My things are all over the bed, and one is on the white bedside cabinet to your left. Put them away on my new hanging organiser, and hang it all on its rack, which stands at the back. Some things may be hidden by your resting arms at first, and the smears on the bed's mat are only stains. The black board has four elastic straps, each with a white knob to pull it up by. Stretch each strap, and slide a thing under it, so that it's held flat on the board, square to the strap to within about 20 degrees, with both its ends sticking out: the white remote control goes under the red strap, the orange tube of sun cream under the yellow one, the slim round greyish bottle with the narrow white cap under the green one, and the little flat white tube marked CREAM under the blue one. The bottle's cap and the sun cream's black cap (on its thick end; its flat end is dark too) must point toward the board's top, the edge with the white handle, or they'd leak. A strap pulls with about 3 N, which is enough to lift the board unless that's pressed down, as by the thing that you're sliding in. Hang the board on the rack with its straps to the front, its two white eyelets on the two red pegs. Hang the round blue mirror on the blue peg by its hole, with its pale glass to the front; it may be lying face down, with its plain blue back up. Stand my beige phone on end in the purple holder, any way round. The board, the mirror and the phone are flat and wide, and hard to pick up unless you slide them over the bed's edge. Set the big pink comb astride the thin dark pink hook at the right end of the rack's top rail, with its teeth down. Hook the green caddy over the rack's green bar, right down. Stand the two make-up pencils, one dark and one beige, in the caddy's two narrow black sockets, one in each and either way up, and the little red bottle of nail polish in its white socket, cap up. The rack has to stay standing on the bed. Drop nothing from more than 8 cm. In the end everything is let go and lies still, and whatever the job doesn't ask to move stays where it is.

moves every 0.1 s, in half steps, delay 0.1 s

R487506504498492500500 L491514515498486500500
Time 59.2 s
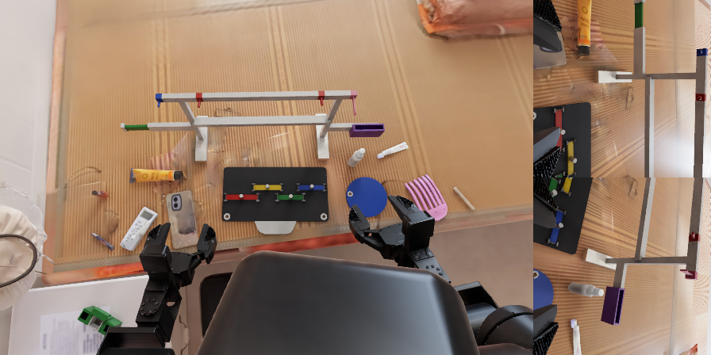C575 R563693291480557580597498526082e594625163 L450694277502557582600498499082e451627146

R476512508496484497500 L482528529494470499500
R461518515493474495495e571522552 L486530540494466497500e520554543
R450522517491468494495e581530568 L487528544496466497500e509554549
R447520520493466495492 L488530542494468497495
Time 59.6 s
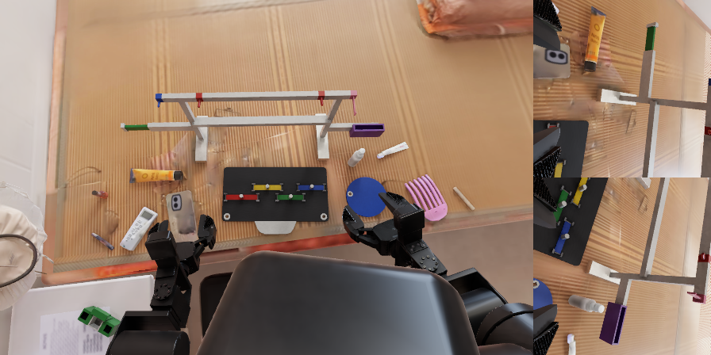C575 R557697292469562573591497541080e601629170 L446700283484560578598498521082e456634152

R444524518493466497493 L490530541494468497495
R445524520493466495492 L488528542496466497495e531548559
R445524520491466494495 L486530542496466497500e518546565
R445522520493466495493 L487528544496468497500
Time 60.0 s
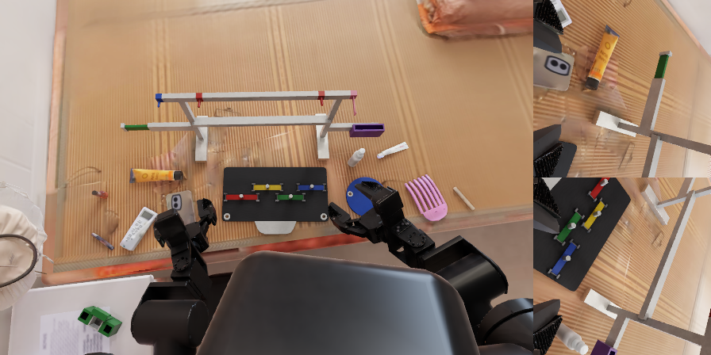C575 R545702295455567559578498563071e610636186 L442707290466564569589499545077e461644164

R447522520493466495495 L487528544495466495500
R448524518493466493493 L487528544497466495500e488540575
R447522522494466491495 L485528544497468495500e483536576
R445524520494466491493 L488530542497470495495
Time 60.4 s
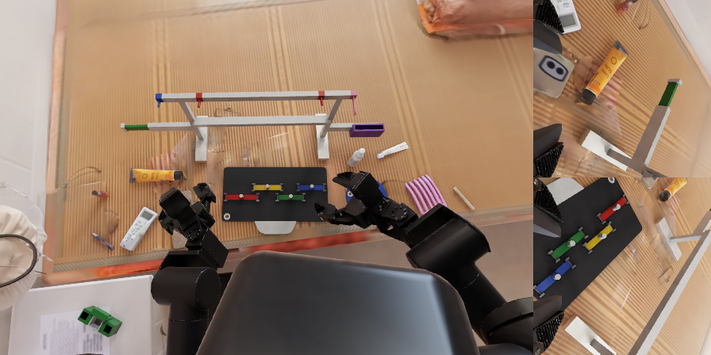C575 R534707298446573542560499580065e614641205 L438714297451568555575499567077e462652179

R447524520496466491495 L485528544497468495495
R448526518496466491492 L487530544497466493494e487524587
R450524519498466489494 L487528546497466495500e483518590
R450524519498466489492 L485528544497468495500
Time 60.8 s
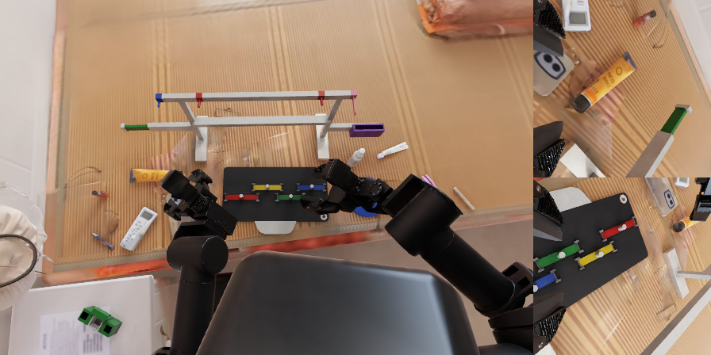C575 R523712302442578526538498592057e613644225 L434721304441571539555500584071e460656195

R450526519496466489495 L485528546499468496500
R469514514499480494500 L492516529498482498500e479502559
R471512513499484496495 L495512528498486498500e486500554
R470518508497480493500 L489518524498480498500
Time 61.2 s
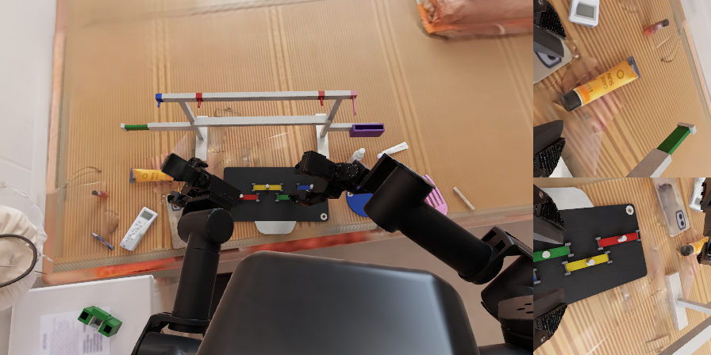C575 R516717304443581514521499598052e608644239 L431726310437573527540500592070e459657210

R465514514499480494500 L493516527499480496500
R480508508499488496500 L497508518498488498500
R484506507498490498500 L498502508
R484508507498488498500 L504500503e468498510
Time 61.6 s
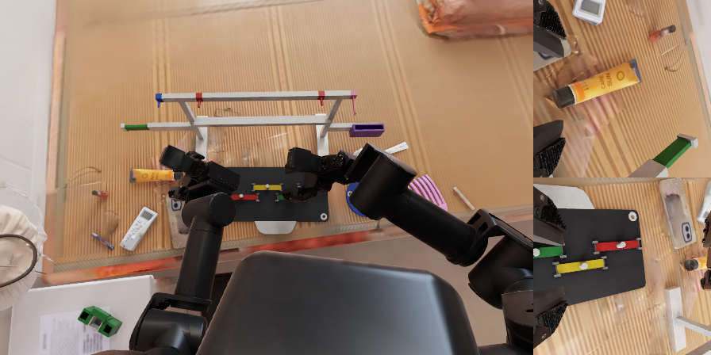C575 R511719306445583506511499599049e604644246 L430728313436574521531500595070e458657218

R482506507500490498500 Le460498509
R487506506501492496500 L499498504
R487506504498490498500 L504500503
R485506505498490498500
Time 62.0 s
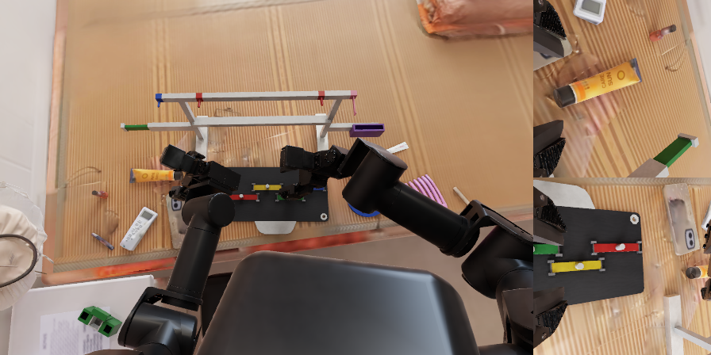C575 R508720307446584502503500600049e601644250 L430728313436574520531500595070e453656219

R489506506501492496500 Le476498508
R489504502 Le472496509
R496502501 L499498504
hold
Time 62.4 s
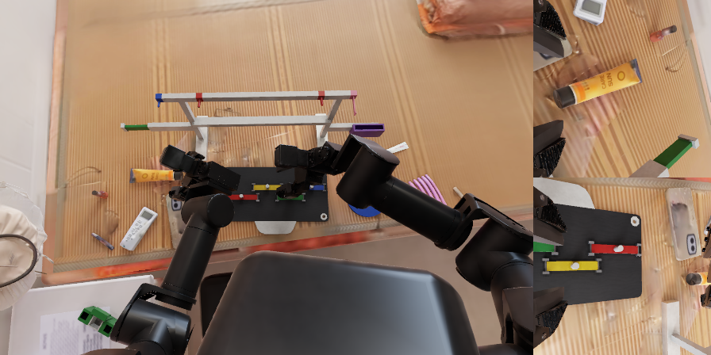C575 R507721307447585500500500600049e599643253 L430728313436574521531500595070e451656220

hold
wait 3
L489514504500500500492
L480528508500498500492
L471538511500498500486
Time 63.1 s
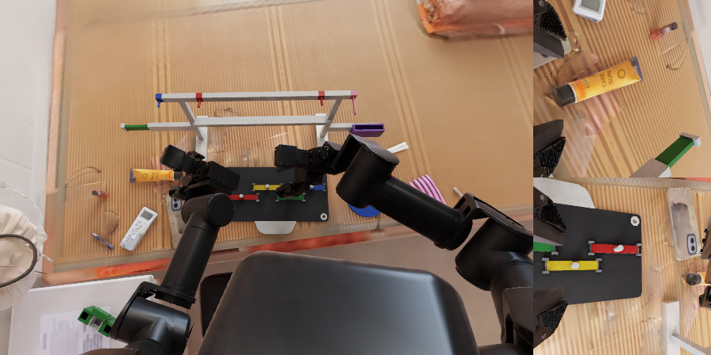C575 R506721307447585500500500600049e599643253 L428731314436574520531501595065e450656222

L471538513500498498489e488492528
L474532509500498500493e487492528
L478522510
L486520508
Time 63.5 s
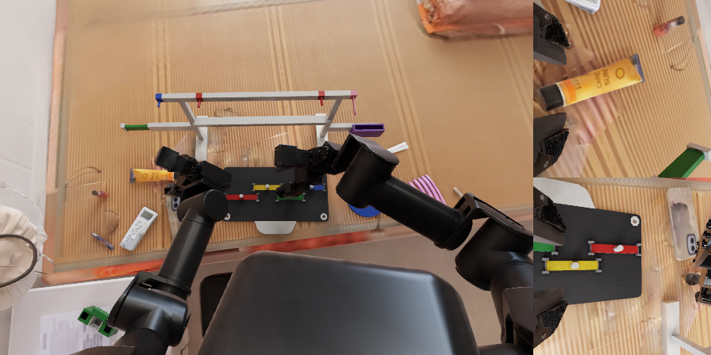C575 R506721307447585500500500600049e599643253 L423738316436574520530500595055e450654226

L489518506
L493512505
L493510505e487494516
L493510505e485492515
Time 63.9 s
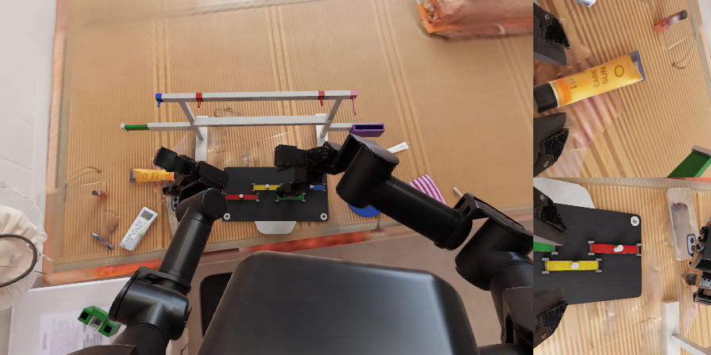C575 R506721307447585500500500600049e599643253 L421741316436574519529500596055e449653229

L491508506
L495510505
L495512503
L497506504
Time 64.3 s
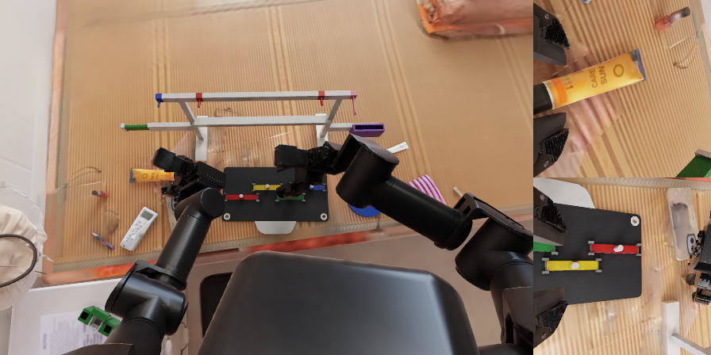C575 R506721307447585500500500600049e599643253 L419743317436574520530501595055e448653231

Le491496506
Le489496506
hold
hold
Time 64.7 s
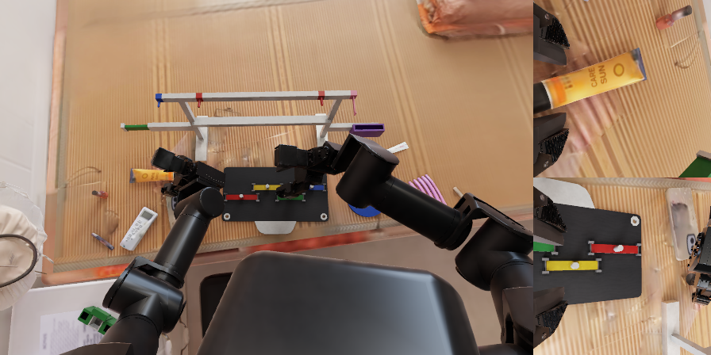C575 R506721307447585500500500600049e599643253 L419743317436574520530500595055e447652232

hold
hold
L500500500500500500460
L500500500500500500460
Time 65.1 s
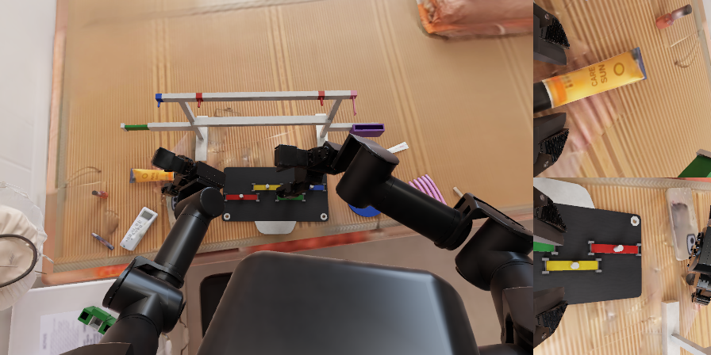C575 R506721307447585500500500600049e599643253 L419743317436574520530500595047e447652232

L500500500500500500460
L500500500500500500471
L500500500500500500471
L500500500500500500471
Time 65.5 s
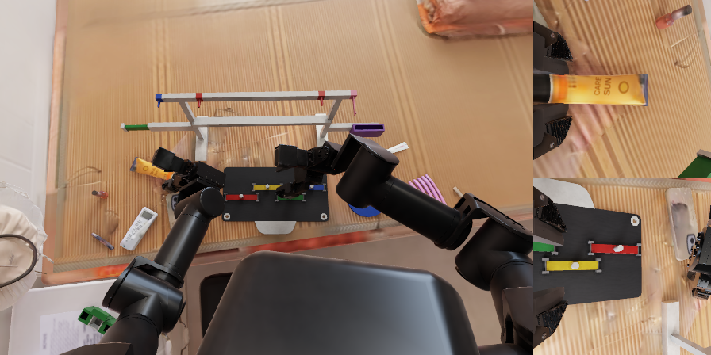C575 R506721307447585500500500600049e599643253 L419743317436574520530500595030e446652232

L500482500
L500464500
L502444502
L502432498
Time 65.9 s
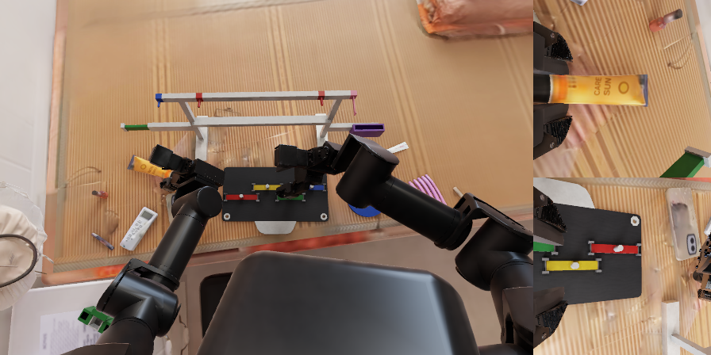C575 R506721307447585500500500600049e599643253 L419736317436574519529501596029e444652230

L502456500
L502488500
L503504496
hold
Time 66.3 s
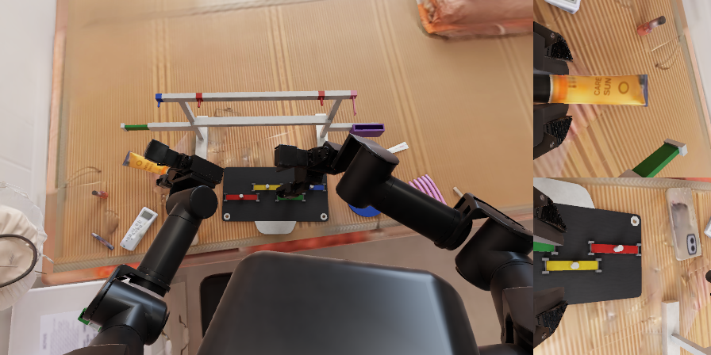C575 R506721307447585500500500600049e599643253 L419731318436574520530500595029e439652226

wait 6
L517494485500508498490
L534486470500518498490
L547486456500524500490
L552484453500526502490
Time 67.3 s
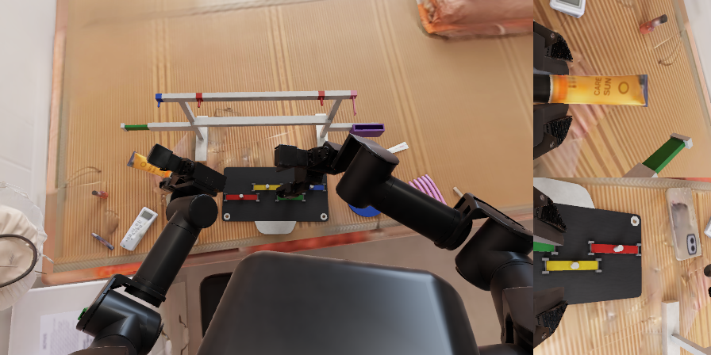C575 R506721307447585500500500600049e599643253 L425728313439574527540499592029e436653220

L552484453500526502490
L549482454500526500490
L552482453498528500490e486498434
L549482454498526500490e492498435
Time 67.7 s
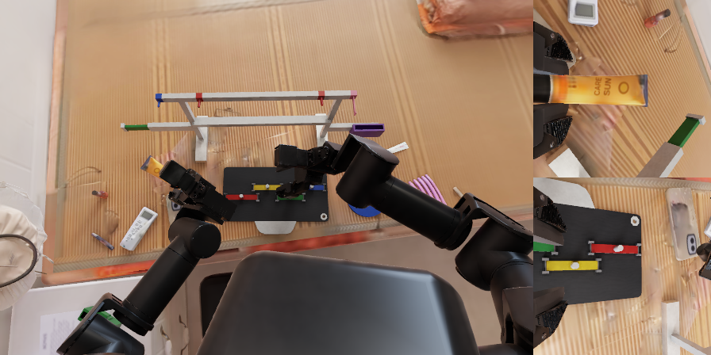C575 R506721307447585500500500600049e599643253 L436724304445574539558500582029e430652208

L548484452500524500490
L547480454502526500490
L552482453500526500490
R494510501500500500493 L554488453498526500490e491488453
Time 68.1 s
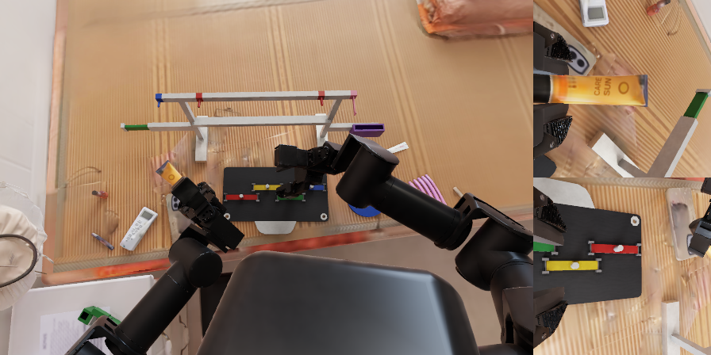C575 R506721307447585500500500600049e599644253 L447721295453574548571499570029e427650198

R490520500500500500493 L556492454500528500490e495490450
R492522498498500500494 L548494452500524500490
R492532500498500500492 L548500452500524502490
R485540501500498500494 L554506453500528500490
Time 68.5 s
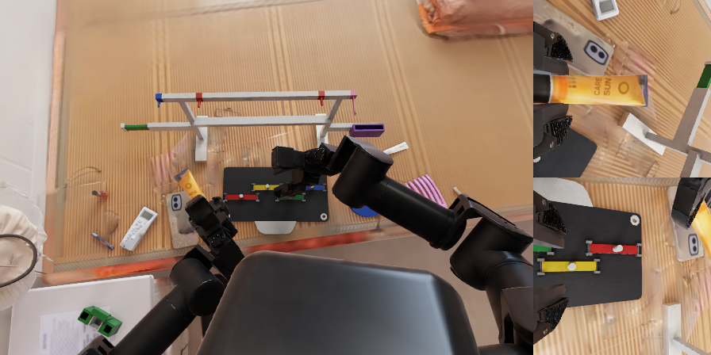C575 R504725308447585500499500600041e596645253 L457719286462574556583500556029e425648190

R486542497500498500495 L554510453498526500490
R488538500500500500494 L550510453498526502490e498490467
R489536502500502498495 L556512454500528500490e501490465
R490534500 L550516451500524500490
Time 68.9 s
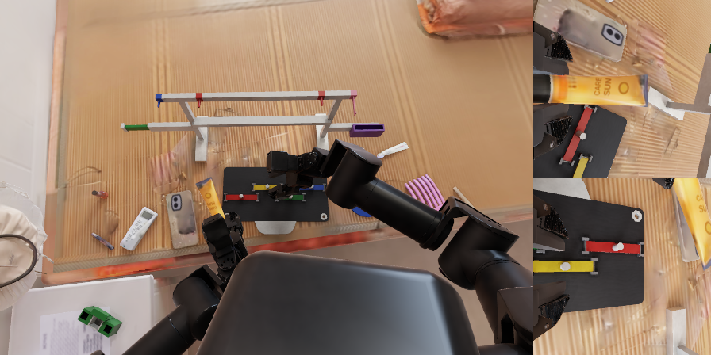C575 R500734307447585499499500600034e591647253 L470722276476574563593500536029e423645184

R494528499 L550514453500524500490
R498524500 L554516451500526500490
R498520502 L552516453498526500490
R496520501 L553518455498526502490
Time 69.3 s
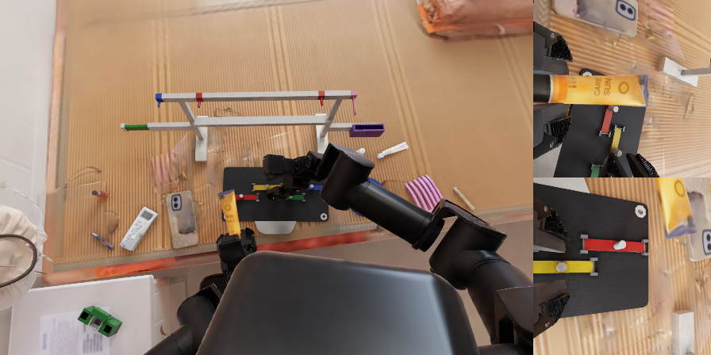C575 R499738307447585499499500600033e588647253 L480725268487574565598499521029e422644182

R496520501 L554520462500524502490
R498518502 L547518466500520500490
R500510502 L544524482500514500490
L544528494502510500490
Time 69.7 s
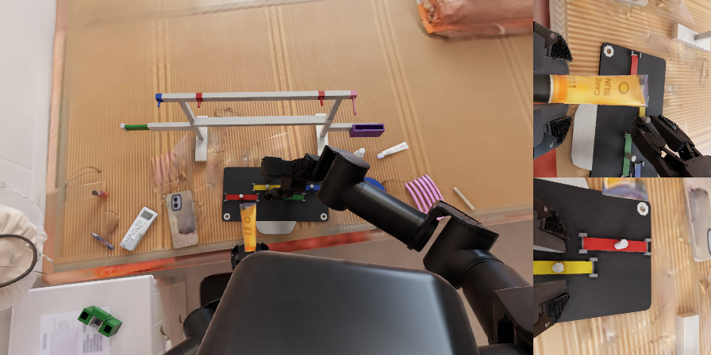C575 R499741307447585499499500600033e586648253 L489729261496575566600500507029e424644181

L541526498502508500490e535516497
R500500500500500500468 L530522504e531514498
R500500500500500500468 L521520506
R500500500500500500477 L517516509
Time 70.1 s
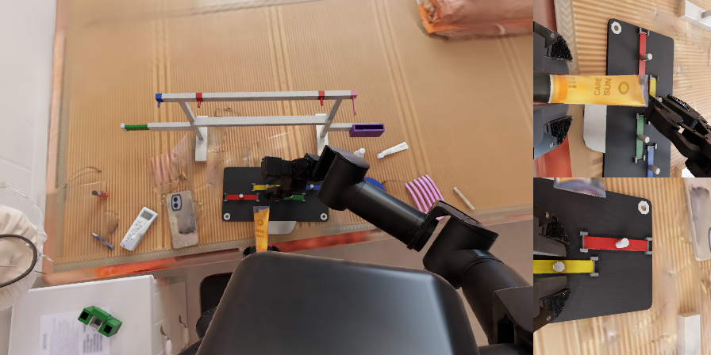C575 R499741307447585499499500600011e586648254 L496735261498575567600500503029e430647181

R500500500500500500490 L514510511
R500500500500500500490 L511508508
R500500500500500500490 L511508508
L511508508
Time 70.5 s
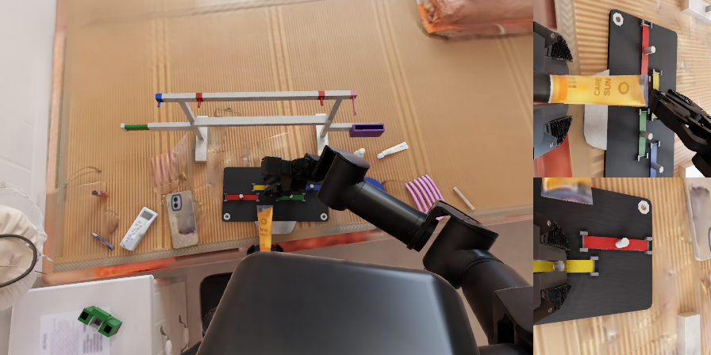C575 R499741307447585499499500600011e586648254 L499737262498574567600500503029e433649182

L511508508
L509506508
L505502505
L503498505
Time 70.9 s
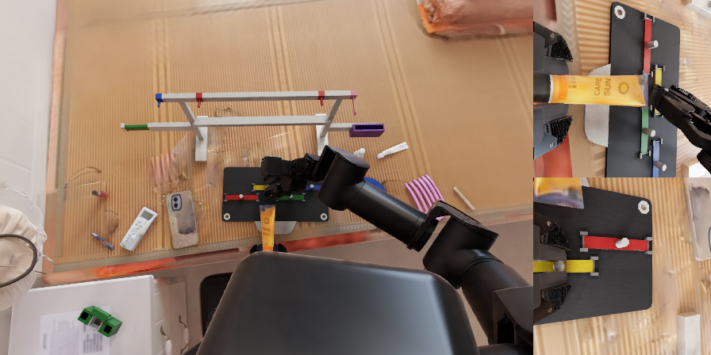C575 R499741307447585499499500600011e586648254 L500739262498574567600500503029e435650183

L501496504
L501496504
L501498504
hold
hold
L500498502
L500498502
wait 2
R500484500 L498502510498500500490
R500470500 L497508518
R500460502 L494508523498500500490
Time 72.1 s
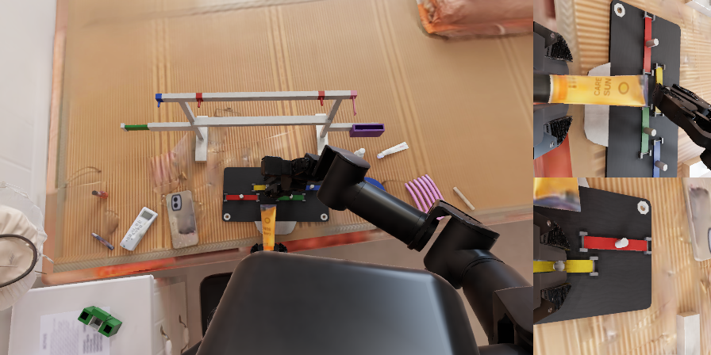C575 R499739307448585499499500600011e587648254 L500739264498575566600500503029e435650184

R498458502 L494510523
R498458502 L495508526
R496458499 L497506526
R498474502 L498504532
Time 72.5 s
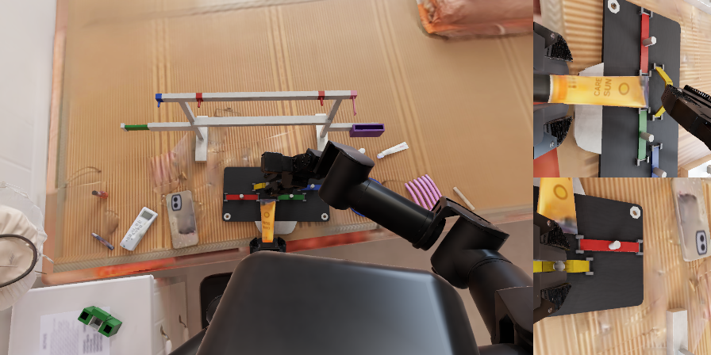C575 R499731307448585499499500600011e589647254 L500741268498575566600500502029e436652187

R498488502 L498502540
R500496502 L498500553
R500496502 L497498558
R502496502 L497498560
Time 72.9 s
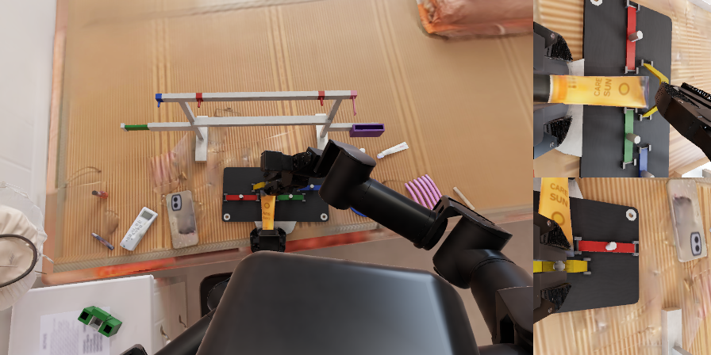C575 R499730307448585499499500600011e590647254 L500741277498576566600500502029e438653192

R502496502 L498498563
R500496502 L499498561
R500496502 L498498555
R500496502 L499498538
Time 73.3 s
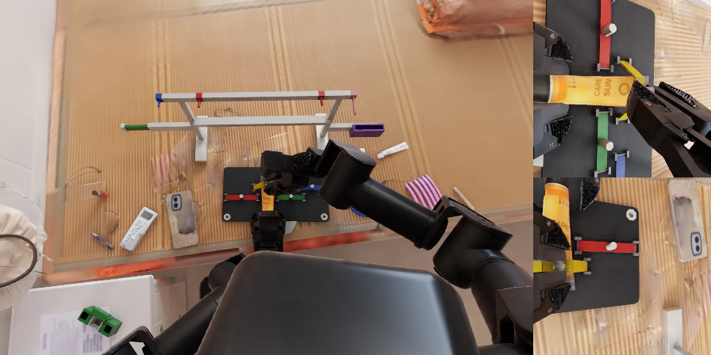C575 R499730307448585499499500600011e590647254 L500741289498575566600500502029e440655198

R500496502 L500498531
R500496502 L499500528
L497500524
R500506500 L498502512502500500490
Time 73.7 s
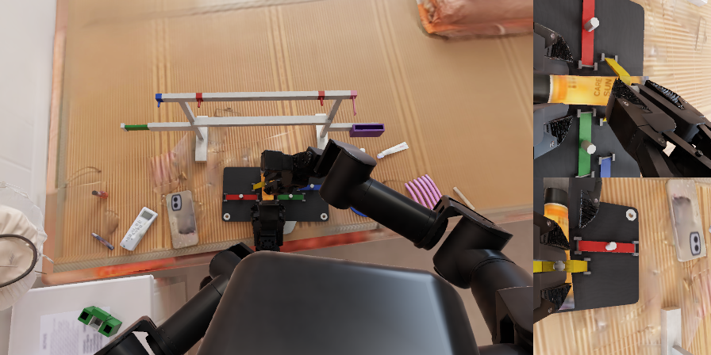C575 R499730307447585499499500600011e590647254 L500741294498575566600500503029e441655201

R500514500 L499502504
R500516500 L500502500502502498490
R498514498
R498516498
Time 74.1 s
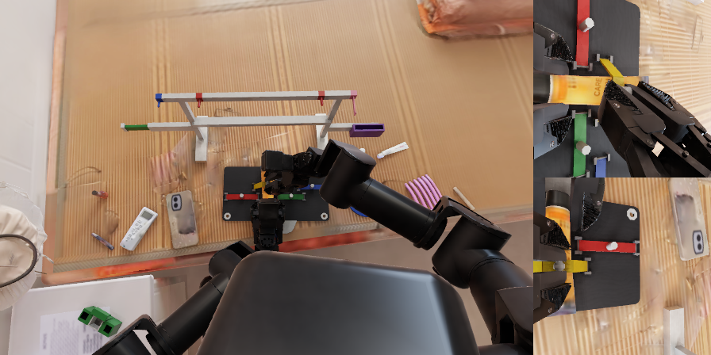C575 R499732308447585500499500600011e589647254 L500741295499574567600499502029e441655202

R497518495
R497512495
R499506496
R500504498500500500516 L502500502500500500519
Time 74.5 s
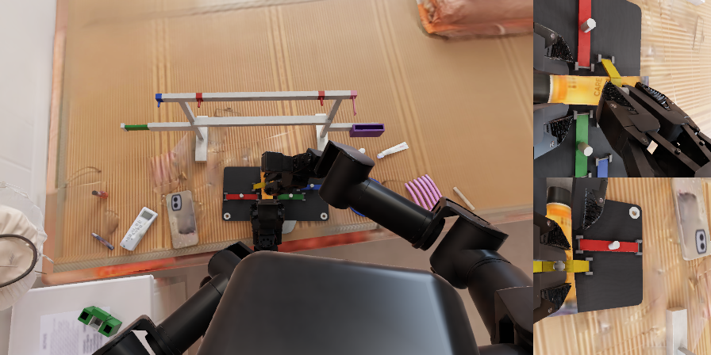C575 R499734308447585499499500600011e589647254 L499742294499574567600500502029e441655202

R500504498500500500516 L502500502500498500519
R501504496500500500514 L502500502500500500516
R501504496500500500506 L498500500500500500507
R501504496
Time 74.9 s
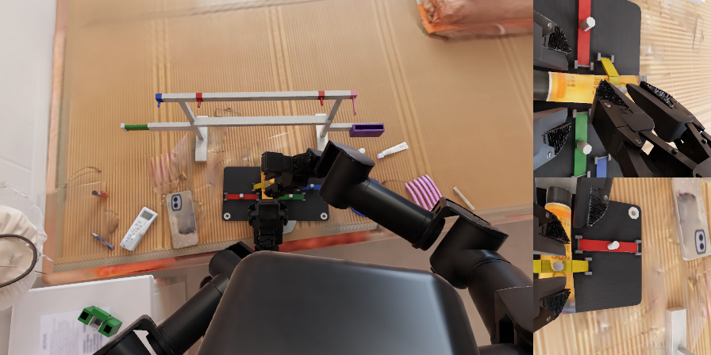C575 R499734307447585499499500600025e589647254 L500742294499574567600499502046e441655201

R502504498
R502504498
R502504498
R503506496
R503506496
R502504498
R502504498
R500504498
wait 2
R507482497 L500490478
R513464498 L500480455
R509448498500496502500 L502454437
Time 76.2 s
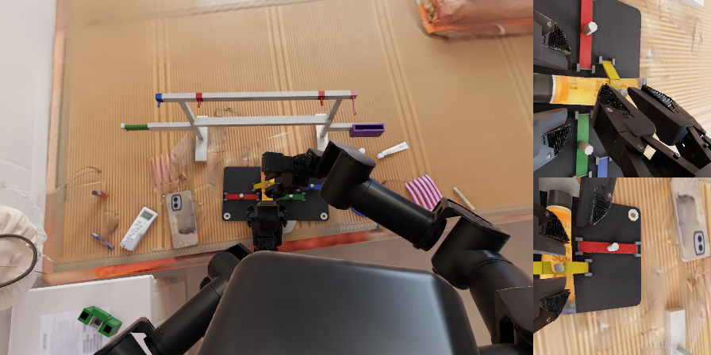C575 R500729307447585499498500600025e591646254 L499738289498574567600500502046e437654197

R498442491499492504500 L503430431
R474460489500484508511 L486434446
R454482485500480510511 L467450461498504500500
R461498482499484506509 L463468479
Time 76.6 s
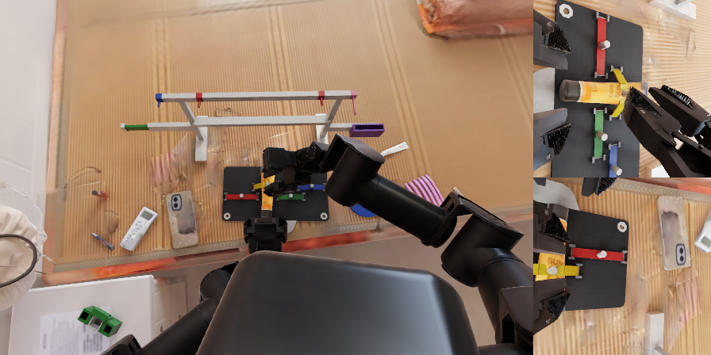C575 R494722305443582493488500599034e592645256 L495726279499574567600500501046e428649191

R465498483499484506511 L453478489500504500506
R464496487499484506509 L441484487500506500506
R458496486498482508507 L427484490502504500500e441458477
R473498491499488504500 L458490494e469476482
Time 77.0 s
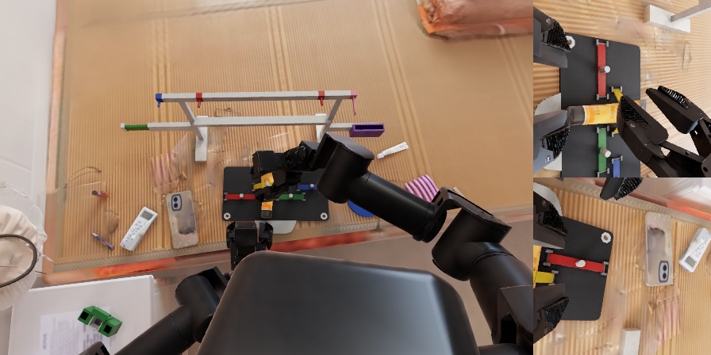C575 R487721302440579486476500597044e588645258 L484723277502574567600500498051e417643188

R496504497 L456492494500502500500
R502504500 L445486491500506500500
L424486492
L456492494
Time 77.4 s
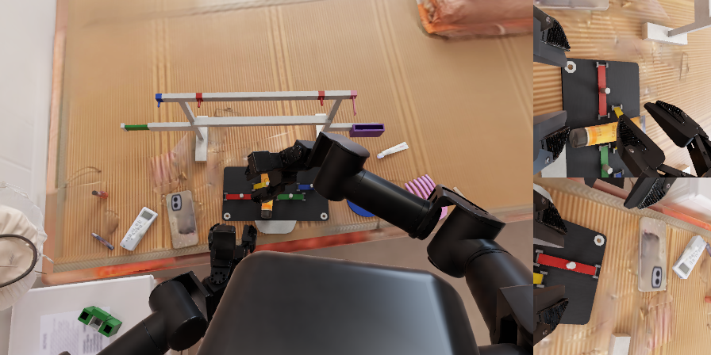C575 R486721302440579485476500597044e587645258 L472721275503574567600500495051e408635187

L458492494500504500507
L447486490500506498507
L424484492500506502505
L459492492
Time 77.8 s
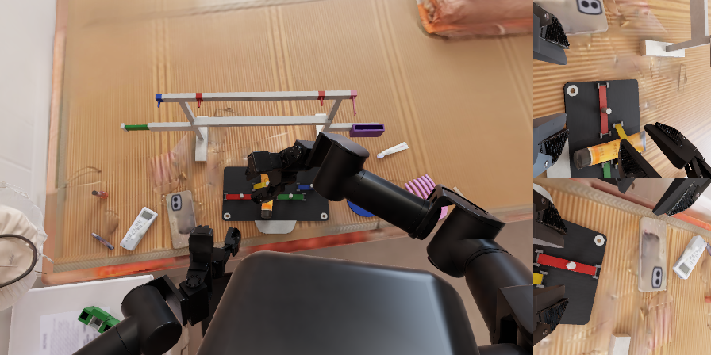C575 R486722302440579485476500597044e587645259 L462718274506574567600500491057e400626186

L456494494e477464494
L445492489500504498500e468448496
L425490490500506500500
L425498488500506502507
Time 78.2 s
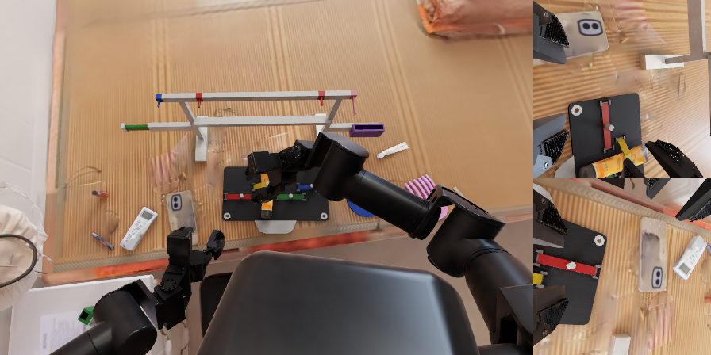C575 R486722302440579485475500597044e587645259 L452716272509574567599499488058e394616187

L425504488500506502507
L427508486498504502506
L427510488500504502506
L429514488500506500500
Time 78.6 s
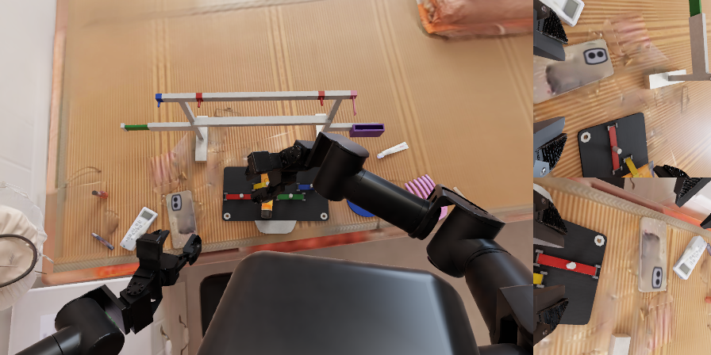C575 R486722301440579485475500597044e587645259 L438717270511574567599499485065e388605191

L425518486
L453510491
L455512491500504502500
L443514491500506500500
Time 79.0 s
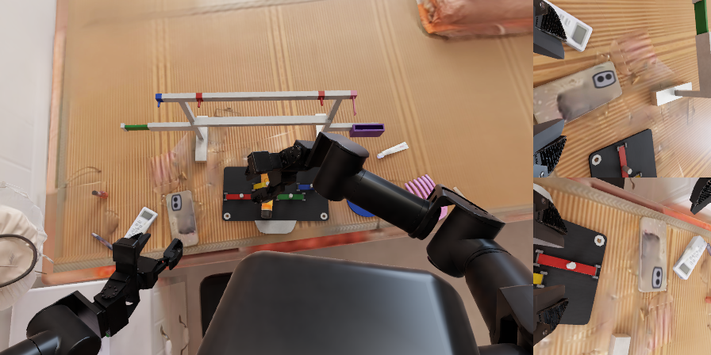C575 R486722302440579485475500597044e587645259 L427719268513574566598499481068e386600194

L423518487500504502500
L455510491
L455512489498502502507
L443514489500506500507
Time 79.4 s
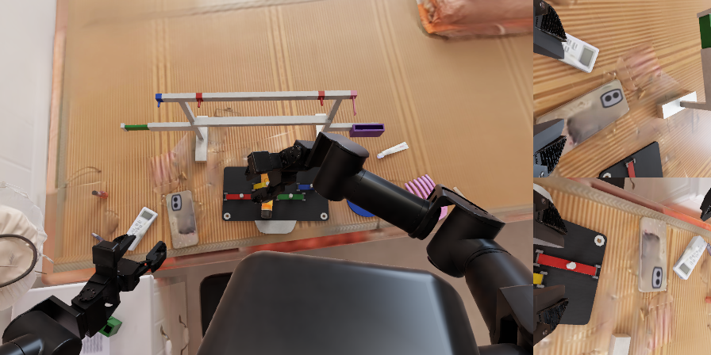C575 R486722302440579485475500597044e587645259 L416722267515574566598499479069e385598195

L429516486500504502505
L455512489
L465510491500502502500
L467508494
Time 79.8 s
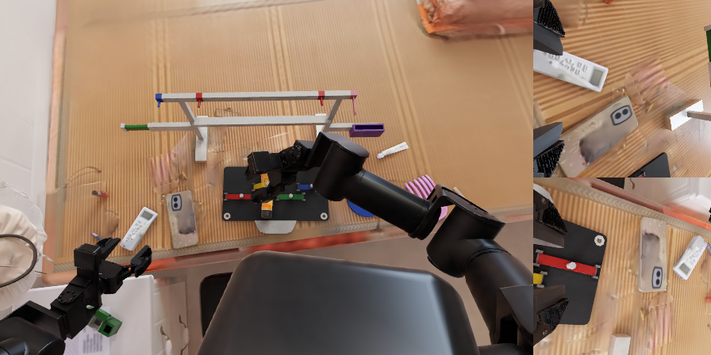C575 R486722302440579485475500597044e587645259 L405724265516574565597500476074e385598195

L464508495500502500500
L474506497
L476504499
L482502501500502500500
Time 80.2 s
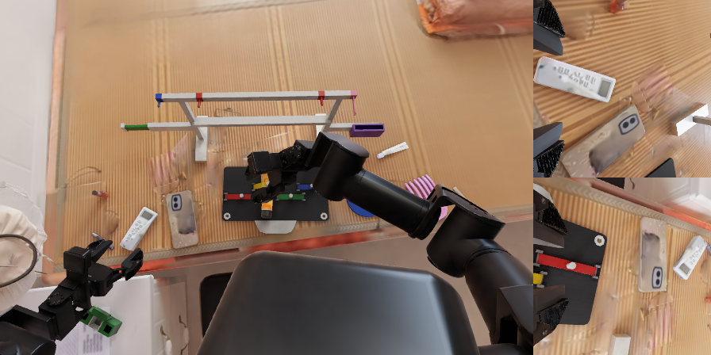C575 R486722302440579485475500597044e587645259 L400726263517575564597500474074e385599194

L484502501
L483502503
L485502503
L485500503
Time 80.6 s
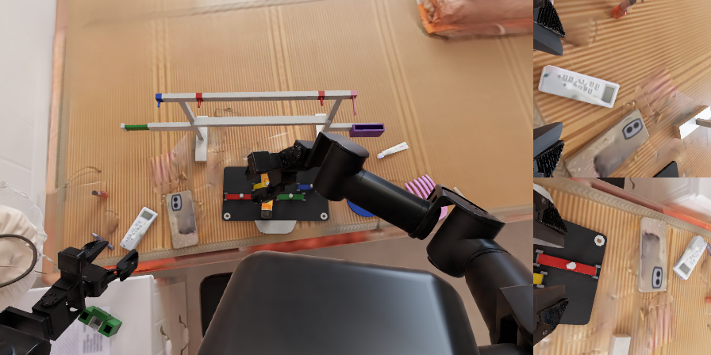C575 R486722302440579485475500597044e587645259 L397726263518575564596500474074e385599194

L491498504
L495500503
hold
L499498504
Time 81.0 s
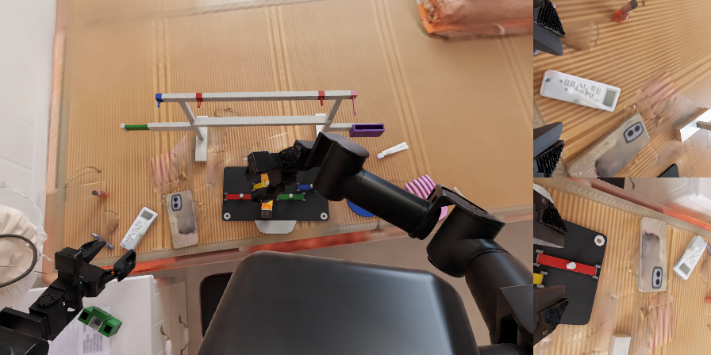C575 R486722302440579485475500597044e587645259 L396727263517575564597500474074e385599194

L501498504
L499498504
L499498504
L499498504
L499498504
L499498504
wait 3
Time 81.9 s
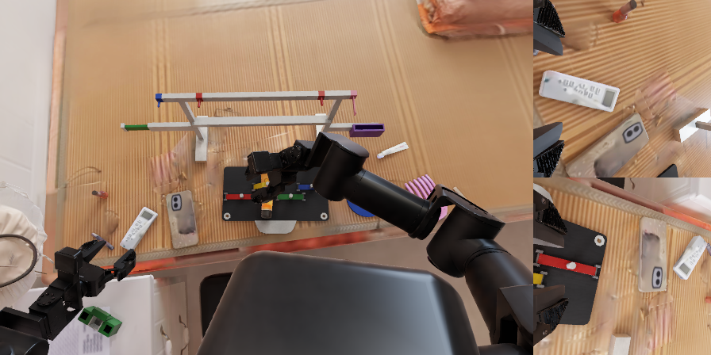C575 R486722302440579485475500597044e587645259 L396726263517575564597500474074e386601193

hold
L503516507
L506532513
L508542520502500500492
L506542523502500500492
L504536521502500500493
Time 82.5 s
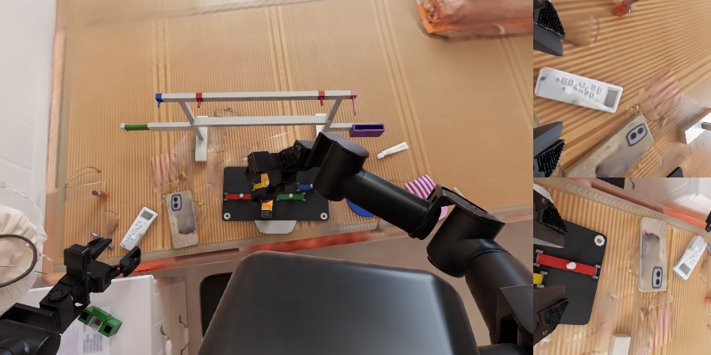C575 R486722302440579485475500597044e587645259 L397734266518575564596500474069e389609190

L503530519
L504526511
L505522507
L503516505
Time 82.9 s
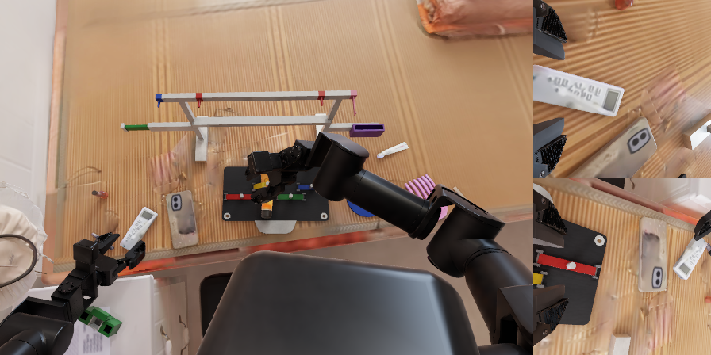C575 R486722302440579485475500597044e587645259 L398739269517574565597500474066e393616189

L502514502
L502514502
L504516503
L504516503
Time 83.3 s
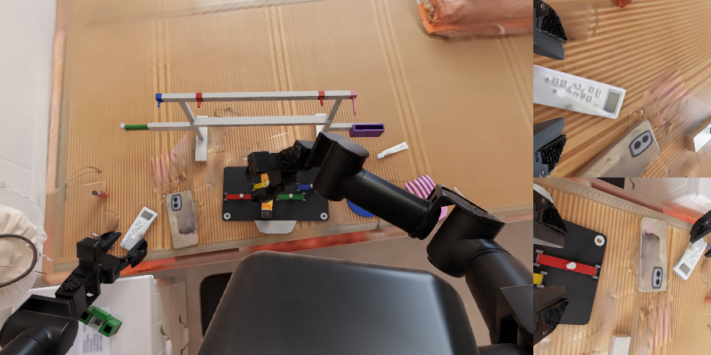C575 R486722302440579485475500597044e587645259 L398742271517574565597500474066e395620189

L504516501
L502510498
L502504498
hold
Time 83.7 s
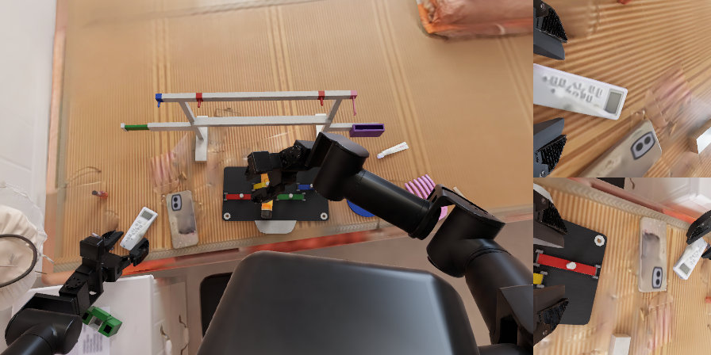C575 R486722302440579485475500597044e587645259 L398743271517574565597500474066e396622190

L503502496
L503502496
L503502496
L503502496
L503502496
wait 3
L500502498500500500460
L500502498500500500460
L500500500500500500460
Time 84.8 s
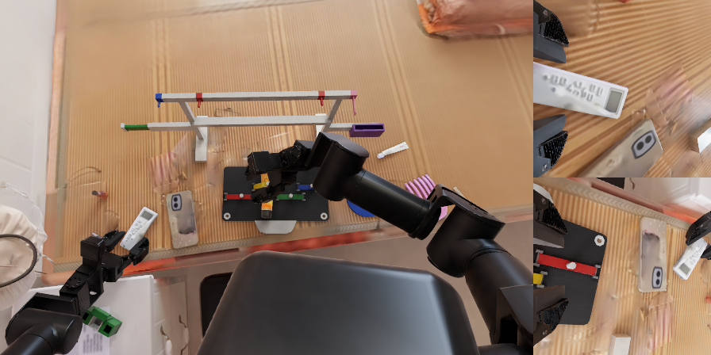C575 R486722302440579485475500597044e587645259 L398743271518574565596500474042e396621190

L498496498500500500460
L498496500500500500470
L500496500500500500477
L500498502500498500477
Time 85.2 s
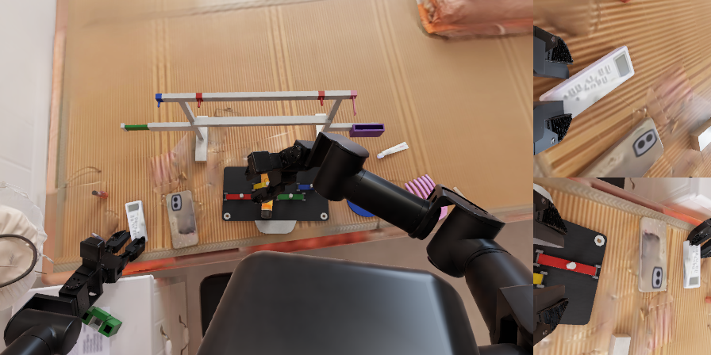C575 R486722301440579485475500597044e587645259 L398743270518574565596501473024e395620189

L500500502500498500477
L499482506
L498462510
L495438515
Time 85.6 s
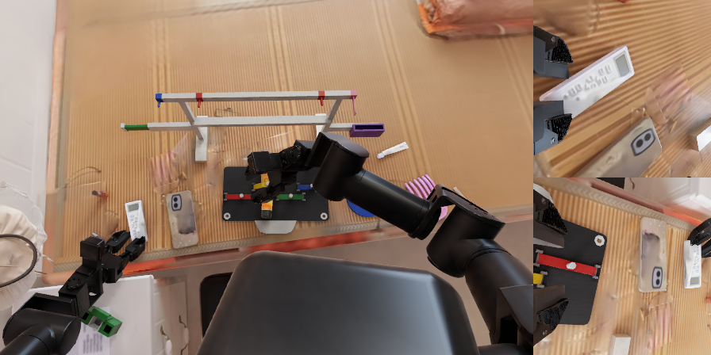C575 R486722301440579485475500597044e587645259 L398740271517574565597501474024e393616190

L495426515
L498454510
L502486502
L503502496
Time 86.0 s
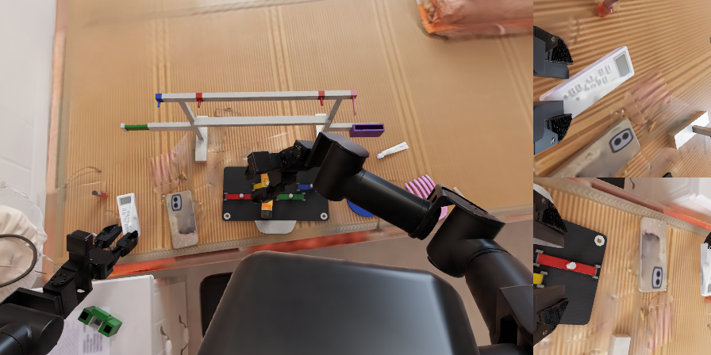C575 R486722301440579485475500597044e587645259 L398731273517574565596501474024e388608192

hold
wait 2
L514500503500508498490
L528498505502518498490
L545498509502528500490
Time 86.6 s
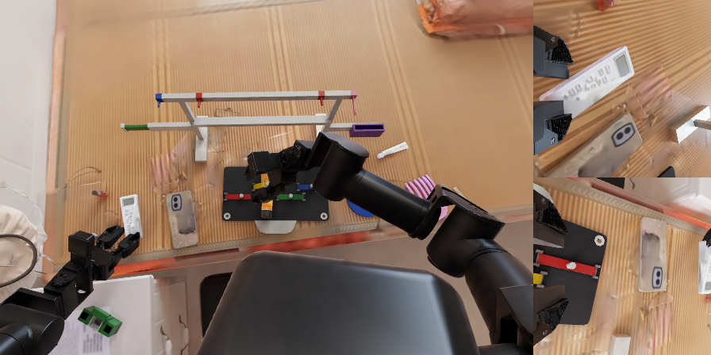C575 R486722302440579485475500597044e587645259 L401731273522574563595500467024e388608192

L557498511502532500490
L561496514502534500490
L561496512502536500490
L561496514504536501490
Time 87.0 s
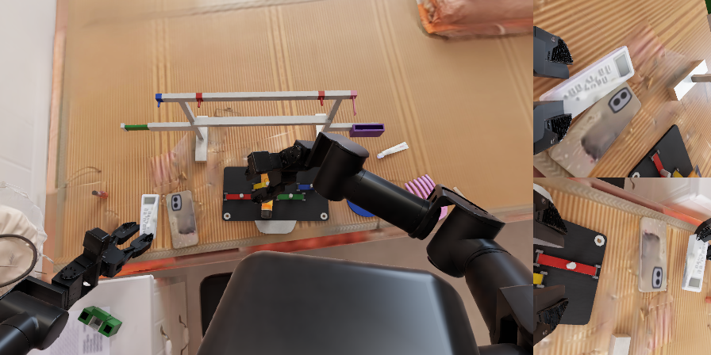C575 R486722302440579485475500597044e587645259 L415731274539574555581501442024e389611194

L561496514504536499490
L561498512502536498490
L559498513502534500490
L560496516504536501490
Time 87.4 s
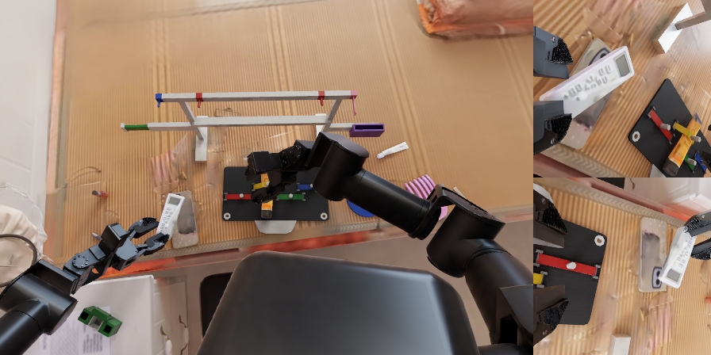C575 R486722302440579485475500597044e587645259 L426731275551573545566501425024e391615196

L562496514504536501490
L561496514504534501490
L561496514502536500490
L561496514502536498490
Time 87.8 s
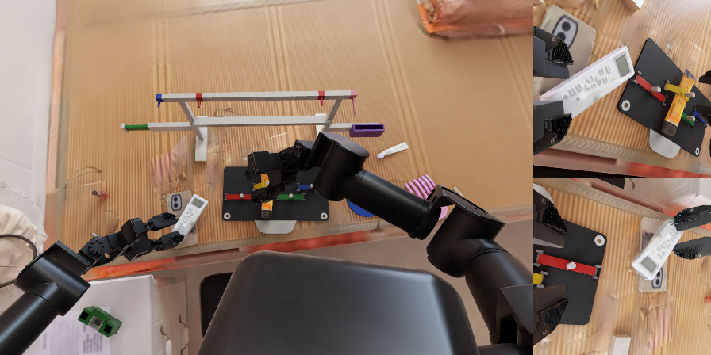C575 R486722302440579485475500597044e587645258 L440731276562573529540502408024e394621201

L560496518504534499490
R501496484504496501507 L561496514504536501490
R502492470508490502507 L561496514504536501490
R503492452512484502518 L556496515504532499490e527536528
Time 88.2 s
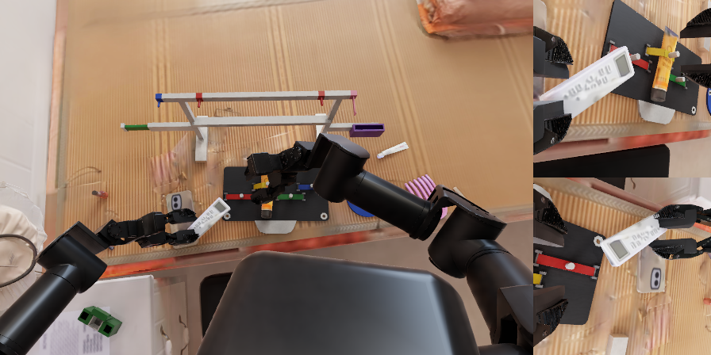C575 R486721299441579485472497596049e589645258 L451731277567573515518503402023e397627205

R504492450512482502515 L548496513502528498490e526532525
R501492451510484502511 L536496513502522500490
R501494474506492501505 L518496514502512500490
R500496478504494503514 L517498507502510500490
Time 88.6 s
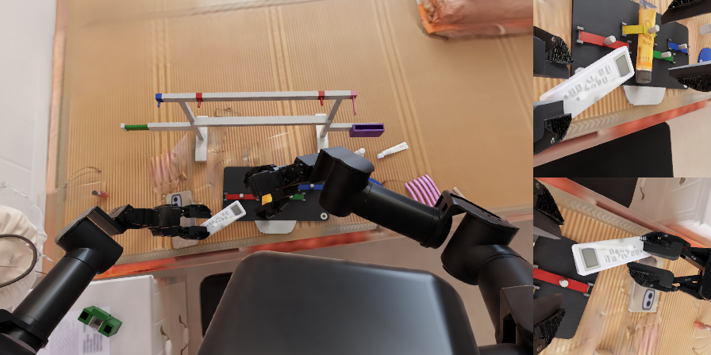C575 R487719291441579485463490592064e593645255 L459730278569572504502504400023e401632210

R504496478506492501513 L518500503502510500490
R505498474506492501510 L522498504502510498490
R500498478504494501505 L516498503500510500490
R501500482504494501500 L513498505500510500490
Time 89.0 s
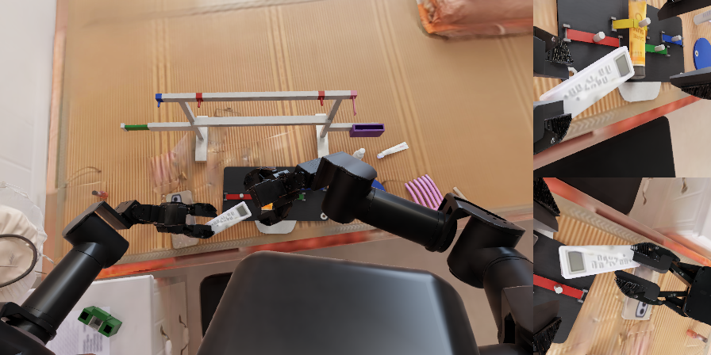C575 R487718288441579486459486590077e596644254 L462731278569572500495505400023e403633213

R501498484504494501500 L513498507502508500490
R503498482504494501500 L513498505502508500490
R503498484504496501500 L514498503500508500490
R502500490 L507498503
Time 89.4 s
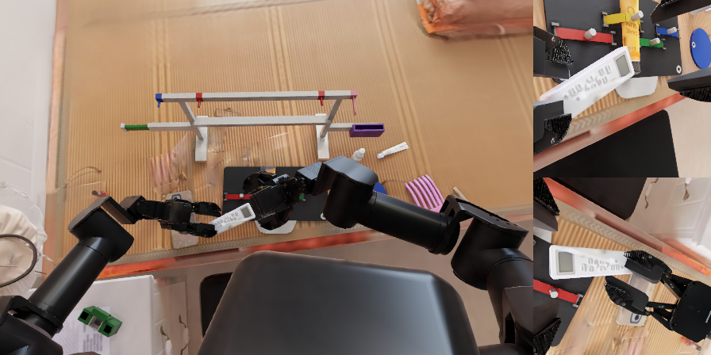C575 R487717285441580486456483588077e597644253 L465730279569573496489505401023e404635215

R501502494
R503502496
R503502496
R502502498
R502504498
R502504498
R502502498
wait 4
R496514497504502503495
R489526496507504503495
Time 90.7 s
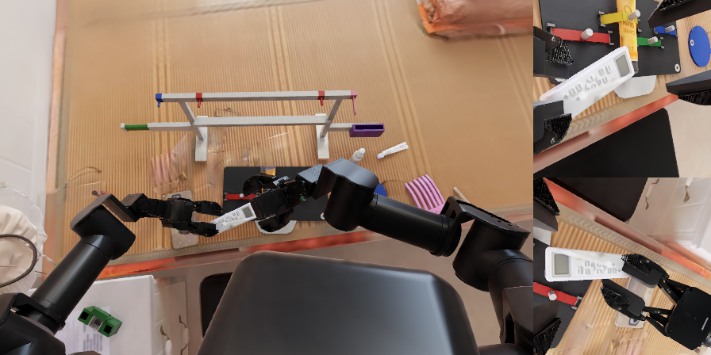C575 R486719285440579489457480588075e597645252 L465730279569573496489505401023e405635215

R484538487507504503490
R478536486507502505492
R484530489505502505495
R487522493
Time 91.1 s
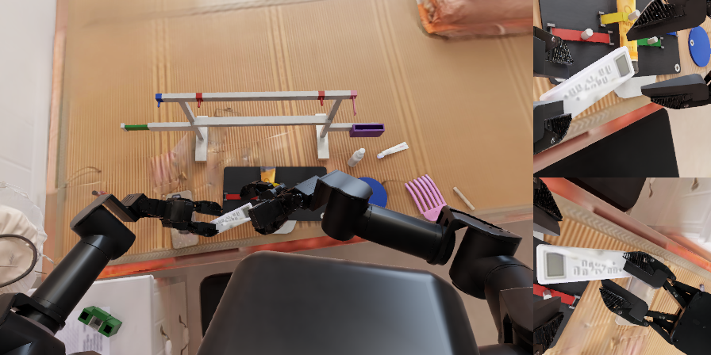C575 R484725283438578494459474588067e595647249 L465730279569573496489505401023e405635215

R487518495
R484514497
R490510498
R492508498
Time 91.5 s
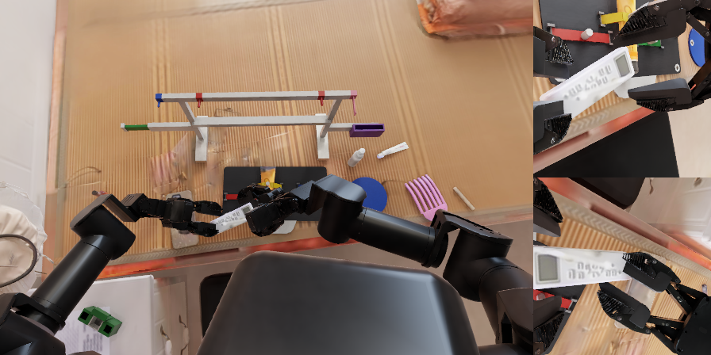C575 R481728282437578494460474588067e593648249 L465730279569573496488505401023e405635215

R490508500
R486510499
R488510500
R492506500
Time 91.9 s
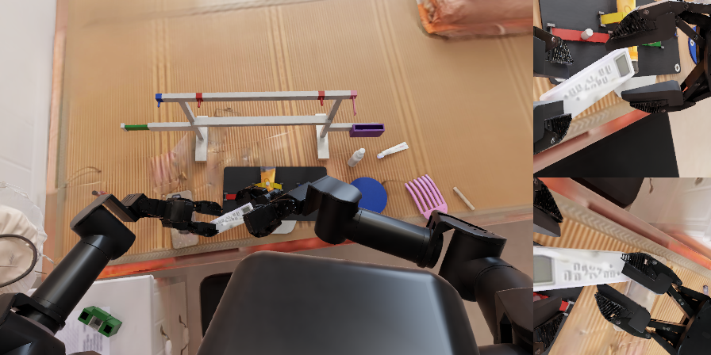C575 R480730282437578494460474588067e591649249 L465730279569573496488505401023e405635215

R495500503502500500460
R495496503502500500460
R496496501502500500460
R498498500500500500460
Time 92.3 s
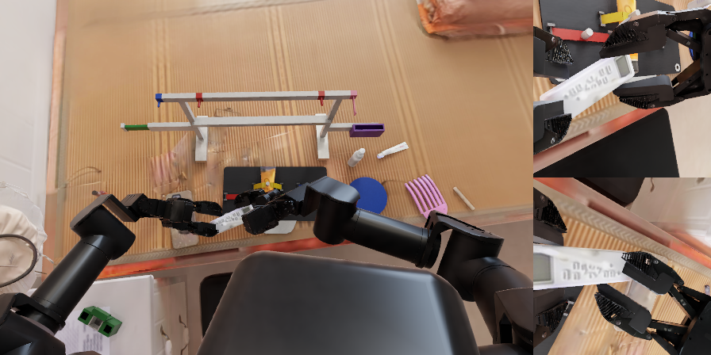C575 R480730282438578495460474588048e591649249 L465730279569573496488505401023e405635215

R498498500500500500460
R496498499500500500460
hold
hold
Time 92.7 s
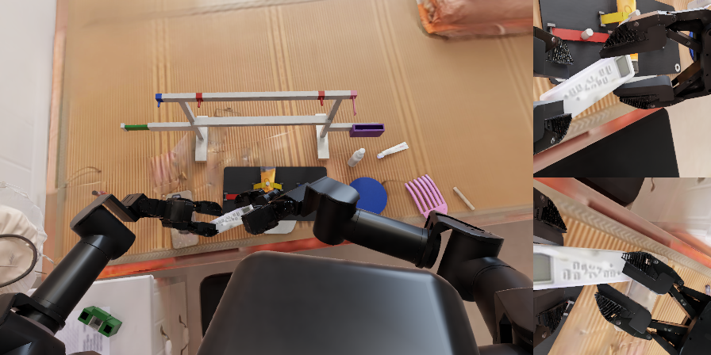C575 R480730282438578495460474588048e591649249 L465730279569573496488505401023e405635215

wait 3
L500500500500500500514
L500500500500500500513
L500500500500500500510
L500500500500500500505
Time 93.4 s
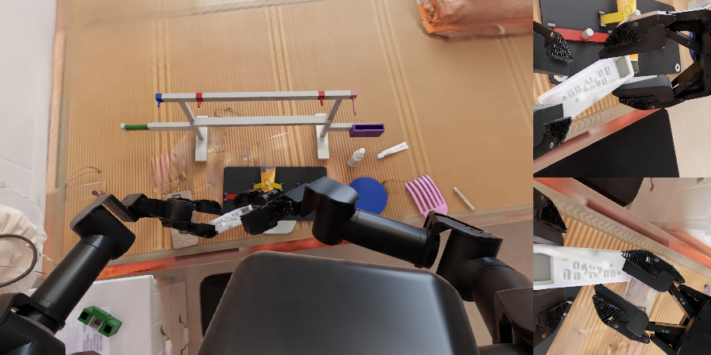C575 R479730282438578495460474588048e590649249 L465730279569573496488505401033e405635215

hold
hold
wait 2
L502492498
L503482494
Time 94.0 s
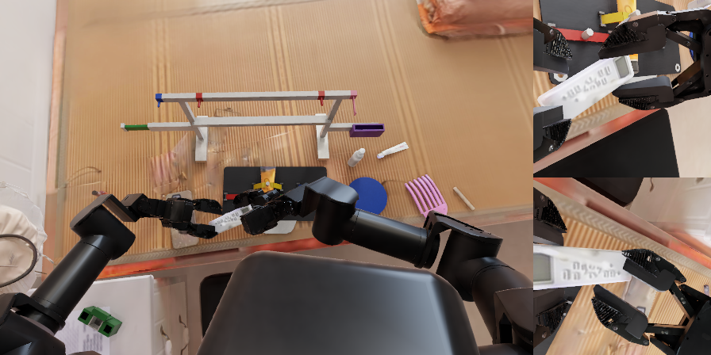C575 R479730282438578495460474588048e590649249 L466730279569573496488505401035e404634215

L498476491
L496474491
L494468491
L492464488
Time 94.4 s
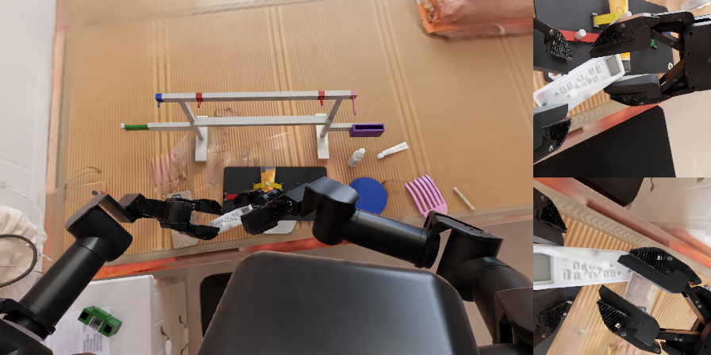C575 R479730282438578495460474588048e590649249 L466723277569572495488505401035e401631213

L493480493
L496496497
hold
hold
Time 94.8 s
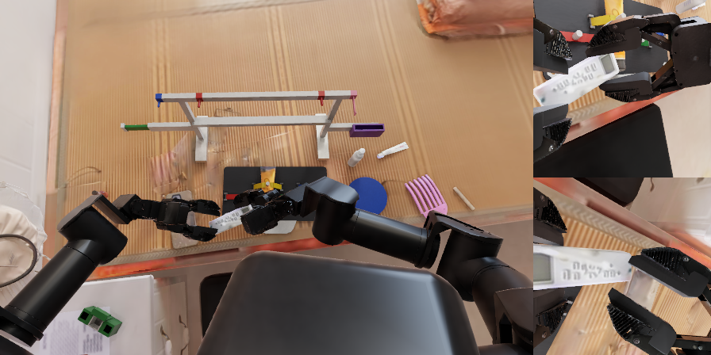C575 R479730282438578495460474588048e591649247 L465721277569573496488505401035e399629212

hold
R505500497498516502490 L500502508
R508500491496532501490 L503500517500500502500
R508504479492536500490 L506498522499500504500
R504500478492536500490 L506500522
R501498482494538501490 L508500522499500504500
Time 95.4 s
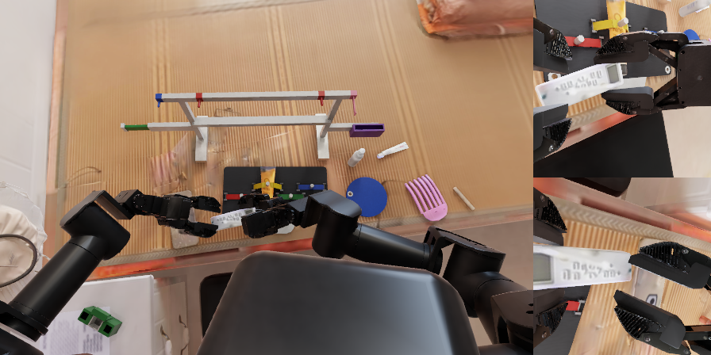C575 R481731281438578510486477596048e591652237 L466721281567574495489504401035e400631214

R502498480493538503490 L506500522
R504500480493536503490 L508498522501502504500
R505500483492538500490 L506500522
R504500480492538500490 L506500522499500504500
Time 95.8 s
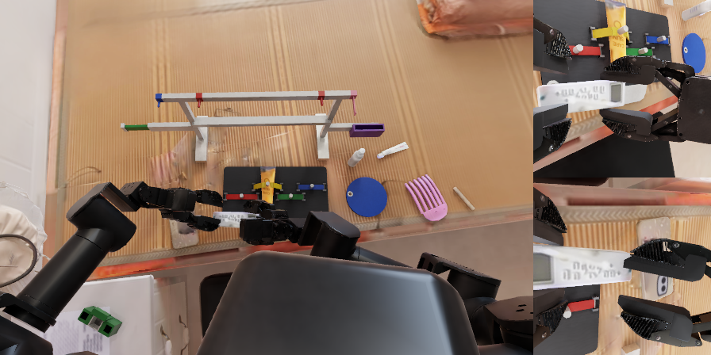C575 R483731279442579522510480598048e589655226 L467721284566575495488504401035e402632216

R502500480493538503490 L504500521
R504504480493538503490 L506500522
R504506480491538502490 L504500521499502504500
R504506480491538502490 L504500521
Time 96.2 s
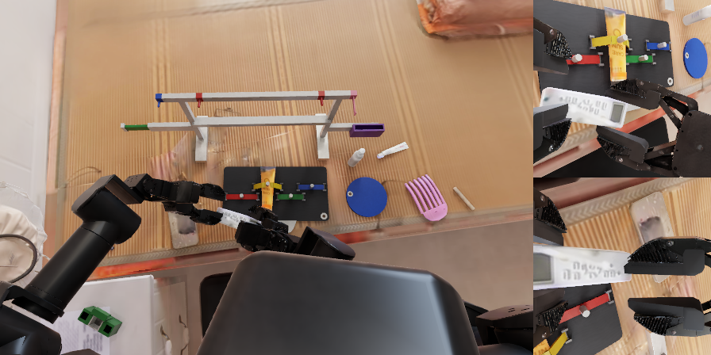C575 R483731277449579534537484592048e582656213 L468721288564577494488502401035e404633219

R503506482493538503490e469496447 L506498523499500504500
R502508480493538503490e471494452 L504502521
R503506482495536503490 L506500522501500504500
R502508480493536505490 L506500522
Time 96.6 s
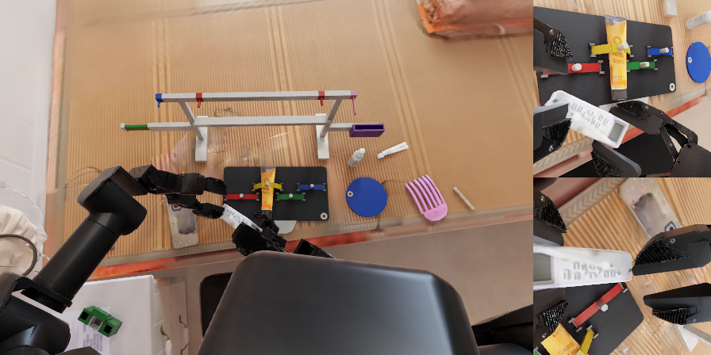C575 R484731274458579545561488578048e575655202 L469721293562578495489502401035e406634223

R504512478493538505490 L508498522499502504500
R502512480493538503490e470490468 L506500522
R500514478493538505490e491498494 L506500523499500504500
R501510486497536504490 L504502521
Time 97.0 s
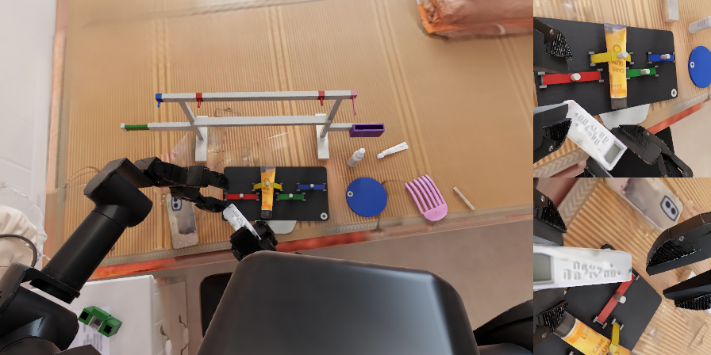C575 R484733271469579552581494558048e568653195 L471721297560579494489501401035e408636226

R500508488497536504490 L506502522499502504500
R495510483495536505490e497506516 L507508518
R497510485497534504490e497508524 L511512516
R498510489498532502490 L517534507
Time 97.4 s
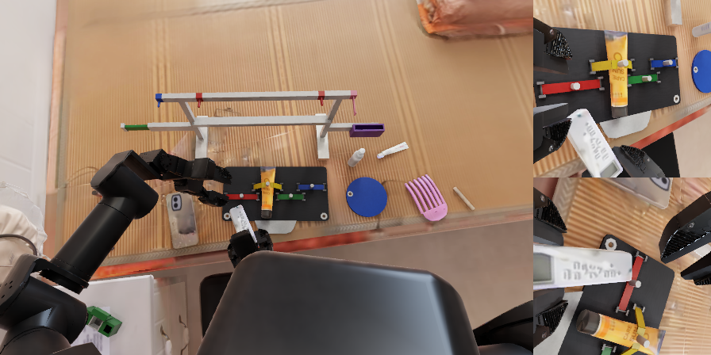C575 R485735269482580557594498533048e567654197 L473723300559580493488500401035e412637230

R497512485497532504490 L524552503500500502500
R494506491500518502490 L517536497
R491512494498510500490e496508530 L515528499500500502495
R491516496498512502490e495510538 L512532502502500500495
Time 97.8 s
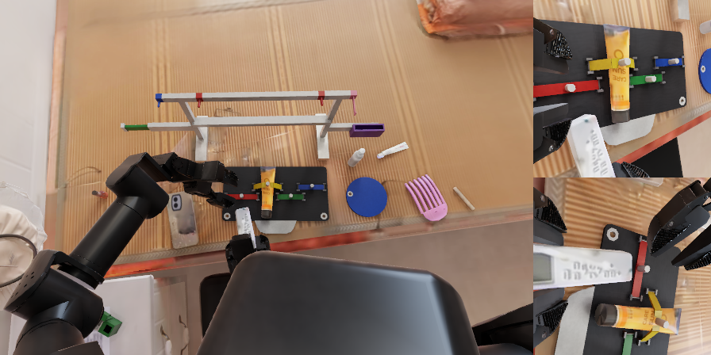C575 R484737266490581558599500517048e566655201 L476730301558581493489500401034e416640232

R492516500502510502490 L517536497
R496512497 L508522500
R497504495 L506516501
R496498497e507506528 L504516503
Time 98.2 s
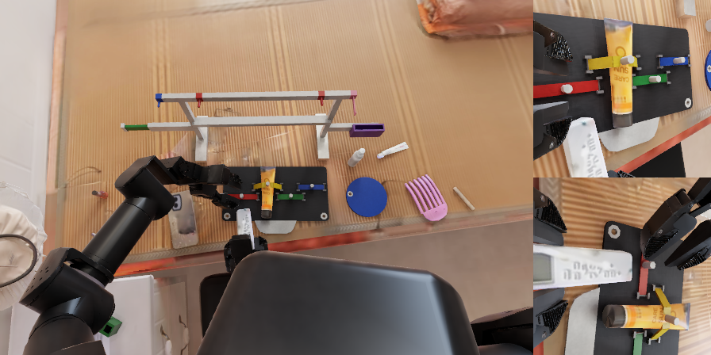C575 R484740266492581559599500512048e565656206 L478736301559581493489500401030e420641234

Re510506534 L504518499
R499498504 L504512501
L504510501
L504512501
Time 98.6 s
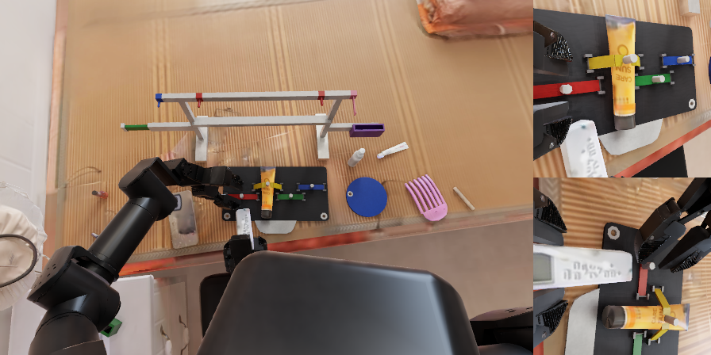C575 R483739266492581558599501512048e567657210 L479739300559581493489500401030e422642235

Re506504523 L504514501
Re507504530 L504514501
R497498504 L502508502
hold
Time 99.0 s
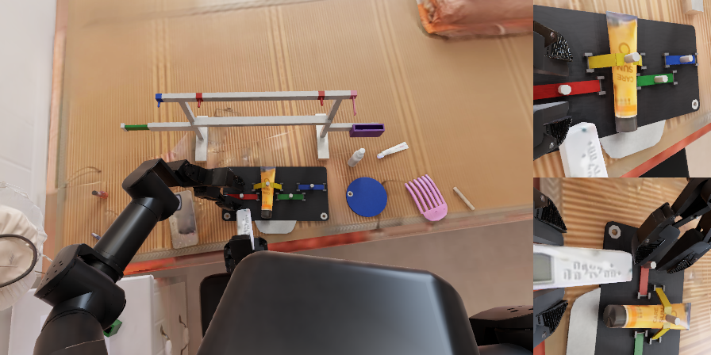C575 R484739266492581558599501512048e568657213 L480741300559581493489500401030e423643236

L500500502500500502470
L500500502500500502470
L500498500502502500479
L500500500502502500490
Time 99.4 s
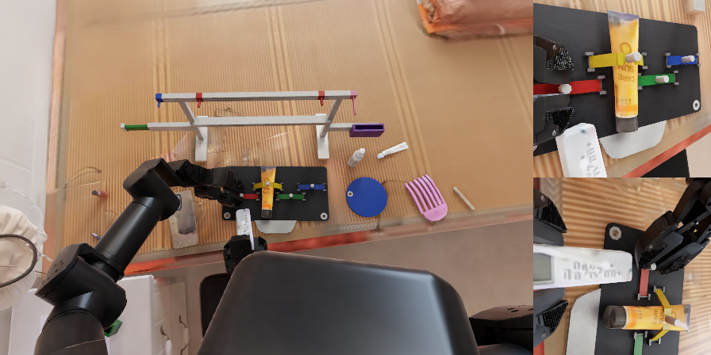C575 R484739266492581558599501513048e568657213 L480741300558581493489500401011e424643236

L500500500500502500490
L500500500500500500490
hold
hold
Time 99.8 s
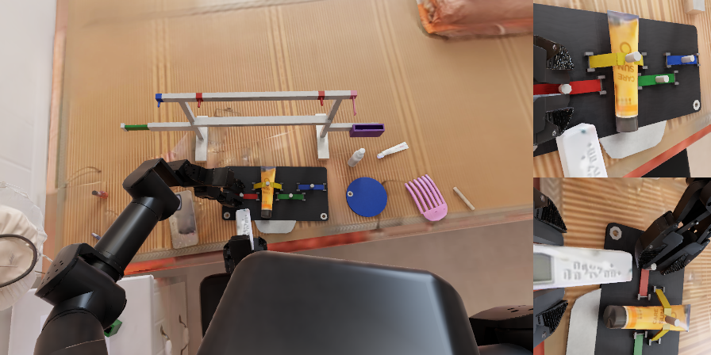C575 R483739266492581558599501513048e567657213 L480741300558581493489500401011e423643236

hold
hold
R499506504 L500484500
R499510506498500498490 L500468500
R500512508 L502458502
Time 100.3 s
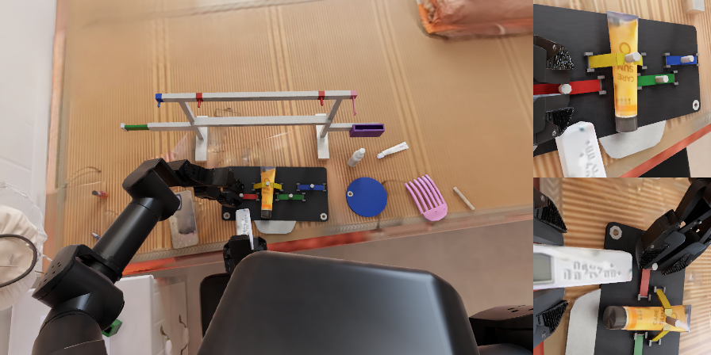C575 R483740266493581558599500513048e567657214 L480739300558581493489500401011e422642234

R500512512496500499490e497502526 L504456503
R501512516e498502532 L504456503
R501508525 L504456501
R499506535 L504472501
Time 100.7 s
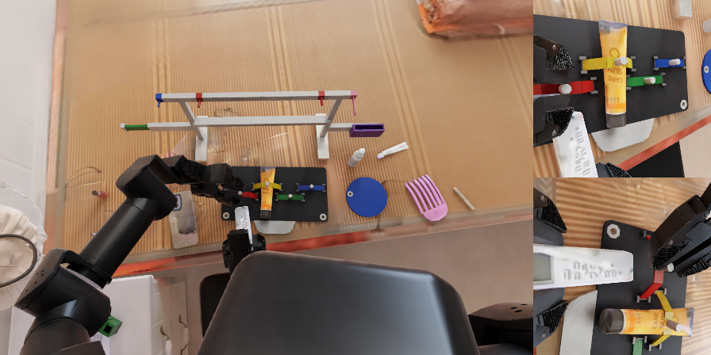C575 R483742270493582557599500513048e565657218 L479730300558581493489500401011e418641232

R498504544 L504488503
R497502557 L504496501
R499502561e489496549 L504496501
R498502565e488496553 L504496501
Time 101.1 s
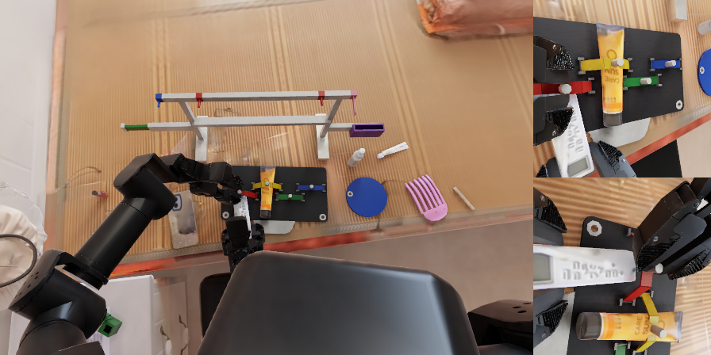C575 R481742279492583556599501512048e563657224 L479730300558581494489500401011e416640232

R500502565 L504496501
R501504539 L504496499
R502504531 L504496501
R503506529 L504496501
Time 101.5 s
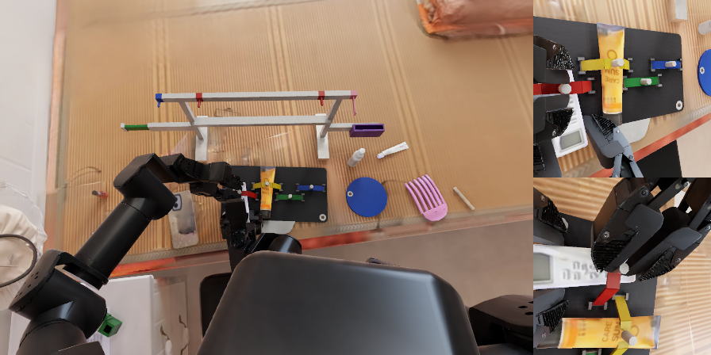C575 R480742289492582557599500513047e561656232 L479730300558581494489500401011e417640232

R503504525e498494530 L504496501
R506506511502502498490e501496525 L504506501
R506506503 L504514501
R504508499 L502518500
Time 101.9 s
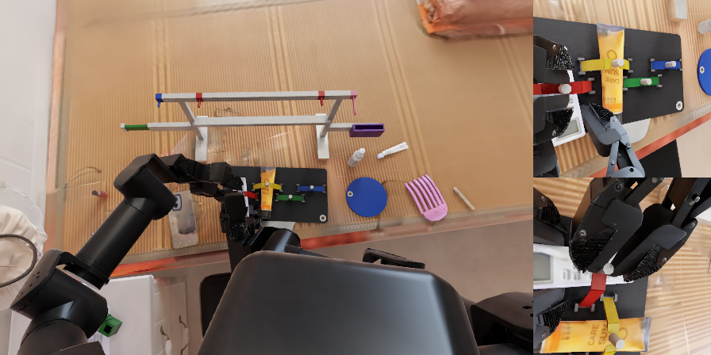C575 R480742291493581558599500512047e561655235 L480731300558581493489500401011e417640232

R504506499502498500490 L502510502
R504504499 L502510502
R507506497 L502512502
R505506497e503496517 L502514502
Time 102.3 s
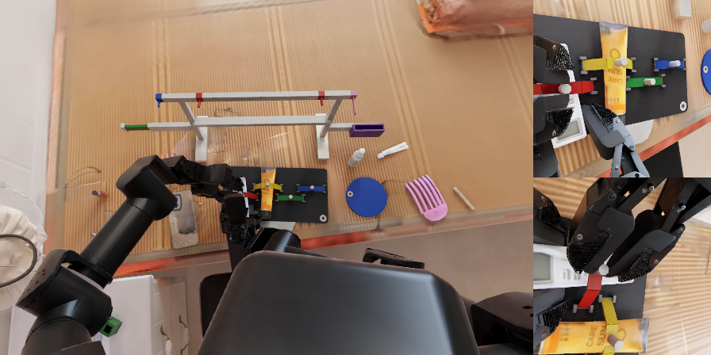C575 R479742292492581559599501513047e561655235 L480734300558581493489500401011e419641233

R505506497e503496519 L502514502
R505506497 L502510502
R505504497 L502506502
R505504497
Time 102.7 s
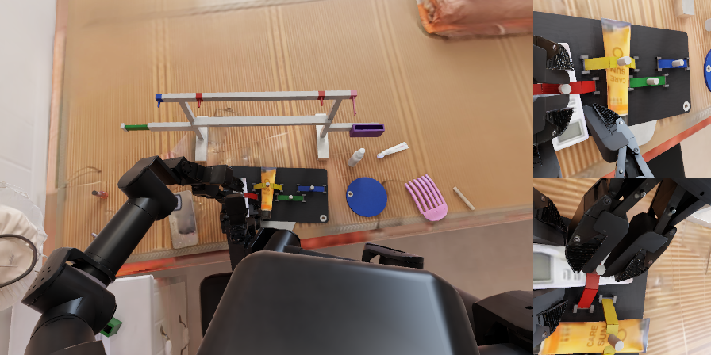C575 R480742292492581559599501512047e561655237 L480735300559581493488500401011e420641233

R505504497498500498514 L500504502500500500516
R505504497498500500512 L500504500500500500516
R503504496498500500510 L500502500500500502513
R502502498500500500505 L500502500500500502506
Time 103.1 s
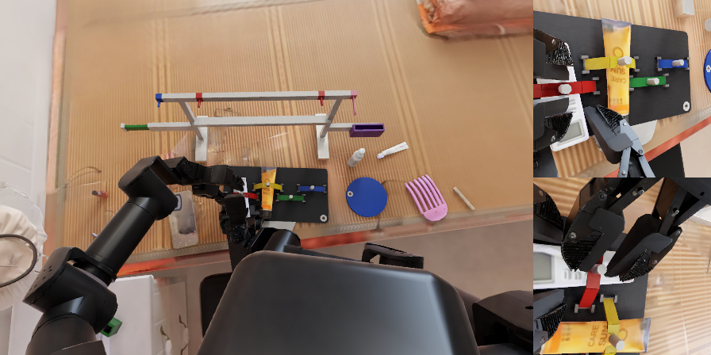C575 R480743291493581558599500512057e561655237 L480735300559581493488500401024e420642234

R502502498 L498502500
R502504498 L496502501
R502504498 L496502501
R503502496
R503502496
R503504496
R505504497
R505504497
R503504496
R503504496
R503504496
R503502496
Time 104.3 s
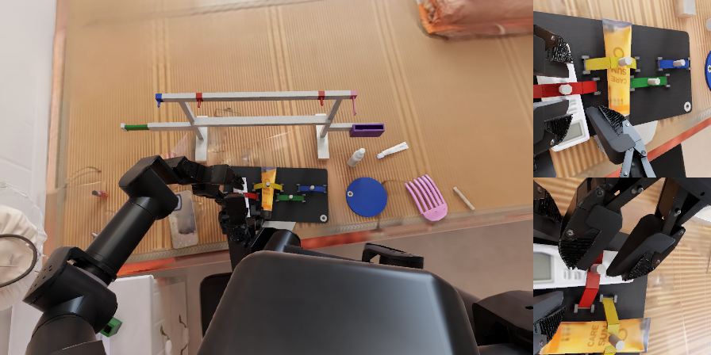C575 R480742291493581559599500512058e563655236 L480736300558581493488500401026e420641234

R503502496
R502502498
R502502498
R502502498
R502502498
R502502498
R502502498
R502502498
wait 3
R505490476
R507480454
R502462445
R499444451
R496438458
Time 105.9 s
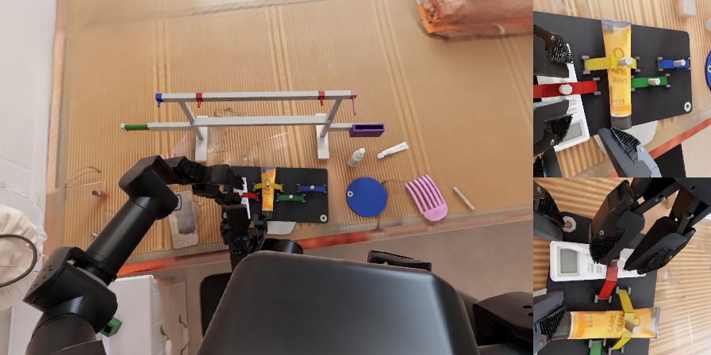C575 R483735281494581558599499512058e569656234 L480736300558581493488500401026e420641234

R517446473
R539450487
R535468497
R536478505493510505500
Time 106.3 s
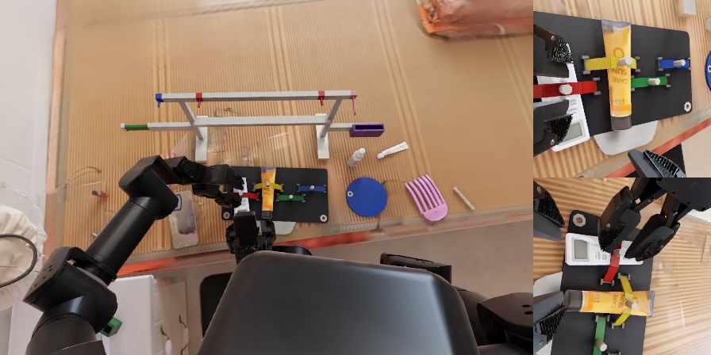C575 R489728278493581558599499512058e577656232 L480736300558581493488500401026e420641234

R555484512487518506500
R543488518491514504500e530500479
R537488517489518506500e521500474 L494478501
R549490511482526509500 L485458501
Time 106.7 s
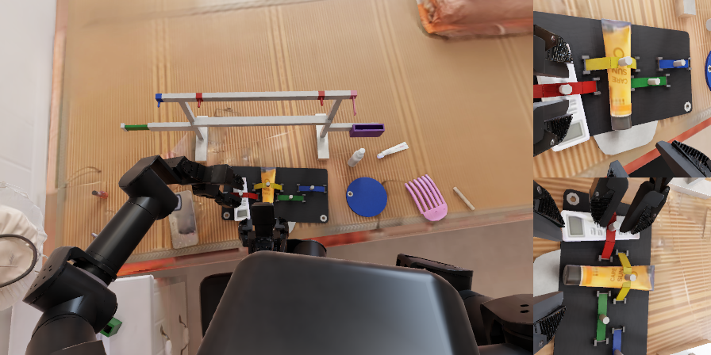C575 R498726279497586551600503501058e584655231 L480734300558581492488499401026e419641233

R565488523482530509500 L499446504
R561486522480530508500 L518444499502498500500
R553486520482528507500 L549460497502496500508
R545488519486524508500e516498481 L566480494502494502508
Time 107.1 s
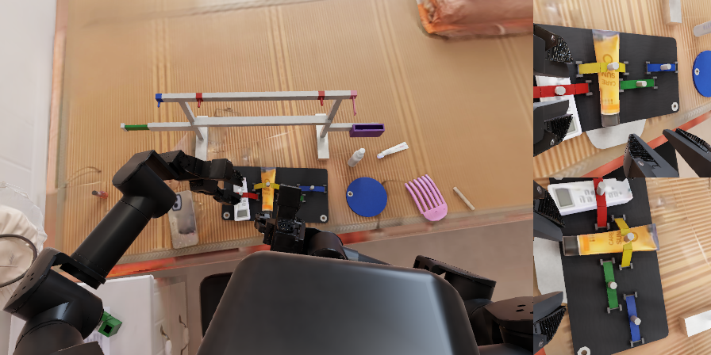C575 R511724283501593538598507480058e589654228 L482724301557582495490500400027e416640232

R538492513489520506500e512498480 L569492493500496502506
R540492512487522506500 L571492491500498502508
R544490515487522506500 L570492495501496504506
R541490518489520506500 L570488495
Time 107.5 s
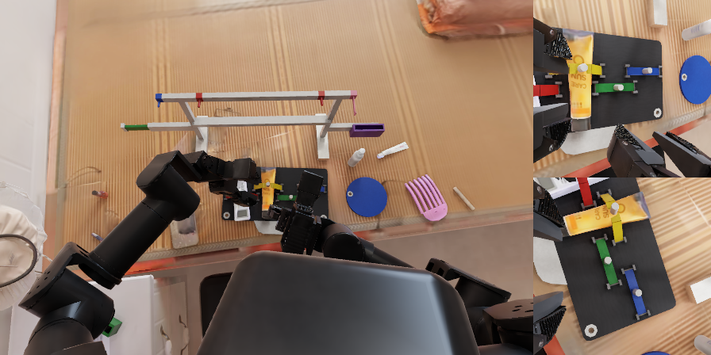C575 R520723284503596528593508465058e593654226 L496723300555584497494500400037e421643232

R540490516487522506500 L568490495500496502507
R542490514485522505500 L570492497501494504506
R542492516489520506500 L570488497502498502505
R550492518487524506500 L539492497
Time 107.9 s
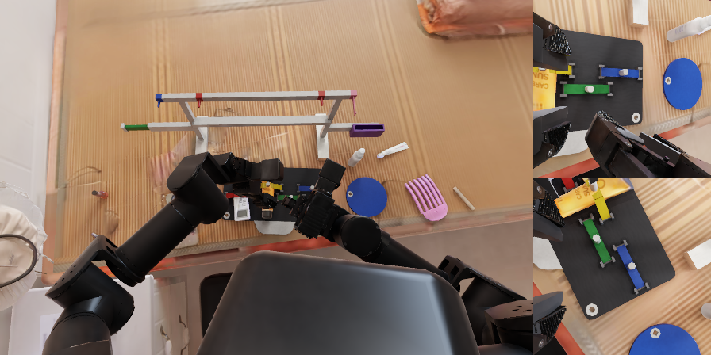C575 R528722286502598517587507451058e597652226 L510721299553585498497500400043e427645234

R556490517480530506500 L510496502
R563488524480532508500
R564486529482530507500
R564486527484530507500
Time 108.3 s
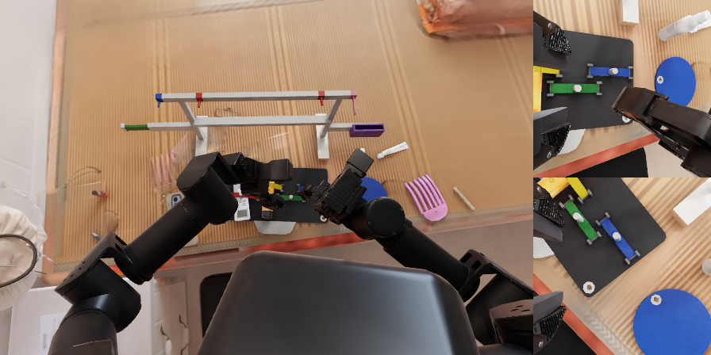C575 R540721288498600501574502433058e604649229 L511721299553585498496500400044e429646235

R562486526484530509500
R560488526485532513500
R561490530489532516500e555462511
R559490534492532519500e559456511
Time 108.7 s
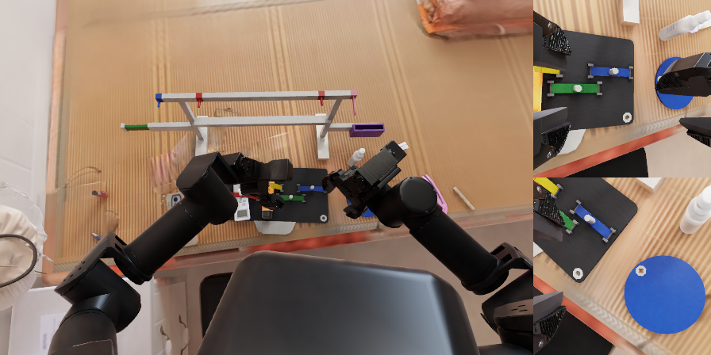C575 R551718292486599491558501419058e612644231 L511721299553585498496500400044e429646235

R562490540495530515500
R553490541494530519500
R556490539494532519500
R559490542494532519500e534468502
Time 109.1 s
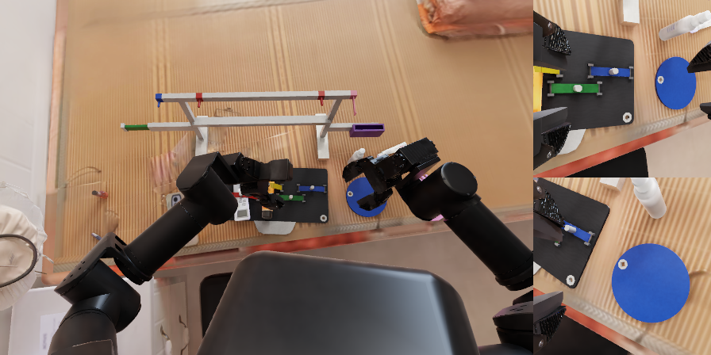C575 R562716299470595491539503408058e620637231 L511721299553585498496500400044e429646235

R555492541494532519500e531468506
R559492542495530517500
R553490541494530521500
R555494543494532519500
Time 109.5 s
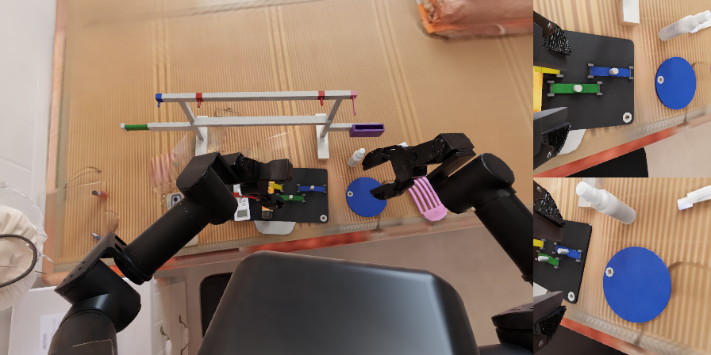C575 R573714307454588494518503402058e624634231 L511721299553585498496500400044e429646235

R550494546496532520500
R535496551496530522500e466532506
R526500554498528520500e457538512
R511498541499522514500
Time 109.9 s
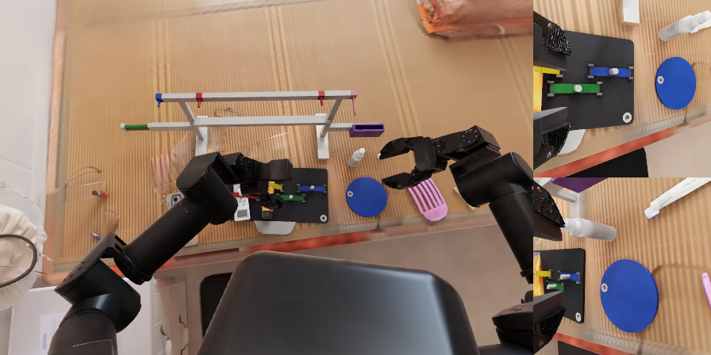C575 R581714317441581503495500400058e620637232 L511721299553585498496500400044e429646235

R506500534500514508500
R494502533500512508500
R490502531500510508500e465524514
R489502524501508506500e465524512
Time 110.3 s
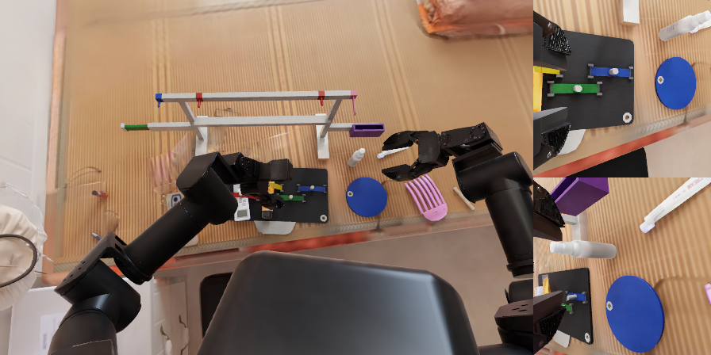C575 R581715321438578507488499401058e617640235 L511721299553585498496500400044e429646235

R491498525503508507500
R498498522501506504500
R494500519501506504500
R492500519501506506500
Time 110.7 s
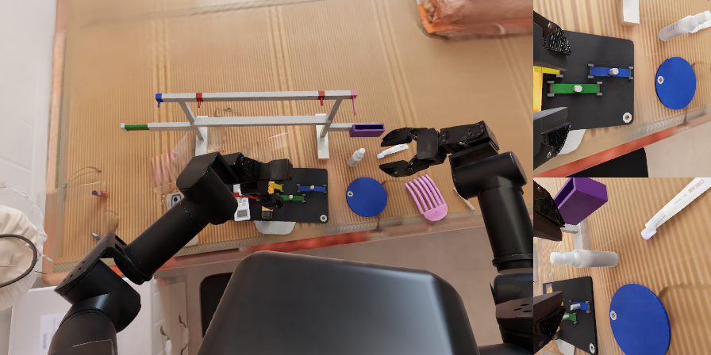C575 R580715325436576510484500401058e612642236 L511721299553585498496500400044e429646235

R493500517501506506500e478512510
R495500513e480512506
R494496509
R499496506
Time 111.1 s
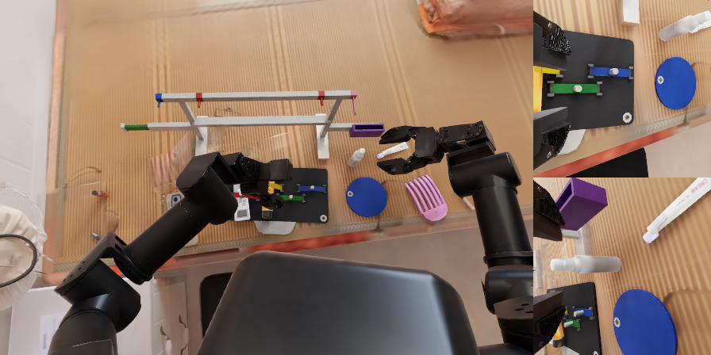C575 R580716327435575512481500402058e610644237 L511721299553585498496500400044e429646235

R497498504
R497498504
R497498504
R495496503
R495498503
hold
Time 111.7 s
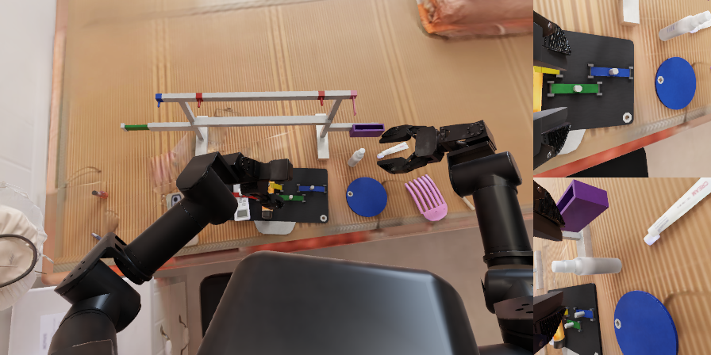C575 R580715327434574512481500402058e609644238 L511721299553585498496500400044e429646235

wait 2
R489512502
R481524503
R471534503500500500493
R471534505500500500493
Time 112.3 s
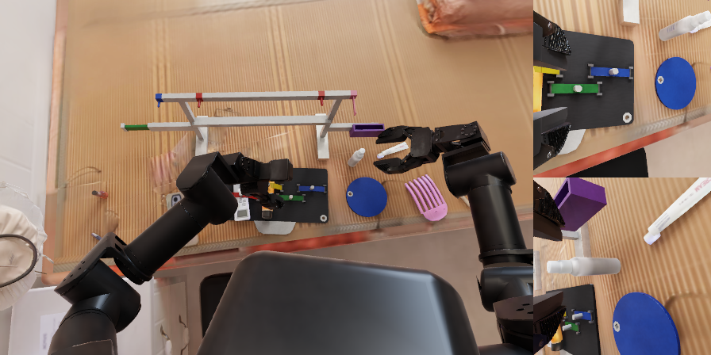C575 R577720328435575513481500402057e608645239 L511721299553585498496500400044e429646235

R473528505500498500495
R479522504
R483518503
R485516503
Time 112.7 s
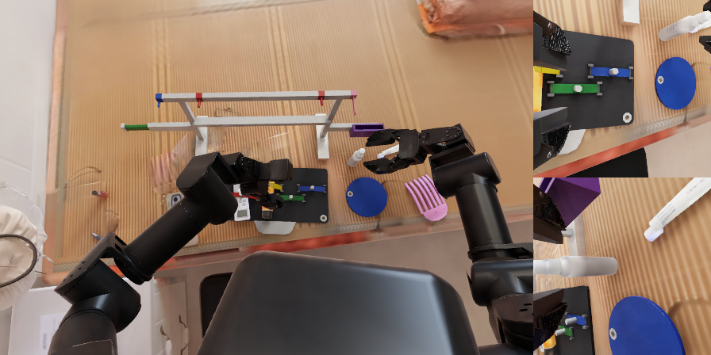C575 R572725328435575512482500402052e604646242 L511721299553585498496500400044e429646235

R489510502e485506505
R491508502e485506503
R491508504
R493508505
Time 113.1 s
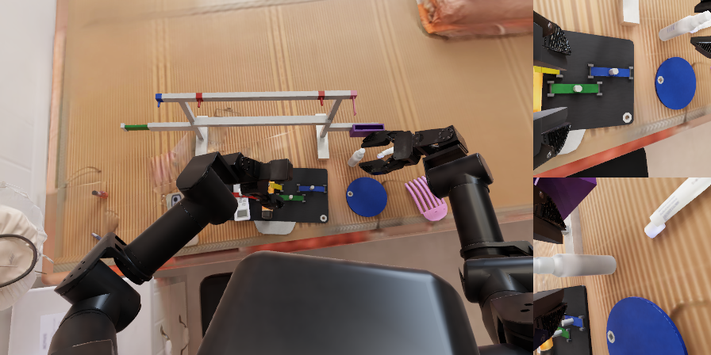C575 R570727329435575512482500402052e602647243 L511721299553585498496500400044e429646235

R489510502
R491508502
R494504501
hold
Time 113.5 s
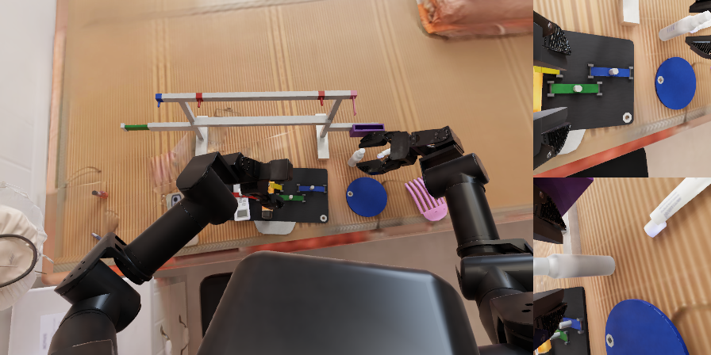C575 R569728329435575512482500402052e601647243 L511721299553585498496500400044e429646235

hold
hold
R500500500500500500460
R500500500500500500460
R500500500500500500460
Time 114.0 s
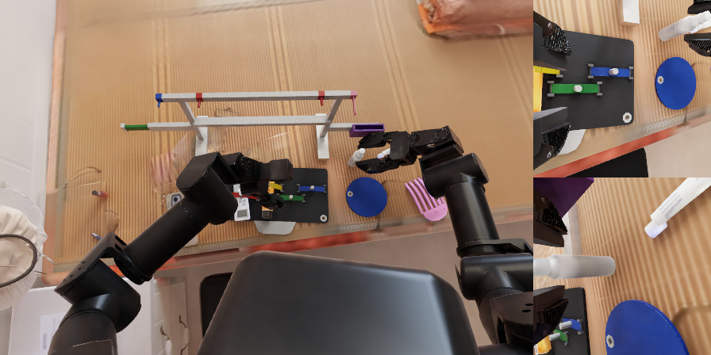C575 R569728329435575512482500402027e601647243 L511721299553585498496500400044e429646235

R500500500500500500474
R500500500500500500474
R500500500500500500474
R504486499
R506472499
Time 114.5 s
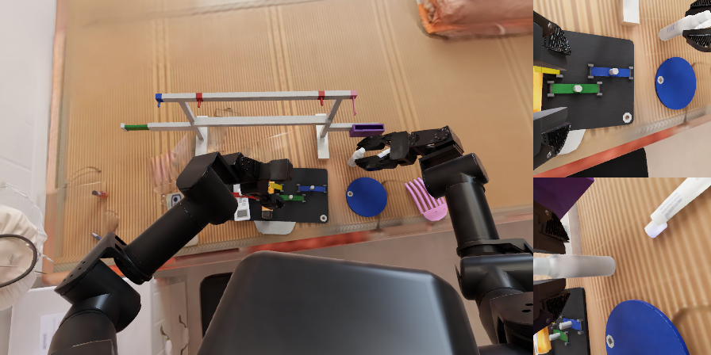C575 R568727329434575512482500402027e602647242 L511721299553585498496500400044e429646235

R515452499
R519440497
R514462501
R506488501
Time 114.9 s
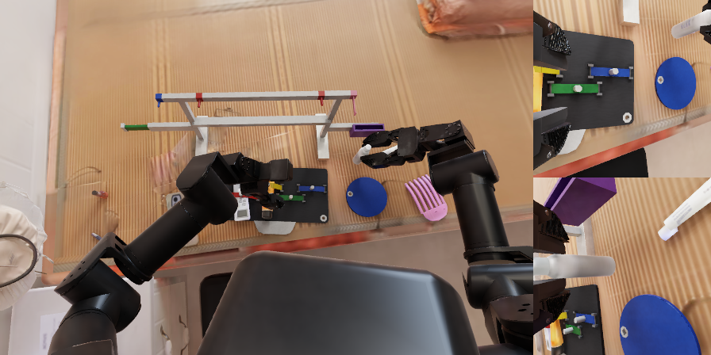C575 R571718329435575512482500402027e604647239 L511721299553585498496500400044e429646235

hold
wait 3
R497500481502490490490
R495504462504478478490
R491506453505472474490
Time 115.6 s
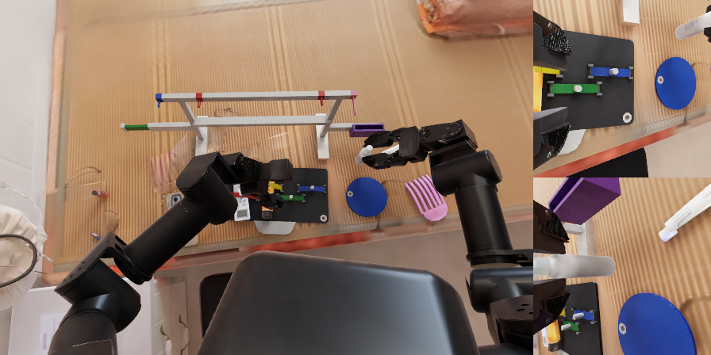C575 R571719325440579509489503401027e606646237 L511721299553585498496500400044e429646235

R489504453505470474490
R489504453505470474490e540480481
R489504453505472474490e544474484
R489508449505470472490
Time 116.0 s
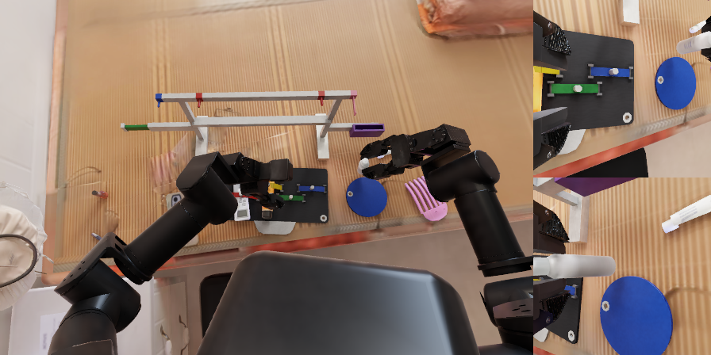C575 R570720316455589501510506401027e611644233 L511721299553585498496500400044e429646235

R485508450505470474490
R487504451505472474490
R489504453505472474490e531476498
R485506452505472476490e532474504
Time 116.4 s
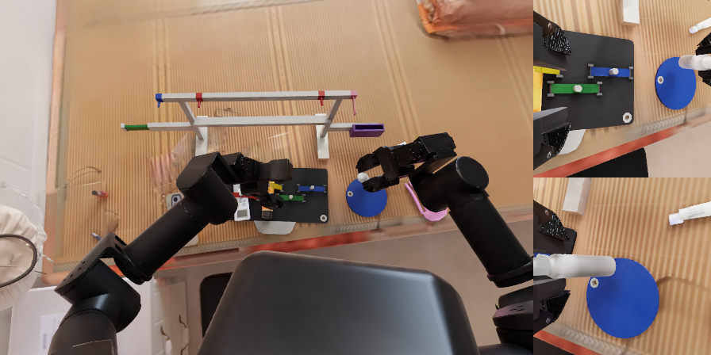C575 R568721306473596497531506405027e616641230 L511721299553585498496500400044e429646235

R486506457507470475490
R477504459510470478490
R477504459512472480490
R474508456512472480490
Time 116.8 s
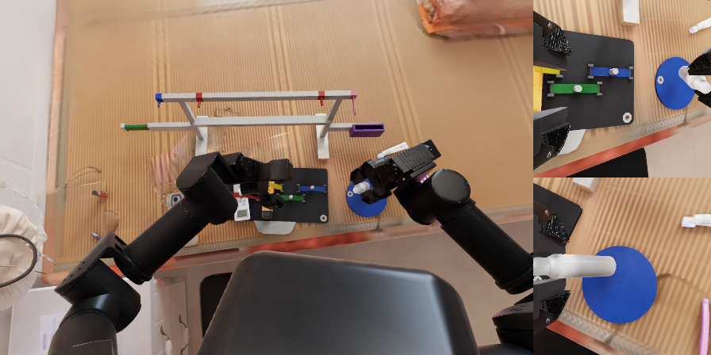C575 R566722299491600501550506414027e619638230 L511721299553585498496500400044e429646235

R471508458512472480490e508492502
R465508461515472485490e506494503
R464508467519472485490
R458510465519472485490
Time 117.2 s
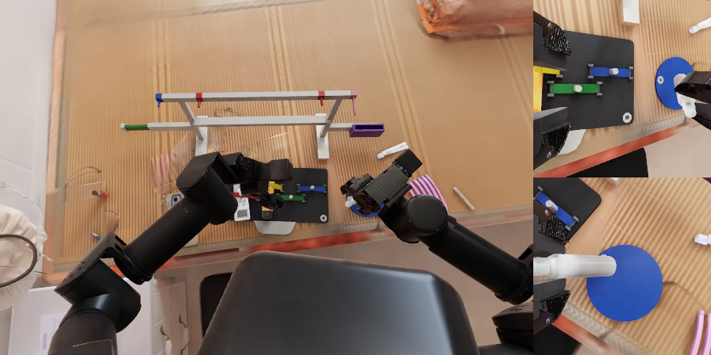C575 R560723293504599514567507426027e620638228 L511721299553585498496500400044e429646235

R452512462519472487490
R452512462520472490490
R454512465520472490490
R454514463521474488490 L506514499
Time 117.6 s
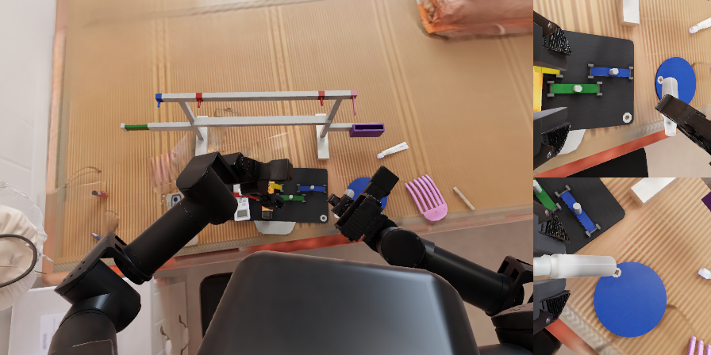C575 R552725287509595531581511443027e617641225 L511721299553585498496500400044e430646235

R454514463521472488490 L513528498
R455516461521472488490 L519548496500500500492
R458514465521472488490 L523560494500500500492
R456516463519472487490 L522560490498500500490
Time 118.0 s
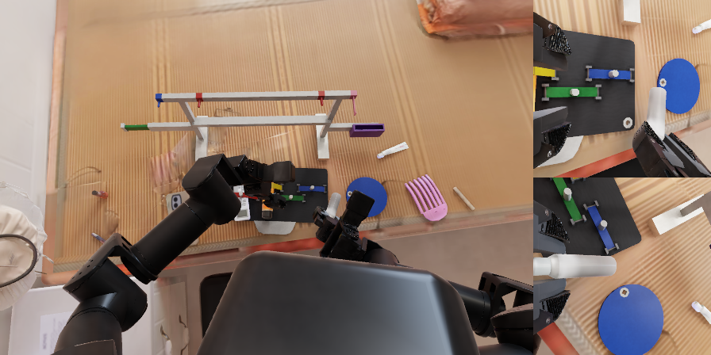C575 R542727281510585551593510464027e612645219 L515730300553585500497501400038e434648235

R458514463521472488490 L522554492498500500493
R456516463521474488490e471516462 L515542495
R456518463519474487490e469516461 L511534494
R456520465517476487490 L509528498
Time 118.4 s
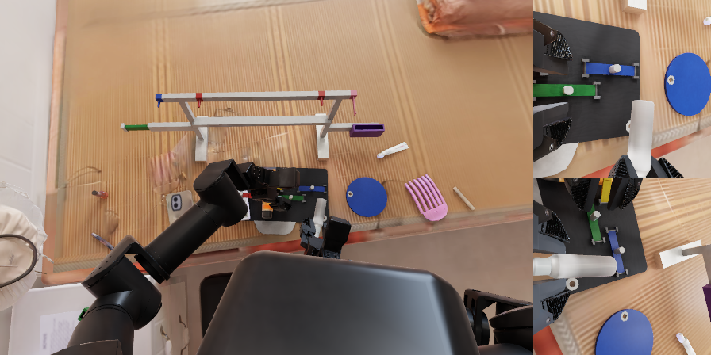C575 R534728276507576565598507482027e607648215 L517738300553585499497501400032e439649236

R459520470519478487490 L509526498
R453524471514480490490 L506516499
R456528473509486494490 L502506498
R468520484507490495490e468510478
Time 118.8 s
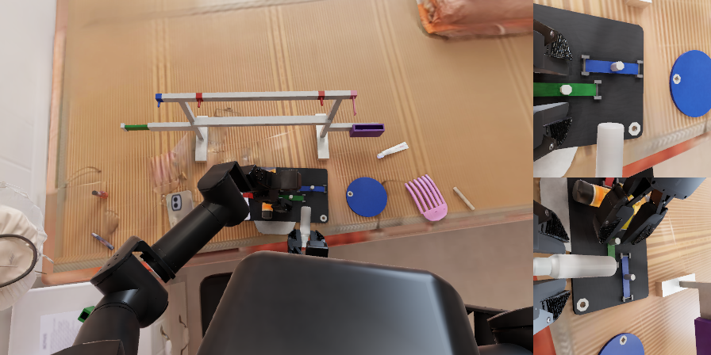C575 R525733271503568573600501495027e600651211 L518741299553585499497501400032e441649237

R475516491502496498490e472508478 L502500498500500500468
R481518492 L502500498500500500468
R480514498 L502500498500500500478e494494511
R484512499 L500500498500500500490e494492511
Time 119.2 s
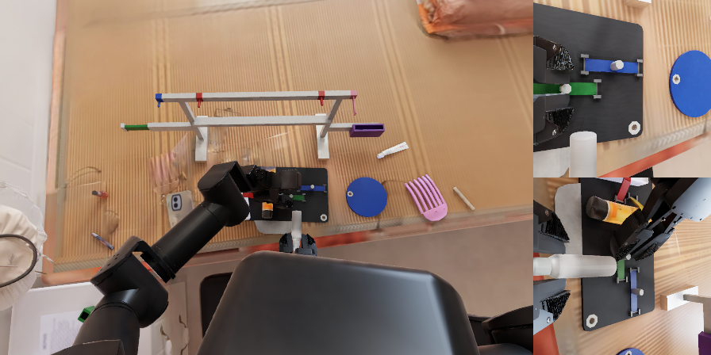C575 R521736269502568574600500497027e594653208 L519741299553585499498501400011e440649237

R486508499 L500500498500500502490
R485506501 L500500498500500502490
R485506501 L502500500
R484508501
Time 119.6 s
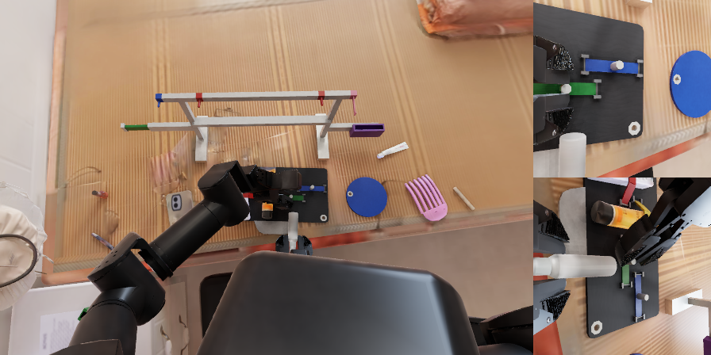C575 R518738268502568574600500497027e591654208 L518741299553585499498500400011e440648238

R486506499
R492502500
R495498503
R495498503
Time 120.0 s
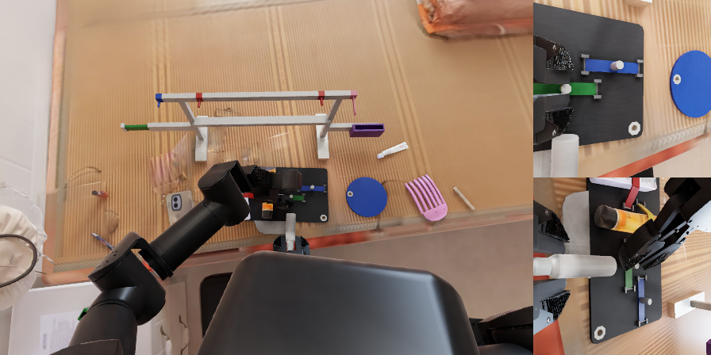C575 R517739268502568574600500497027e589654208 L518741299553585499498500400011e440648238

R495498503
R495498503
R495498503
R495498503
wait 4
R503504505 L500488500
R504510509500498498490 L500476500
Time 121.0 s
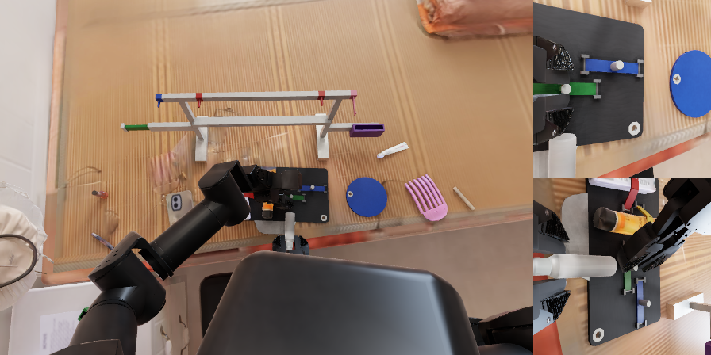C575 R517739269501567574600501497027e589654208 L519740299552585499498500400011e439648238

R508512514 L500468500
R507512516498500500490 L500466500
R504510521 L500466502
R505506525 L500466502
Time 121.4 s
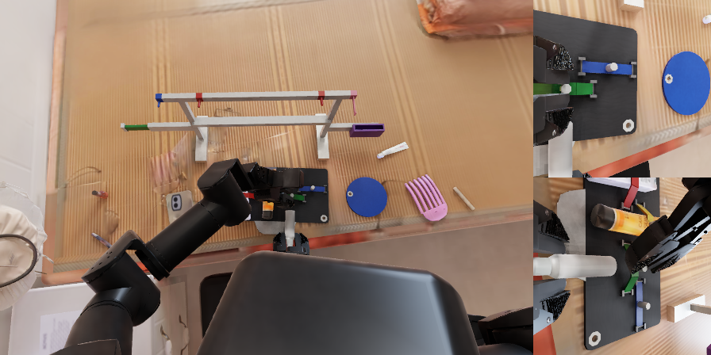C575 R517741272501568574600500498027e589654210 L519734299552585499497500400011e437648238

R505504540 L500480502
R503502549 L499492504
R506500556 L497496504
R505500550 L498496502
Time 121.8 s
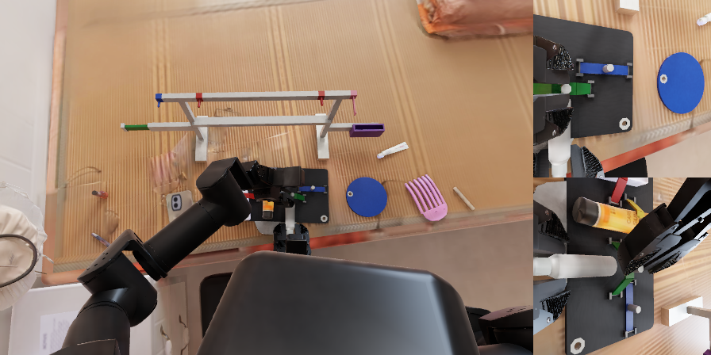C575 R518741281501568574600500498027e588655214 L519732299552585499497500400011e436647237

R504500542 L498496502
R504502533 L500496502
R503502527
R504500523
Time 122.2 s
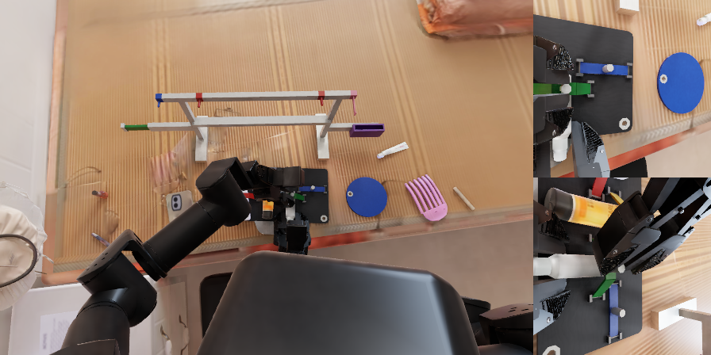C575 R518741287501568574600500498027e588655217 L519732299552585499497500400011e436647237

R503500517
R502502509 L500504502
R502504502 L500510502e498496508
R502504500502500498490 L500514502e498496508
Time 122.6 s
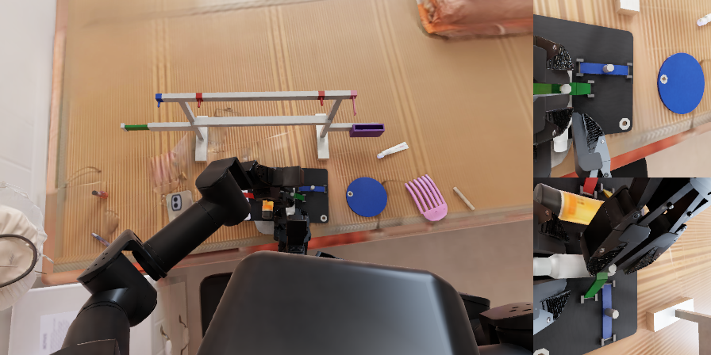C575 R518741290501567574600500498027e587655218 L519733299553585499498500400011e436647238

R502504500 L500514500
R502504498 L500508500
R503504496
R503504496498500500515 L500504500500500500516
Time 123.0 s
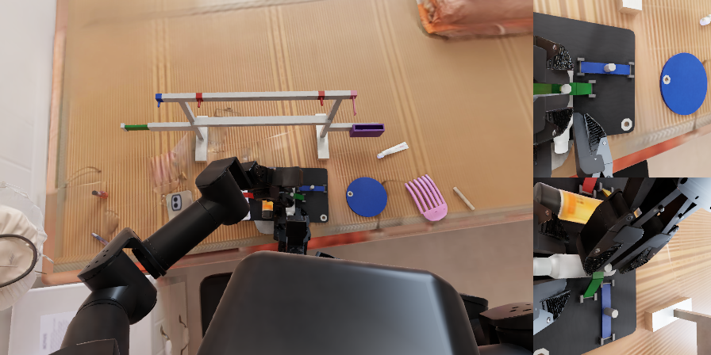C575 R518741290502566575600500498027e587656218 L518734299553585499497500400011e436647238

R503504496498500500515 L500504500500500500516
R501504496500500500513 L500502498500500500513
R502502498500500500506 L500502498500500500506
R503502496
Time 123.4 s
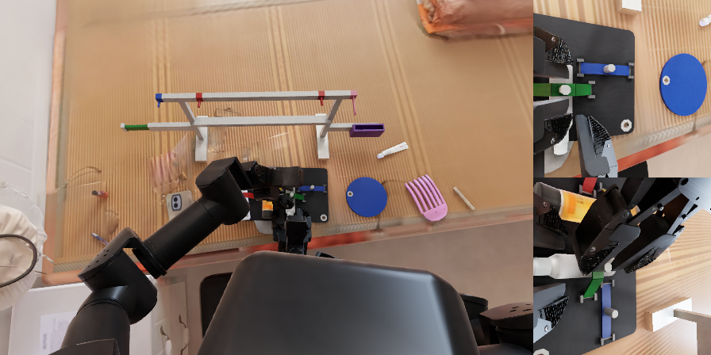C575 R518741290501566575600500498041e587656218 L519734300553585499497501400025e436647238

R501502496 L499504496
R503504496 L499504496
R503504496 L499504496
R503504496 L499504496
R503504494 L499504496
R503504496 L499504496
R503502496 L498502498
R503502496
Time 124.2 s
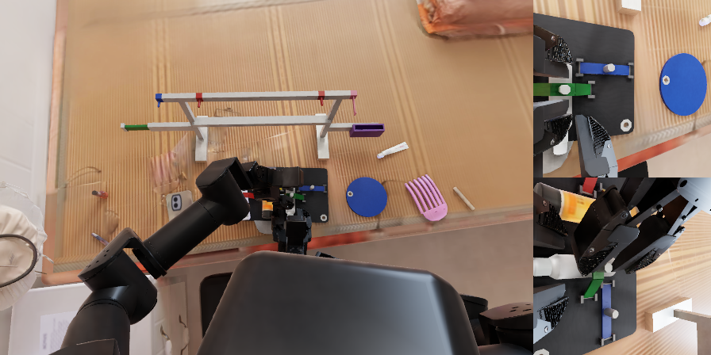C575 R518742290501566575600500498041e588655217 L519734299553585499497501400025e436647238

hold
R502502498
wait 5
R501490474
R501478451
R497462442
R497446451
R494440456
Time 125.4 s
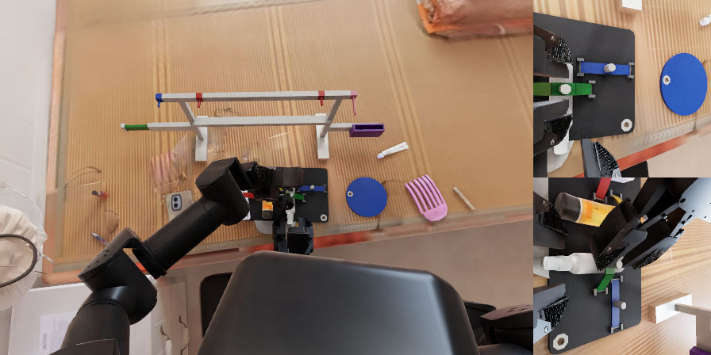C575 R519735280502567575600499498041e592654214 L519734299553585499497501400025e436647238

R516444483499508504500
R537448509499518504500
R533464519500514502500e513492476
R532478526499514504500e505494472
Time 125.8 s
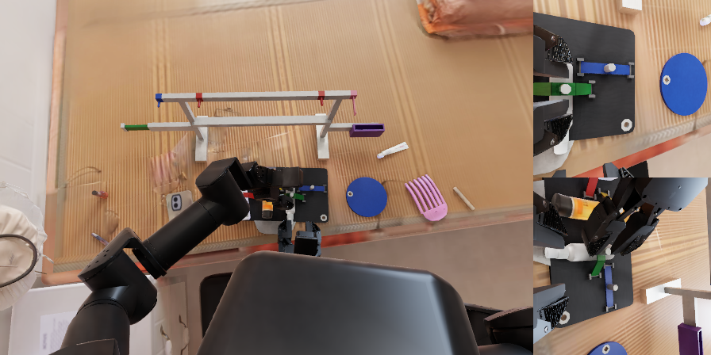C575 R524725280506567574600501491041e597652212 L519734299553585499497501400025e436647238

R548484536499522504500
R558480548501524504500
R539486532500516502500
R539486532500516502500e497498483 L496486499
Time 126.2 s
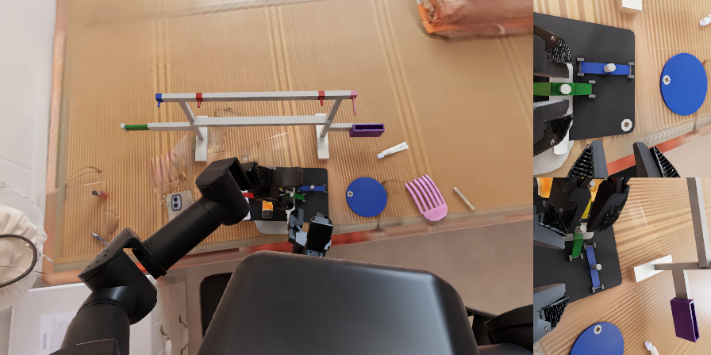C575 R533722286515568572597503477041e598651209 L519734299553585499497501400025e436647238

R545484541499520504500e494498480 L492472500
R558480548501524504500 L489466502
R539486532502516502500 L493476505
R539490532500516502500 L504472513500500500506
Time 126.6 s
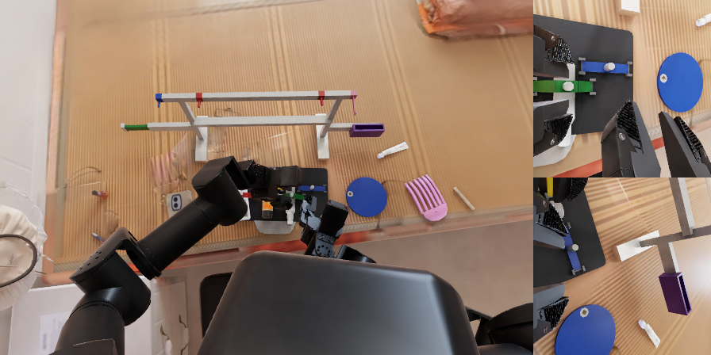C575 R542719294522568570594505465041e598651207 L517729299553585499497500400025e434646238

R549490540499522504500e486504489 L515464517500500500506
R559482554502526502500e480506488 L522456525502500498505
R539490530500516502500 L515470517
R541500530502516502500 L528482524500498498513
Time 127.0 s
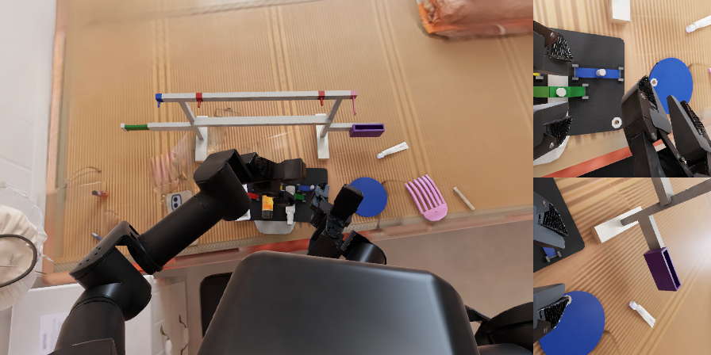C575 R551718301530569565588506452041e596652207 L519723302553585498497500400031e436645241

R550506538501520504500 L547486531500498500513
R558504550502524502500 L560482538500498498510
R536500535502516500500e477508502 L538488526
R537506531502516502500e473508501 L512496510e505490517
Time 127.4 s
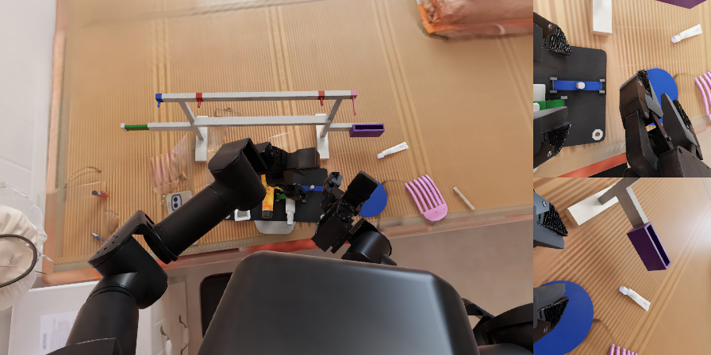C575 R561719309538570561580509440041e593653210 L529721307554584499499499400043e441644246

R548516536499520504500 Le493490513
R560518546502524502500 L497500506
R538508536504516503500 L499500504
R537510531502516502505
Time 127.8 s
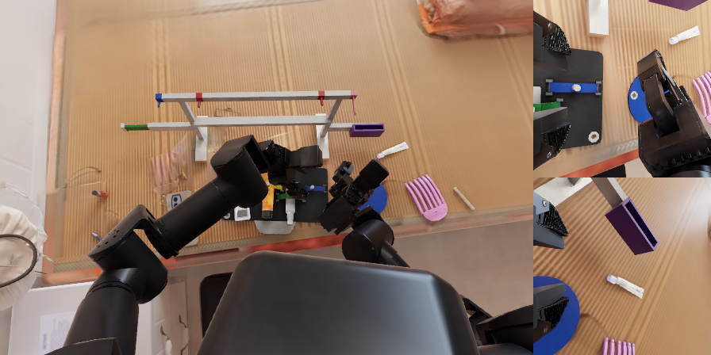C575 R569722315543570556572510432041e589654212 L529721307554584499499499400044e442644247

R547516540501522504505
R554514547501524504500
R538510534502516502500
R531506528502512500500
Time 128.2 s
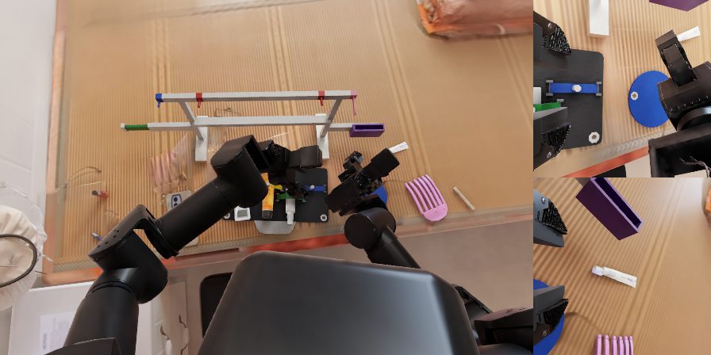C575 R578725322549571550562512423045e587655218 L529721307553585499499499400044e442643247

R528510524500512502500e501500535
R528506526502512502500e505498536 Le494492509
R524502523502510500500 Le494492511
R515504515500508500500 L496500501
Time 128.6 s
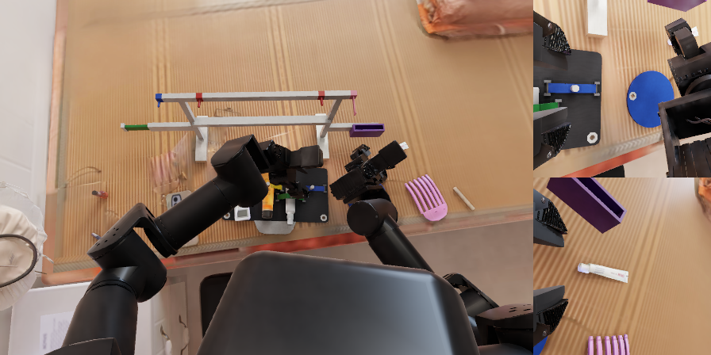C575 R584727327552572546555513418045e586656223 L529721307554584499499500400044e441643248

R512504512500506500500
R512502512502506500500
R510502512502506502500e508496520
R510502512e510496522
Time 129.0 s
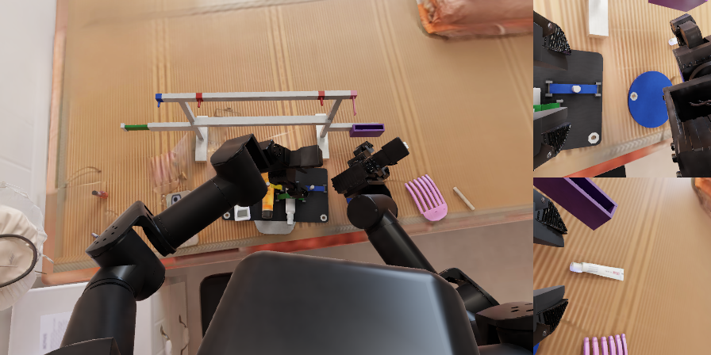C575 R586728328553572544552513416045e586656226 L529721307554584499499500400044e441642249

R512500512500504498500
R507500507
R501498504
hold
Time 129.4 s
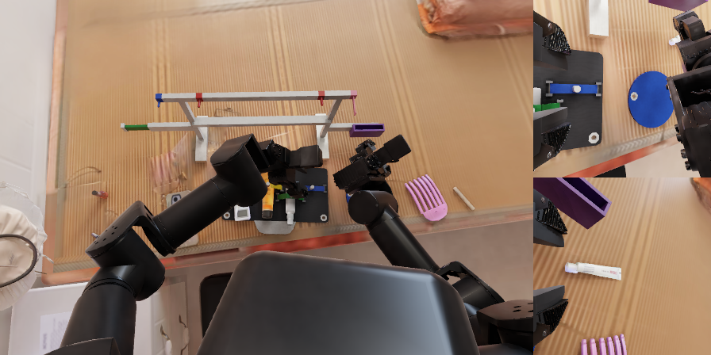C575 R587728330554572543551513415045e586655228 L529721307554584499499500400044e441642248

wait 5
R509514508
R518528514
R528538515500498502489
R527540517500498502489
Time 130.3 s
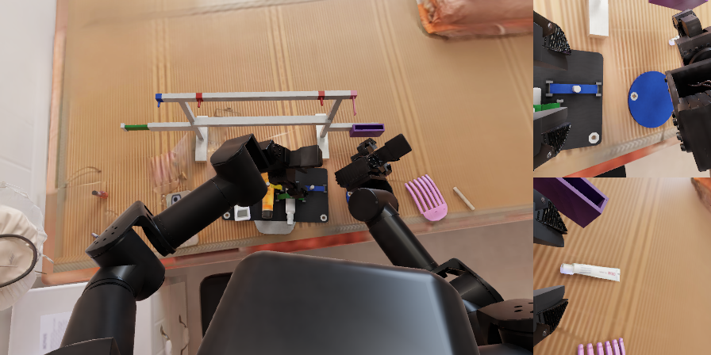C575 R591734333553572544551514415041e586655231 L529721307554584499499500400044e441642248

R528534513500498500491
R520528512e508494524
R515524509e507494526
R512516510
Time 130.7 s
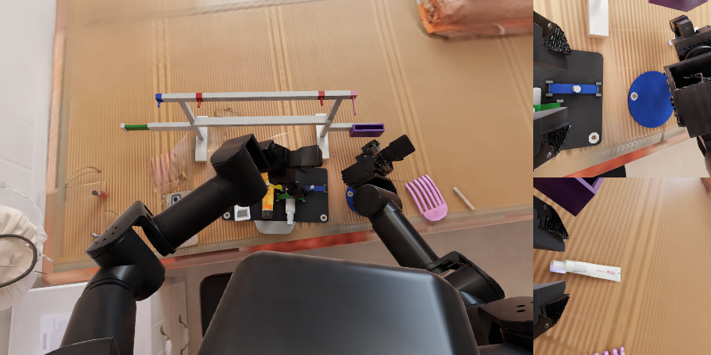C575 R595739335553572545552514416035e586654234 L529721307554584499499500400044e441642248

R507512505
R505510505
R503512507
R505512507
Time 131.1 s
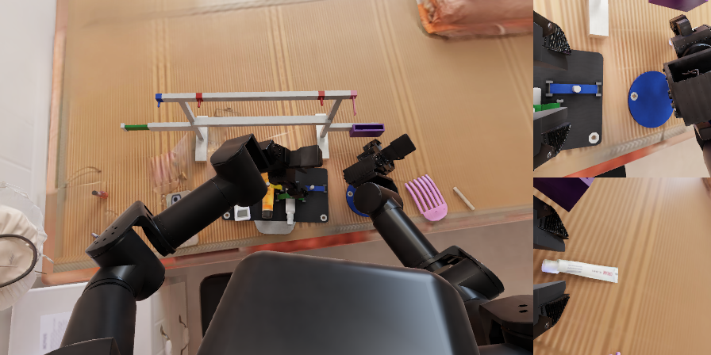C575 R596742336553572545552514416035e586654237 L529721307554584499499500400044e441642248

R507512505e505494517
R507512505e506494520
R505506505
hold
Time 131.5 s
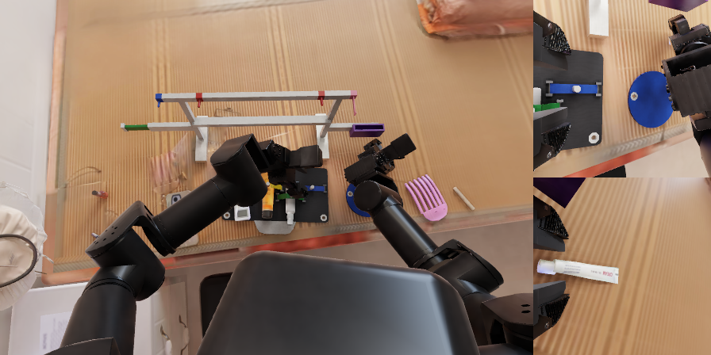C575 R597743337553572545552514416035e586653239 L529721307554584499499500400044e441642248

hold
hold
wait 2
R500500500500500500466
R500500500500500500466
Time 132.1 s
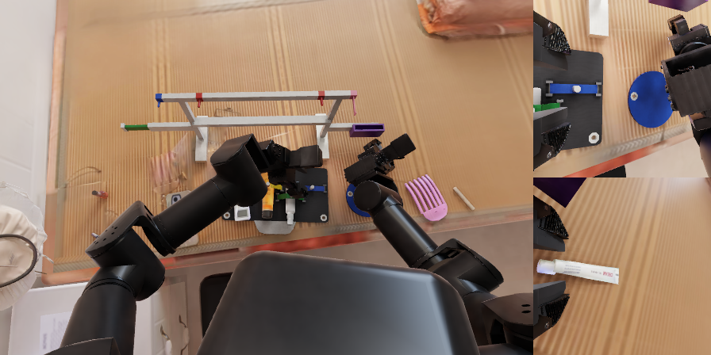C575 R597743337553572545552514416026e586653239 L529721307554584499499500400044e441642248

R500500500500500500475
R500500500500500500489
R500500500500500500489
R500500500500500500489
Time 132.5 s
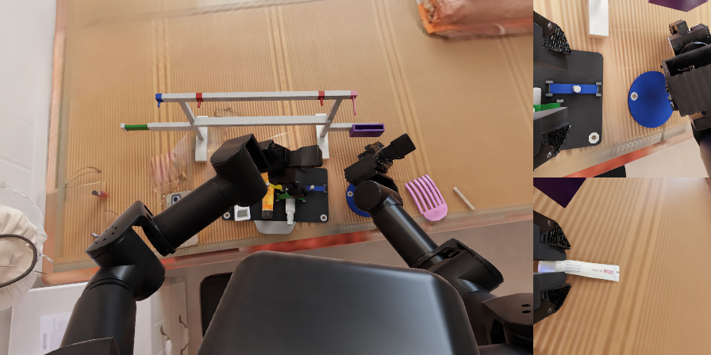C575 R597743337553572545552514416012e587653239 L529721307554584499499500400044e441642248

R500482500
R500464500
R500442500
R498430500
R498454502
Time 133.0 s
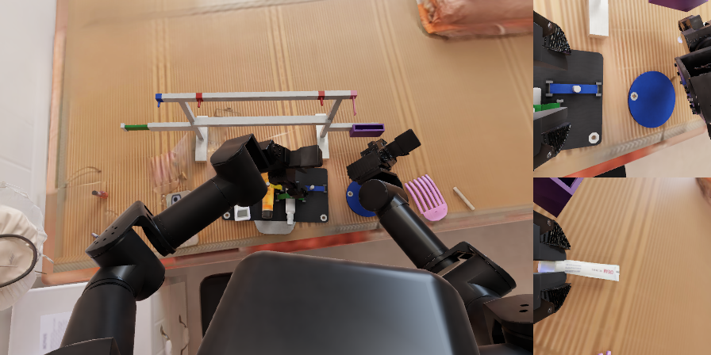C575 R598733337553572544552514416012e591652237 L529721307554584499499500400044e441642248

R496484501
R499502496
hold
hold
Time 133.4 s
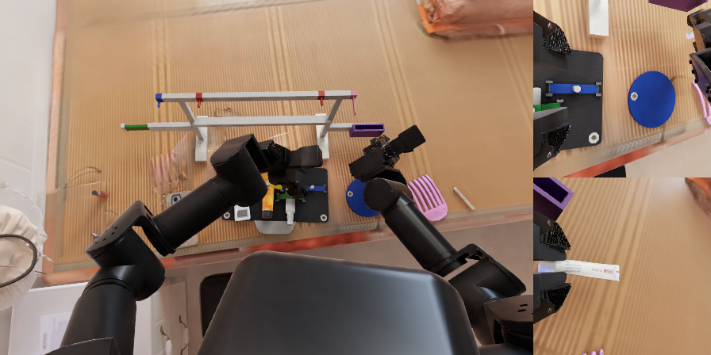C575 R597731337553572545552515416012e595652234 L529721307554584499499500400044e441642248

R490498478498492498490
R479496459496484497490
R469498441496476497490
R463494436498474498490
R467496441496476499490
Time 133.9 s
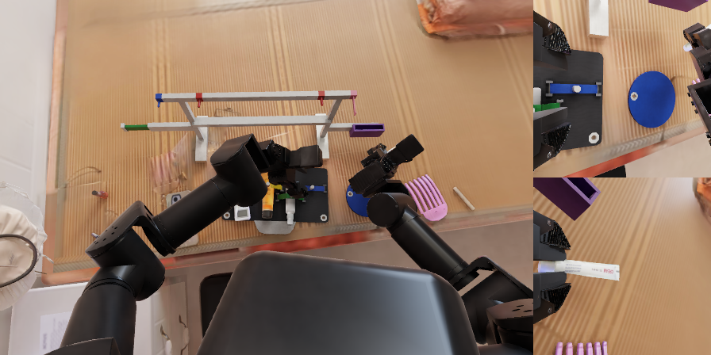C575 R592730326546572552565511425012e602650226 L529721307554584499499500400044e441642248

R464494442496476499490
R465492438498474498490
R465496440498476500490
R467496439496476499490 Le494492509
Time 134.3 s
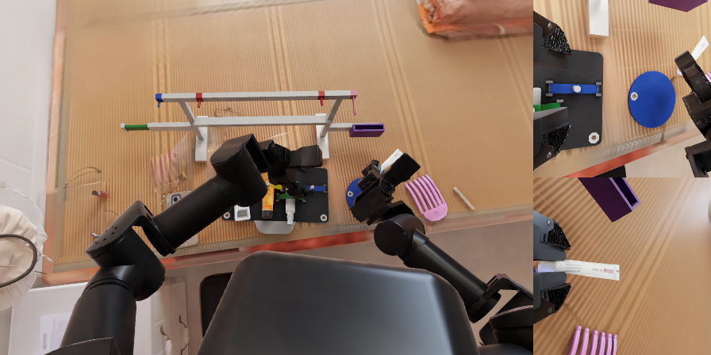C575 R586729316539573557576510436012e609646218 L529721307554584499499500400044e441642249

R465492438498474498490e529478455 Le494492509
R467494441496476497490e522482457
R467496439496478499490 L504510499
R468490443498476498490 L508522500502502502500
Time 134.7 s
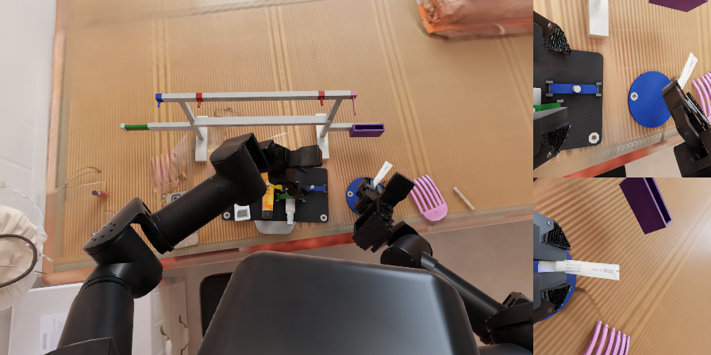C575 R580727305530573562586507450012e615642211 L529721308553585499499500400044e441642250

R467496441496478499490 L511524498
R460498443496476499490 L515532497500502500492
R456498445498474498490 L516542499500500500492
R457500447498476498490 L513542494500500500494
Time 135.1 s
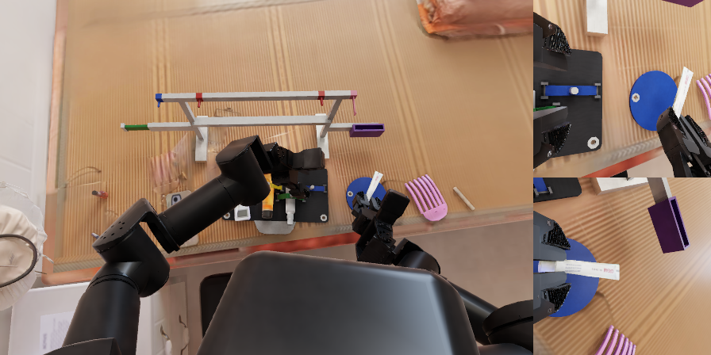C575 R572726294520573565594505466012e619638208 L531728308553585499498500400039e445642250

R454502451496476497490 L513538494500502500493
R448502451498474498490 L513538496500502500495
R449502456498478498490e497498483 L513534496
R448506453496478497490e495500483 L509528496e519496510
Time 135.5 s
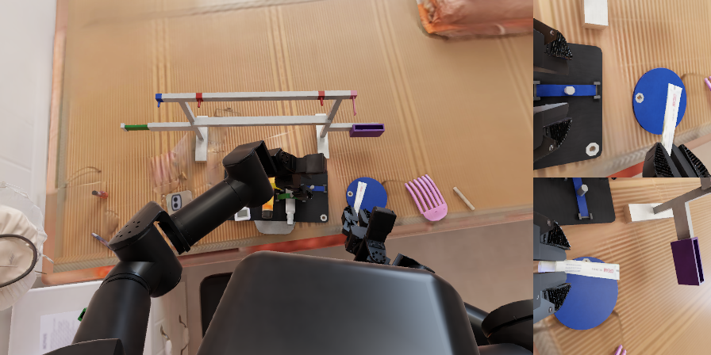C575 R563726284510574567598502482012e621636206 L534735307553585499497501400033e449643250

R441504456498476500490 L507524497e516494511
R447504459498478500490 L504518501
R444510461498480498490 L506518501
R440514464500478498490 L508520500
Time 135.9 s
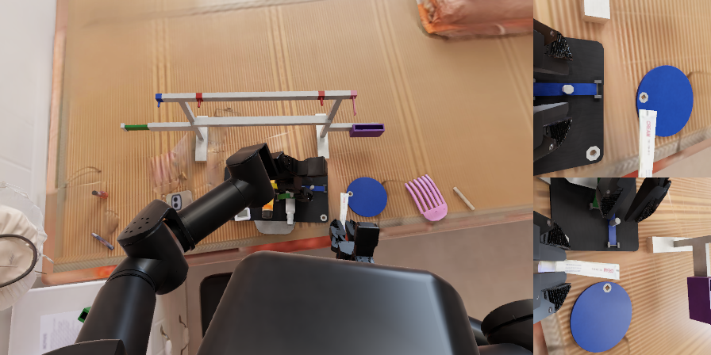C575 R550728275499574567600500501012e619637204 L535740307553585499497501400033e453642252

R452512473500484500490 L506516499
R460520484498490500490 L504508499
R456524494500494500490
R458522494500494500490e463524489
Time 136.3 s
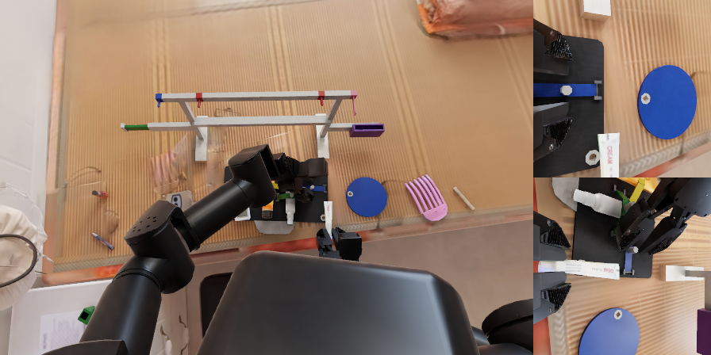C575 R542732272495574567600500507011e616640203 L535741307553585499497500400033e455642252

R478514496
R487512502 L502500498500500500467
R485516503 L500500498500500502467e496492509
R481514504 L500500498500500500477e496492511
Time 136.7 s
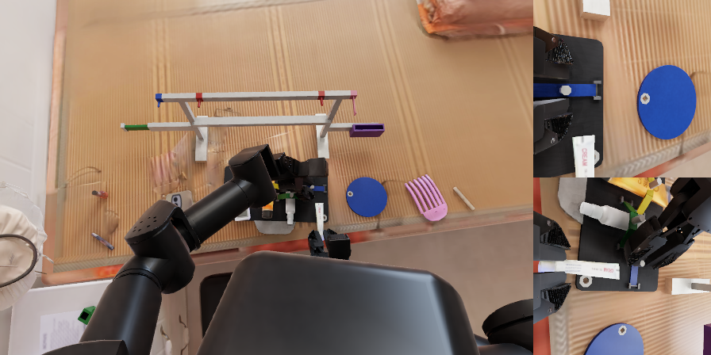C575 R538735272494575566600500509011e611643202 L536741307553585499498500400011e455642252

R485512503 L498500500500502500490
R487508504 L498500502500500500490
R485508503 L500500502500500500490
R485508503
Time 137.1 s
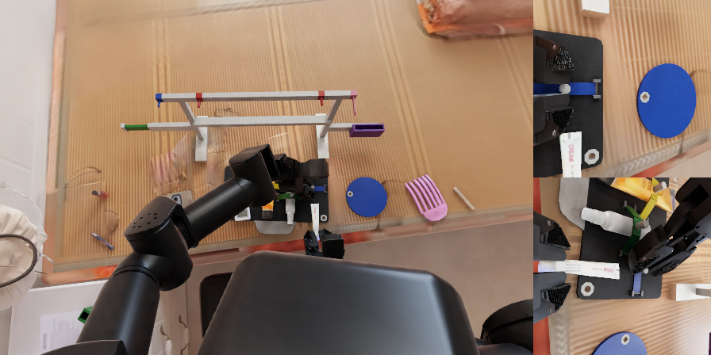C575 R536738272494575566600500509011e608645202 L536741307553585499497500400011e454641253

R485508503
R491504502
R495500503
R495498503
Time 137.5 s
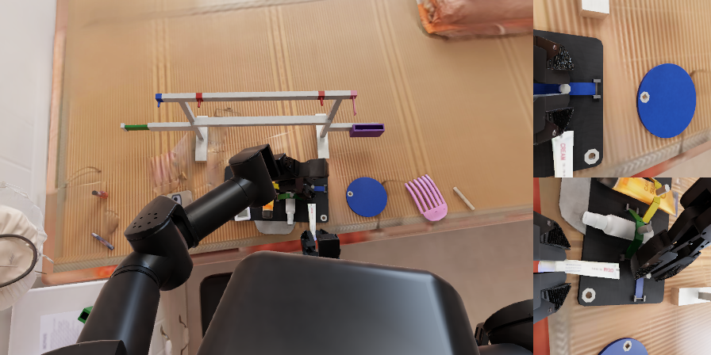C575 R535739272494575566600500509011e606646203 L536741307553585498497500400011e454641253

R495498503
R495498503
R498498502
R495496503
R496496501
R496498501
R498498502
R498498502
R498498502
R498498502
R498498502
R498498502
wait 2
R500508522500504500490
R502518543498508500490
R506514552498506500490
R507508548
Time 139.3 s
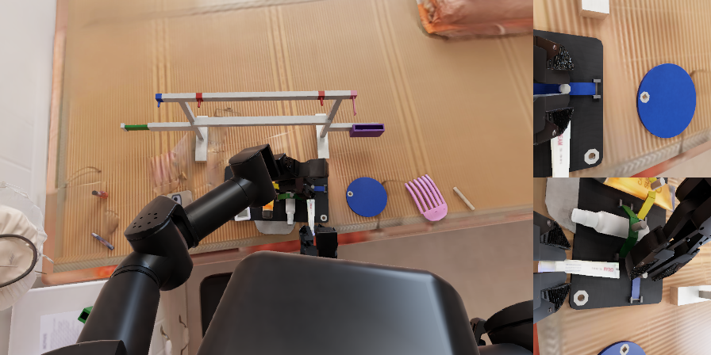C575 R534741280496575566600500506011e604648205 L536741307553585498497500400011e453641253

R505504527 L498484502
R504504511 L498468502
R502504502 L502460502
R502502502 L503458505
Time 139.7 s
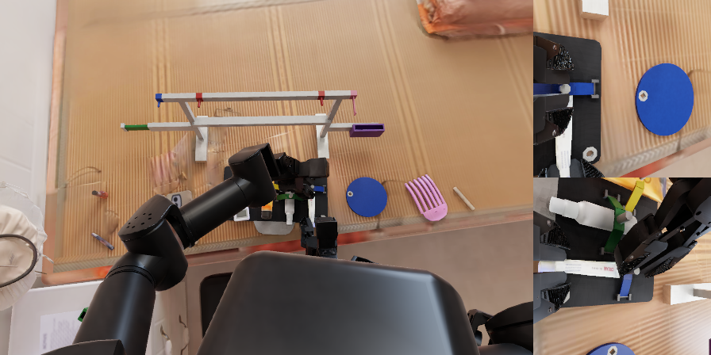C575 R535741282496575566600500506011e603649207 L535737306552585498497500400011e451641253

R503502515 L503472505
R503502527 L503486505
R504500544 L504492503
R504500545 L504494503e496490511
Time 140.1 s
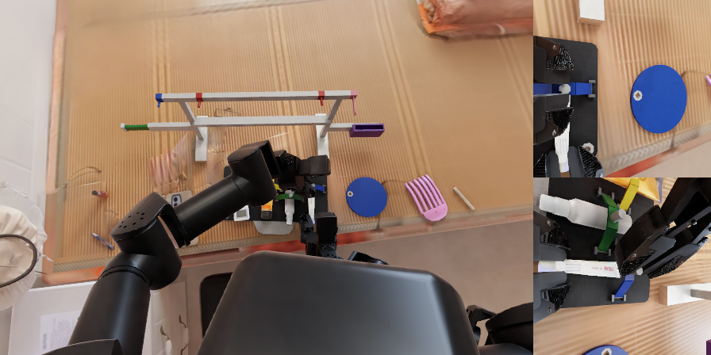C575 R534741287496576565600500506011e602649209 L535734307552585499497500400011e449640254

R504500533 L504496503e498490512
R503502525 L502496502
R502504523
R504502519
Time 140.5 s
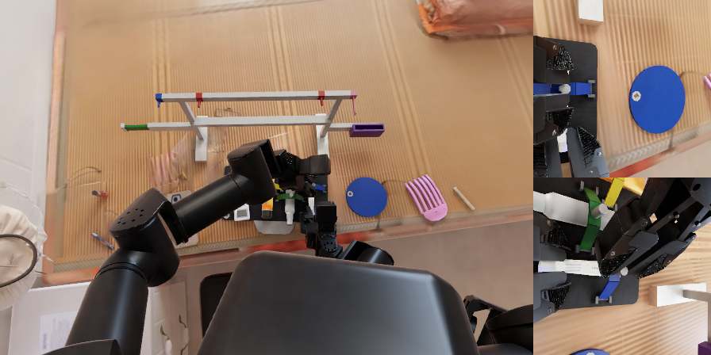C575 R535741293496575566600500506011e601650212 L535734307553585498497500400011e449639255

R504502509502500498490 L502506502
R502504502e492502490 L502512502
R500504500e492502488 L502516500
R503506496 L502516498
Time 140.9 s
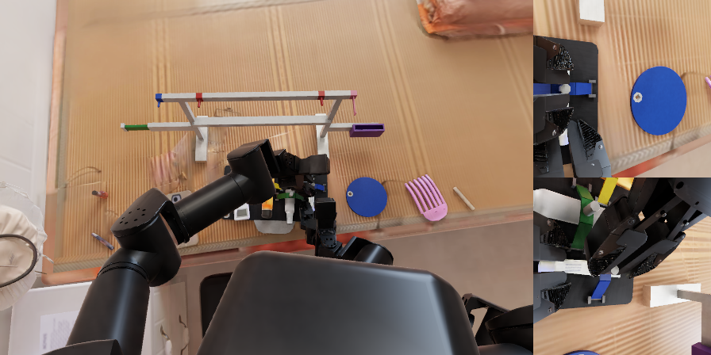C575 R534742294496574567600500506011e601651212 L535736307553585499497500400011e450640255

R505504497 L502516498
R503502496 L502516498
R503502496 L500512498
R503502496 L500506498
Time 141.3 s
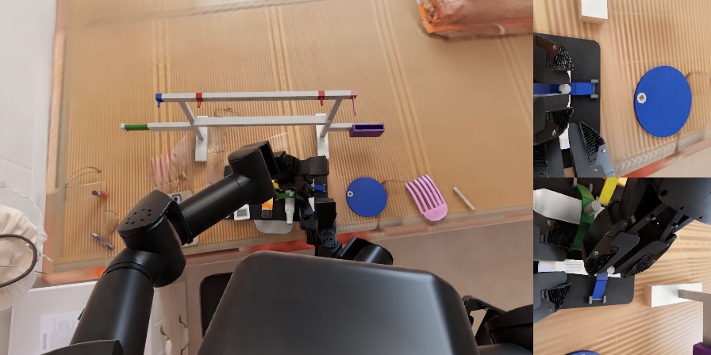C575 R535742294496575567600500506011e600651212 L535738307553585499497500400011e452640255

R502502498
R502502498500502500520 L502502498500500500516
R502502498502500500520 L502502498500500500516
R502502498500500500517 L502502498500500500513
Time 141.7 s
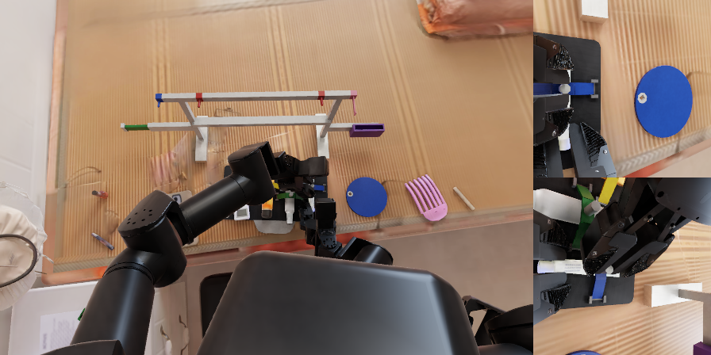C575 R535742295496574567600500506023e600651212 L536738307553585499497500400020e452640254

R503504494498500500507 L498502498500500502506
R503504496
R504502499
R504502499
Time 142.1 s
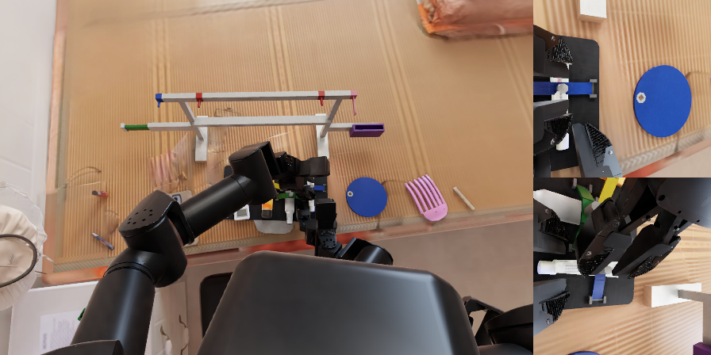C575 R535742294496574567600500506030e600651211 L536739307553585499497500400025e452640255

R504502499
R504502499
R504502499
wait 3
L492476500
L485450501
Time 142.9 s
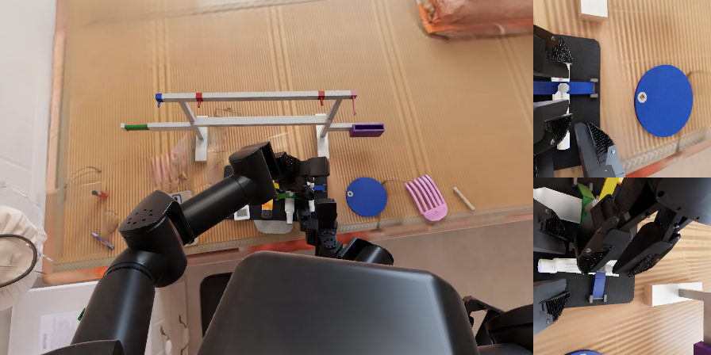C575 R535742294496574567600500506030e600651211 L535737306552585498497500400025e449640254

L478440498497492493500
L474440489494484487500
R499490475 L470460474491476482500
R499478453 L476474465490472478500
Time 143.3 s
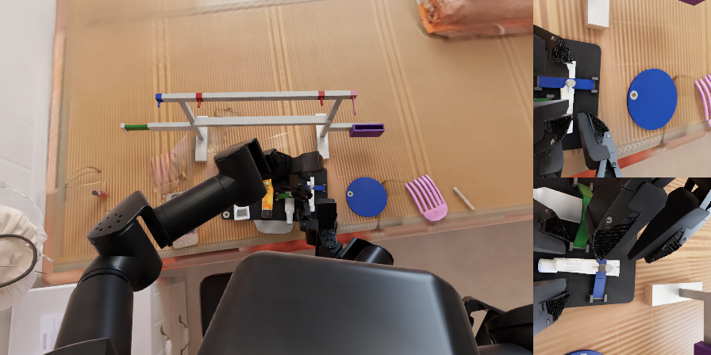C575 R536741291497574567600499505030e602649209 L530725303561580502509496400025e437641248

R494462444 L479484461488474479500
R493448450 L480486468489478484500
R492444458 L484486477493480484500
R489454473500486500500 L481484470489476482500
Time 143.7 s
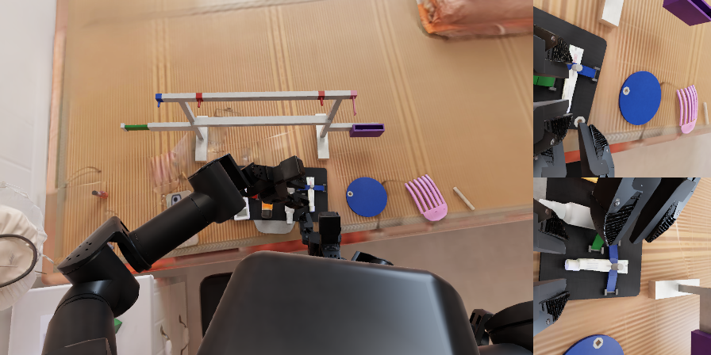C575 R535731282496575566600499507030e608646207 L527722297570571507524487404025e427644236

R486462487498476500500 L477482463488472479500
R489470504496470499500 L475482463488470477500
R483476515498468500500 L475482461486470477500
R486482522498466500500e529484538 L473482460486472477500
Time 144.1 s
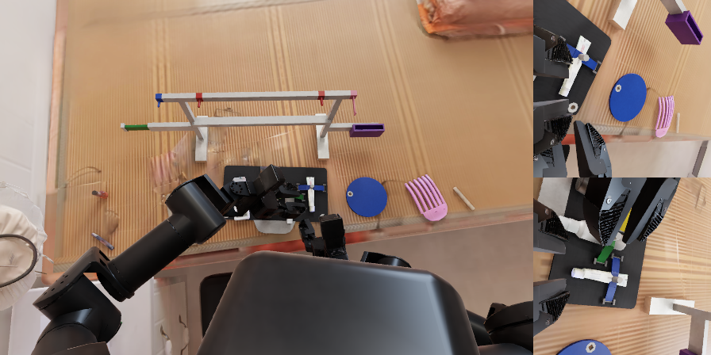C575 R534727282485577563597498525030e615642210 L523718291577562515538475411025e420645224

R484486521496464499500 L473482462488472477500
R491486527498464498500 L473482462488470477500
R490486531498464498500 L473482458486470477500
R489490526496464497505 L473484458486470477500
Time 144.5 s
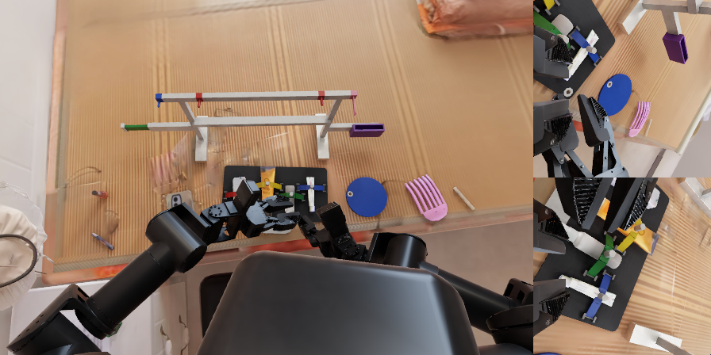C575 R531725285470579553586499550030e620638220 L518713283582550527549461423025e415644209

R487490526496462497505 L473486460486470479500
R487490524498462498505 L473494460486472479500
R489490526499464496500 L473498462488472477500e504490423
R489492524499464496500 L473512462486470479500e514494425
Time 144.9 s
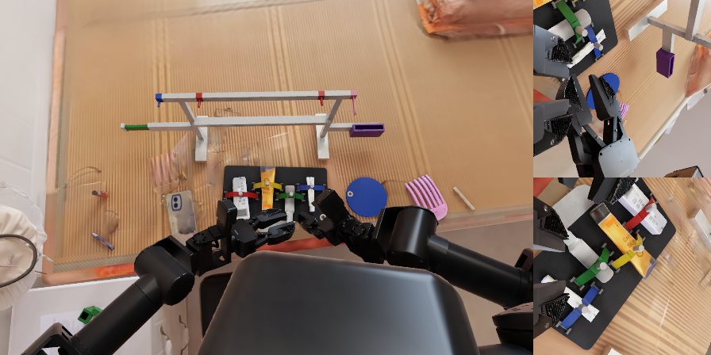C575 R528724288458582540569500572035e623635231 L513710276583539540556446437025e413641195

R491492527499464496500 L475520463486470479500
R493494525499464496500 L474526465486470479500
R491492525499462496500 L474532465486470477500
R491492525499462494500 L477536463486470477500
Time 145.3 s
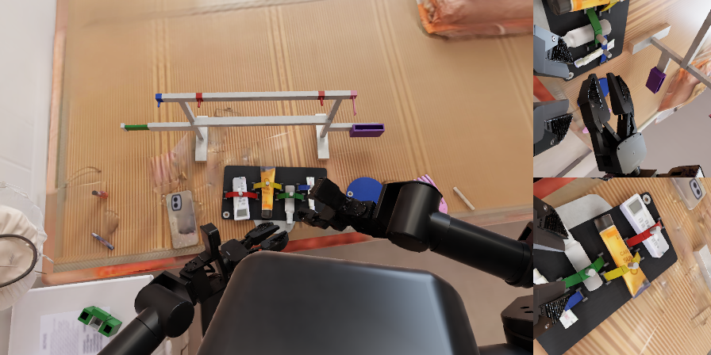C575 R526723292451583526547500588035e622632241 L509714270579529554557431455025e418641182

R491492525499464494500e487492544 L476538465486470479500
R491494525499464494500e486492542 L476536465486470479500
R488494522499464496500 L474536466486470479500
R487494524499464496505 L474536466486470479500
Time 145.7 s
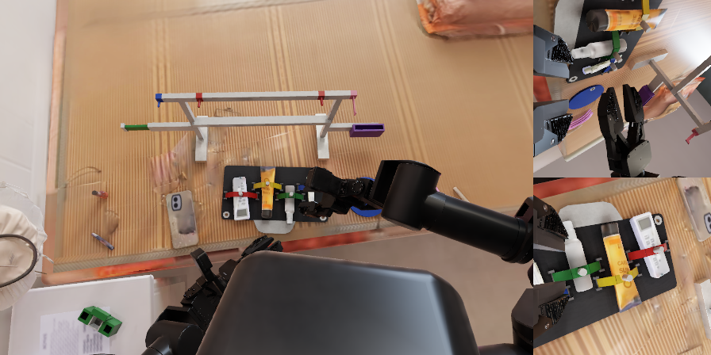C575 R525721296450586511521500598035e620630251 L505720263570523568552419473025e426642174

R488494522499464496505 L474536466486470479500
R493494515500478498500 L476536467486470479508
R498498508502494498500 L474538466486470479508
L474536466488470479509
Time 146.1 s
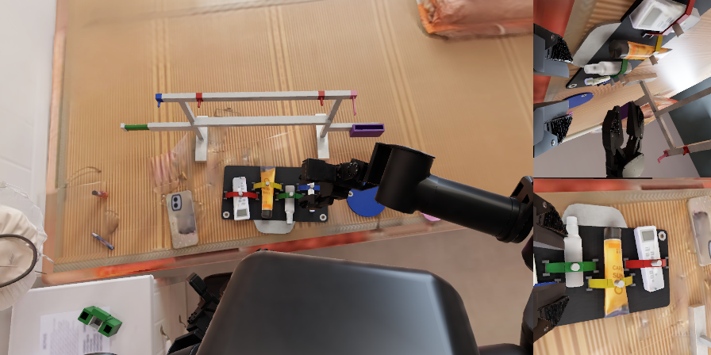C575 R523721299450587503506500600039e618628257 L500727256556518581540408493032e438644168

L473536468488470479505
L473536468486470479506
L472538466486470479505
L482524478492482488500
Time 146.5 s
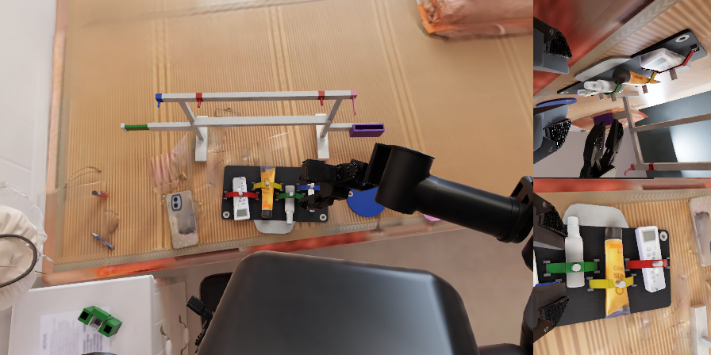C575 R524721299450587503506500600039e618628257 L496733250543517589526404506037e446644166

L485522481492484490505
L481522482492482486500
L484524479490482486500
L486514489495490493500
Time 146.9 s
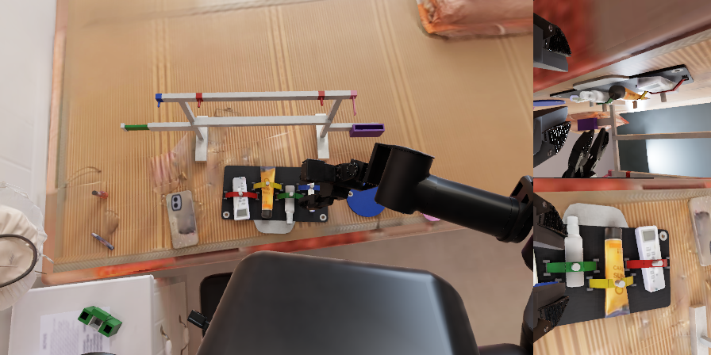C575 R523721299450587503505500600039e618628257 L494737247535519592516402514042e451645166

L490510490497492495500
L488514490495490495500e497504507
L490514490495490493500e497504507
L494512491495492493500
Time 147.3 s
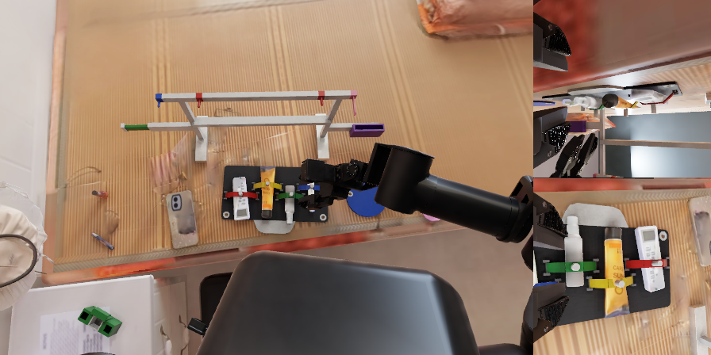C575 R523721299450587503505500600039e618628257 L492739245530519593511402517042e452646166

L492512490495490493500
L490510490495490495500
L490510490496494497500
L493506495e491504506
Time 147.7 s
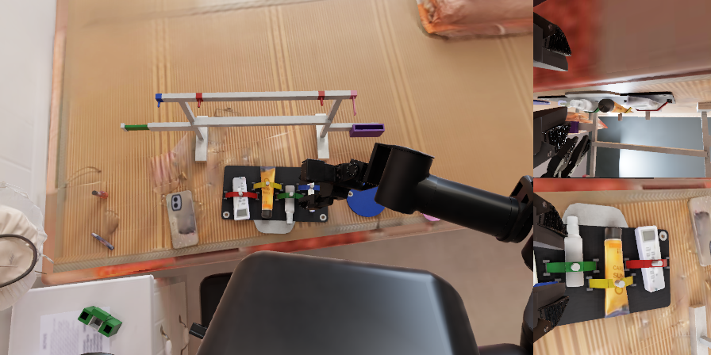C575 R523721299450587503505500600039e618628257 L491740243526520594506402520042e453646167

L494504499e491504506
hold
hold
hold
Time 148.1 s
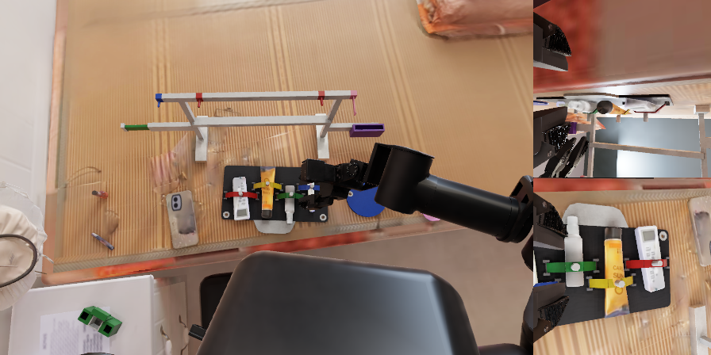C575 R523721299450587503505500600039e617628257 L490741243525521595506402520042e452646167

R492512500
R485524501
R482536501498500500492
R485540501498500500492
R488536500498500500493
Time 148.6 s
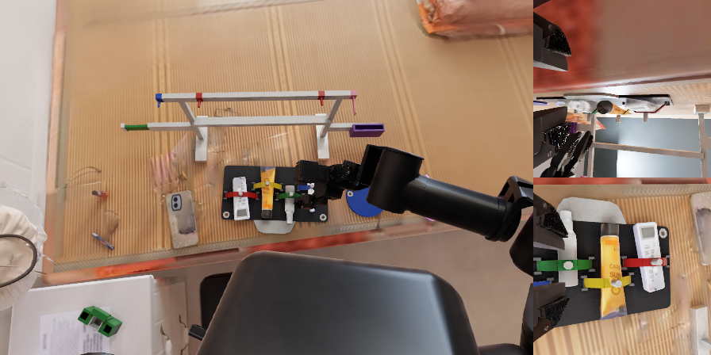C575 R519727300450587503505499600033e613631258 L490741243525521595506402520042e452646167

R494524497
R497520495
R496520497
R496520497
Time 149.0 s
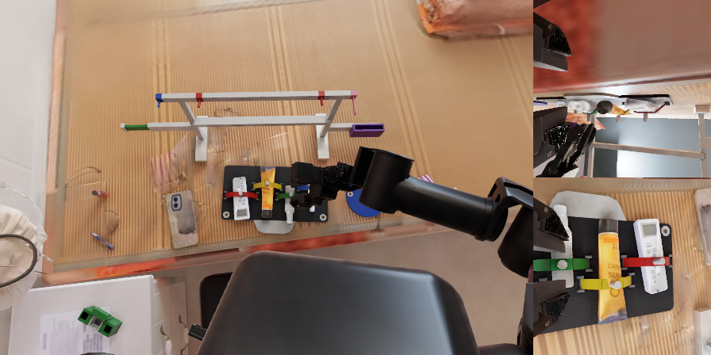C575 R518730300450587503505500600032e611633258 L490741243525521595506402520042e452646167

R496514497
R499514496
R499516496
R499518496
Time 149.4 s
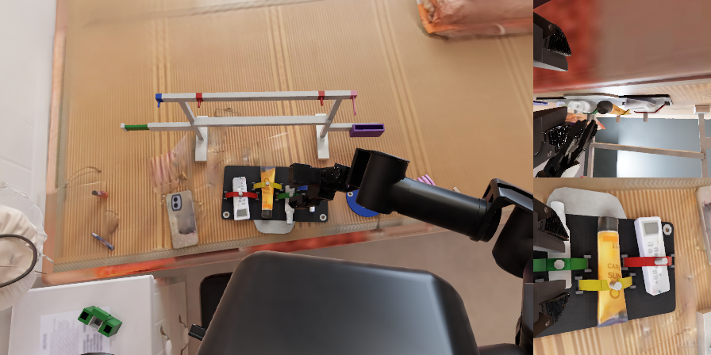C575 R517733300450587503505500600032e609634258 L490741243525521595506402520042e452646167

R498514498
R500508498
R501504496
R501504496500500500469
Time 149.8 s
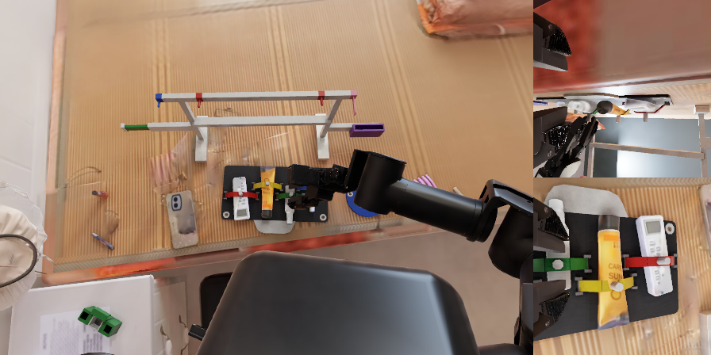C575 R517734300450587503505500600032e608635258 L490741243525521595506402520042e452646167

R501504496500500500469
R501502496500500502478
R502502498500500500490
R502502498498500500490
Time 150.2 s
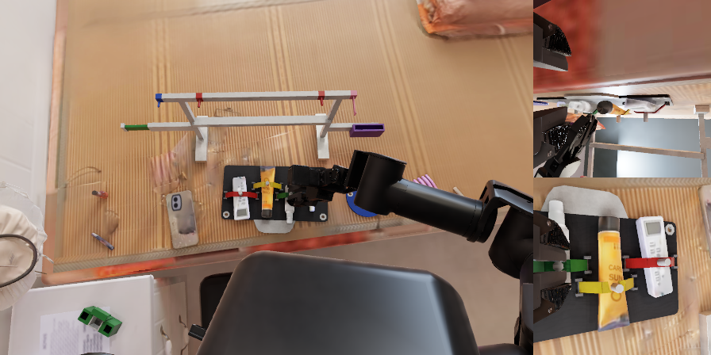C575 R517734300450587503505500600011e608635258 L490741243525521595506402520042e452646167

R502502498498500500490
hold
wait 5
R499502473500508500490
R495502450500518500490
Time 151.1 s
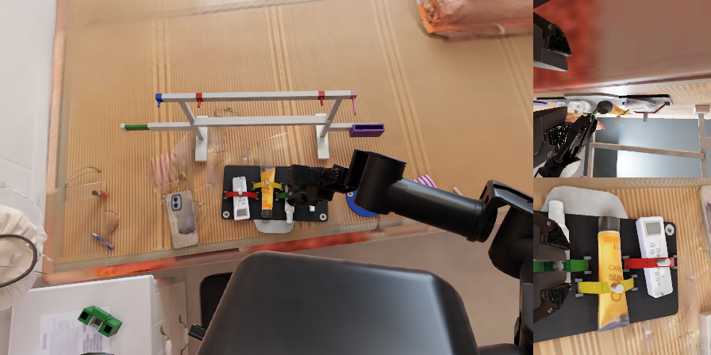C575 R517734299450587505508499600011e609636256 L490741243525521595506402520042e452646167

R491502429498520500490
R490502423496518501490
R490502423498518502490
R492502427498520502490
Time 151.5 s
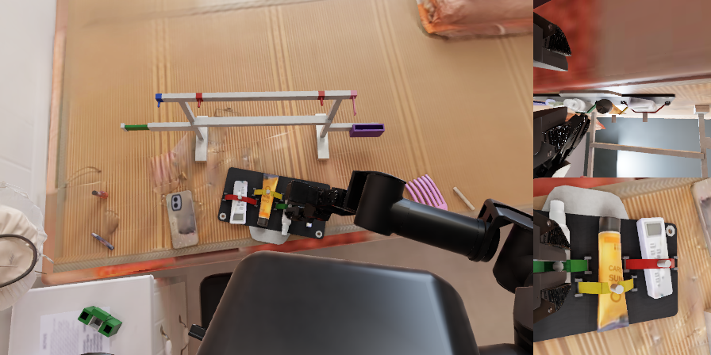C575 R515735288452587513523498597011e611638249 L490741243525521595506402520042e452646167

R493502450496510501490
R494502456496508499490
R496502456498512500490
R493502450498512502490
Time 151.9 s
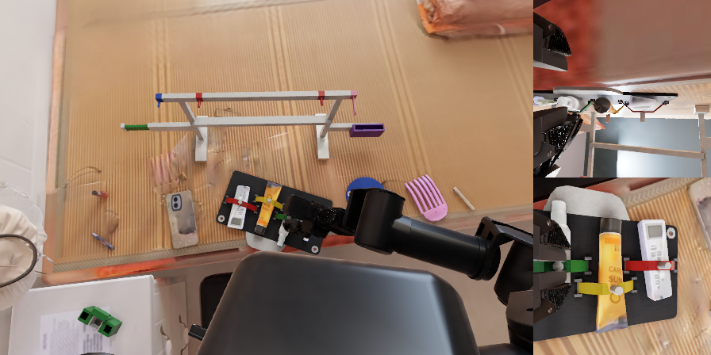C575 R515735280453587517532499595011e612641242 L490741243525521595506402520042e452646167

R495502464498506502490
R496502469496504499490
R497502471498506500490
R496502469498506500490e498510469
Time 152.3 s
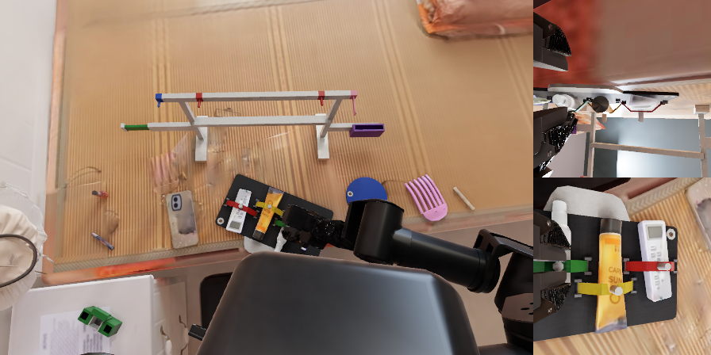C575 R514735275454586520537498593011e612642237 L490741243525521595506402520042e452646167

R495502471498504502490
R495502473498504502490
R499502475498504500490
R497502473496504499490
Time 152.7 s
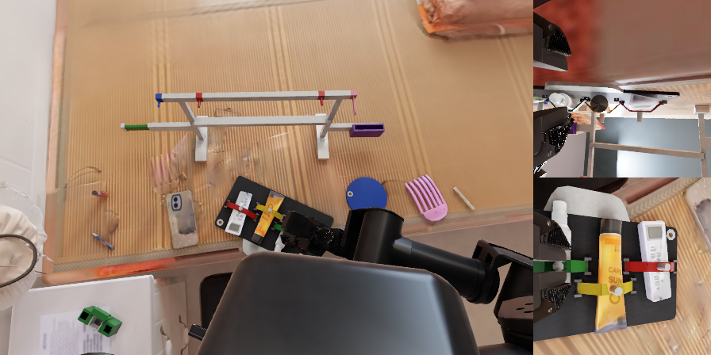C575 R514735272454586522541498591011e612644233 L490741243525521595506402520042e452646167

R496502477
R497502483
R499502485
R498502487498500500518
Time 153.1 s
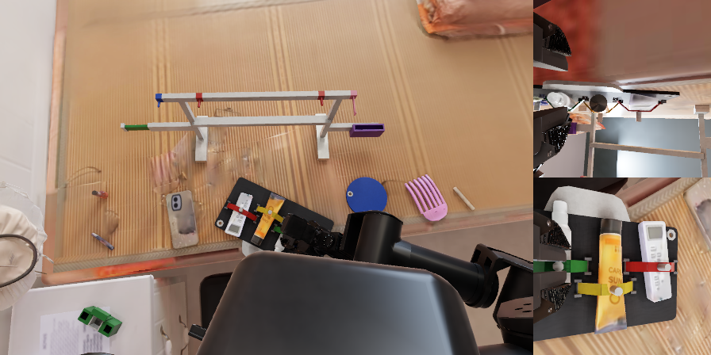C575 R514735271455587522542499591012e611644232 L490741243525521595506402520042e452646167

R498502487498500500518
R498500489498500502515
R498498498500500502507
hold
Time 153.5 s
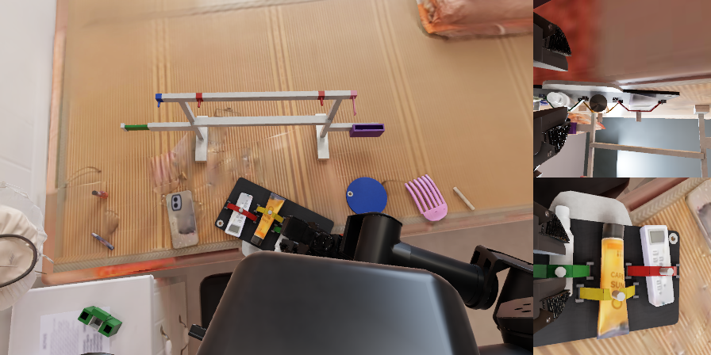C575 R513735269455587521542500591027e612644232 L490741243525521595506402520042e452646167

hold
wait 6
R504474499
R511450496
R526440501502504500500
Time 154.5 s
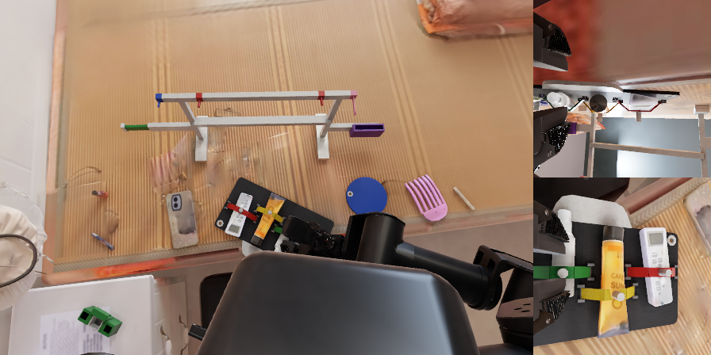C575 R515730268455587520542500591028e614642231 L490741243525521595506402520042e452646167

R540442502502506500500
R538458501502506500500
R546478507502510500500
R562492508500514500500 Le488504508
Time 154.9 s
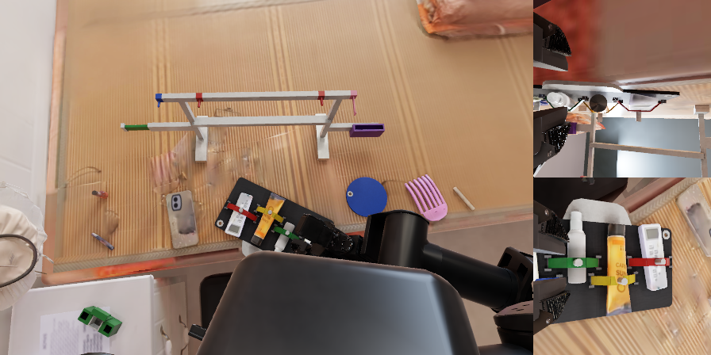C575 R523721269455586524547500588028e622636228 L490741243525521595506402520042e452646168

R575500510500514500500 Le486504510
R546500507502508500500 L508498500
R546500505500510500500e525472478 L506498499
R558496507502514502500
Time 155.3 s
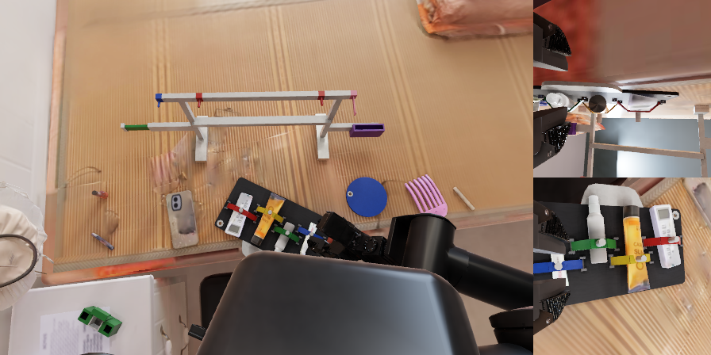C575 R534721270457586528554500584028e630628225 L490741243525521595506402520042e451647168

R578500509502514498500
R548502503500508498500
R548502505500510500500
R562498508500514502500
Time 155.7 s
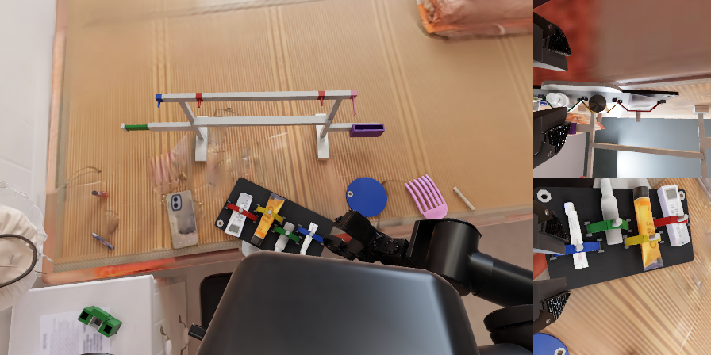C575 R547720272459585532561500579028e636618222 L490741243525521595506402520042e450647169

R582504510500514498500 Le488504508
R550502505500510498500 Le488504510
R550502504500510498500 L506498501
R562500508502512500500 L504498501
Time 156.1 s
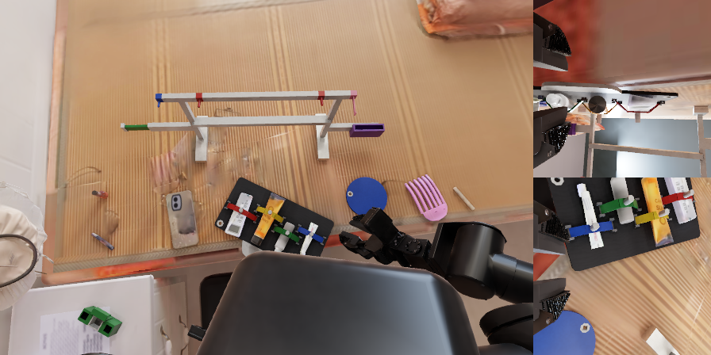C575 R559720274461585536568500574028e641608223 L490741243525521594506402520042e449647170

R579504511502514498500
R550504504500510500500
R551508502500510500500 L502500509
R562508506500514500500 L503502517
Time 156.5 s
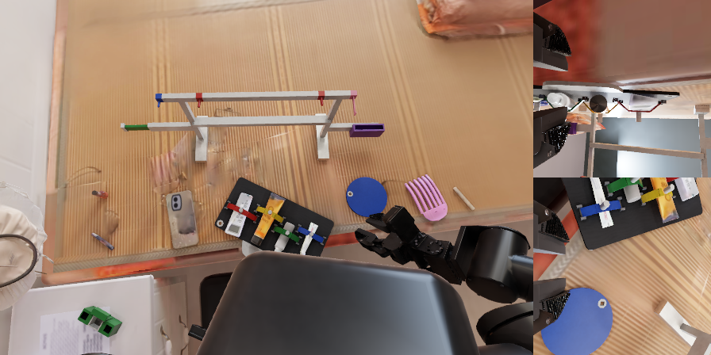C575 R568720275463584540573500568028e643601226 L490741243525521594506402520042e449648170

R580514507500514498500 L504502523500502500500
R550510504500508498500 L503502515e487506514
R549516501500510498514 L504502519500504500500e486508518
R558520505500514500514 L508504530500506500500
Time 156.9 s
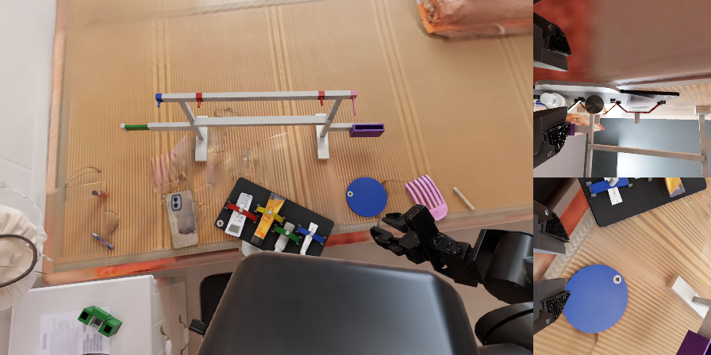C575 R580722277466583544578499562031e644596228 L491742246526522594506402521042e448649172

R577528504500514498511 L509504540500506498500
R551518502500508500505 L505502525
R549520499498510500512 L504502519
R560524505500514500511 L507504518
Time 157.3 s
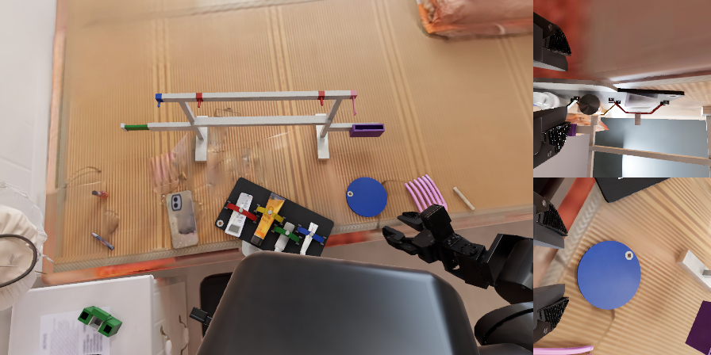C575 R591726278469583546583500556044e644596227 L491743252529521593506402520042e447650176

R573528504500516498508 L508502524
R549520499500510500500 L507502516
R549520501500508500511e498512477 L508502512
R560524505500512500511 L510504514
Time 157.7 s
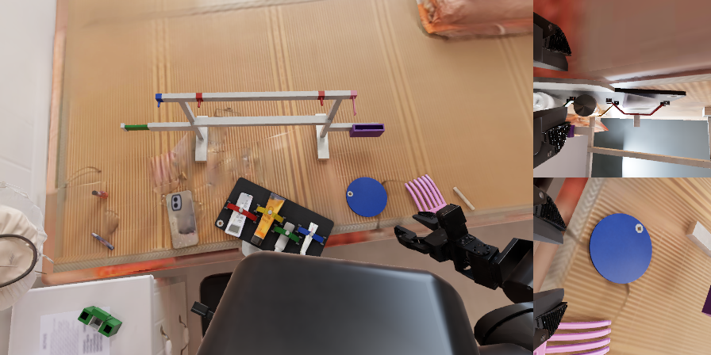C575 R604731279473583549588500548056e644598224 L492743256529521593506402520042e447651178

R576526508500516498509 L509504518
R550516505502512498500 L508502514
R548516505502510500511 L505500505
R558522507502512502510 Le492502509
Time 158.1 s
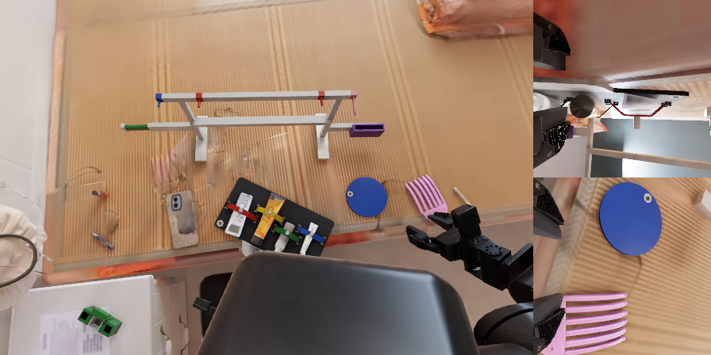C575 R613734280476583551591500542064e643601221 L493744258529521593506402520042e448652179

R571524510500516498508 Le490502508
R549514509500512498500
R539512511502508500512 L502498500502502500460
R537514509502508500511 L500500500502502500460
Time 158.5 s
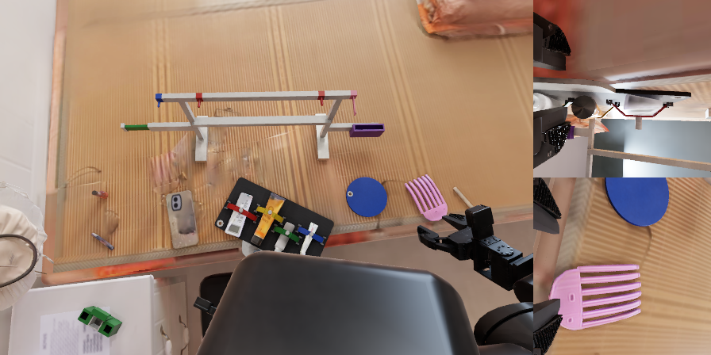C575 R625738281481582553594500534076e642605217 L493744258529521593506402520023e447652180

R537512507502508498509 L500502500500500500468
R529508508502506500505 L504498503500500500487
R523508506500506500500 L502500502498500500489
R519506506 L502500500498500500489
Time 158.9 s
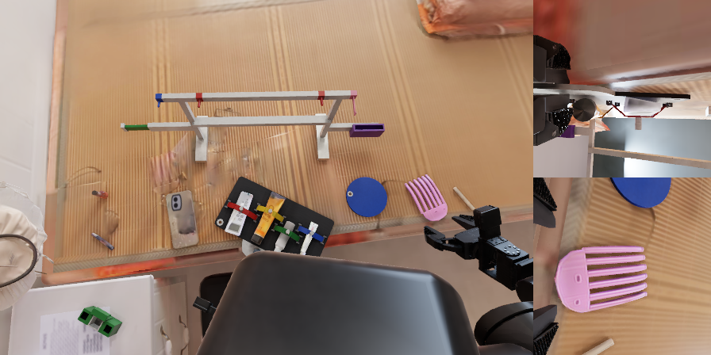C575 R630740282483582554595500530083e641607216 L493743259529520593506402519012e447652180

R515504505502504500500 L500502498498500500489
R516506503 L501502496
R514506503500504500500 L501502496
R515504505 L501504496
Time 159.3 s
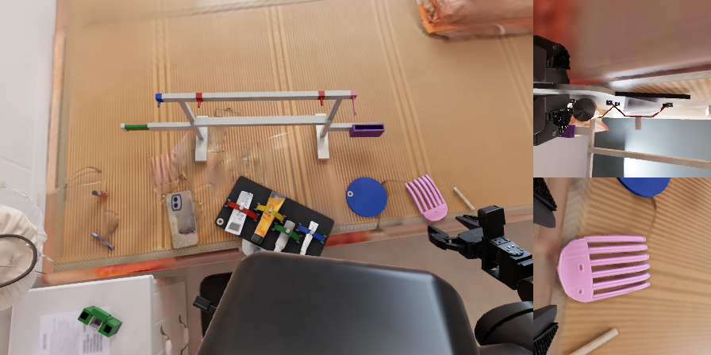C575 R633741283484582555596500529083e641609215 L493743259529521593506402520012e447652180

R509504504500504500500 L501504496
R506502503 L501504496
L501504496
L501504496
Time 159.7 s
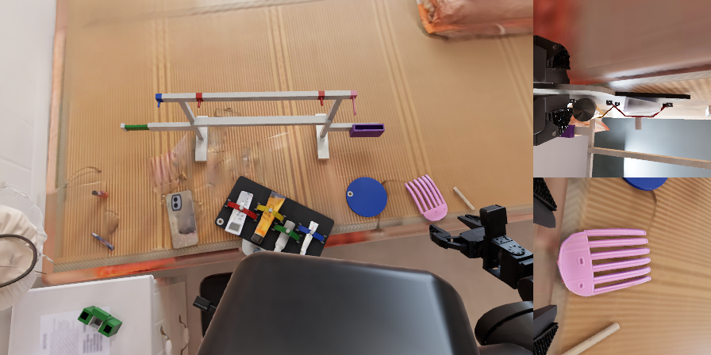C575 R634741283485582555596500527083e640609215 L493743259529522593507402521012e444650178

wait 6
L502480500495500503490
L504460503490500508490
L506426509486502511490
L508404514484502511490
L510400522483506513490
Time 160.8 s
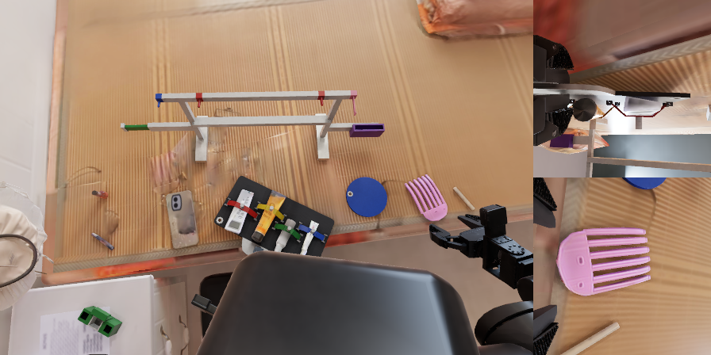C575 R634741283485582555596500527083e640609215 L494733260528536589515407533010e435645173

L509410528479508514491
L507418538477510514492e443470501
L508422544477512514493e451480513
L505426548477512516493
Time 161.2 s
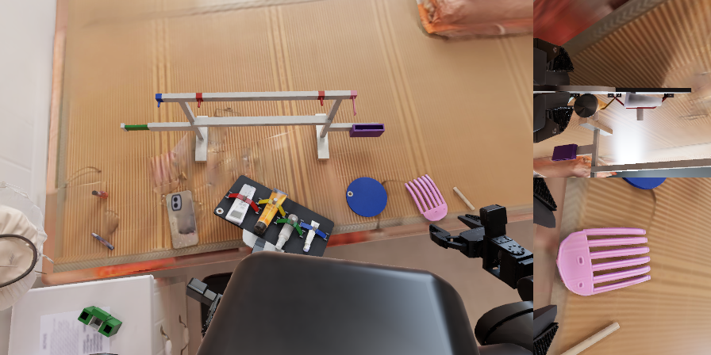C575 R634741283485582555596500527083e640609215 L495719265528557577529418550007e423639172

L504426552477514516493
L500430555479516516494
L496434554482518517494
L491442555487524516494
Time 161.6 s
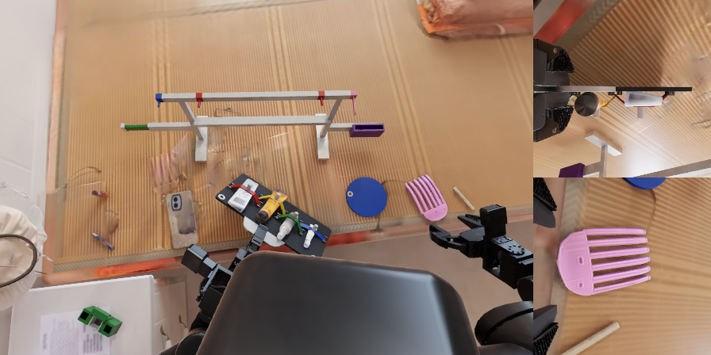C575 R634741283485582555596500527083e640609215 L495708272527577557548438562006e414639183

L488448555489526514495
L481450557493528517495e468496569
L481450557495530515495
L480450559495528515495
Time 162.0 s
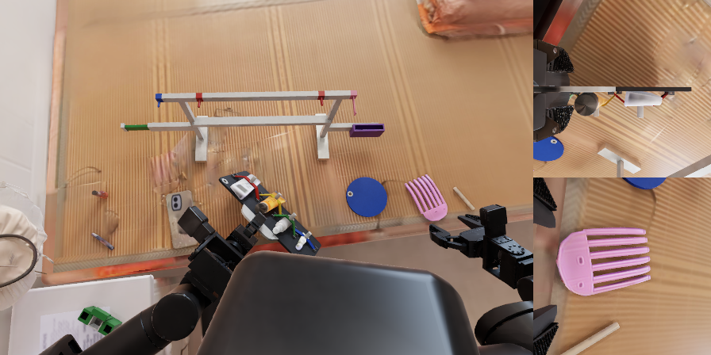C575 R634741283485582555596500527083e640609215 L492703277528587542566451557006e409638195

L482448562495528515495
L489450559497530514495
L491454555500530512495
L497460548500530512495
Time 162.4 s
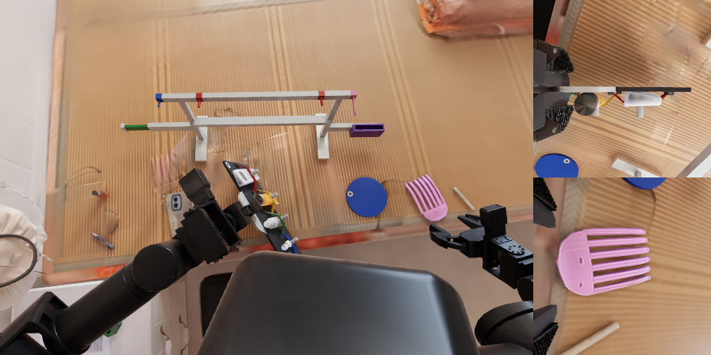C575 R634741283485582555596500527083e640609215 L488698283524593528583465544006e406637211

L504464544500532512495
L509468536502534513495
L512470533502534513495
L513474529502534511495
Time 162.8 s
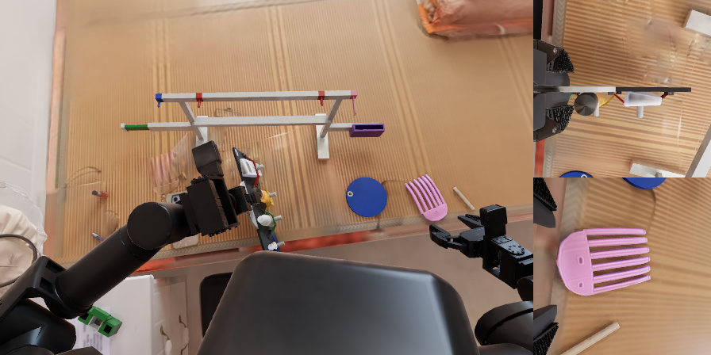C575 R634741283485582555596500527083e640609215 L488695287518597519595478523006e408635225

L515474527502534511495e506470576
L514476523504534511495e503464578
L514478523504536511495
L515480519504536509495
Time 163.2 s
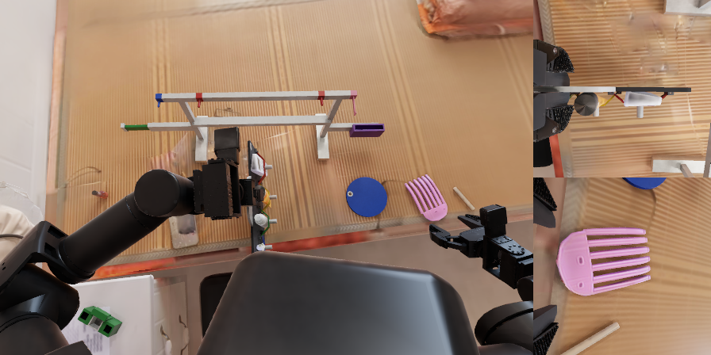C575 R634741283485582555596500527083e640609215 L489693290513598513599487498006e410631238

L519480518505536507495
L516484513504520503495e504468544
L510486510502506498495e495474526
L504488509
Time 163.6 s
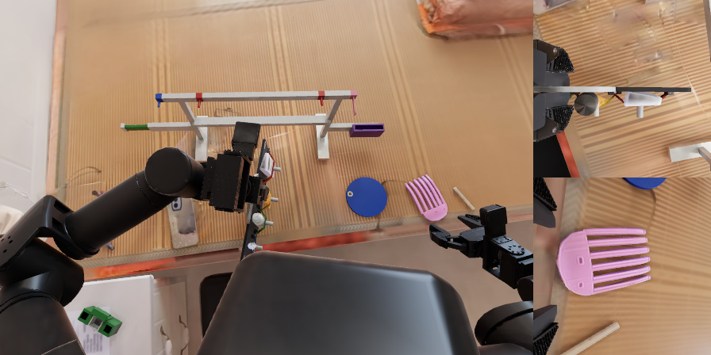C575 R634741283485582555596500527083e640609215 L490691291511599512598492483006e412627246

L507490507
L509490508
L509490508
L509488506
L509488506
L509488506
L513486509502516500495
L517484507503530505495
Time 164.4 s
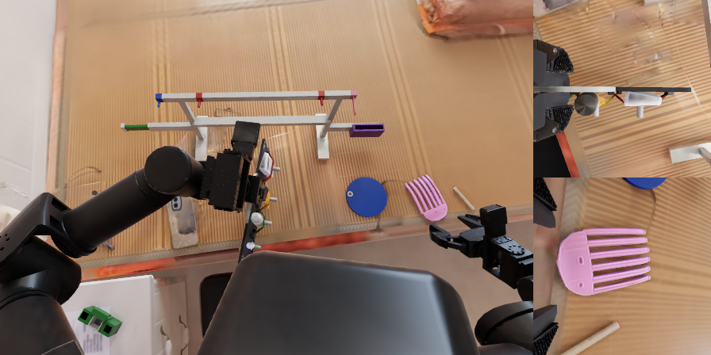C575 R634741283485582555596500527083e640609215 L491691291510599511597493475006e413625249

L517486507505536505495
L515488505503538505495e509452551
L515486505504538503495e510444553
L512482510506538503495
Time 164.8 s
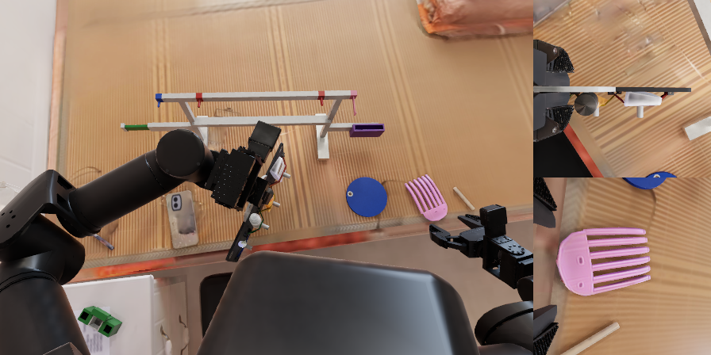C575 R634741283485582555596500527083e640609215 L493689291510599510586497449006e416619257

L512484512506538503495
L516482513504538503495
L515476519504536503495e529458542
L516474523504538501495e529454542
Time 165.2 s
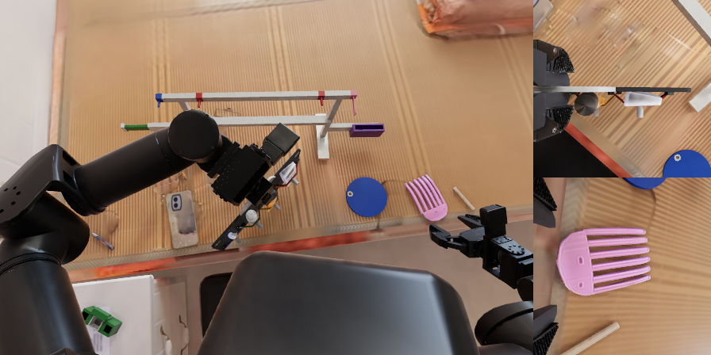C575 R634741283485582555596500527083e640609215 L496687292510599508571499430006e421614264

L514466533504538501495
L513464537502536500495
L518458542502536498495
L518456544502538498495e530442534
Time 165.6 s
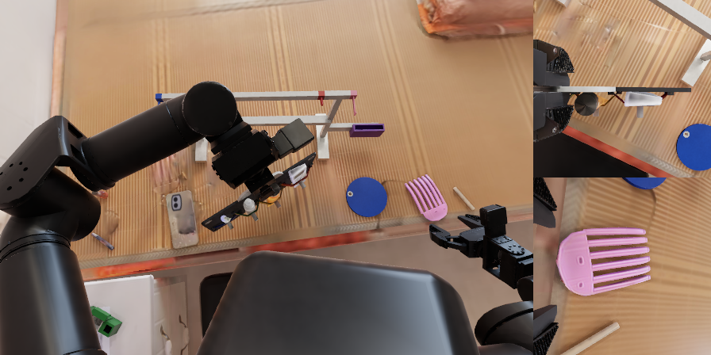C575 R634741283485582555596500527083e640609215 L498681298512599505546499411006e427605272

L518456552503536496495e516410534
L507454569504540499495e508394530
L500454586506538501495e508386524
L496452593506540501495e510376520
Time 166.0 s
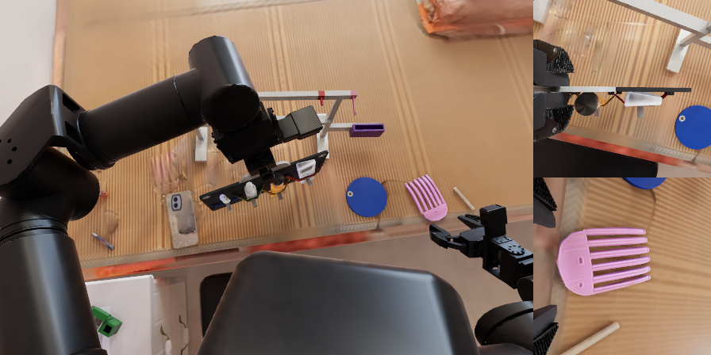C575 R634741283485582555596500527083e640609215 L500677305514599502531497405006e430594276

L493454590506536501495e511386514
L485456591506534503495e517404509
L482464584505528505495
L488476563504518503495
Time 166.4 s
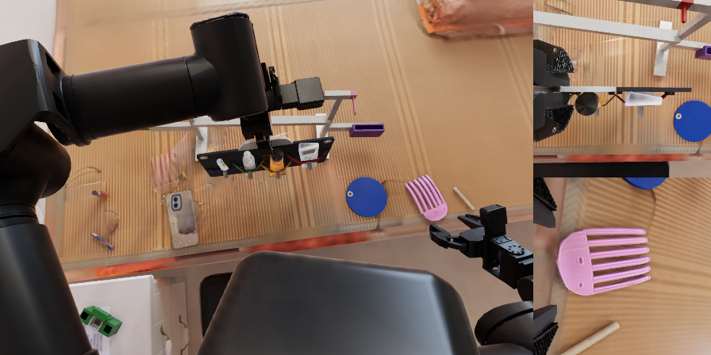C575 R634741283485582555596500527083e640609215 L499670321514599500509499400006e433578278

L495484550504510501495
L496488544502506500495
L497490538502506500495
L499490526
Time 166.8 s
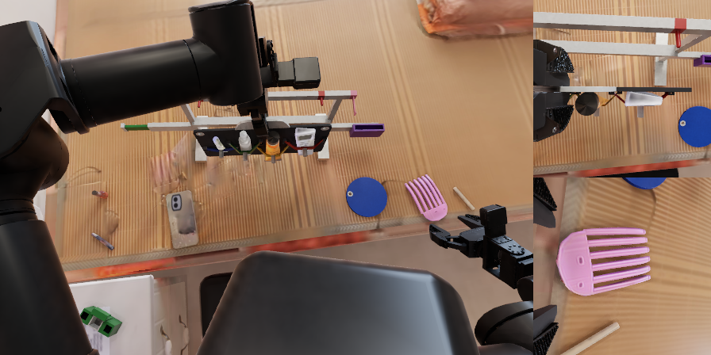C575 R634741283485582555596500527083e640609215 L498668329514599500503500400006e436575278

L498492522
L500492520
L500492520e506510503
L501492518e504512503
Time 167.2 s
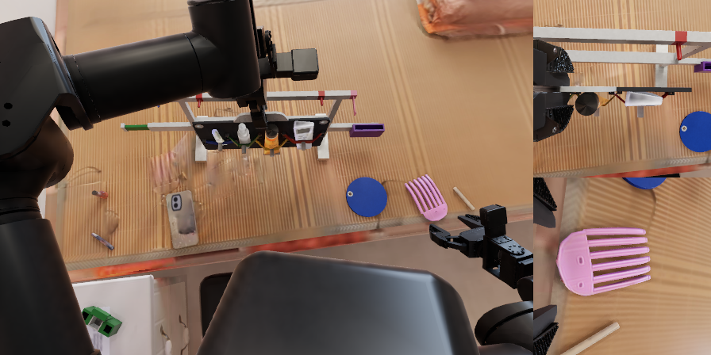C575 R634741283485582555596500527083e640609215 L497668333513599500503500400006e437575279

L503494517
L503494517
L503494515
L503496507
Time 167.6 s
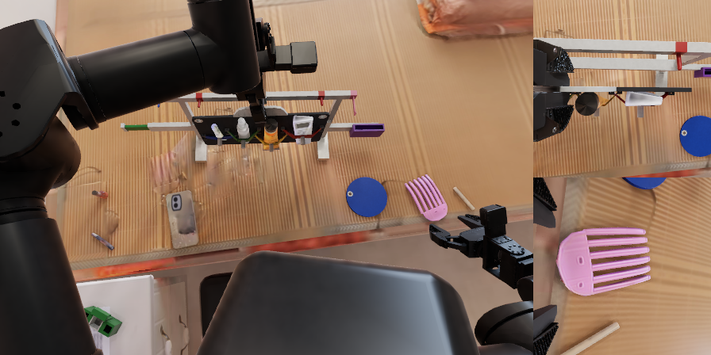C575 R634741283485582555596500527083e640609215 L497668336514599501503500400006e438576279

L502496502
L502496500
L502496500
L504494501
L504494503
L502494502
L502494502
L502496500
L503494507
L502492513500502502495
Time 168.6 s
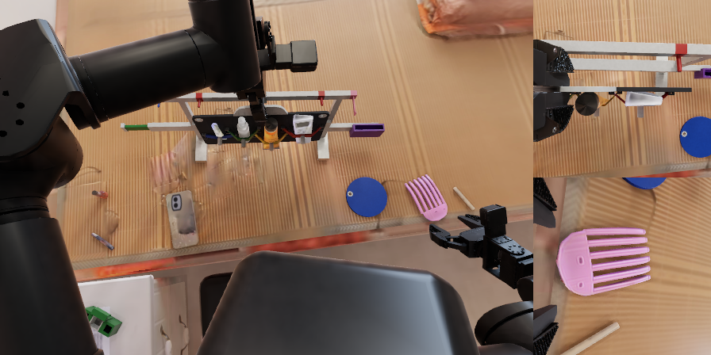C575 R634741283485582555596500527083e640609215 L497668337513599500503500400006e439576280

L502492513
L501490515
L501488516
L501488515502502500495
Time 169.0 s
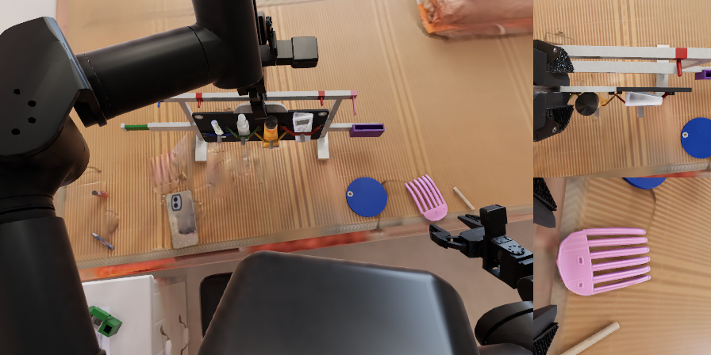C575 R634741283485582555596500527083e640609215 L497668339513599500503499400006e441576280

L502490509
L503492505
L501492504
L501492504
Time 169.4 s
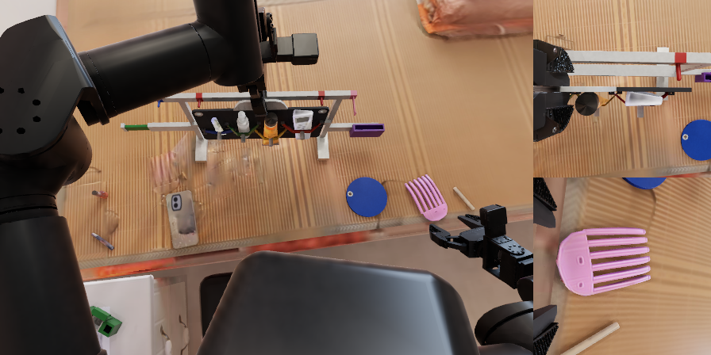C575 R634741283485582555596500527083e640609215 L497667339513599500502500400006e441576280

L502492502
L502492502
L502492502
L501492504
L501492504
L502494502
L502494502
L502494502
L503494507
L502492513502502502495
L501492515
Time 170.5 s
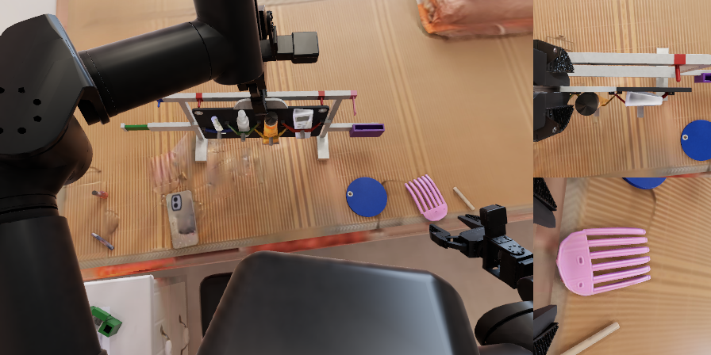C575 R634741283485582555596500527083e640609215 L497667340512599500502500400006e442576280

L502494513
L500496510
L500496508
L500498510
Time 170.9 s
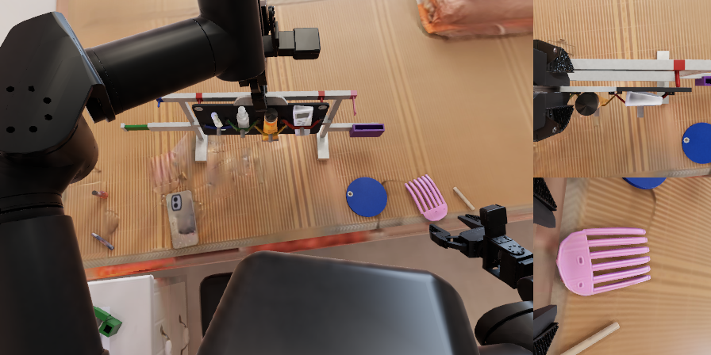C575 R634741283485582555596500527083e640609215 L497666342512599500502500400006e444577281

L500498512e500516502
L501498515e502518502
L503496517
L503496515
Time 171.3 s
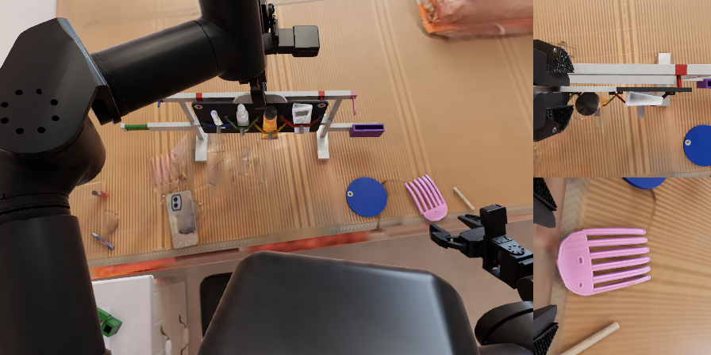C575 R634741283485582555596500527083e640609215 L497667344511599500502500400006e445578281

L503498517
L502498513
L501496506
L501496506
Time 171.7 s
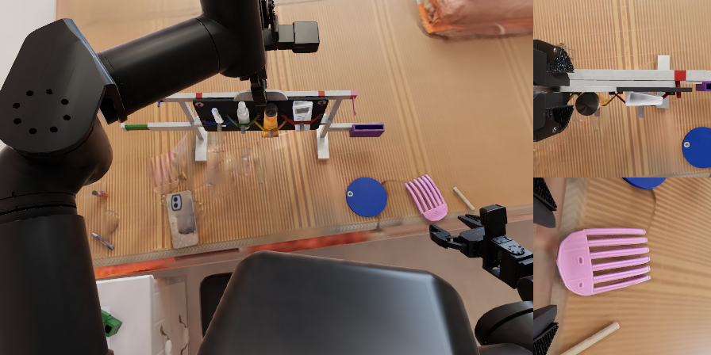C575 R634741283485582555596500527083e640609215 L497667346512599500502500400006e446579281

L501496506
L501496504
L501496504
L501496504
L501496506
L501496506502500500525
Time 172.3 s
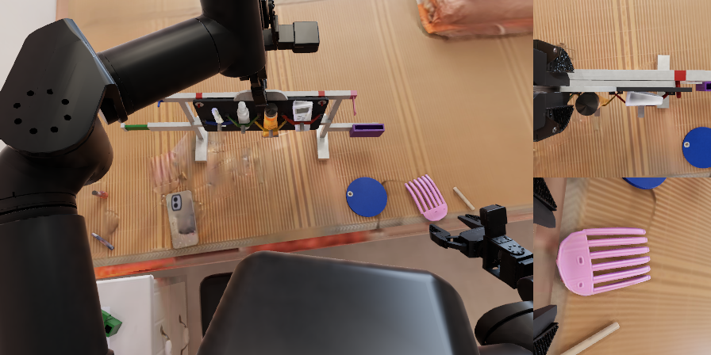C575 R634741283485582555596500527083e640609215 L497667346512599500502500400006e446579281

L501496504502500500525
L502496500500500498520
L500500498498500500508
hold
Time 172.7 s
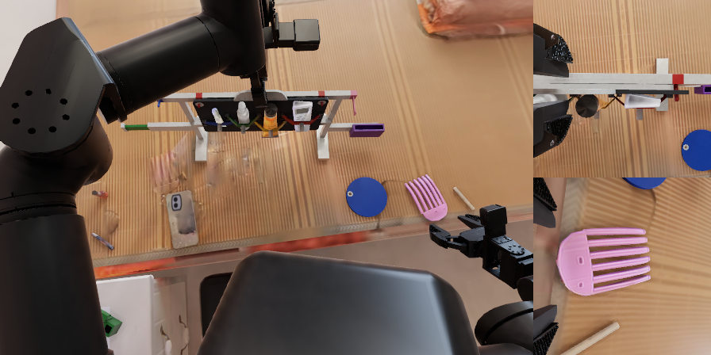C575 R634741283485582555596500527083e640609215 L497666347512599501502501400029e446579281

L501504496
L499504496
L499504496
L497488495
L495470495
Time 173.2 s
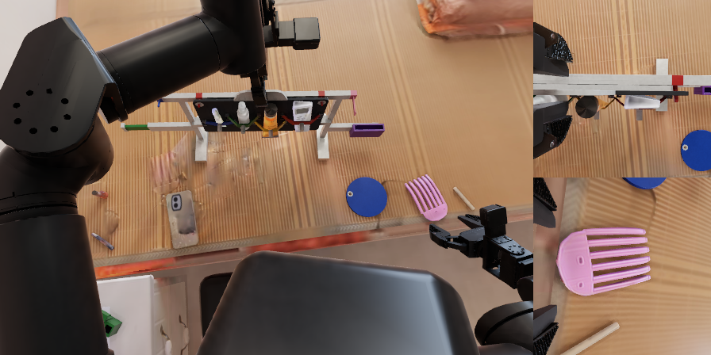C575 R634741283485582555596500527083e640609215 L497666347512599501502500400029e446577281

L492444498
L492430498
L496452501
L498484500e492500498
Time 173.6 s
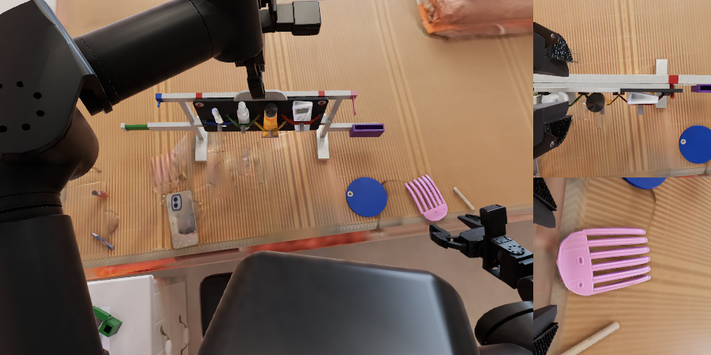C575 R634741283485582555596500527083e640609215 L495654347511599501502501400029e444573280

L499502496e492510500
L501504496
L501504496
L501502496
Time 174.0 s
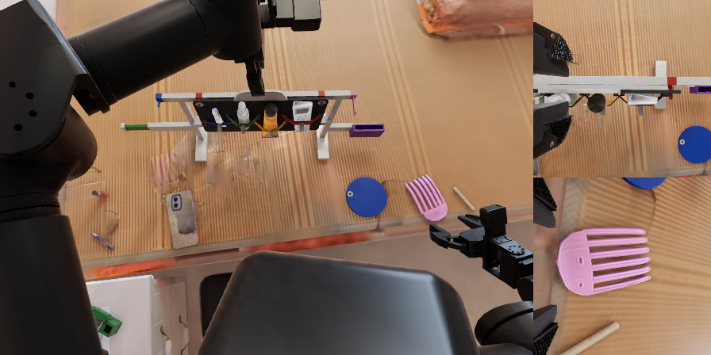C575 R634741283485582555596500527083e640610215 L496654346512599500502500400029e444573280

L501502496
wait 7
R497516507
R493528515
R494520511
R497516514
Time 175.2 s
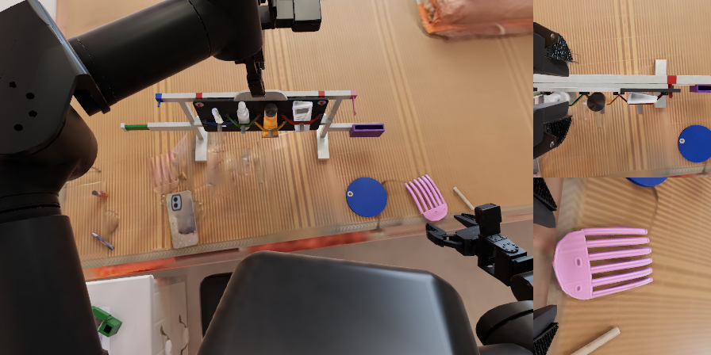C575 R633745285485582555596500527083e638615214 L496655346512599500502500400029e444573280

R497520514500502500500
R494518511
R495510513
R497504514
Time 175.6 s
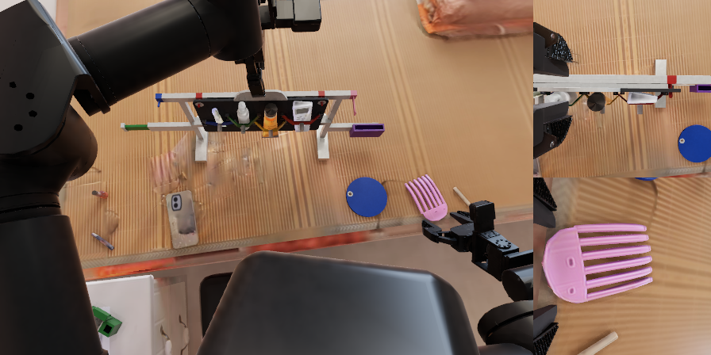C575 R632748288486582555597500526083e636618214 L496655346512599500502500400029e444573280

R498502512
R496502511
R496502511
R495502513
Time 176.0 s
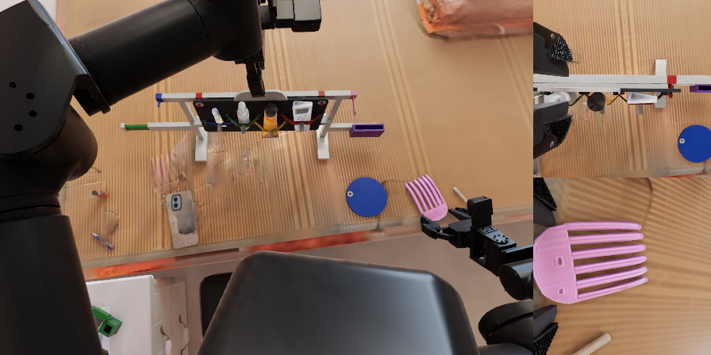C575 R631748290486582556597500526083e636619215 L496655346512599500502500400029e444573280

R497502506
hold
hold
hold
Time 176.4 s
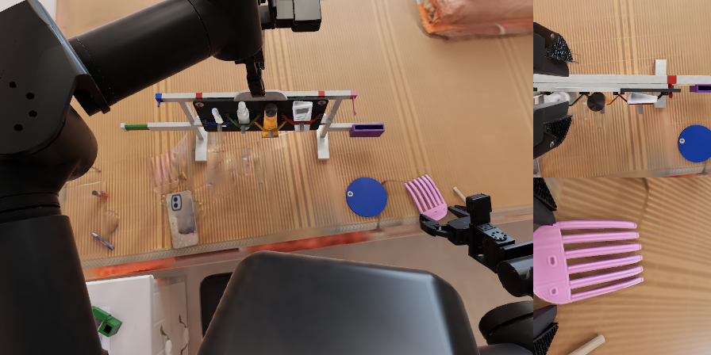C575 R631748292486582556597500526083e636619216 L496655346512599500502500400029e444573280

R498502498500500500460
R500502498500500500460
R500500498500500500460
R500502498500500500460
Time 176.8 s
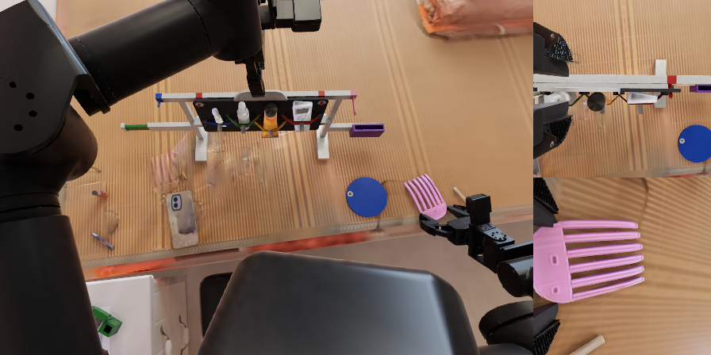C575 R631748292485582556597500526079e636619216 L496655346512599500502500400029e444573280

R500502498500500500460
R495478493
R492454486
R481432480
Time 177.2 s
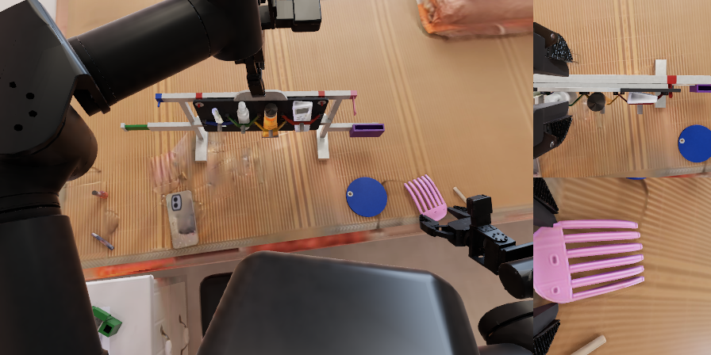C575 R631744290486582556597499525079e638614216 L496655346512599500502500400029e444573280

R469428470
R474460475
R487490485
R499500496
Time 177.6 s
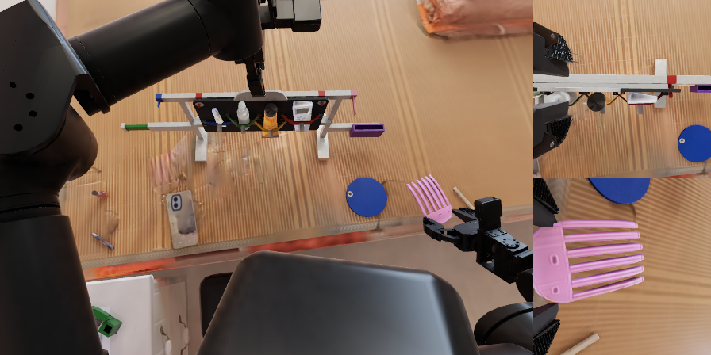C575 R627735286485582556597500526079e643603219 L496655346512599500502500400029e443573280

hold
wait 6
R488488508502488488490 L483496481
R474476517504478478490 L469490461
R464476516504476480490 L458488453502498502500
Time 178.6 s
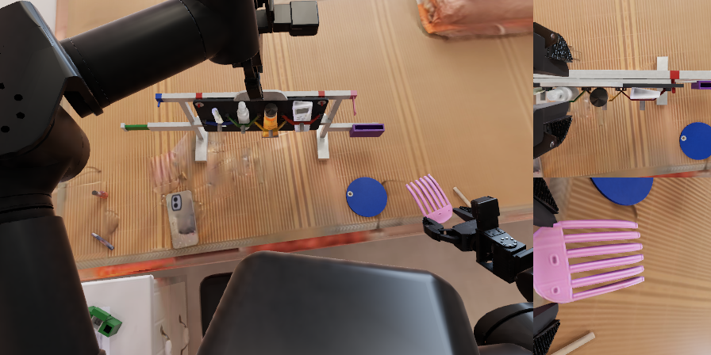C575 R625732289488582557594491533079e643601221 L492654342511599500502500400029e439572279

R466482506501478482490 L456490451502496502500
R473484505501482484490 L459492449
R473480511503482484490 L458508455
R473482511503480482490 L457526459502498502500
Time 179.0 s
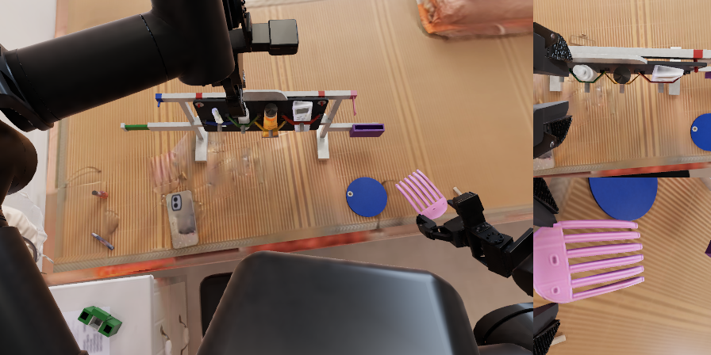C575 R620728291491582557586478545079e644596226 L484654332510599501504501400029e427571274

R473482511503482484490 L457534461e455526481
R475482512503484486490 L460542462498496502500e457534480
R475482512503482484490 L462548466
R475482514503482484490 L460550466
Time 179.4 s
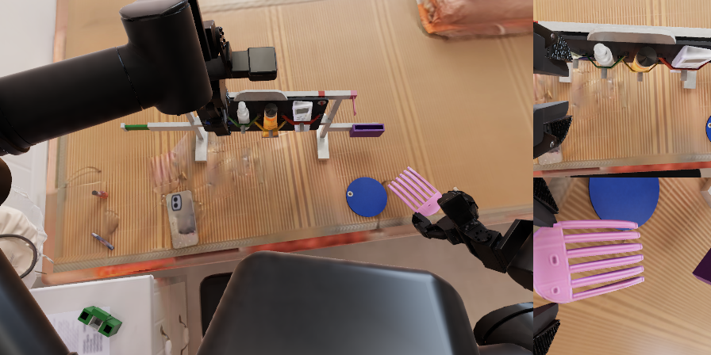C575 R615724294494582558575465557079e644594230 L474663324509600501507501400029e417576270

R482488509504490491490 L474532479
R484486511504490491490 L474532477500498502500
R482486509503484486490 L466540473502496502500
R475480516503482484490 L456552463
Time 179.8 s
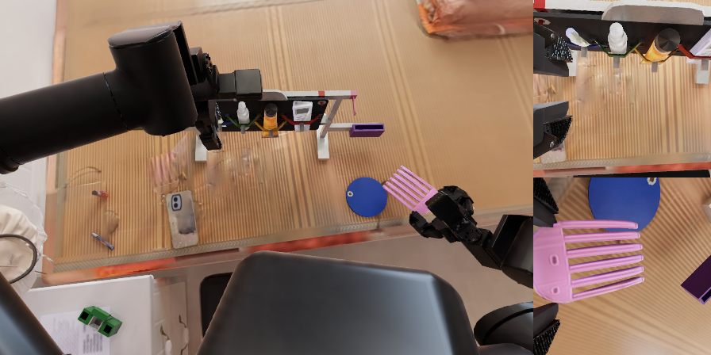C575 R612721296496581559565457563079e644593231 L467671319508600502509501400029e411580266

R484486511502490490490 L472534474
R482486511504488491490 L474532477498498502500
R482484511503484484490 L466540475
R475480514503484484490 L456554463499498504500
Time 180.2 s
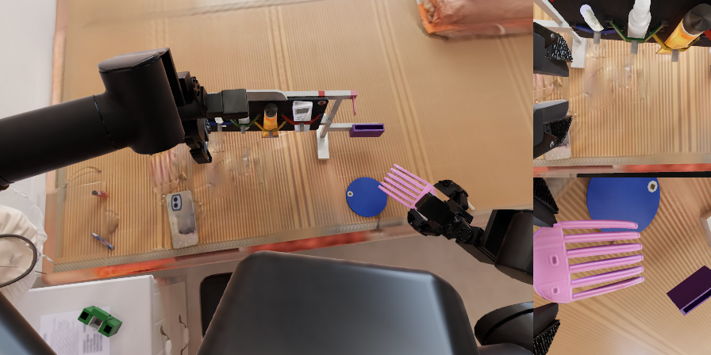C575 R609718298498580560554450568079e644593231 L461678314507600501510501400029e406583262

R481486513503490493490 L472534476
R482488511503490493490 L474532477498498502500
R480486510503484486490 L466540473
R471482511503482484490 L457554461500496502500
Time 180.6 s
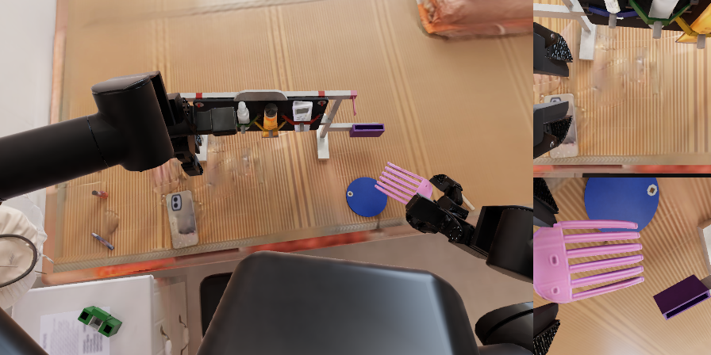C575 R606715300499579562544445571079e644595230 L455685309506600501511500401029e403586258

R482488507502490490490 L474534475e482522476
R481490504502490492490 L474532477
R480486508503486486490 L468540474500498500500
R474482509503484484490 L456552463
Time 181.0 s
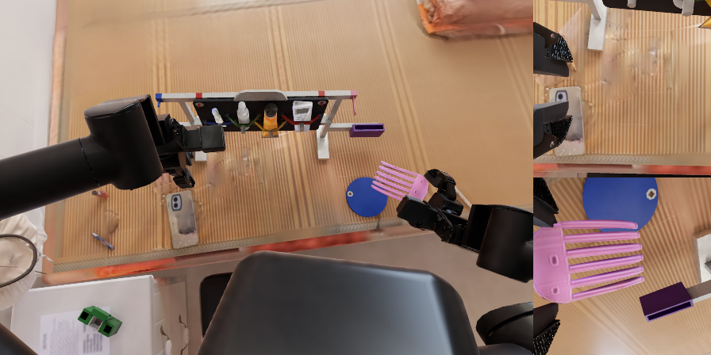C575 R602712303501577564529439574079e643598229 L447694303505600502513501401029e398590252

R482490507502490492490 L474532475
R482490507502490492490 L472532474498498502500
R480486508503484486490 L466540473500498502500
R472484509503484484490 L457554461
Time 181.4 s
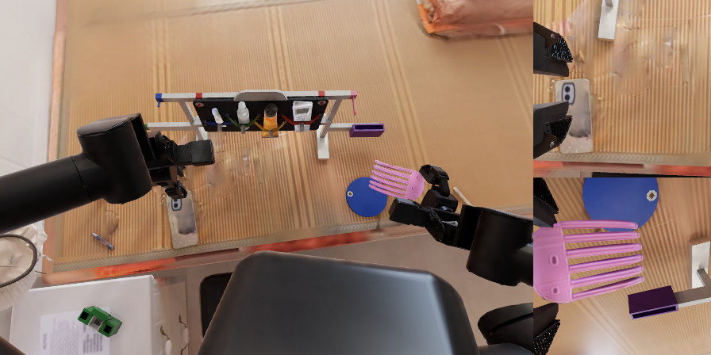C575 R599709305501576565517435574079e643601228 L442700298505600501514500401029e395593248

R483492503502492490490 L474534477
R481492503502490492490 L472532476500496502500
R482484511503484486490 L464540475
R474484509503484484490 L455552461497496504500
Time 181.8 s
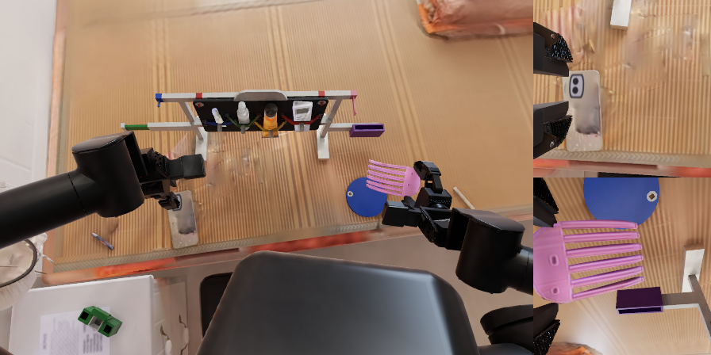C575 R595705307503573568501432573079e642605228 L434709292504600501516500401029e393595242

R481492503500490492490 L472534474
R482494501500490492490 L474532477e492518476
R482484511503484484490 L464542473502498500500e488520467
R474486507503484484490 L455552459
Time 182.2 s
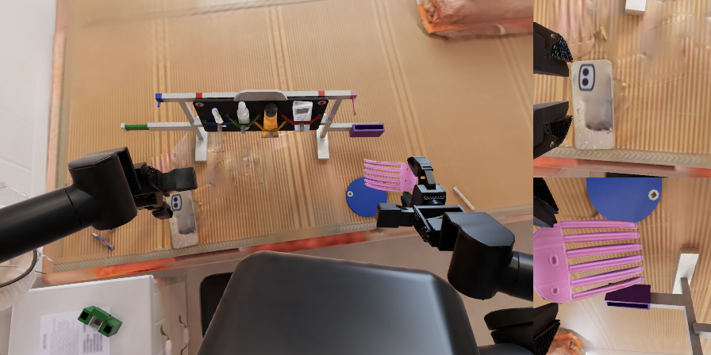C575 R591702310503572570487431572079e641608230 L428717287503600501518501402029e391598238

R484496501500490492490 L474532475
R484494501500490492490 L474534479500498502500
R482484511503484484490 L470546478500498502500
R478486510503484484490 L460556464497496504500
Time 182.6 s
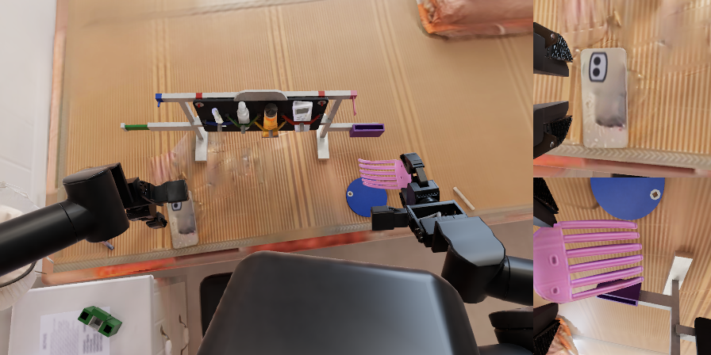C575 R588699311502570571476431569079e640610231 L423723283502600501519501402029e390601235

R476490508501484484490 L474564475499496504540
R478486510503482482490 L487570485500496502540
R478486510503482484490 L496570489498498500537
R473484511502480480490 L495540495498500502520
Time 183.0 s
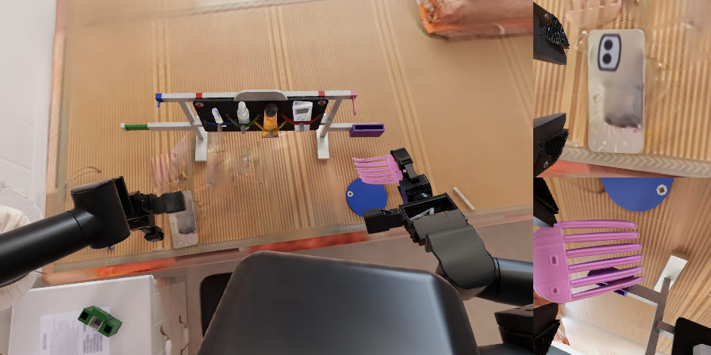C575 R583696314502568573459434563079e638611233 L419737280500600501522501402066e392605235

R466476518505476474490 L500514498500500502509
R462474519505474474490 Le499508494
R464474520505474474490 Le500506492
R463470523505474474490
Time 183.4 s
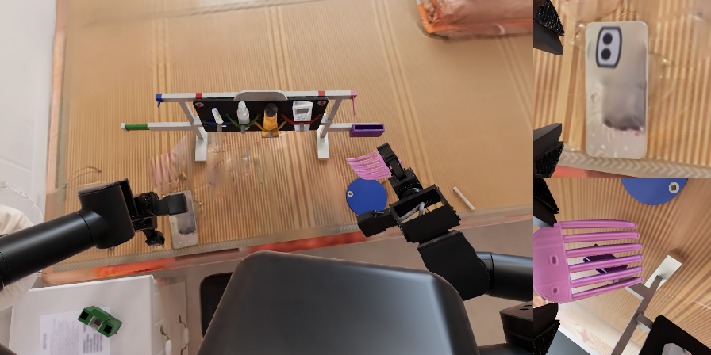C575 R576690318500565576436442551079e638612236 L419739279500600501522501402076e393608236

R463470523505474474490
R463468525507474475490
R463468523507474475490
R463466525505474474490
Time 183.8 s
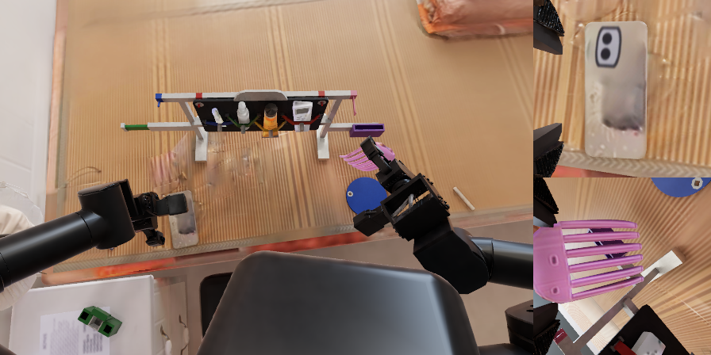C575 R568684322498563578418454534079e637611239 L419739279500600501522501402076e393608236

R462462527507474475490
R462460529509474475490
R463464525507474475490
R462462527506474477490
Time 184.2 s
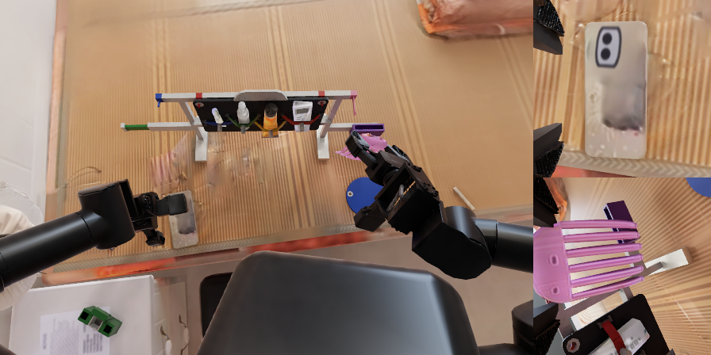C575 R560678326494561579406471515079e637610243 L419739279500600501522501402076e393608236

R462462529506476477490
R476474520505486487490
R482480521503490493490
R484486521502488490490
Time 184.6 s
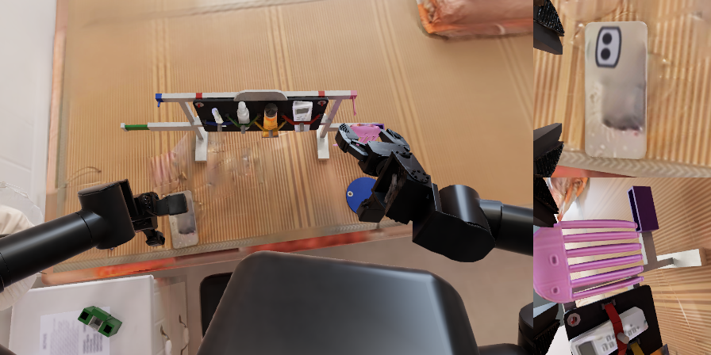C575 R555673330491560580402482502079e636609247 L419739279500600501522501402076e393608236

R483482525504490491490
R490488522503496494490
R496496522
R501498518
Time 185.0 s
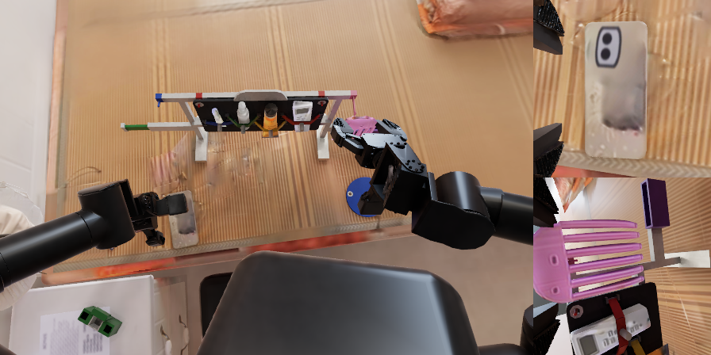C575 R553671335490559580401486498079e635609249 L419739279500600501522501402076e393608236

R499498518
R497498516
R497498516
R497498514
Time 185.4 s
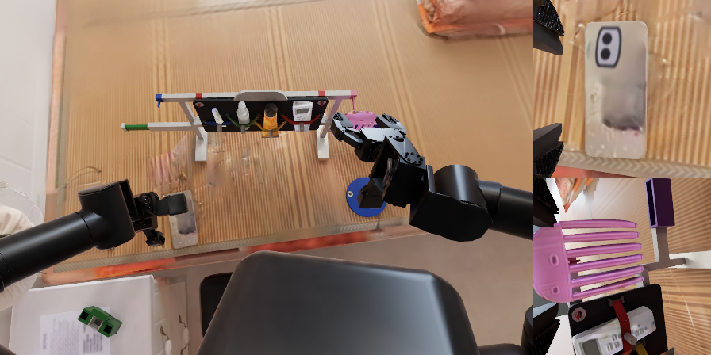C575 R553671338490559580401486498079e634610250 L419739279500600501522501402076e393608236

R498498508
hold
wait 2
R499500506
R500502512
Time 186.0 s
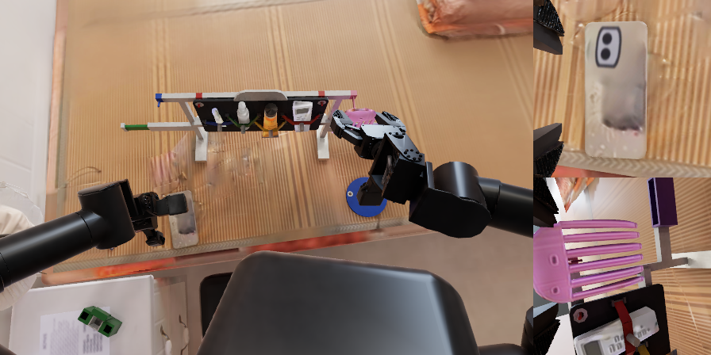C575 R552670339490559580401486498079e633610251 L419739279500600501522501402076e393608236

R502502513
R502502513500502502490
R499502514
R500500512
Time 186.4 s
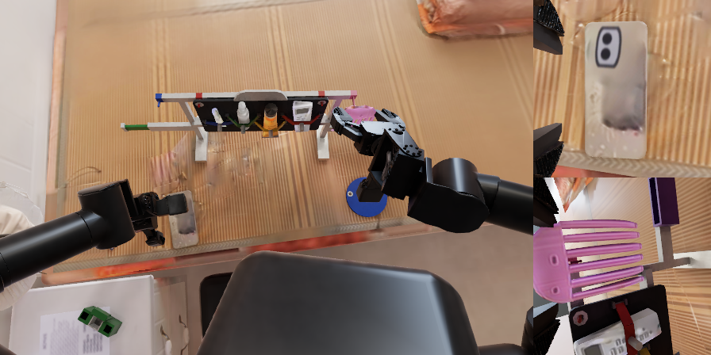C575 R553671342490559580401486498079e633610251 L419739279500600501522501402076e393608236

R500498512
R500500512
R498498510
R500500510
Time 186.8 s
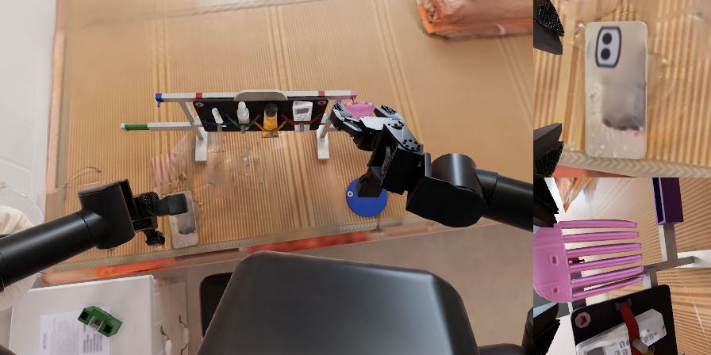C575 R553671344490559580401486499079e632611252 L419739279500600501522501402076e393608236

R499500514
R499500514
R499498514
R499500514
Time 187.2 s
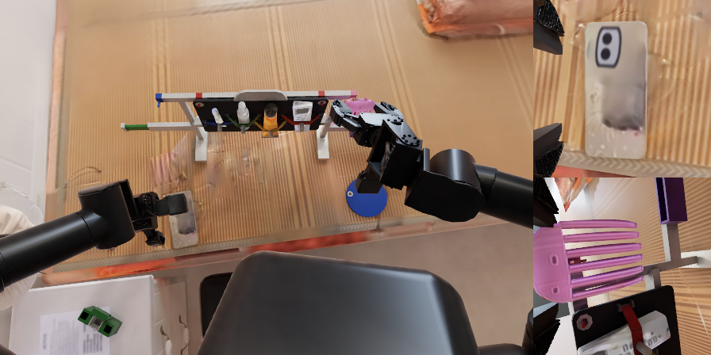C575 R553671346490559580401485498079e631611253 L419739279500600501522501402076e393608236

R500498512
R500502512
R497504514
R498504510
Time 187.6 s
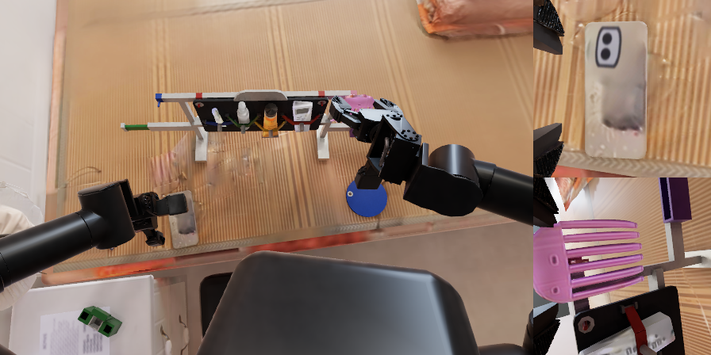C575 R553672349490559580401486499079e631612254 L419739279500600501522501402076e393608236

R499506506
R501512506
R501512504
R500508500
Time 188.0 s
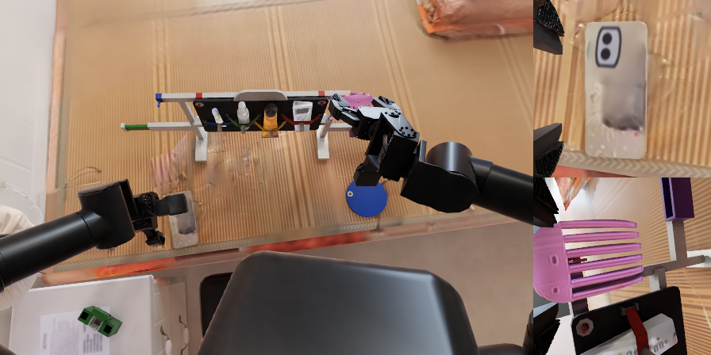C575 R553673350490559580401485499079e630613255 L419739279500600501522501402076e393608236

R498504498
R498504498
hold
R500504498
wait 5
R500500500500500500514
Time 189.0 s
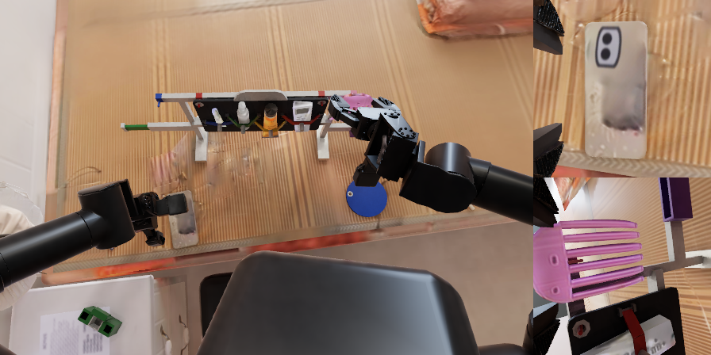C575 R552673350490559580401485499079e630613255 L419739279500600501522501402076e393608236

R500500500500500500505
hold
hold
hold
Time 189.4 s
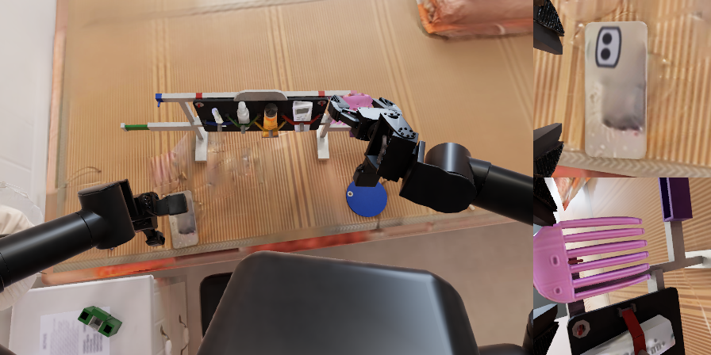C575 R552673350490559580401485499082e630613254 L419739279500600501522501402076e393608236

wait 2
R501496474
R501492451
R499496461
R498498467
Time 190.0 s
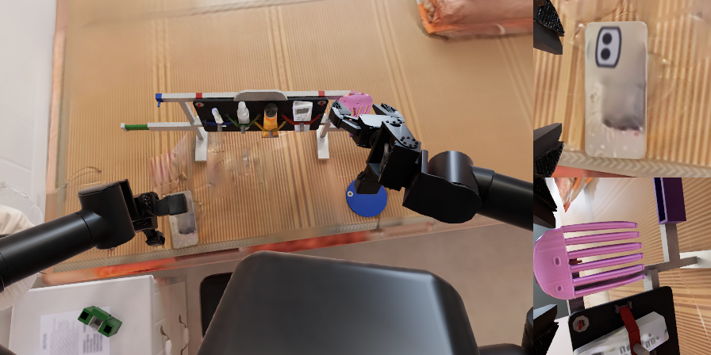C575 R552672344490559580401485498082e632612252 L419739279500600501522501402076e393608236

R502494466
R503496464
R502498470
R503498476
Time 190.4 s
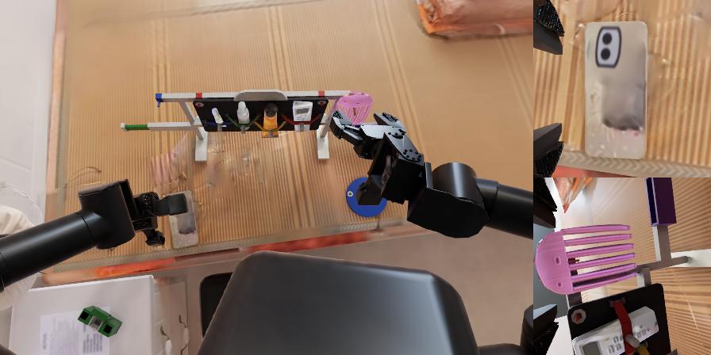C575 R553671338490558581401485498082e633611250 L419739279500600501522501402076e393608236

R502498480
R501498484
R501498484
R501500482
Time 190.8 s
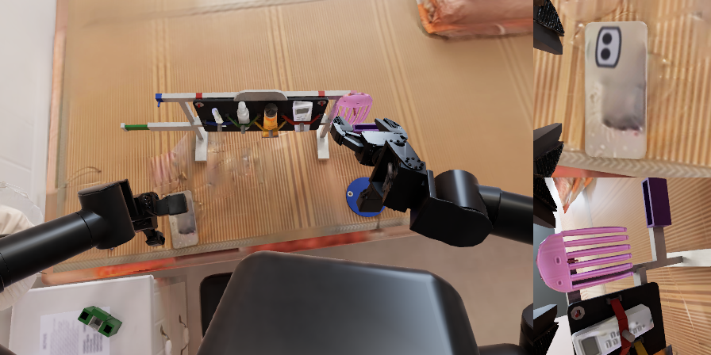C575 R553671335490558580401485498082e634610248 L419739280500600501522501402076e393608236

R503500484
R502500490
R503500496
hold
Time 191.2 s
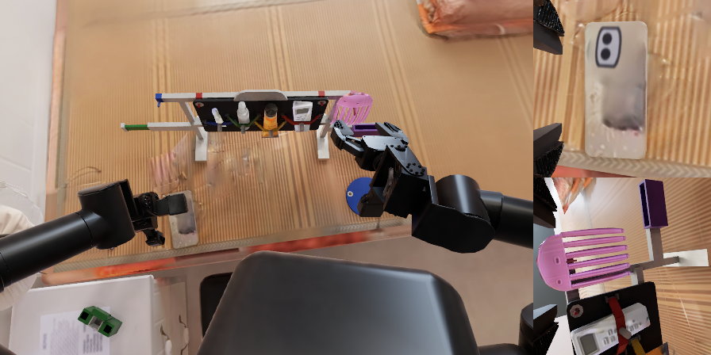C575 R553670333490559580401485498082e635609247 L419739280500600501522501402076e393609236

hold
R509506487499508514500 L502514500
R514514478499516528500 L504530501
R516524468496518532496 L508542500
R514524468496520532500 L508546500
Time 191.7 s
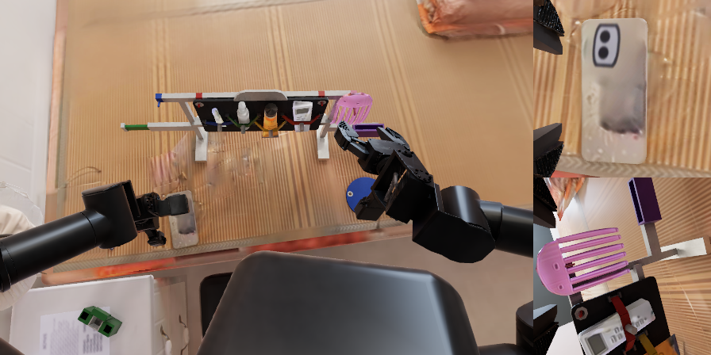C575 R555672330488557581405469507082e636610244 L419744280499600501522501402076e395611237

R516522468496520532494 L512534500
R512522468498518532495 L514524501
R514524468496518532495 L532510504
R514526468496518532500 L548504503
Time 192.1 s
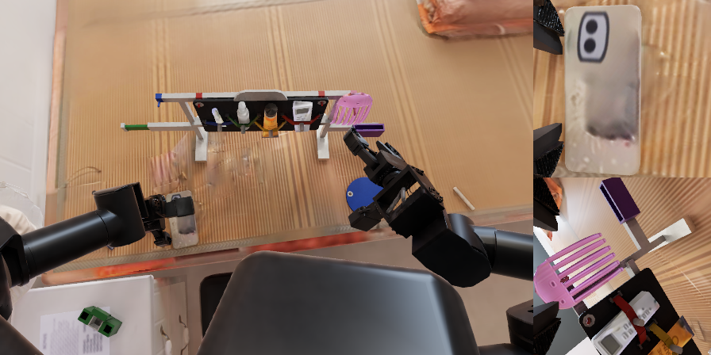C575 R558675324486555583418447521076e637612239 L422749280499600501522501402076e399615240

R513522472496518530495 L571500499
R512522472495516528500 L580500495
R508516479496512520500 L566500494
R508516479498512520500 L564500496
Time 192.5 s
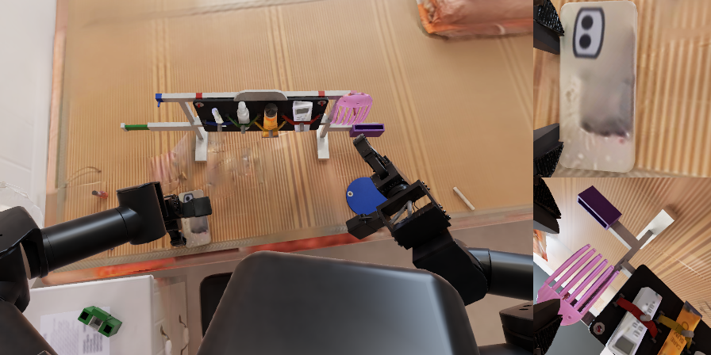C575 R560679320485553583432433530071e637614235 L435749280499600501522501402076e403619243

R508516479497514526500 L568500495e525528507
R508518479496510522500 L568500495e522526504
R506514481498510522495 L566502496
R510514480497514526495 L568500497
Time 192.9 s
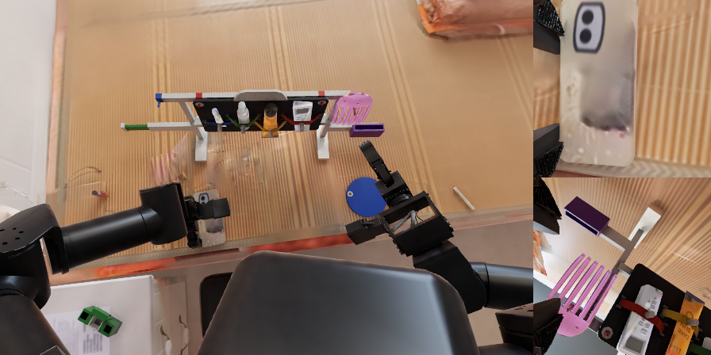C575 R562682316483551584447423536071e637616232 L445749279498600501522501402076e407623245

R506514481498512520500 L566500494
R506512481498510520500 L567500492
R508516477497512526500 L568500495
R509510483498510520500 L566500496
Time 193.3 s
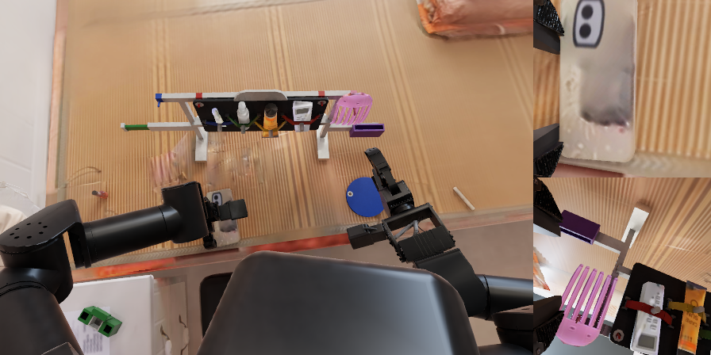C575 R564685311482550585467416542067e637616228 L461749278499600501522501402076e415628248

R507510483498512522495 L562500496
R510514481497514526495 L566500494
R507510485498510520500 L564500494
R507508487498510520500 L564500496
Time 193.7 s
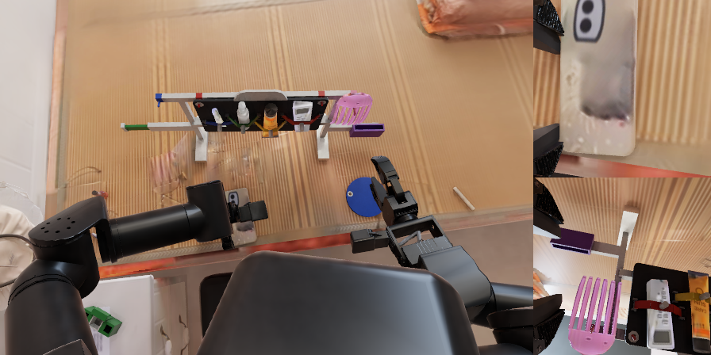C575 R566688308481548586482413545062e638615225 L472749277500600501521501402076e422632250

R507512483497512526500 L566500496
R507508487498510522500 L566498494
R508508489498510522495 L562500494
R507512485497510526495 L564502494
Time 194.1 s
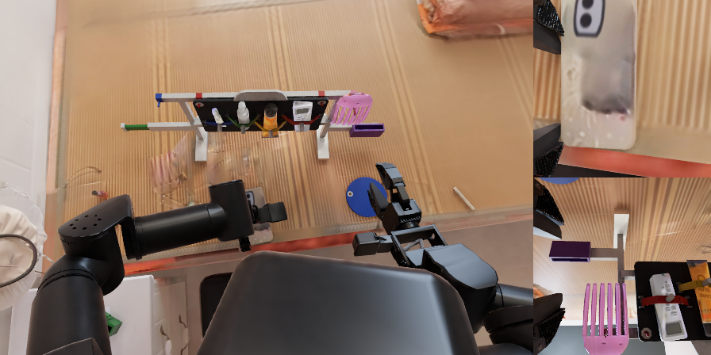C575 R567690304480547586502412548061e639613222 L482749276498600501522501402076e430636251

R509510487498508520500 L564500494
R508510489498510520500 L562500494
R507512485497512526500 L566500494
R506512489498510520500 L564498494
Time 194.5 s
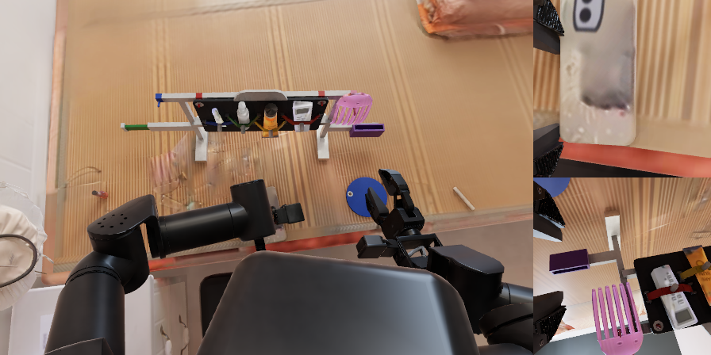C575 R568693301478544587523416549058e640611220 L497749275499600501521501402076e441640252

R508510491497508518495 L556500492
R504510491496508520495 L547500497
R505508493499506516500e501498484 L550498495
R505508493498506512500e499502484 L541498498
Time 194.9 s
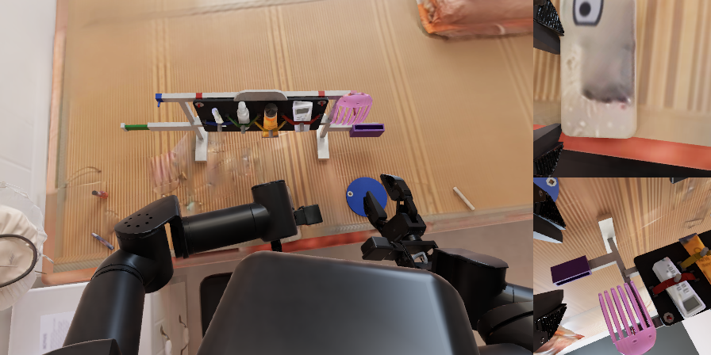C575 R568695299477543587534420549053e640610218 L505749275499600501522501402076e448641252

R505506495498506508500 L523500498
R503508493499508516500 L512500500
R502512488498510522500
R507514487496508520500 Le498492510
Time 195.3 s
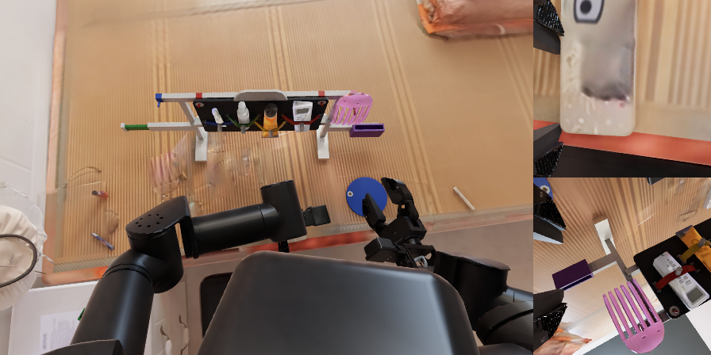C575 R569696297477542588546425548053e640610216 L508749274499600500522501402076e452642252

R503506494498504512500 Le498490512
R505506495498506512495 L501498504
R503506493497508516495
R506512491497508518500
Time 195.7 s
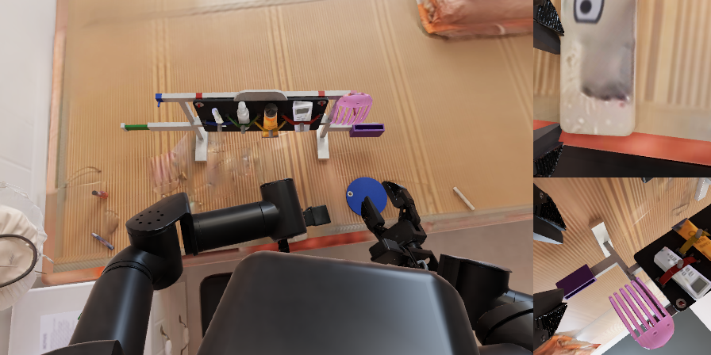C575 R569698296476541588556432547050e640610214 L508749274499600500522501402076e452641253

R505510493499508518500
R505506495498504508500
hold
hold
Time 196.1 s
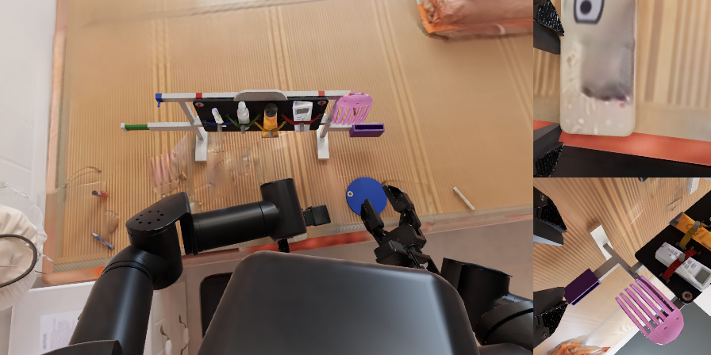C575 R570699294476541588562436546049e639611212 L508749274499600500522501402076e451640254

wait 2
R494508489497504516500 L494480499498502498500
R486516475492508531500 L486458499
R486526465487510534500 L487466516500516500500
R487526463488510532500 L497480528502530500500
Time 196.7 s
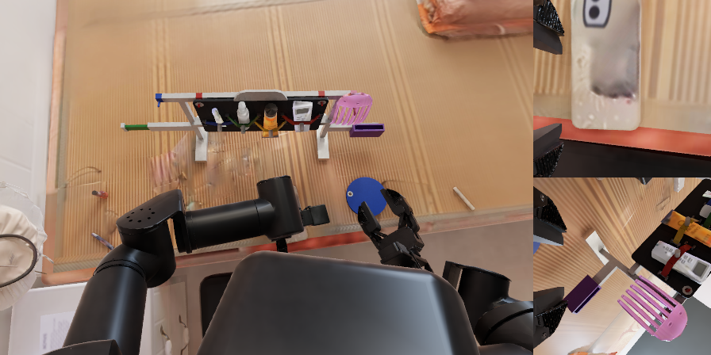C575 R568701291472540587574451546049e638613209 L507743274501600499517499401076e449637257

R486524465490510533500 L497490536504538503493
R486524465489510535500 L497494536502538502493
R488526465487510534500 L496496540502538502491
R486526465487510534500 L494496540504538503494
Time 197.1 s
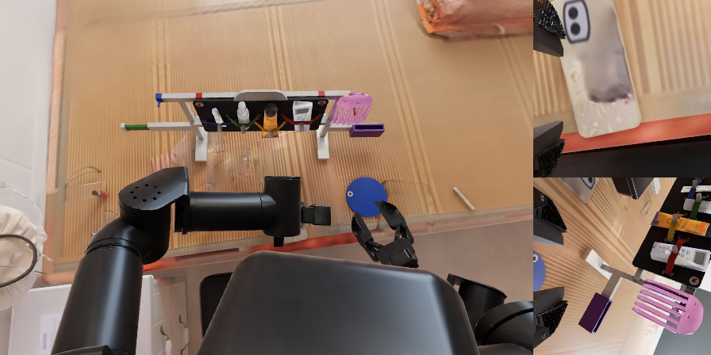C575 R564706283468539586588478543049e634618203 L509742282501600499486499401068e450627266

R486524465489510535500 L494494540504538501494
R486524465490510533500 L495496536502538502500
R486524465490510533500 L494496540502538502494
R484522466489510535500 L499496538502540502495e500484510
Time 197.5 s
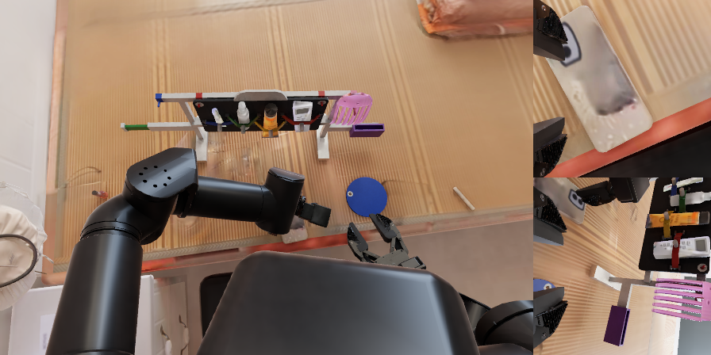C575 R561710277465538586593501538049e630622197 L509741287502600499462500407063e452621271

R486524469489510535500 L495496538502538502493e495492505
R484522468490510533500e462526464 L498498530502536500495
R482522468490510533500e462526466 L498496534502536500494
R484522468489510535500 L499494538502538502500
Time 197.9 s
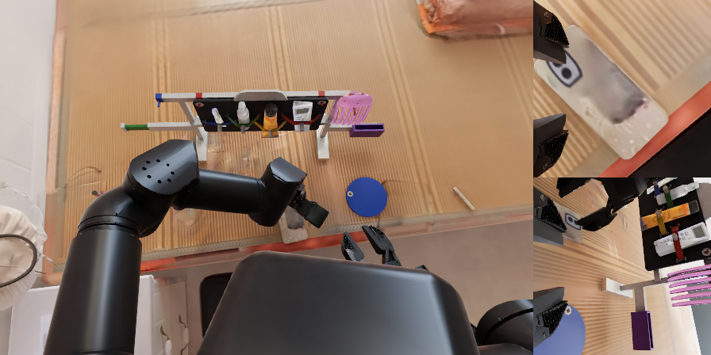C575 R558714271462535585591528529049e623628191 L510740294501600500438501422057e452618273

R481524470490510533500 L497496538502538502494e496500499
R477522473492510533500 L497496536502536500495e491510494
R472522474491508535500 L500500531500534500494
R472522476490508533500 L502496531500536500495
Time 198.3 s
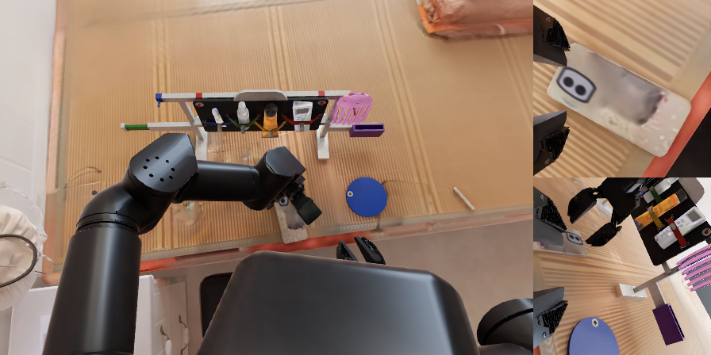C575 R554719264459532586583553520049e615632187 L511739301501600500419501442050e453617274

R469522480490510533500 L501494537502538500494
R467520481491510535500 L497496538502536502495e511512494
R465520481491508535500 L499498536502536502494e512522488
R465524481490508533500 L505504527500532500495
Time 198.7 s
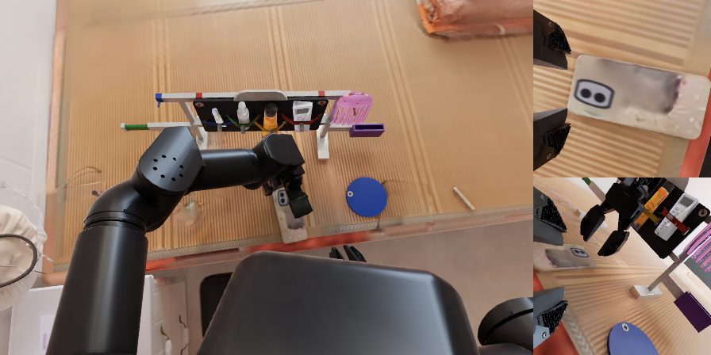C575 R547724260458527586565575508049e607637184 L511738309500600500404500470043e457620272

R465524483490510533500 L505520517500522500500
R463522483489510535500 L505538505498510498500
R464522485491508535500 L507542485
R468522488492510533500 L509534473494496497500
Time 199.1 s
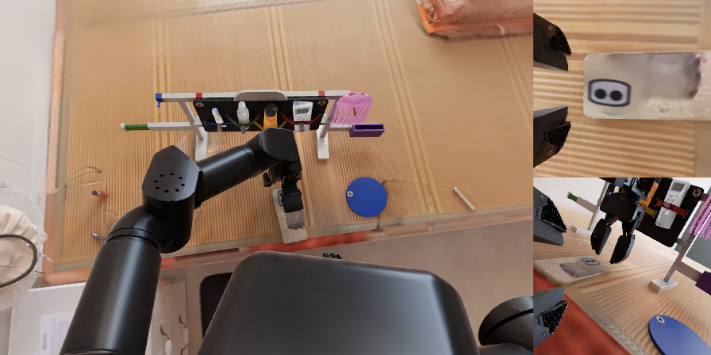C575 R540729255457523587544590498049e599640182 L511744310501600501402501479041e459629266

R470524488490510533500e456516494 L511516465
R468524486490508533500 L510506457
R472526487490510531500 L511502451
R472524488492510529500 L509504451
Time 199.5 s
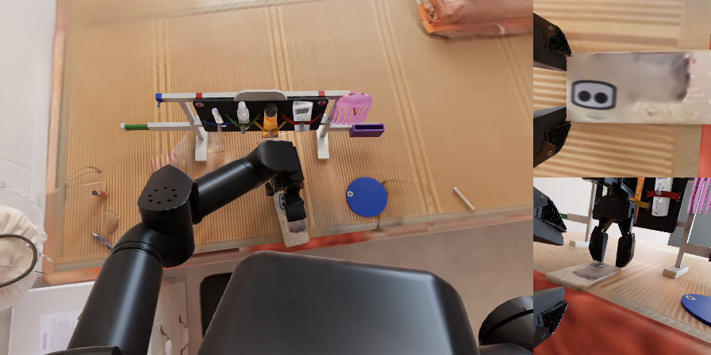C575 R534734252458519589520597488049e591644182 L514745302501600500402501479041e457633262

R479516494494506519500 L506504467
R486518499496502509490 L501504484
R487516504499502506490 L497502495
R483514505499502506492 L496502497
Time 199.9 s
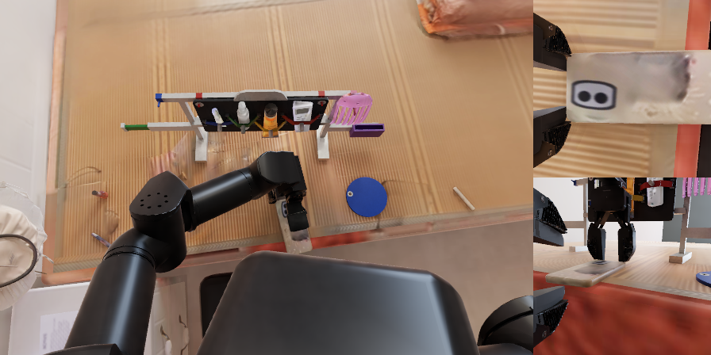C575 R531737251459518589512598485042e587646184 L514745300501600500402501479041e455635260

R487514504e488516522 L496502497
R489512502499502504500e492514523 L496502497e500508492
R484508501501498504500 L496504497e500510492
R486510499499500504500 L498504498
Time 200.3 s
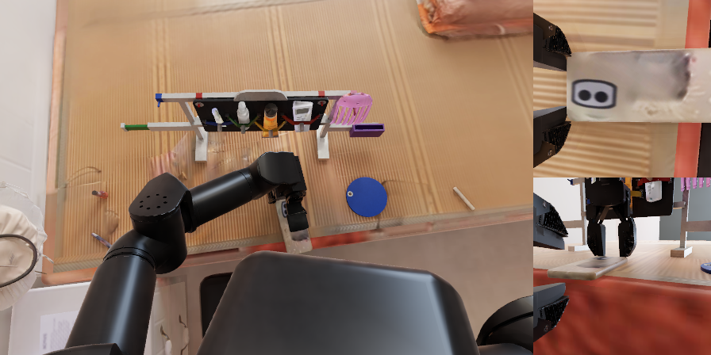C575 R529740251459518590509598484039e584648187 L514745300501600500402501479041e455635260

R487510502499500504500 L496502497
R491506502
R495502503
R496500501
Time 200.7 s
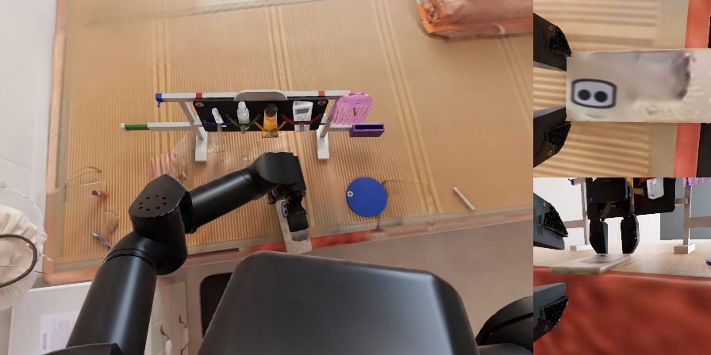C575 R528741251459518589508598484039e582649188 L514745299501600500402501479041e455636260

R496498501
R497498504
R497498504
hold
hold
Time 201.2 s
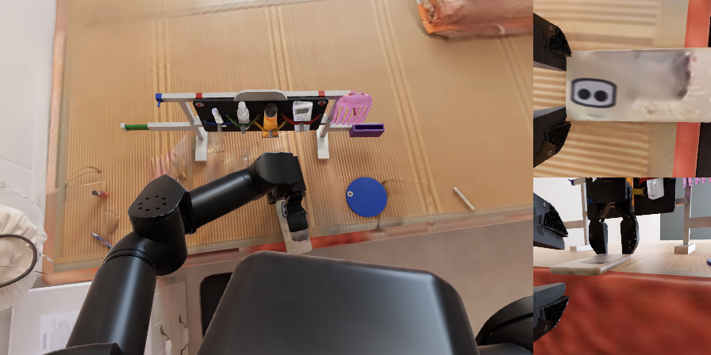C575 R527741251459517589507598484039e582649188 L514745299500600499402500479041e452636259

hold
L497478506
L496456511500498500500
L479456492501484496500
L461468468501472494500
L465488461499478496500
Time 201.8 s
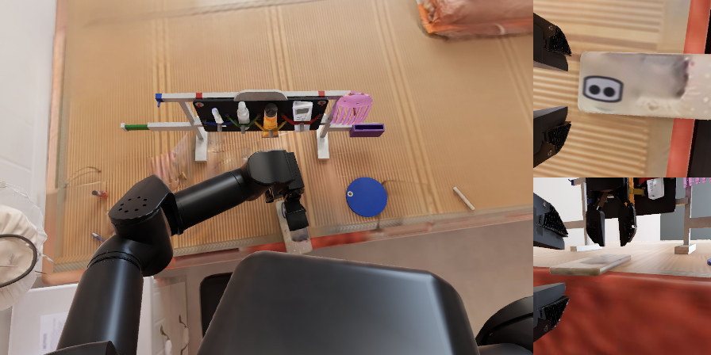C575 R527741251459517589507598484039e582650189 L509738297502600500405502468041e444636257

L471488460499480494500
Re506504511 L462482456499474494500
Re508504514 L461490460499478496500
R494496499 L467488459499478496500
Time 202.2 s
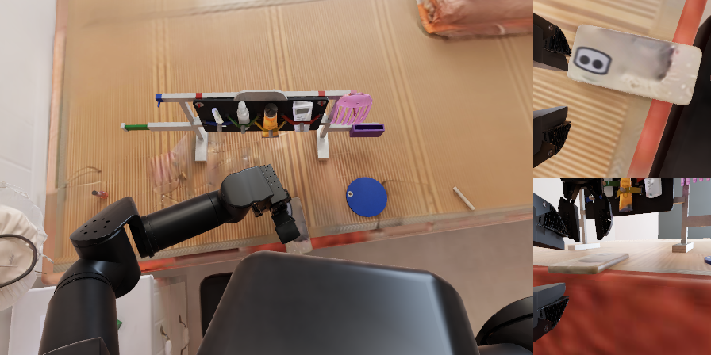C575 R527741251459518590508598484039e583650190 L501735288505600500413505452041e429639246

R496498499 L460484454499472494500
L465488461499478496500
L465488459499478496500
L460482456501472494500
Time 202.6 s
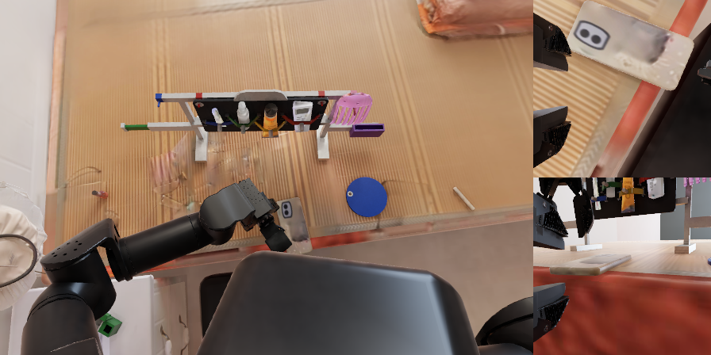C575 R527741251459518589507598484039e583650190 L494732281508600501421507439041e420639238

L463490460499476496500
L467488459499478494500
Re506504511 L462482456499472494500
Re508504514 L461490458499478496500e466492443
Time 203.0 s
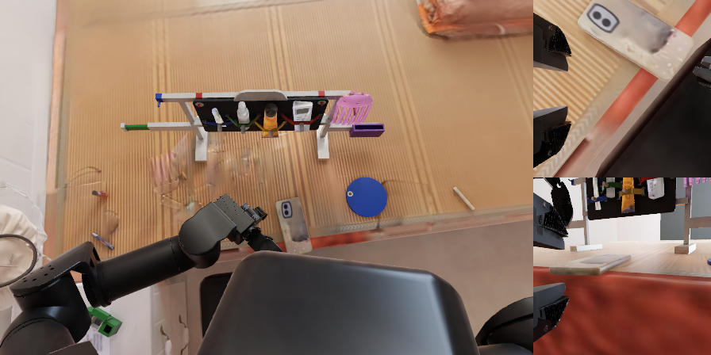C575 R528741251460518590507598484039e583650191 L486729272511599502435509425041e411638227

R494496499 L465488459499478496500e468490443
R496498499 L458484455499472494500
L467488461499478496500
L463488458499476496500
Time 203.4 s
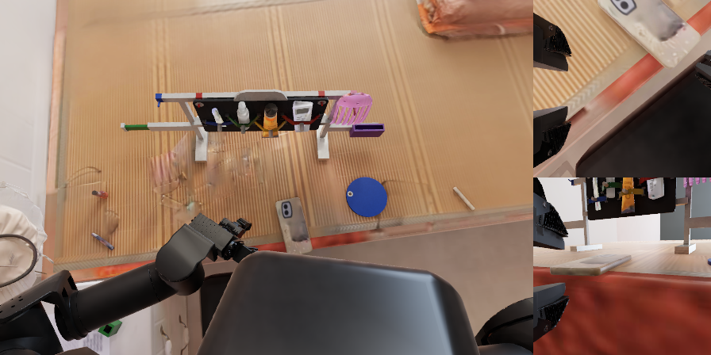C575 R527741251459517589507598484039e584651192 L477726263515599505451511414041e403633215

L460484454499472494500
L464490456499478496500
L465488459499478496500
L458484453499472496500
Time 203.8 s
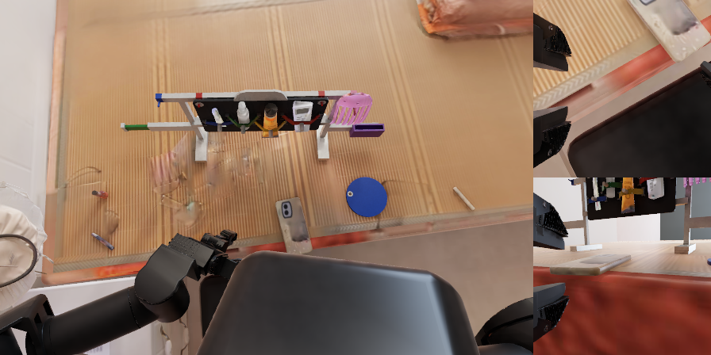C575 R527741251459517589507598484039e584651192 L471724256517598507465513407041e398628207

L463488458499476496500
Re506504511 L466488457497478495500
Re506504513 L456484453497472495500
R494496501 L461488460498478498500
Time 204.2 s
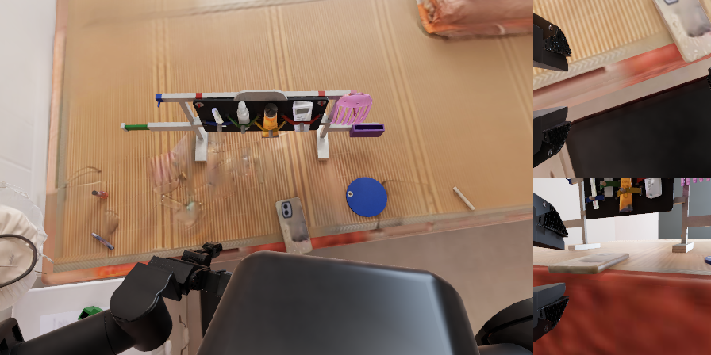C575 R528741251459518590508598484039e584651193 L462721247519598510485513402041e392618201

R496498499 L461488460499478496500
L453486456499472494500
L454490463496478497500
L456490465496478497500
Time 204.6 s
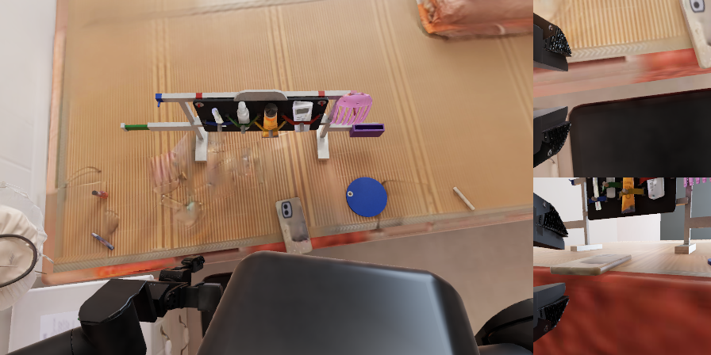C575 R527741251459517589507598484039e585651193 L454718239520597512502512401041e386604198

L450486466499472496500
L453490469498478498500
R495502513 L451490470498478498500
R493504525 L443488467499472496500
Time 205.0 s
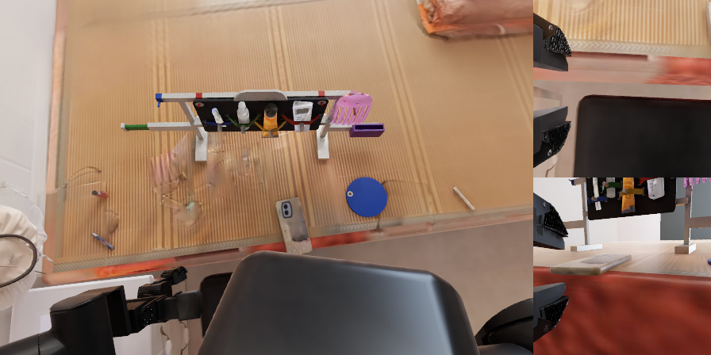C575 R527741252459517589508598484039e584651194 L444715232521596517523512403041e383588201

R491502525 L445494469498478498500
R488504528 L447494467498478498500
R485506536e497510528 L442490462497472495500
R488504532e499510528 L445492467496478497500e503452525
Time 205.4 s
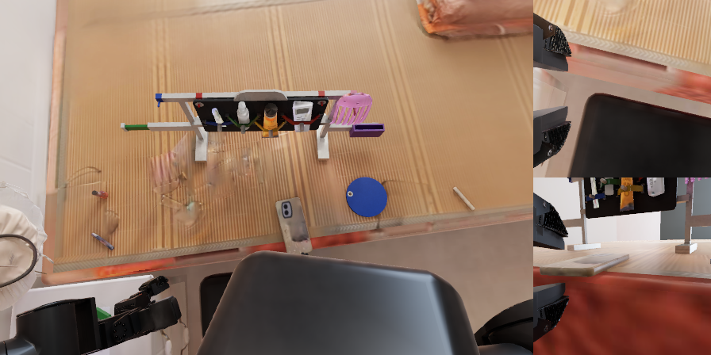C575 R525742258460518590507598484039e584652197 L435713227522596520538510408041e382577205

R485502526 L447492469498478498500e505460525
R489506524 L444490463499472496500
R490504520 L446494465496478499500
R494502509 L446494465496478499506
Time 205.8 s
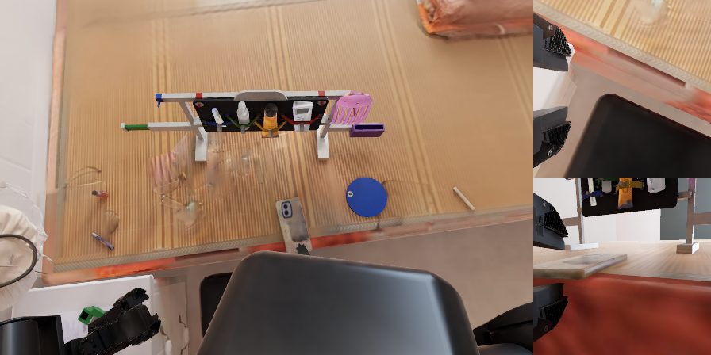C575 R523743263459517590508599485039e583654201 L424711221520595522553508416041e383569208

L441488466499472496506
L446492465498476498500
R498500500500500502461 L446492465498476498500
R498500500500500502461 L442490464499470496500
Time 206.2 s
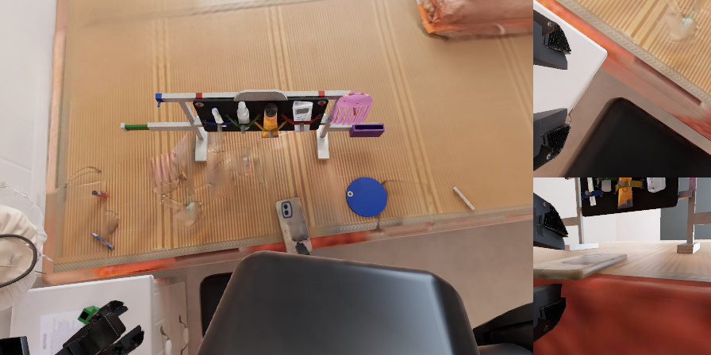C575 R523743263459517589507599484030e583654201 L415709216520594526568506427046e384565208

R498500502500500500471 L445494467498476500500
R500482502498500500487 L450492466498478498500
R500466500498500500487 L447490467499474496500
R503462496500500500488 L448492466496476497500
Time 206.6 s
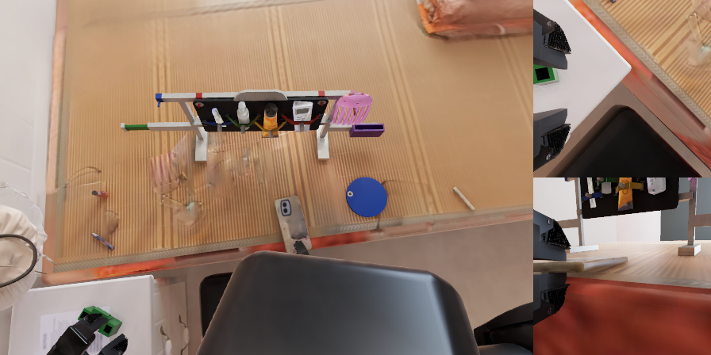C575 R523739264459517590507599485011e586653200 L404707209518594529580503440046e384565207

R500466498498500500490 L462494474498482498507
R497466504500500500490 L469496480500486498507
R495466505502500502490 L475496481498488498505
R495472503 L479498484498490500500
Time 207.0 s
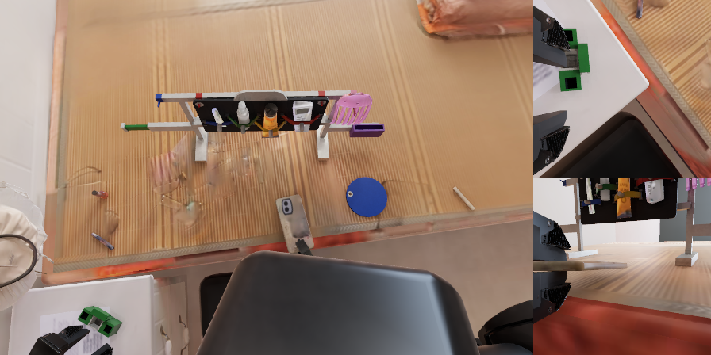C575 R523733265459518590507598484011e592651198 L398706205517594530586501450052e384566206

R498478502 L482498488500492500500
R498480502 L485498491500494500500
R498482502 L487498491500494500500
R498482502 L487498491500494500500
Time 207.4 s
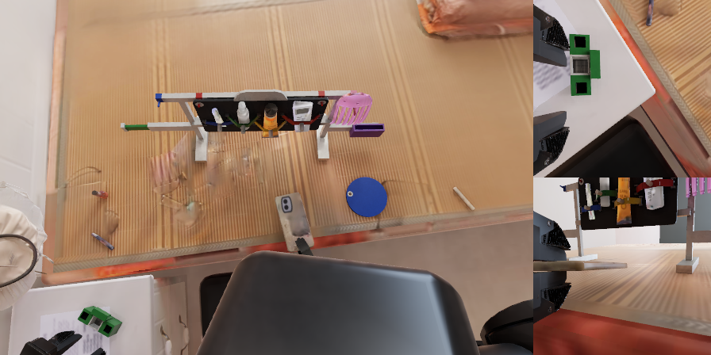C575 R523730265459518589507598484011e595650198 L395705204515594531589501453052e384566205

R498482502 L488500490498494500500
R498486500 L491500494
R500492500 L494500497
R498496498
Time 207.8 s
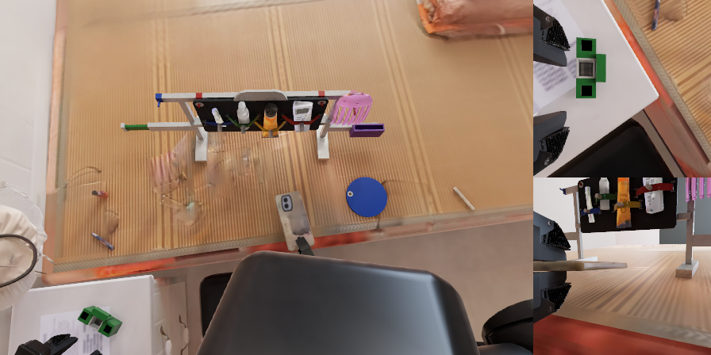C575 R523728266459518589507598484011e596649198 L393705203515594531590500456052e384566205

R498496498
R498496498
hold
hold
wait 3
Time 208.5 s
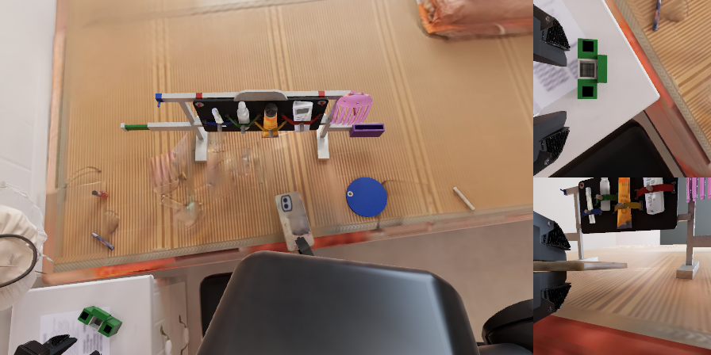C575 R522728266459517589507598484011e599648198 L393705202515594530590500456052e384566205

hold
R513490517492500498491
R525478531484502499491
R539458552476504499491
R543448563467506500491
R544444566472506499491
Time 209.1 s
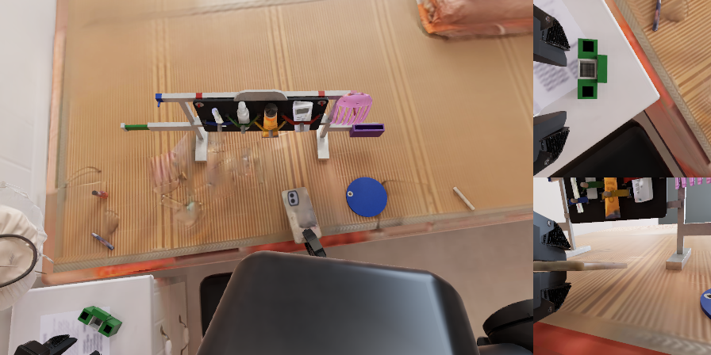C575 R531723274462536585510593465011e610643201 L393705202515594530590500456052e384566205

R533448559475506501491
R527458550477504502491e541468518
R535450562476506499491e546464525
R546446568470506498491
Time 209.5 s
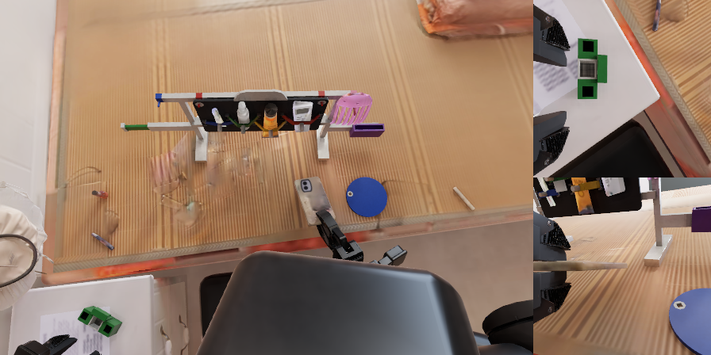C575 R540715285466557574510581442011e624633209 L393705202515594530590500456052e384566205

R544444569472506499490
R536444568478504498490
R526454554482504499491
R532456557482504499491
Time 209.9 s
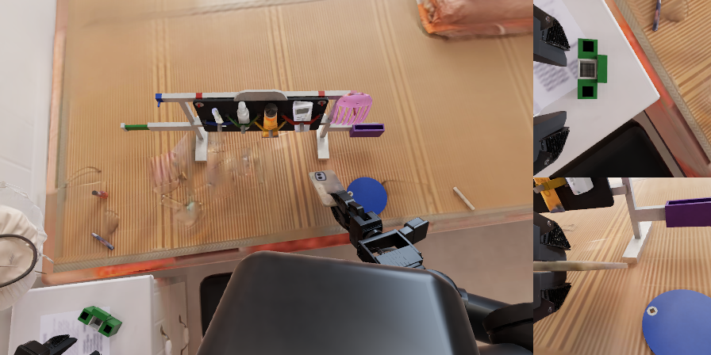C575 R547708294469570565509570429011e631627217 L393705202515594530590500456052e384566205

R534456557478504500491
R535452564482504499491e516474532
R533450563484504499490e510480531
R535454560480504498490
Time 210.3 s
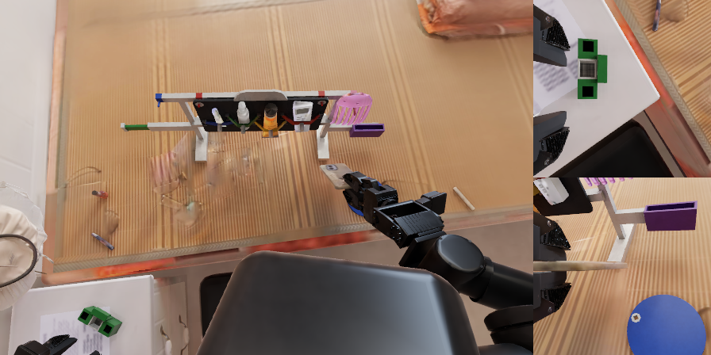C575 R555700304472583549508553416011e635621226 L393705202515594530590500456052e384566205

R539452564482504497491
R548444576478504498490
R558440582470506496491
R556438590476506495491e484506552
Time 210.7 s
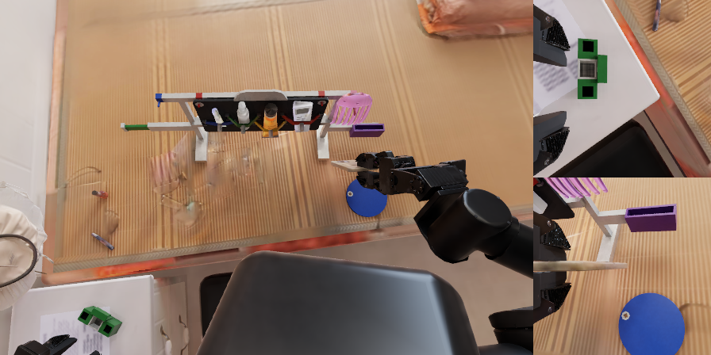C575 R564693314475591532507535407011e635618234 L393705202515594530590500456052e384566205

R542446577480506498491e477518545
R537456562480506500490
R539456562480504498491
R539458560478504498490
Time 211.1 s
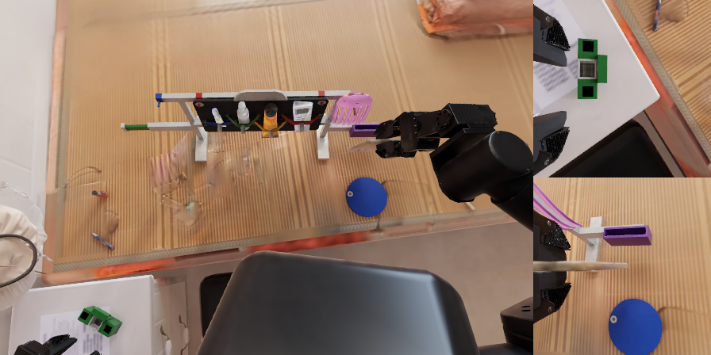C575 R573684326478596517505519402011e631618245 L393705202515594530590500456052e384566205

R538460558478506498491
R533462561480506498490
R525470560484504499491
R517478550488502500491
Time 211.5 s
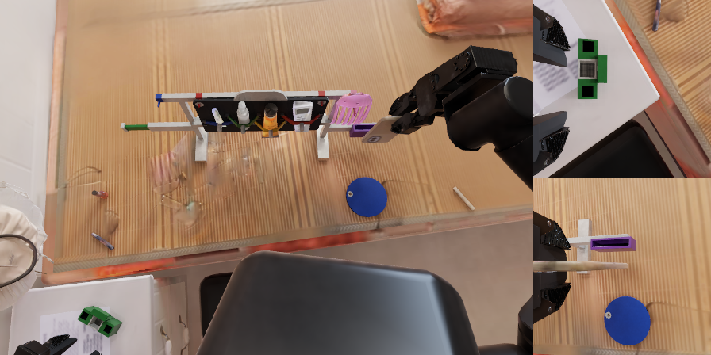C575 R579677337480598503502503400011e626617257 L393705202515594530590500456052e384566205

R504492542
R495500536
R491502527e489486526
R494500523e494482523
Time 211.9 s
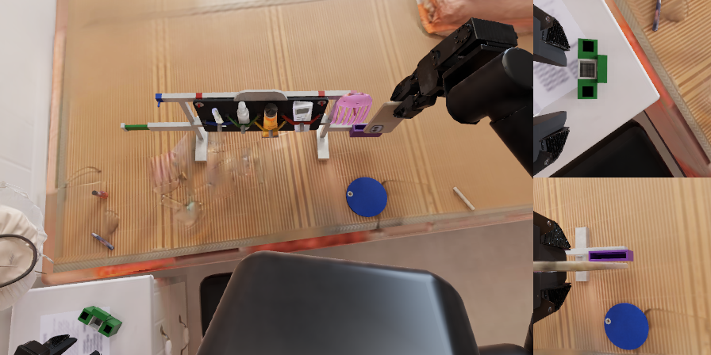C575 R579677343480598500502500400011e622616264 L393705202515594530590500456052e384566205

R499498516
R496500511
R490504510
R490504512
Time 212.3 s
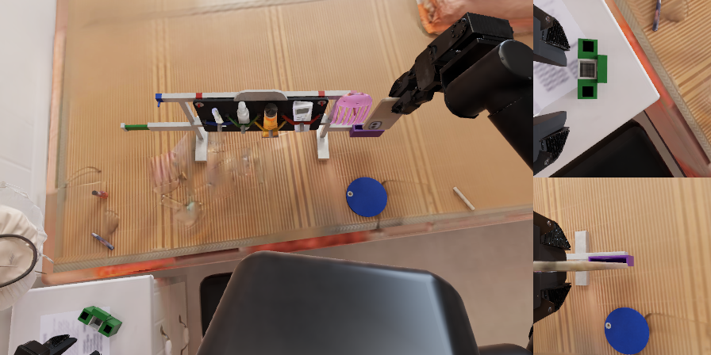C575 R578678346480598500502500400011e620614267 L393705202515594530590500456052e384566205

R490504512
R490502512e493490513
R494500509e498488510
R501496504
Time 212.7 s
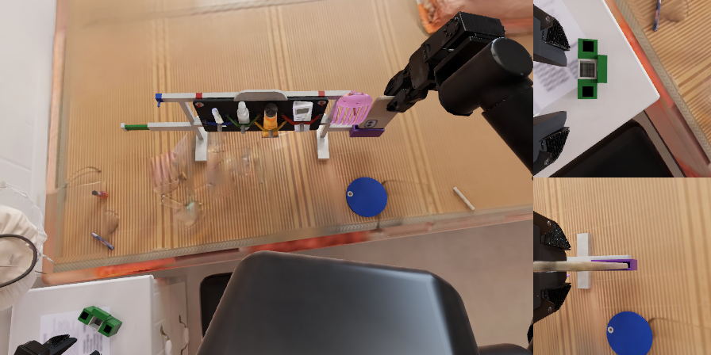C575 R577679348480598500502500400011e619614268 L393705202515594530590500456052e384566205

R502496502
R498496502
R498496502
R498496502
hold
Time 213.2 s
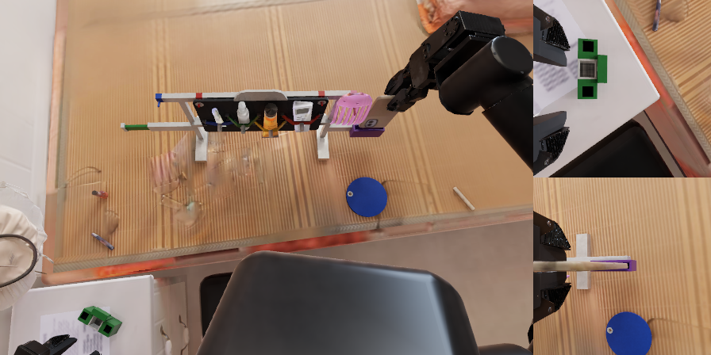C575 R577679348480598500502501400011e619614268 L393705202515594530590500456052e384566205

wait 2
R500504502
R500508502
R498510500
R498512498
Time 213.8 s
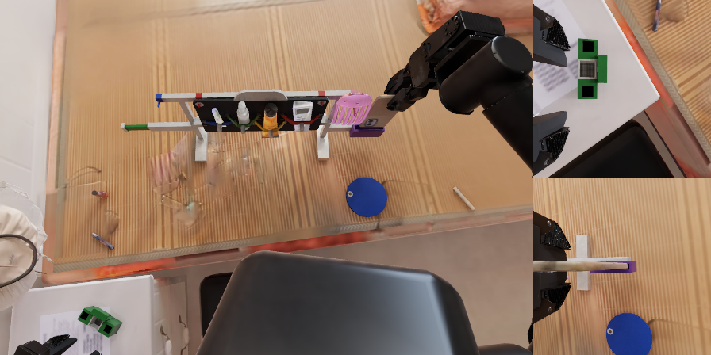C575 R577680349480598501502501400011e619614268 L393705202515594530590500456052e384566205

R498512498
R496512497
R496516497
R499520496
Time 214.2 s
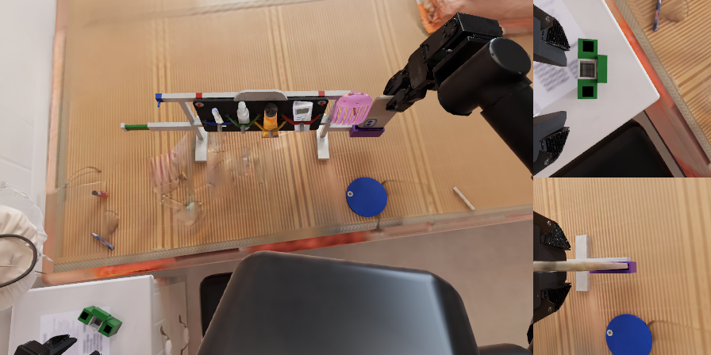C575 R577681349480598501502501400011e618614269 L393705202515594530590500456052e384566205

R500500500
hold
hold
hold
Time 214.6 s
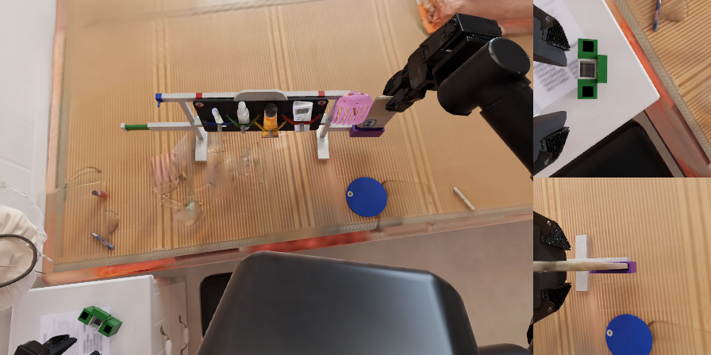C575 R577681349480598500502501400011e618614269 L393705202515594530590500456052e384566205

hold
R500502498
R501502496
R501500494
R501500494
R503500496
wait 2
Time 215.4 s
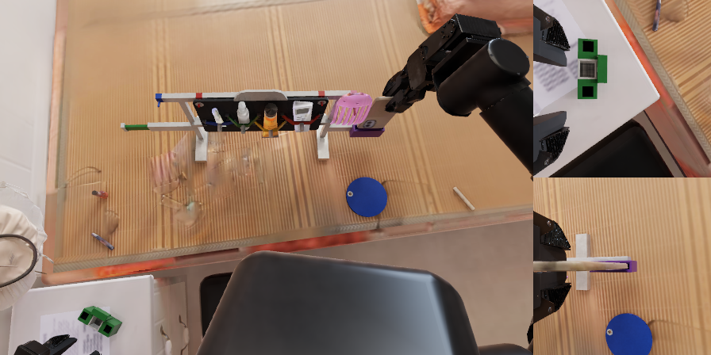C575 R577681348480598500502500400011e619614268 L393705202515594530590500456052e384566205

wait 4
R500504498
R498506498
R498508500
R498508500
R498512500
R498516500
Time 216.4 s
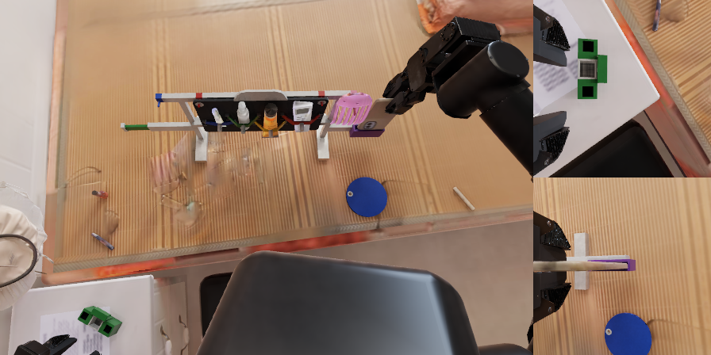C575 R577682348480598500502501400011e619615268 L393705202515594530590500456052e384566205

R498518500
R498518498
R500516498
R500516500
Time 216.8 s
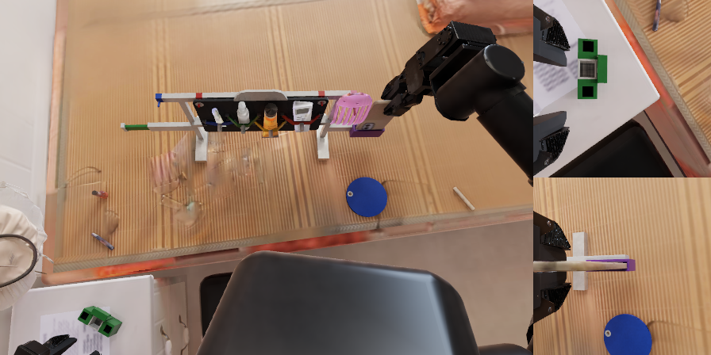C575 R577685348480598500502501400011e618616268 L393705202515594530590500456052e384566205

R498518500
R498516500
R498516500
R498516500
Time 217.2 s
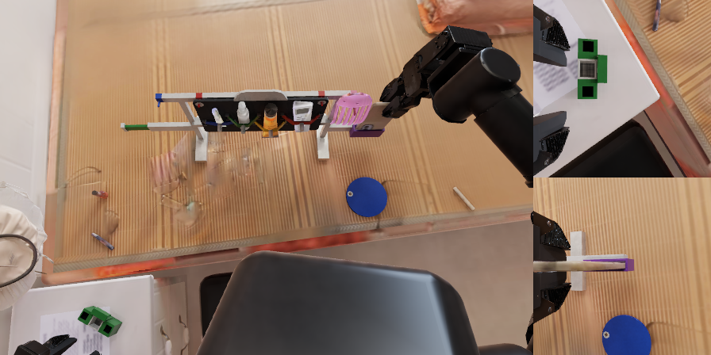C575 R577688348480598500502501400011e618617268 L393705202515594530590500456052e384566205

R498516500
R498516500
R498516500
R498514500
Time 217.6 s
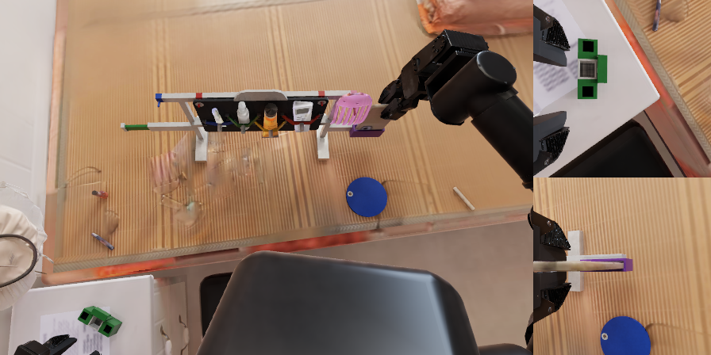C575 R577690348480598500502501400011e617617268 L393705202515594530590500456052e384566205

R498510500
R498506500
hold
hold
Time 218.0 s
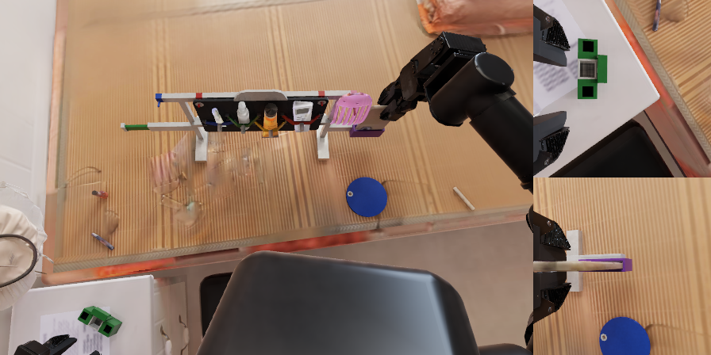C575 R577691348480598500502501400011e617618267 L393705202515594530590500456052e384566205

hold
R500500500502500500517
R500500500502500500517
R502500498500500500514
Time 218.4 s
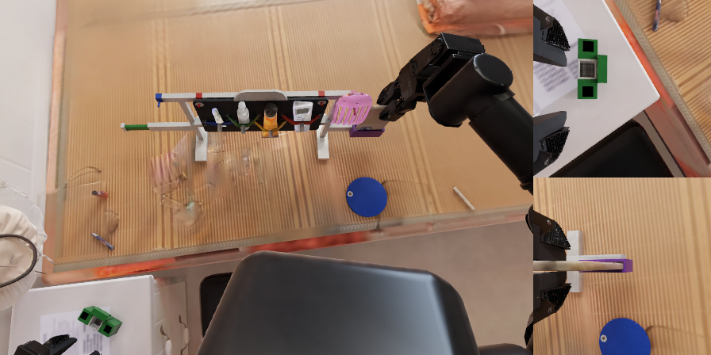C575 R576692348480598501502501400020e617618267 L393705202515594530590500456052e384566205

R502500498500500500506
hold
hold
hold
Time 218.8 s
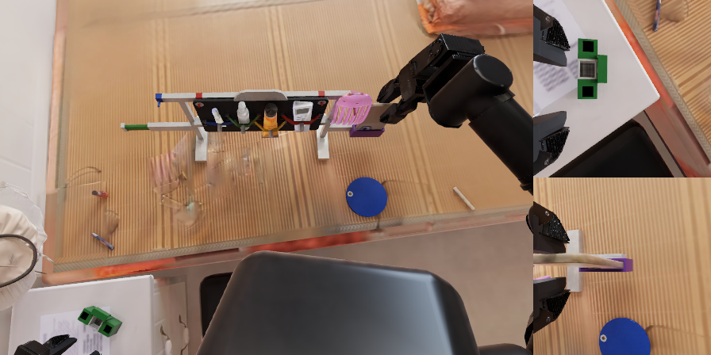C575 R577692347480598501502501400026e618617267 L393705202515594530590500456052e384567205

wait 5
R504486501 L503514507
R508470502 L506528513
R510452502 L508540522502500498492
R509446504 L508542522502500498492
R507456505 L507536518500500500494
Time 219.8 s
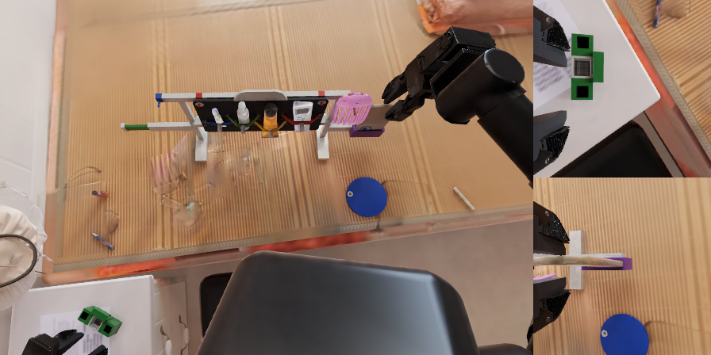C575 R579683347480598501502501400026e619615267 L395713205515594531590500456047e383572203

R503478505 L505528517
R500492502 L503526515
L502516509
L503514507
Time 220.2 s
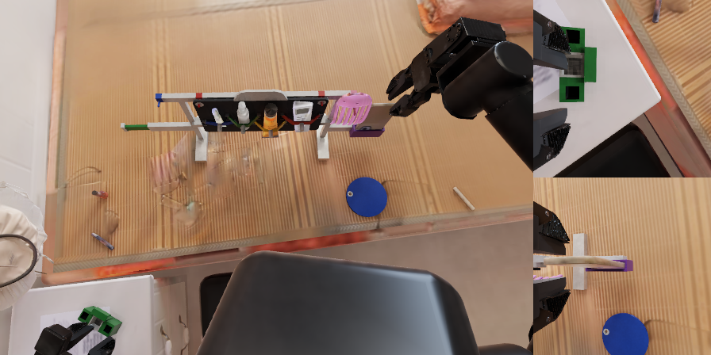C575 R579682348480598501502501400026e620614267 L395717207515594531590500456045e383575202

L501514506
L502514509
L501514506
L501514506
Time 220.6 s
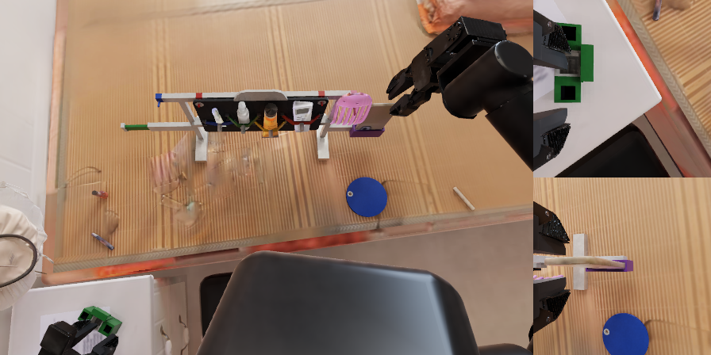C575 R579681348480598501502501400026e620614267 L396720208515594531590500456045e383577201

L501514506
L501510506
L501508506
L501508506
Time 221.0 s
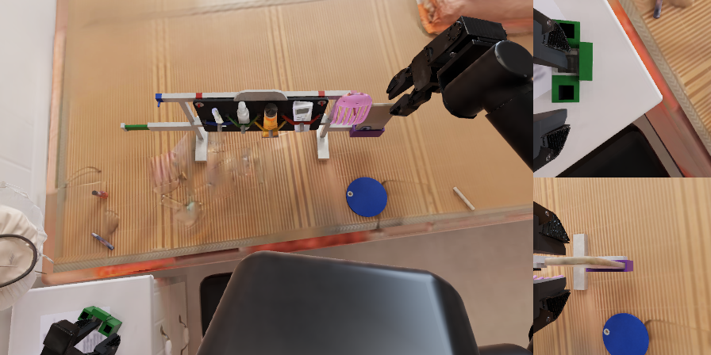C575 R579681348480598501502501400026e620614267 L396721208515594530590500456048e382578200

L499506506
L498506508
L498506508502500500507
L498506508
L501506506
L500500500
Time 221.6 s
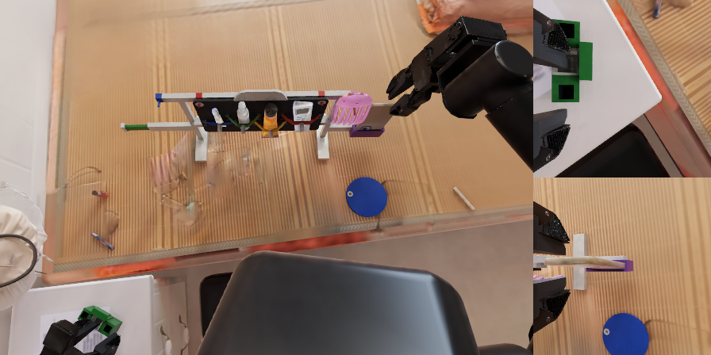C575 R579681348480598501502501400026e620614267 L396721208515594531590500456047e382578200

L500500500
L498492498
L499492496
L499494496
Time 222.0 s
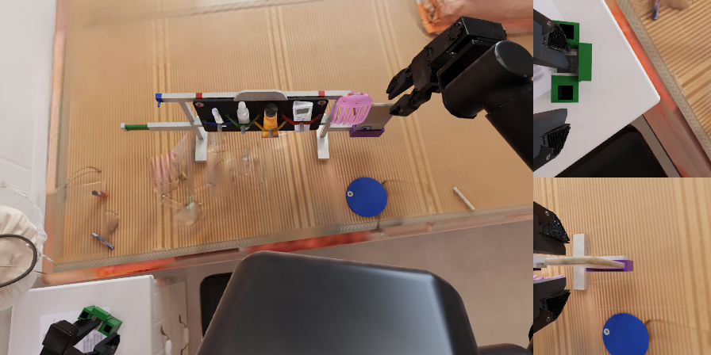C575 R579681348480598501502501400026e620614267 L396720209515594532590500456046e382578200

L501498496
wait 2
L500500498
L500502498
L500504500
L500504500
L500504502
L501504504
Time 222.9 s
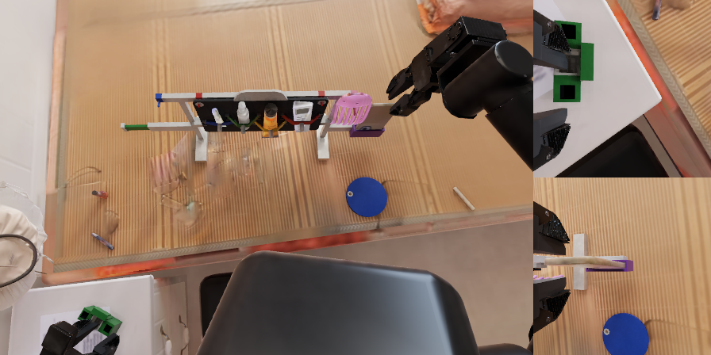C575 R579681348480598501502501400026e620614267 L396720208515594531590500456046e382578200

L501504504
L501504504
L499504504
L499502504
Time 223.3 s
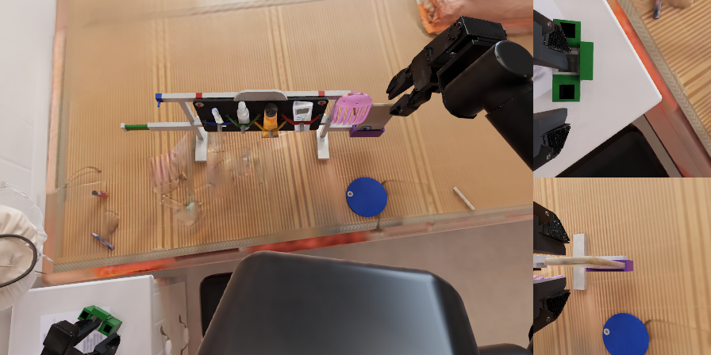C575 R579681348480598501502501400026e620614267 L396721208515594531590500456046e382578200

L500500500
hold
hold
hold
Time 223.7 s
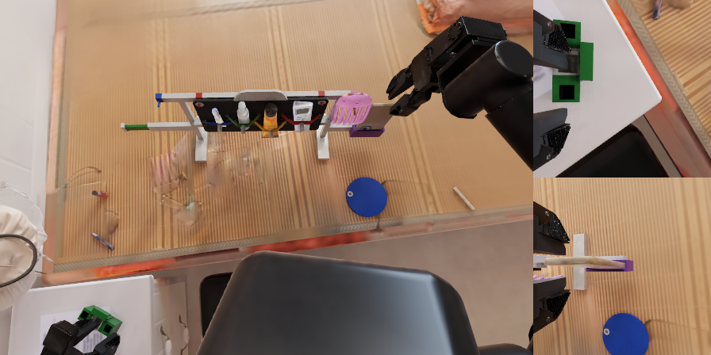C575 R579681348480598501502501400026e620614267 L396721208515594531590500456046e382578200

hold
L500500502
L501500504
L501500506
L500500510
L502500511
L502502511
L500502508
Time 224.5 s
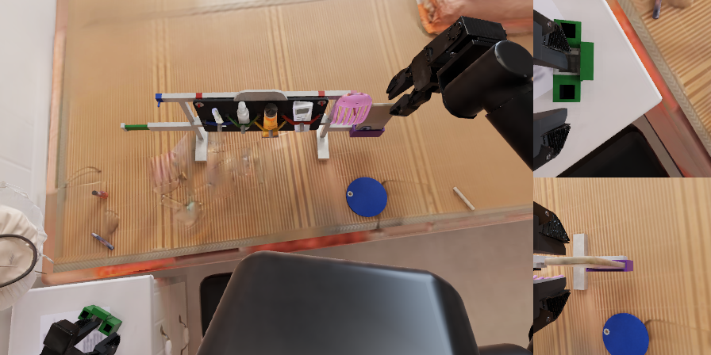C575 R579681348480598501502501400026e620614267 L396721208515594531590500456046e382578200

L500500500
hold
hold
hold
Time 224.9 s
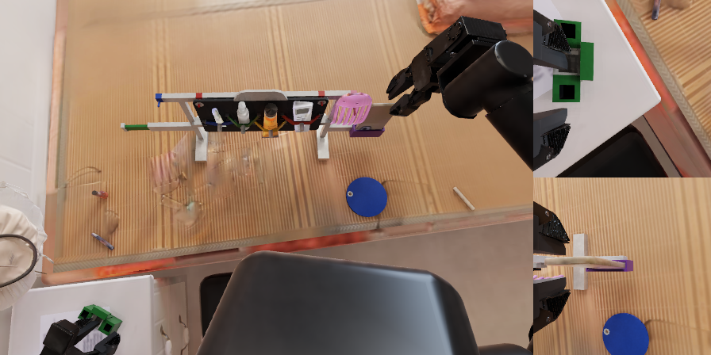C575 R579681348480598501502501400026e620614267 L396721209515594531590500456046e383577201

hold
L497480493
L494458487
L492456486498490502514
L494466491496478501500
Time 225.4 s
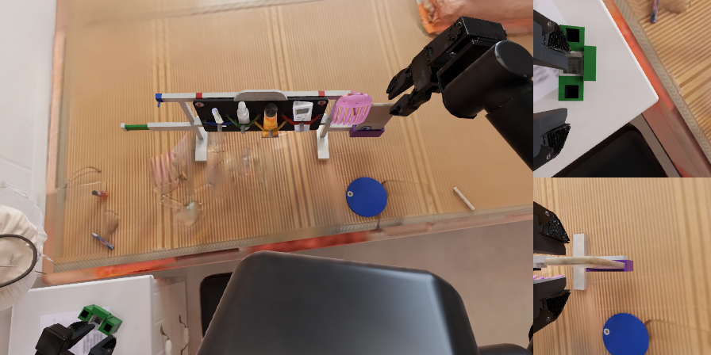C575 R579681348480598501502501400026e620614267 L395715207514594531591501458048e383574202

L498478498496470499500
L498486500496466499494
L502490502498464500493
L499490504498464502495
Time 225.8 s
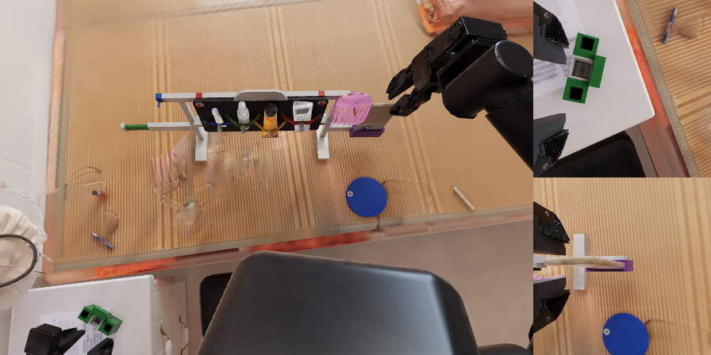C575 R579681348480598501502501400026e620614267 L395711207506595532598500481053e383570203

L501492504496464501500
L501492506498464500500
L501492506498464500500
L499492506498464502500
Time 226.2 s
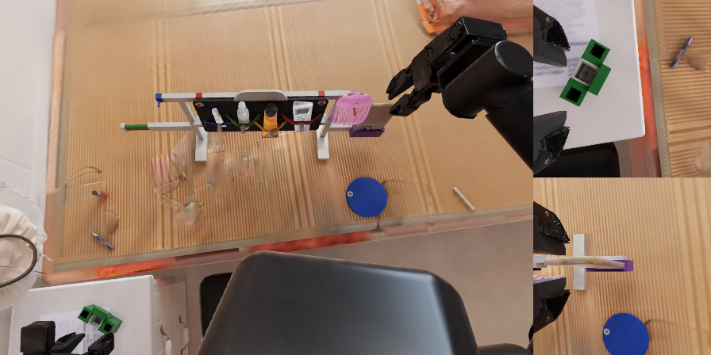C575 R579681348480598501502501400026e620614267 L395710207498595530600500508052e383569203

L500492508498464500507
L501492506498464500507
L500492508498464500508
L500492508498464500505
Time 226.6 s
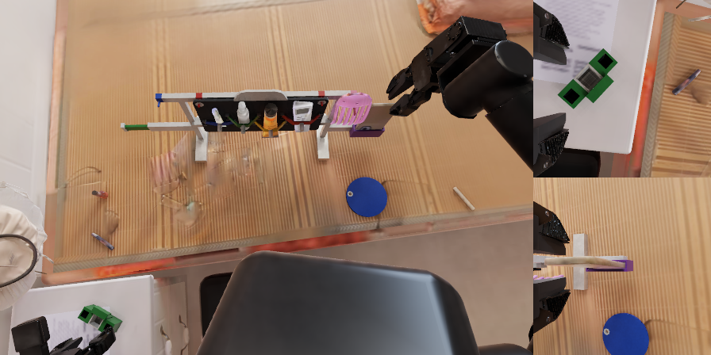C575 R579681348480598501502501400026e620614267 L395709208490596526594501534058e384567203

L500494508498464500505
L500496508498464498500
L502496511498464498500
L502496513500464498500
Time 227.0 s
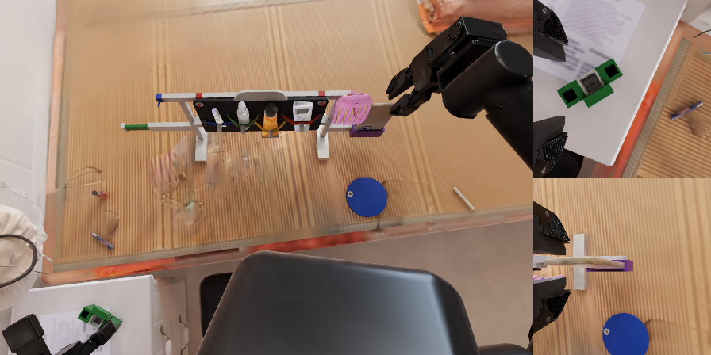C575 R579681348480598501502501400026e620614267 L395708208485597520582501558063e384566203

L501498516500464498505
L501498515500464498505
L503498517500466498506
L503500517500466498500
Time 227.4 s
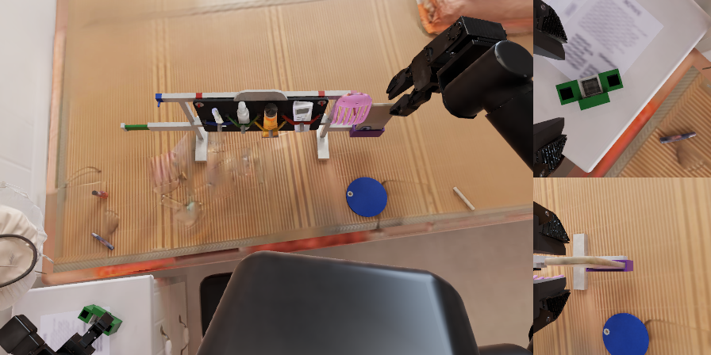C575 R579681348480598501502501400026e620614267 L394708209481597513561501579068e384566201

L503500517500464498500
L503500517500464498500
L501498515500480498500e499500504
L502498513e500498508
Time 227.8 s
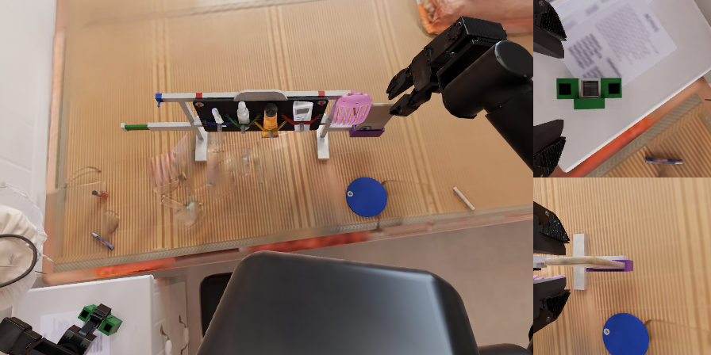C575 R579681348480598501502501400026e620614267 L395708211480598509545501589069e384566201

L499498504
hold
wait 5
L497518504
L495536505
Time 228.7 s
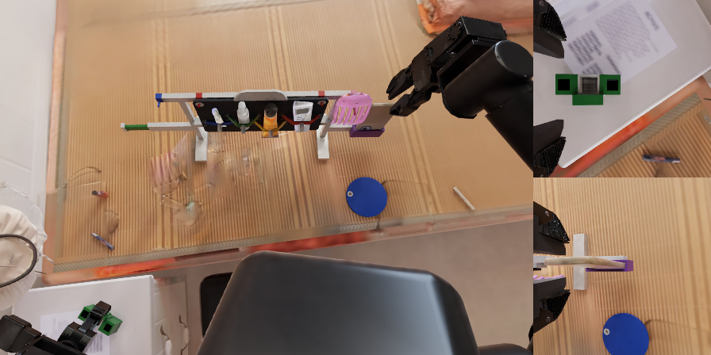C575 R579681348480598501502501400026e620614267 L394709212480597510545501589069e384567201

L493542505
L493536503
L495530503
L498520502
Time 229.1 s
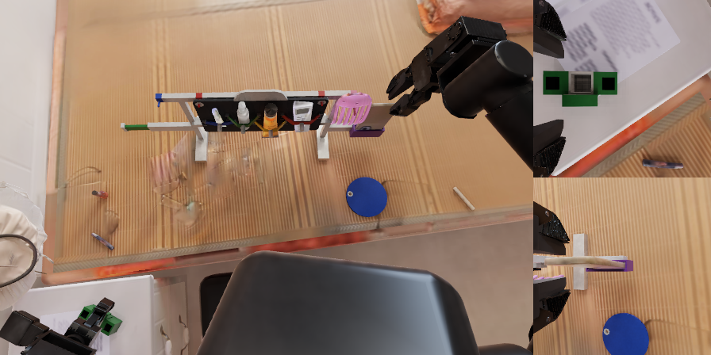C575 R579681348480598501502501400026e620614267 L393717213480597509545501589069e383574200

L498516502
L496516501
L498516502
L498516502
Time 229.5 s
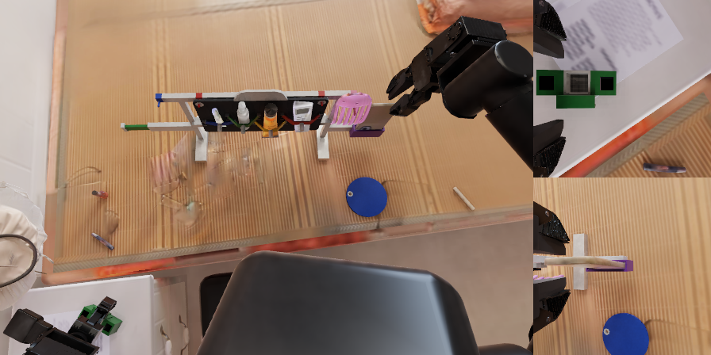C575 R579681348480598501502501400026e620614267 L392719213480597509545501589069e383577199

L498516502
L497514504
L498508502
hold
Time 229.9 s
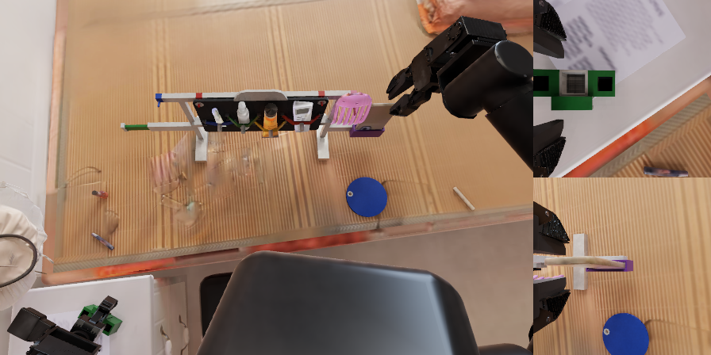C575 R579681348480598501502501400026e620614267 L392722213480597509545501589069e383579199

hold
hold
hold
L502500502502500500460
L502500502502500500460
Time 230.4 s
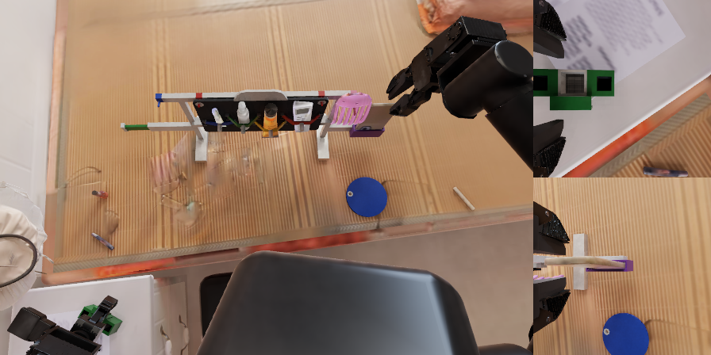C575 R579681348480598501502501400026e620614267 L392722214480597510545500589064e383579199

L502500498500500500460
L502500498500500500460
L502500498500500500460
L502500498500500500460
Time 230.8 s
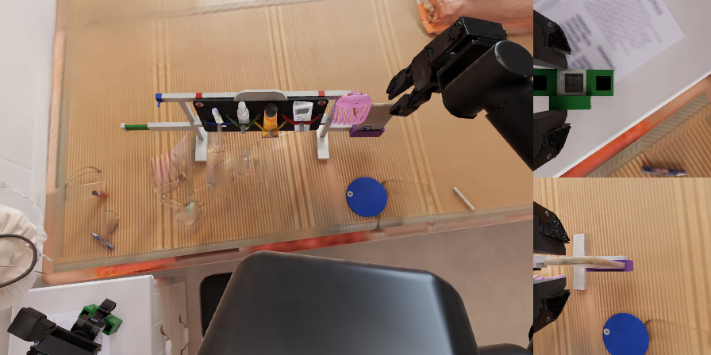C575 R579681348480598501502501400026e620614267 L392722214479597510545500589045e383578199

hold
L502480498
L502462498
L496436499
L498420500
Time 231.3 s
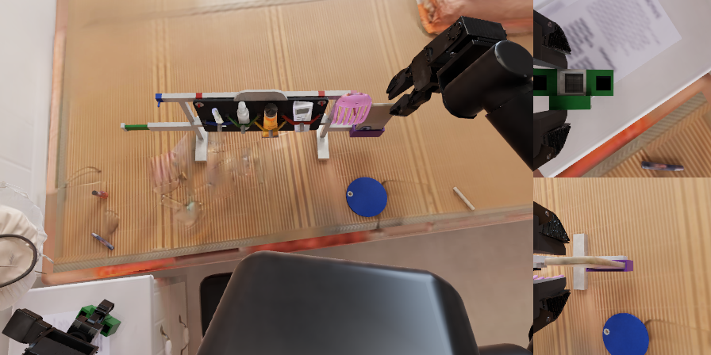C575 R579681348480598501502501400026e620614267 L392715213480597510545500589045e383573200

L498448500
L500484498
hold
hold
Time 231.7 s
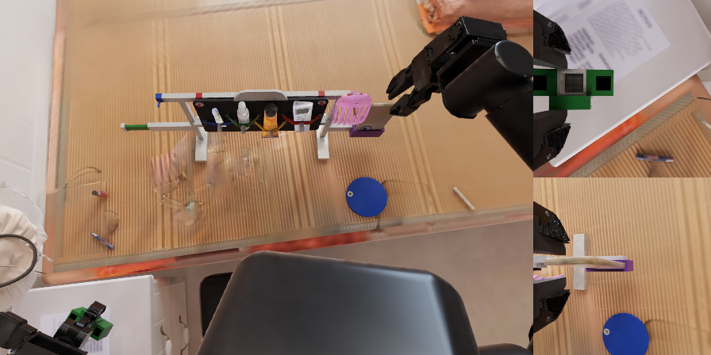C575 R579681348480598501502501400026e620614267 L392708214479597509544501590045e384566201

hold
L503500525500496500490
L506502552500492500490
L510502577502492498490
L511502581502492498490
L509502583504492501490
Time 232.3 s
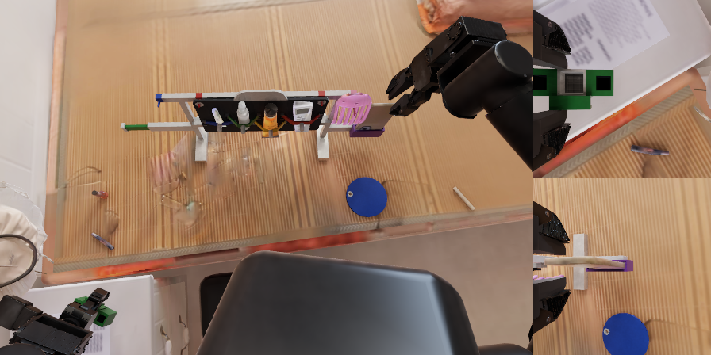C575 R579681348480598501502501400026e620614267 L394709224479598507539502592045e384567201

L507500560504496501490
L505500558502494500490
L504502564500490500490
L510500583504492499490
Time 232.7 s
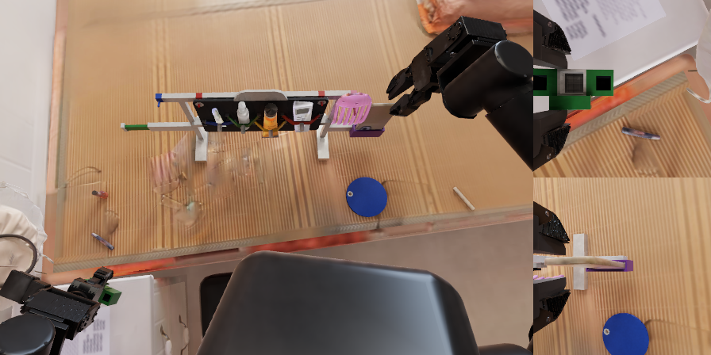C575 R579681348480598501502501400026e620614267 L395709236479597506534502594045e383572201

L507500558
L505500558502494500490
L506502566500490502490
L510500585504490501490
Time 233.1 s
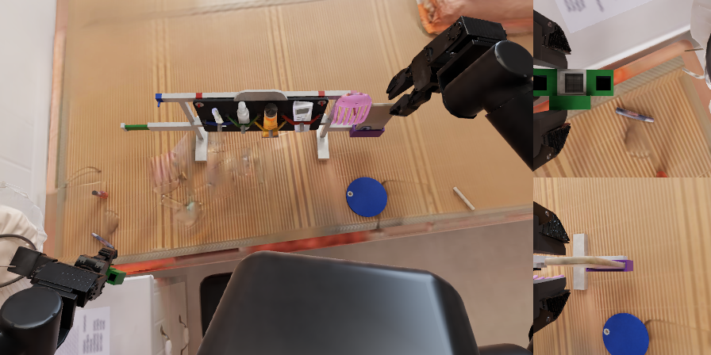C575 R579681348480598501502501400026e620614267 L397710250478597504528502596045e382581202

L507500560504494499490
L505498558504494501490
L506500564502492500490
L509500583504492499490
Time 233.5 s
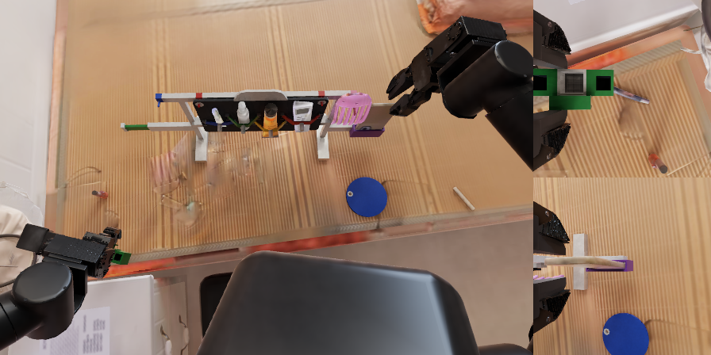C575 R579681348480598501502501400026e620614267 L398710260478597504523501597045e383589203

L503498560502494500490
L505498560504494501490
L507500569502492500490
L509500581502490500490
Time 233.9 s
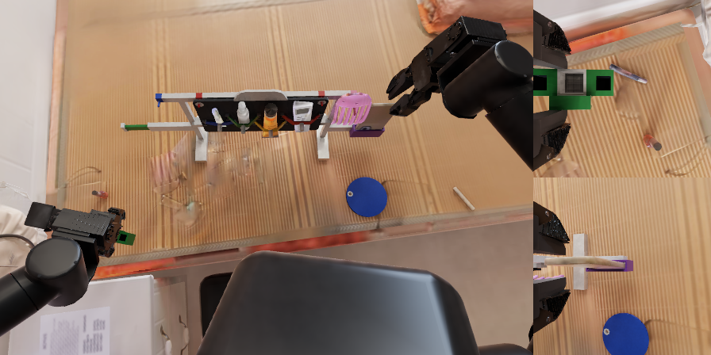C575 R579681348480598501502501400026e620614267 L399710272477597503518501598045e385600206

L505498560504494501490
L505498558504494501490
L506500566500492500490
L511498581502490498490e531564539
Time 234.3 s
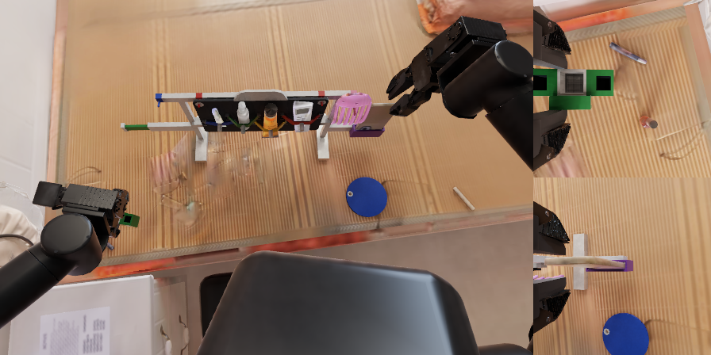C575 R579681348480598501502501400026e620614267 L401711286477597501512501599045e389611212

L505496558504494501490e521542526
L506498556504494501490
L504502564500490500490
L509500579502490500490
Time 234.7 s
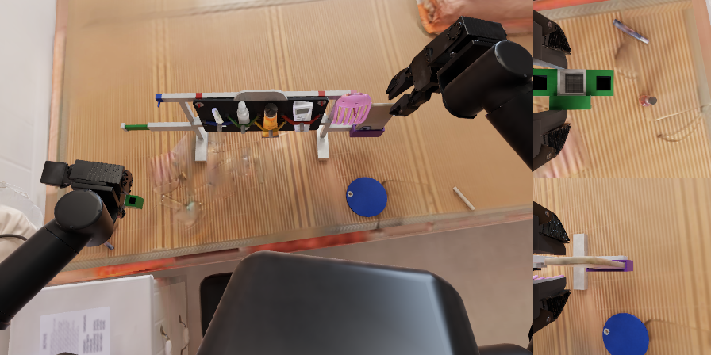C575 R579681348480598501502501400026e620614267 L402711298477597501506501600045e394620220

L506498554502494500490
L508498552500494500490
L506502562500492500490
L511500580502492500490
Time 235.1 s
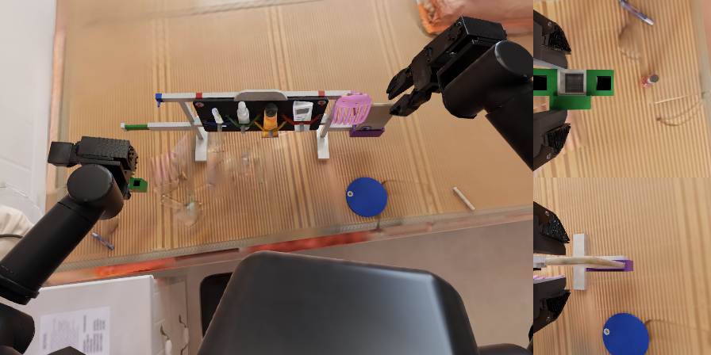C575 R579681348480598501502501400026e620614267 L404712310477597500501500600045e400624230

L504498552e521498551
L506496552e519492550
L502500564500498502490
L510500577
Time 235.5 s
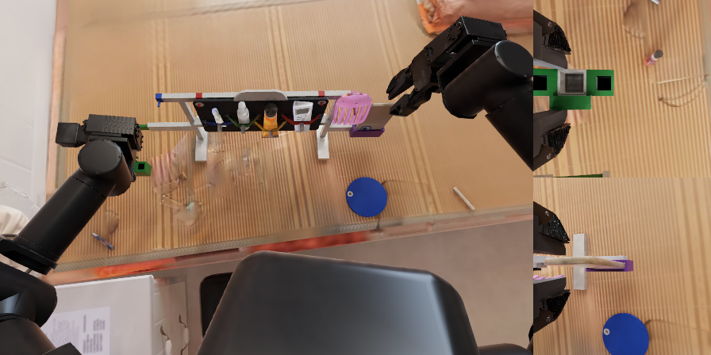C575 R579681348480598501502501400026e620614267 L405712320477597499499501600045e405625239

L507498548
L502496543
L498502544
L501500549
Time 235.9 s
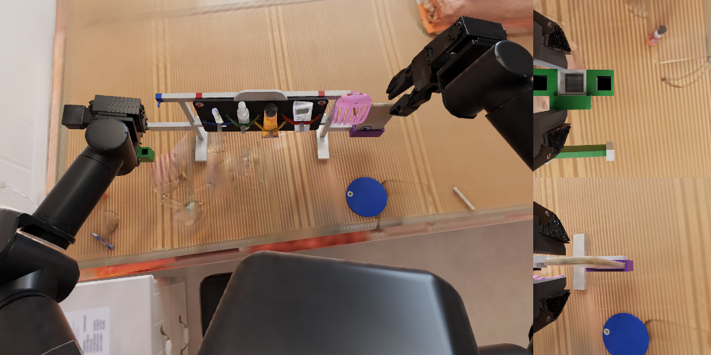C575 R579681348480598501502501400026e620614267 L406712330477597499499501600045e412625248

L500498533
L501500525
L501502525e515484527
L502500523e514482525
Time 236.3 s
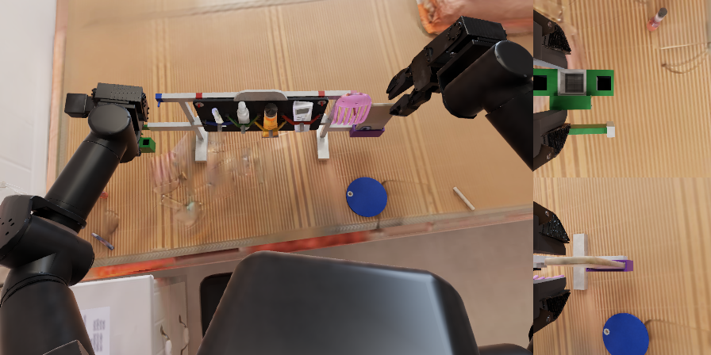C575 R579681348480598501502501400026e620614267 L406713336477597499498500600045e417624254

L496496520
L499500516
L501500515
L501500516
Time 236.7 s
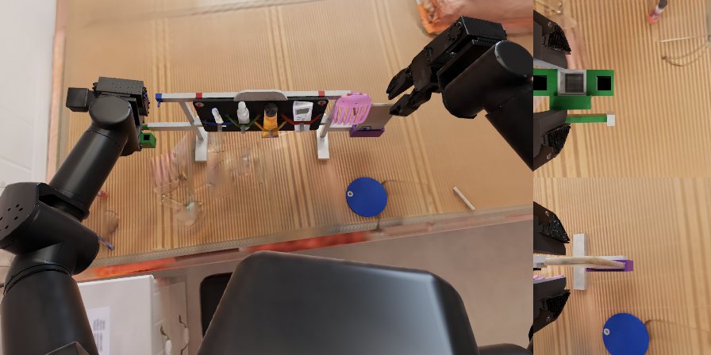C575 R579681348480598501502501400026e620614267 L406713339476597499499500600045e420622258

L501500516
L500500508
hold
hold
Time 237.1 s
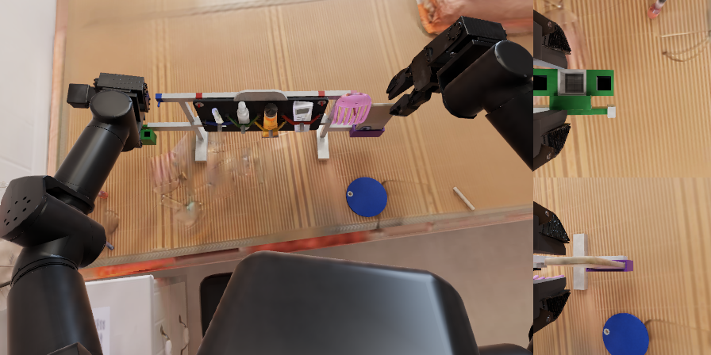C575 R579681348480598501502501400026e620614267 L406713341476597499499500600045e423621261

hold
L501502506500498498490
L502504513
L502502511
L502502511
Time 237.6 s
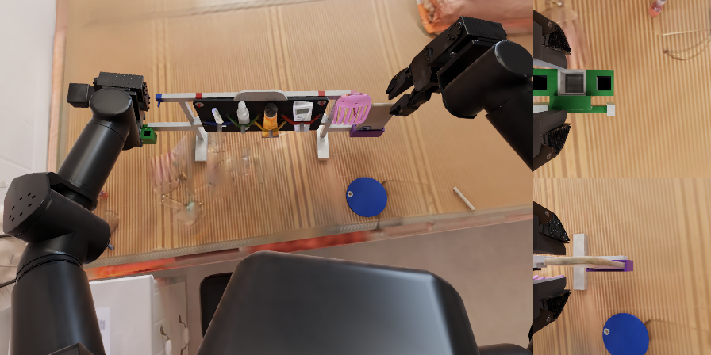C575 R579681348480598501502501400026e620614267 L406713343477597499498500600045e424620262

L502504513
L502502509502500500490
L503502507e504498503
L499508504
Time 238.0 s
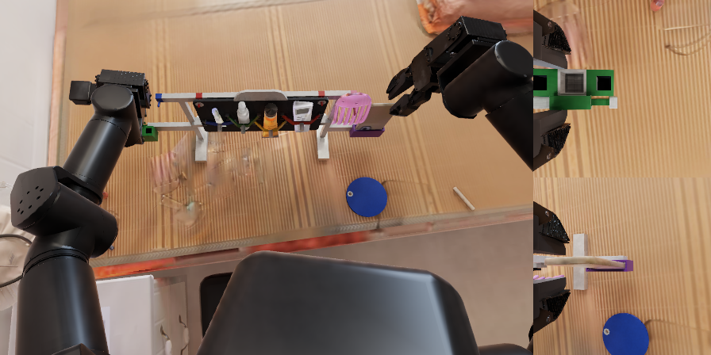C575 R579681348480598501502501400026e620614267 L406714345477597500498499600045e427620265

L499508504
L501508506
L501504504
L500500500
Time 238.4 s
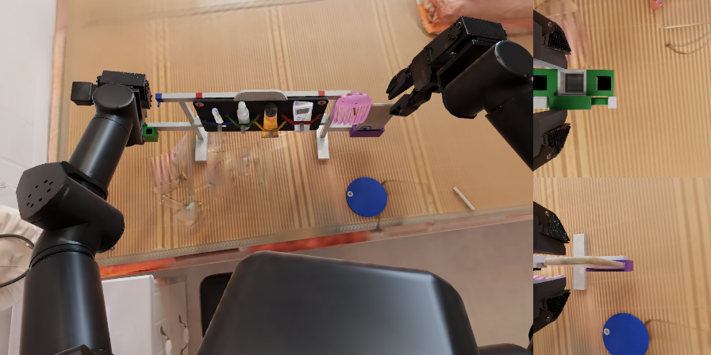C575 R579681348480598501502501400026e620614267 L406716345477597500498500600045e430619266

L500500500
hold
hold
hold
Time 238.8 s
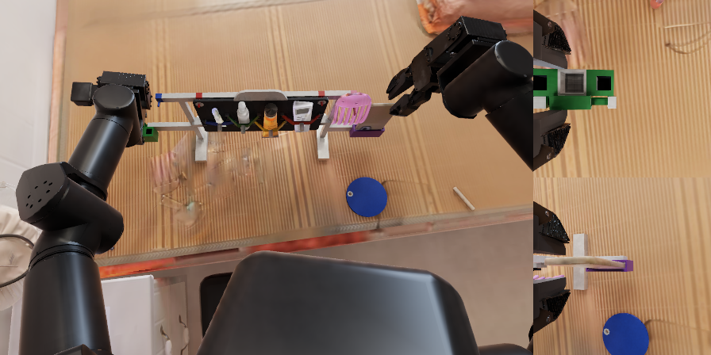C575 R579681348480598501502501400026e620614267 L405716345477597500498500600045e430619266

hold
L502498502
L501496504
L501500504
L501502504
L501506504
L500500500
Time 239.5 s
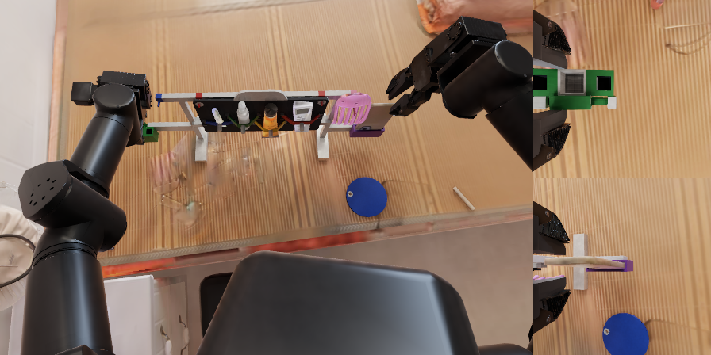C575 R579681348480598501502501400026e620614267 L405717345477597500498500600045e431619267

L500500500
hold
hold
hold
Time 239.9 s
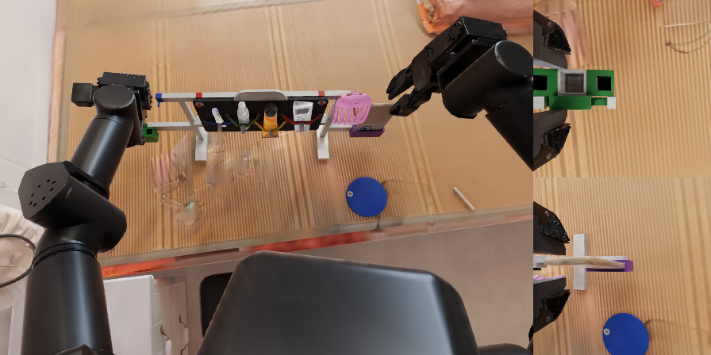C575 R579681348480598501502501400026e620614267 L405717345477597500498499600045e431619267

hold
L500504500
L500508500
L500510500
L500512500
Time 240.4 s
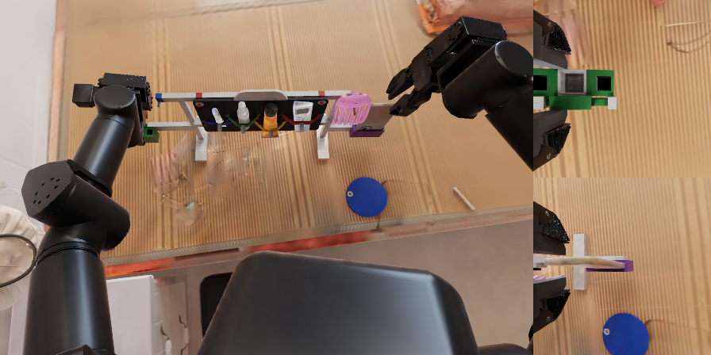C575 R579681348480598501502501400026e620614267 L406718345477597500498499600045e433619268

L500512500
L500510500e508502502
L500506500e493506495
L500500500500500500490
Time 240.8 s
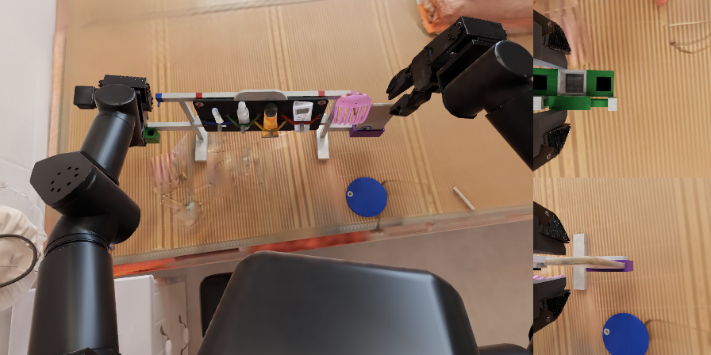C575 R579681348480598501502501400026e620614267 L406719345478598500496499600045e437618270

hold
hold
hold
hold
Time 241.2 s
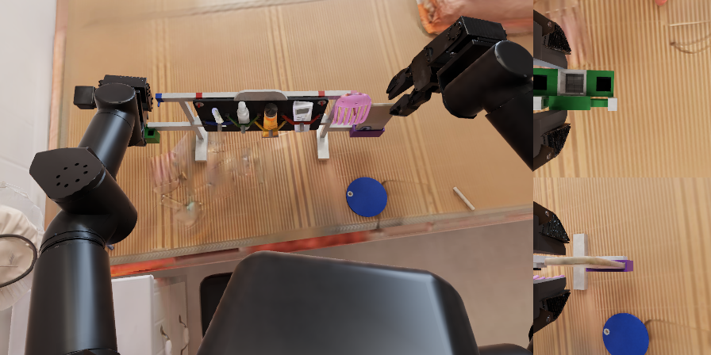C575 R579681348480598501502501400026e620614267 L406719345478598500496499600045e437617270

hold
L500502500500500500517
L500500500500500500517
L500500500500500500515
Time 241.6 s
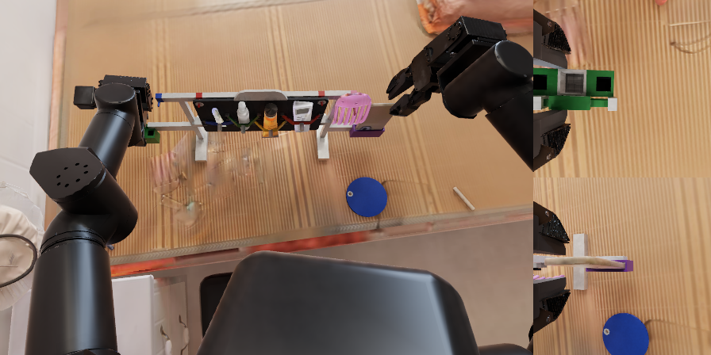C575 R579681348480598501502501400026e620614267 L406719345478598500496499600057e436617270

L500500498500500500508
hold
L496502497
L497502495e511500504
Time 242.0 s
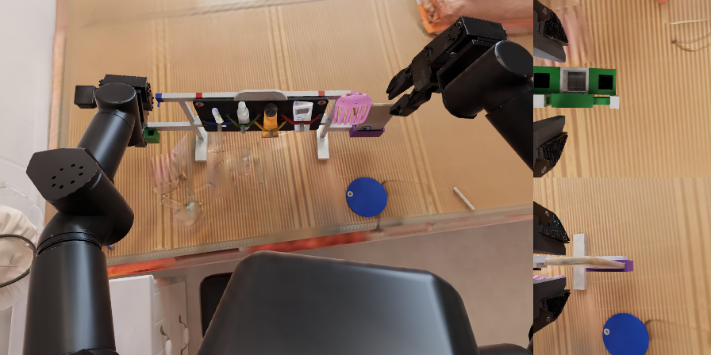C575 R579681348480598501502501400026e620614267 L406719345478598500496499600062e435617270

hold
Le509500504
L497502495e513500505
L499504496e513498507
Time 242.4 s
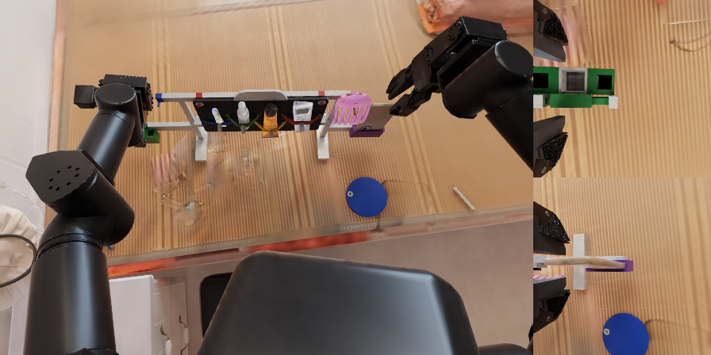C575 R579681348480598501502501400026e620614267 L405719346478597501497499600062e435617269

L503504496e515496507
Le511496506
L501504496e509494506
L501504496e511494506
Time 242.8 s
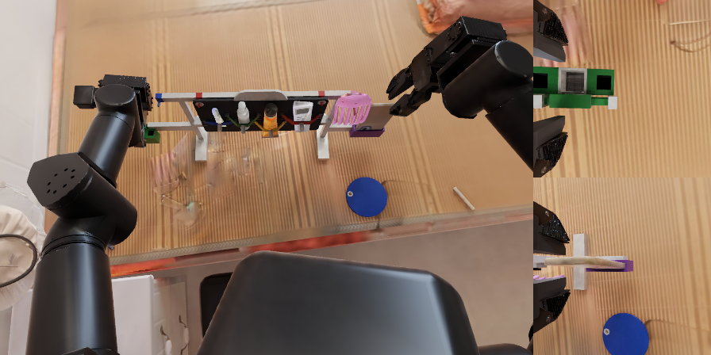C575 R579681348480598501502501400026e620614267 L406720345479598500496499600062e436618269

Le509494506
Le507494505
Le507494505
Le507494505
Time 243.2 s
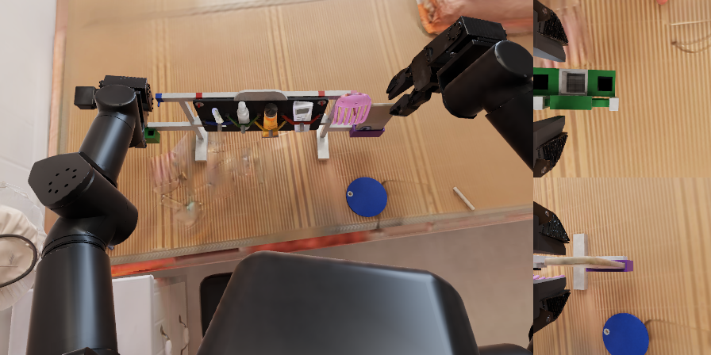C575 R579681348480598501502501400026e620614267 L406720345479598500496499600062e433618268

L502476498
L509452498
L493456472500506500500
L483468448500512500500
L478486453498508500500
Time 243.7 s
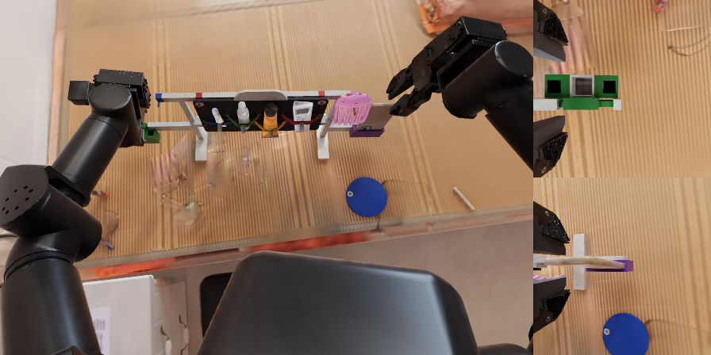C575 R579681348480598501502501400026e620614267 L406711340479598501500499600062e419617260

L478496453498510500500
L474500442500512500500
L463504430498512500500
L466506432498514500500
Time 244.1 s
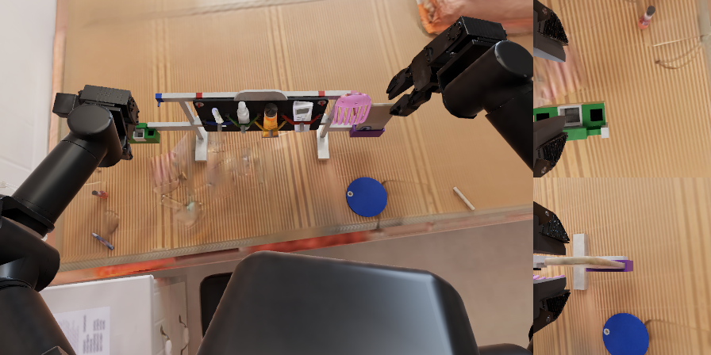C575 R579681348480598501502501400026e620614267 L400710328479598503510499600062e404616247

L468504433498514500500
L468504431498514500500
L461506436498514500500
L457510437498514500500
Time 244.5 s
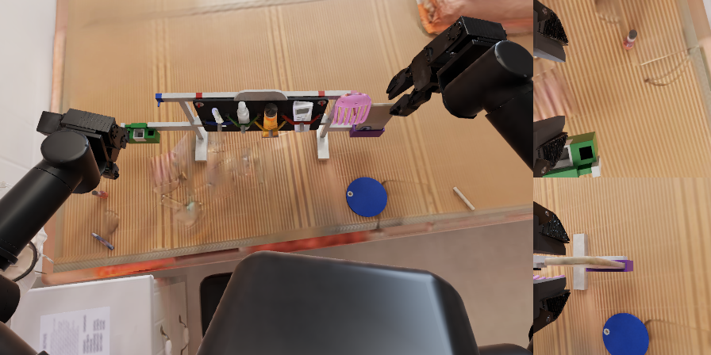C575 R579681348480598501502501400026e620614267 L394710317480598504519499598062e396613236

L458510441498512500500
L453516448498512500490
L447522457498514500490
L443522458498512502492
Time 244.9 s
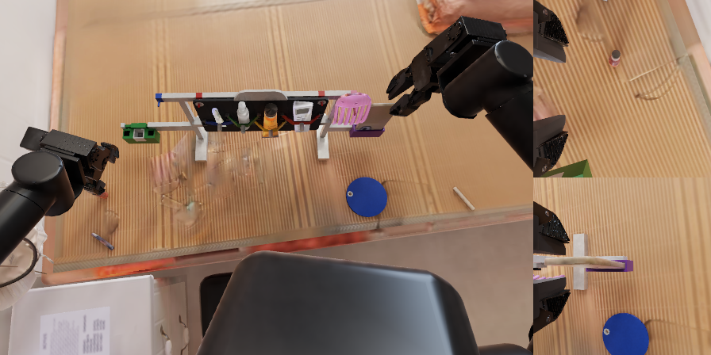C575 R579681348480598501502501400026e620614267 L385713308482598507529499596055e391609229

L463514472498506502500
L470512478498504502491e498506487
L471514482498508500492e500506488
L467514481498506500493
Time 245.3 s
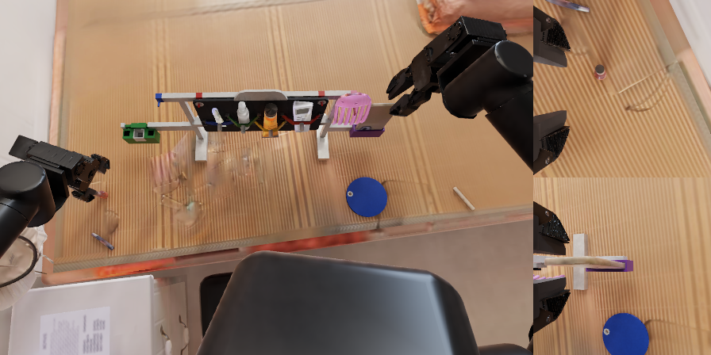C575 R579681348480598501502501400026e620614267 L379716304482598507534500594047e390608226

L470508486
L478506488500502502500
L482508488500504502500
L482508488
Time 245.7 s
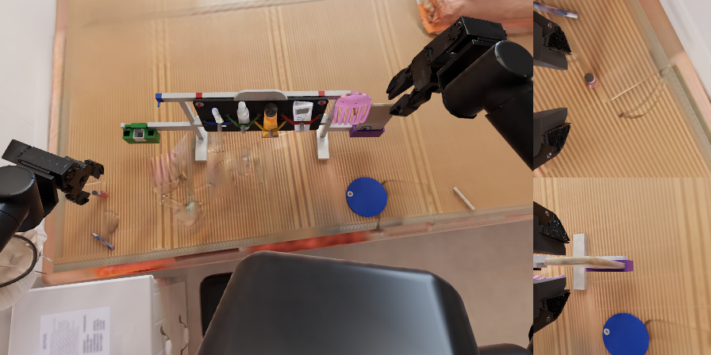C575 R579681348480598501502501400026e620614267 L375717302482598507537500593044e389608225

L482508488498502500500
L482506488498504500500
L483506491
L491502494
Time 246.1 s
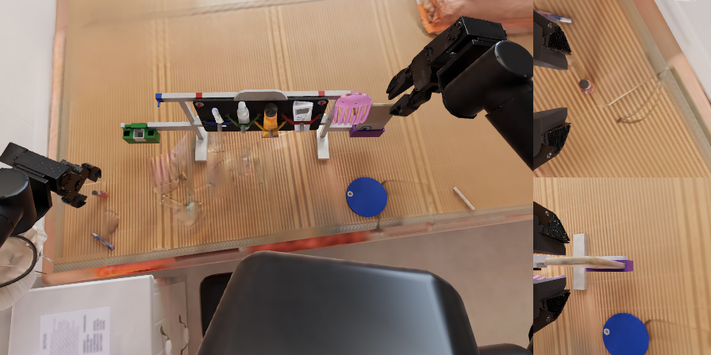C575 R579681348480598501502501400026e620614267 L372718300483598507539500592044e389608225

L494500497
L496500497
L496502497
L496502497
L496500497
L496500497
L496500497
L496500497
L496500497
L496500497
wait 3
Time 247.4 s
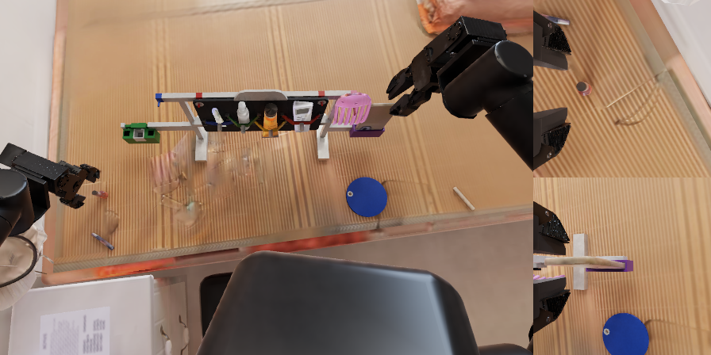C575 R579681348480598501502501400026e620614267 L371719300482598507539500592044e390609225

L496514499500500502495
L494528499500500502495
L496540497500500500489
L497540495500500500491
L497534495500500500494
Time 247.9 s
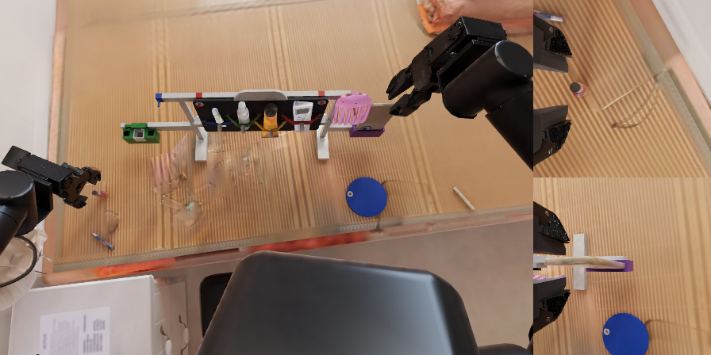C575 R579681348480598501502501400026e620614267 L370725300482598507539500592034e391612227

L498528500
L498524500
L500520500
L500514500
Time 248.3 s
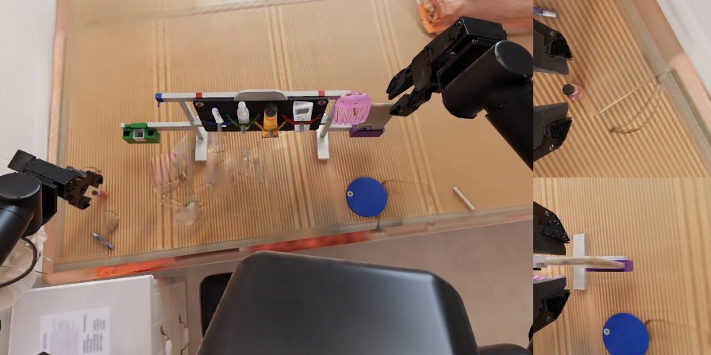C575 R579681348480598501502501400026e620614267 L369729300482598507539500592033e393614229

L500512500
L500514500
L500516502
L500516502
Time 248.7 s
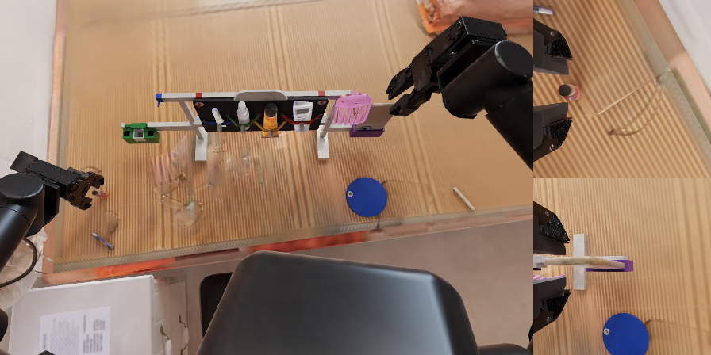C575 R579681348480598501502501400026e620614267 L368732300482598507539500592033e394615230

L502508502
hold
hold
hold
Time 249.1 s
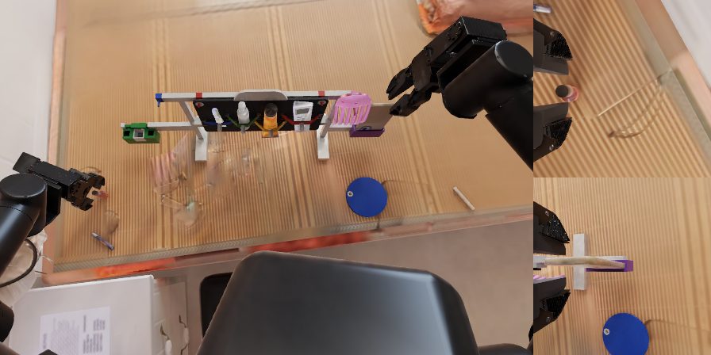C575 R579681348480598501502501400026e620614267 L368733300482598507539501592033e395616231

L502500502500500500467
L502500502500500500467
L502500500500500500477
L500500498500500500487
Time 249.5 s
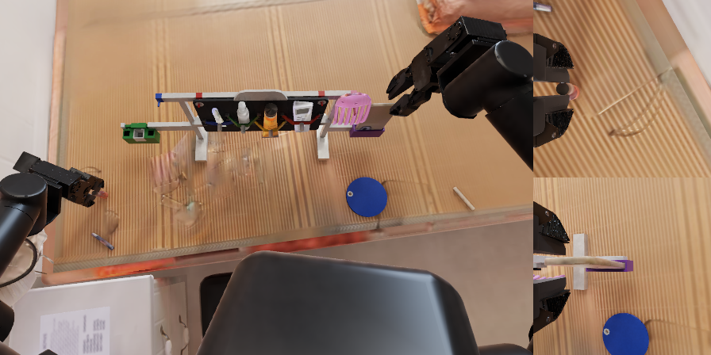C575 R579681348480598501502501400026e620614267 L369733300482598507539500592014e395616231

L498500498500500500487
L496502497500500500487
L498486498
L500470500
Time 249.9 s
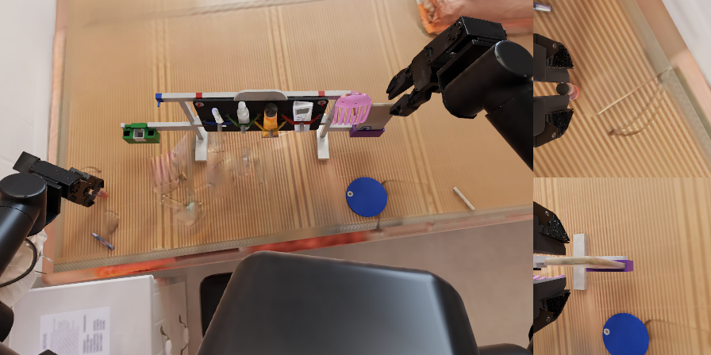C575 R579681348480598501502501400026e620614267 L369731300482598507539501592014e394614230

L500448502
L501432504
L499454506
L499484506
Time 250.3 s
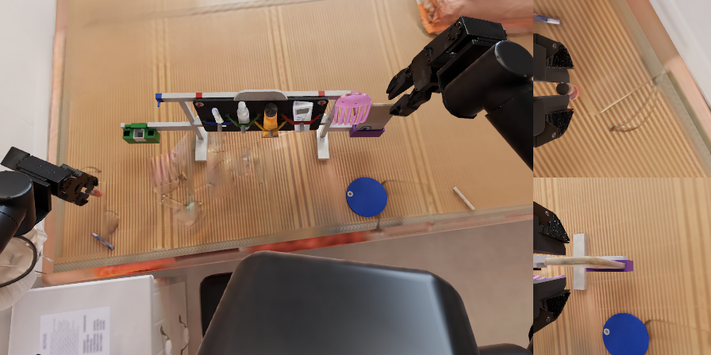C575 R579681348480598501502501400026e620614267 L368722300482598507539500592014e391611227

hold
hold
L515486517
L530474536
L550454567
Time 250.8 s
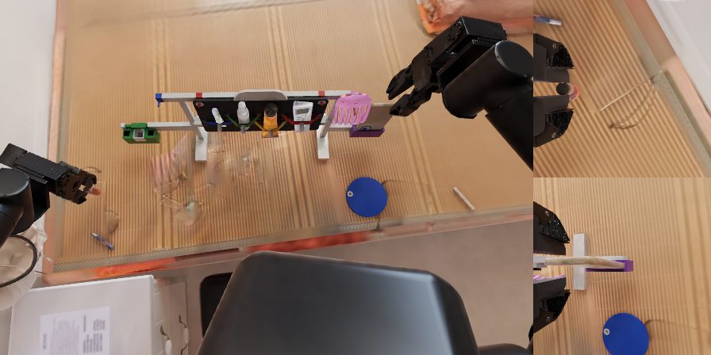C575 R579681348480598501502501400026e620614267 L372718304481598506539502592014e391610229

L560442579
L567436588
L567436586
L565438586
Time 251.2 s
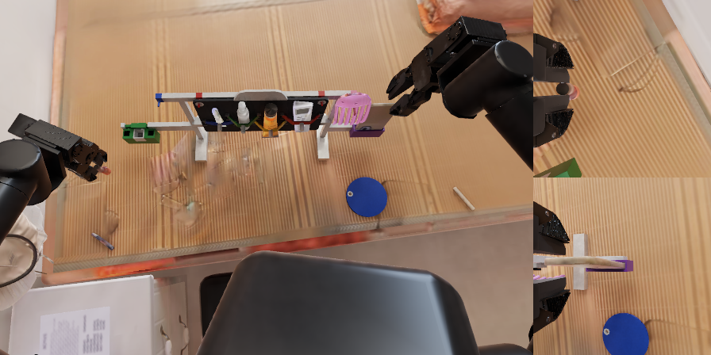C575 R579681348480598501502501400026e620614267 L383708318481598506539502592014e394610236

L565438586
L555454576e535512551
L545470564e536512548
L536484548
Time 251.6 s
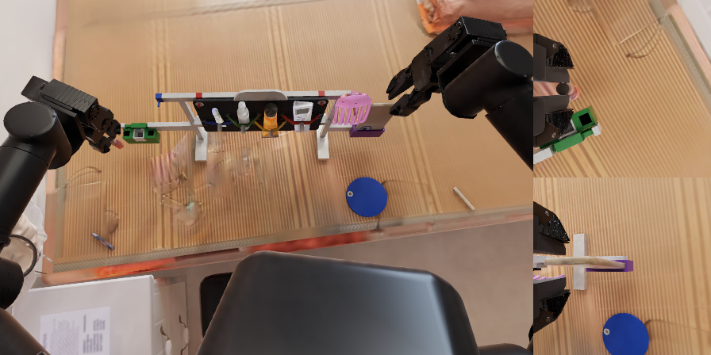C575 R579681348480598501502501400026e620614267 L395699333482598507539501592014e400611246

L529494538
L524502533
L520508524
L516504521
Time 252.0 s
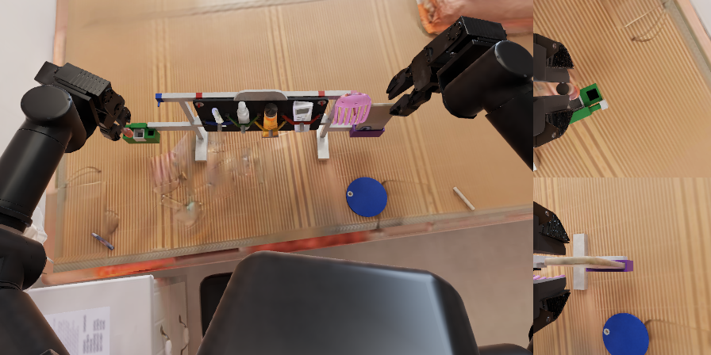C575 R579681348480598501502501400026e620614267 L400698340482598507539500592014e406612252

L511504516
L506502511
L503506507
L503512505
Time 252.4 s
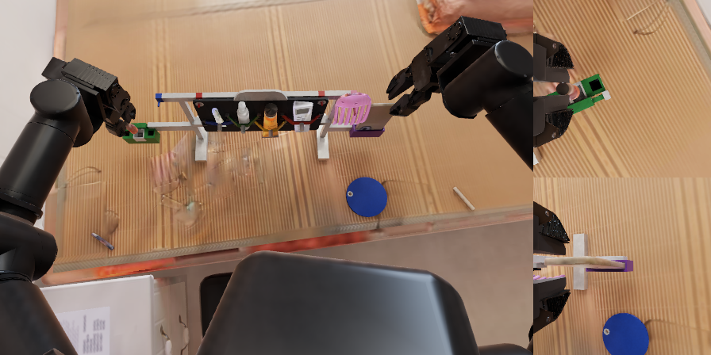C575 R579681348480598501502501400026e620614267 L402699342482598507539500592014e409613255

L504516503
L502516502
L500514500
L500508500
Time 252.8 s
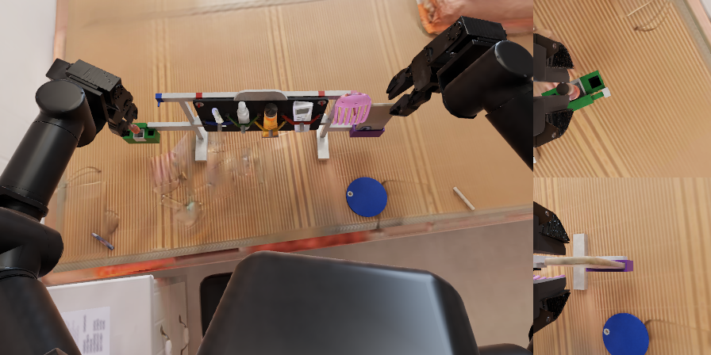C575 R579681348480598501502501400026e620614267 L402702343482598508539500592014e410613256

L500504498
hold
hold
hold
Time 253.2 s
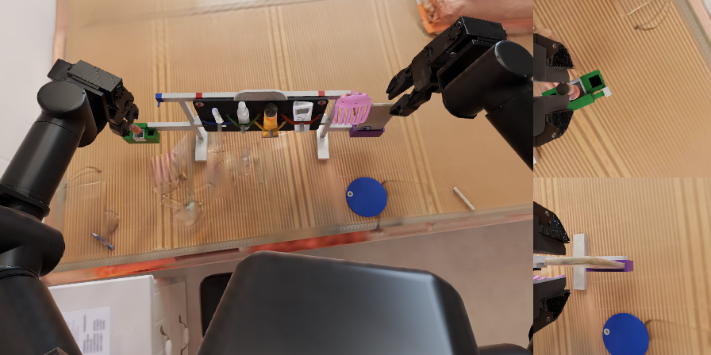C575 R579681348480598501502501400026e620614267 L402703342482598508539500592014e410614256

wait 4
L500504498
L500508498
L501510496
L501510496
L500510498
L500510500
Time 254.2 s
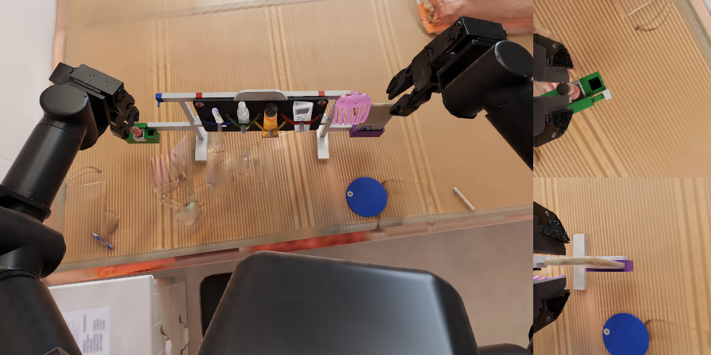C575 R579681348480598501502501400026e620614267 L402704342482598508539500592014e411614256

L502512498
L504514499
L502514500
L502516500
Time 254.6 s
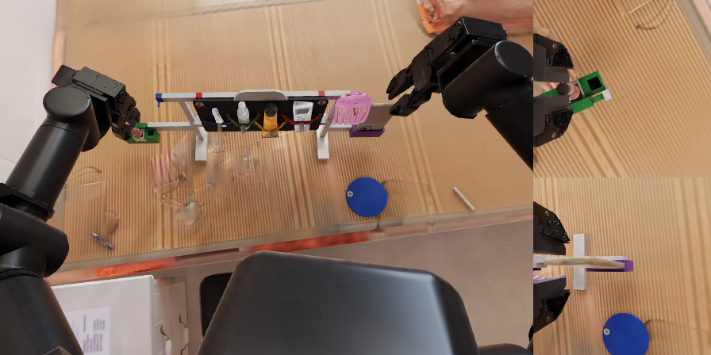C575 R579681348480598501502501400026e620614267 L402707342482598508539500592014e412615257

L502512500
L502512498
L500514500
L500512498
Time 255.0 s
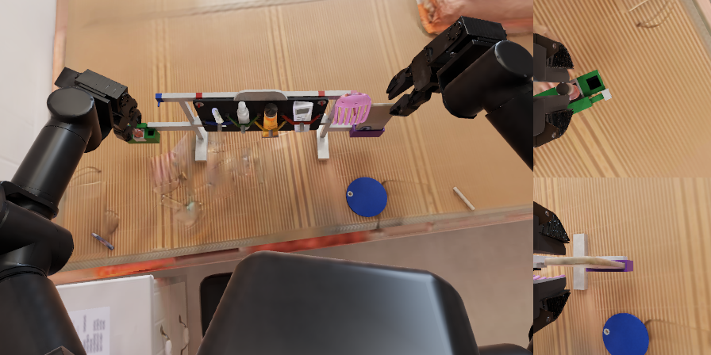C575 R579681348480598501502501400026e620614267 L402709342482598508539500592014e413615257

L502506498
hold
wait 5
L500500500500500498514
L500500500500500498511
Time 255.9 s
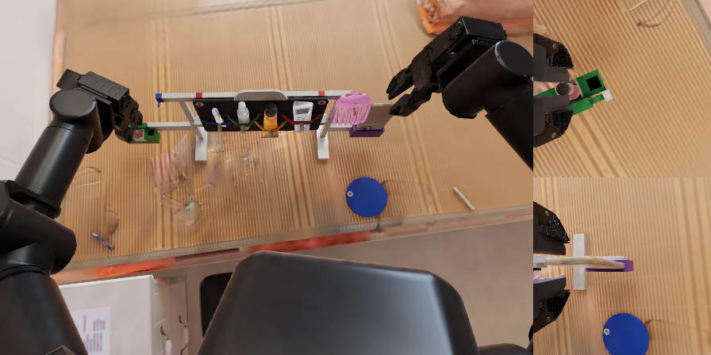C575 R579681348480598501502501400026e620614267 L402710342482598508539500592018e413616257

L500498500500500500508
hold
hold
hold
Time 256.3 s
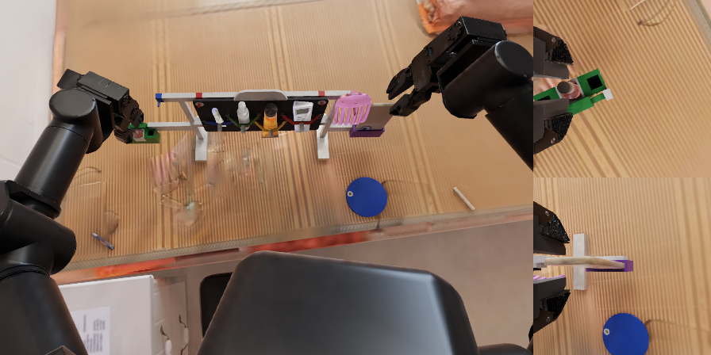C575 R579681348480598501502501400026e620614267 L402710342482598508539500592023e412615256

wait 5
L500476498
L499452496
L497460471503502505500
L498474445506504509500
L498490424506504511500
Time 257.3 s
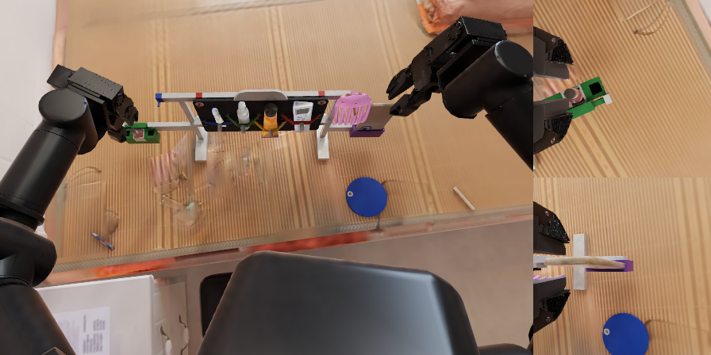C575 R579681348480598501502501400026e620614267 L402702336478597510540500592023e405614250

L501496453503502507500
L498506455503504507500
L493508442506506511500
L486514424506504513500
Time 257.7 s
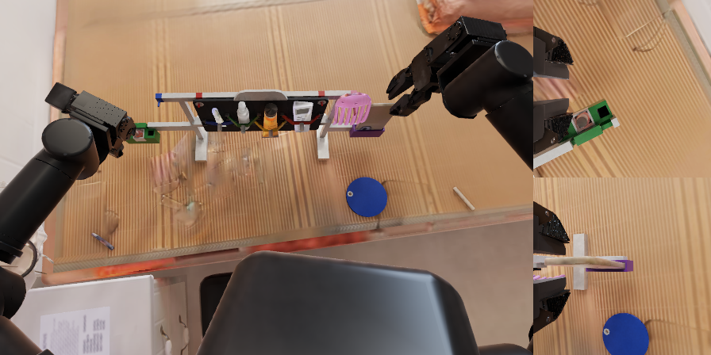C575 R579681348480598501502501400026e620614267 L400701325472595514542499591023e397614238

L495512450503504507500
L495518452503504507500
L488520445506504511500
L488532426504504513500
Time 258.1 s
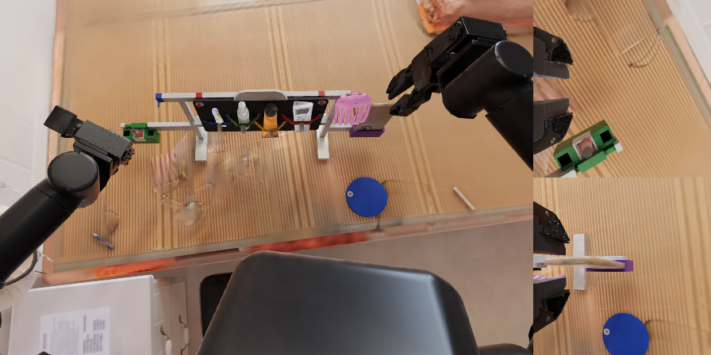C575 R579681348480598501502501400026e620614267 L397704313464591520544498590023e392612227

L493524450501504506500
L493522450501504506500
L487520442506504511500
L488532424504506513500
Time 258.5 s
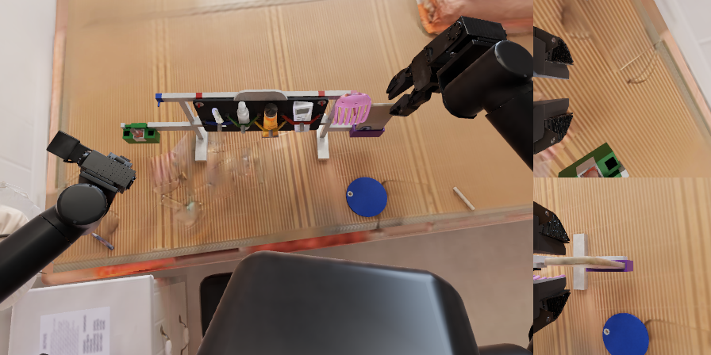C575 R579681348480598501502501400026e620614267 L395707304459588523546498589023e390611221

L494526446501504506500
L494522448503504507500
L487522442506504511500
L486534422502504513500
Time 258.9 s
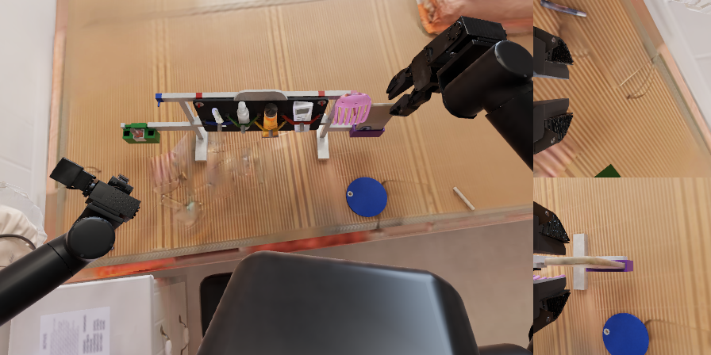C575 R579681348480598501502501400026e620614267 L393711293454584528548498587023e388610214

L494524448501504506500
L493522450503504507500
L487520442506504511500
L489532420502504513500
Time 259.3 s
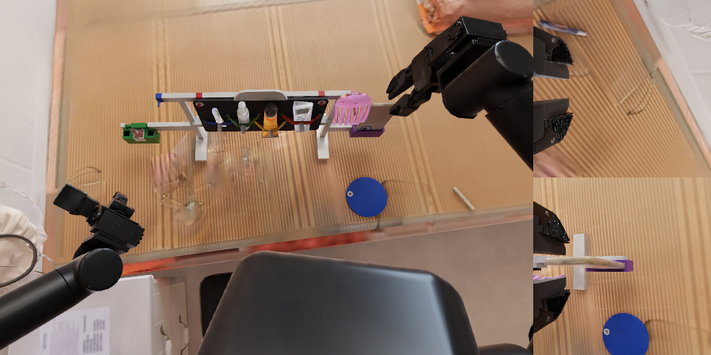C575 R579681348480598501502501400026e620614267 L390715283448579532551498586023e388610210

L494524446501504506500
L493526450503504507500
L484524444506504511500
L490536427502504511500
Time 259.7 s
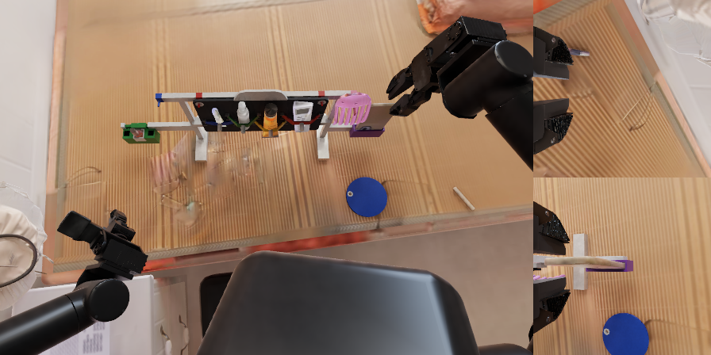C575 R579681348480598501502501400026e620614267 L387719272444574536553498585023e389612206

L494526448501502506500e509518475
L497526463500502502511e510518480
L495526473500500502511
L497526471500500502508
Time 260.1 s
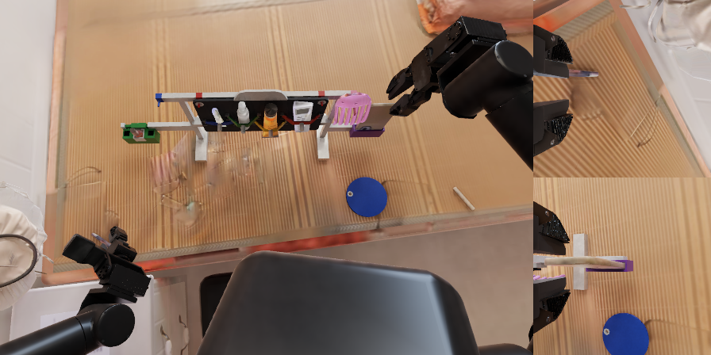C575 R579681348480598501502501400026e620614267 L386725263442572537554500584031e390616202

L500522478
L498520479
L499516485
L499514485500500502500
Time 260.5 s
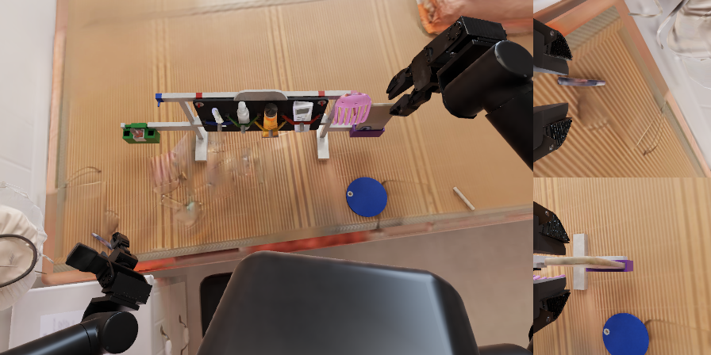C575 R579681348480598501502501400026e620614267 L385728260441572538554500584033e391618201

L501514486
L501514486
L498512487
L500508490
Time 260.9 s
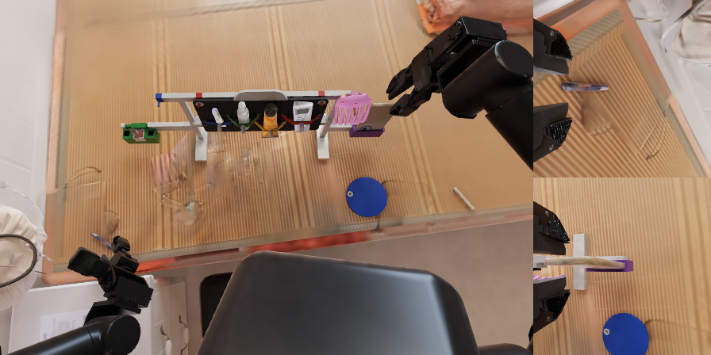C575 R579681348480598501502501400026e620614267 L385730258441571538554500584033e392619201

L502506492
L503504496
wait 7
L493512505
L488524510
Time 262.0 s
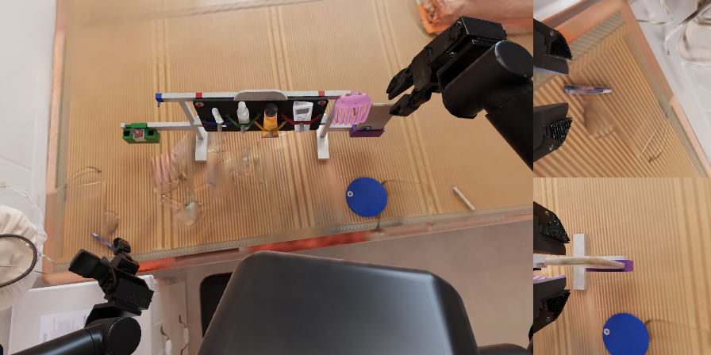C575 R579681348480598501502501400026e620614267 L385732257441571538554500584033e393621201

L483530515502500502489
L484528517502500502489
L487526514500500500491
L490514512
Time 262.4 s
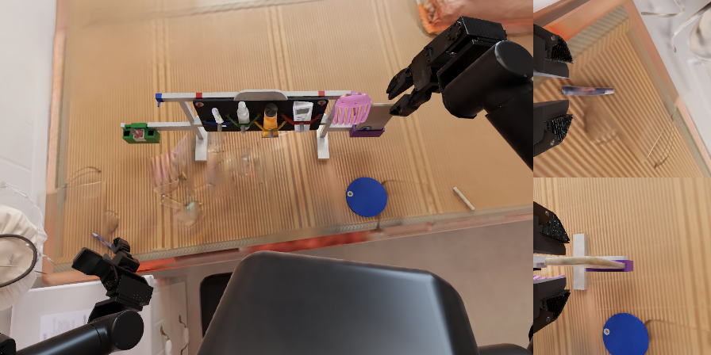C575 R579681348480598501502501400026e620614267 L382738259441571538555500584023e395624201

L492512511
L494514509
L494512509
L495506507
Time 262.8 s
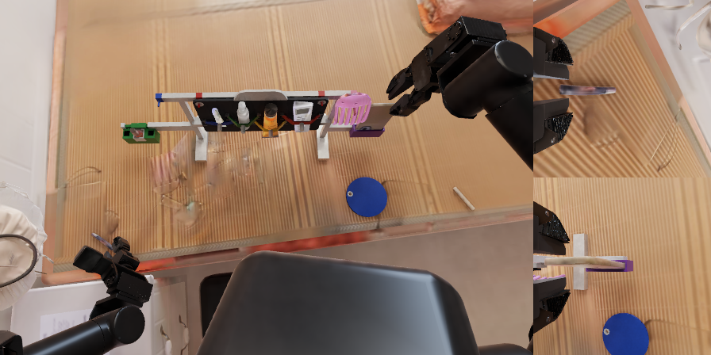C575 R579681348480598501502501400026e620614267 L381741260441571538555500584022e397626202

L495506507
L497510507
L494512509
L497508507
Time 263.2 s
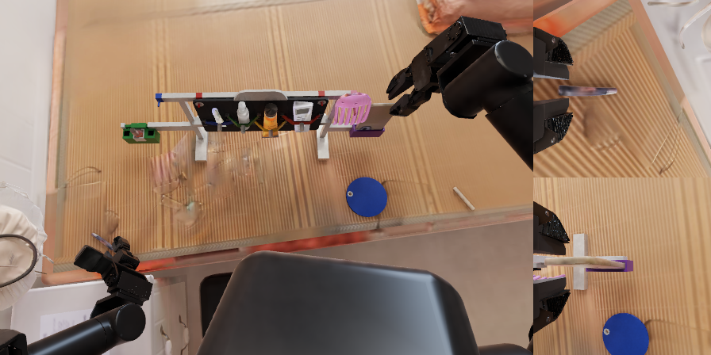C575 R579681348480598501502501400026e620614267 L380743260441571538555500584022e397627202

L497500506
L499500504
L501500504
L501500504
L501500504
L501500504
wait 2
L500500502500500500478
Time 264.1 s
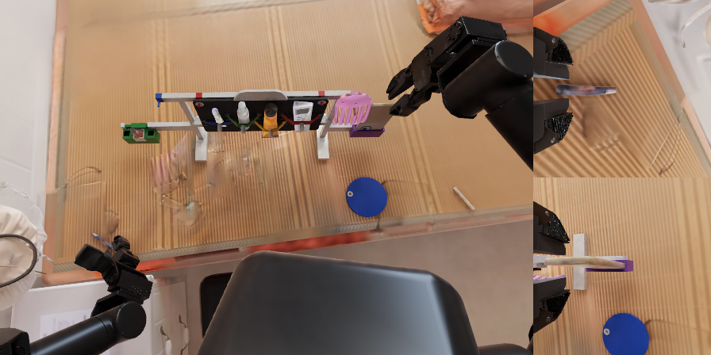C575 R579681348480598501502501400026e620614267 L379743261441571538554500584019e398628203

L500500502500500500478
L502500500500500500485
L504502501500500500489
L504502501500500500489
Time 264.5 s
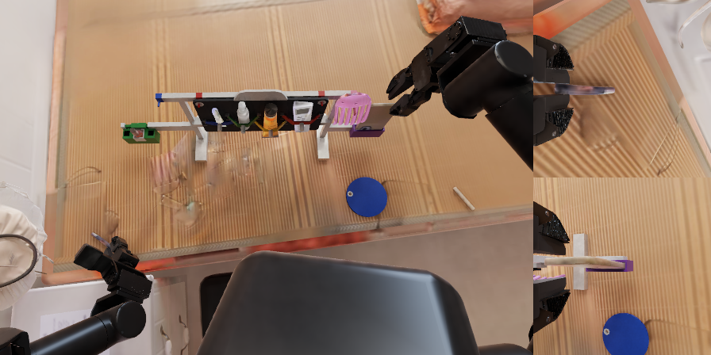C575 R579681348480598501502501400026e620614267 L379743261440570538554500584012e398628203

L504502501500502498489
L509488498
L514476492
L514456489
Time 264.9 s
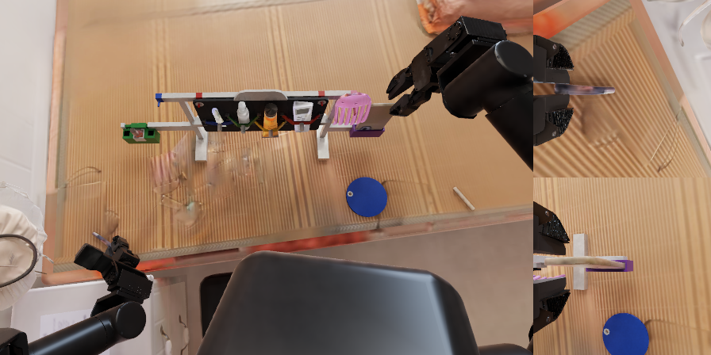C575 R579681348480598501502501400026e620614267 L381740261441571539554500584012e396625202

L517444485
L510466492
L501490494
L499498496
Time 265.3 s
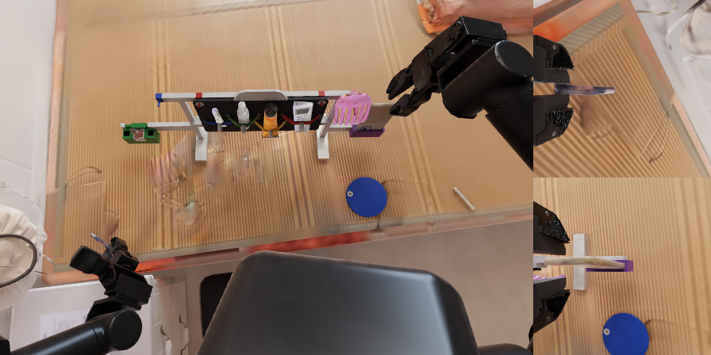C575 R579681348480598501502501400026e620614267 L383734260441571539554500584012e394622201

L499500496
hold
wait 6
L502488511490512508490
L506476520482524517490
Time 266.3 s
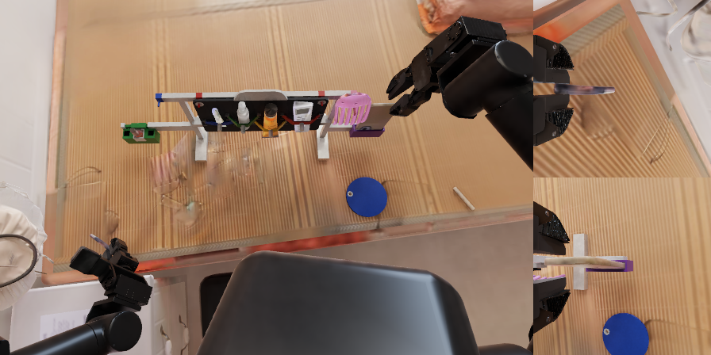C575 R579681348480598501502501400026e620614267 L383734259441571538557504582012e393621202

L508466534482528519490
L510466534480528519490
L511464537480528519490
L511464537482526519490
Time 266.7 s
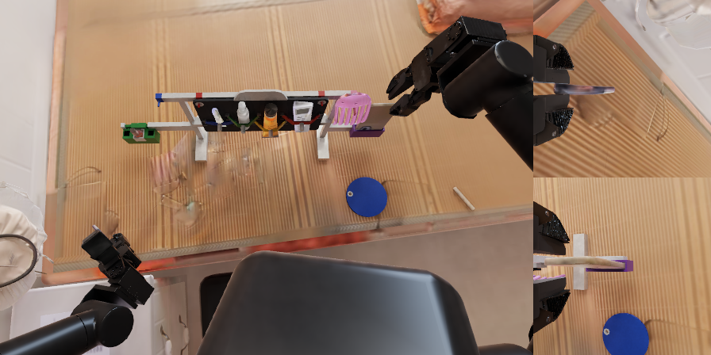C575 R579681348480598501502501400026e620614267 L386726266438568540572527564012e390616205

L513466537482526519490
L513468539481528517490
L514468541481528517490
L512468541482528519490
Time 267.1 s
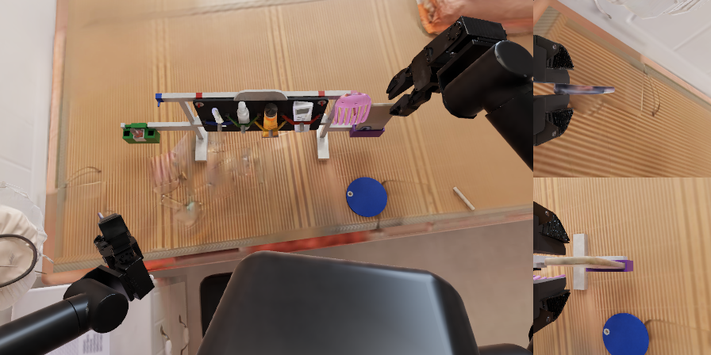C575 R579681348480598501502501400026e620614267 L388721271438566542577544546012e389612208

L516470544482528519490
L514472543482528519490
L518472546482528519490
L520474547482528519490
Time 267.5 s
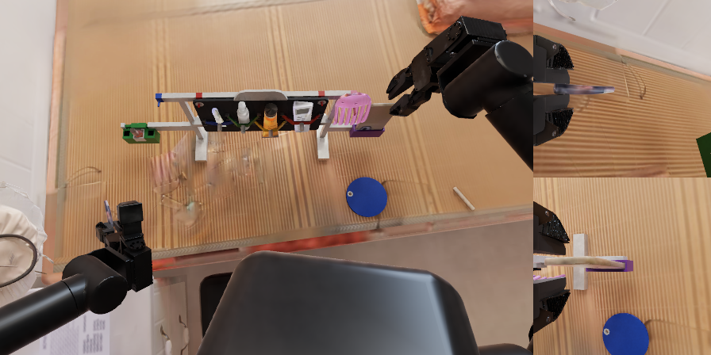C575 R579681348480598501502501400026e620614267 L391717278438564545577560521012e388611212

L519474548482528517490
L519474548482528517490
R503496484502492498500 L519474548482528517490
R504490468502482498500 L519474548482528519490e510514524
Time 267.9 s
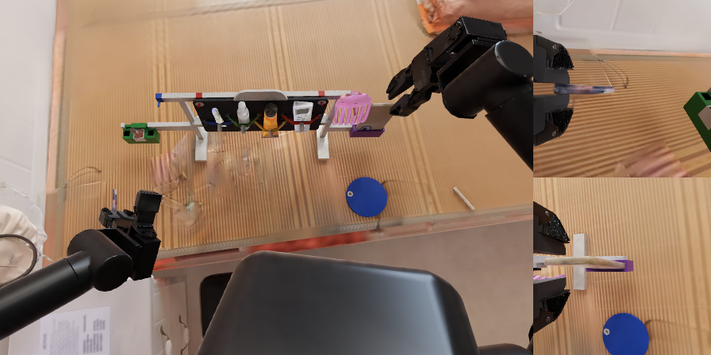C575 R579681347480598501504502400026e622613265 L394713285439563548570571495012e389612217

R511490451504472499500 L519474548482526519490e513516527
R514490439507464497500 L522478545482526517490
R529504442507462495500 L520476545482528517490
R536516452505462497500 L518476546482528517490
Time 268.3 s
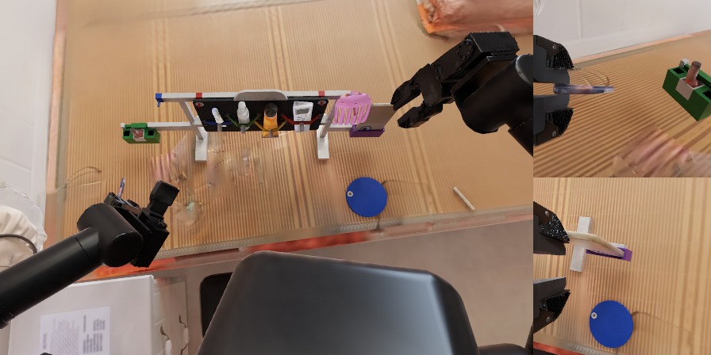C575 R582679336482598501528506404026e629609258 L398709294440562551556578471012e392614224

R549528458505464495500 L518476544480528519490
R553536465505464495500 L518476544480528519490
R559542467505464495500e517492473 L520476545482528519490
R559542467505466497500 L518476542482528519490
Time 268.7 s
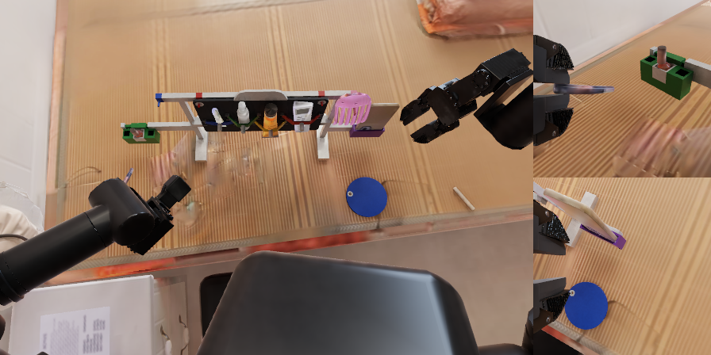C575 R592686329484599501554509417026e635605252 L402705301442562554537578450012e395615232

R539524479502482498500 L513484527490516510490
R540524481503480496500 L511482529490516510490
R546532474505468497500 L514482533482524517490
R541526477501482496500 L512482531490516512490
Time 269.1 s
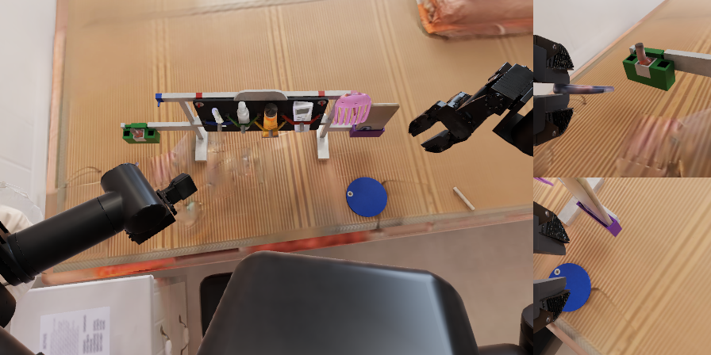C575 R601691325486599502570511429026e636604249 L404702307444562555521574436012e398613240

R539526479501480496500 L513482529490516510490e513468547
R546532474505468497500 L512484531483524515490e519454563
R538524481502480498500 L508482530490518512490
R541524479502482498500 L508478530491518515490
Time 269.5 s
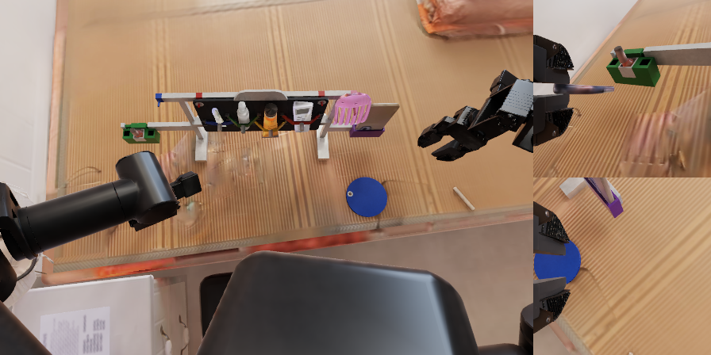C575 R609696321487599502580511441026e637603248 L407699312446563556507570429012e401607249

R548532475505470497500 L512482533482524517490
R537524477501480496500 L513482529490518510490e525450552
R534522480502480498500 L508478532491518513490e530442555
R547530476507468497500 L508482534482524519490
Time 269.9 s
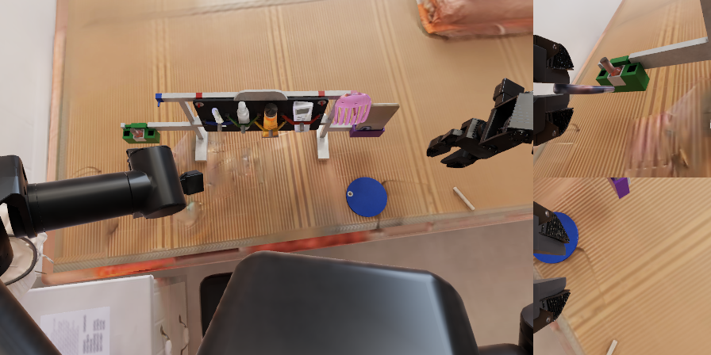C575 R616702317488599503590512458026e637602248 L409698316448565556491561421012e406599258

R536520482503482496500 L506480532491518513490
R534520480502482498500 L504480531491518513490
R546532474504468499500 L508486534482524517490e561430554
R535520476500480498500 L510482532490518512490e553442545
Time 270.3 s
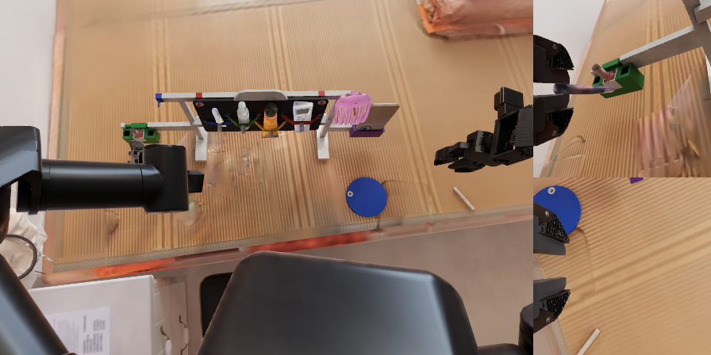C575 R626708312490599504597511479026e638601247 L412695324451566558471550418012e415588268

R530520479502480498500 L498478534491518515490
R544532474505468497500 L502488533482524519490
R533522476501480496500 L503486529489518514490
R526522479502480498500 L498486532490516512490
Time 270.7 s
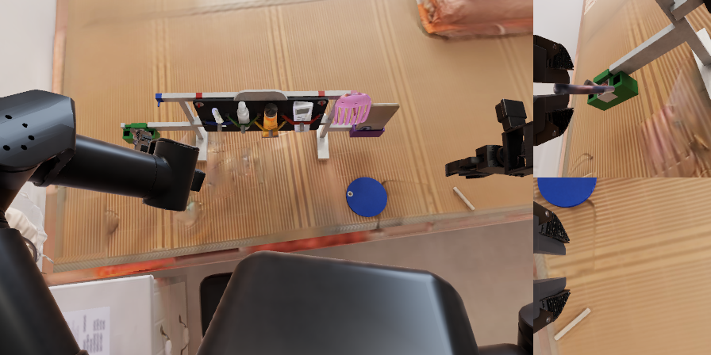C575 R632712309491599505599509493026e639600246 L413693329452566558457540419012e425579274

R543532476507468497500 L499492536482522517490
R534524472501480496500 L501486535491518513490
R528524473500480498505 L496490530491518513490
R544532474504468499505 L496496532482522517490
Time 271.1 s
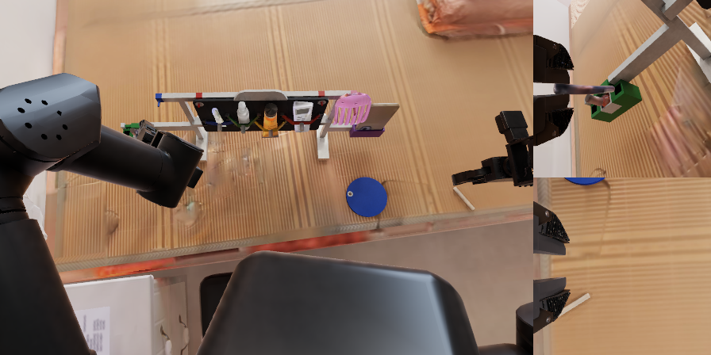C575 R639716306492599508599507512027e640599244 L413693334454568557444527422012e432574277

R534524472500480498500 L499490528490516512490e504490501
R530526471500480498500 L495492526491518513490e493496497
R543532476507468497500 L498508520483522515490
R536526470501480496500 L499504516488516512490
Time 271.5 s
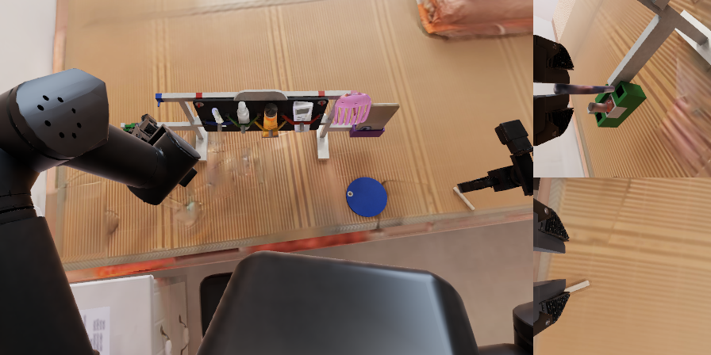C575 R648722302492599510594505533030e641598242 L414694339456570556430512429012e435572278

R532524471500482498500 L497498518491514513490e496500499
R534524482504476499500 L496506511487516514490e490504498
R538526471501480496500 L498512510488516510490
R524514480500490498500 L497506506495510505490
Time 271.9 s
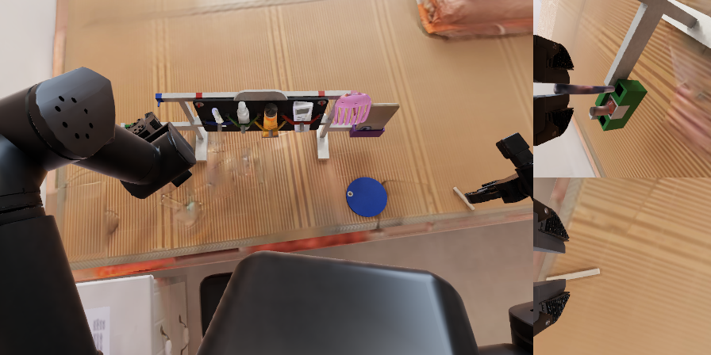C575 R655727298492599510589502546030e641599240 L413695342456571556422501438012e436572278

R517512485500490500500 L497502504
R519512487500488498500 L500504502e469512492
R519514485500490498500 L499504504e461514489
R512512488500492500500 L500506502
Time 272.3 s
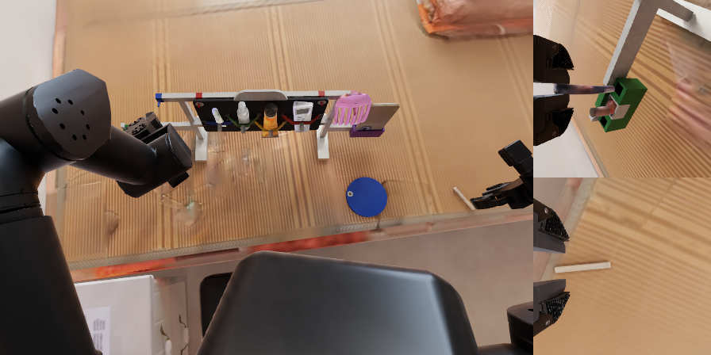C575 R658729296492599511585501553030e641599239 L413696342456570556421500438012e434574278

R512512488500492500500 L504504503
R512510490502492498500 L504502503e475510491
R510510488500494498500 L502502502e466512487
R512510488500494498500 L500504502
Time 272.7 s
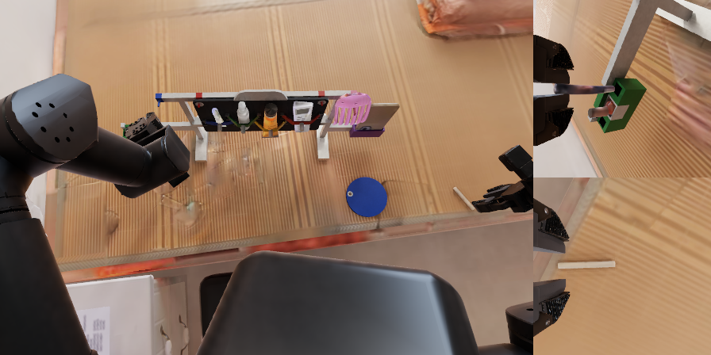C575 R660730295492599512582500557030e641600239 L413696343456570556421500438012e431575277

R510506492
R502506492
R499504496 Le487504495
Le487504495
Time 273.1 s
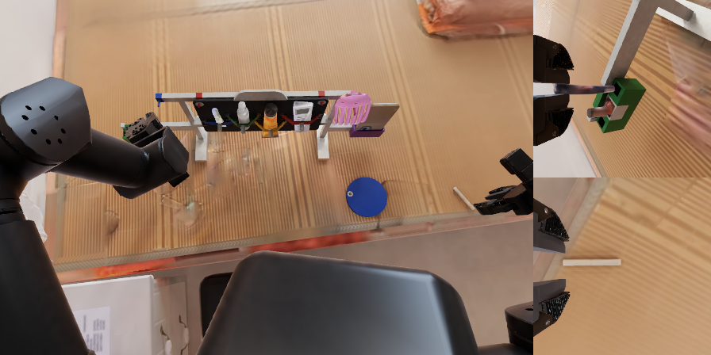C575 R661731294492599512581499558030e641600238 L413696343456570556421500439012e428576276

hold
hold
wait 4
L498504500
L496508499
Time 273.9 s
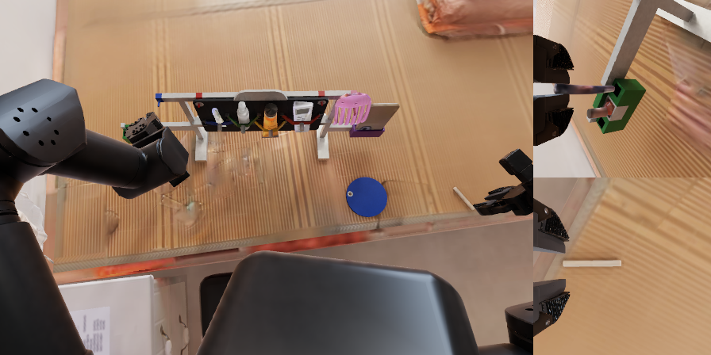C575 R661731294492599512581499558030e641601238 L413697343456570556421500438012e427577275

L496510499
L498512500e481518492
L498512500e478520490
L498514498
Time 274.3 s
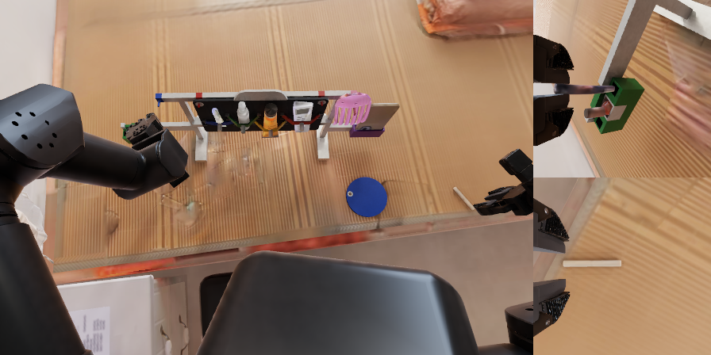C575 R661731294492599512581499558030e641601238 L412699343456570556421500438012e425580275

L502514500
L502514500
L502512500
L502512500e487518493
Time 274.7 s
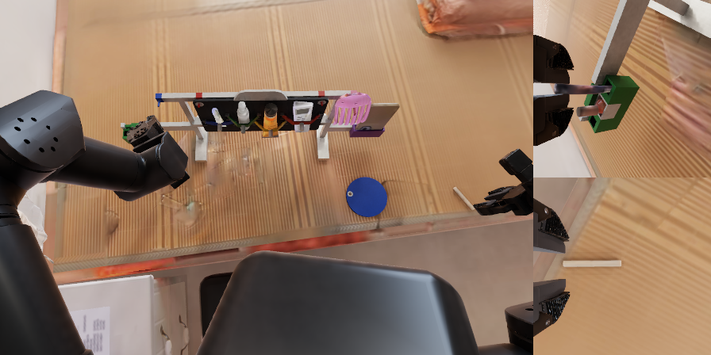C575 R661731294492599512581499558030e641601238 L412701343456571556422500438012e424583274

L502512500e485520491
L500514498
L502514500
L502514500
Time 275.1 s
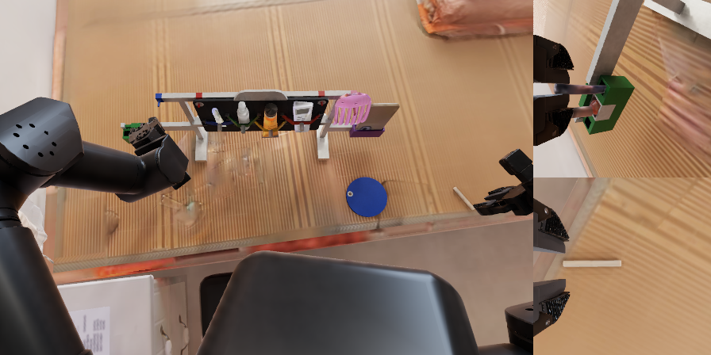C575 R661731294492599512581499558030e641601238 L412704343456570556422500438012e423586273

L504514501
L502514500
L502514502e493518495
L502514500e493518495
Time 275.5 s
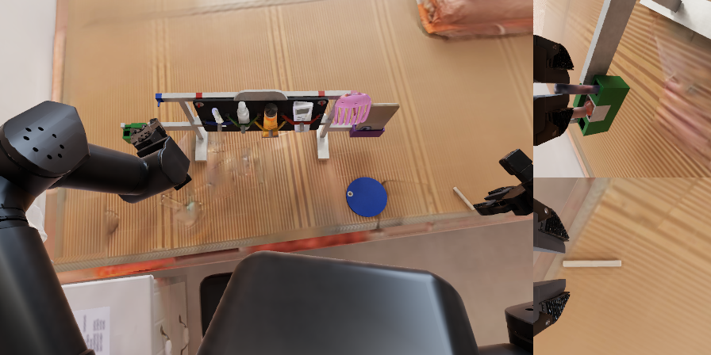C575 R661731294492599512581499558030e641601238 L412707343456570556421500438012e423588273

L500508498
hold
hold
hold
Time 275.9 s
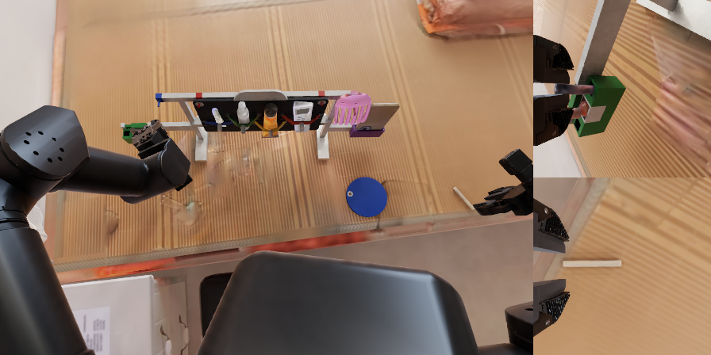C575 R661731294492599512581499558030e641601238 L412708343456571556421500438012e422590273

L500500500500500500514
L500500500500500500510
L500500500500500500507
hold
hold
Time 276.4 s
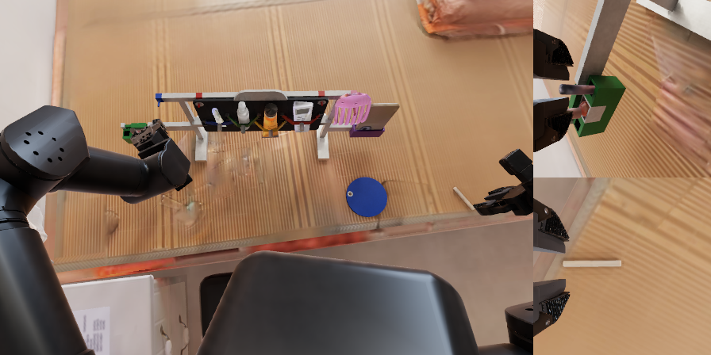C575 R661731294492599512581499558030e641601238 L412708343456571556421500438020e422589273

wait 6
L510480490
L519462477
L532454470498504498500
L540458463499510496500
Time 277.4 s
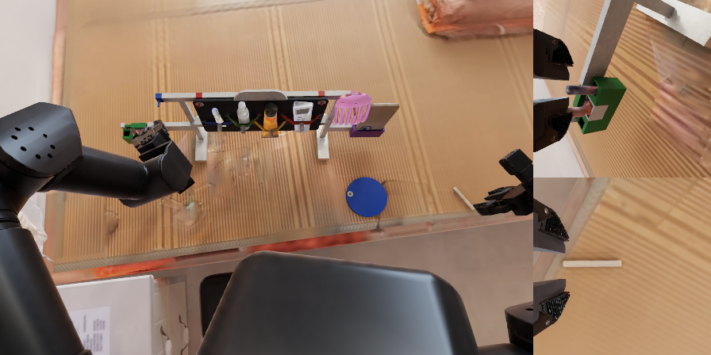C575 R661731294492599512581499558030e641601238 L416702338458571556421500439020e421584272

L542462463499510494500
L542468461500512492500e474468485
L548468462500514492500e473472483
L545472458498512491500
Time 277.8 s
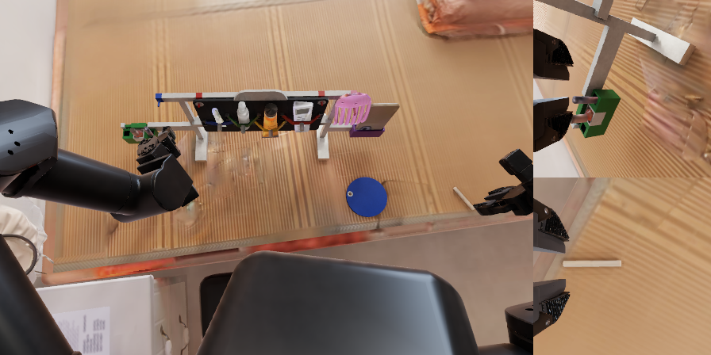C575 R661731294492599512581499558030e641601238 L426696330467574559416505447020e418577270

L550474461498514491500
L554476463500514492500
L553478465500514492500
L557484468498514489500
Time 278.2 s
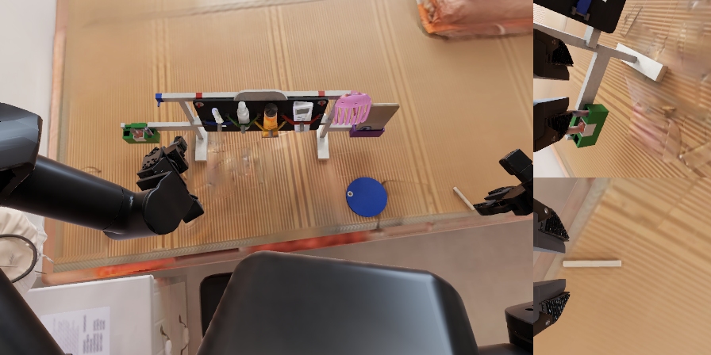C575 R661731294492599512581499558030e641601238 L438691322478576561411510455020e416573269

L561486469498514489500e491492492
L559486470500514492500
L562490473498514491505
L566494474498516491505
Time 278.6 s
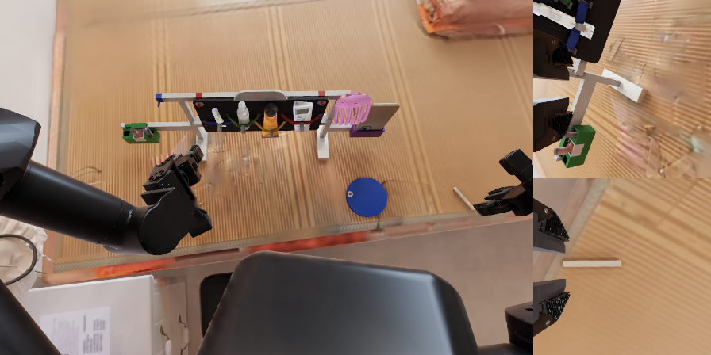C575 R661731294492599512581499558030e641601238 L450689316489579561408515464021e415571268

L568492476500516490500
R500516498500498502496 L568494474498516489500e500508502
R498532498 L570498473498516489500e500512502
R499538496 L566498474498514489500
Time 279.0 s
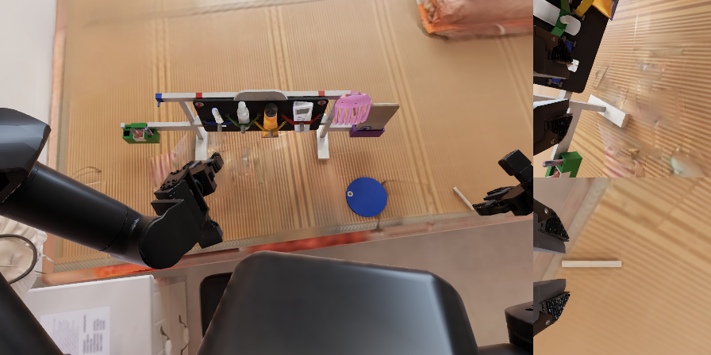C575 R661735293491599511581500559028e640604239 L464687311502579561406522475024e417572269

R500532498500502498493 L566500474498514491505
R502528500500502498494 L570498475498516489505
R502524502 L568498476498514489500
R502514502 L542498484499510494500
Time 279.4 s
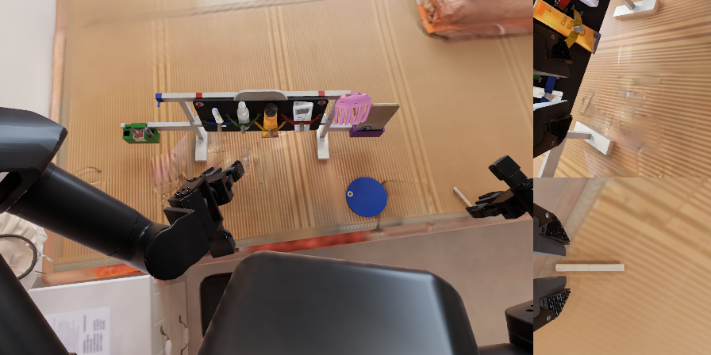C575 R660741292492599511581500559022e638609240 L477687306513580559405528484028e419574271

R502508502 L535498486499508496500
R501506504 L533500486499508496500
R499506504 L533500486499508496500
R501504504 L527500489499506496500
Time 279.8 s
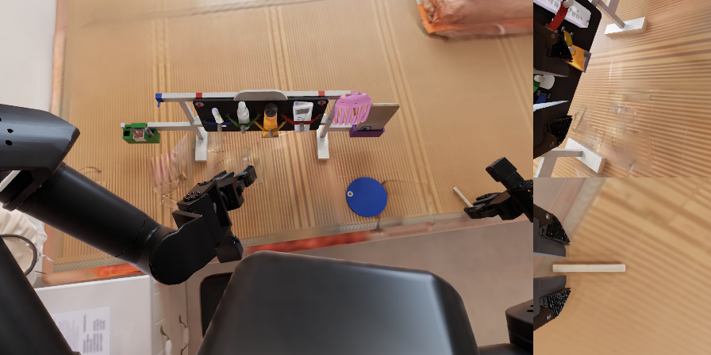C575 R660743292492599511581500558022e637612240 L484687304519579558406531488029e420575272

R501502504 L524500490499504496500e496510499
R501502504 L520500492498504498500e496510499
R499502504 L514500492
R499502504 L513498496500504498500
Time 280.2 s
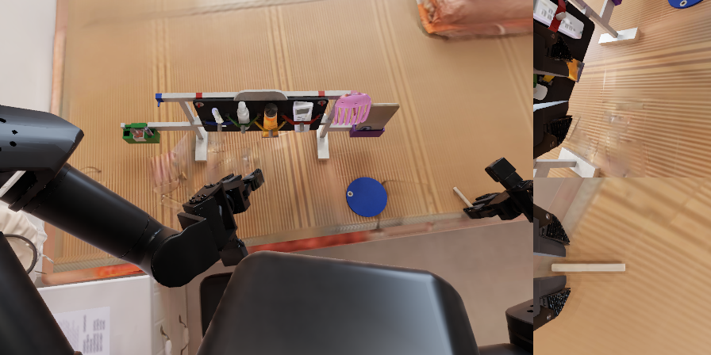C575 R660744292492599511581500558022e636613240 L487686303521579557406532490029e421576272

R501502504 L516500493
R501502504 L513500494500504498500
L509500496
R499498504 L505500497
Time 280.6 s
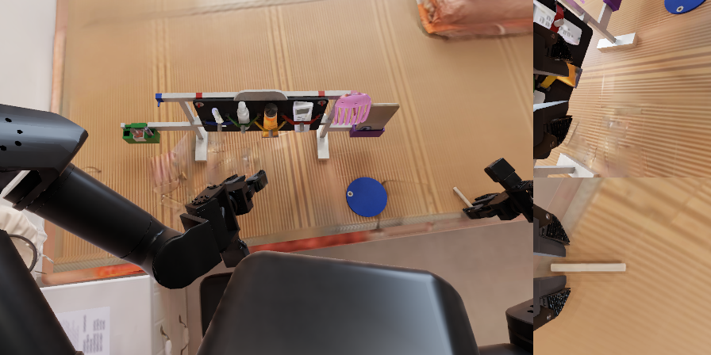C575 R660744292492599511581500558022e636613241 L490686302524579557406534493029e421577273

R499498504
R499498504
R501498504
R501498504
R501498504
R499498504
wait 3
R502498502500500500479
R502498500500500500479
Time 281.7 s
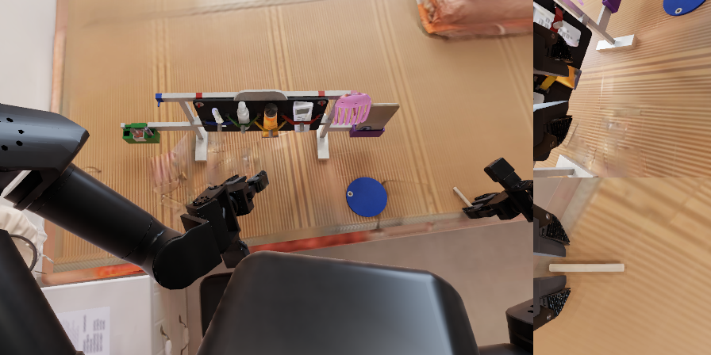C575 R660744293492599511581500559015e636613241 L490686301524579557406534493029e422577273

R502500500500500500486
R502500500500500500493
R500500500500500500493
R498500500500500500493
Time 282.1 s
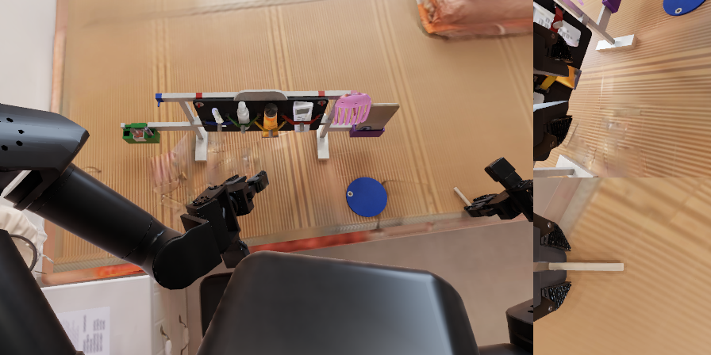C575 R660744293492599511581500559008e637611240 L490686301524579557406534493029e422577273

R498486502
R496474501
R495456503
R489448504
R493466505
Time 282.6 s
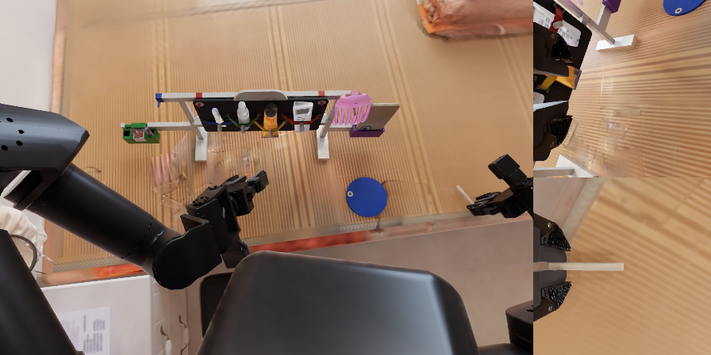C575 R659736293492599511581500558008e639607240 L490686301524579557406534493029e422577273

R496490501
hold
hold
hold
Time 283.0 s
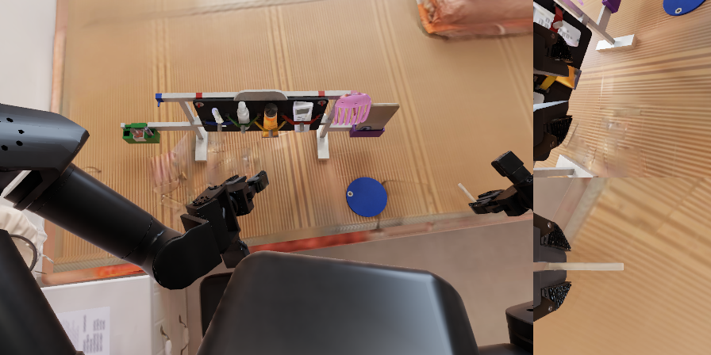C575 R659735294492599511581500559008e640603239 L490686301524579557406534493029e422577273

R475496501503500505493
R448492504506498509493
R432492505510494512493
R426492504510494512493
R427490500508494512493
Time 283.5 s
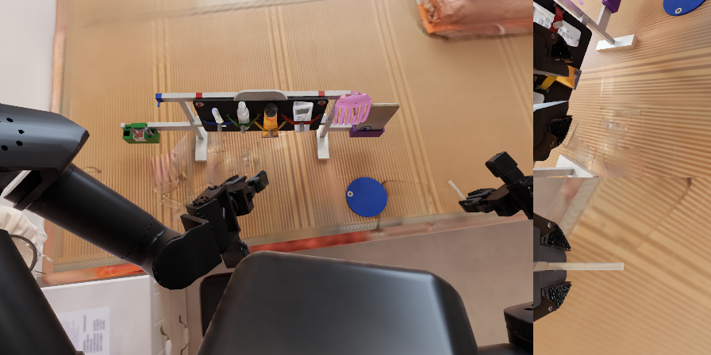C575 R645733295483597518579502561008e642600237 L490686301524579557406534493029e422577273

R449494498507494507493
R451494499507494507493
R439492501508496510493
R426490504510494512493
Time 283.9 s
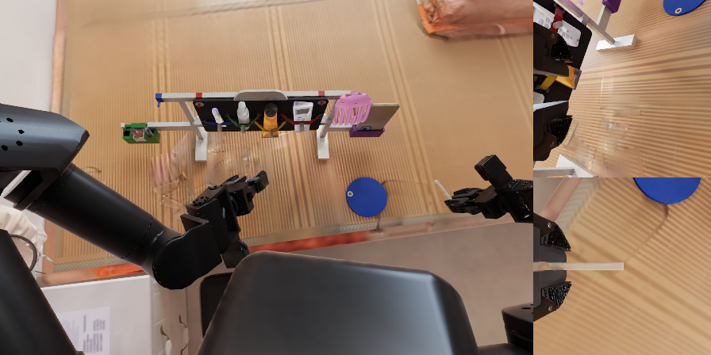C575 R634731296477595523577503563008e642598236 L490686301524579557406534493029e422577273

R451494499504496509493
R451494499504496509493
R438490502508496510493
R424490502510494512493
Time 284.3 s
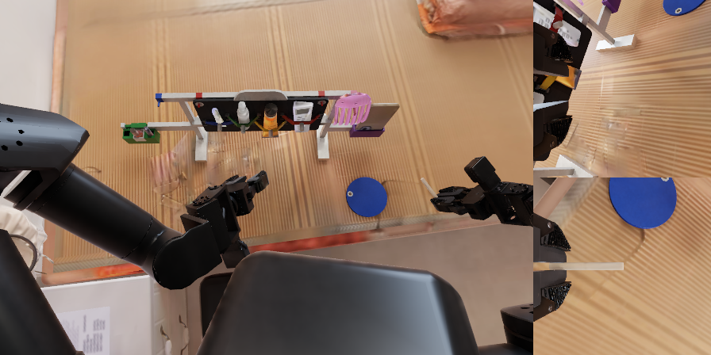C575 R620729297469591528575505567008e643597236 L490686301524579557406534493029e422577273

R451494499506496509493
R453494499507496507493
R440492503508496510493
R424490502510494512493
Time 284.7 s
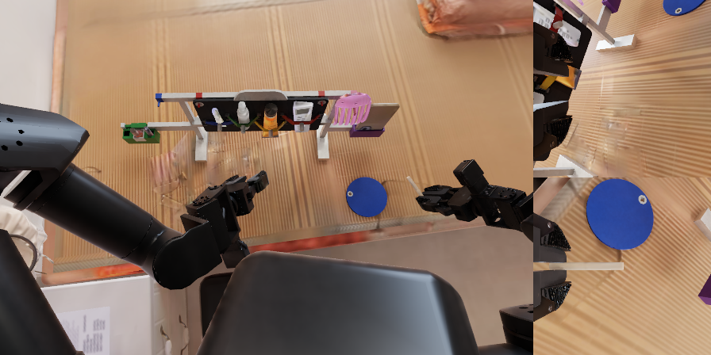C575 R609727298462587532572506569008e643597235 L490686301524579557406534493029e422577273

R449496500507496507493
R447496498506494509493
R436492502508494512493
R422490501510494514493
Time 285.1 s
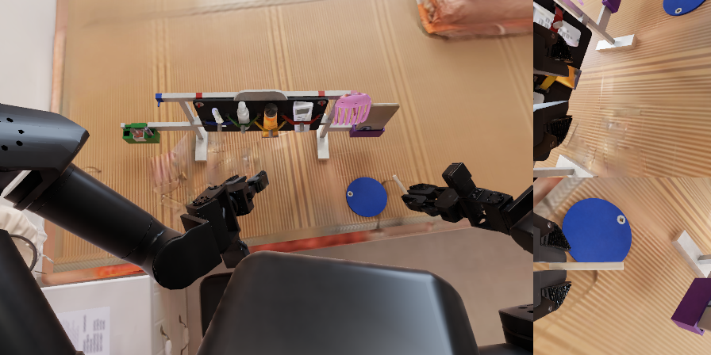C575 R597726299455582536569507572008e642599235 L490686301524579557406534493029e422577273

R449494500507496507493
R451494499505496507493
R438492502508496510493
R422490503510494514493
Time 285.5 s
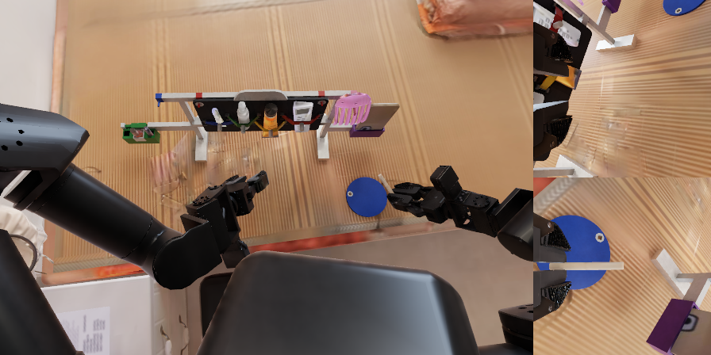C575 R587724300450577539567506574008e642601235 L490686301524579557406534493029e422577273

R449494498506496509493
R451494501507496507493e496522489
R438492502509496508493e492530488
R422488505510496512493
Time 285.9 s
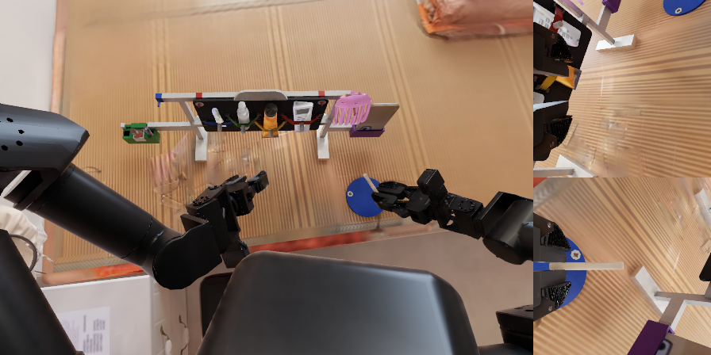C575 R575723300443571541564507576008e640606234 L490686301524579557406534493029e422577273

R450492505506496509493
R450492505506496509493
R442490507509496508493
R425486508510496512493
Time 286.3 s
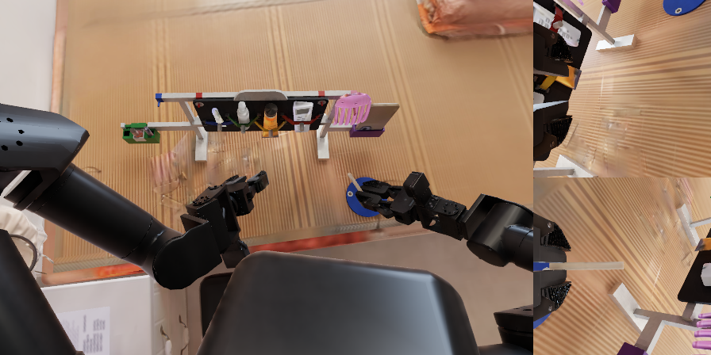C575 R563721301438565543561506579008e639611233 L490686301524579557406534493029e422577273

R450490507507498507493
R452492505505498507493
R438490506508494510493
R423486508510494512493
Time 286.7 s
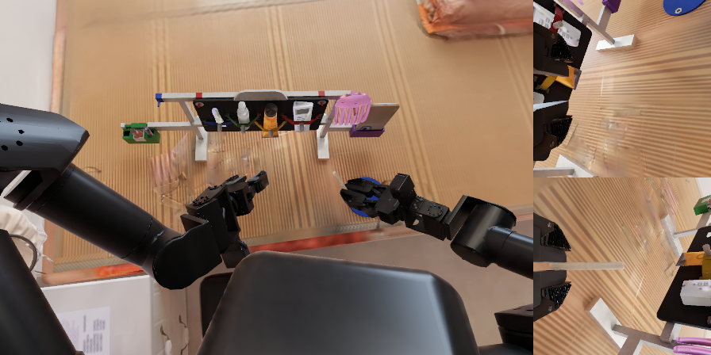C575 R551719302432559545559506581008e636617233 L490686301524579557406534493029e422577273

R452492505507498507493
R454492505507498507493
R440492507509496508493
R425488508510494512493
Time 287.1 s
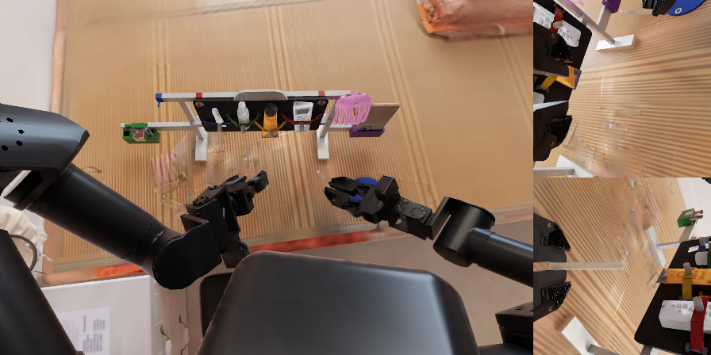C575 R537717303427551546556505583008e631624233 L490686301524579557406534493029e422577273

R452490507507496507493
R454492505507498507493e479530492
R440490507509496508493e469540490
R426488504508496512493
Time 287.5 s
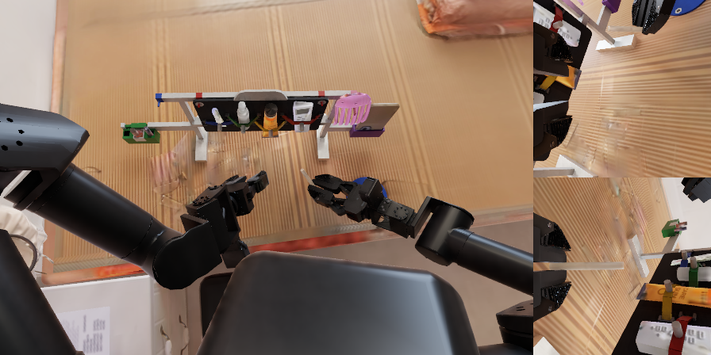C575 R527715303423545546553504585008e627630233 L490686301524579557406534493029e422577273

R458494506505498507493
R456494506507496507493
R439490509511496508493
R428488505508496512493
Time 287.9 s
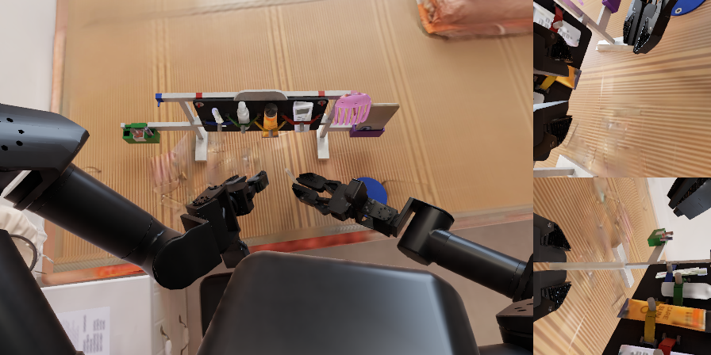C575 R515713304420537546551502586008e621636233 L490686301524579557406534493029e422577273

R454492505505496507493
R464496505505496505493
R462494505507498505493
R461494503505498505493
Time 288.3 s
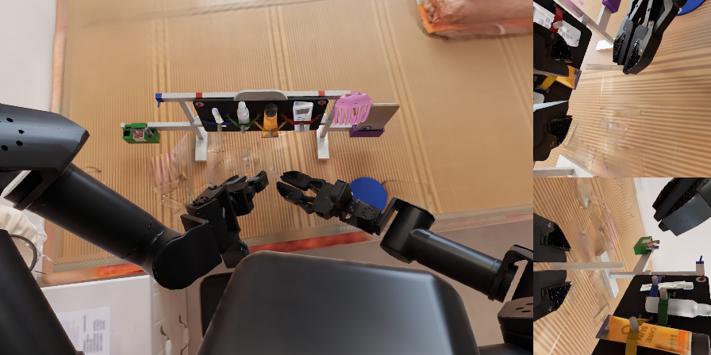C575 R506712305417531546549501587008e615641234 L490686301524579557406534493029e422577273

R473496505503498505493
R479496504
R481498503504498503493
R483498503
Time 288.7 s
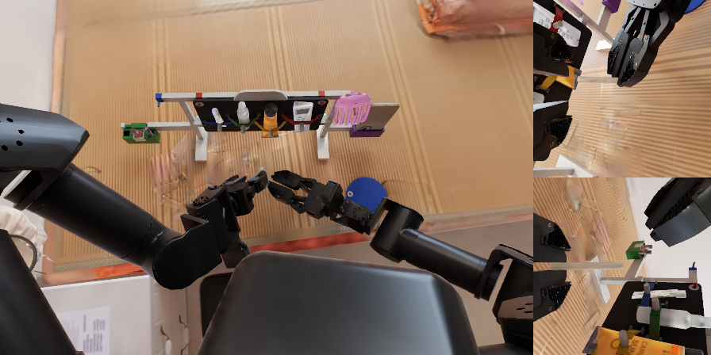C575 R501711305416528546548501588008e611644234 L490686301524579557406534493029e422577273

R485496503
R484496501502498502493
R482496501e485510495
R490498500
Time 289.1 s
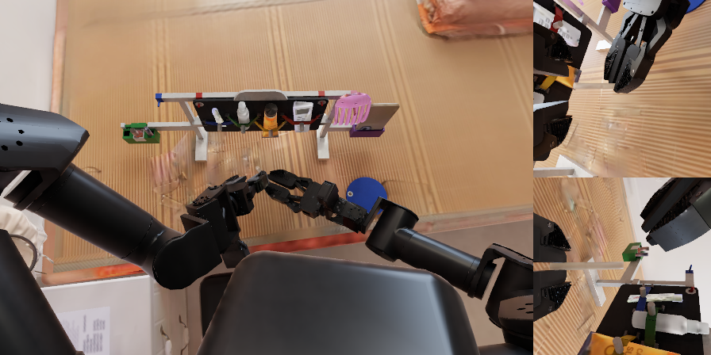C575 R498711305415526545547501588008e609645234 L490686301524579557406534493029e422577273

hold
hold
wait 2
L504514513
L508526524
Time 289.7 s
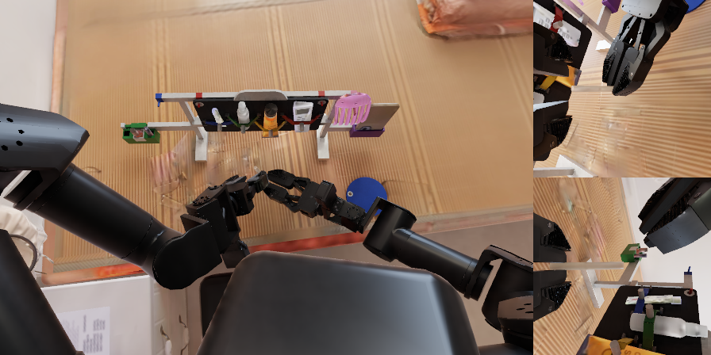C575 R498710306415526545547501588008e608646234 L490687302524579556406534493029e422578273

L508524522
L507518516498500500495
L508518514498500500495
L505514515
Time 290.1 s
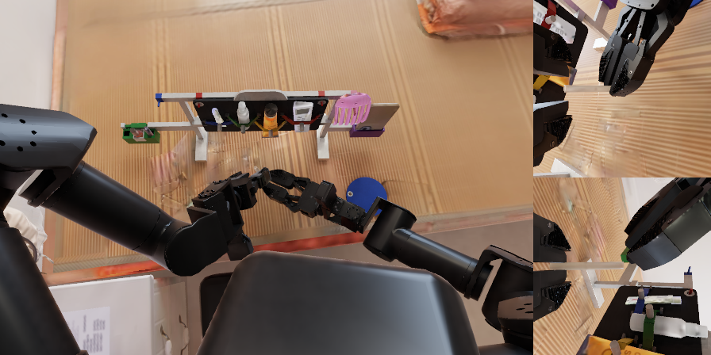C575 R498711306415526545547501588008e608646234 L492692306524579556406534493026e423581274

L504512511
L502508509
L504510509
L504512509
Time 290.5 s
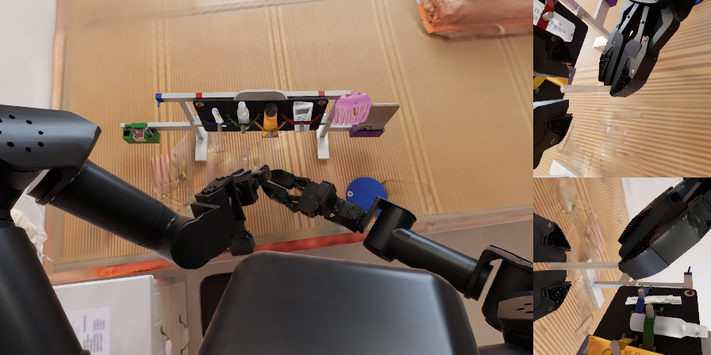C575 R498711306415526545547501588008e608646234 L492694308524579556406534493025e424582274

L504512509
L503508507
L502502502500500500475
L502500500500500500475
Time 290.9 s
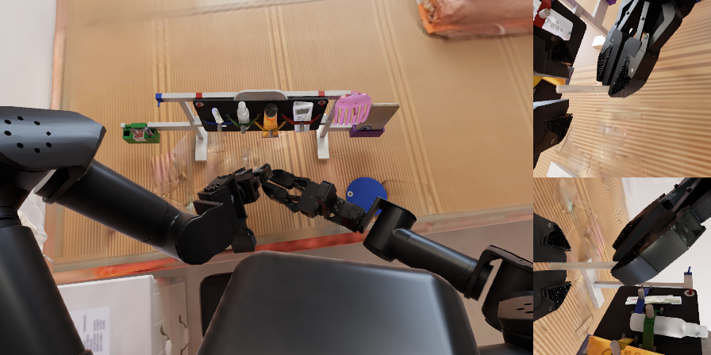C575 R498711306415526545547501588008e608646234 L493696309524579556406534493016e424583274

L502500500500500500484
L502498500500500500489
L502498500500500500489
L502498500500500500489
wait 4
R498500500502500500519
R498500500502500500519
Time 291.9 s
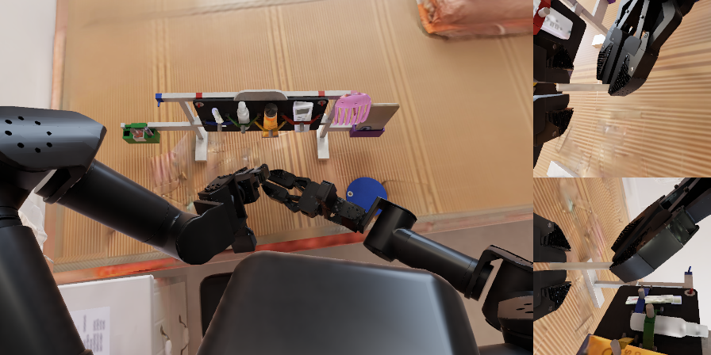C575 R498711306415526545547500588010e608646234 L493696309524579556406533493012e425583274

R498500500500500500516
R502502502500500500507
hold
hold
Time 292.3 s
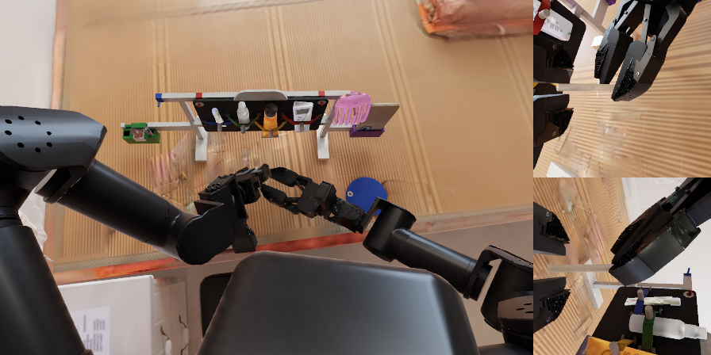C575 R497711306415526545547500588026e608646234 L493695309524579556406534493012e424583274

hold
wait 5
R511496494 L475498505502500502490
R523494488 L449496511503500505490
R532494484 L432494513505500507490
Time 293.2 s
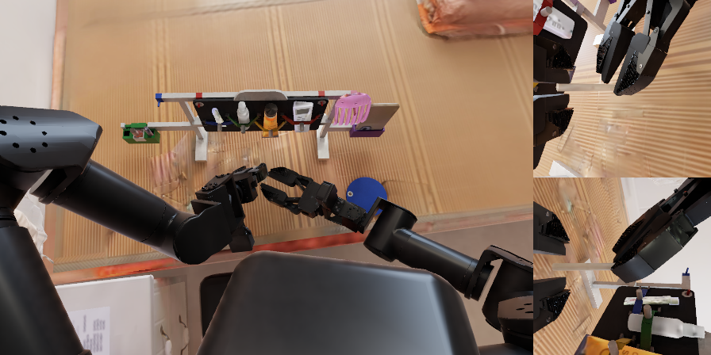C575 R499710305414526545546500589026e610645233 L488695310523579557406532493012e422581273

R534492482 L430492515505502507490
R534490482 L426494514505502507490
R523496488 L451496511
R523496488 L451496511501500504490e466488477
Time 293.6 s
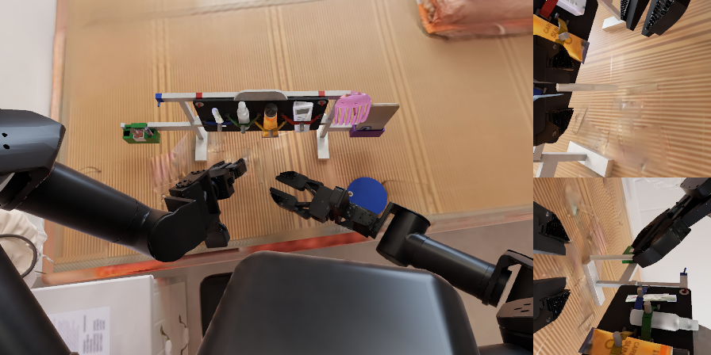C575 R505708302414526545546500589026e615642231 L475694313520578559404528495012e416576269

R527492485 L440492513503502505490e457484467
R536494484 L421492518505498507490
R522494490 L451496511503500507490
R509498496 L453496513503500507490
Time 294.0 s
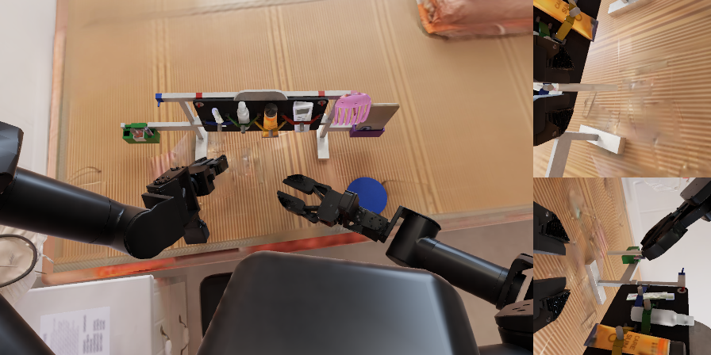C575 R510707299414526545546500589026e618639230 L464693315518578560403525497012e409573264

L442496515505502505490e458496462
L423496518505500507490e446500451
R504502499 L447498510503498505490
R504502499 L454496516503500505490
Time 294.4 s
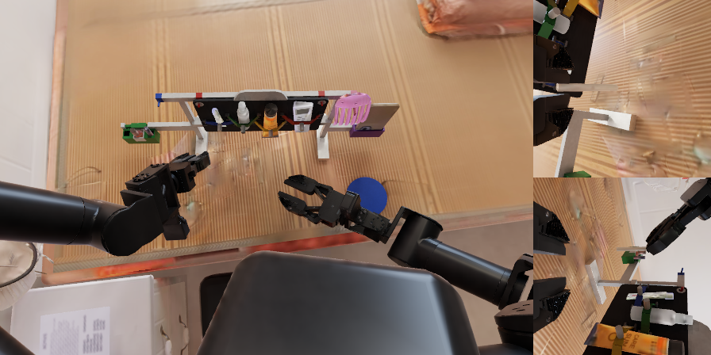C575 R510707299414526545547500589026e619639230 L452692318515577562402521498012e403572257

L442498515505502507490
L423498520506500509490e457508449
L451500511503500507490e455518447
L450498517503498505490
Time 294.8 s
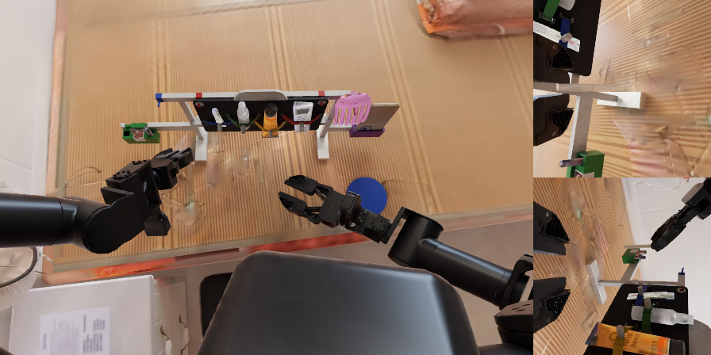C575 R510707299415526545547500588026e619639230 L440692320512576564401516500012e398572251

L447496520505502505490
L427498521505500507490e472510456
L451500511e470518454
L452496515505500505490
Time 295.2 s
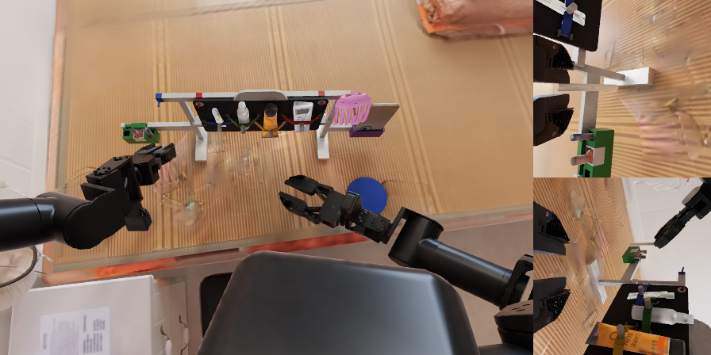C575 R510707299415526545547500588026e619639230 L429692324510574566401512502012e392574243

L446496518505502507490
L427500519504500509490e479516461
L453498513503500505490e478524457
L453498513504500503490
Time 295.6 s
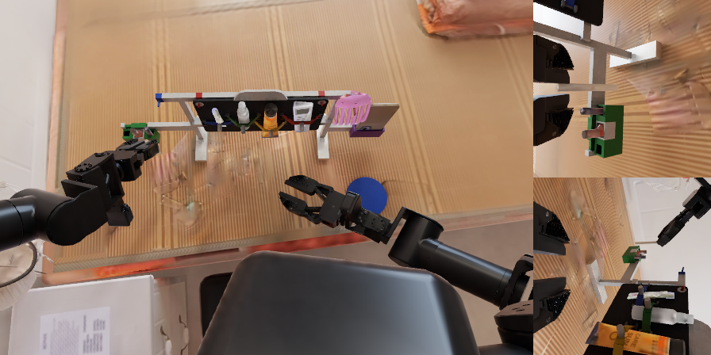C575 R510707299415526545547500588026e619639230 L418692327507573568400507503012e389576238

L444498518505502505490
L427498521506500509490
L455500512503500505490e489520473
L456500518503500505490e490524478
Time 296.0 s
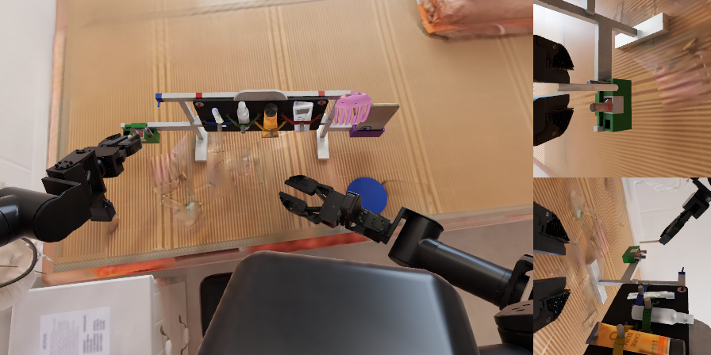C575 R510707299415526545547500588026e619639230 L407692330505571570400503505012e388578235

L448500529503500505490
L447500531503500505490
L465504532
L478506532
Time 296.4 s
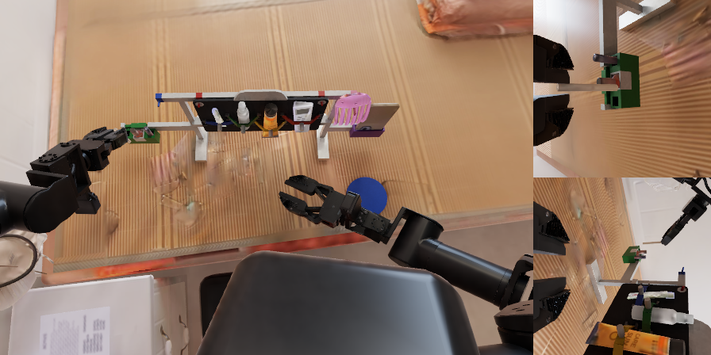C575 R510707299415526545547500588026e619639230 L397692335504570571400500505012e388581235

L486504532502500502490
L489506526
L494506519
L498502512e502510502
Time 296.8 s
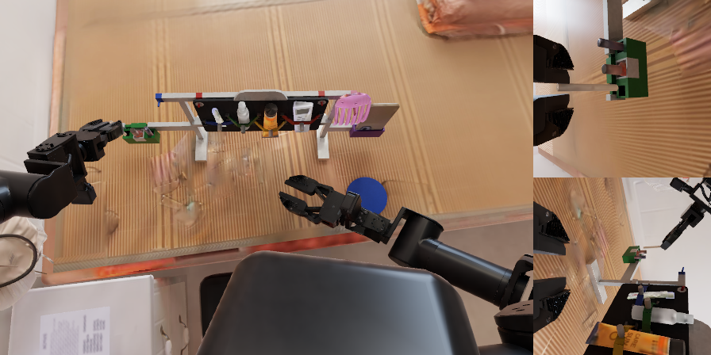C575 R510707299415526545547500588026e619639230 L395693341503570571400499505012e390582239

L498506508e502512502
L498510510
L500512510
L502510513
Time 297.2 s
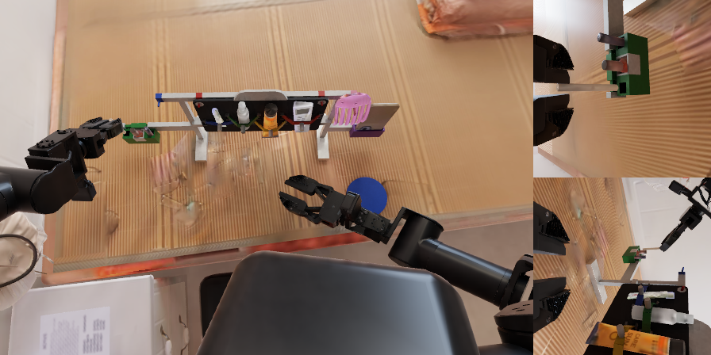C575 R510707299415526545547500588026e619639230 L394694343503570571400499505012e390584241

L500510510
L501508506
L502504502
hold
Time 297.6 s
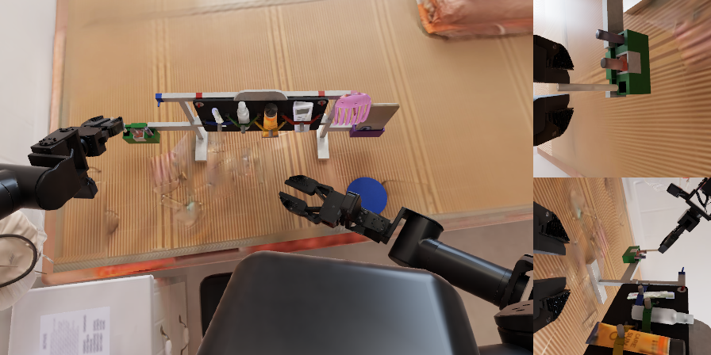C575 R510707299415526545547500588026e619639230 L394695344503570571400499505012e391585243

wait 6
L502504498
L503508496
L501512496
L498512498
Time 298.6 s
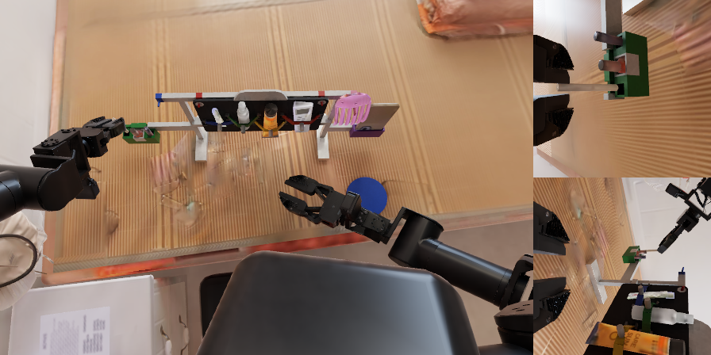C575 R510707299415526545547500588026e619639230 L394697344503570572400499505012e392586243

L498512498
L500512498
L500514500
L500514500
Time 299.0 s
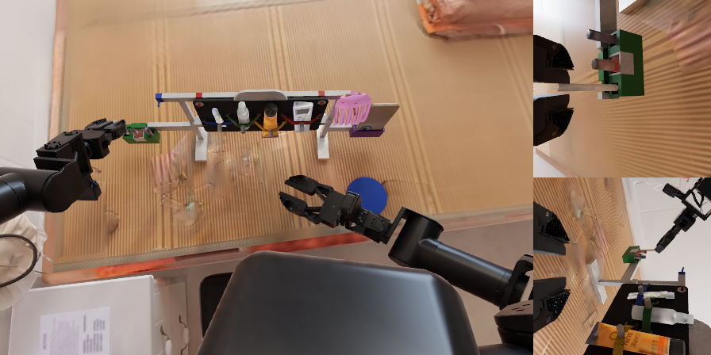C575 R510707299415526545547500588026e619639230 L394699343503570571400499505012e392587244

L500510500
L502510502
L502512502
L500512502
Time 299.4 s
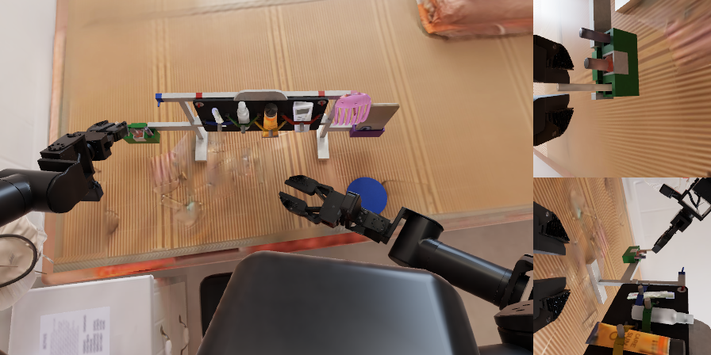C575 R510707299415526545547500588026e619639230 L394702343503570571400499505012e393589245

L500512502
L500512502
L502510502
L500512502
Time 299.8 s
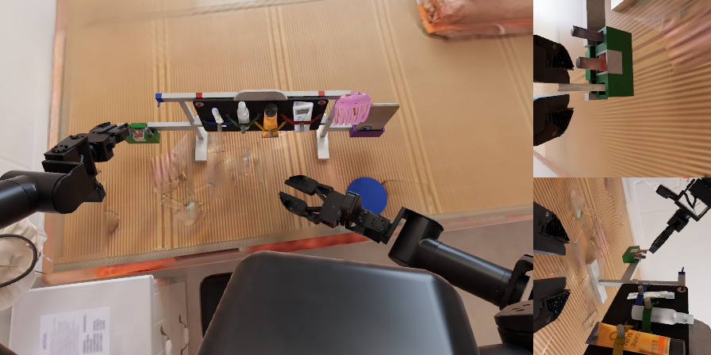C575 R510707299415526545547500588026e619639230 L394705344503570571400499505012e394591246

L500512502
L500510502
L502506502
hold
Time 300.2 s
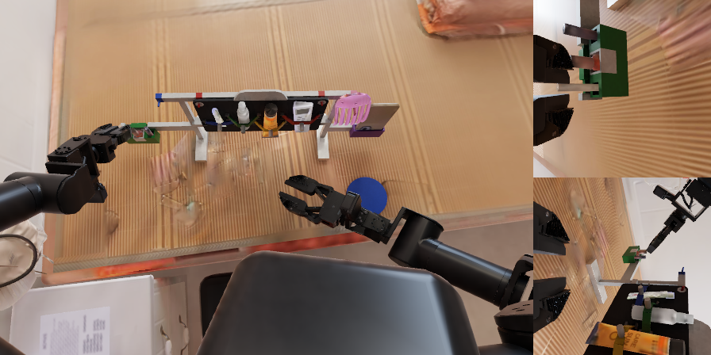C575 R510707299415526545547500588026e619639230 L394707344503570571400499505012e395593247

hold
hold
L500498502500500500514
L500498502500500500508
L500498500500500500505
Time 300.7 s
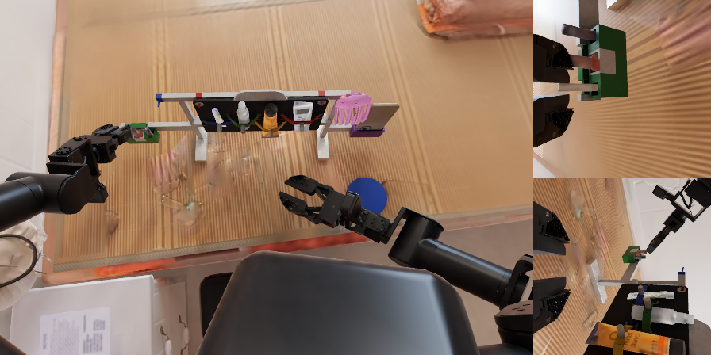C575 R510707299415526545547500588026e619639230 L394707344503570571400499505018e395593247

hold
hold
hold
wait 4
R512506502501496494500 L499484485
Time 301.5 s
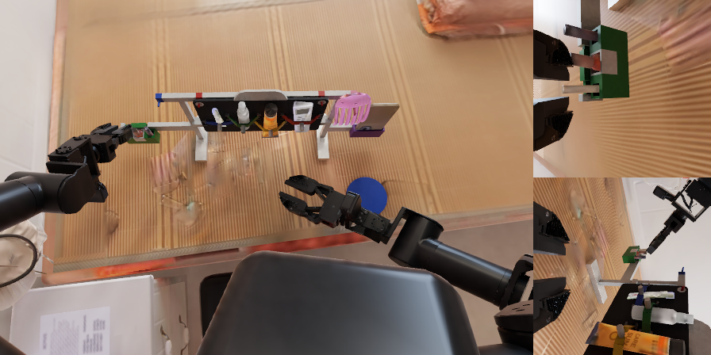C575 R510707299415526545547500588026e620638230 L394706344503570571400499505019e394591246

R524512505502490488500 L497466471
R540516512504482478500 L499452461
R548518513507478475500 L504444458
R532508512505488485500 L505462474
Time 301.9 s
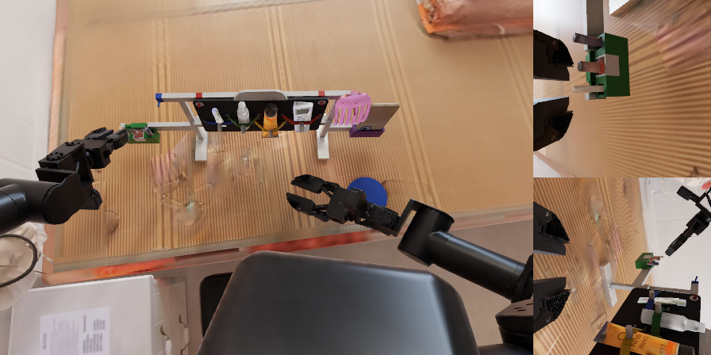C575 R519710300414537536535491593026e623634234 L395698335503570571400499505019e389586237

R531512510503486484500 L506464479
R541520508505478476500 L513460466
R559522520508478471500 L506472477
R556520515507478473500 L502488498
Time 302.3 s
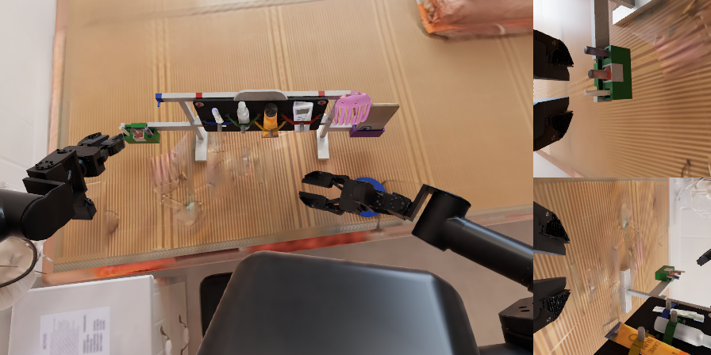C575 R528715302417551525519483597026e627628238 L396692330503570571400499505019e386583230

R555520512507478473500 L499496504e498506491
R554522514505478472500 L500500500e498508491
R556522517505476472500
R556522517507476473500
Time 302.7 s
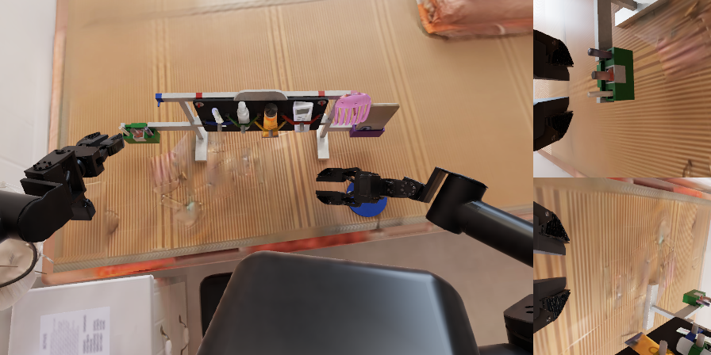C575 R538719303424564514500478598026e629624242 L396692330503570571400499505019e385583228

R558522517507478473500
R556522515505478472500
R556522517505478472506e498498512
R556520517505478472506e496500511
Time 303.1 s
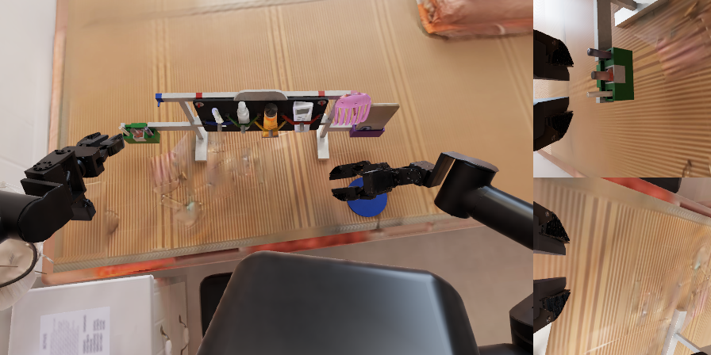C575 R550724305438578505477476594027e629622246 L396692331503570571400499505019e385583228

R553518518507480475512
R553520518507478475510
R552522514505478472514
R552520514505478472510
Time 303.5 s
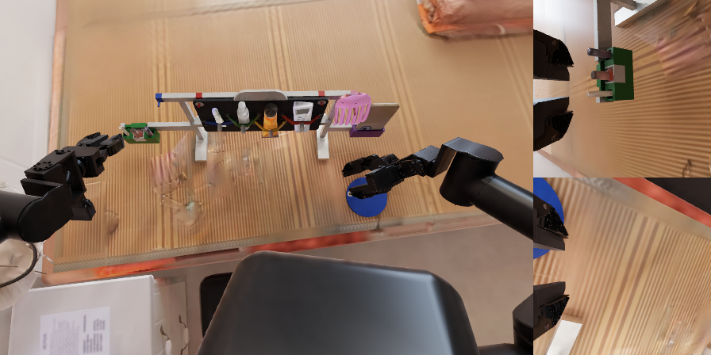C575 R564729308456590499455479587042e628621249 L396692331503570571400499505019e385583228

R552520514505478474514
R552520514505478474510
R550520514507476473514
R550520514507476475511
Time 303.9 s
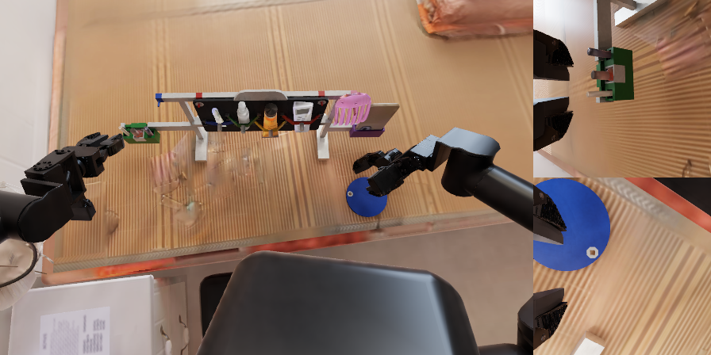C575 R575733311474596498439485578054e626621252 L396692331503570571400499505019e385583228

R527512507503488486507
R525510507503490486510
R531514508503486482508
R529514508503486484506
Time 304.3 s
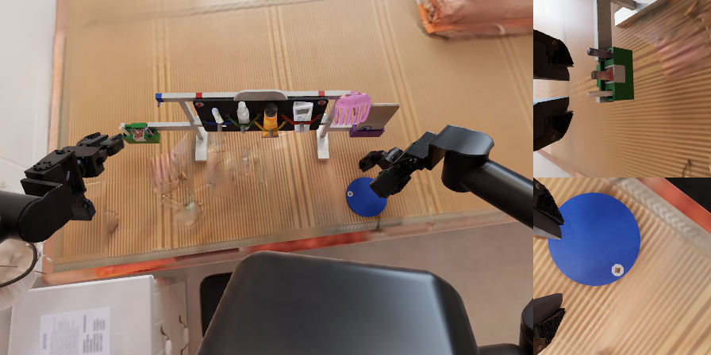C575 R582736312486599498430491571066e625621254 L396692331503570571400499505019e385583228

R515506505502492492500
R514504503499494494509
R515506505502492492508
R515508505502494490507
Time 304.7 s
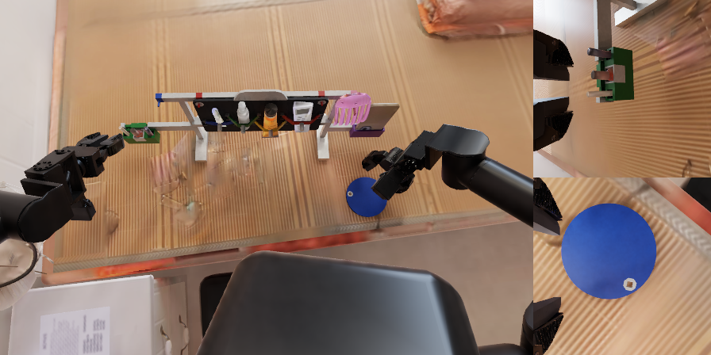C575 R587738313494600499425496566074e624621255 L396692331503570571400499505019e385583228

R509506504502494492500
R509506504501494494500
R511504504501494494500
R511504504501494494500
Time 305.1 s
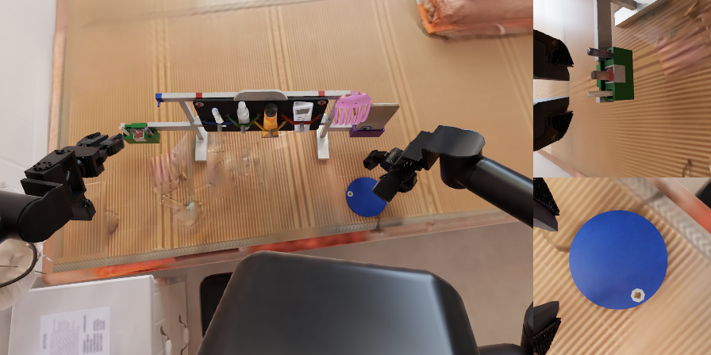C575 R589739314498600500422499563077e624622256 L396692331503570571400499505019e385583228

R506504503501496496500
hold
hold
hold
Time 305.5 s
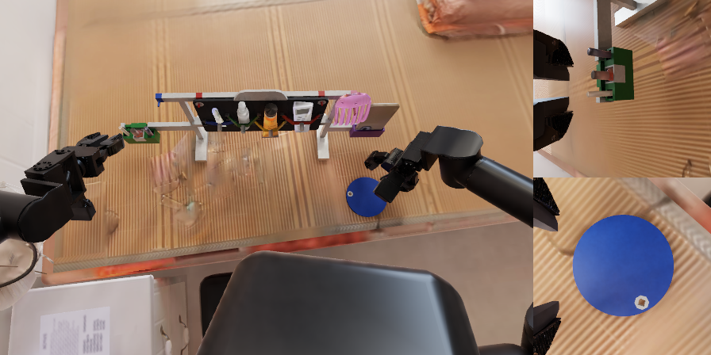C575 R590739314500600500421500561077e623622256 L396692331503570571400499505019e385583228

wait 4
R498516498
R499532496
R496544491
R498548489
R493534482
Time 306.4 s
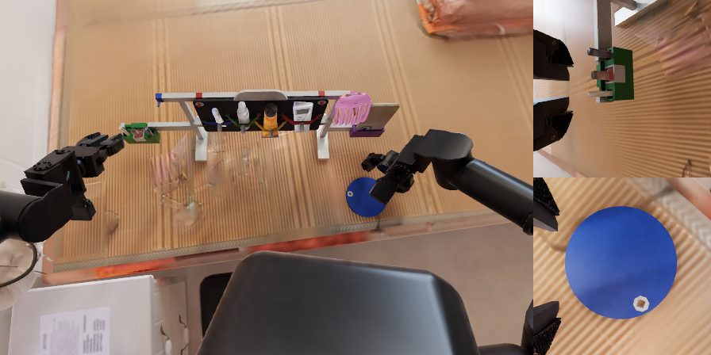C575 R589747314500600501421499561077e620625257 L396692331503570571400499505019e385583228

R492520478
R477510463
R461504448
R453502436
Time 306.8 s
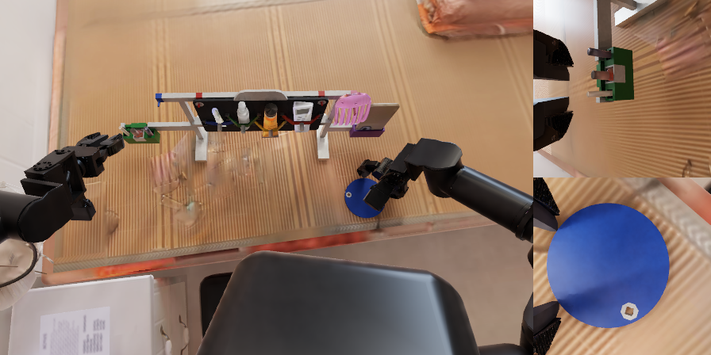C575 R583749306500600501421500562077e620627254 L396692331503570571400499505019e385583228

R453502436
R456502441
R463500448
R473500458
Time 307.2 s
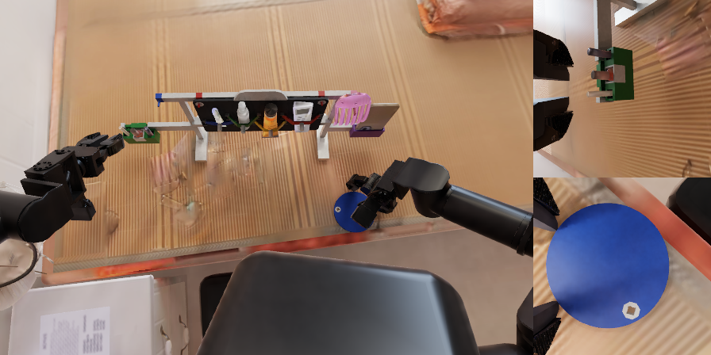C575 R576749297500600501421499562077e622628251 L396692331503570571400499505019e385583228

R485502473
R488502475
R488500477
R486502475
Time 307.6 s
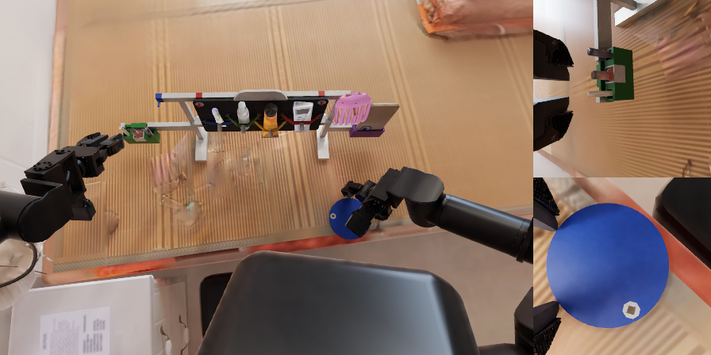C575 R572749293500600501421499562077e622629249 L396692331503570571400499505019e385583228

R492502480
R491502482
R491500482
R491502482
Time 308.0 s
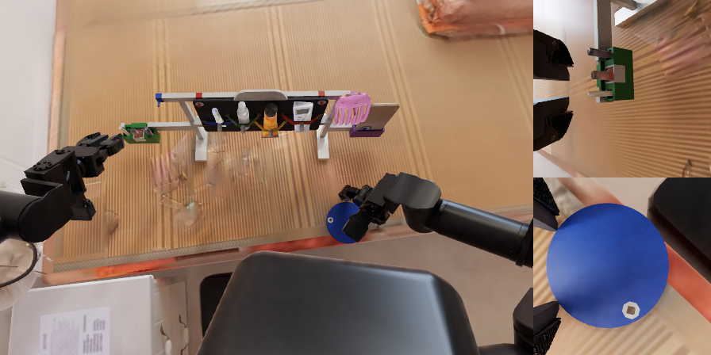C575 R571749290500600501421499562077e622629248 L396692331503570571400499505019e385583228

R491502482
R494502487
R496502491
R497500495
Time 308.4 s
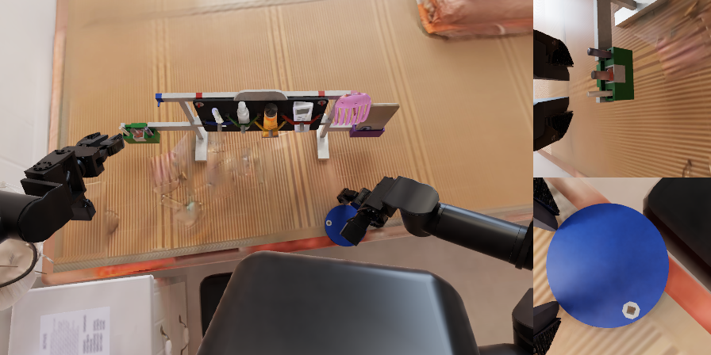C575 R570749288500600500421500562077e622630247 L396692331503570571400499505019e385583228

R499500496
R499502496
R499502496e498506491
R499502496
R499500496
hold
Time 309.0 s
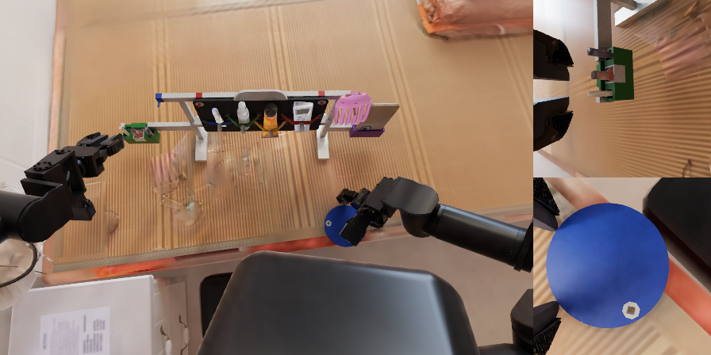C575 R570749288500600500421500562077e623630246 L396692331503570571400499505019e385583228

hold
R504480501
R507458505
R506458499512504510500
R498468487523506521500
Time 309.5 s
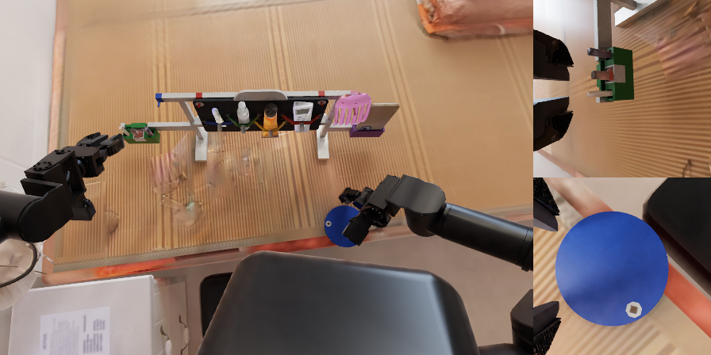C575 R570742289494600507422491563077e627625243 L396692331503570571400499505019e385583228

R501480464523506521500
R497480463524508523500
R499480463524508523500
R503482462524506523500
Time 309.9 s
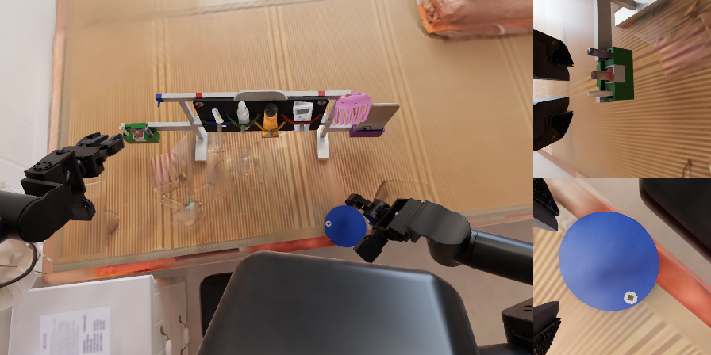C575 R570738285481595524429469563077e634618236 L396692331503570571400499505019e385583228

R499486461522506523500
R504488458523508521500
R501490462524508523500
R504494458522508523500
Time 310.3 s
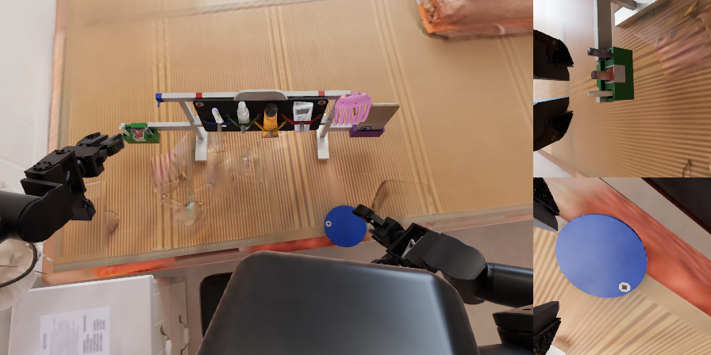C575 R569734279466583544440445558077e638614229 L396692331503570571400499505019e385583228

R508500461523508521500
R508502461523508521500
R506508460523508521500
R507510463523508521500
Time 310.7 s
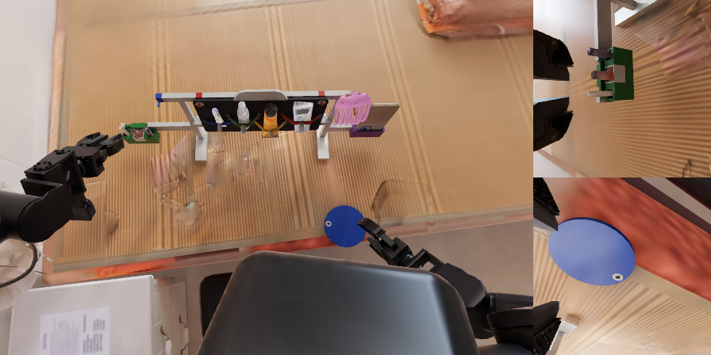C575 R569733273456566560454425548077e637617222 L396692331503570571400499505019e385583228

R507514463523508521500
R509518465523508521500
R507522465523508521500
R510524469524508521500e452558452
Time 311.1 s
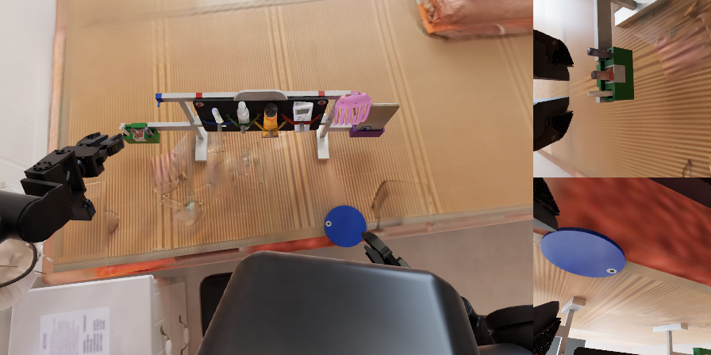C575 R568734267450545574471411535077e630627215 L396692331503570571400499505019e385583228

R510526467523508521500e442560454
R514526470521508516500
R512520482513506509500
R509516487507504503464
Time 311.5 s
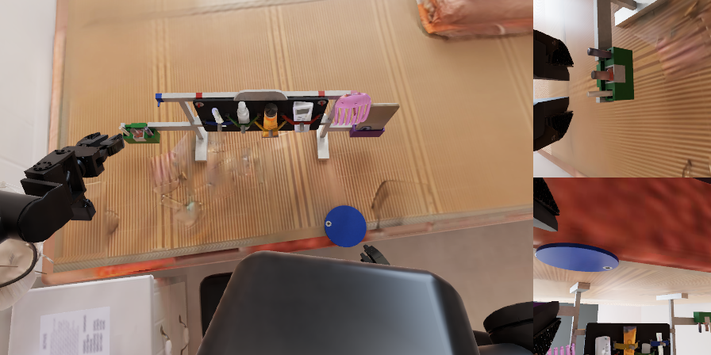C575 R569739261448527582485404522075e620637208 L396692331503570571400499505019e385583228

R508510491507502503464
R504512489505502505468
R506510491505502505483
R504508491506502503495
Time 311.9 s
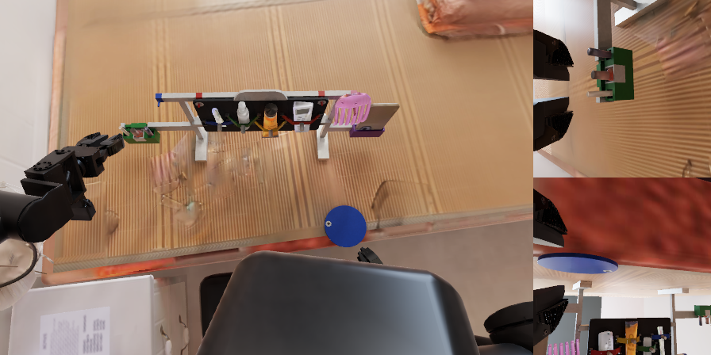C575 R569740258449521583489402517041e614642206 L396692331503570571400499505019e385583228

R502508490506502503500
R502508490505502505500
R503506494
R504504501
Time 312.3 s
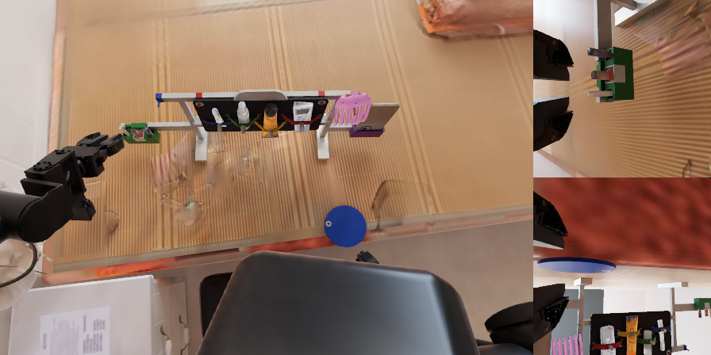C575 R569741256449517584491402515041e610644206 L396692331503570571400499505019e385583228

R504500503
hold
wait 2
R493502513
R487504524
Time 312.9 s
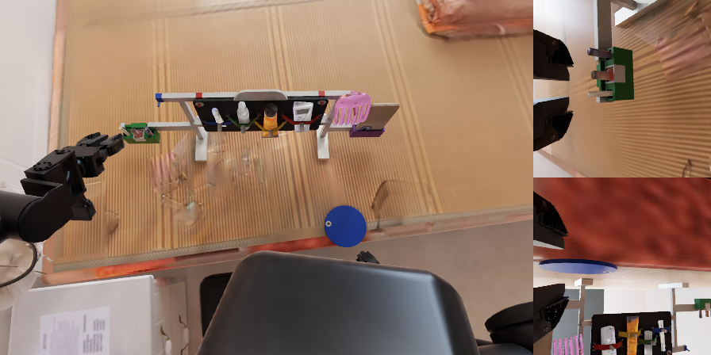C575 R569742258449517584491402515041e609645207 L396692331503570571400499505019e385583228

R479506537500500500494
R474508542500500500494
R474506540500500500495
R479504533
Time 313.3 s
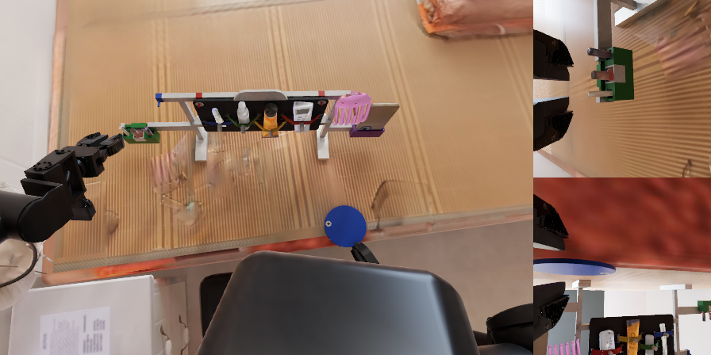C575 R565743265449518584491402516036e608646209 L396692331503570571400499505019e385583228

R488502518
R495500507
R498500500500500500465
R500500500500500500465
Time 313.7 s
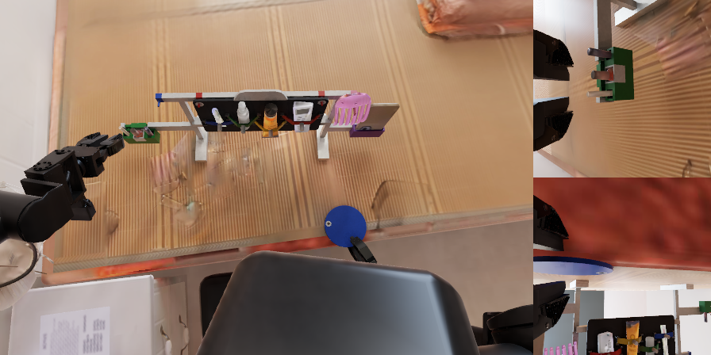C575 R563743267449518584491402515026e607647210 L396692331503570571400499505019e385583228

R500500500500500498475
R500504498500500498493
R502504498498500500493
R503504496498500500493
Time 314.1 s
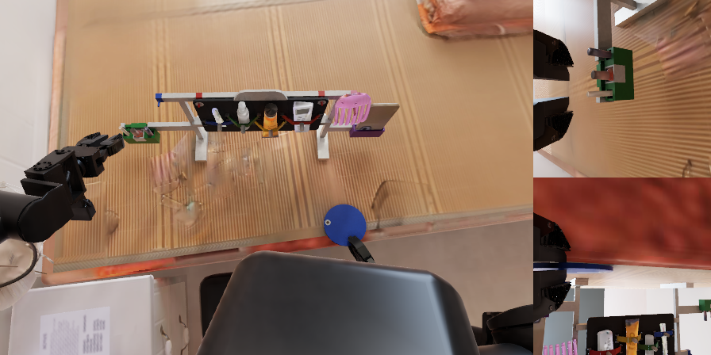C575 R563743268449517585492401514008e608646210 L396692331503570571400499505019e385583228

R498486502
R495470505
R488444510
R483428513500500500495
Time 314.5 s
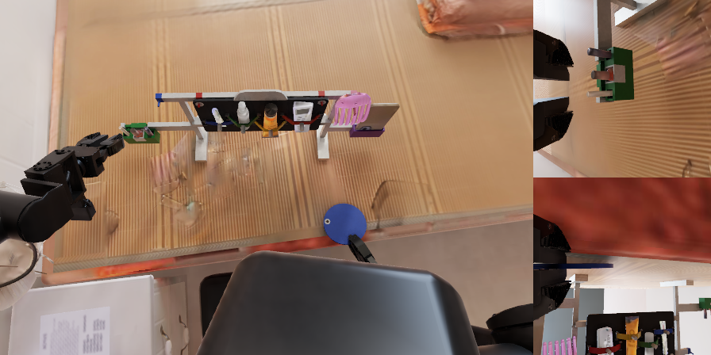C575 R562738269450518584490402516006e613643210 L396692331503570571400499505019e385583228

R486448508502500502495
R492480500500500502495
hold
hold
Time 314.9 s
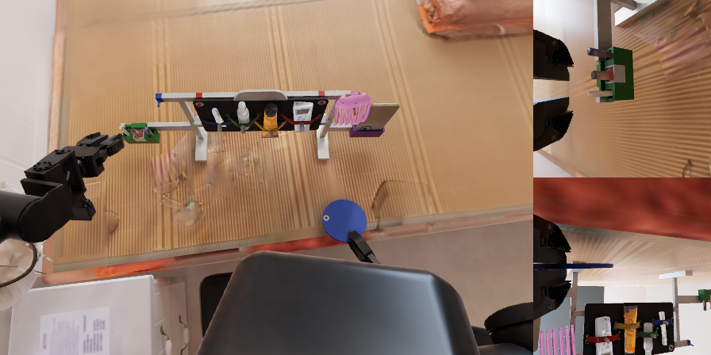C575 R560731270449518584491402515006e619639209 L396692331503570571400499505019e385583228

hold
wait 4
L513496496495498493500
L526492493490494488500
R482490507498496508495 L543482490483492482500
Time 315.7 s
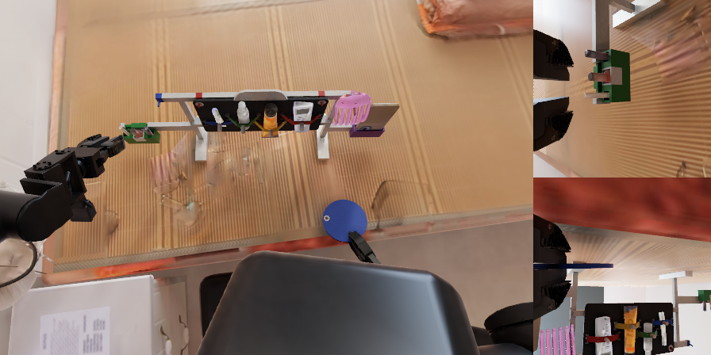C575 R560731270449518584492402516006e620638210 L399692328505574567400506502019e385581228

R467482512495492513495 L553478488480490478500
R449470521492488521495 L552474492482490478500
R441464523491486525495 L549476491481490480500
R452468519494490519495 L536482495487492485500
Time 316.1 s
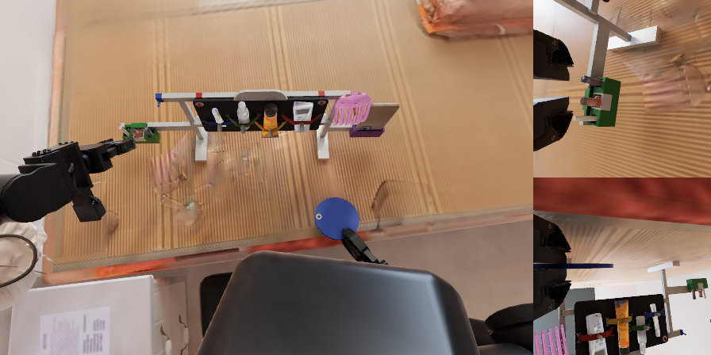C575 R551726273441515579502402520006e621637213 L408689325511582556402519493019e385579228

R453470520494490519495 L538482495487494485500
R443468520489488524495 L541484488481492482500
R453470522492490519495 L534482494487494485500
R453468520494490519495 L533482496489492486500
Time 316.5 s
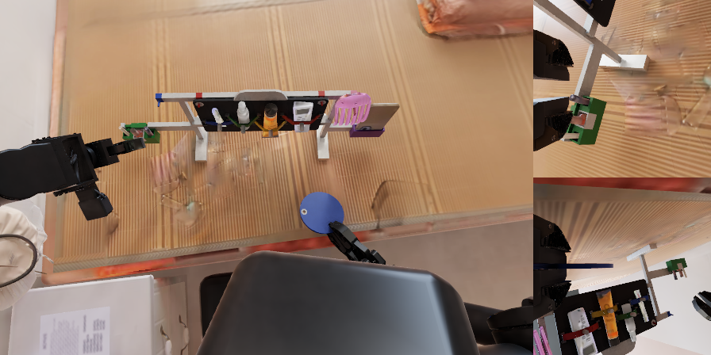C575 R542720276433510574514405526006e622637217 L416686323518586548405529485019e386576230

R446468518491488525495 L541486488483490482500
R453472520494490519495 L536484493487494485500
R453472522494490519495 L534484492486494487500
R443466520490488522495 L541484488483492482500
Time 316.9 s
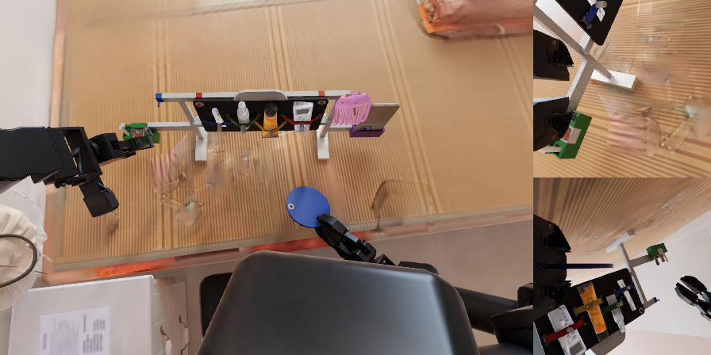C575 R532714279426504568525409533006e621638222 L423684320525588539410537475019e387575233

R449470521492490519495 L538484493487494485500e504502511
R451468521494490519495 L534484492486494487500e504504509
R443468520492488523495 L543486486483492482500
R449468521494490521495 L539488489485492485500
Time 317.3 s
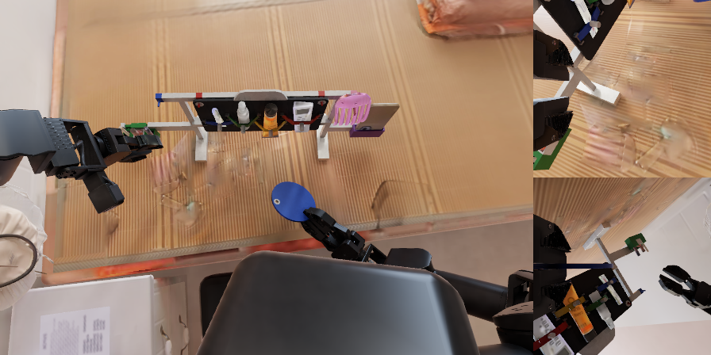C575 R521708283421497561536416541006e618640227 L432681317534589531417544466019e388574235

R449468521494490519495 L537488487485492485505
R445468522492488521495 L541486486483492482505
R445466522492490521495 L539488487485494485500
R447468522492490519495 L539488487485494485500
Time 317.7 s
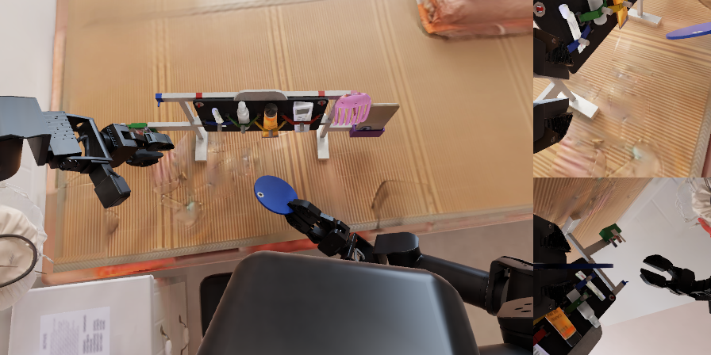C575 R511701287418488556544425549006e612644232 L439679315543587523425548456023e390574238

R443466520492488521495 L544486484483492482500
R447466520494488521495 L539488487485492485500
R447468522492488521495 L539488487485492485505
R447470522492490519495e446520524 L541488486483492484505
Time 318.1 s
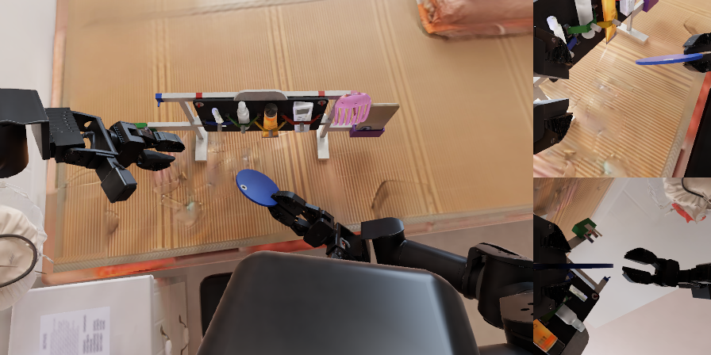C575 R500695290416479550550435557006e603647237 L448676312552584515434551445024e391574241

R449470521495490517495e447518520 L537488487484494487500
R473482515496494511495 L522492492491498492500e500510502
R481484517496496509495 L518494493493498493500e498512500
R477484514496496509495 L522494494494496491500
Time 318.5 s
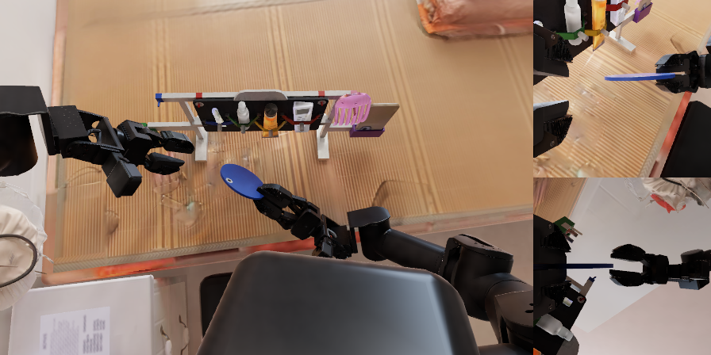C575 R492690294416472546553443563006e594650242 L454674309558581510440551438027e392575242

R471482511496496509495 L520494494493496493500
R478486508497496507495 L518494493493498495500
R482488507499496506495 L515496495495498495500
R484490507499496506495 L511498494495498495500
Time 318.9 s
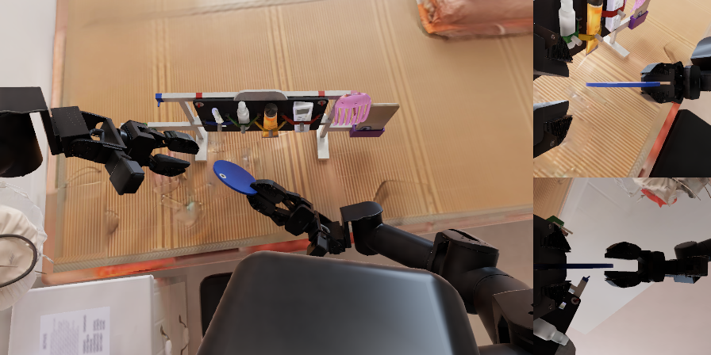C575 R488687295416469544554446565006e590651244 L457673308561579508444551435027e392576243

R486490508499498506495 L511498494495498495500
R487490506497498506495 L511498496
R487490506497498506495 L511496496496500497500
R489492504 L509496496
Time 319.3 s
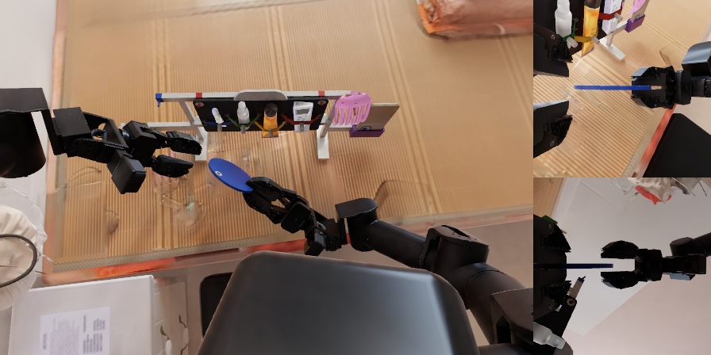C575 R486686296416467543554449567006e587651245 L459672308563577507445551433027e392576243

R493494503 L505500497
R498496502
R498496502
R498496502
R498496502
R498496502
R498496502
R498496502
hold
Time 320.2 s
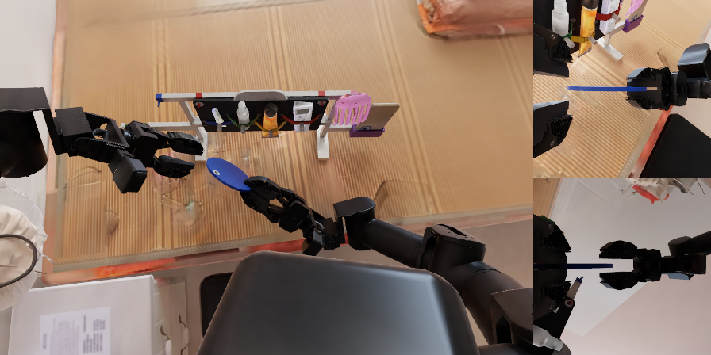C575 R485686296416467543554449567006e586651246 L459672307563577506445550433027e392576244

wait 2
L510510502
L518522501500500498500
L522528500500500498494
L520528502500500500494
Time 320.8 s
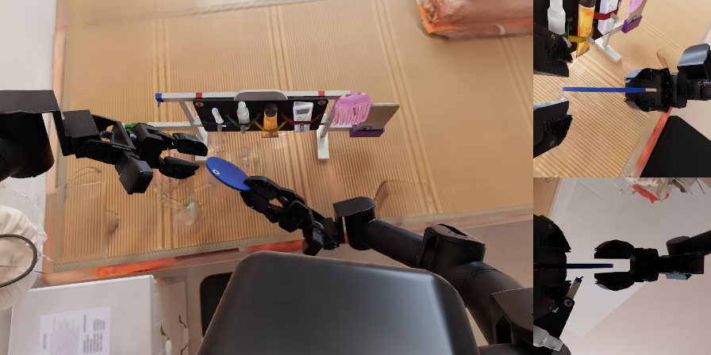C575 R485685296416467543555449567006e586651246 L463677308564576507446551433025e393577246

L518522503
L514518503
L509512504
L508510502
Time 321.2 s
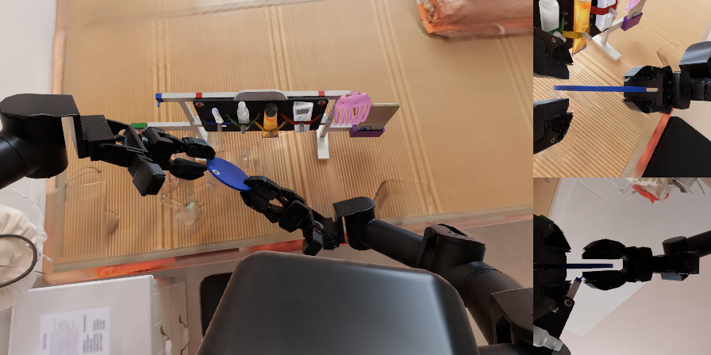C575 R485685296416467543555449567006e586651246 L465680308564576506446551433022e395579248

L507510503
L507510503
L507510503
L507508503
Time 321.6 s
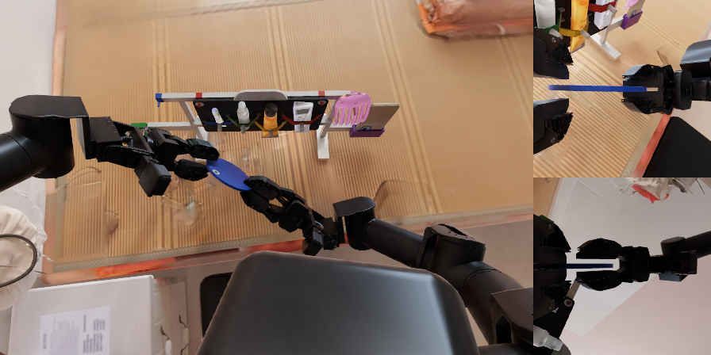C575 R485685296416467543555449567006e586651246 L467682308564576507446551433022e396580250

L504504503500502498478
L500500502500502498478
L498500502502500500486
L500500502502500500495
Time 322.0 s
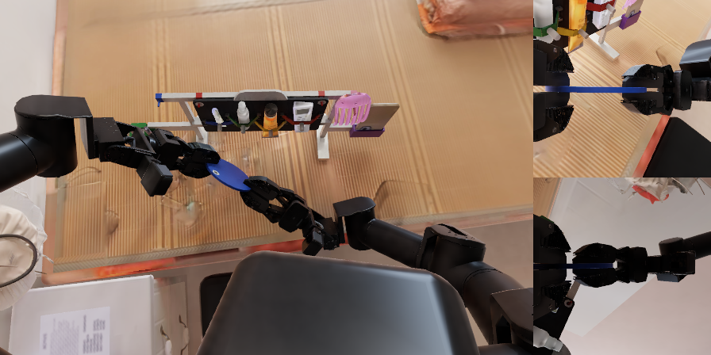C575 R485686296416467543554449567006e586651246 L468683308565576506446551433006e396580251

L500498502500500500495
L500498502500500500495
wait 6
R500500502500500502529
R500500500500500502529
R498504500500498498524
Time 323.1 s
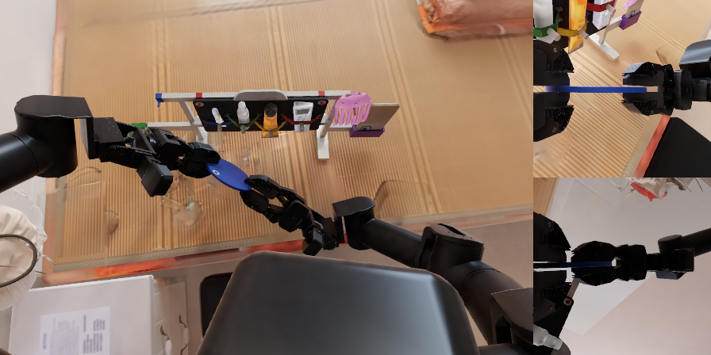C575 R485684296417465543556451567024e585651246 L468683308565576506446551433006e396580250

R501510496501498496510
R502510498
R503510496
R503508496
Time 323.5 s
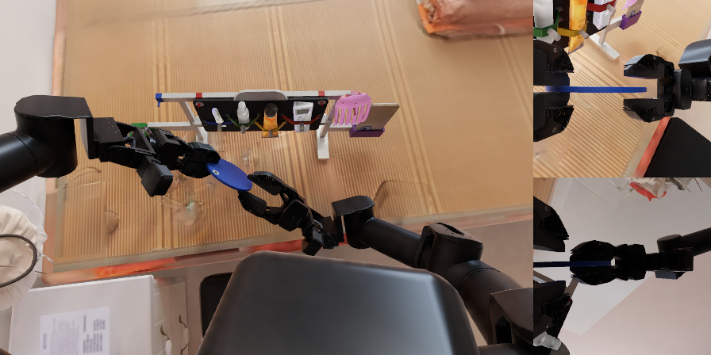C575 R485684297417465543555450567034e585651246 L468683308565576506446551433006e396580250

R501508496
R503510496
R501510496
R501510496
R501510496
R501510496
R503512496
R503512496
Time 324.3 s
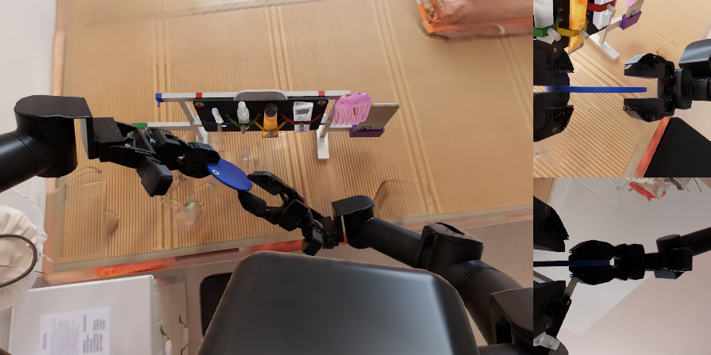C575 R485684297417465543555450567034e585651246 L468683308565576506446551433006e396580250

R501508496
R501506496
R501506496
R501508496
R501508496
R501508496
R501506496
R501506496
R501506496
R501506496
R501506496
R501506496
R501504496
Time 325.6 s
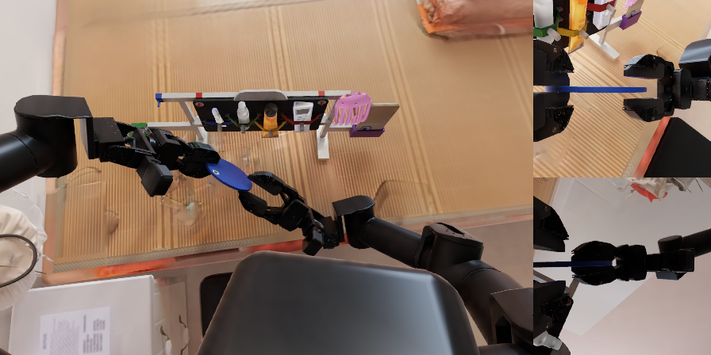C575 R485685296416466543555450567034e585651246 L468683308565576506446551433006e396580250

hold
hold
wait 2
R512508492 L480500510500498502495
R527512485 L461500521497496504495
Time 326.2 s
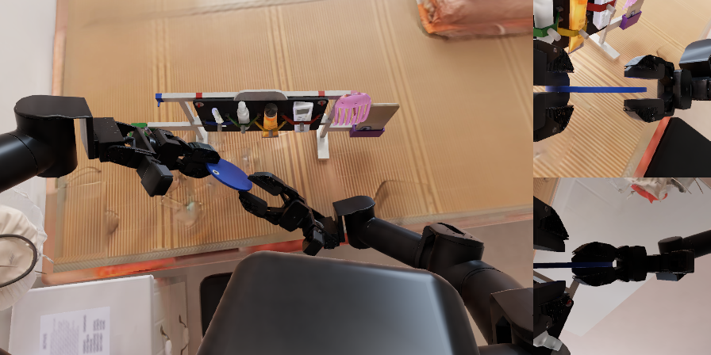C575 R487686295416466542554449567034e587651246 L465682309564577506446551433006e396580250

R545520478 L447500531492484509495
R556524472 L445502532488476512495
R561528471 L443498532485472513495
R561528471 L445498532483470515495
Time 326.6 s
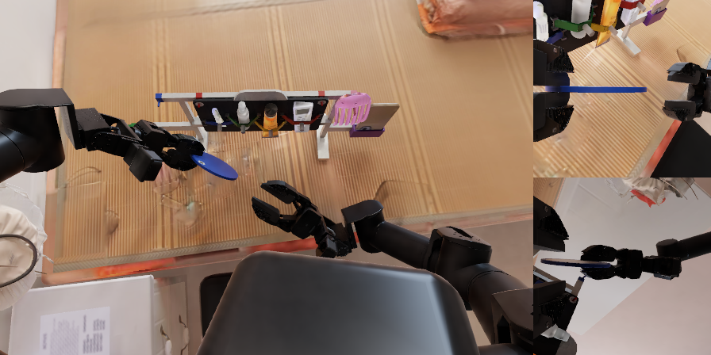C575 R498690289416466542554449567034e589651244 L453683316555583509455539420006e396578250

R534516484 L447498531482470517495
R511506496 L450498527484472517495e498492498
L452498527485472515495e500496500
L454496530485470513495
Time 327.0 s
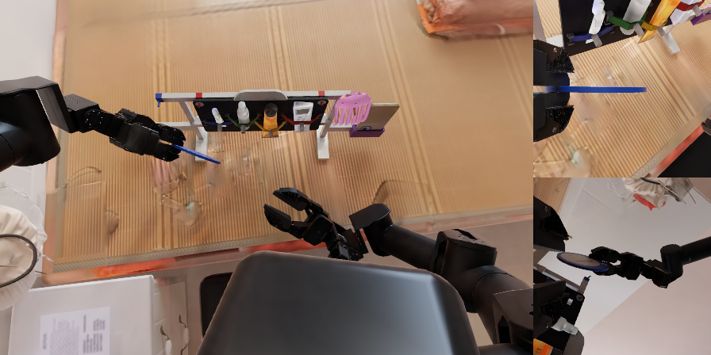C575 R501692288416466542554449567034e591651244 L441683321542590508470523407006e397576250

L451496531485472515495
L451496533484472517495
L449498531482470517495
L454498530485472515495
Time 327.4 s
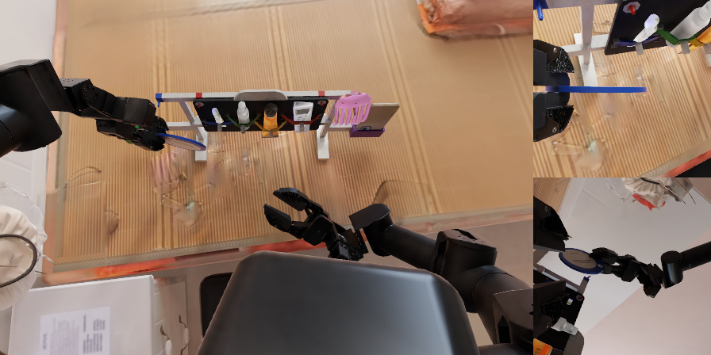C575 R501692288416466542554449567034e591651244 L432683326531595505486509401006e399574253

L474498521492484509495
L482500517493488507495
L477504516490486508495
L480502521493488507495e513514517
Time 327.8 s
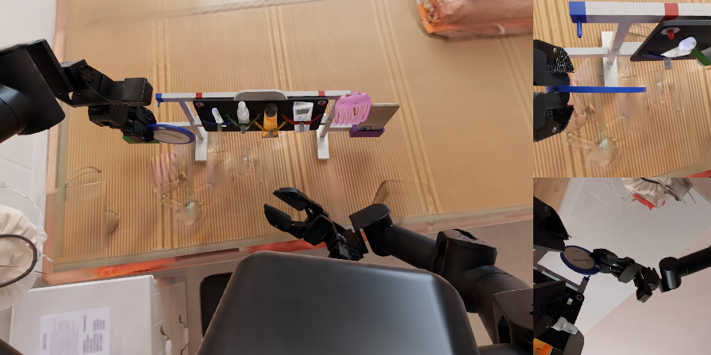C575 R501692288416466542554449567034e591651244 L425682331524597502498502400006e402574257

L490502512495492503495e506514509
L497502514
L499502516
L501502516
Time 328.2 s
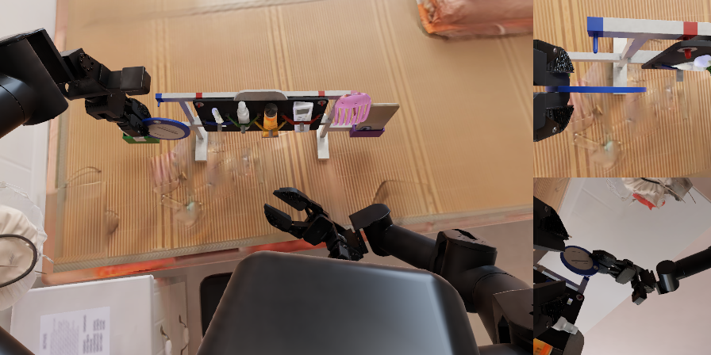C575 R501692288416466543554449567034e591651244 L423682334522598501501501400006e404576260

L502502513498498502495
L502502513
L503502515
L502502511
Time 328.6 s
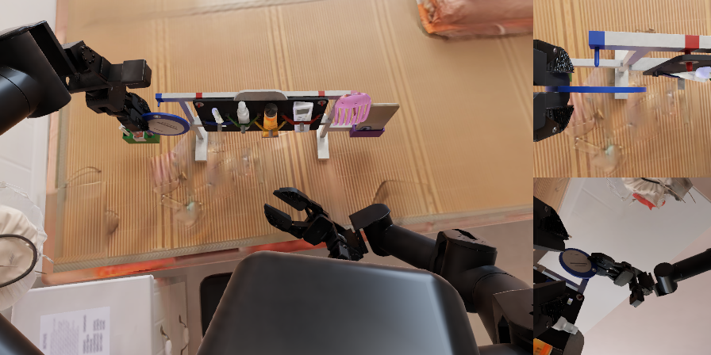C575 R501692288416466543554449567034e591651244 L423682337521598500502500400006e407577262

L504502503
L504502501
L504502499
L504502499
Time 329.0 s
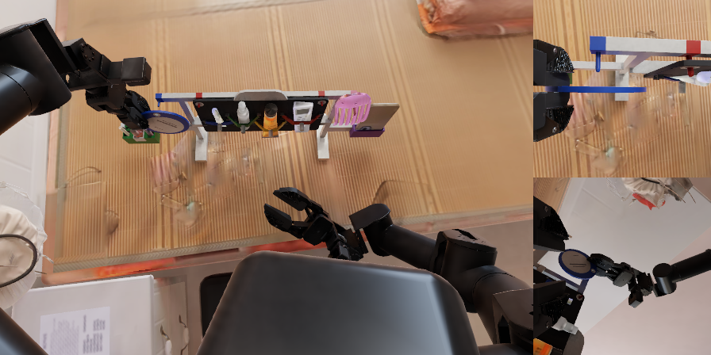C575 R501692288416466543554449567034e591651244 L423682337521598500502500400006e407578263

L504502499
L504502499
L504502499
L504502499
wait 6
L501500506
L500498512
L500496510
L500498512
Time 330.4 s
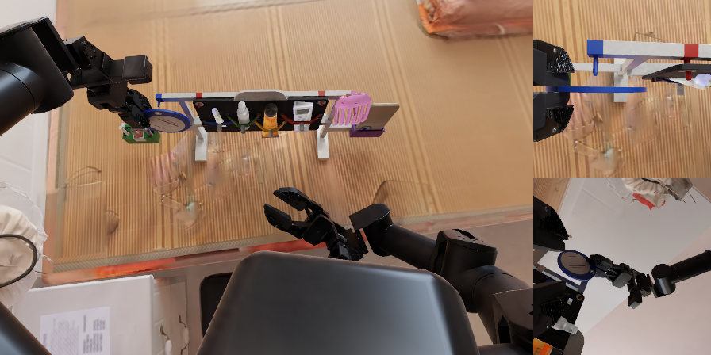C575 R501692288416466543554449567034e591651244 L423682339521598500502500400006e409578264

L500500512
L500500508
L499500506
L498500508
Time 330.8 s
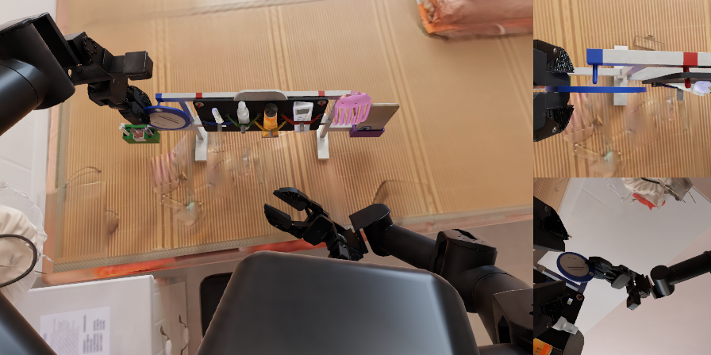C575 R501692288416466543554449567034e591651244 L423682341521598500502500400006e410580265

L500500510
L500500508
L500500510
L498502512
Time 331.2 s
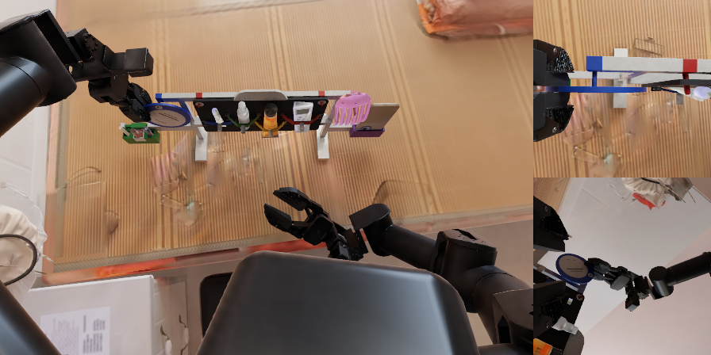C575 R501692288416466543554449567034e591651244 L423682343521598500502500400006e412581267

L500504512
L500504512
L500502508
hold
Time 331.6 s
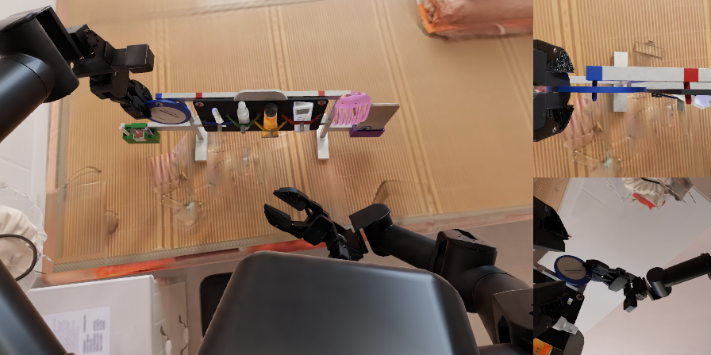C575 R501692288416466543554449567034e591651244 L423683345521598500502500400006e414583268

hold
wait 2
L498500500500500500519
L498500500500500500519
L500500500500500500515
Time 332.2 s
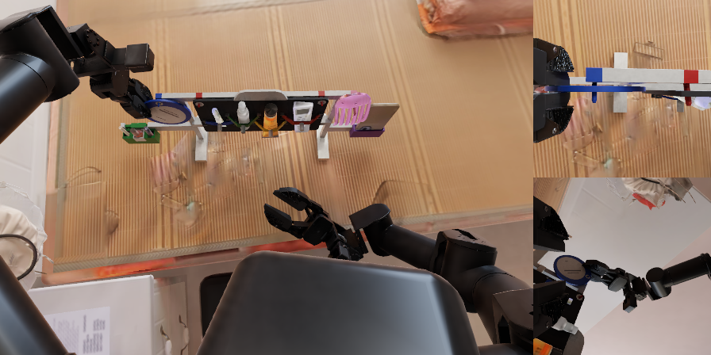C575 R501692288416466543554449567034e591651244 L423683345521598500502500400019e414583268

L500500500500500500507
hold
hold
hold
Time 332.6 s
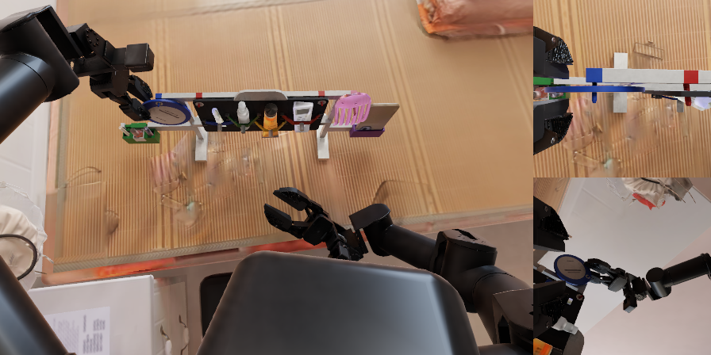C575 R501692288416466543554449567034e591651244 L423683346521598500502500400023e414582268

hold
L496484499
L492466498
L484442499
L481432494
L479440474
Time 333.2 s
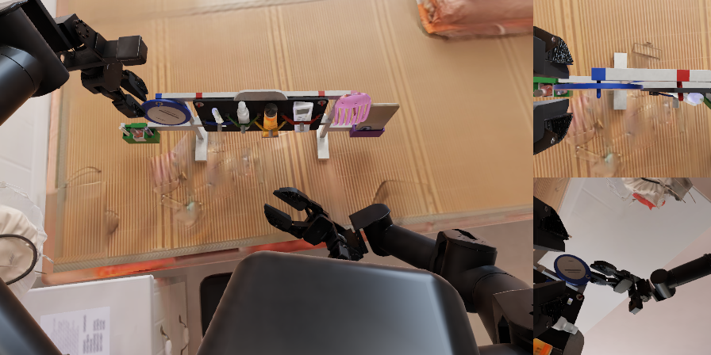C575 R501692288416466543554449567034e591651244 L421673344522598500502499400023e410577265

L478454453
L482470456
L489480471
L494488480e476494475
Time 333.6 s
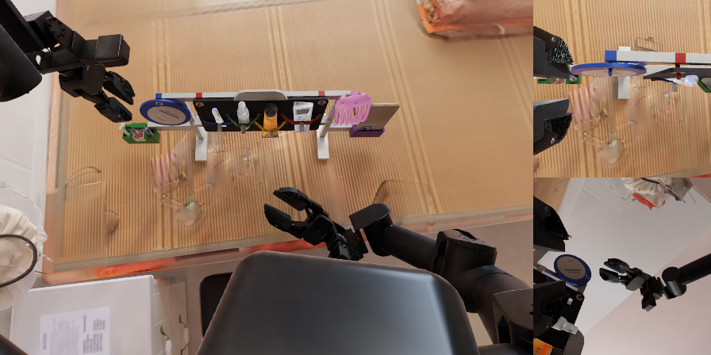C575 R501692288416466543554449567034e591651244 L419667336522598500502500400023e404571258

L491492484e480500478
L496494487
L496494487
L496492487
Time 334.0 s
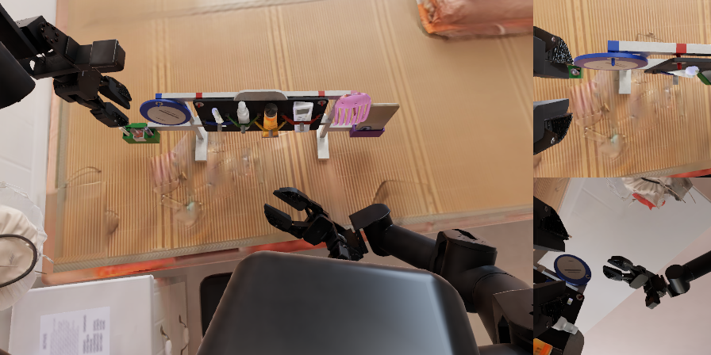C575 R501692288416466543554449567034e591651244 L418665333522598500502500400023e400570254

L494494487
L494496491
L494498497
L496498499
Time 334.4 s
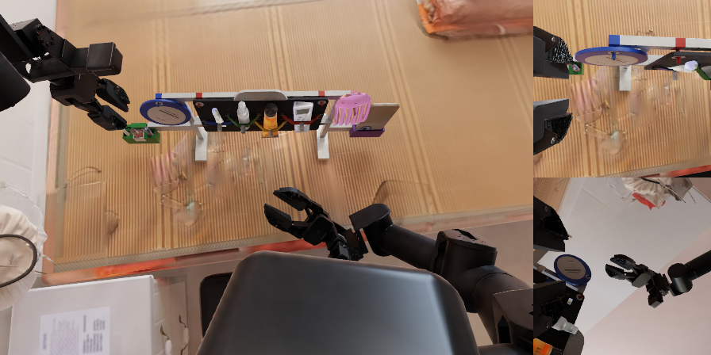C575 R501692288416466543554449567034e591651244 L418665331522598500502500400023e399569252

hold
hold
hold
hold
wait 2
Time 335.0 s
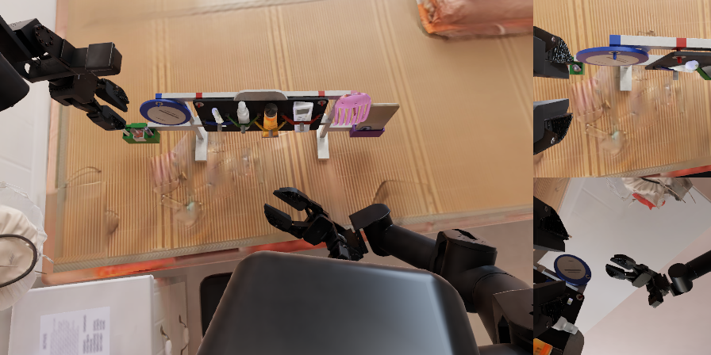C575 R501692288416466543554449567034e591651244 L417664331522598500502500400024e399569252

hold
hold
hold
hold
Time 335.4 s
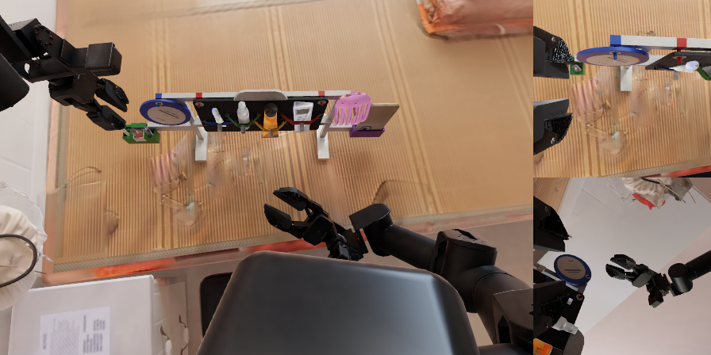C575 R501692288416466543554449567034e591651244 L417664331521598500502500400024e399569252

hold
hold
hold
hold
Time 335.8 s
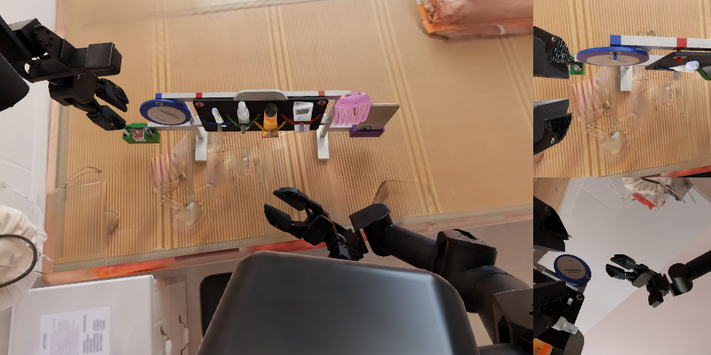C575 R501692288416466543554449567034e591651244 L417664331521598500502500400024e399569252

hold
hold
hold
hold
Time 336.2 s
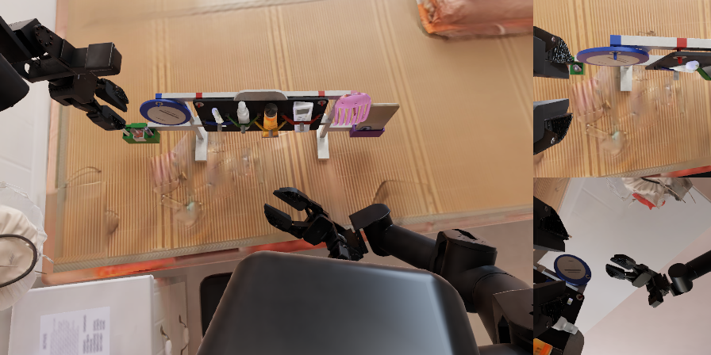C575 R501692288416466543554449567034e591651244 L417664331521598500502500400024e399569252

done
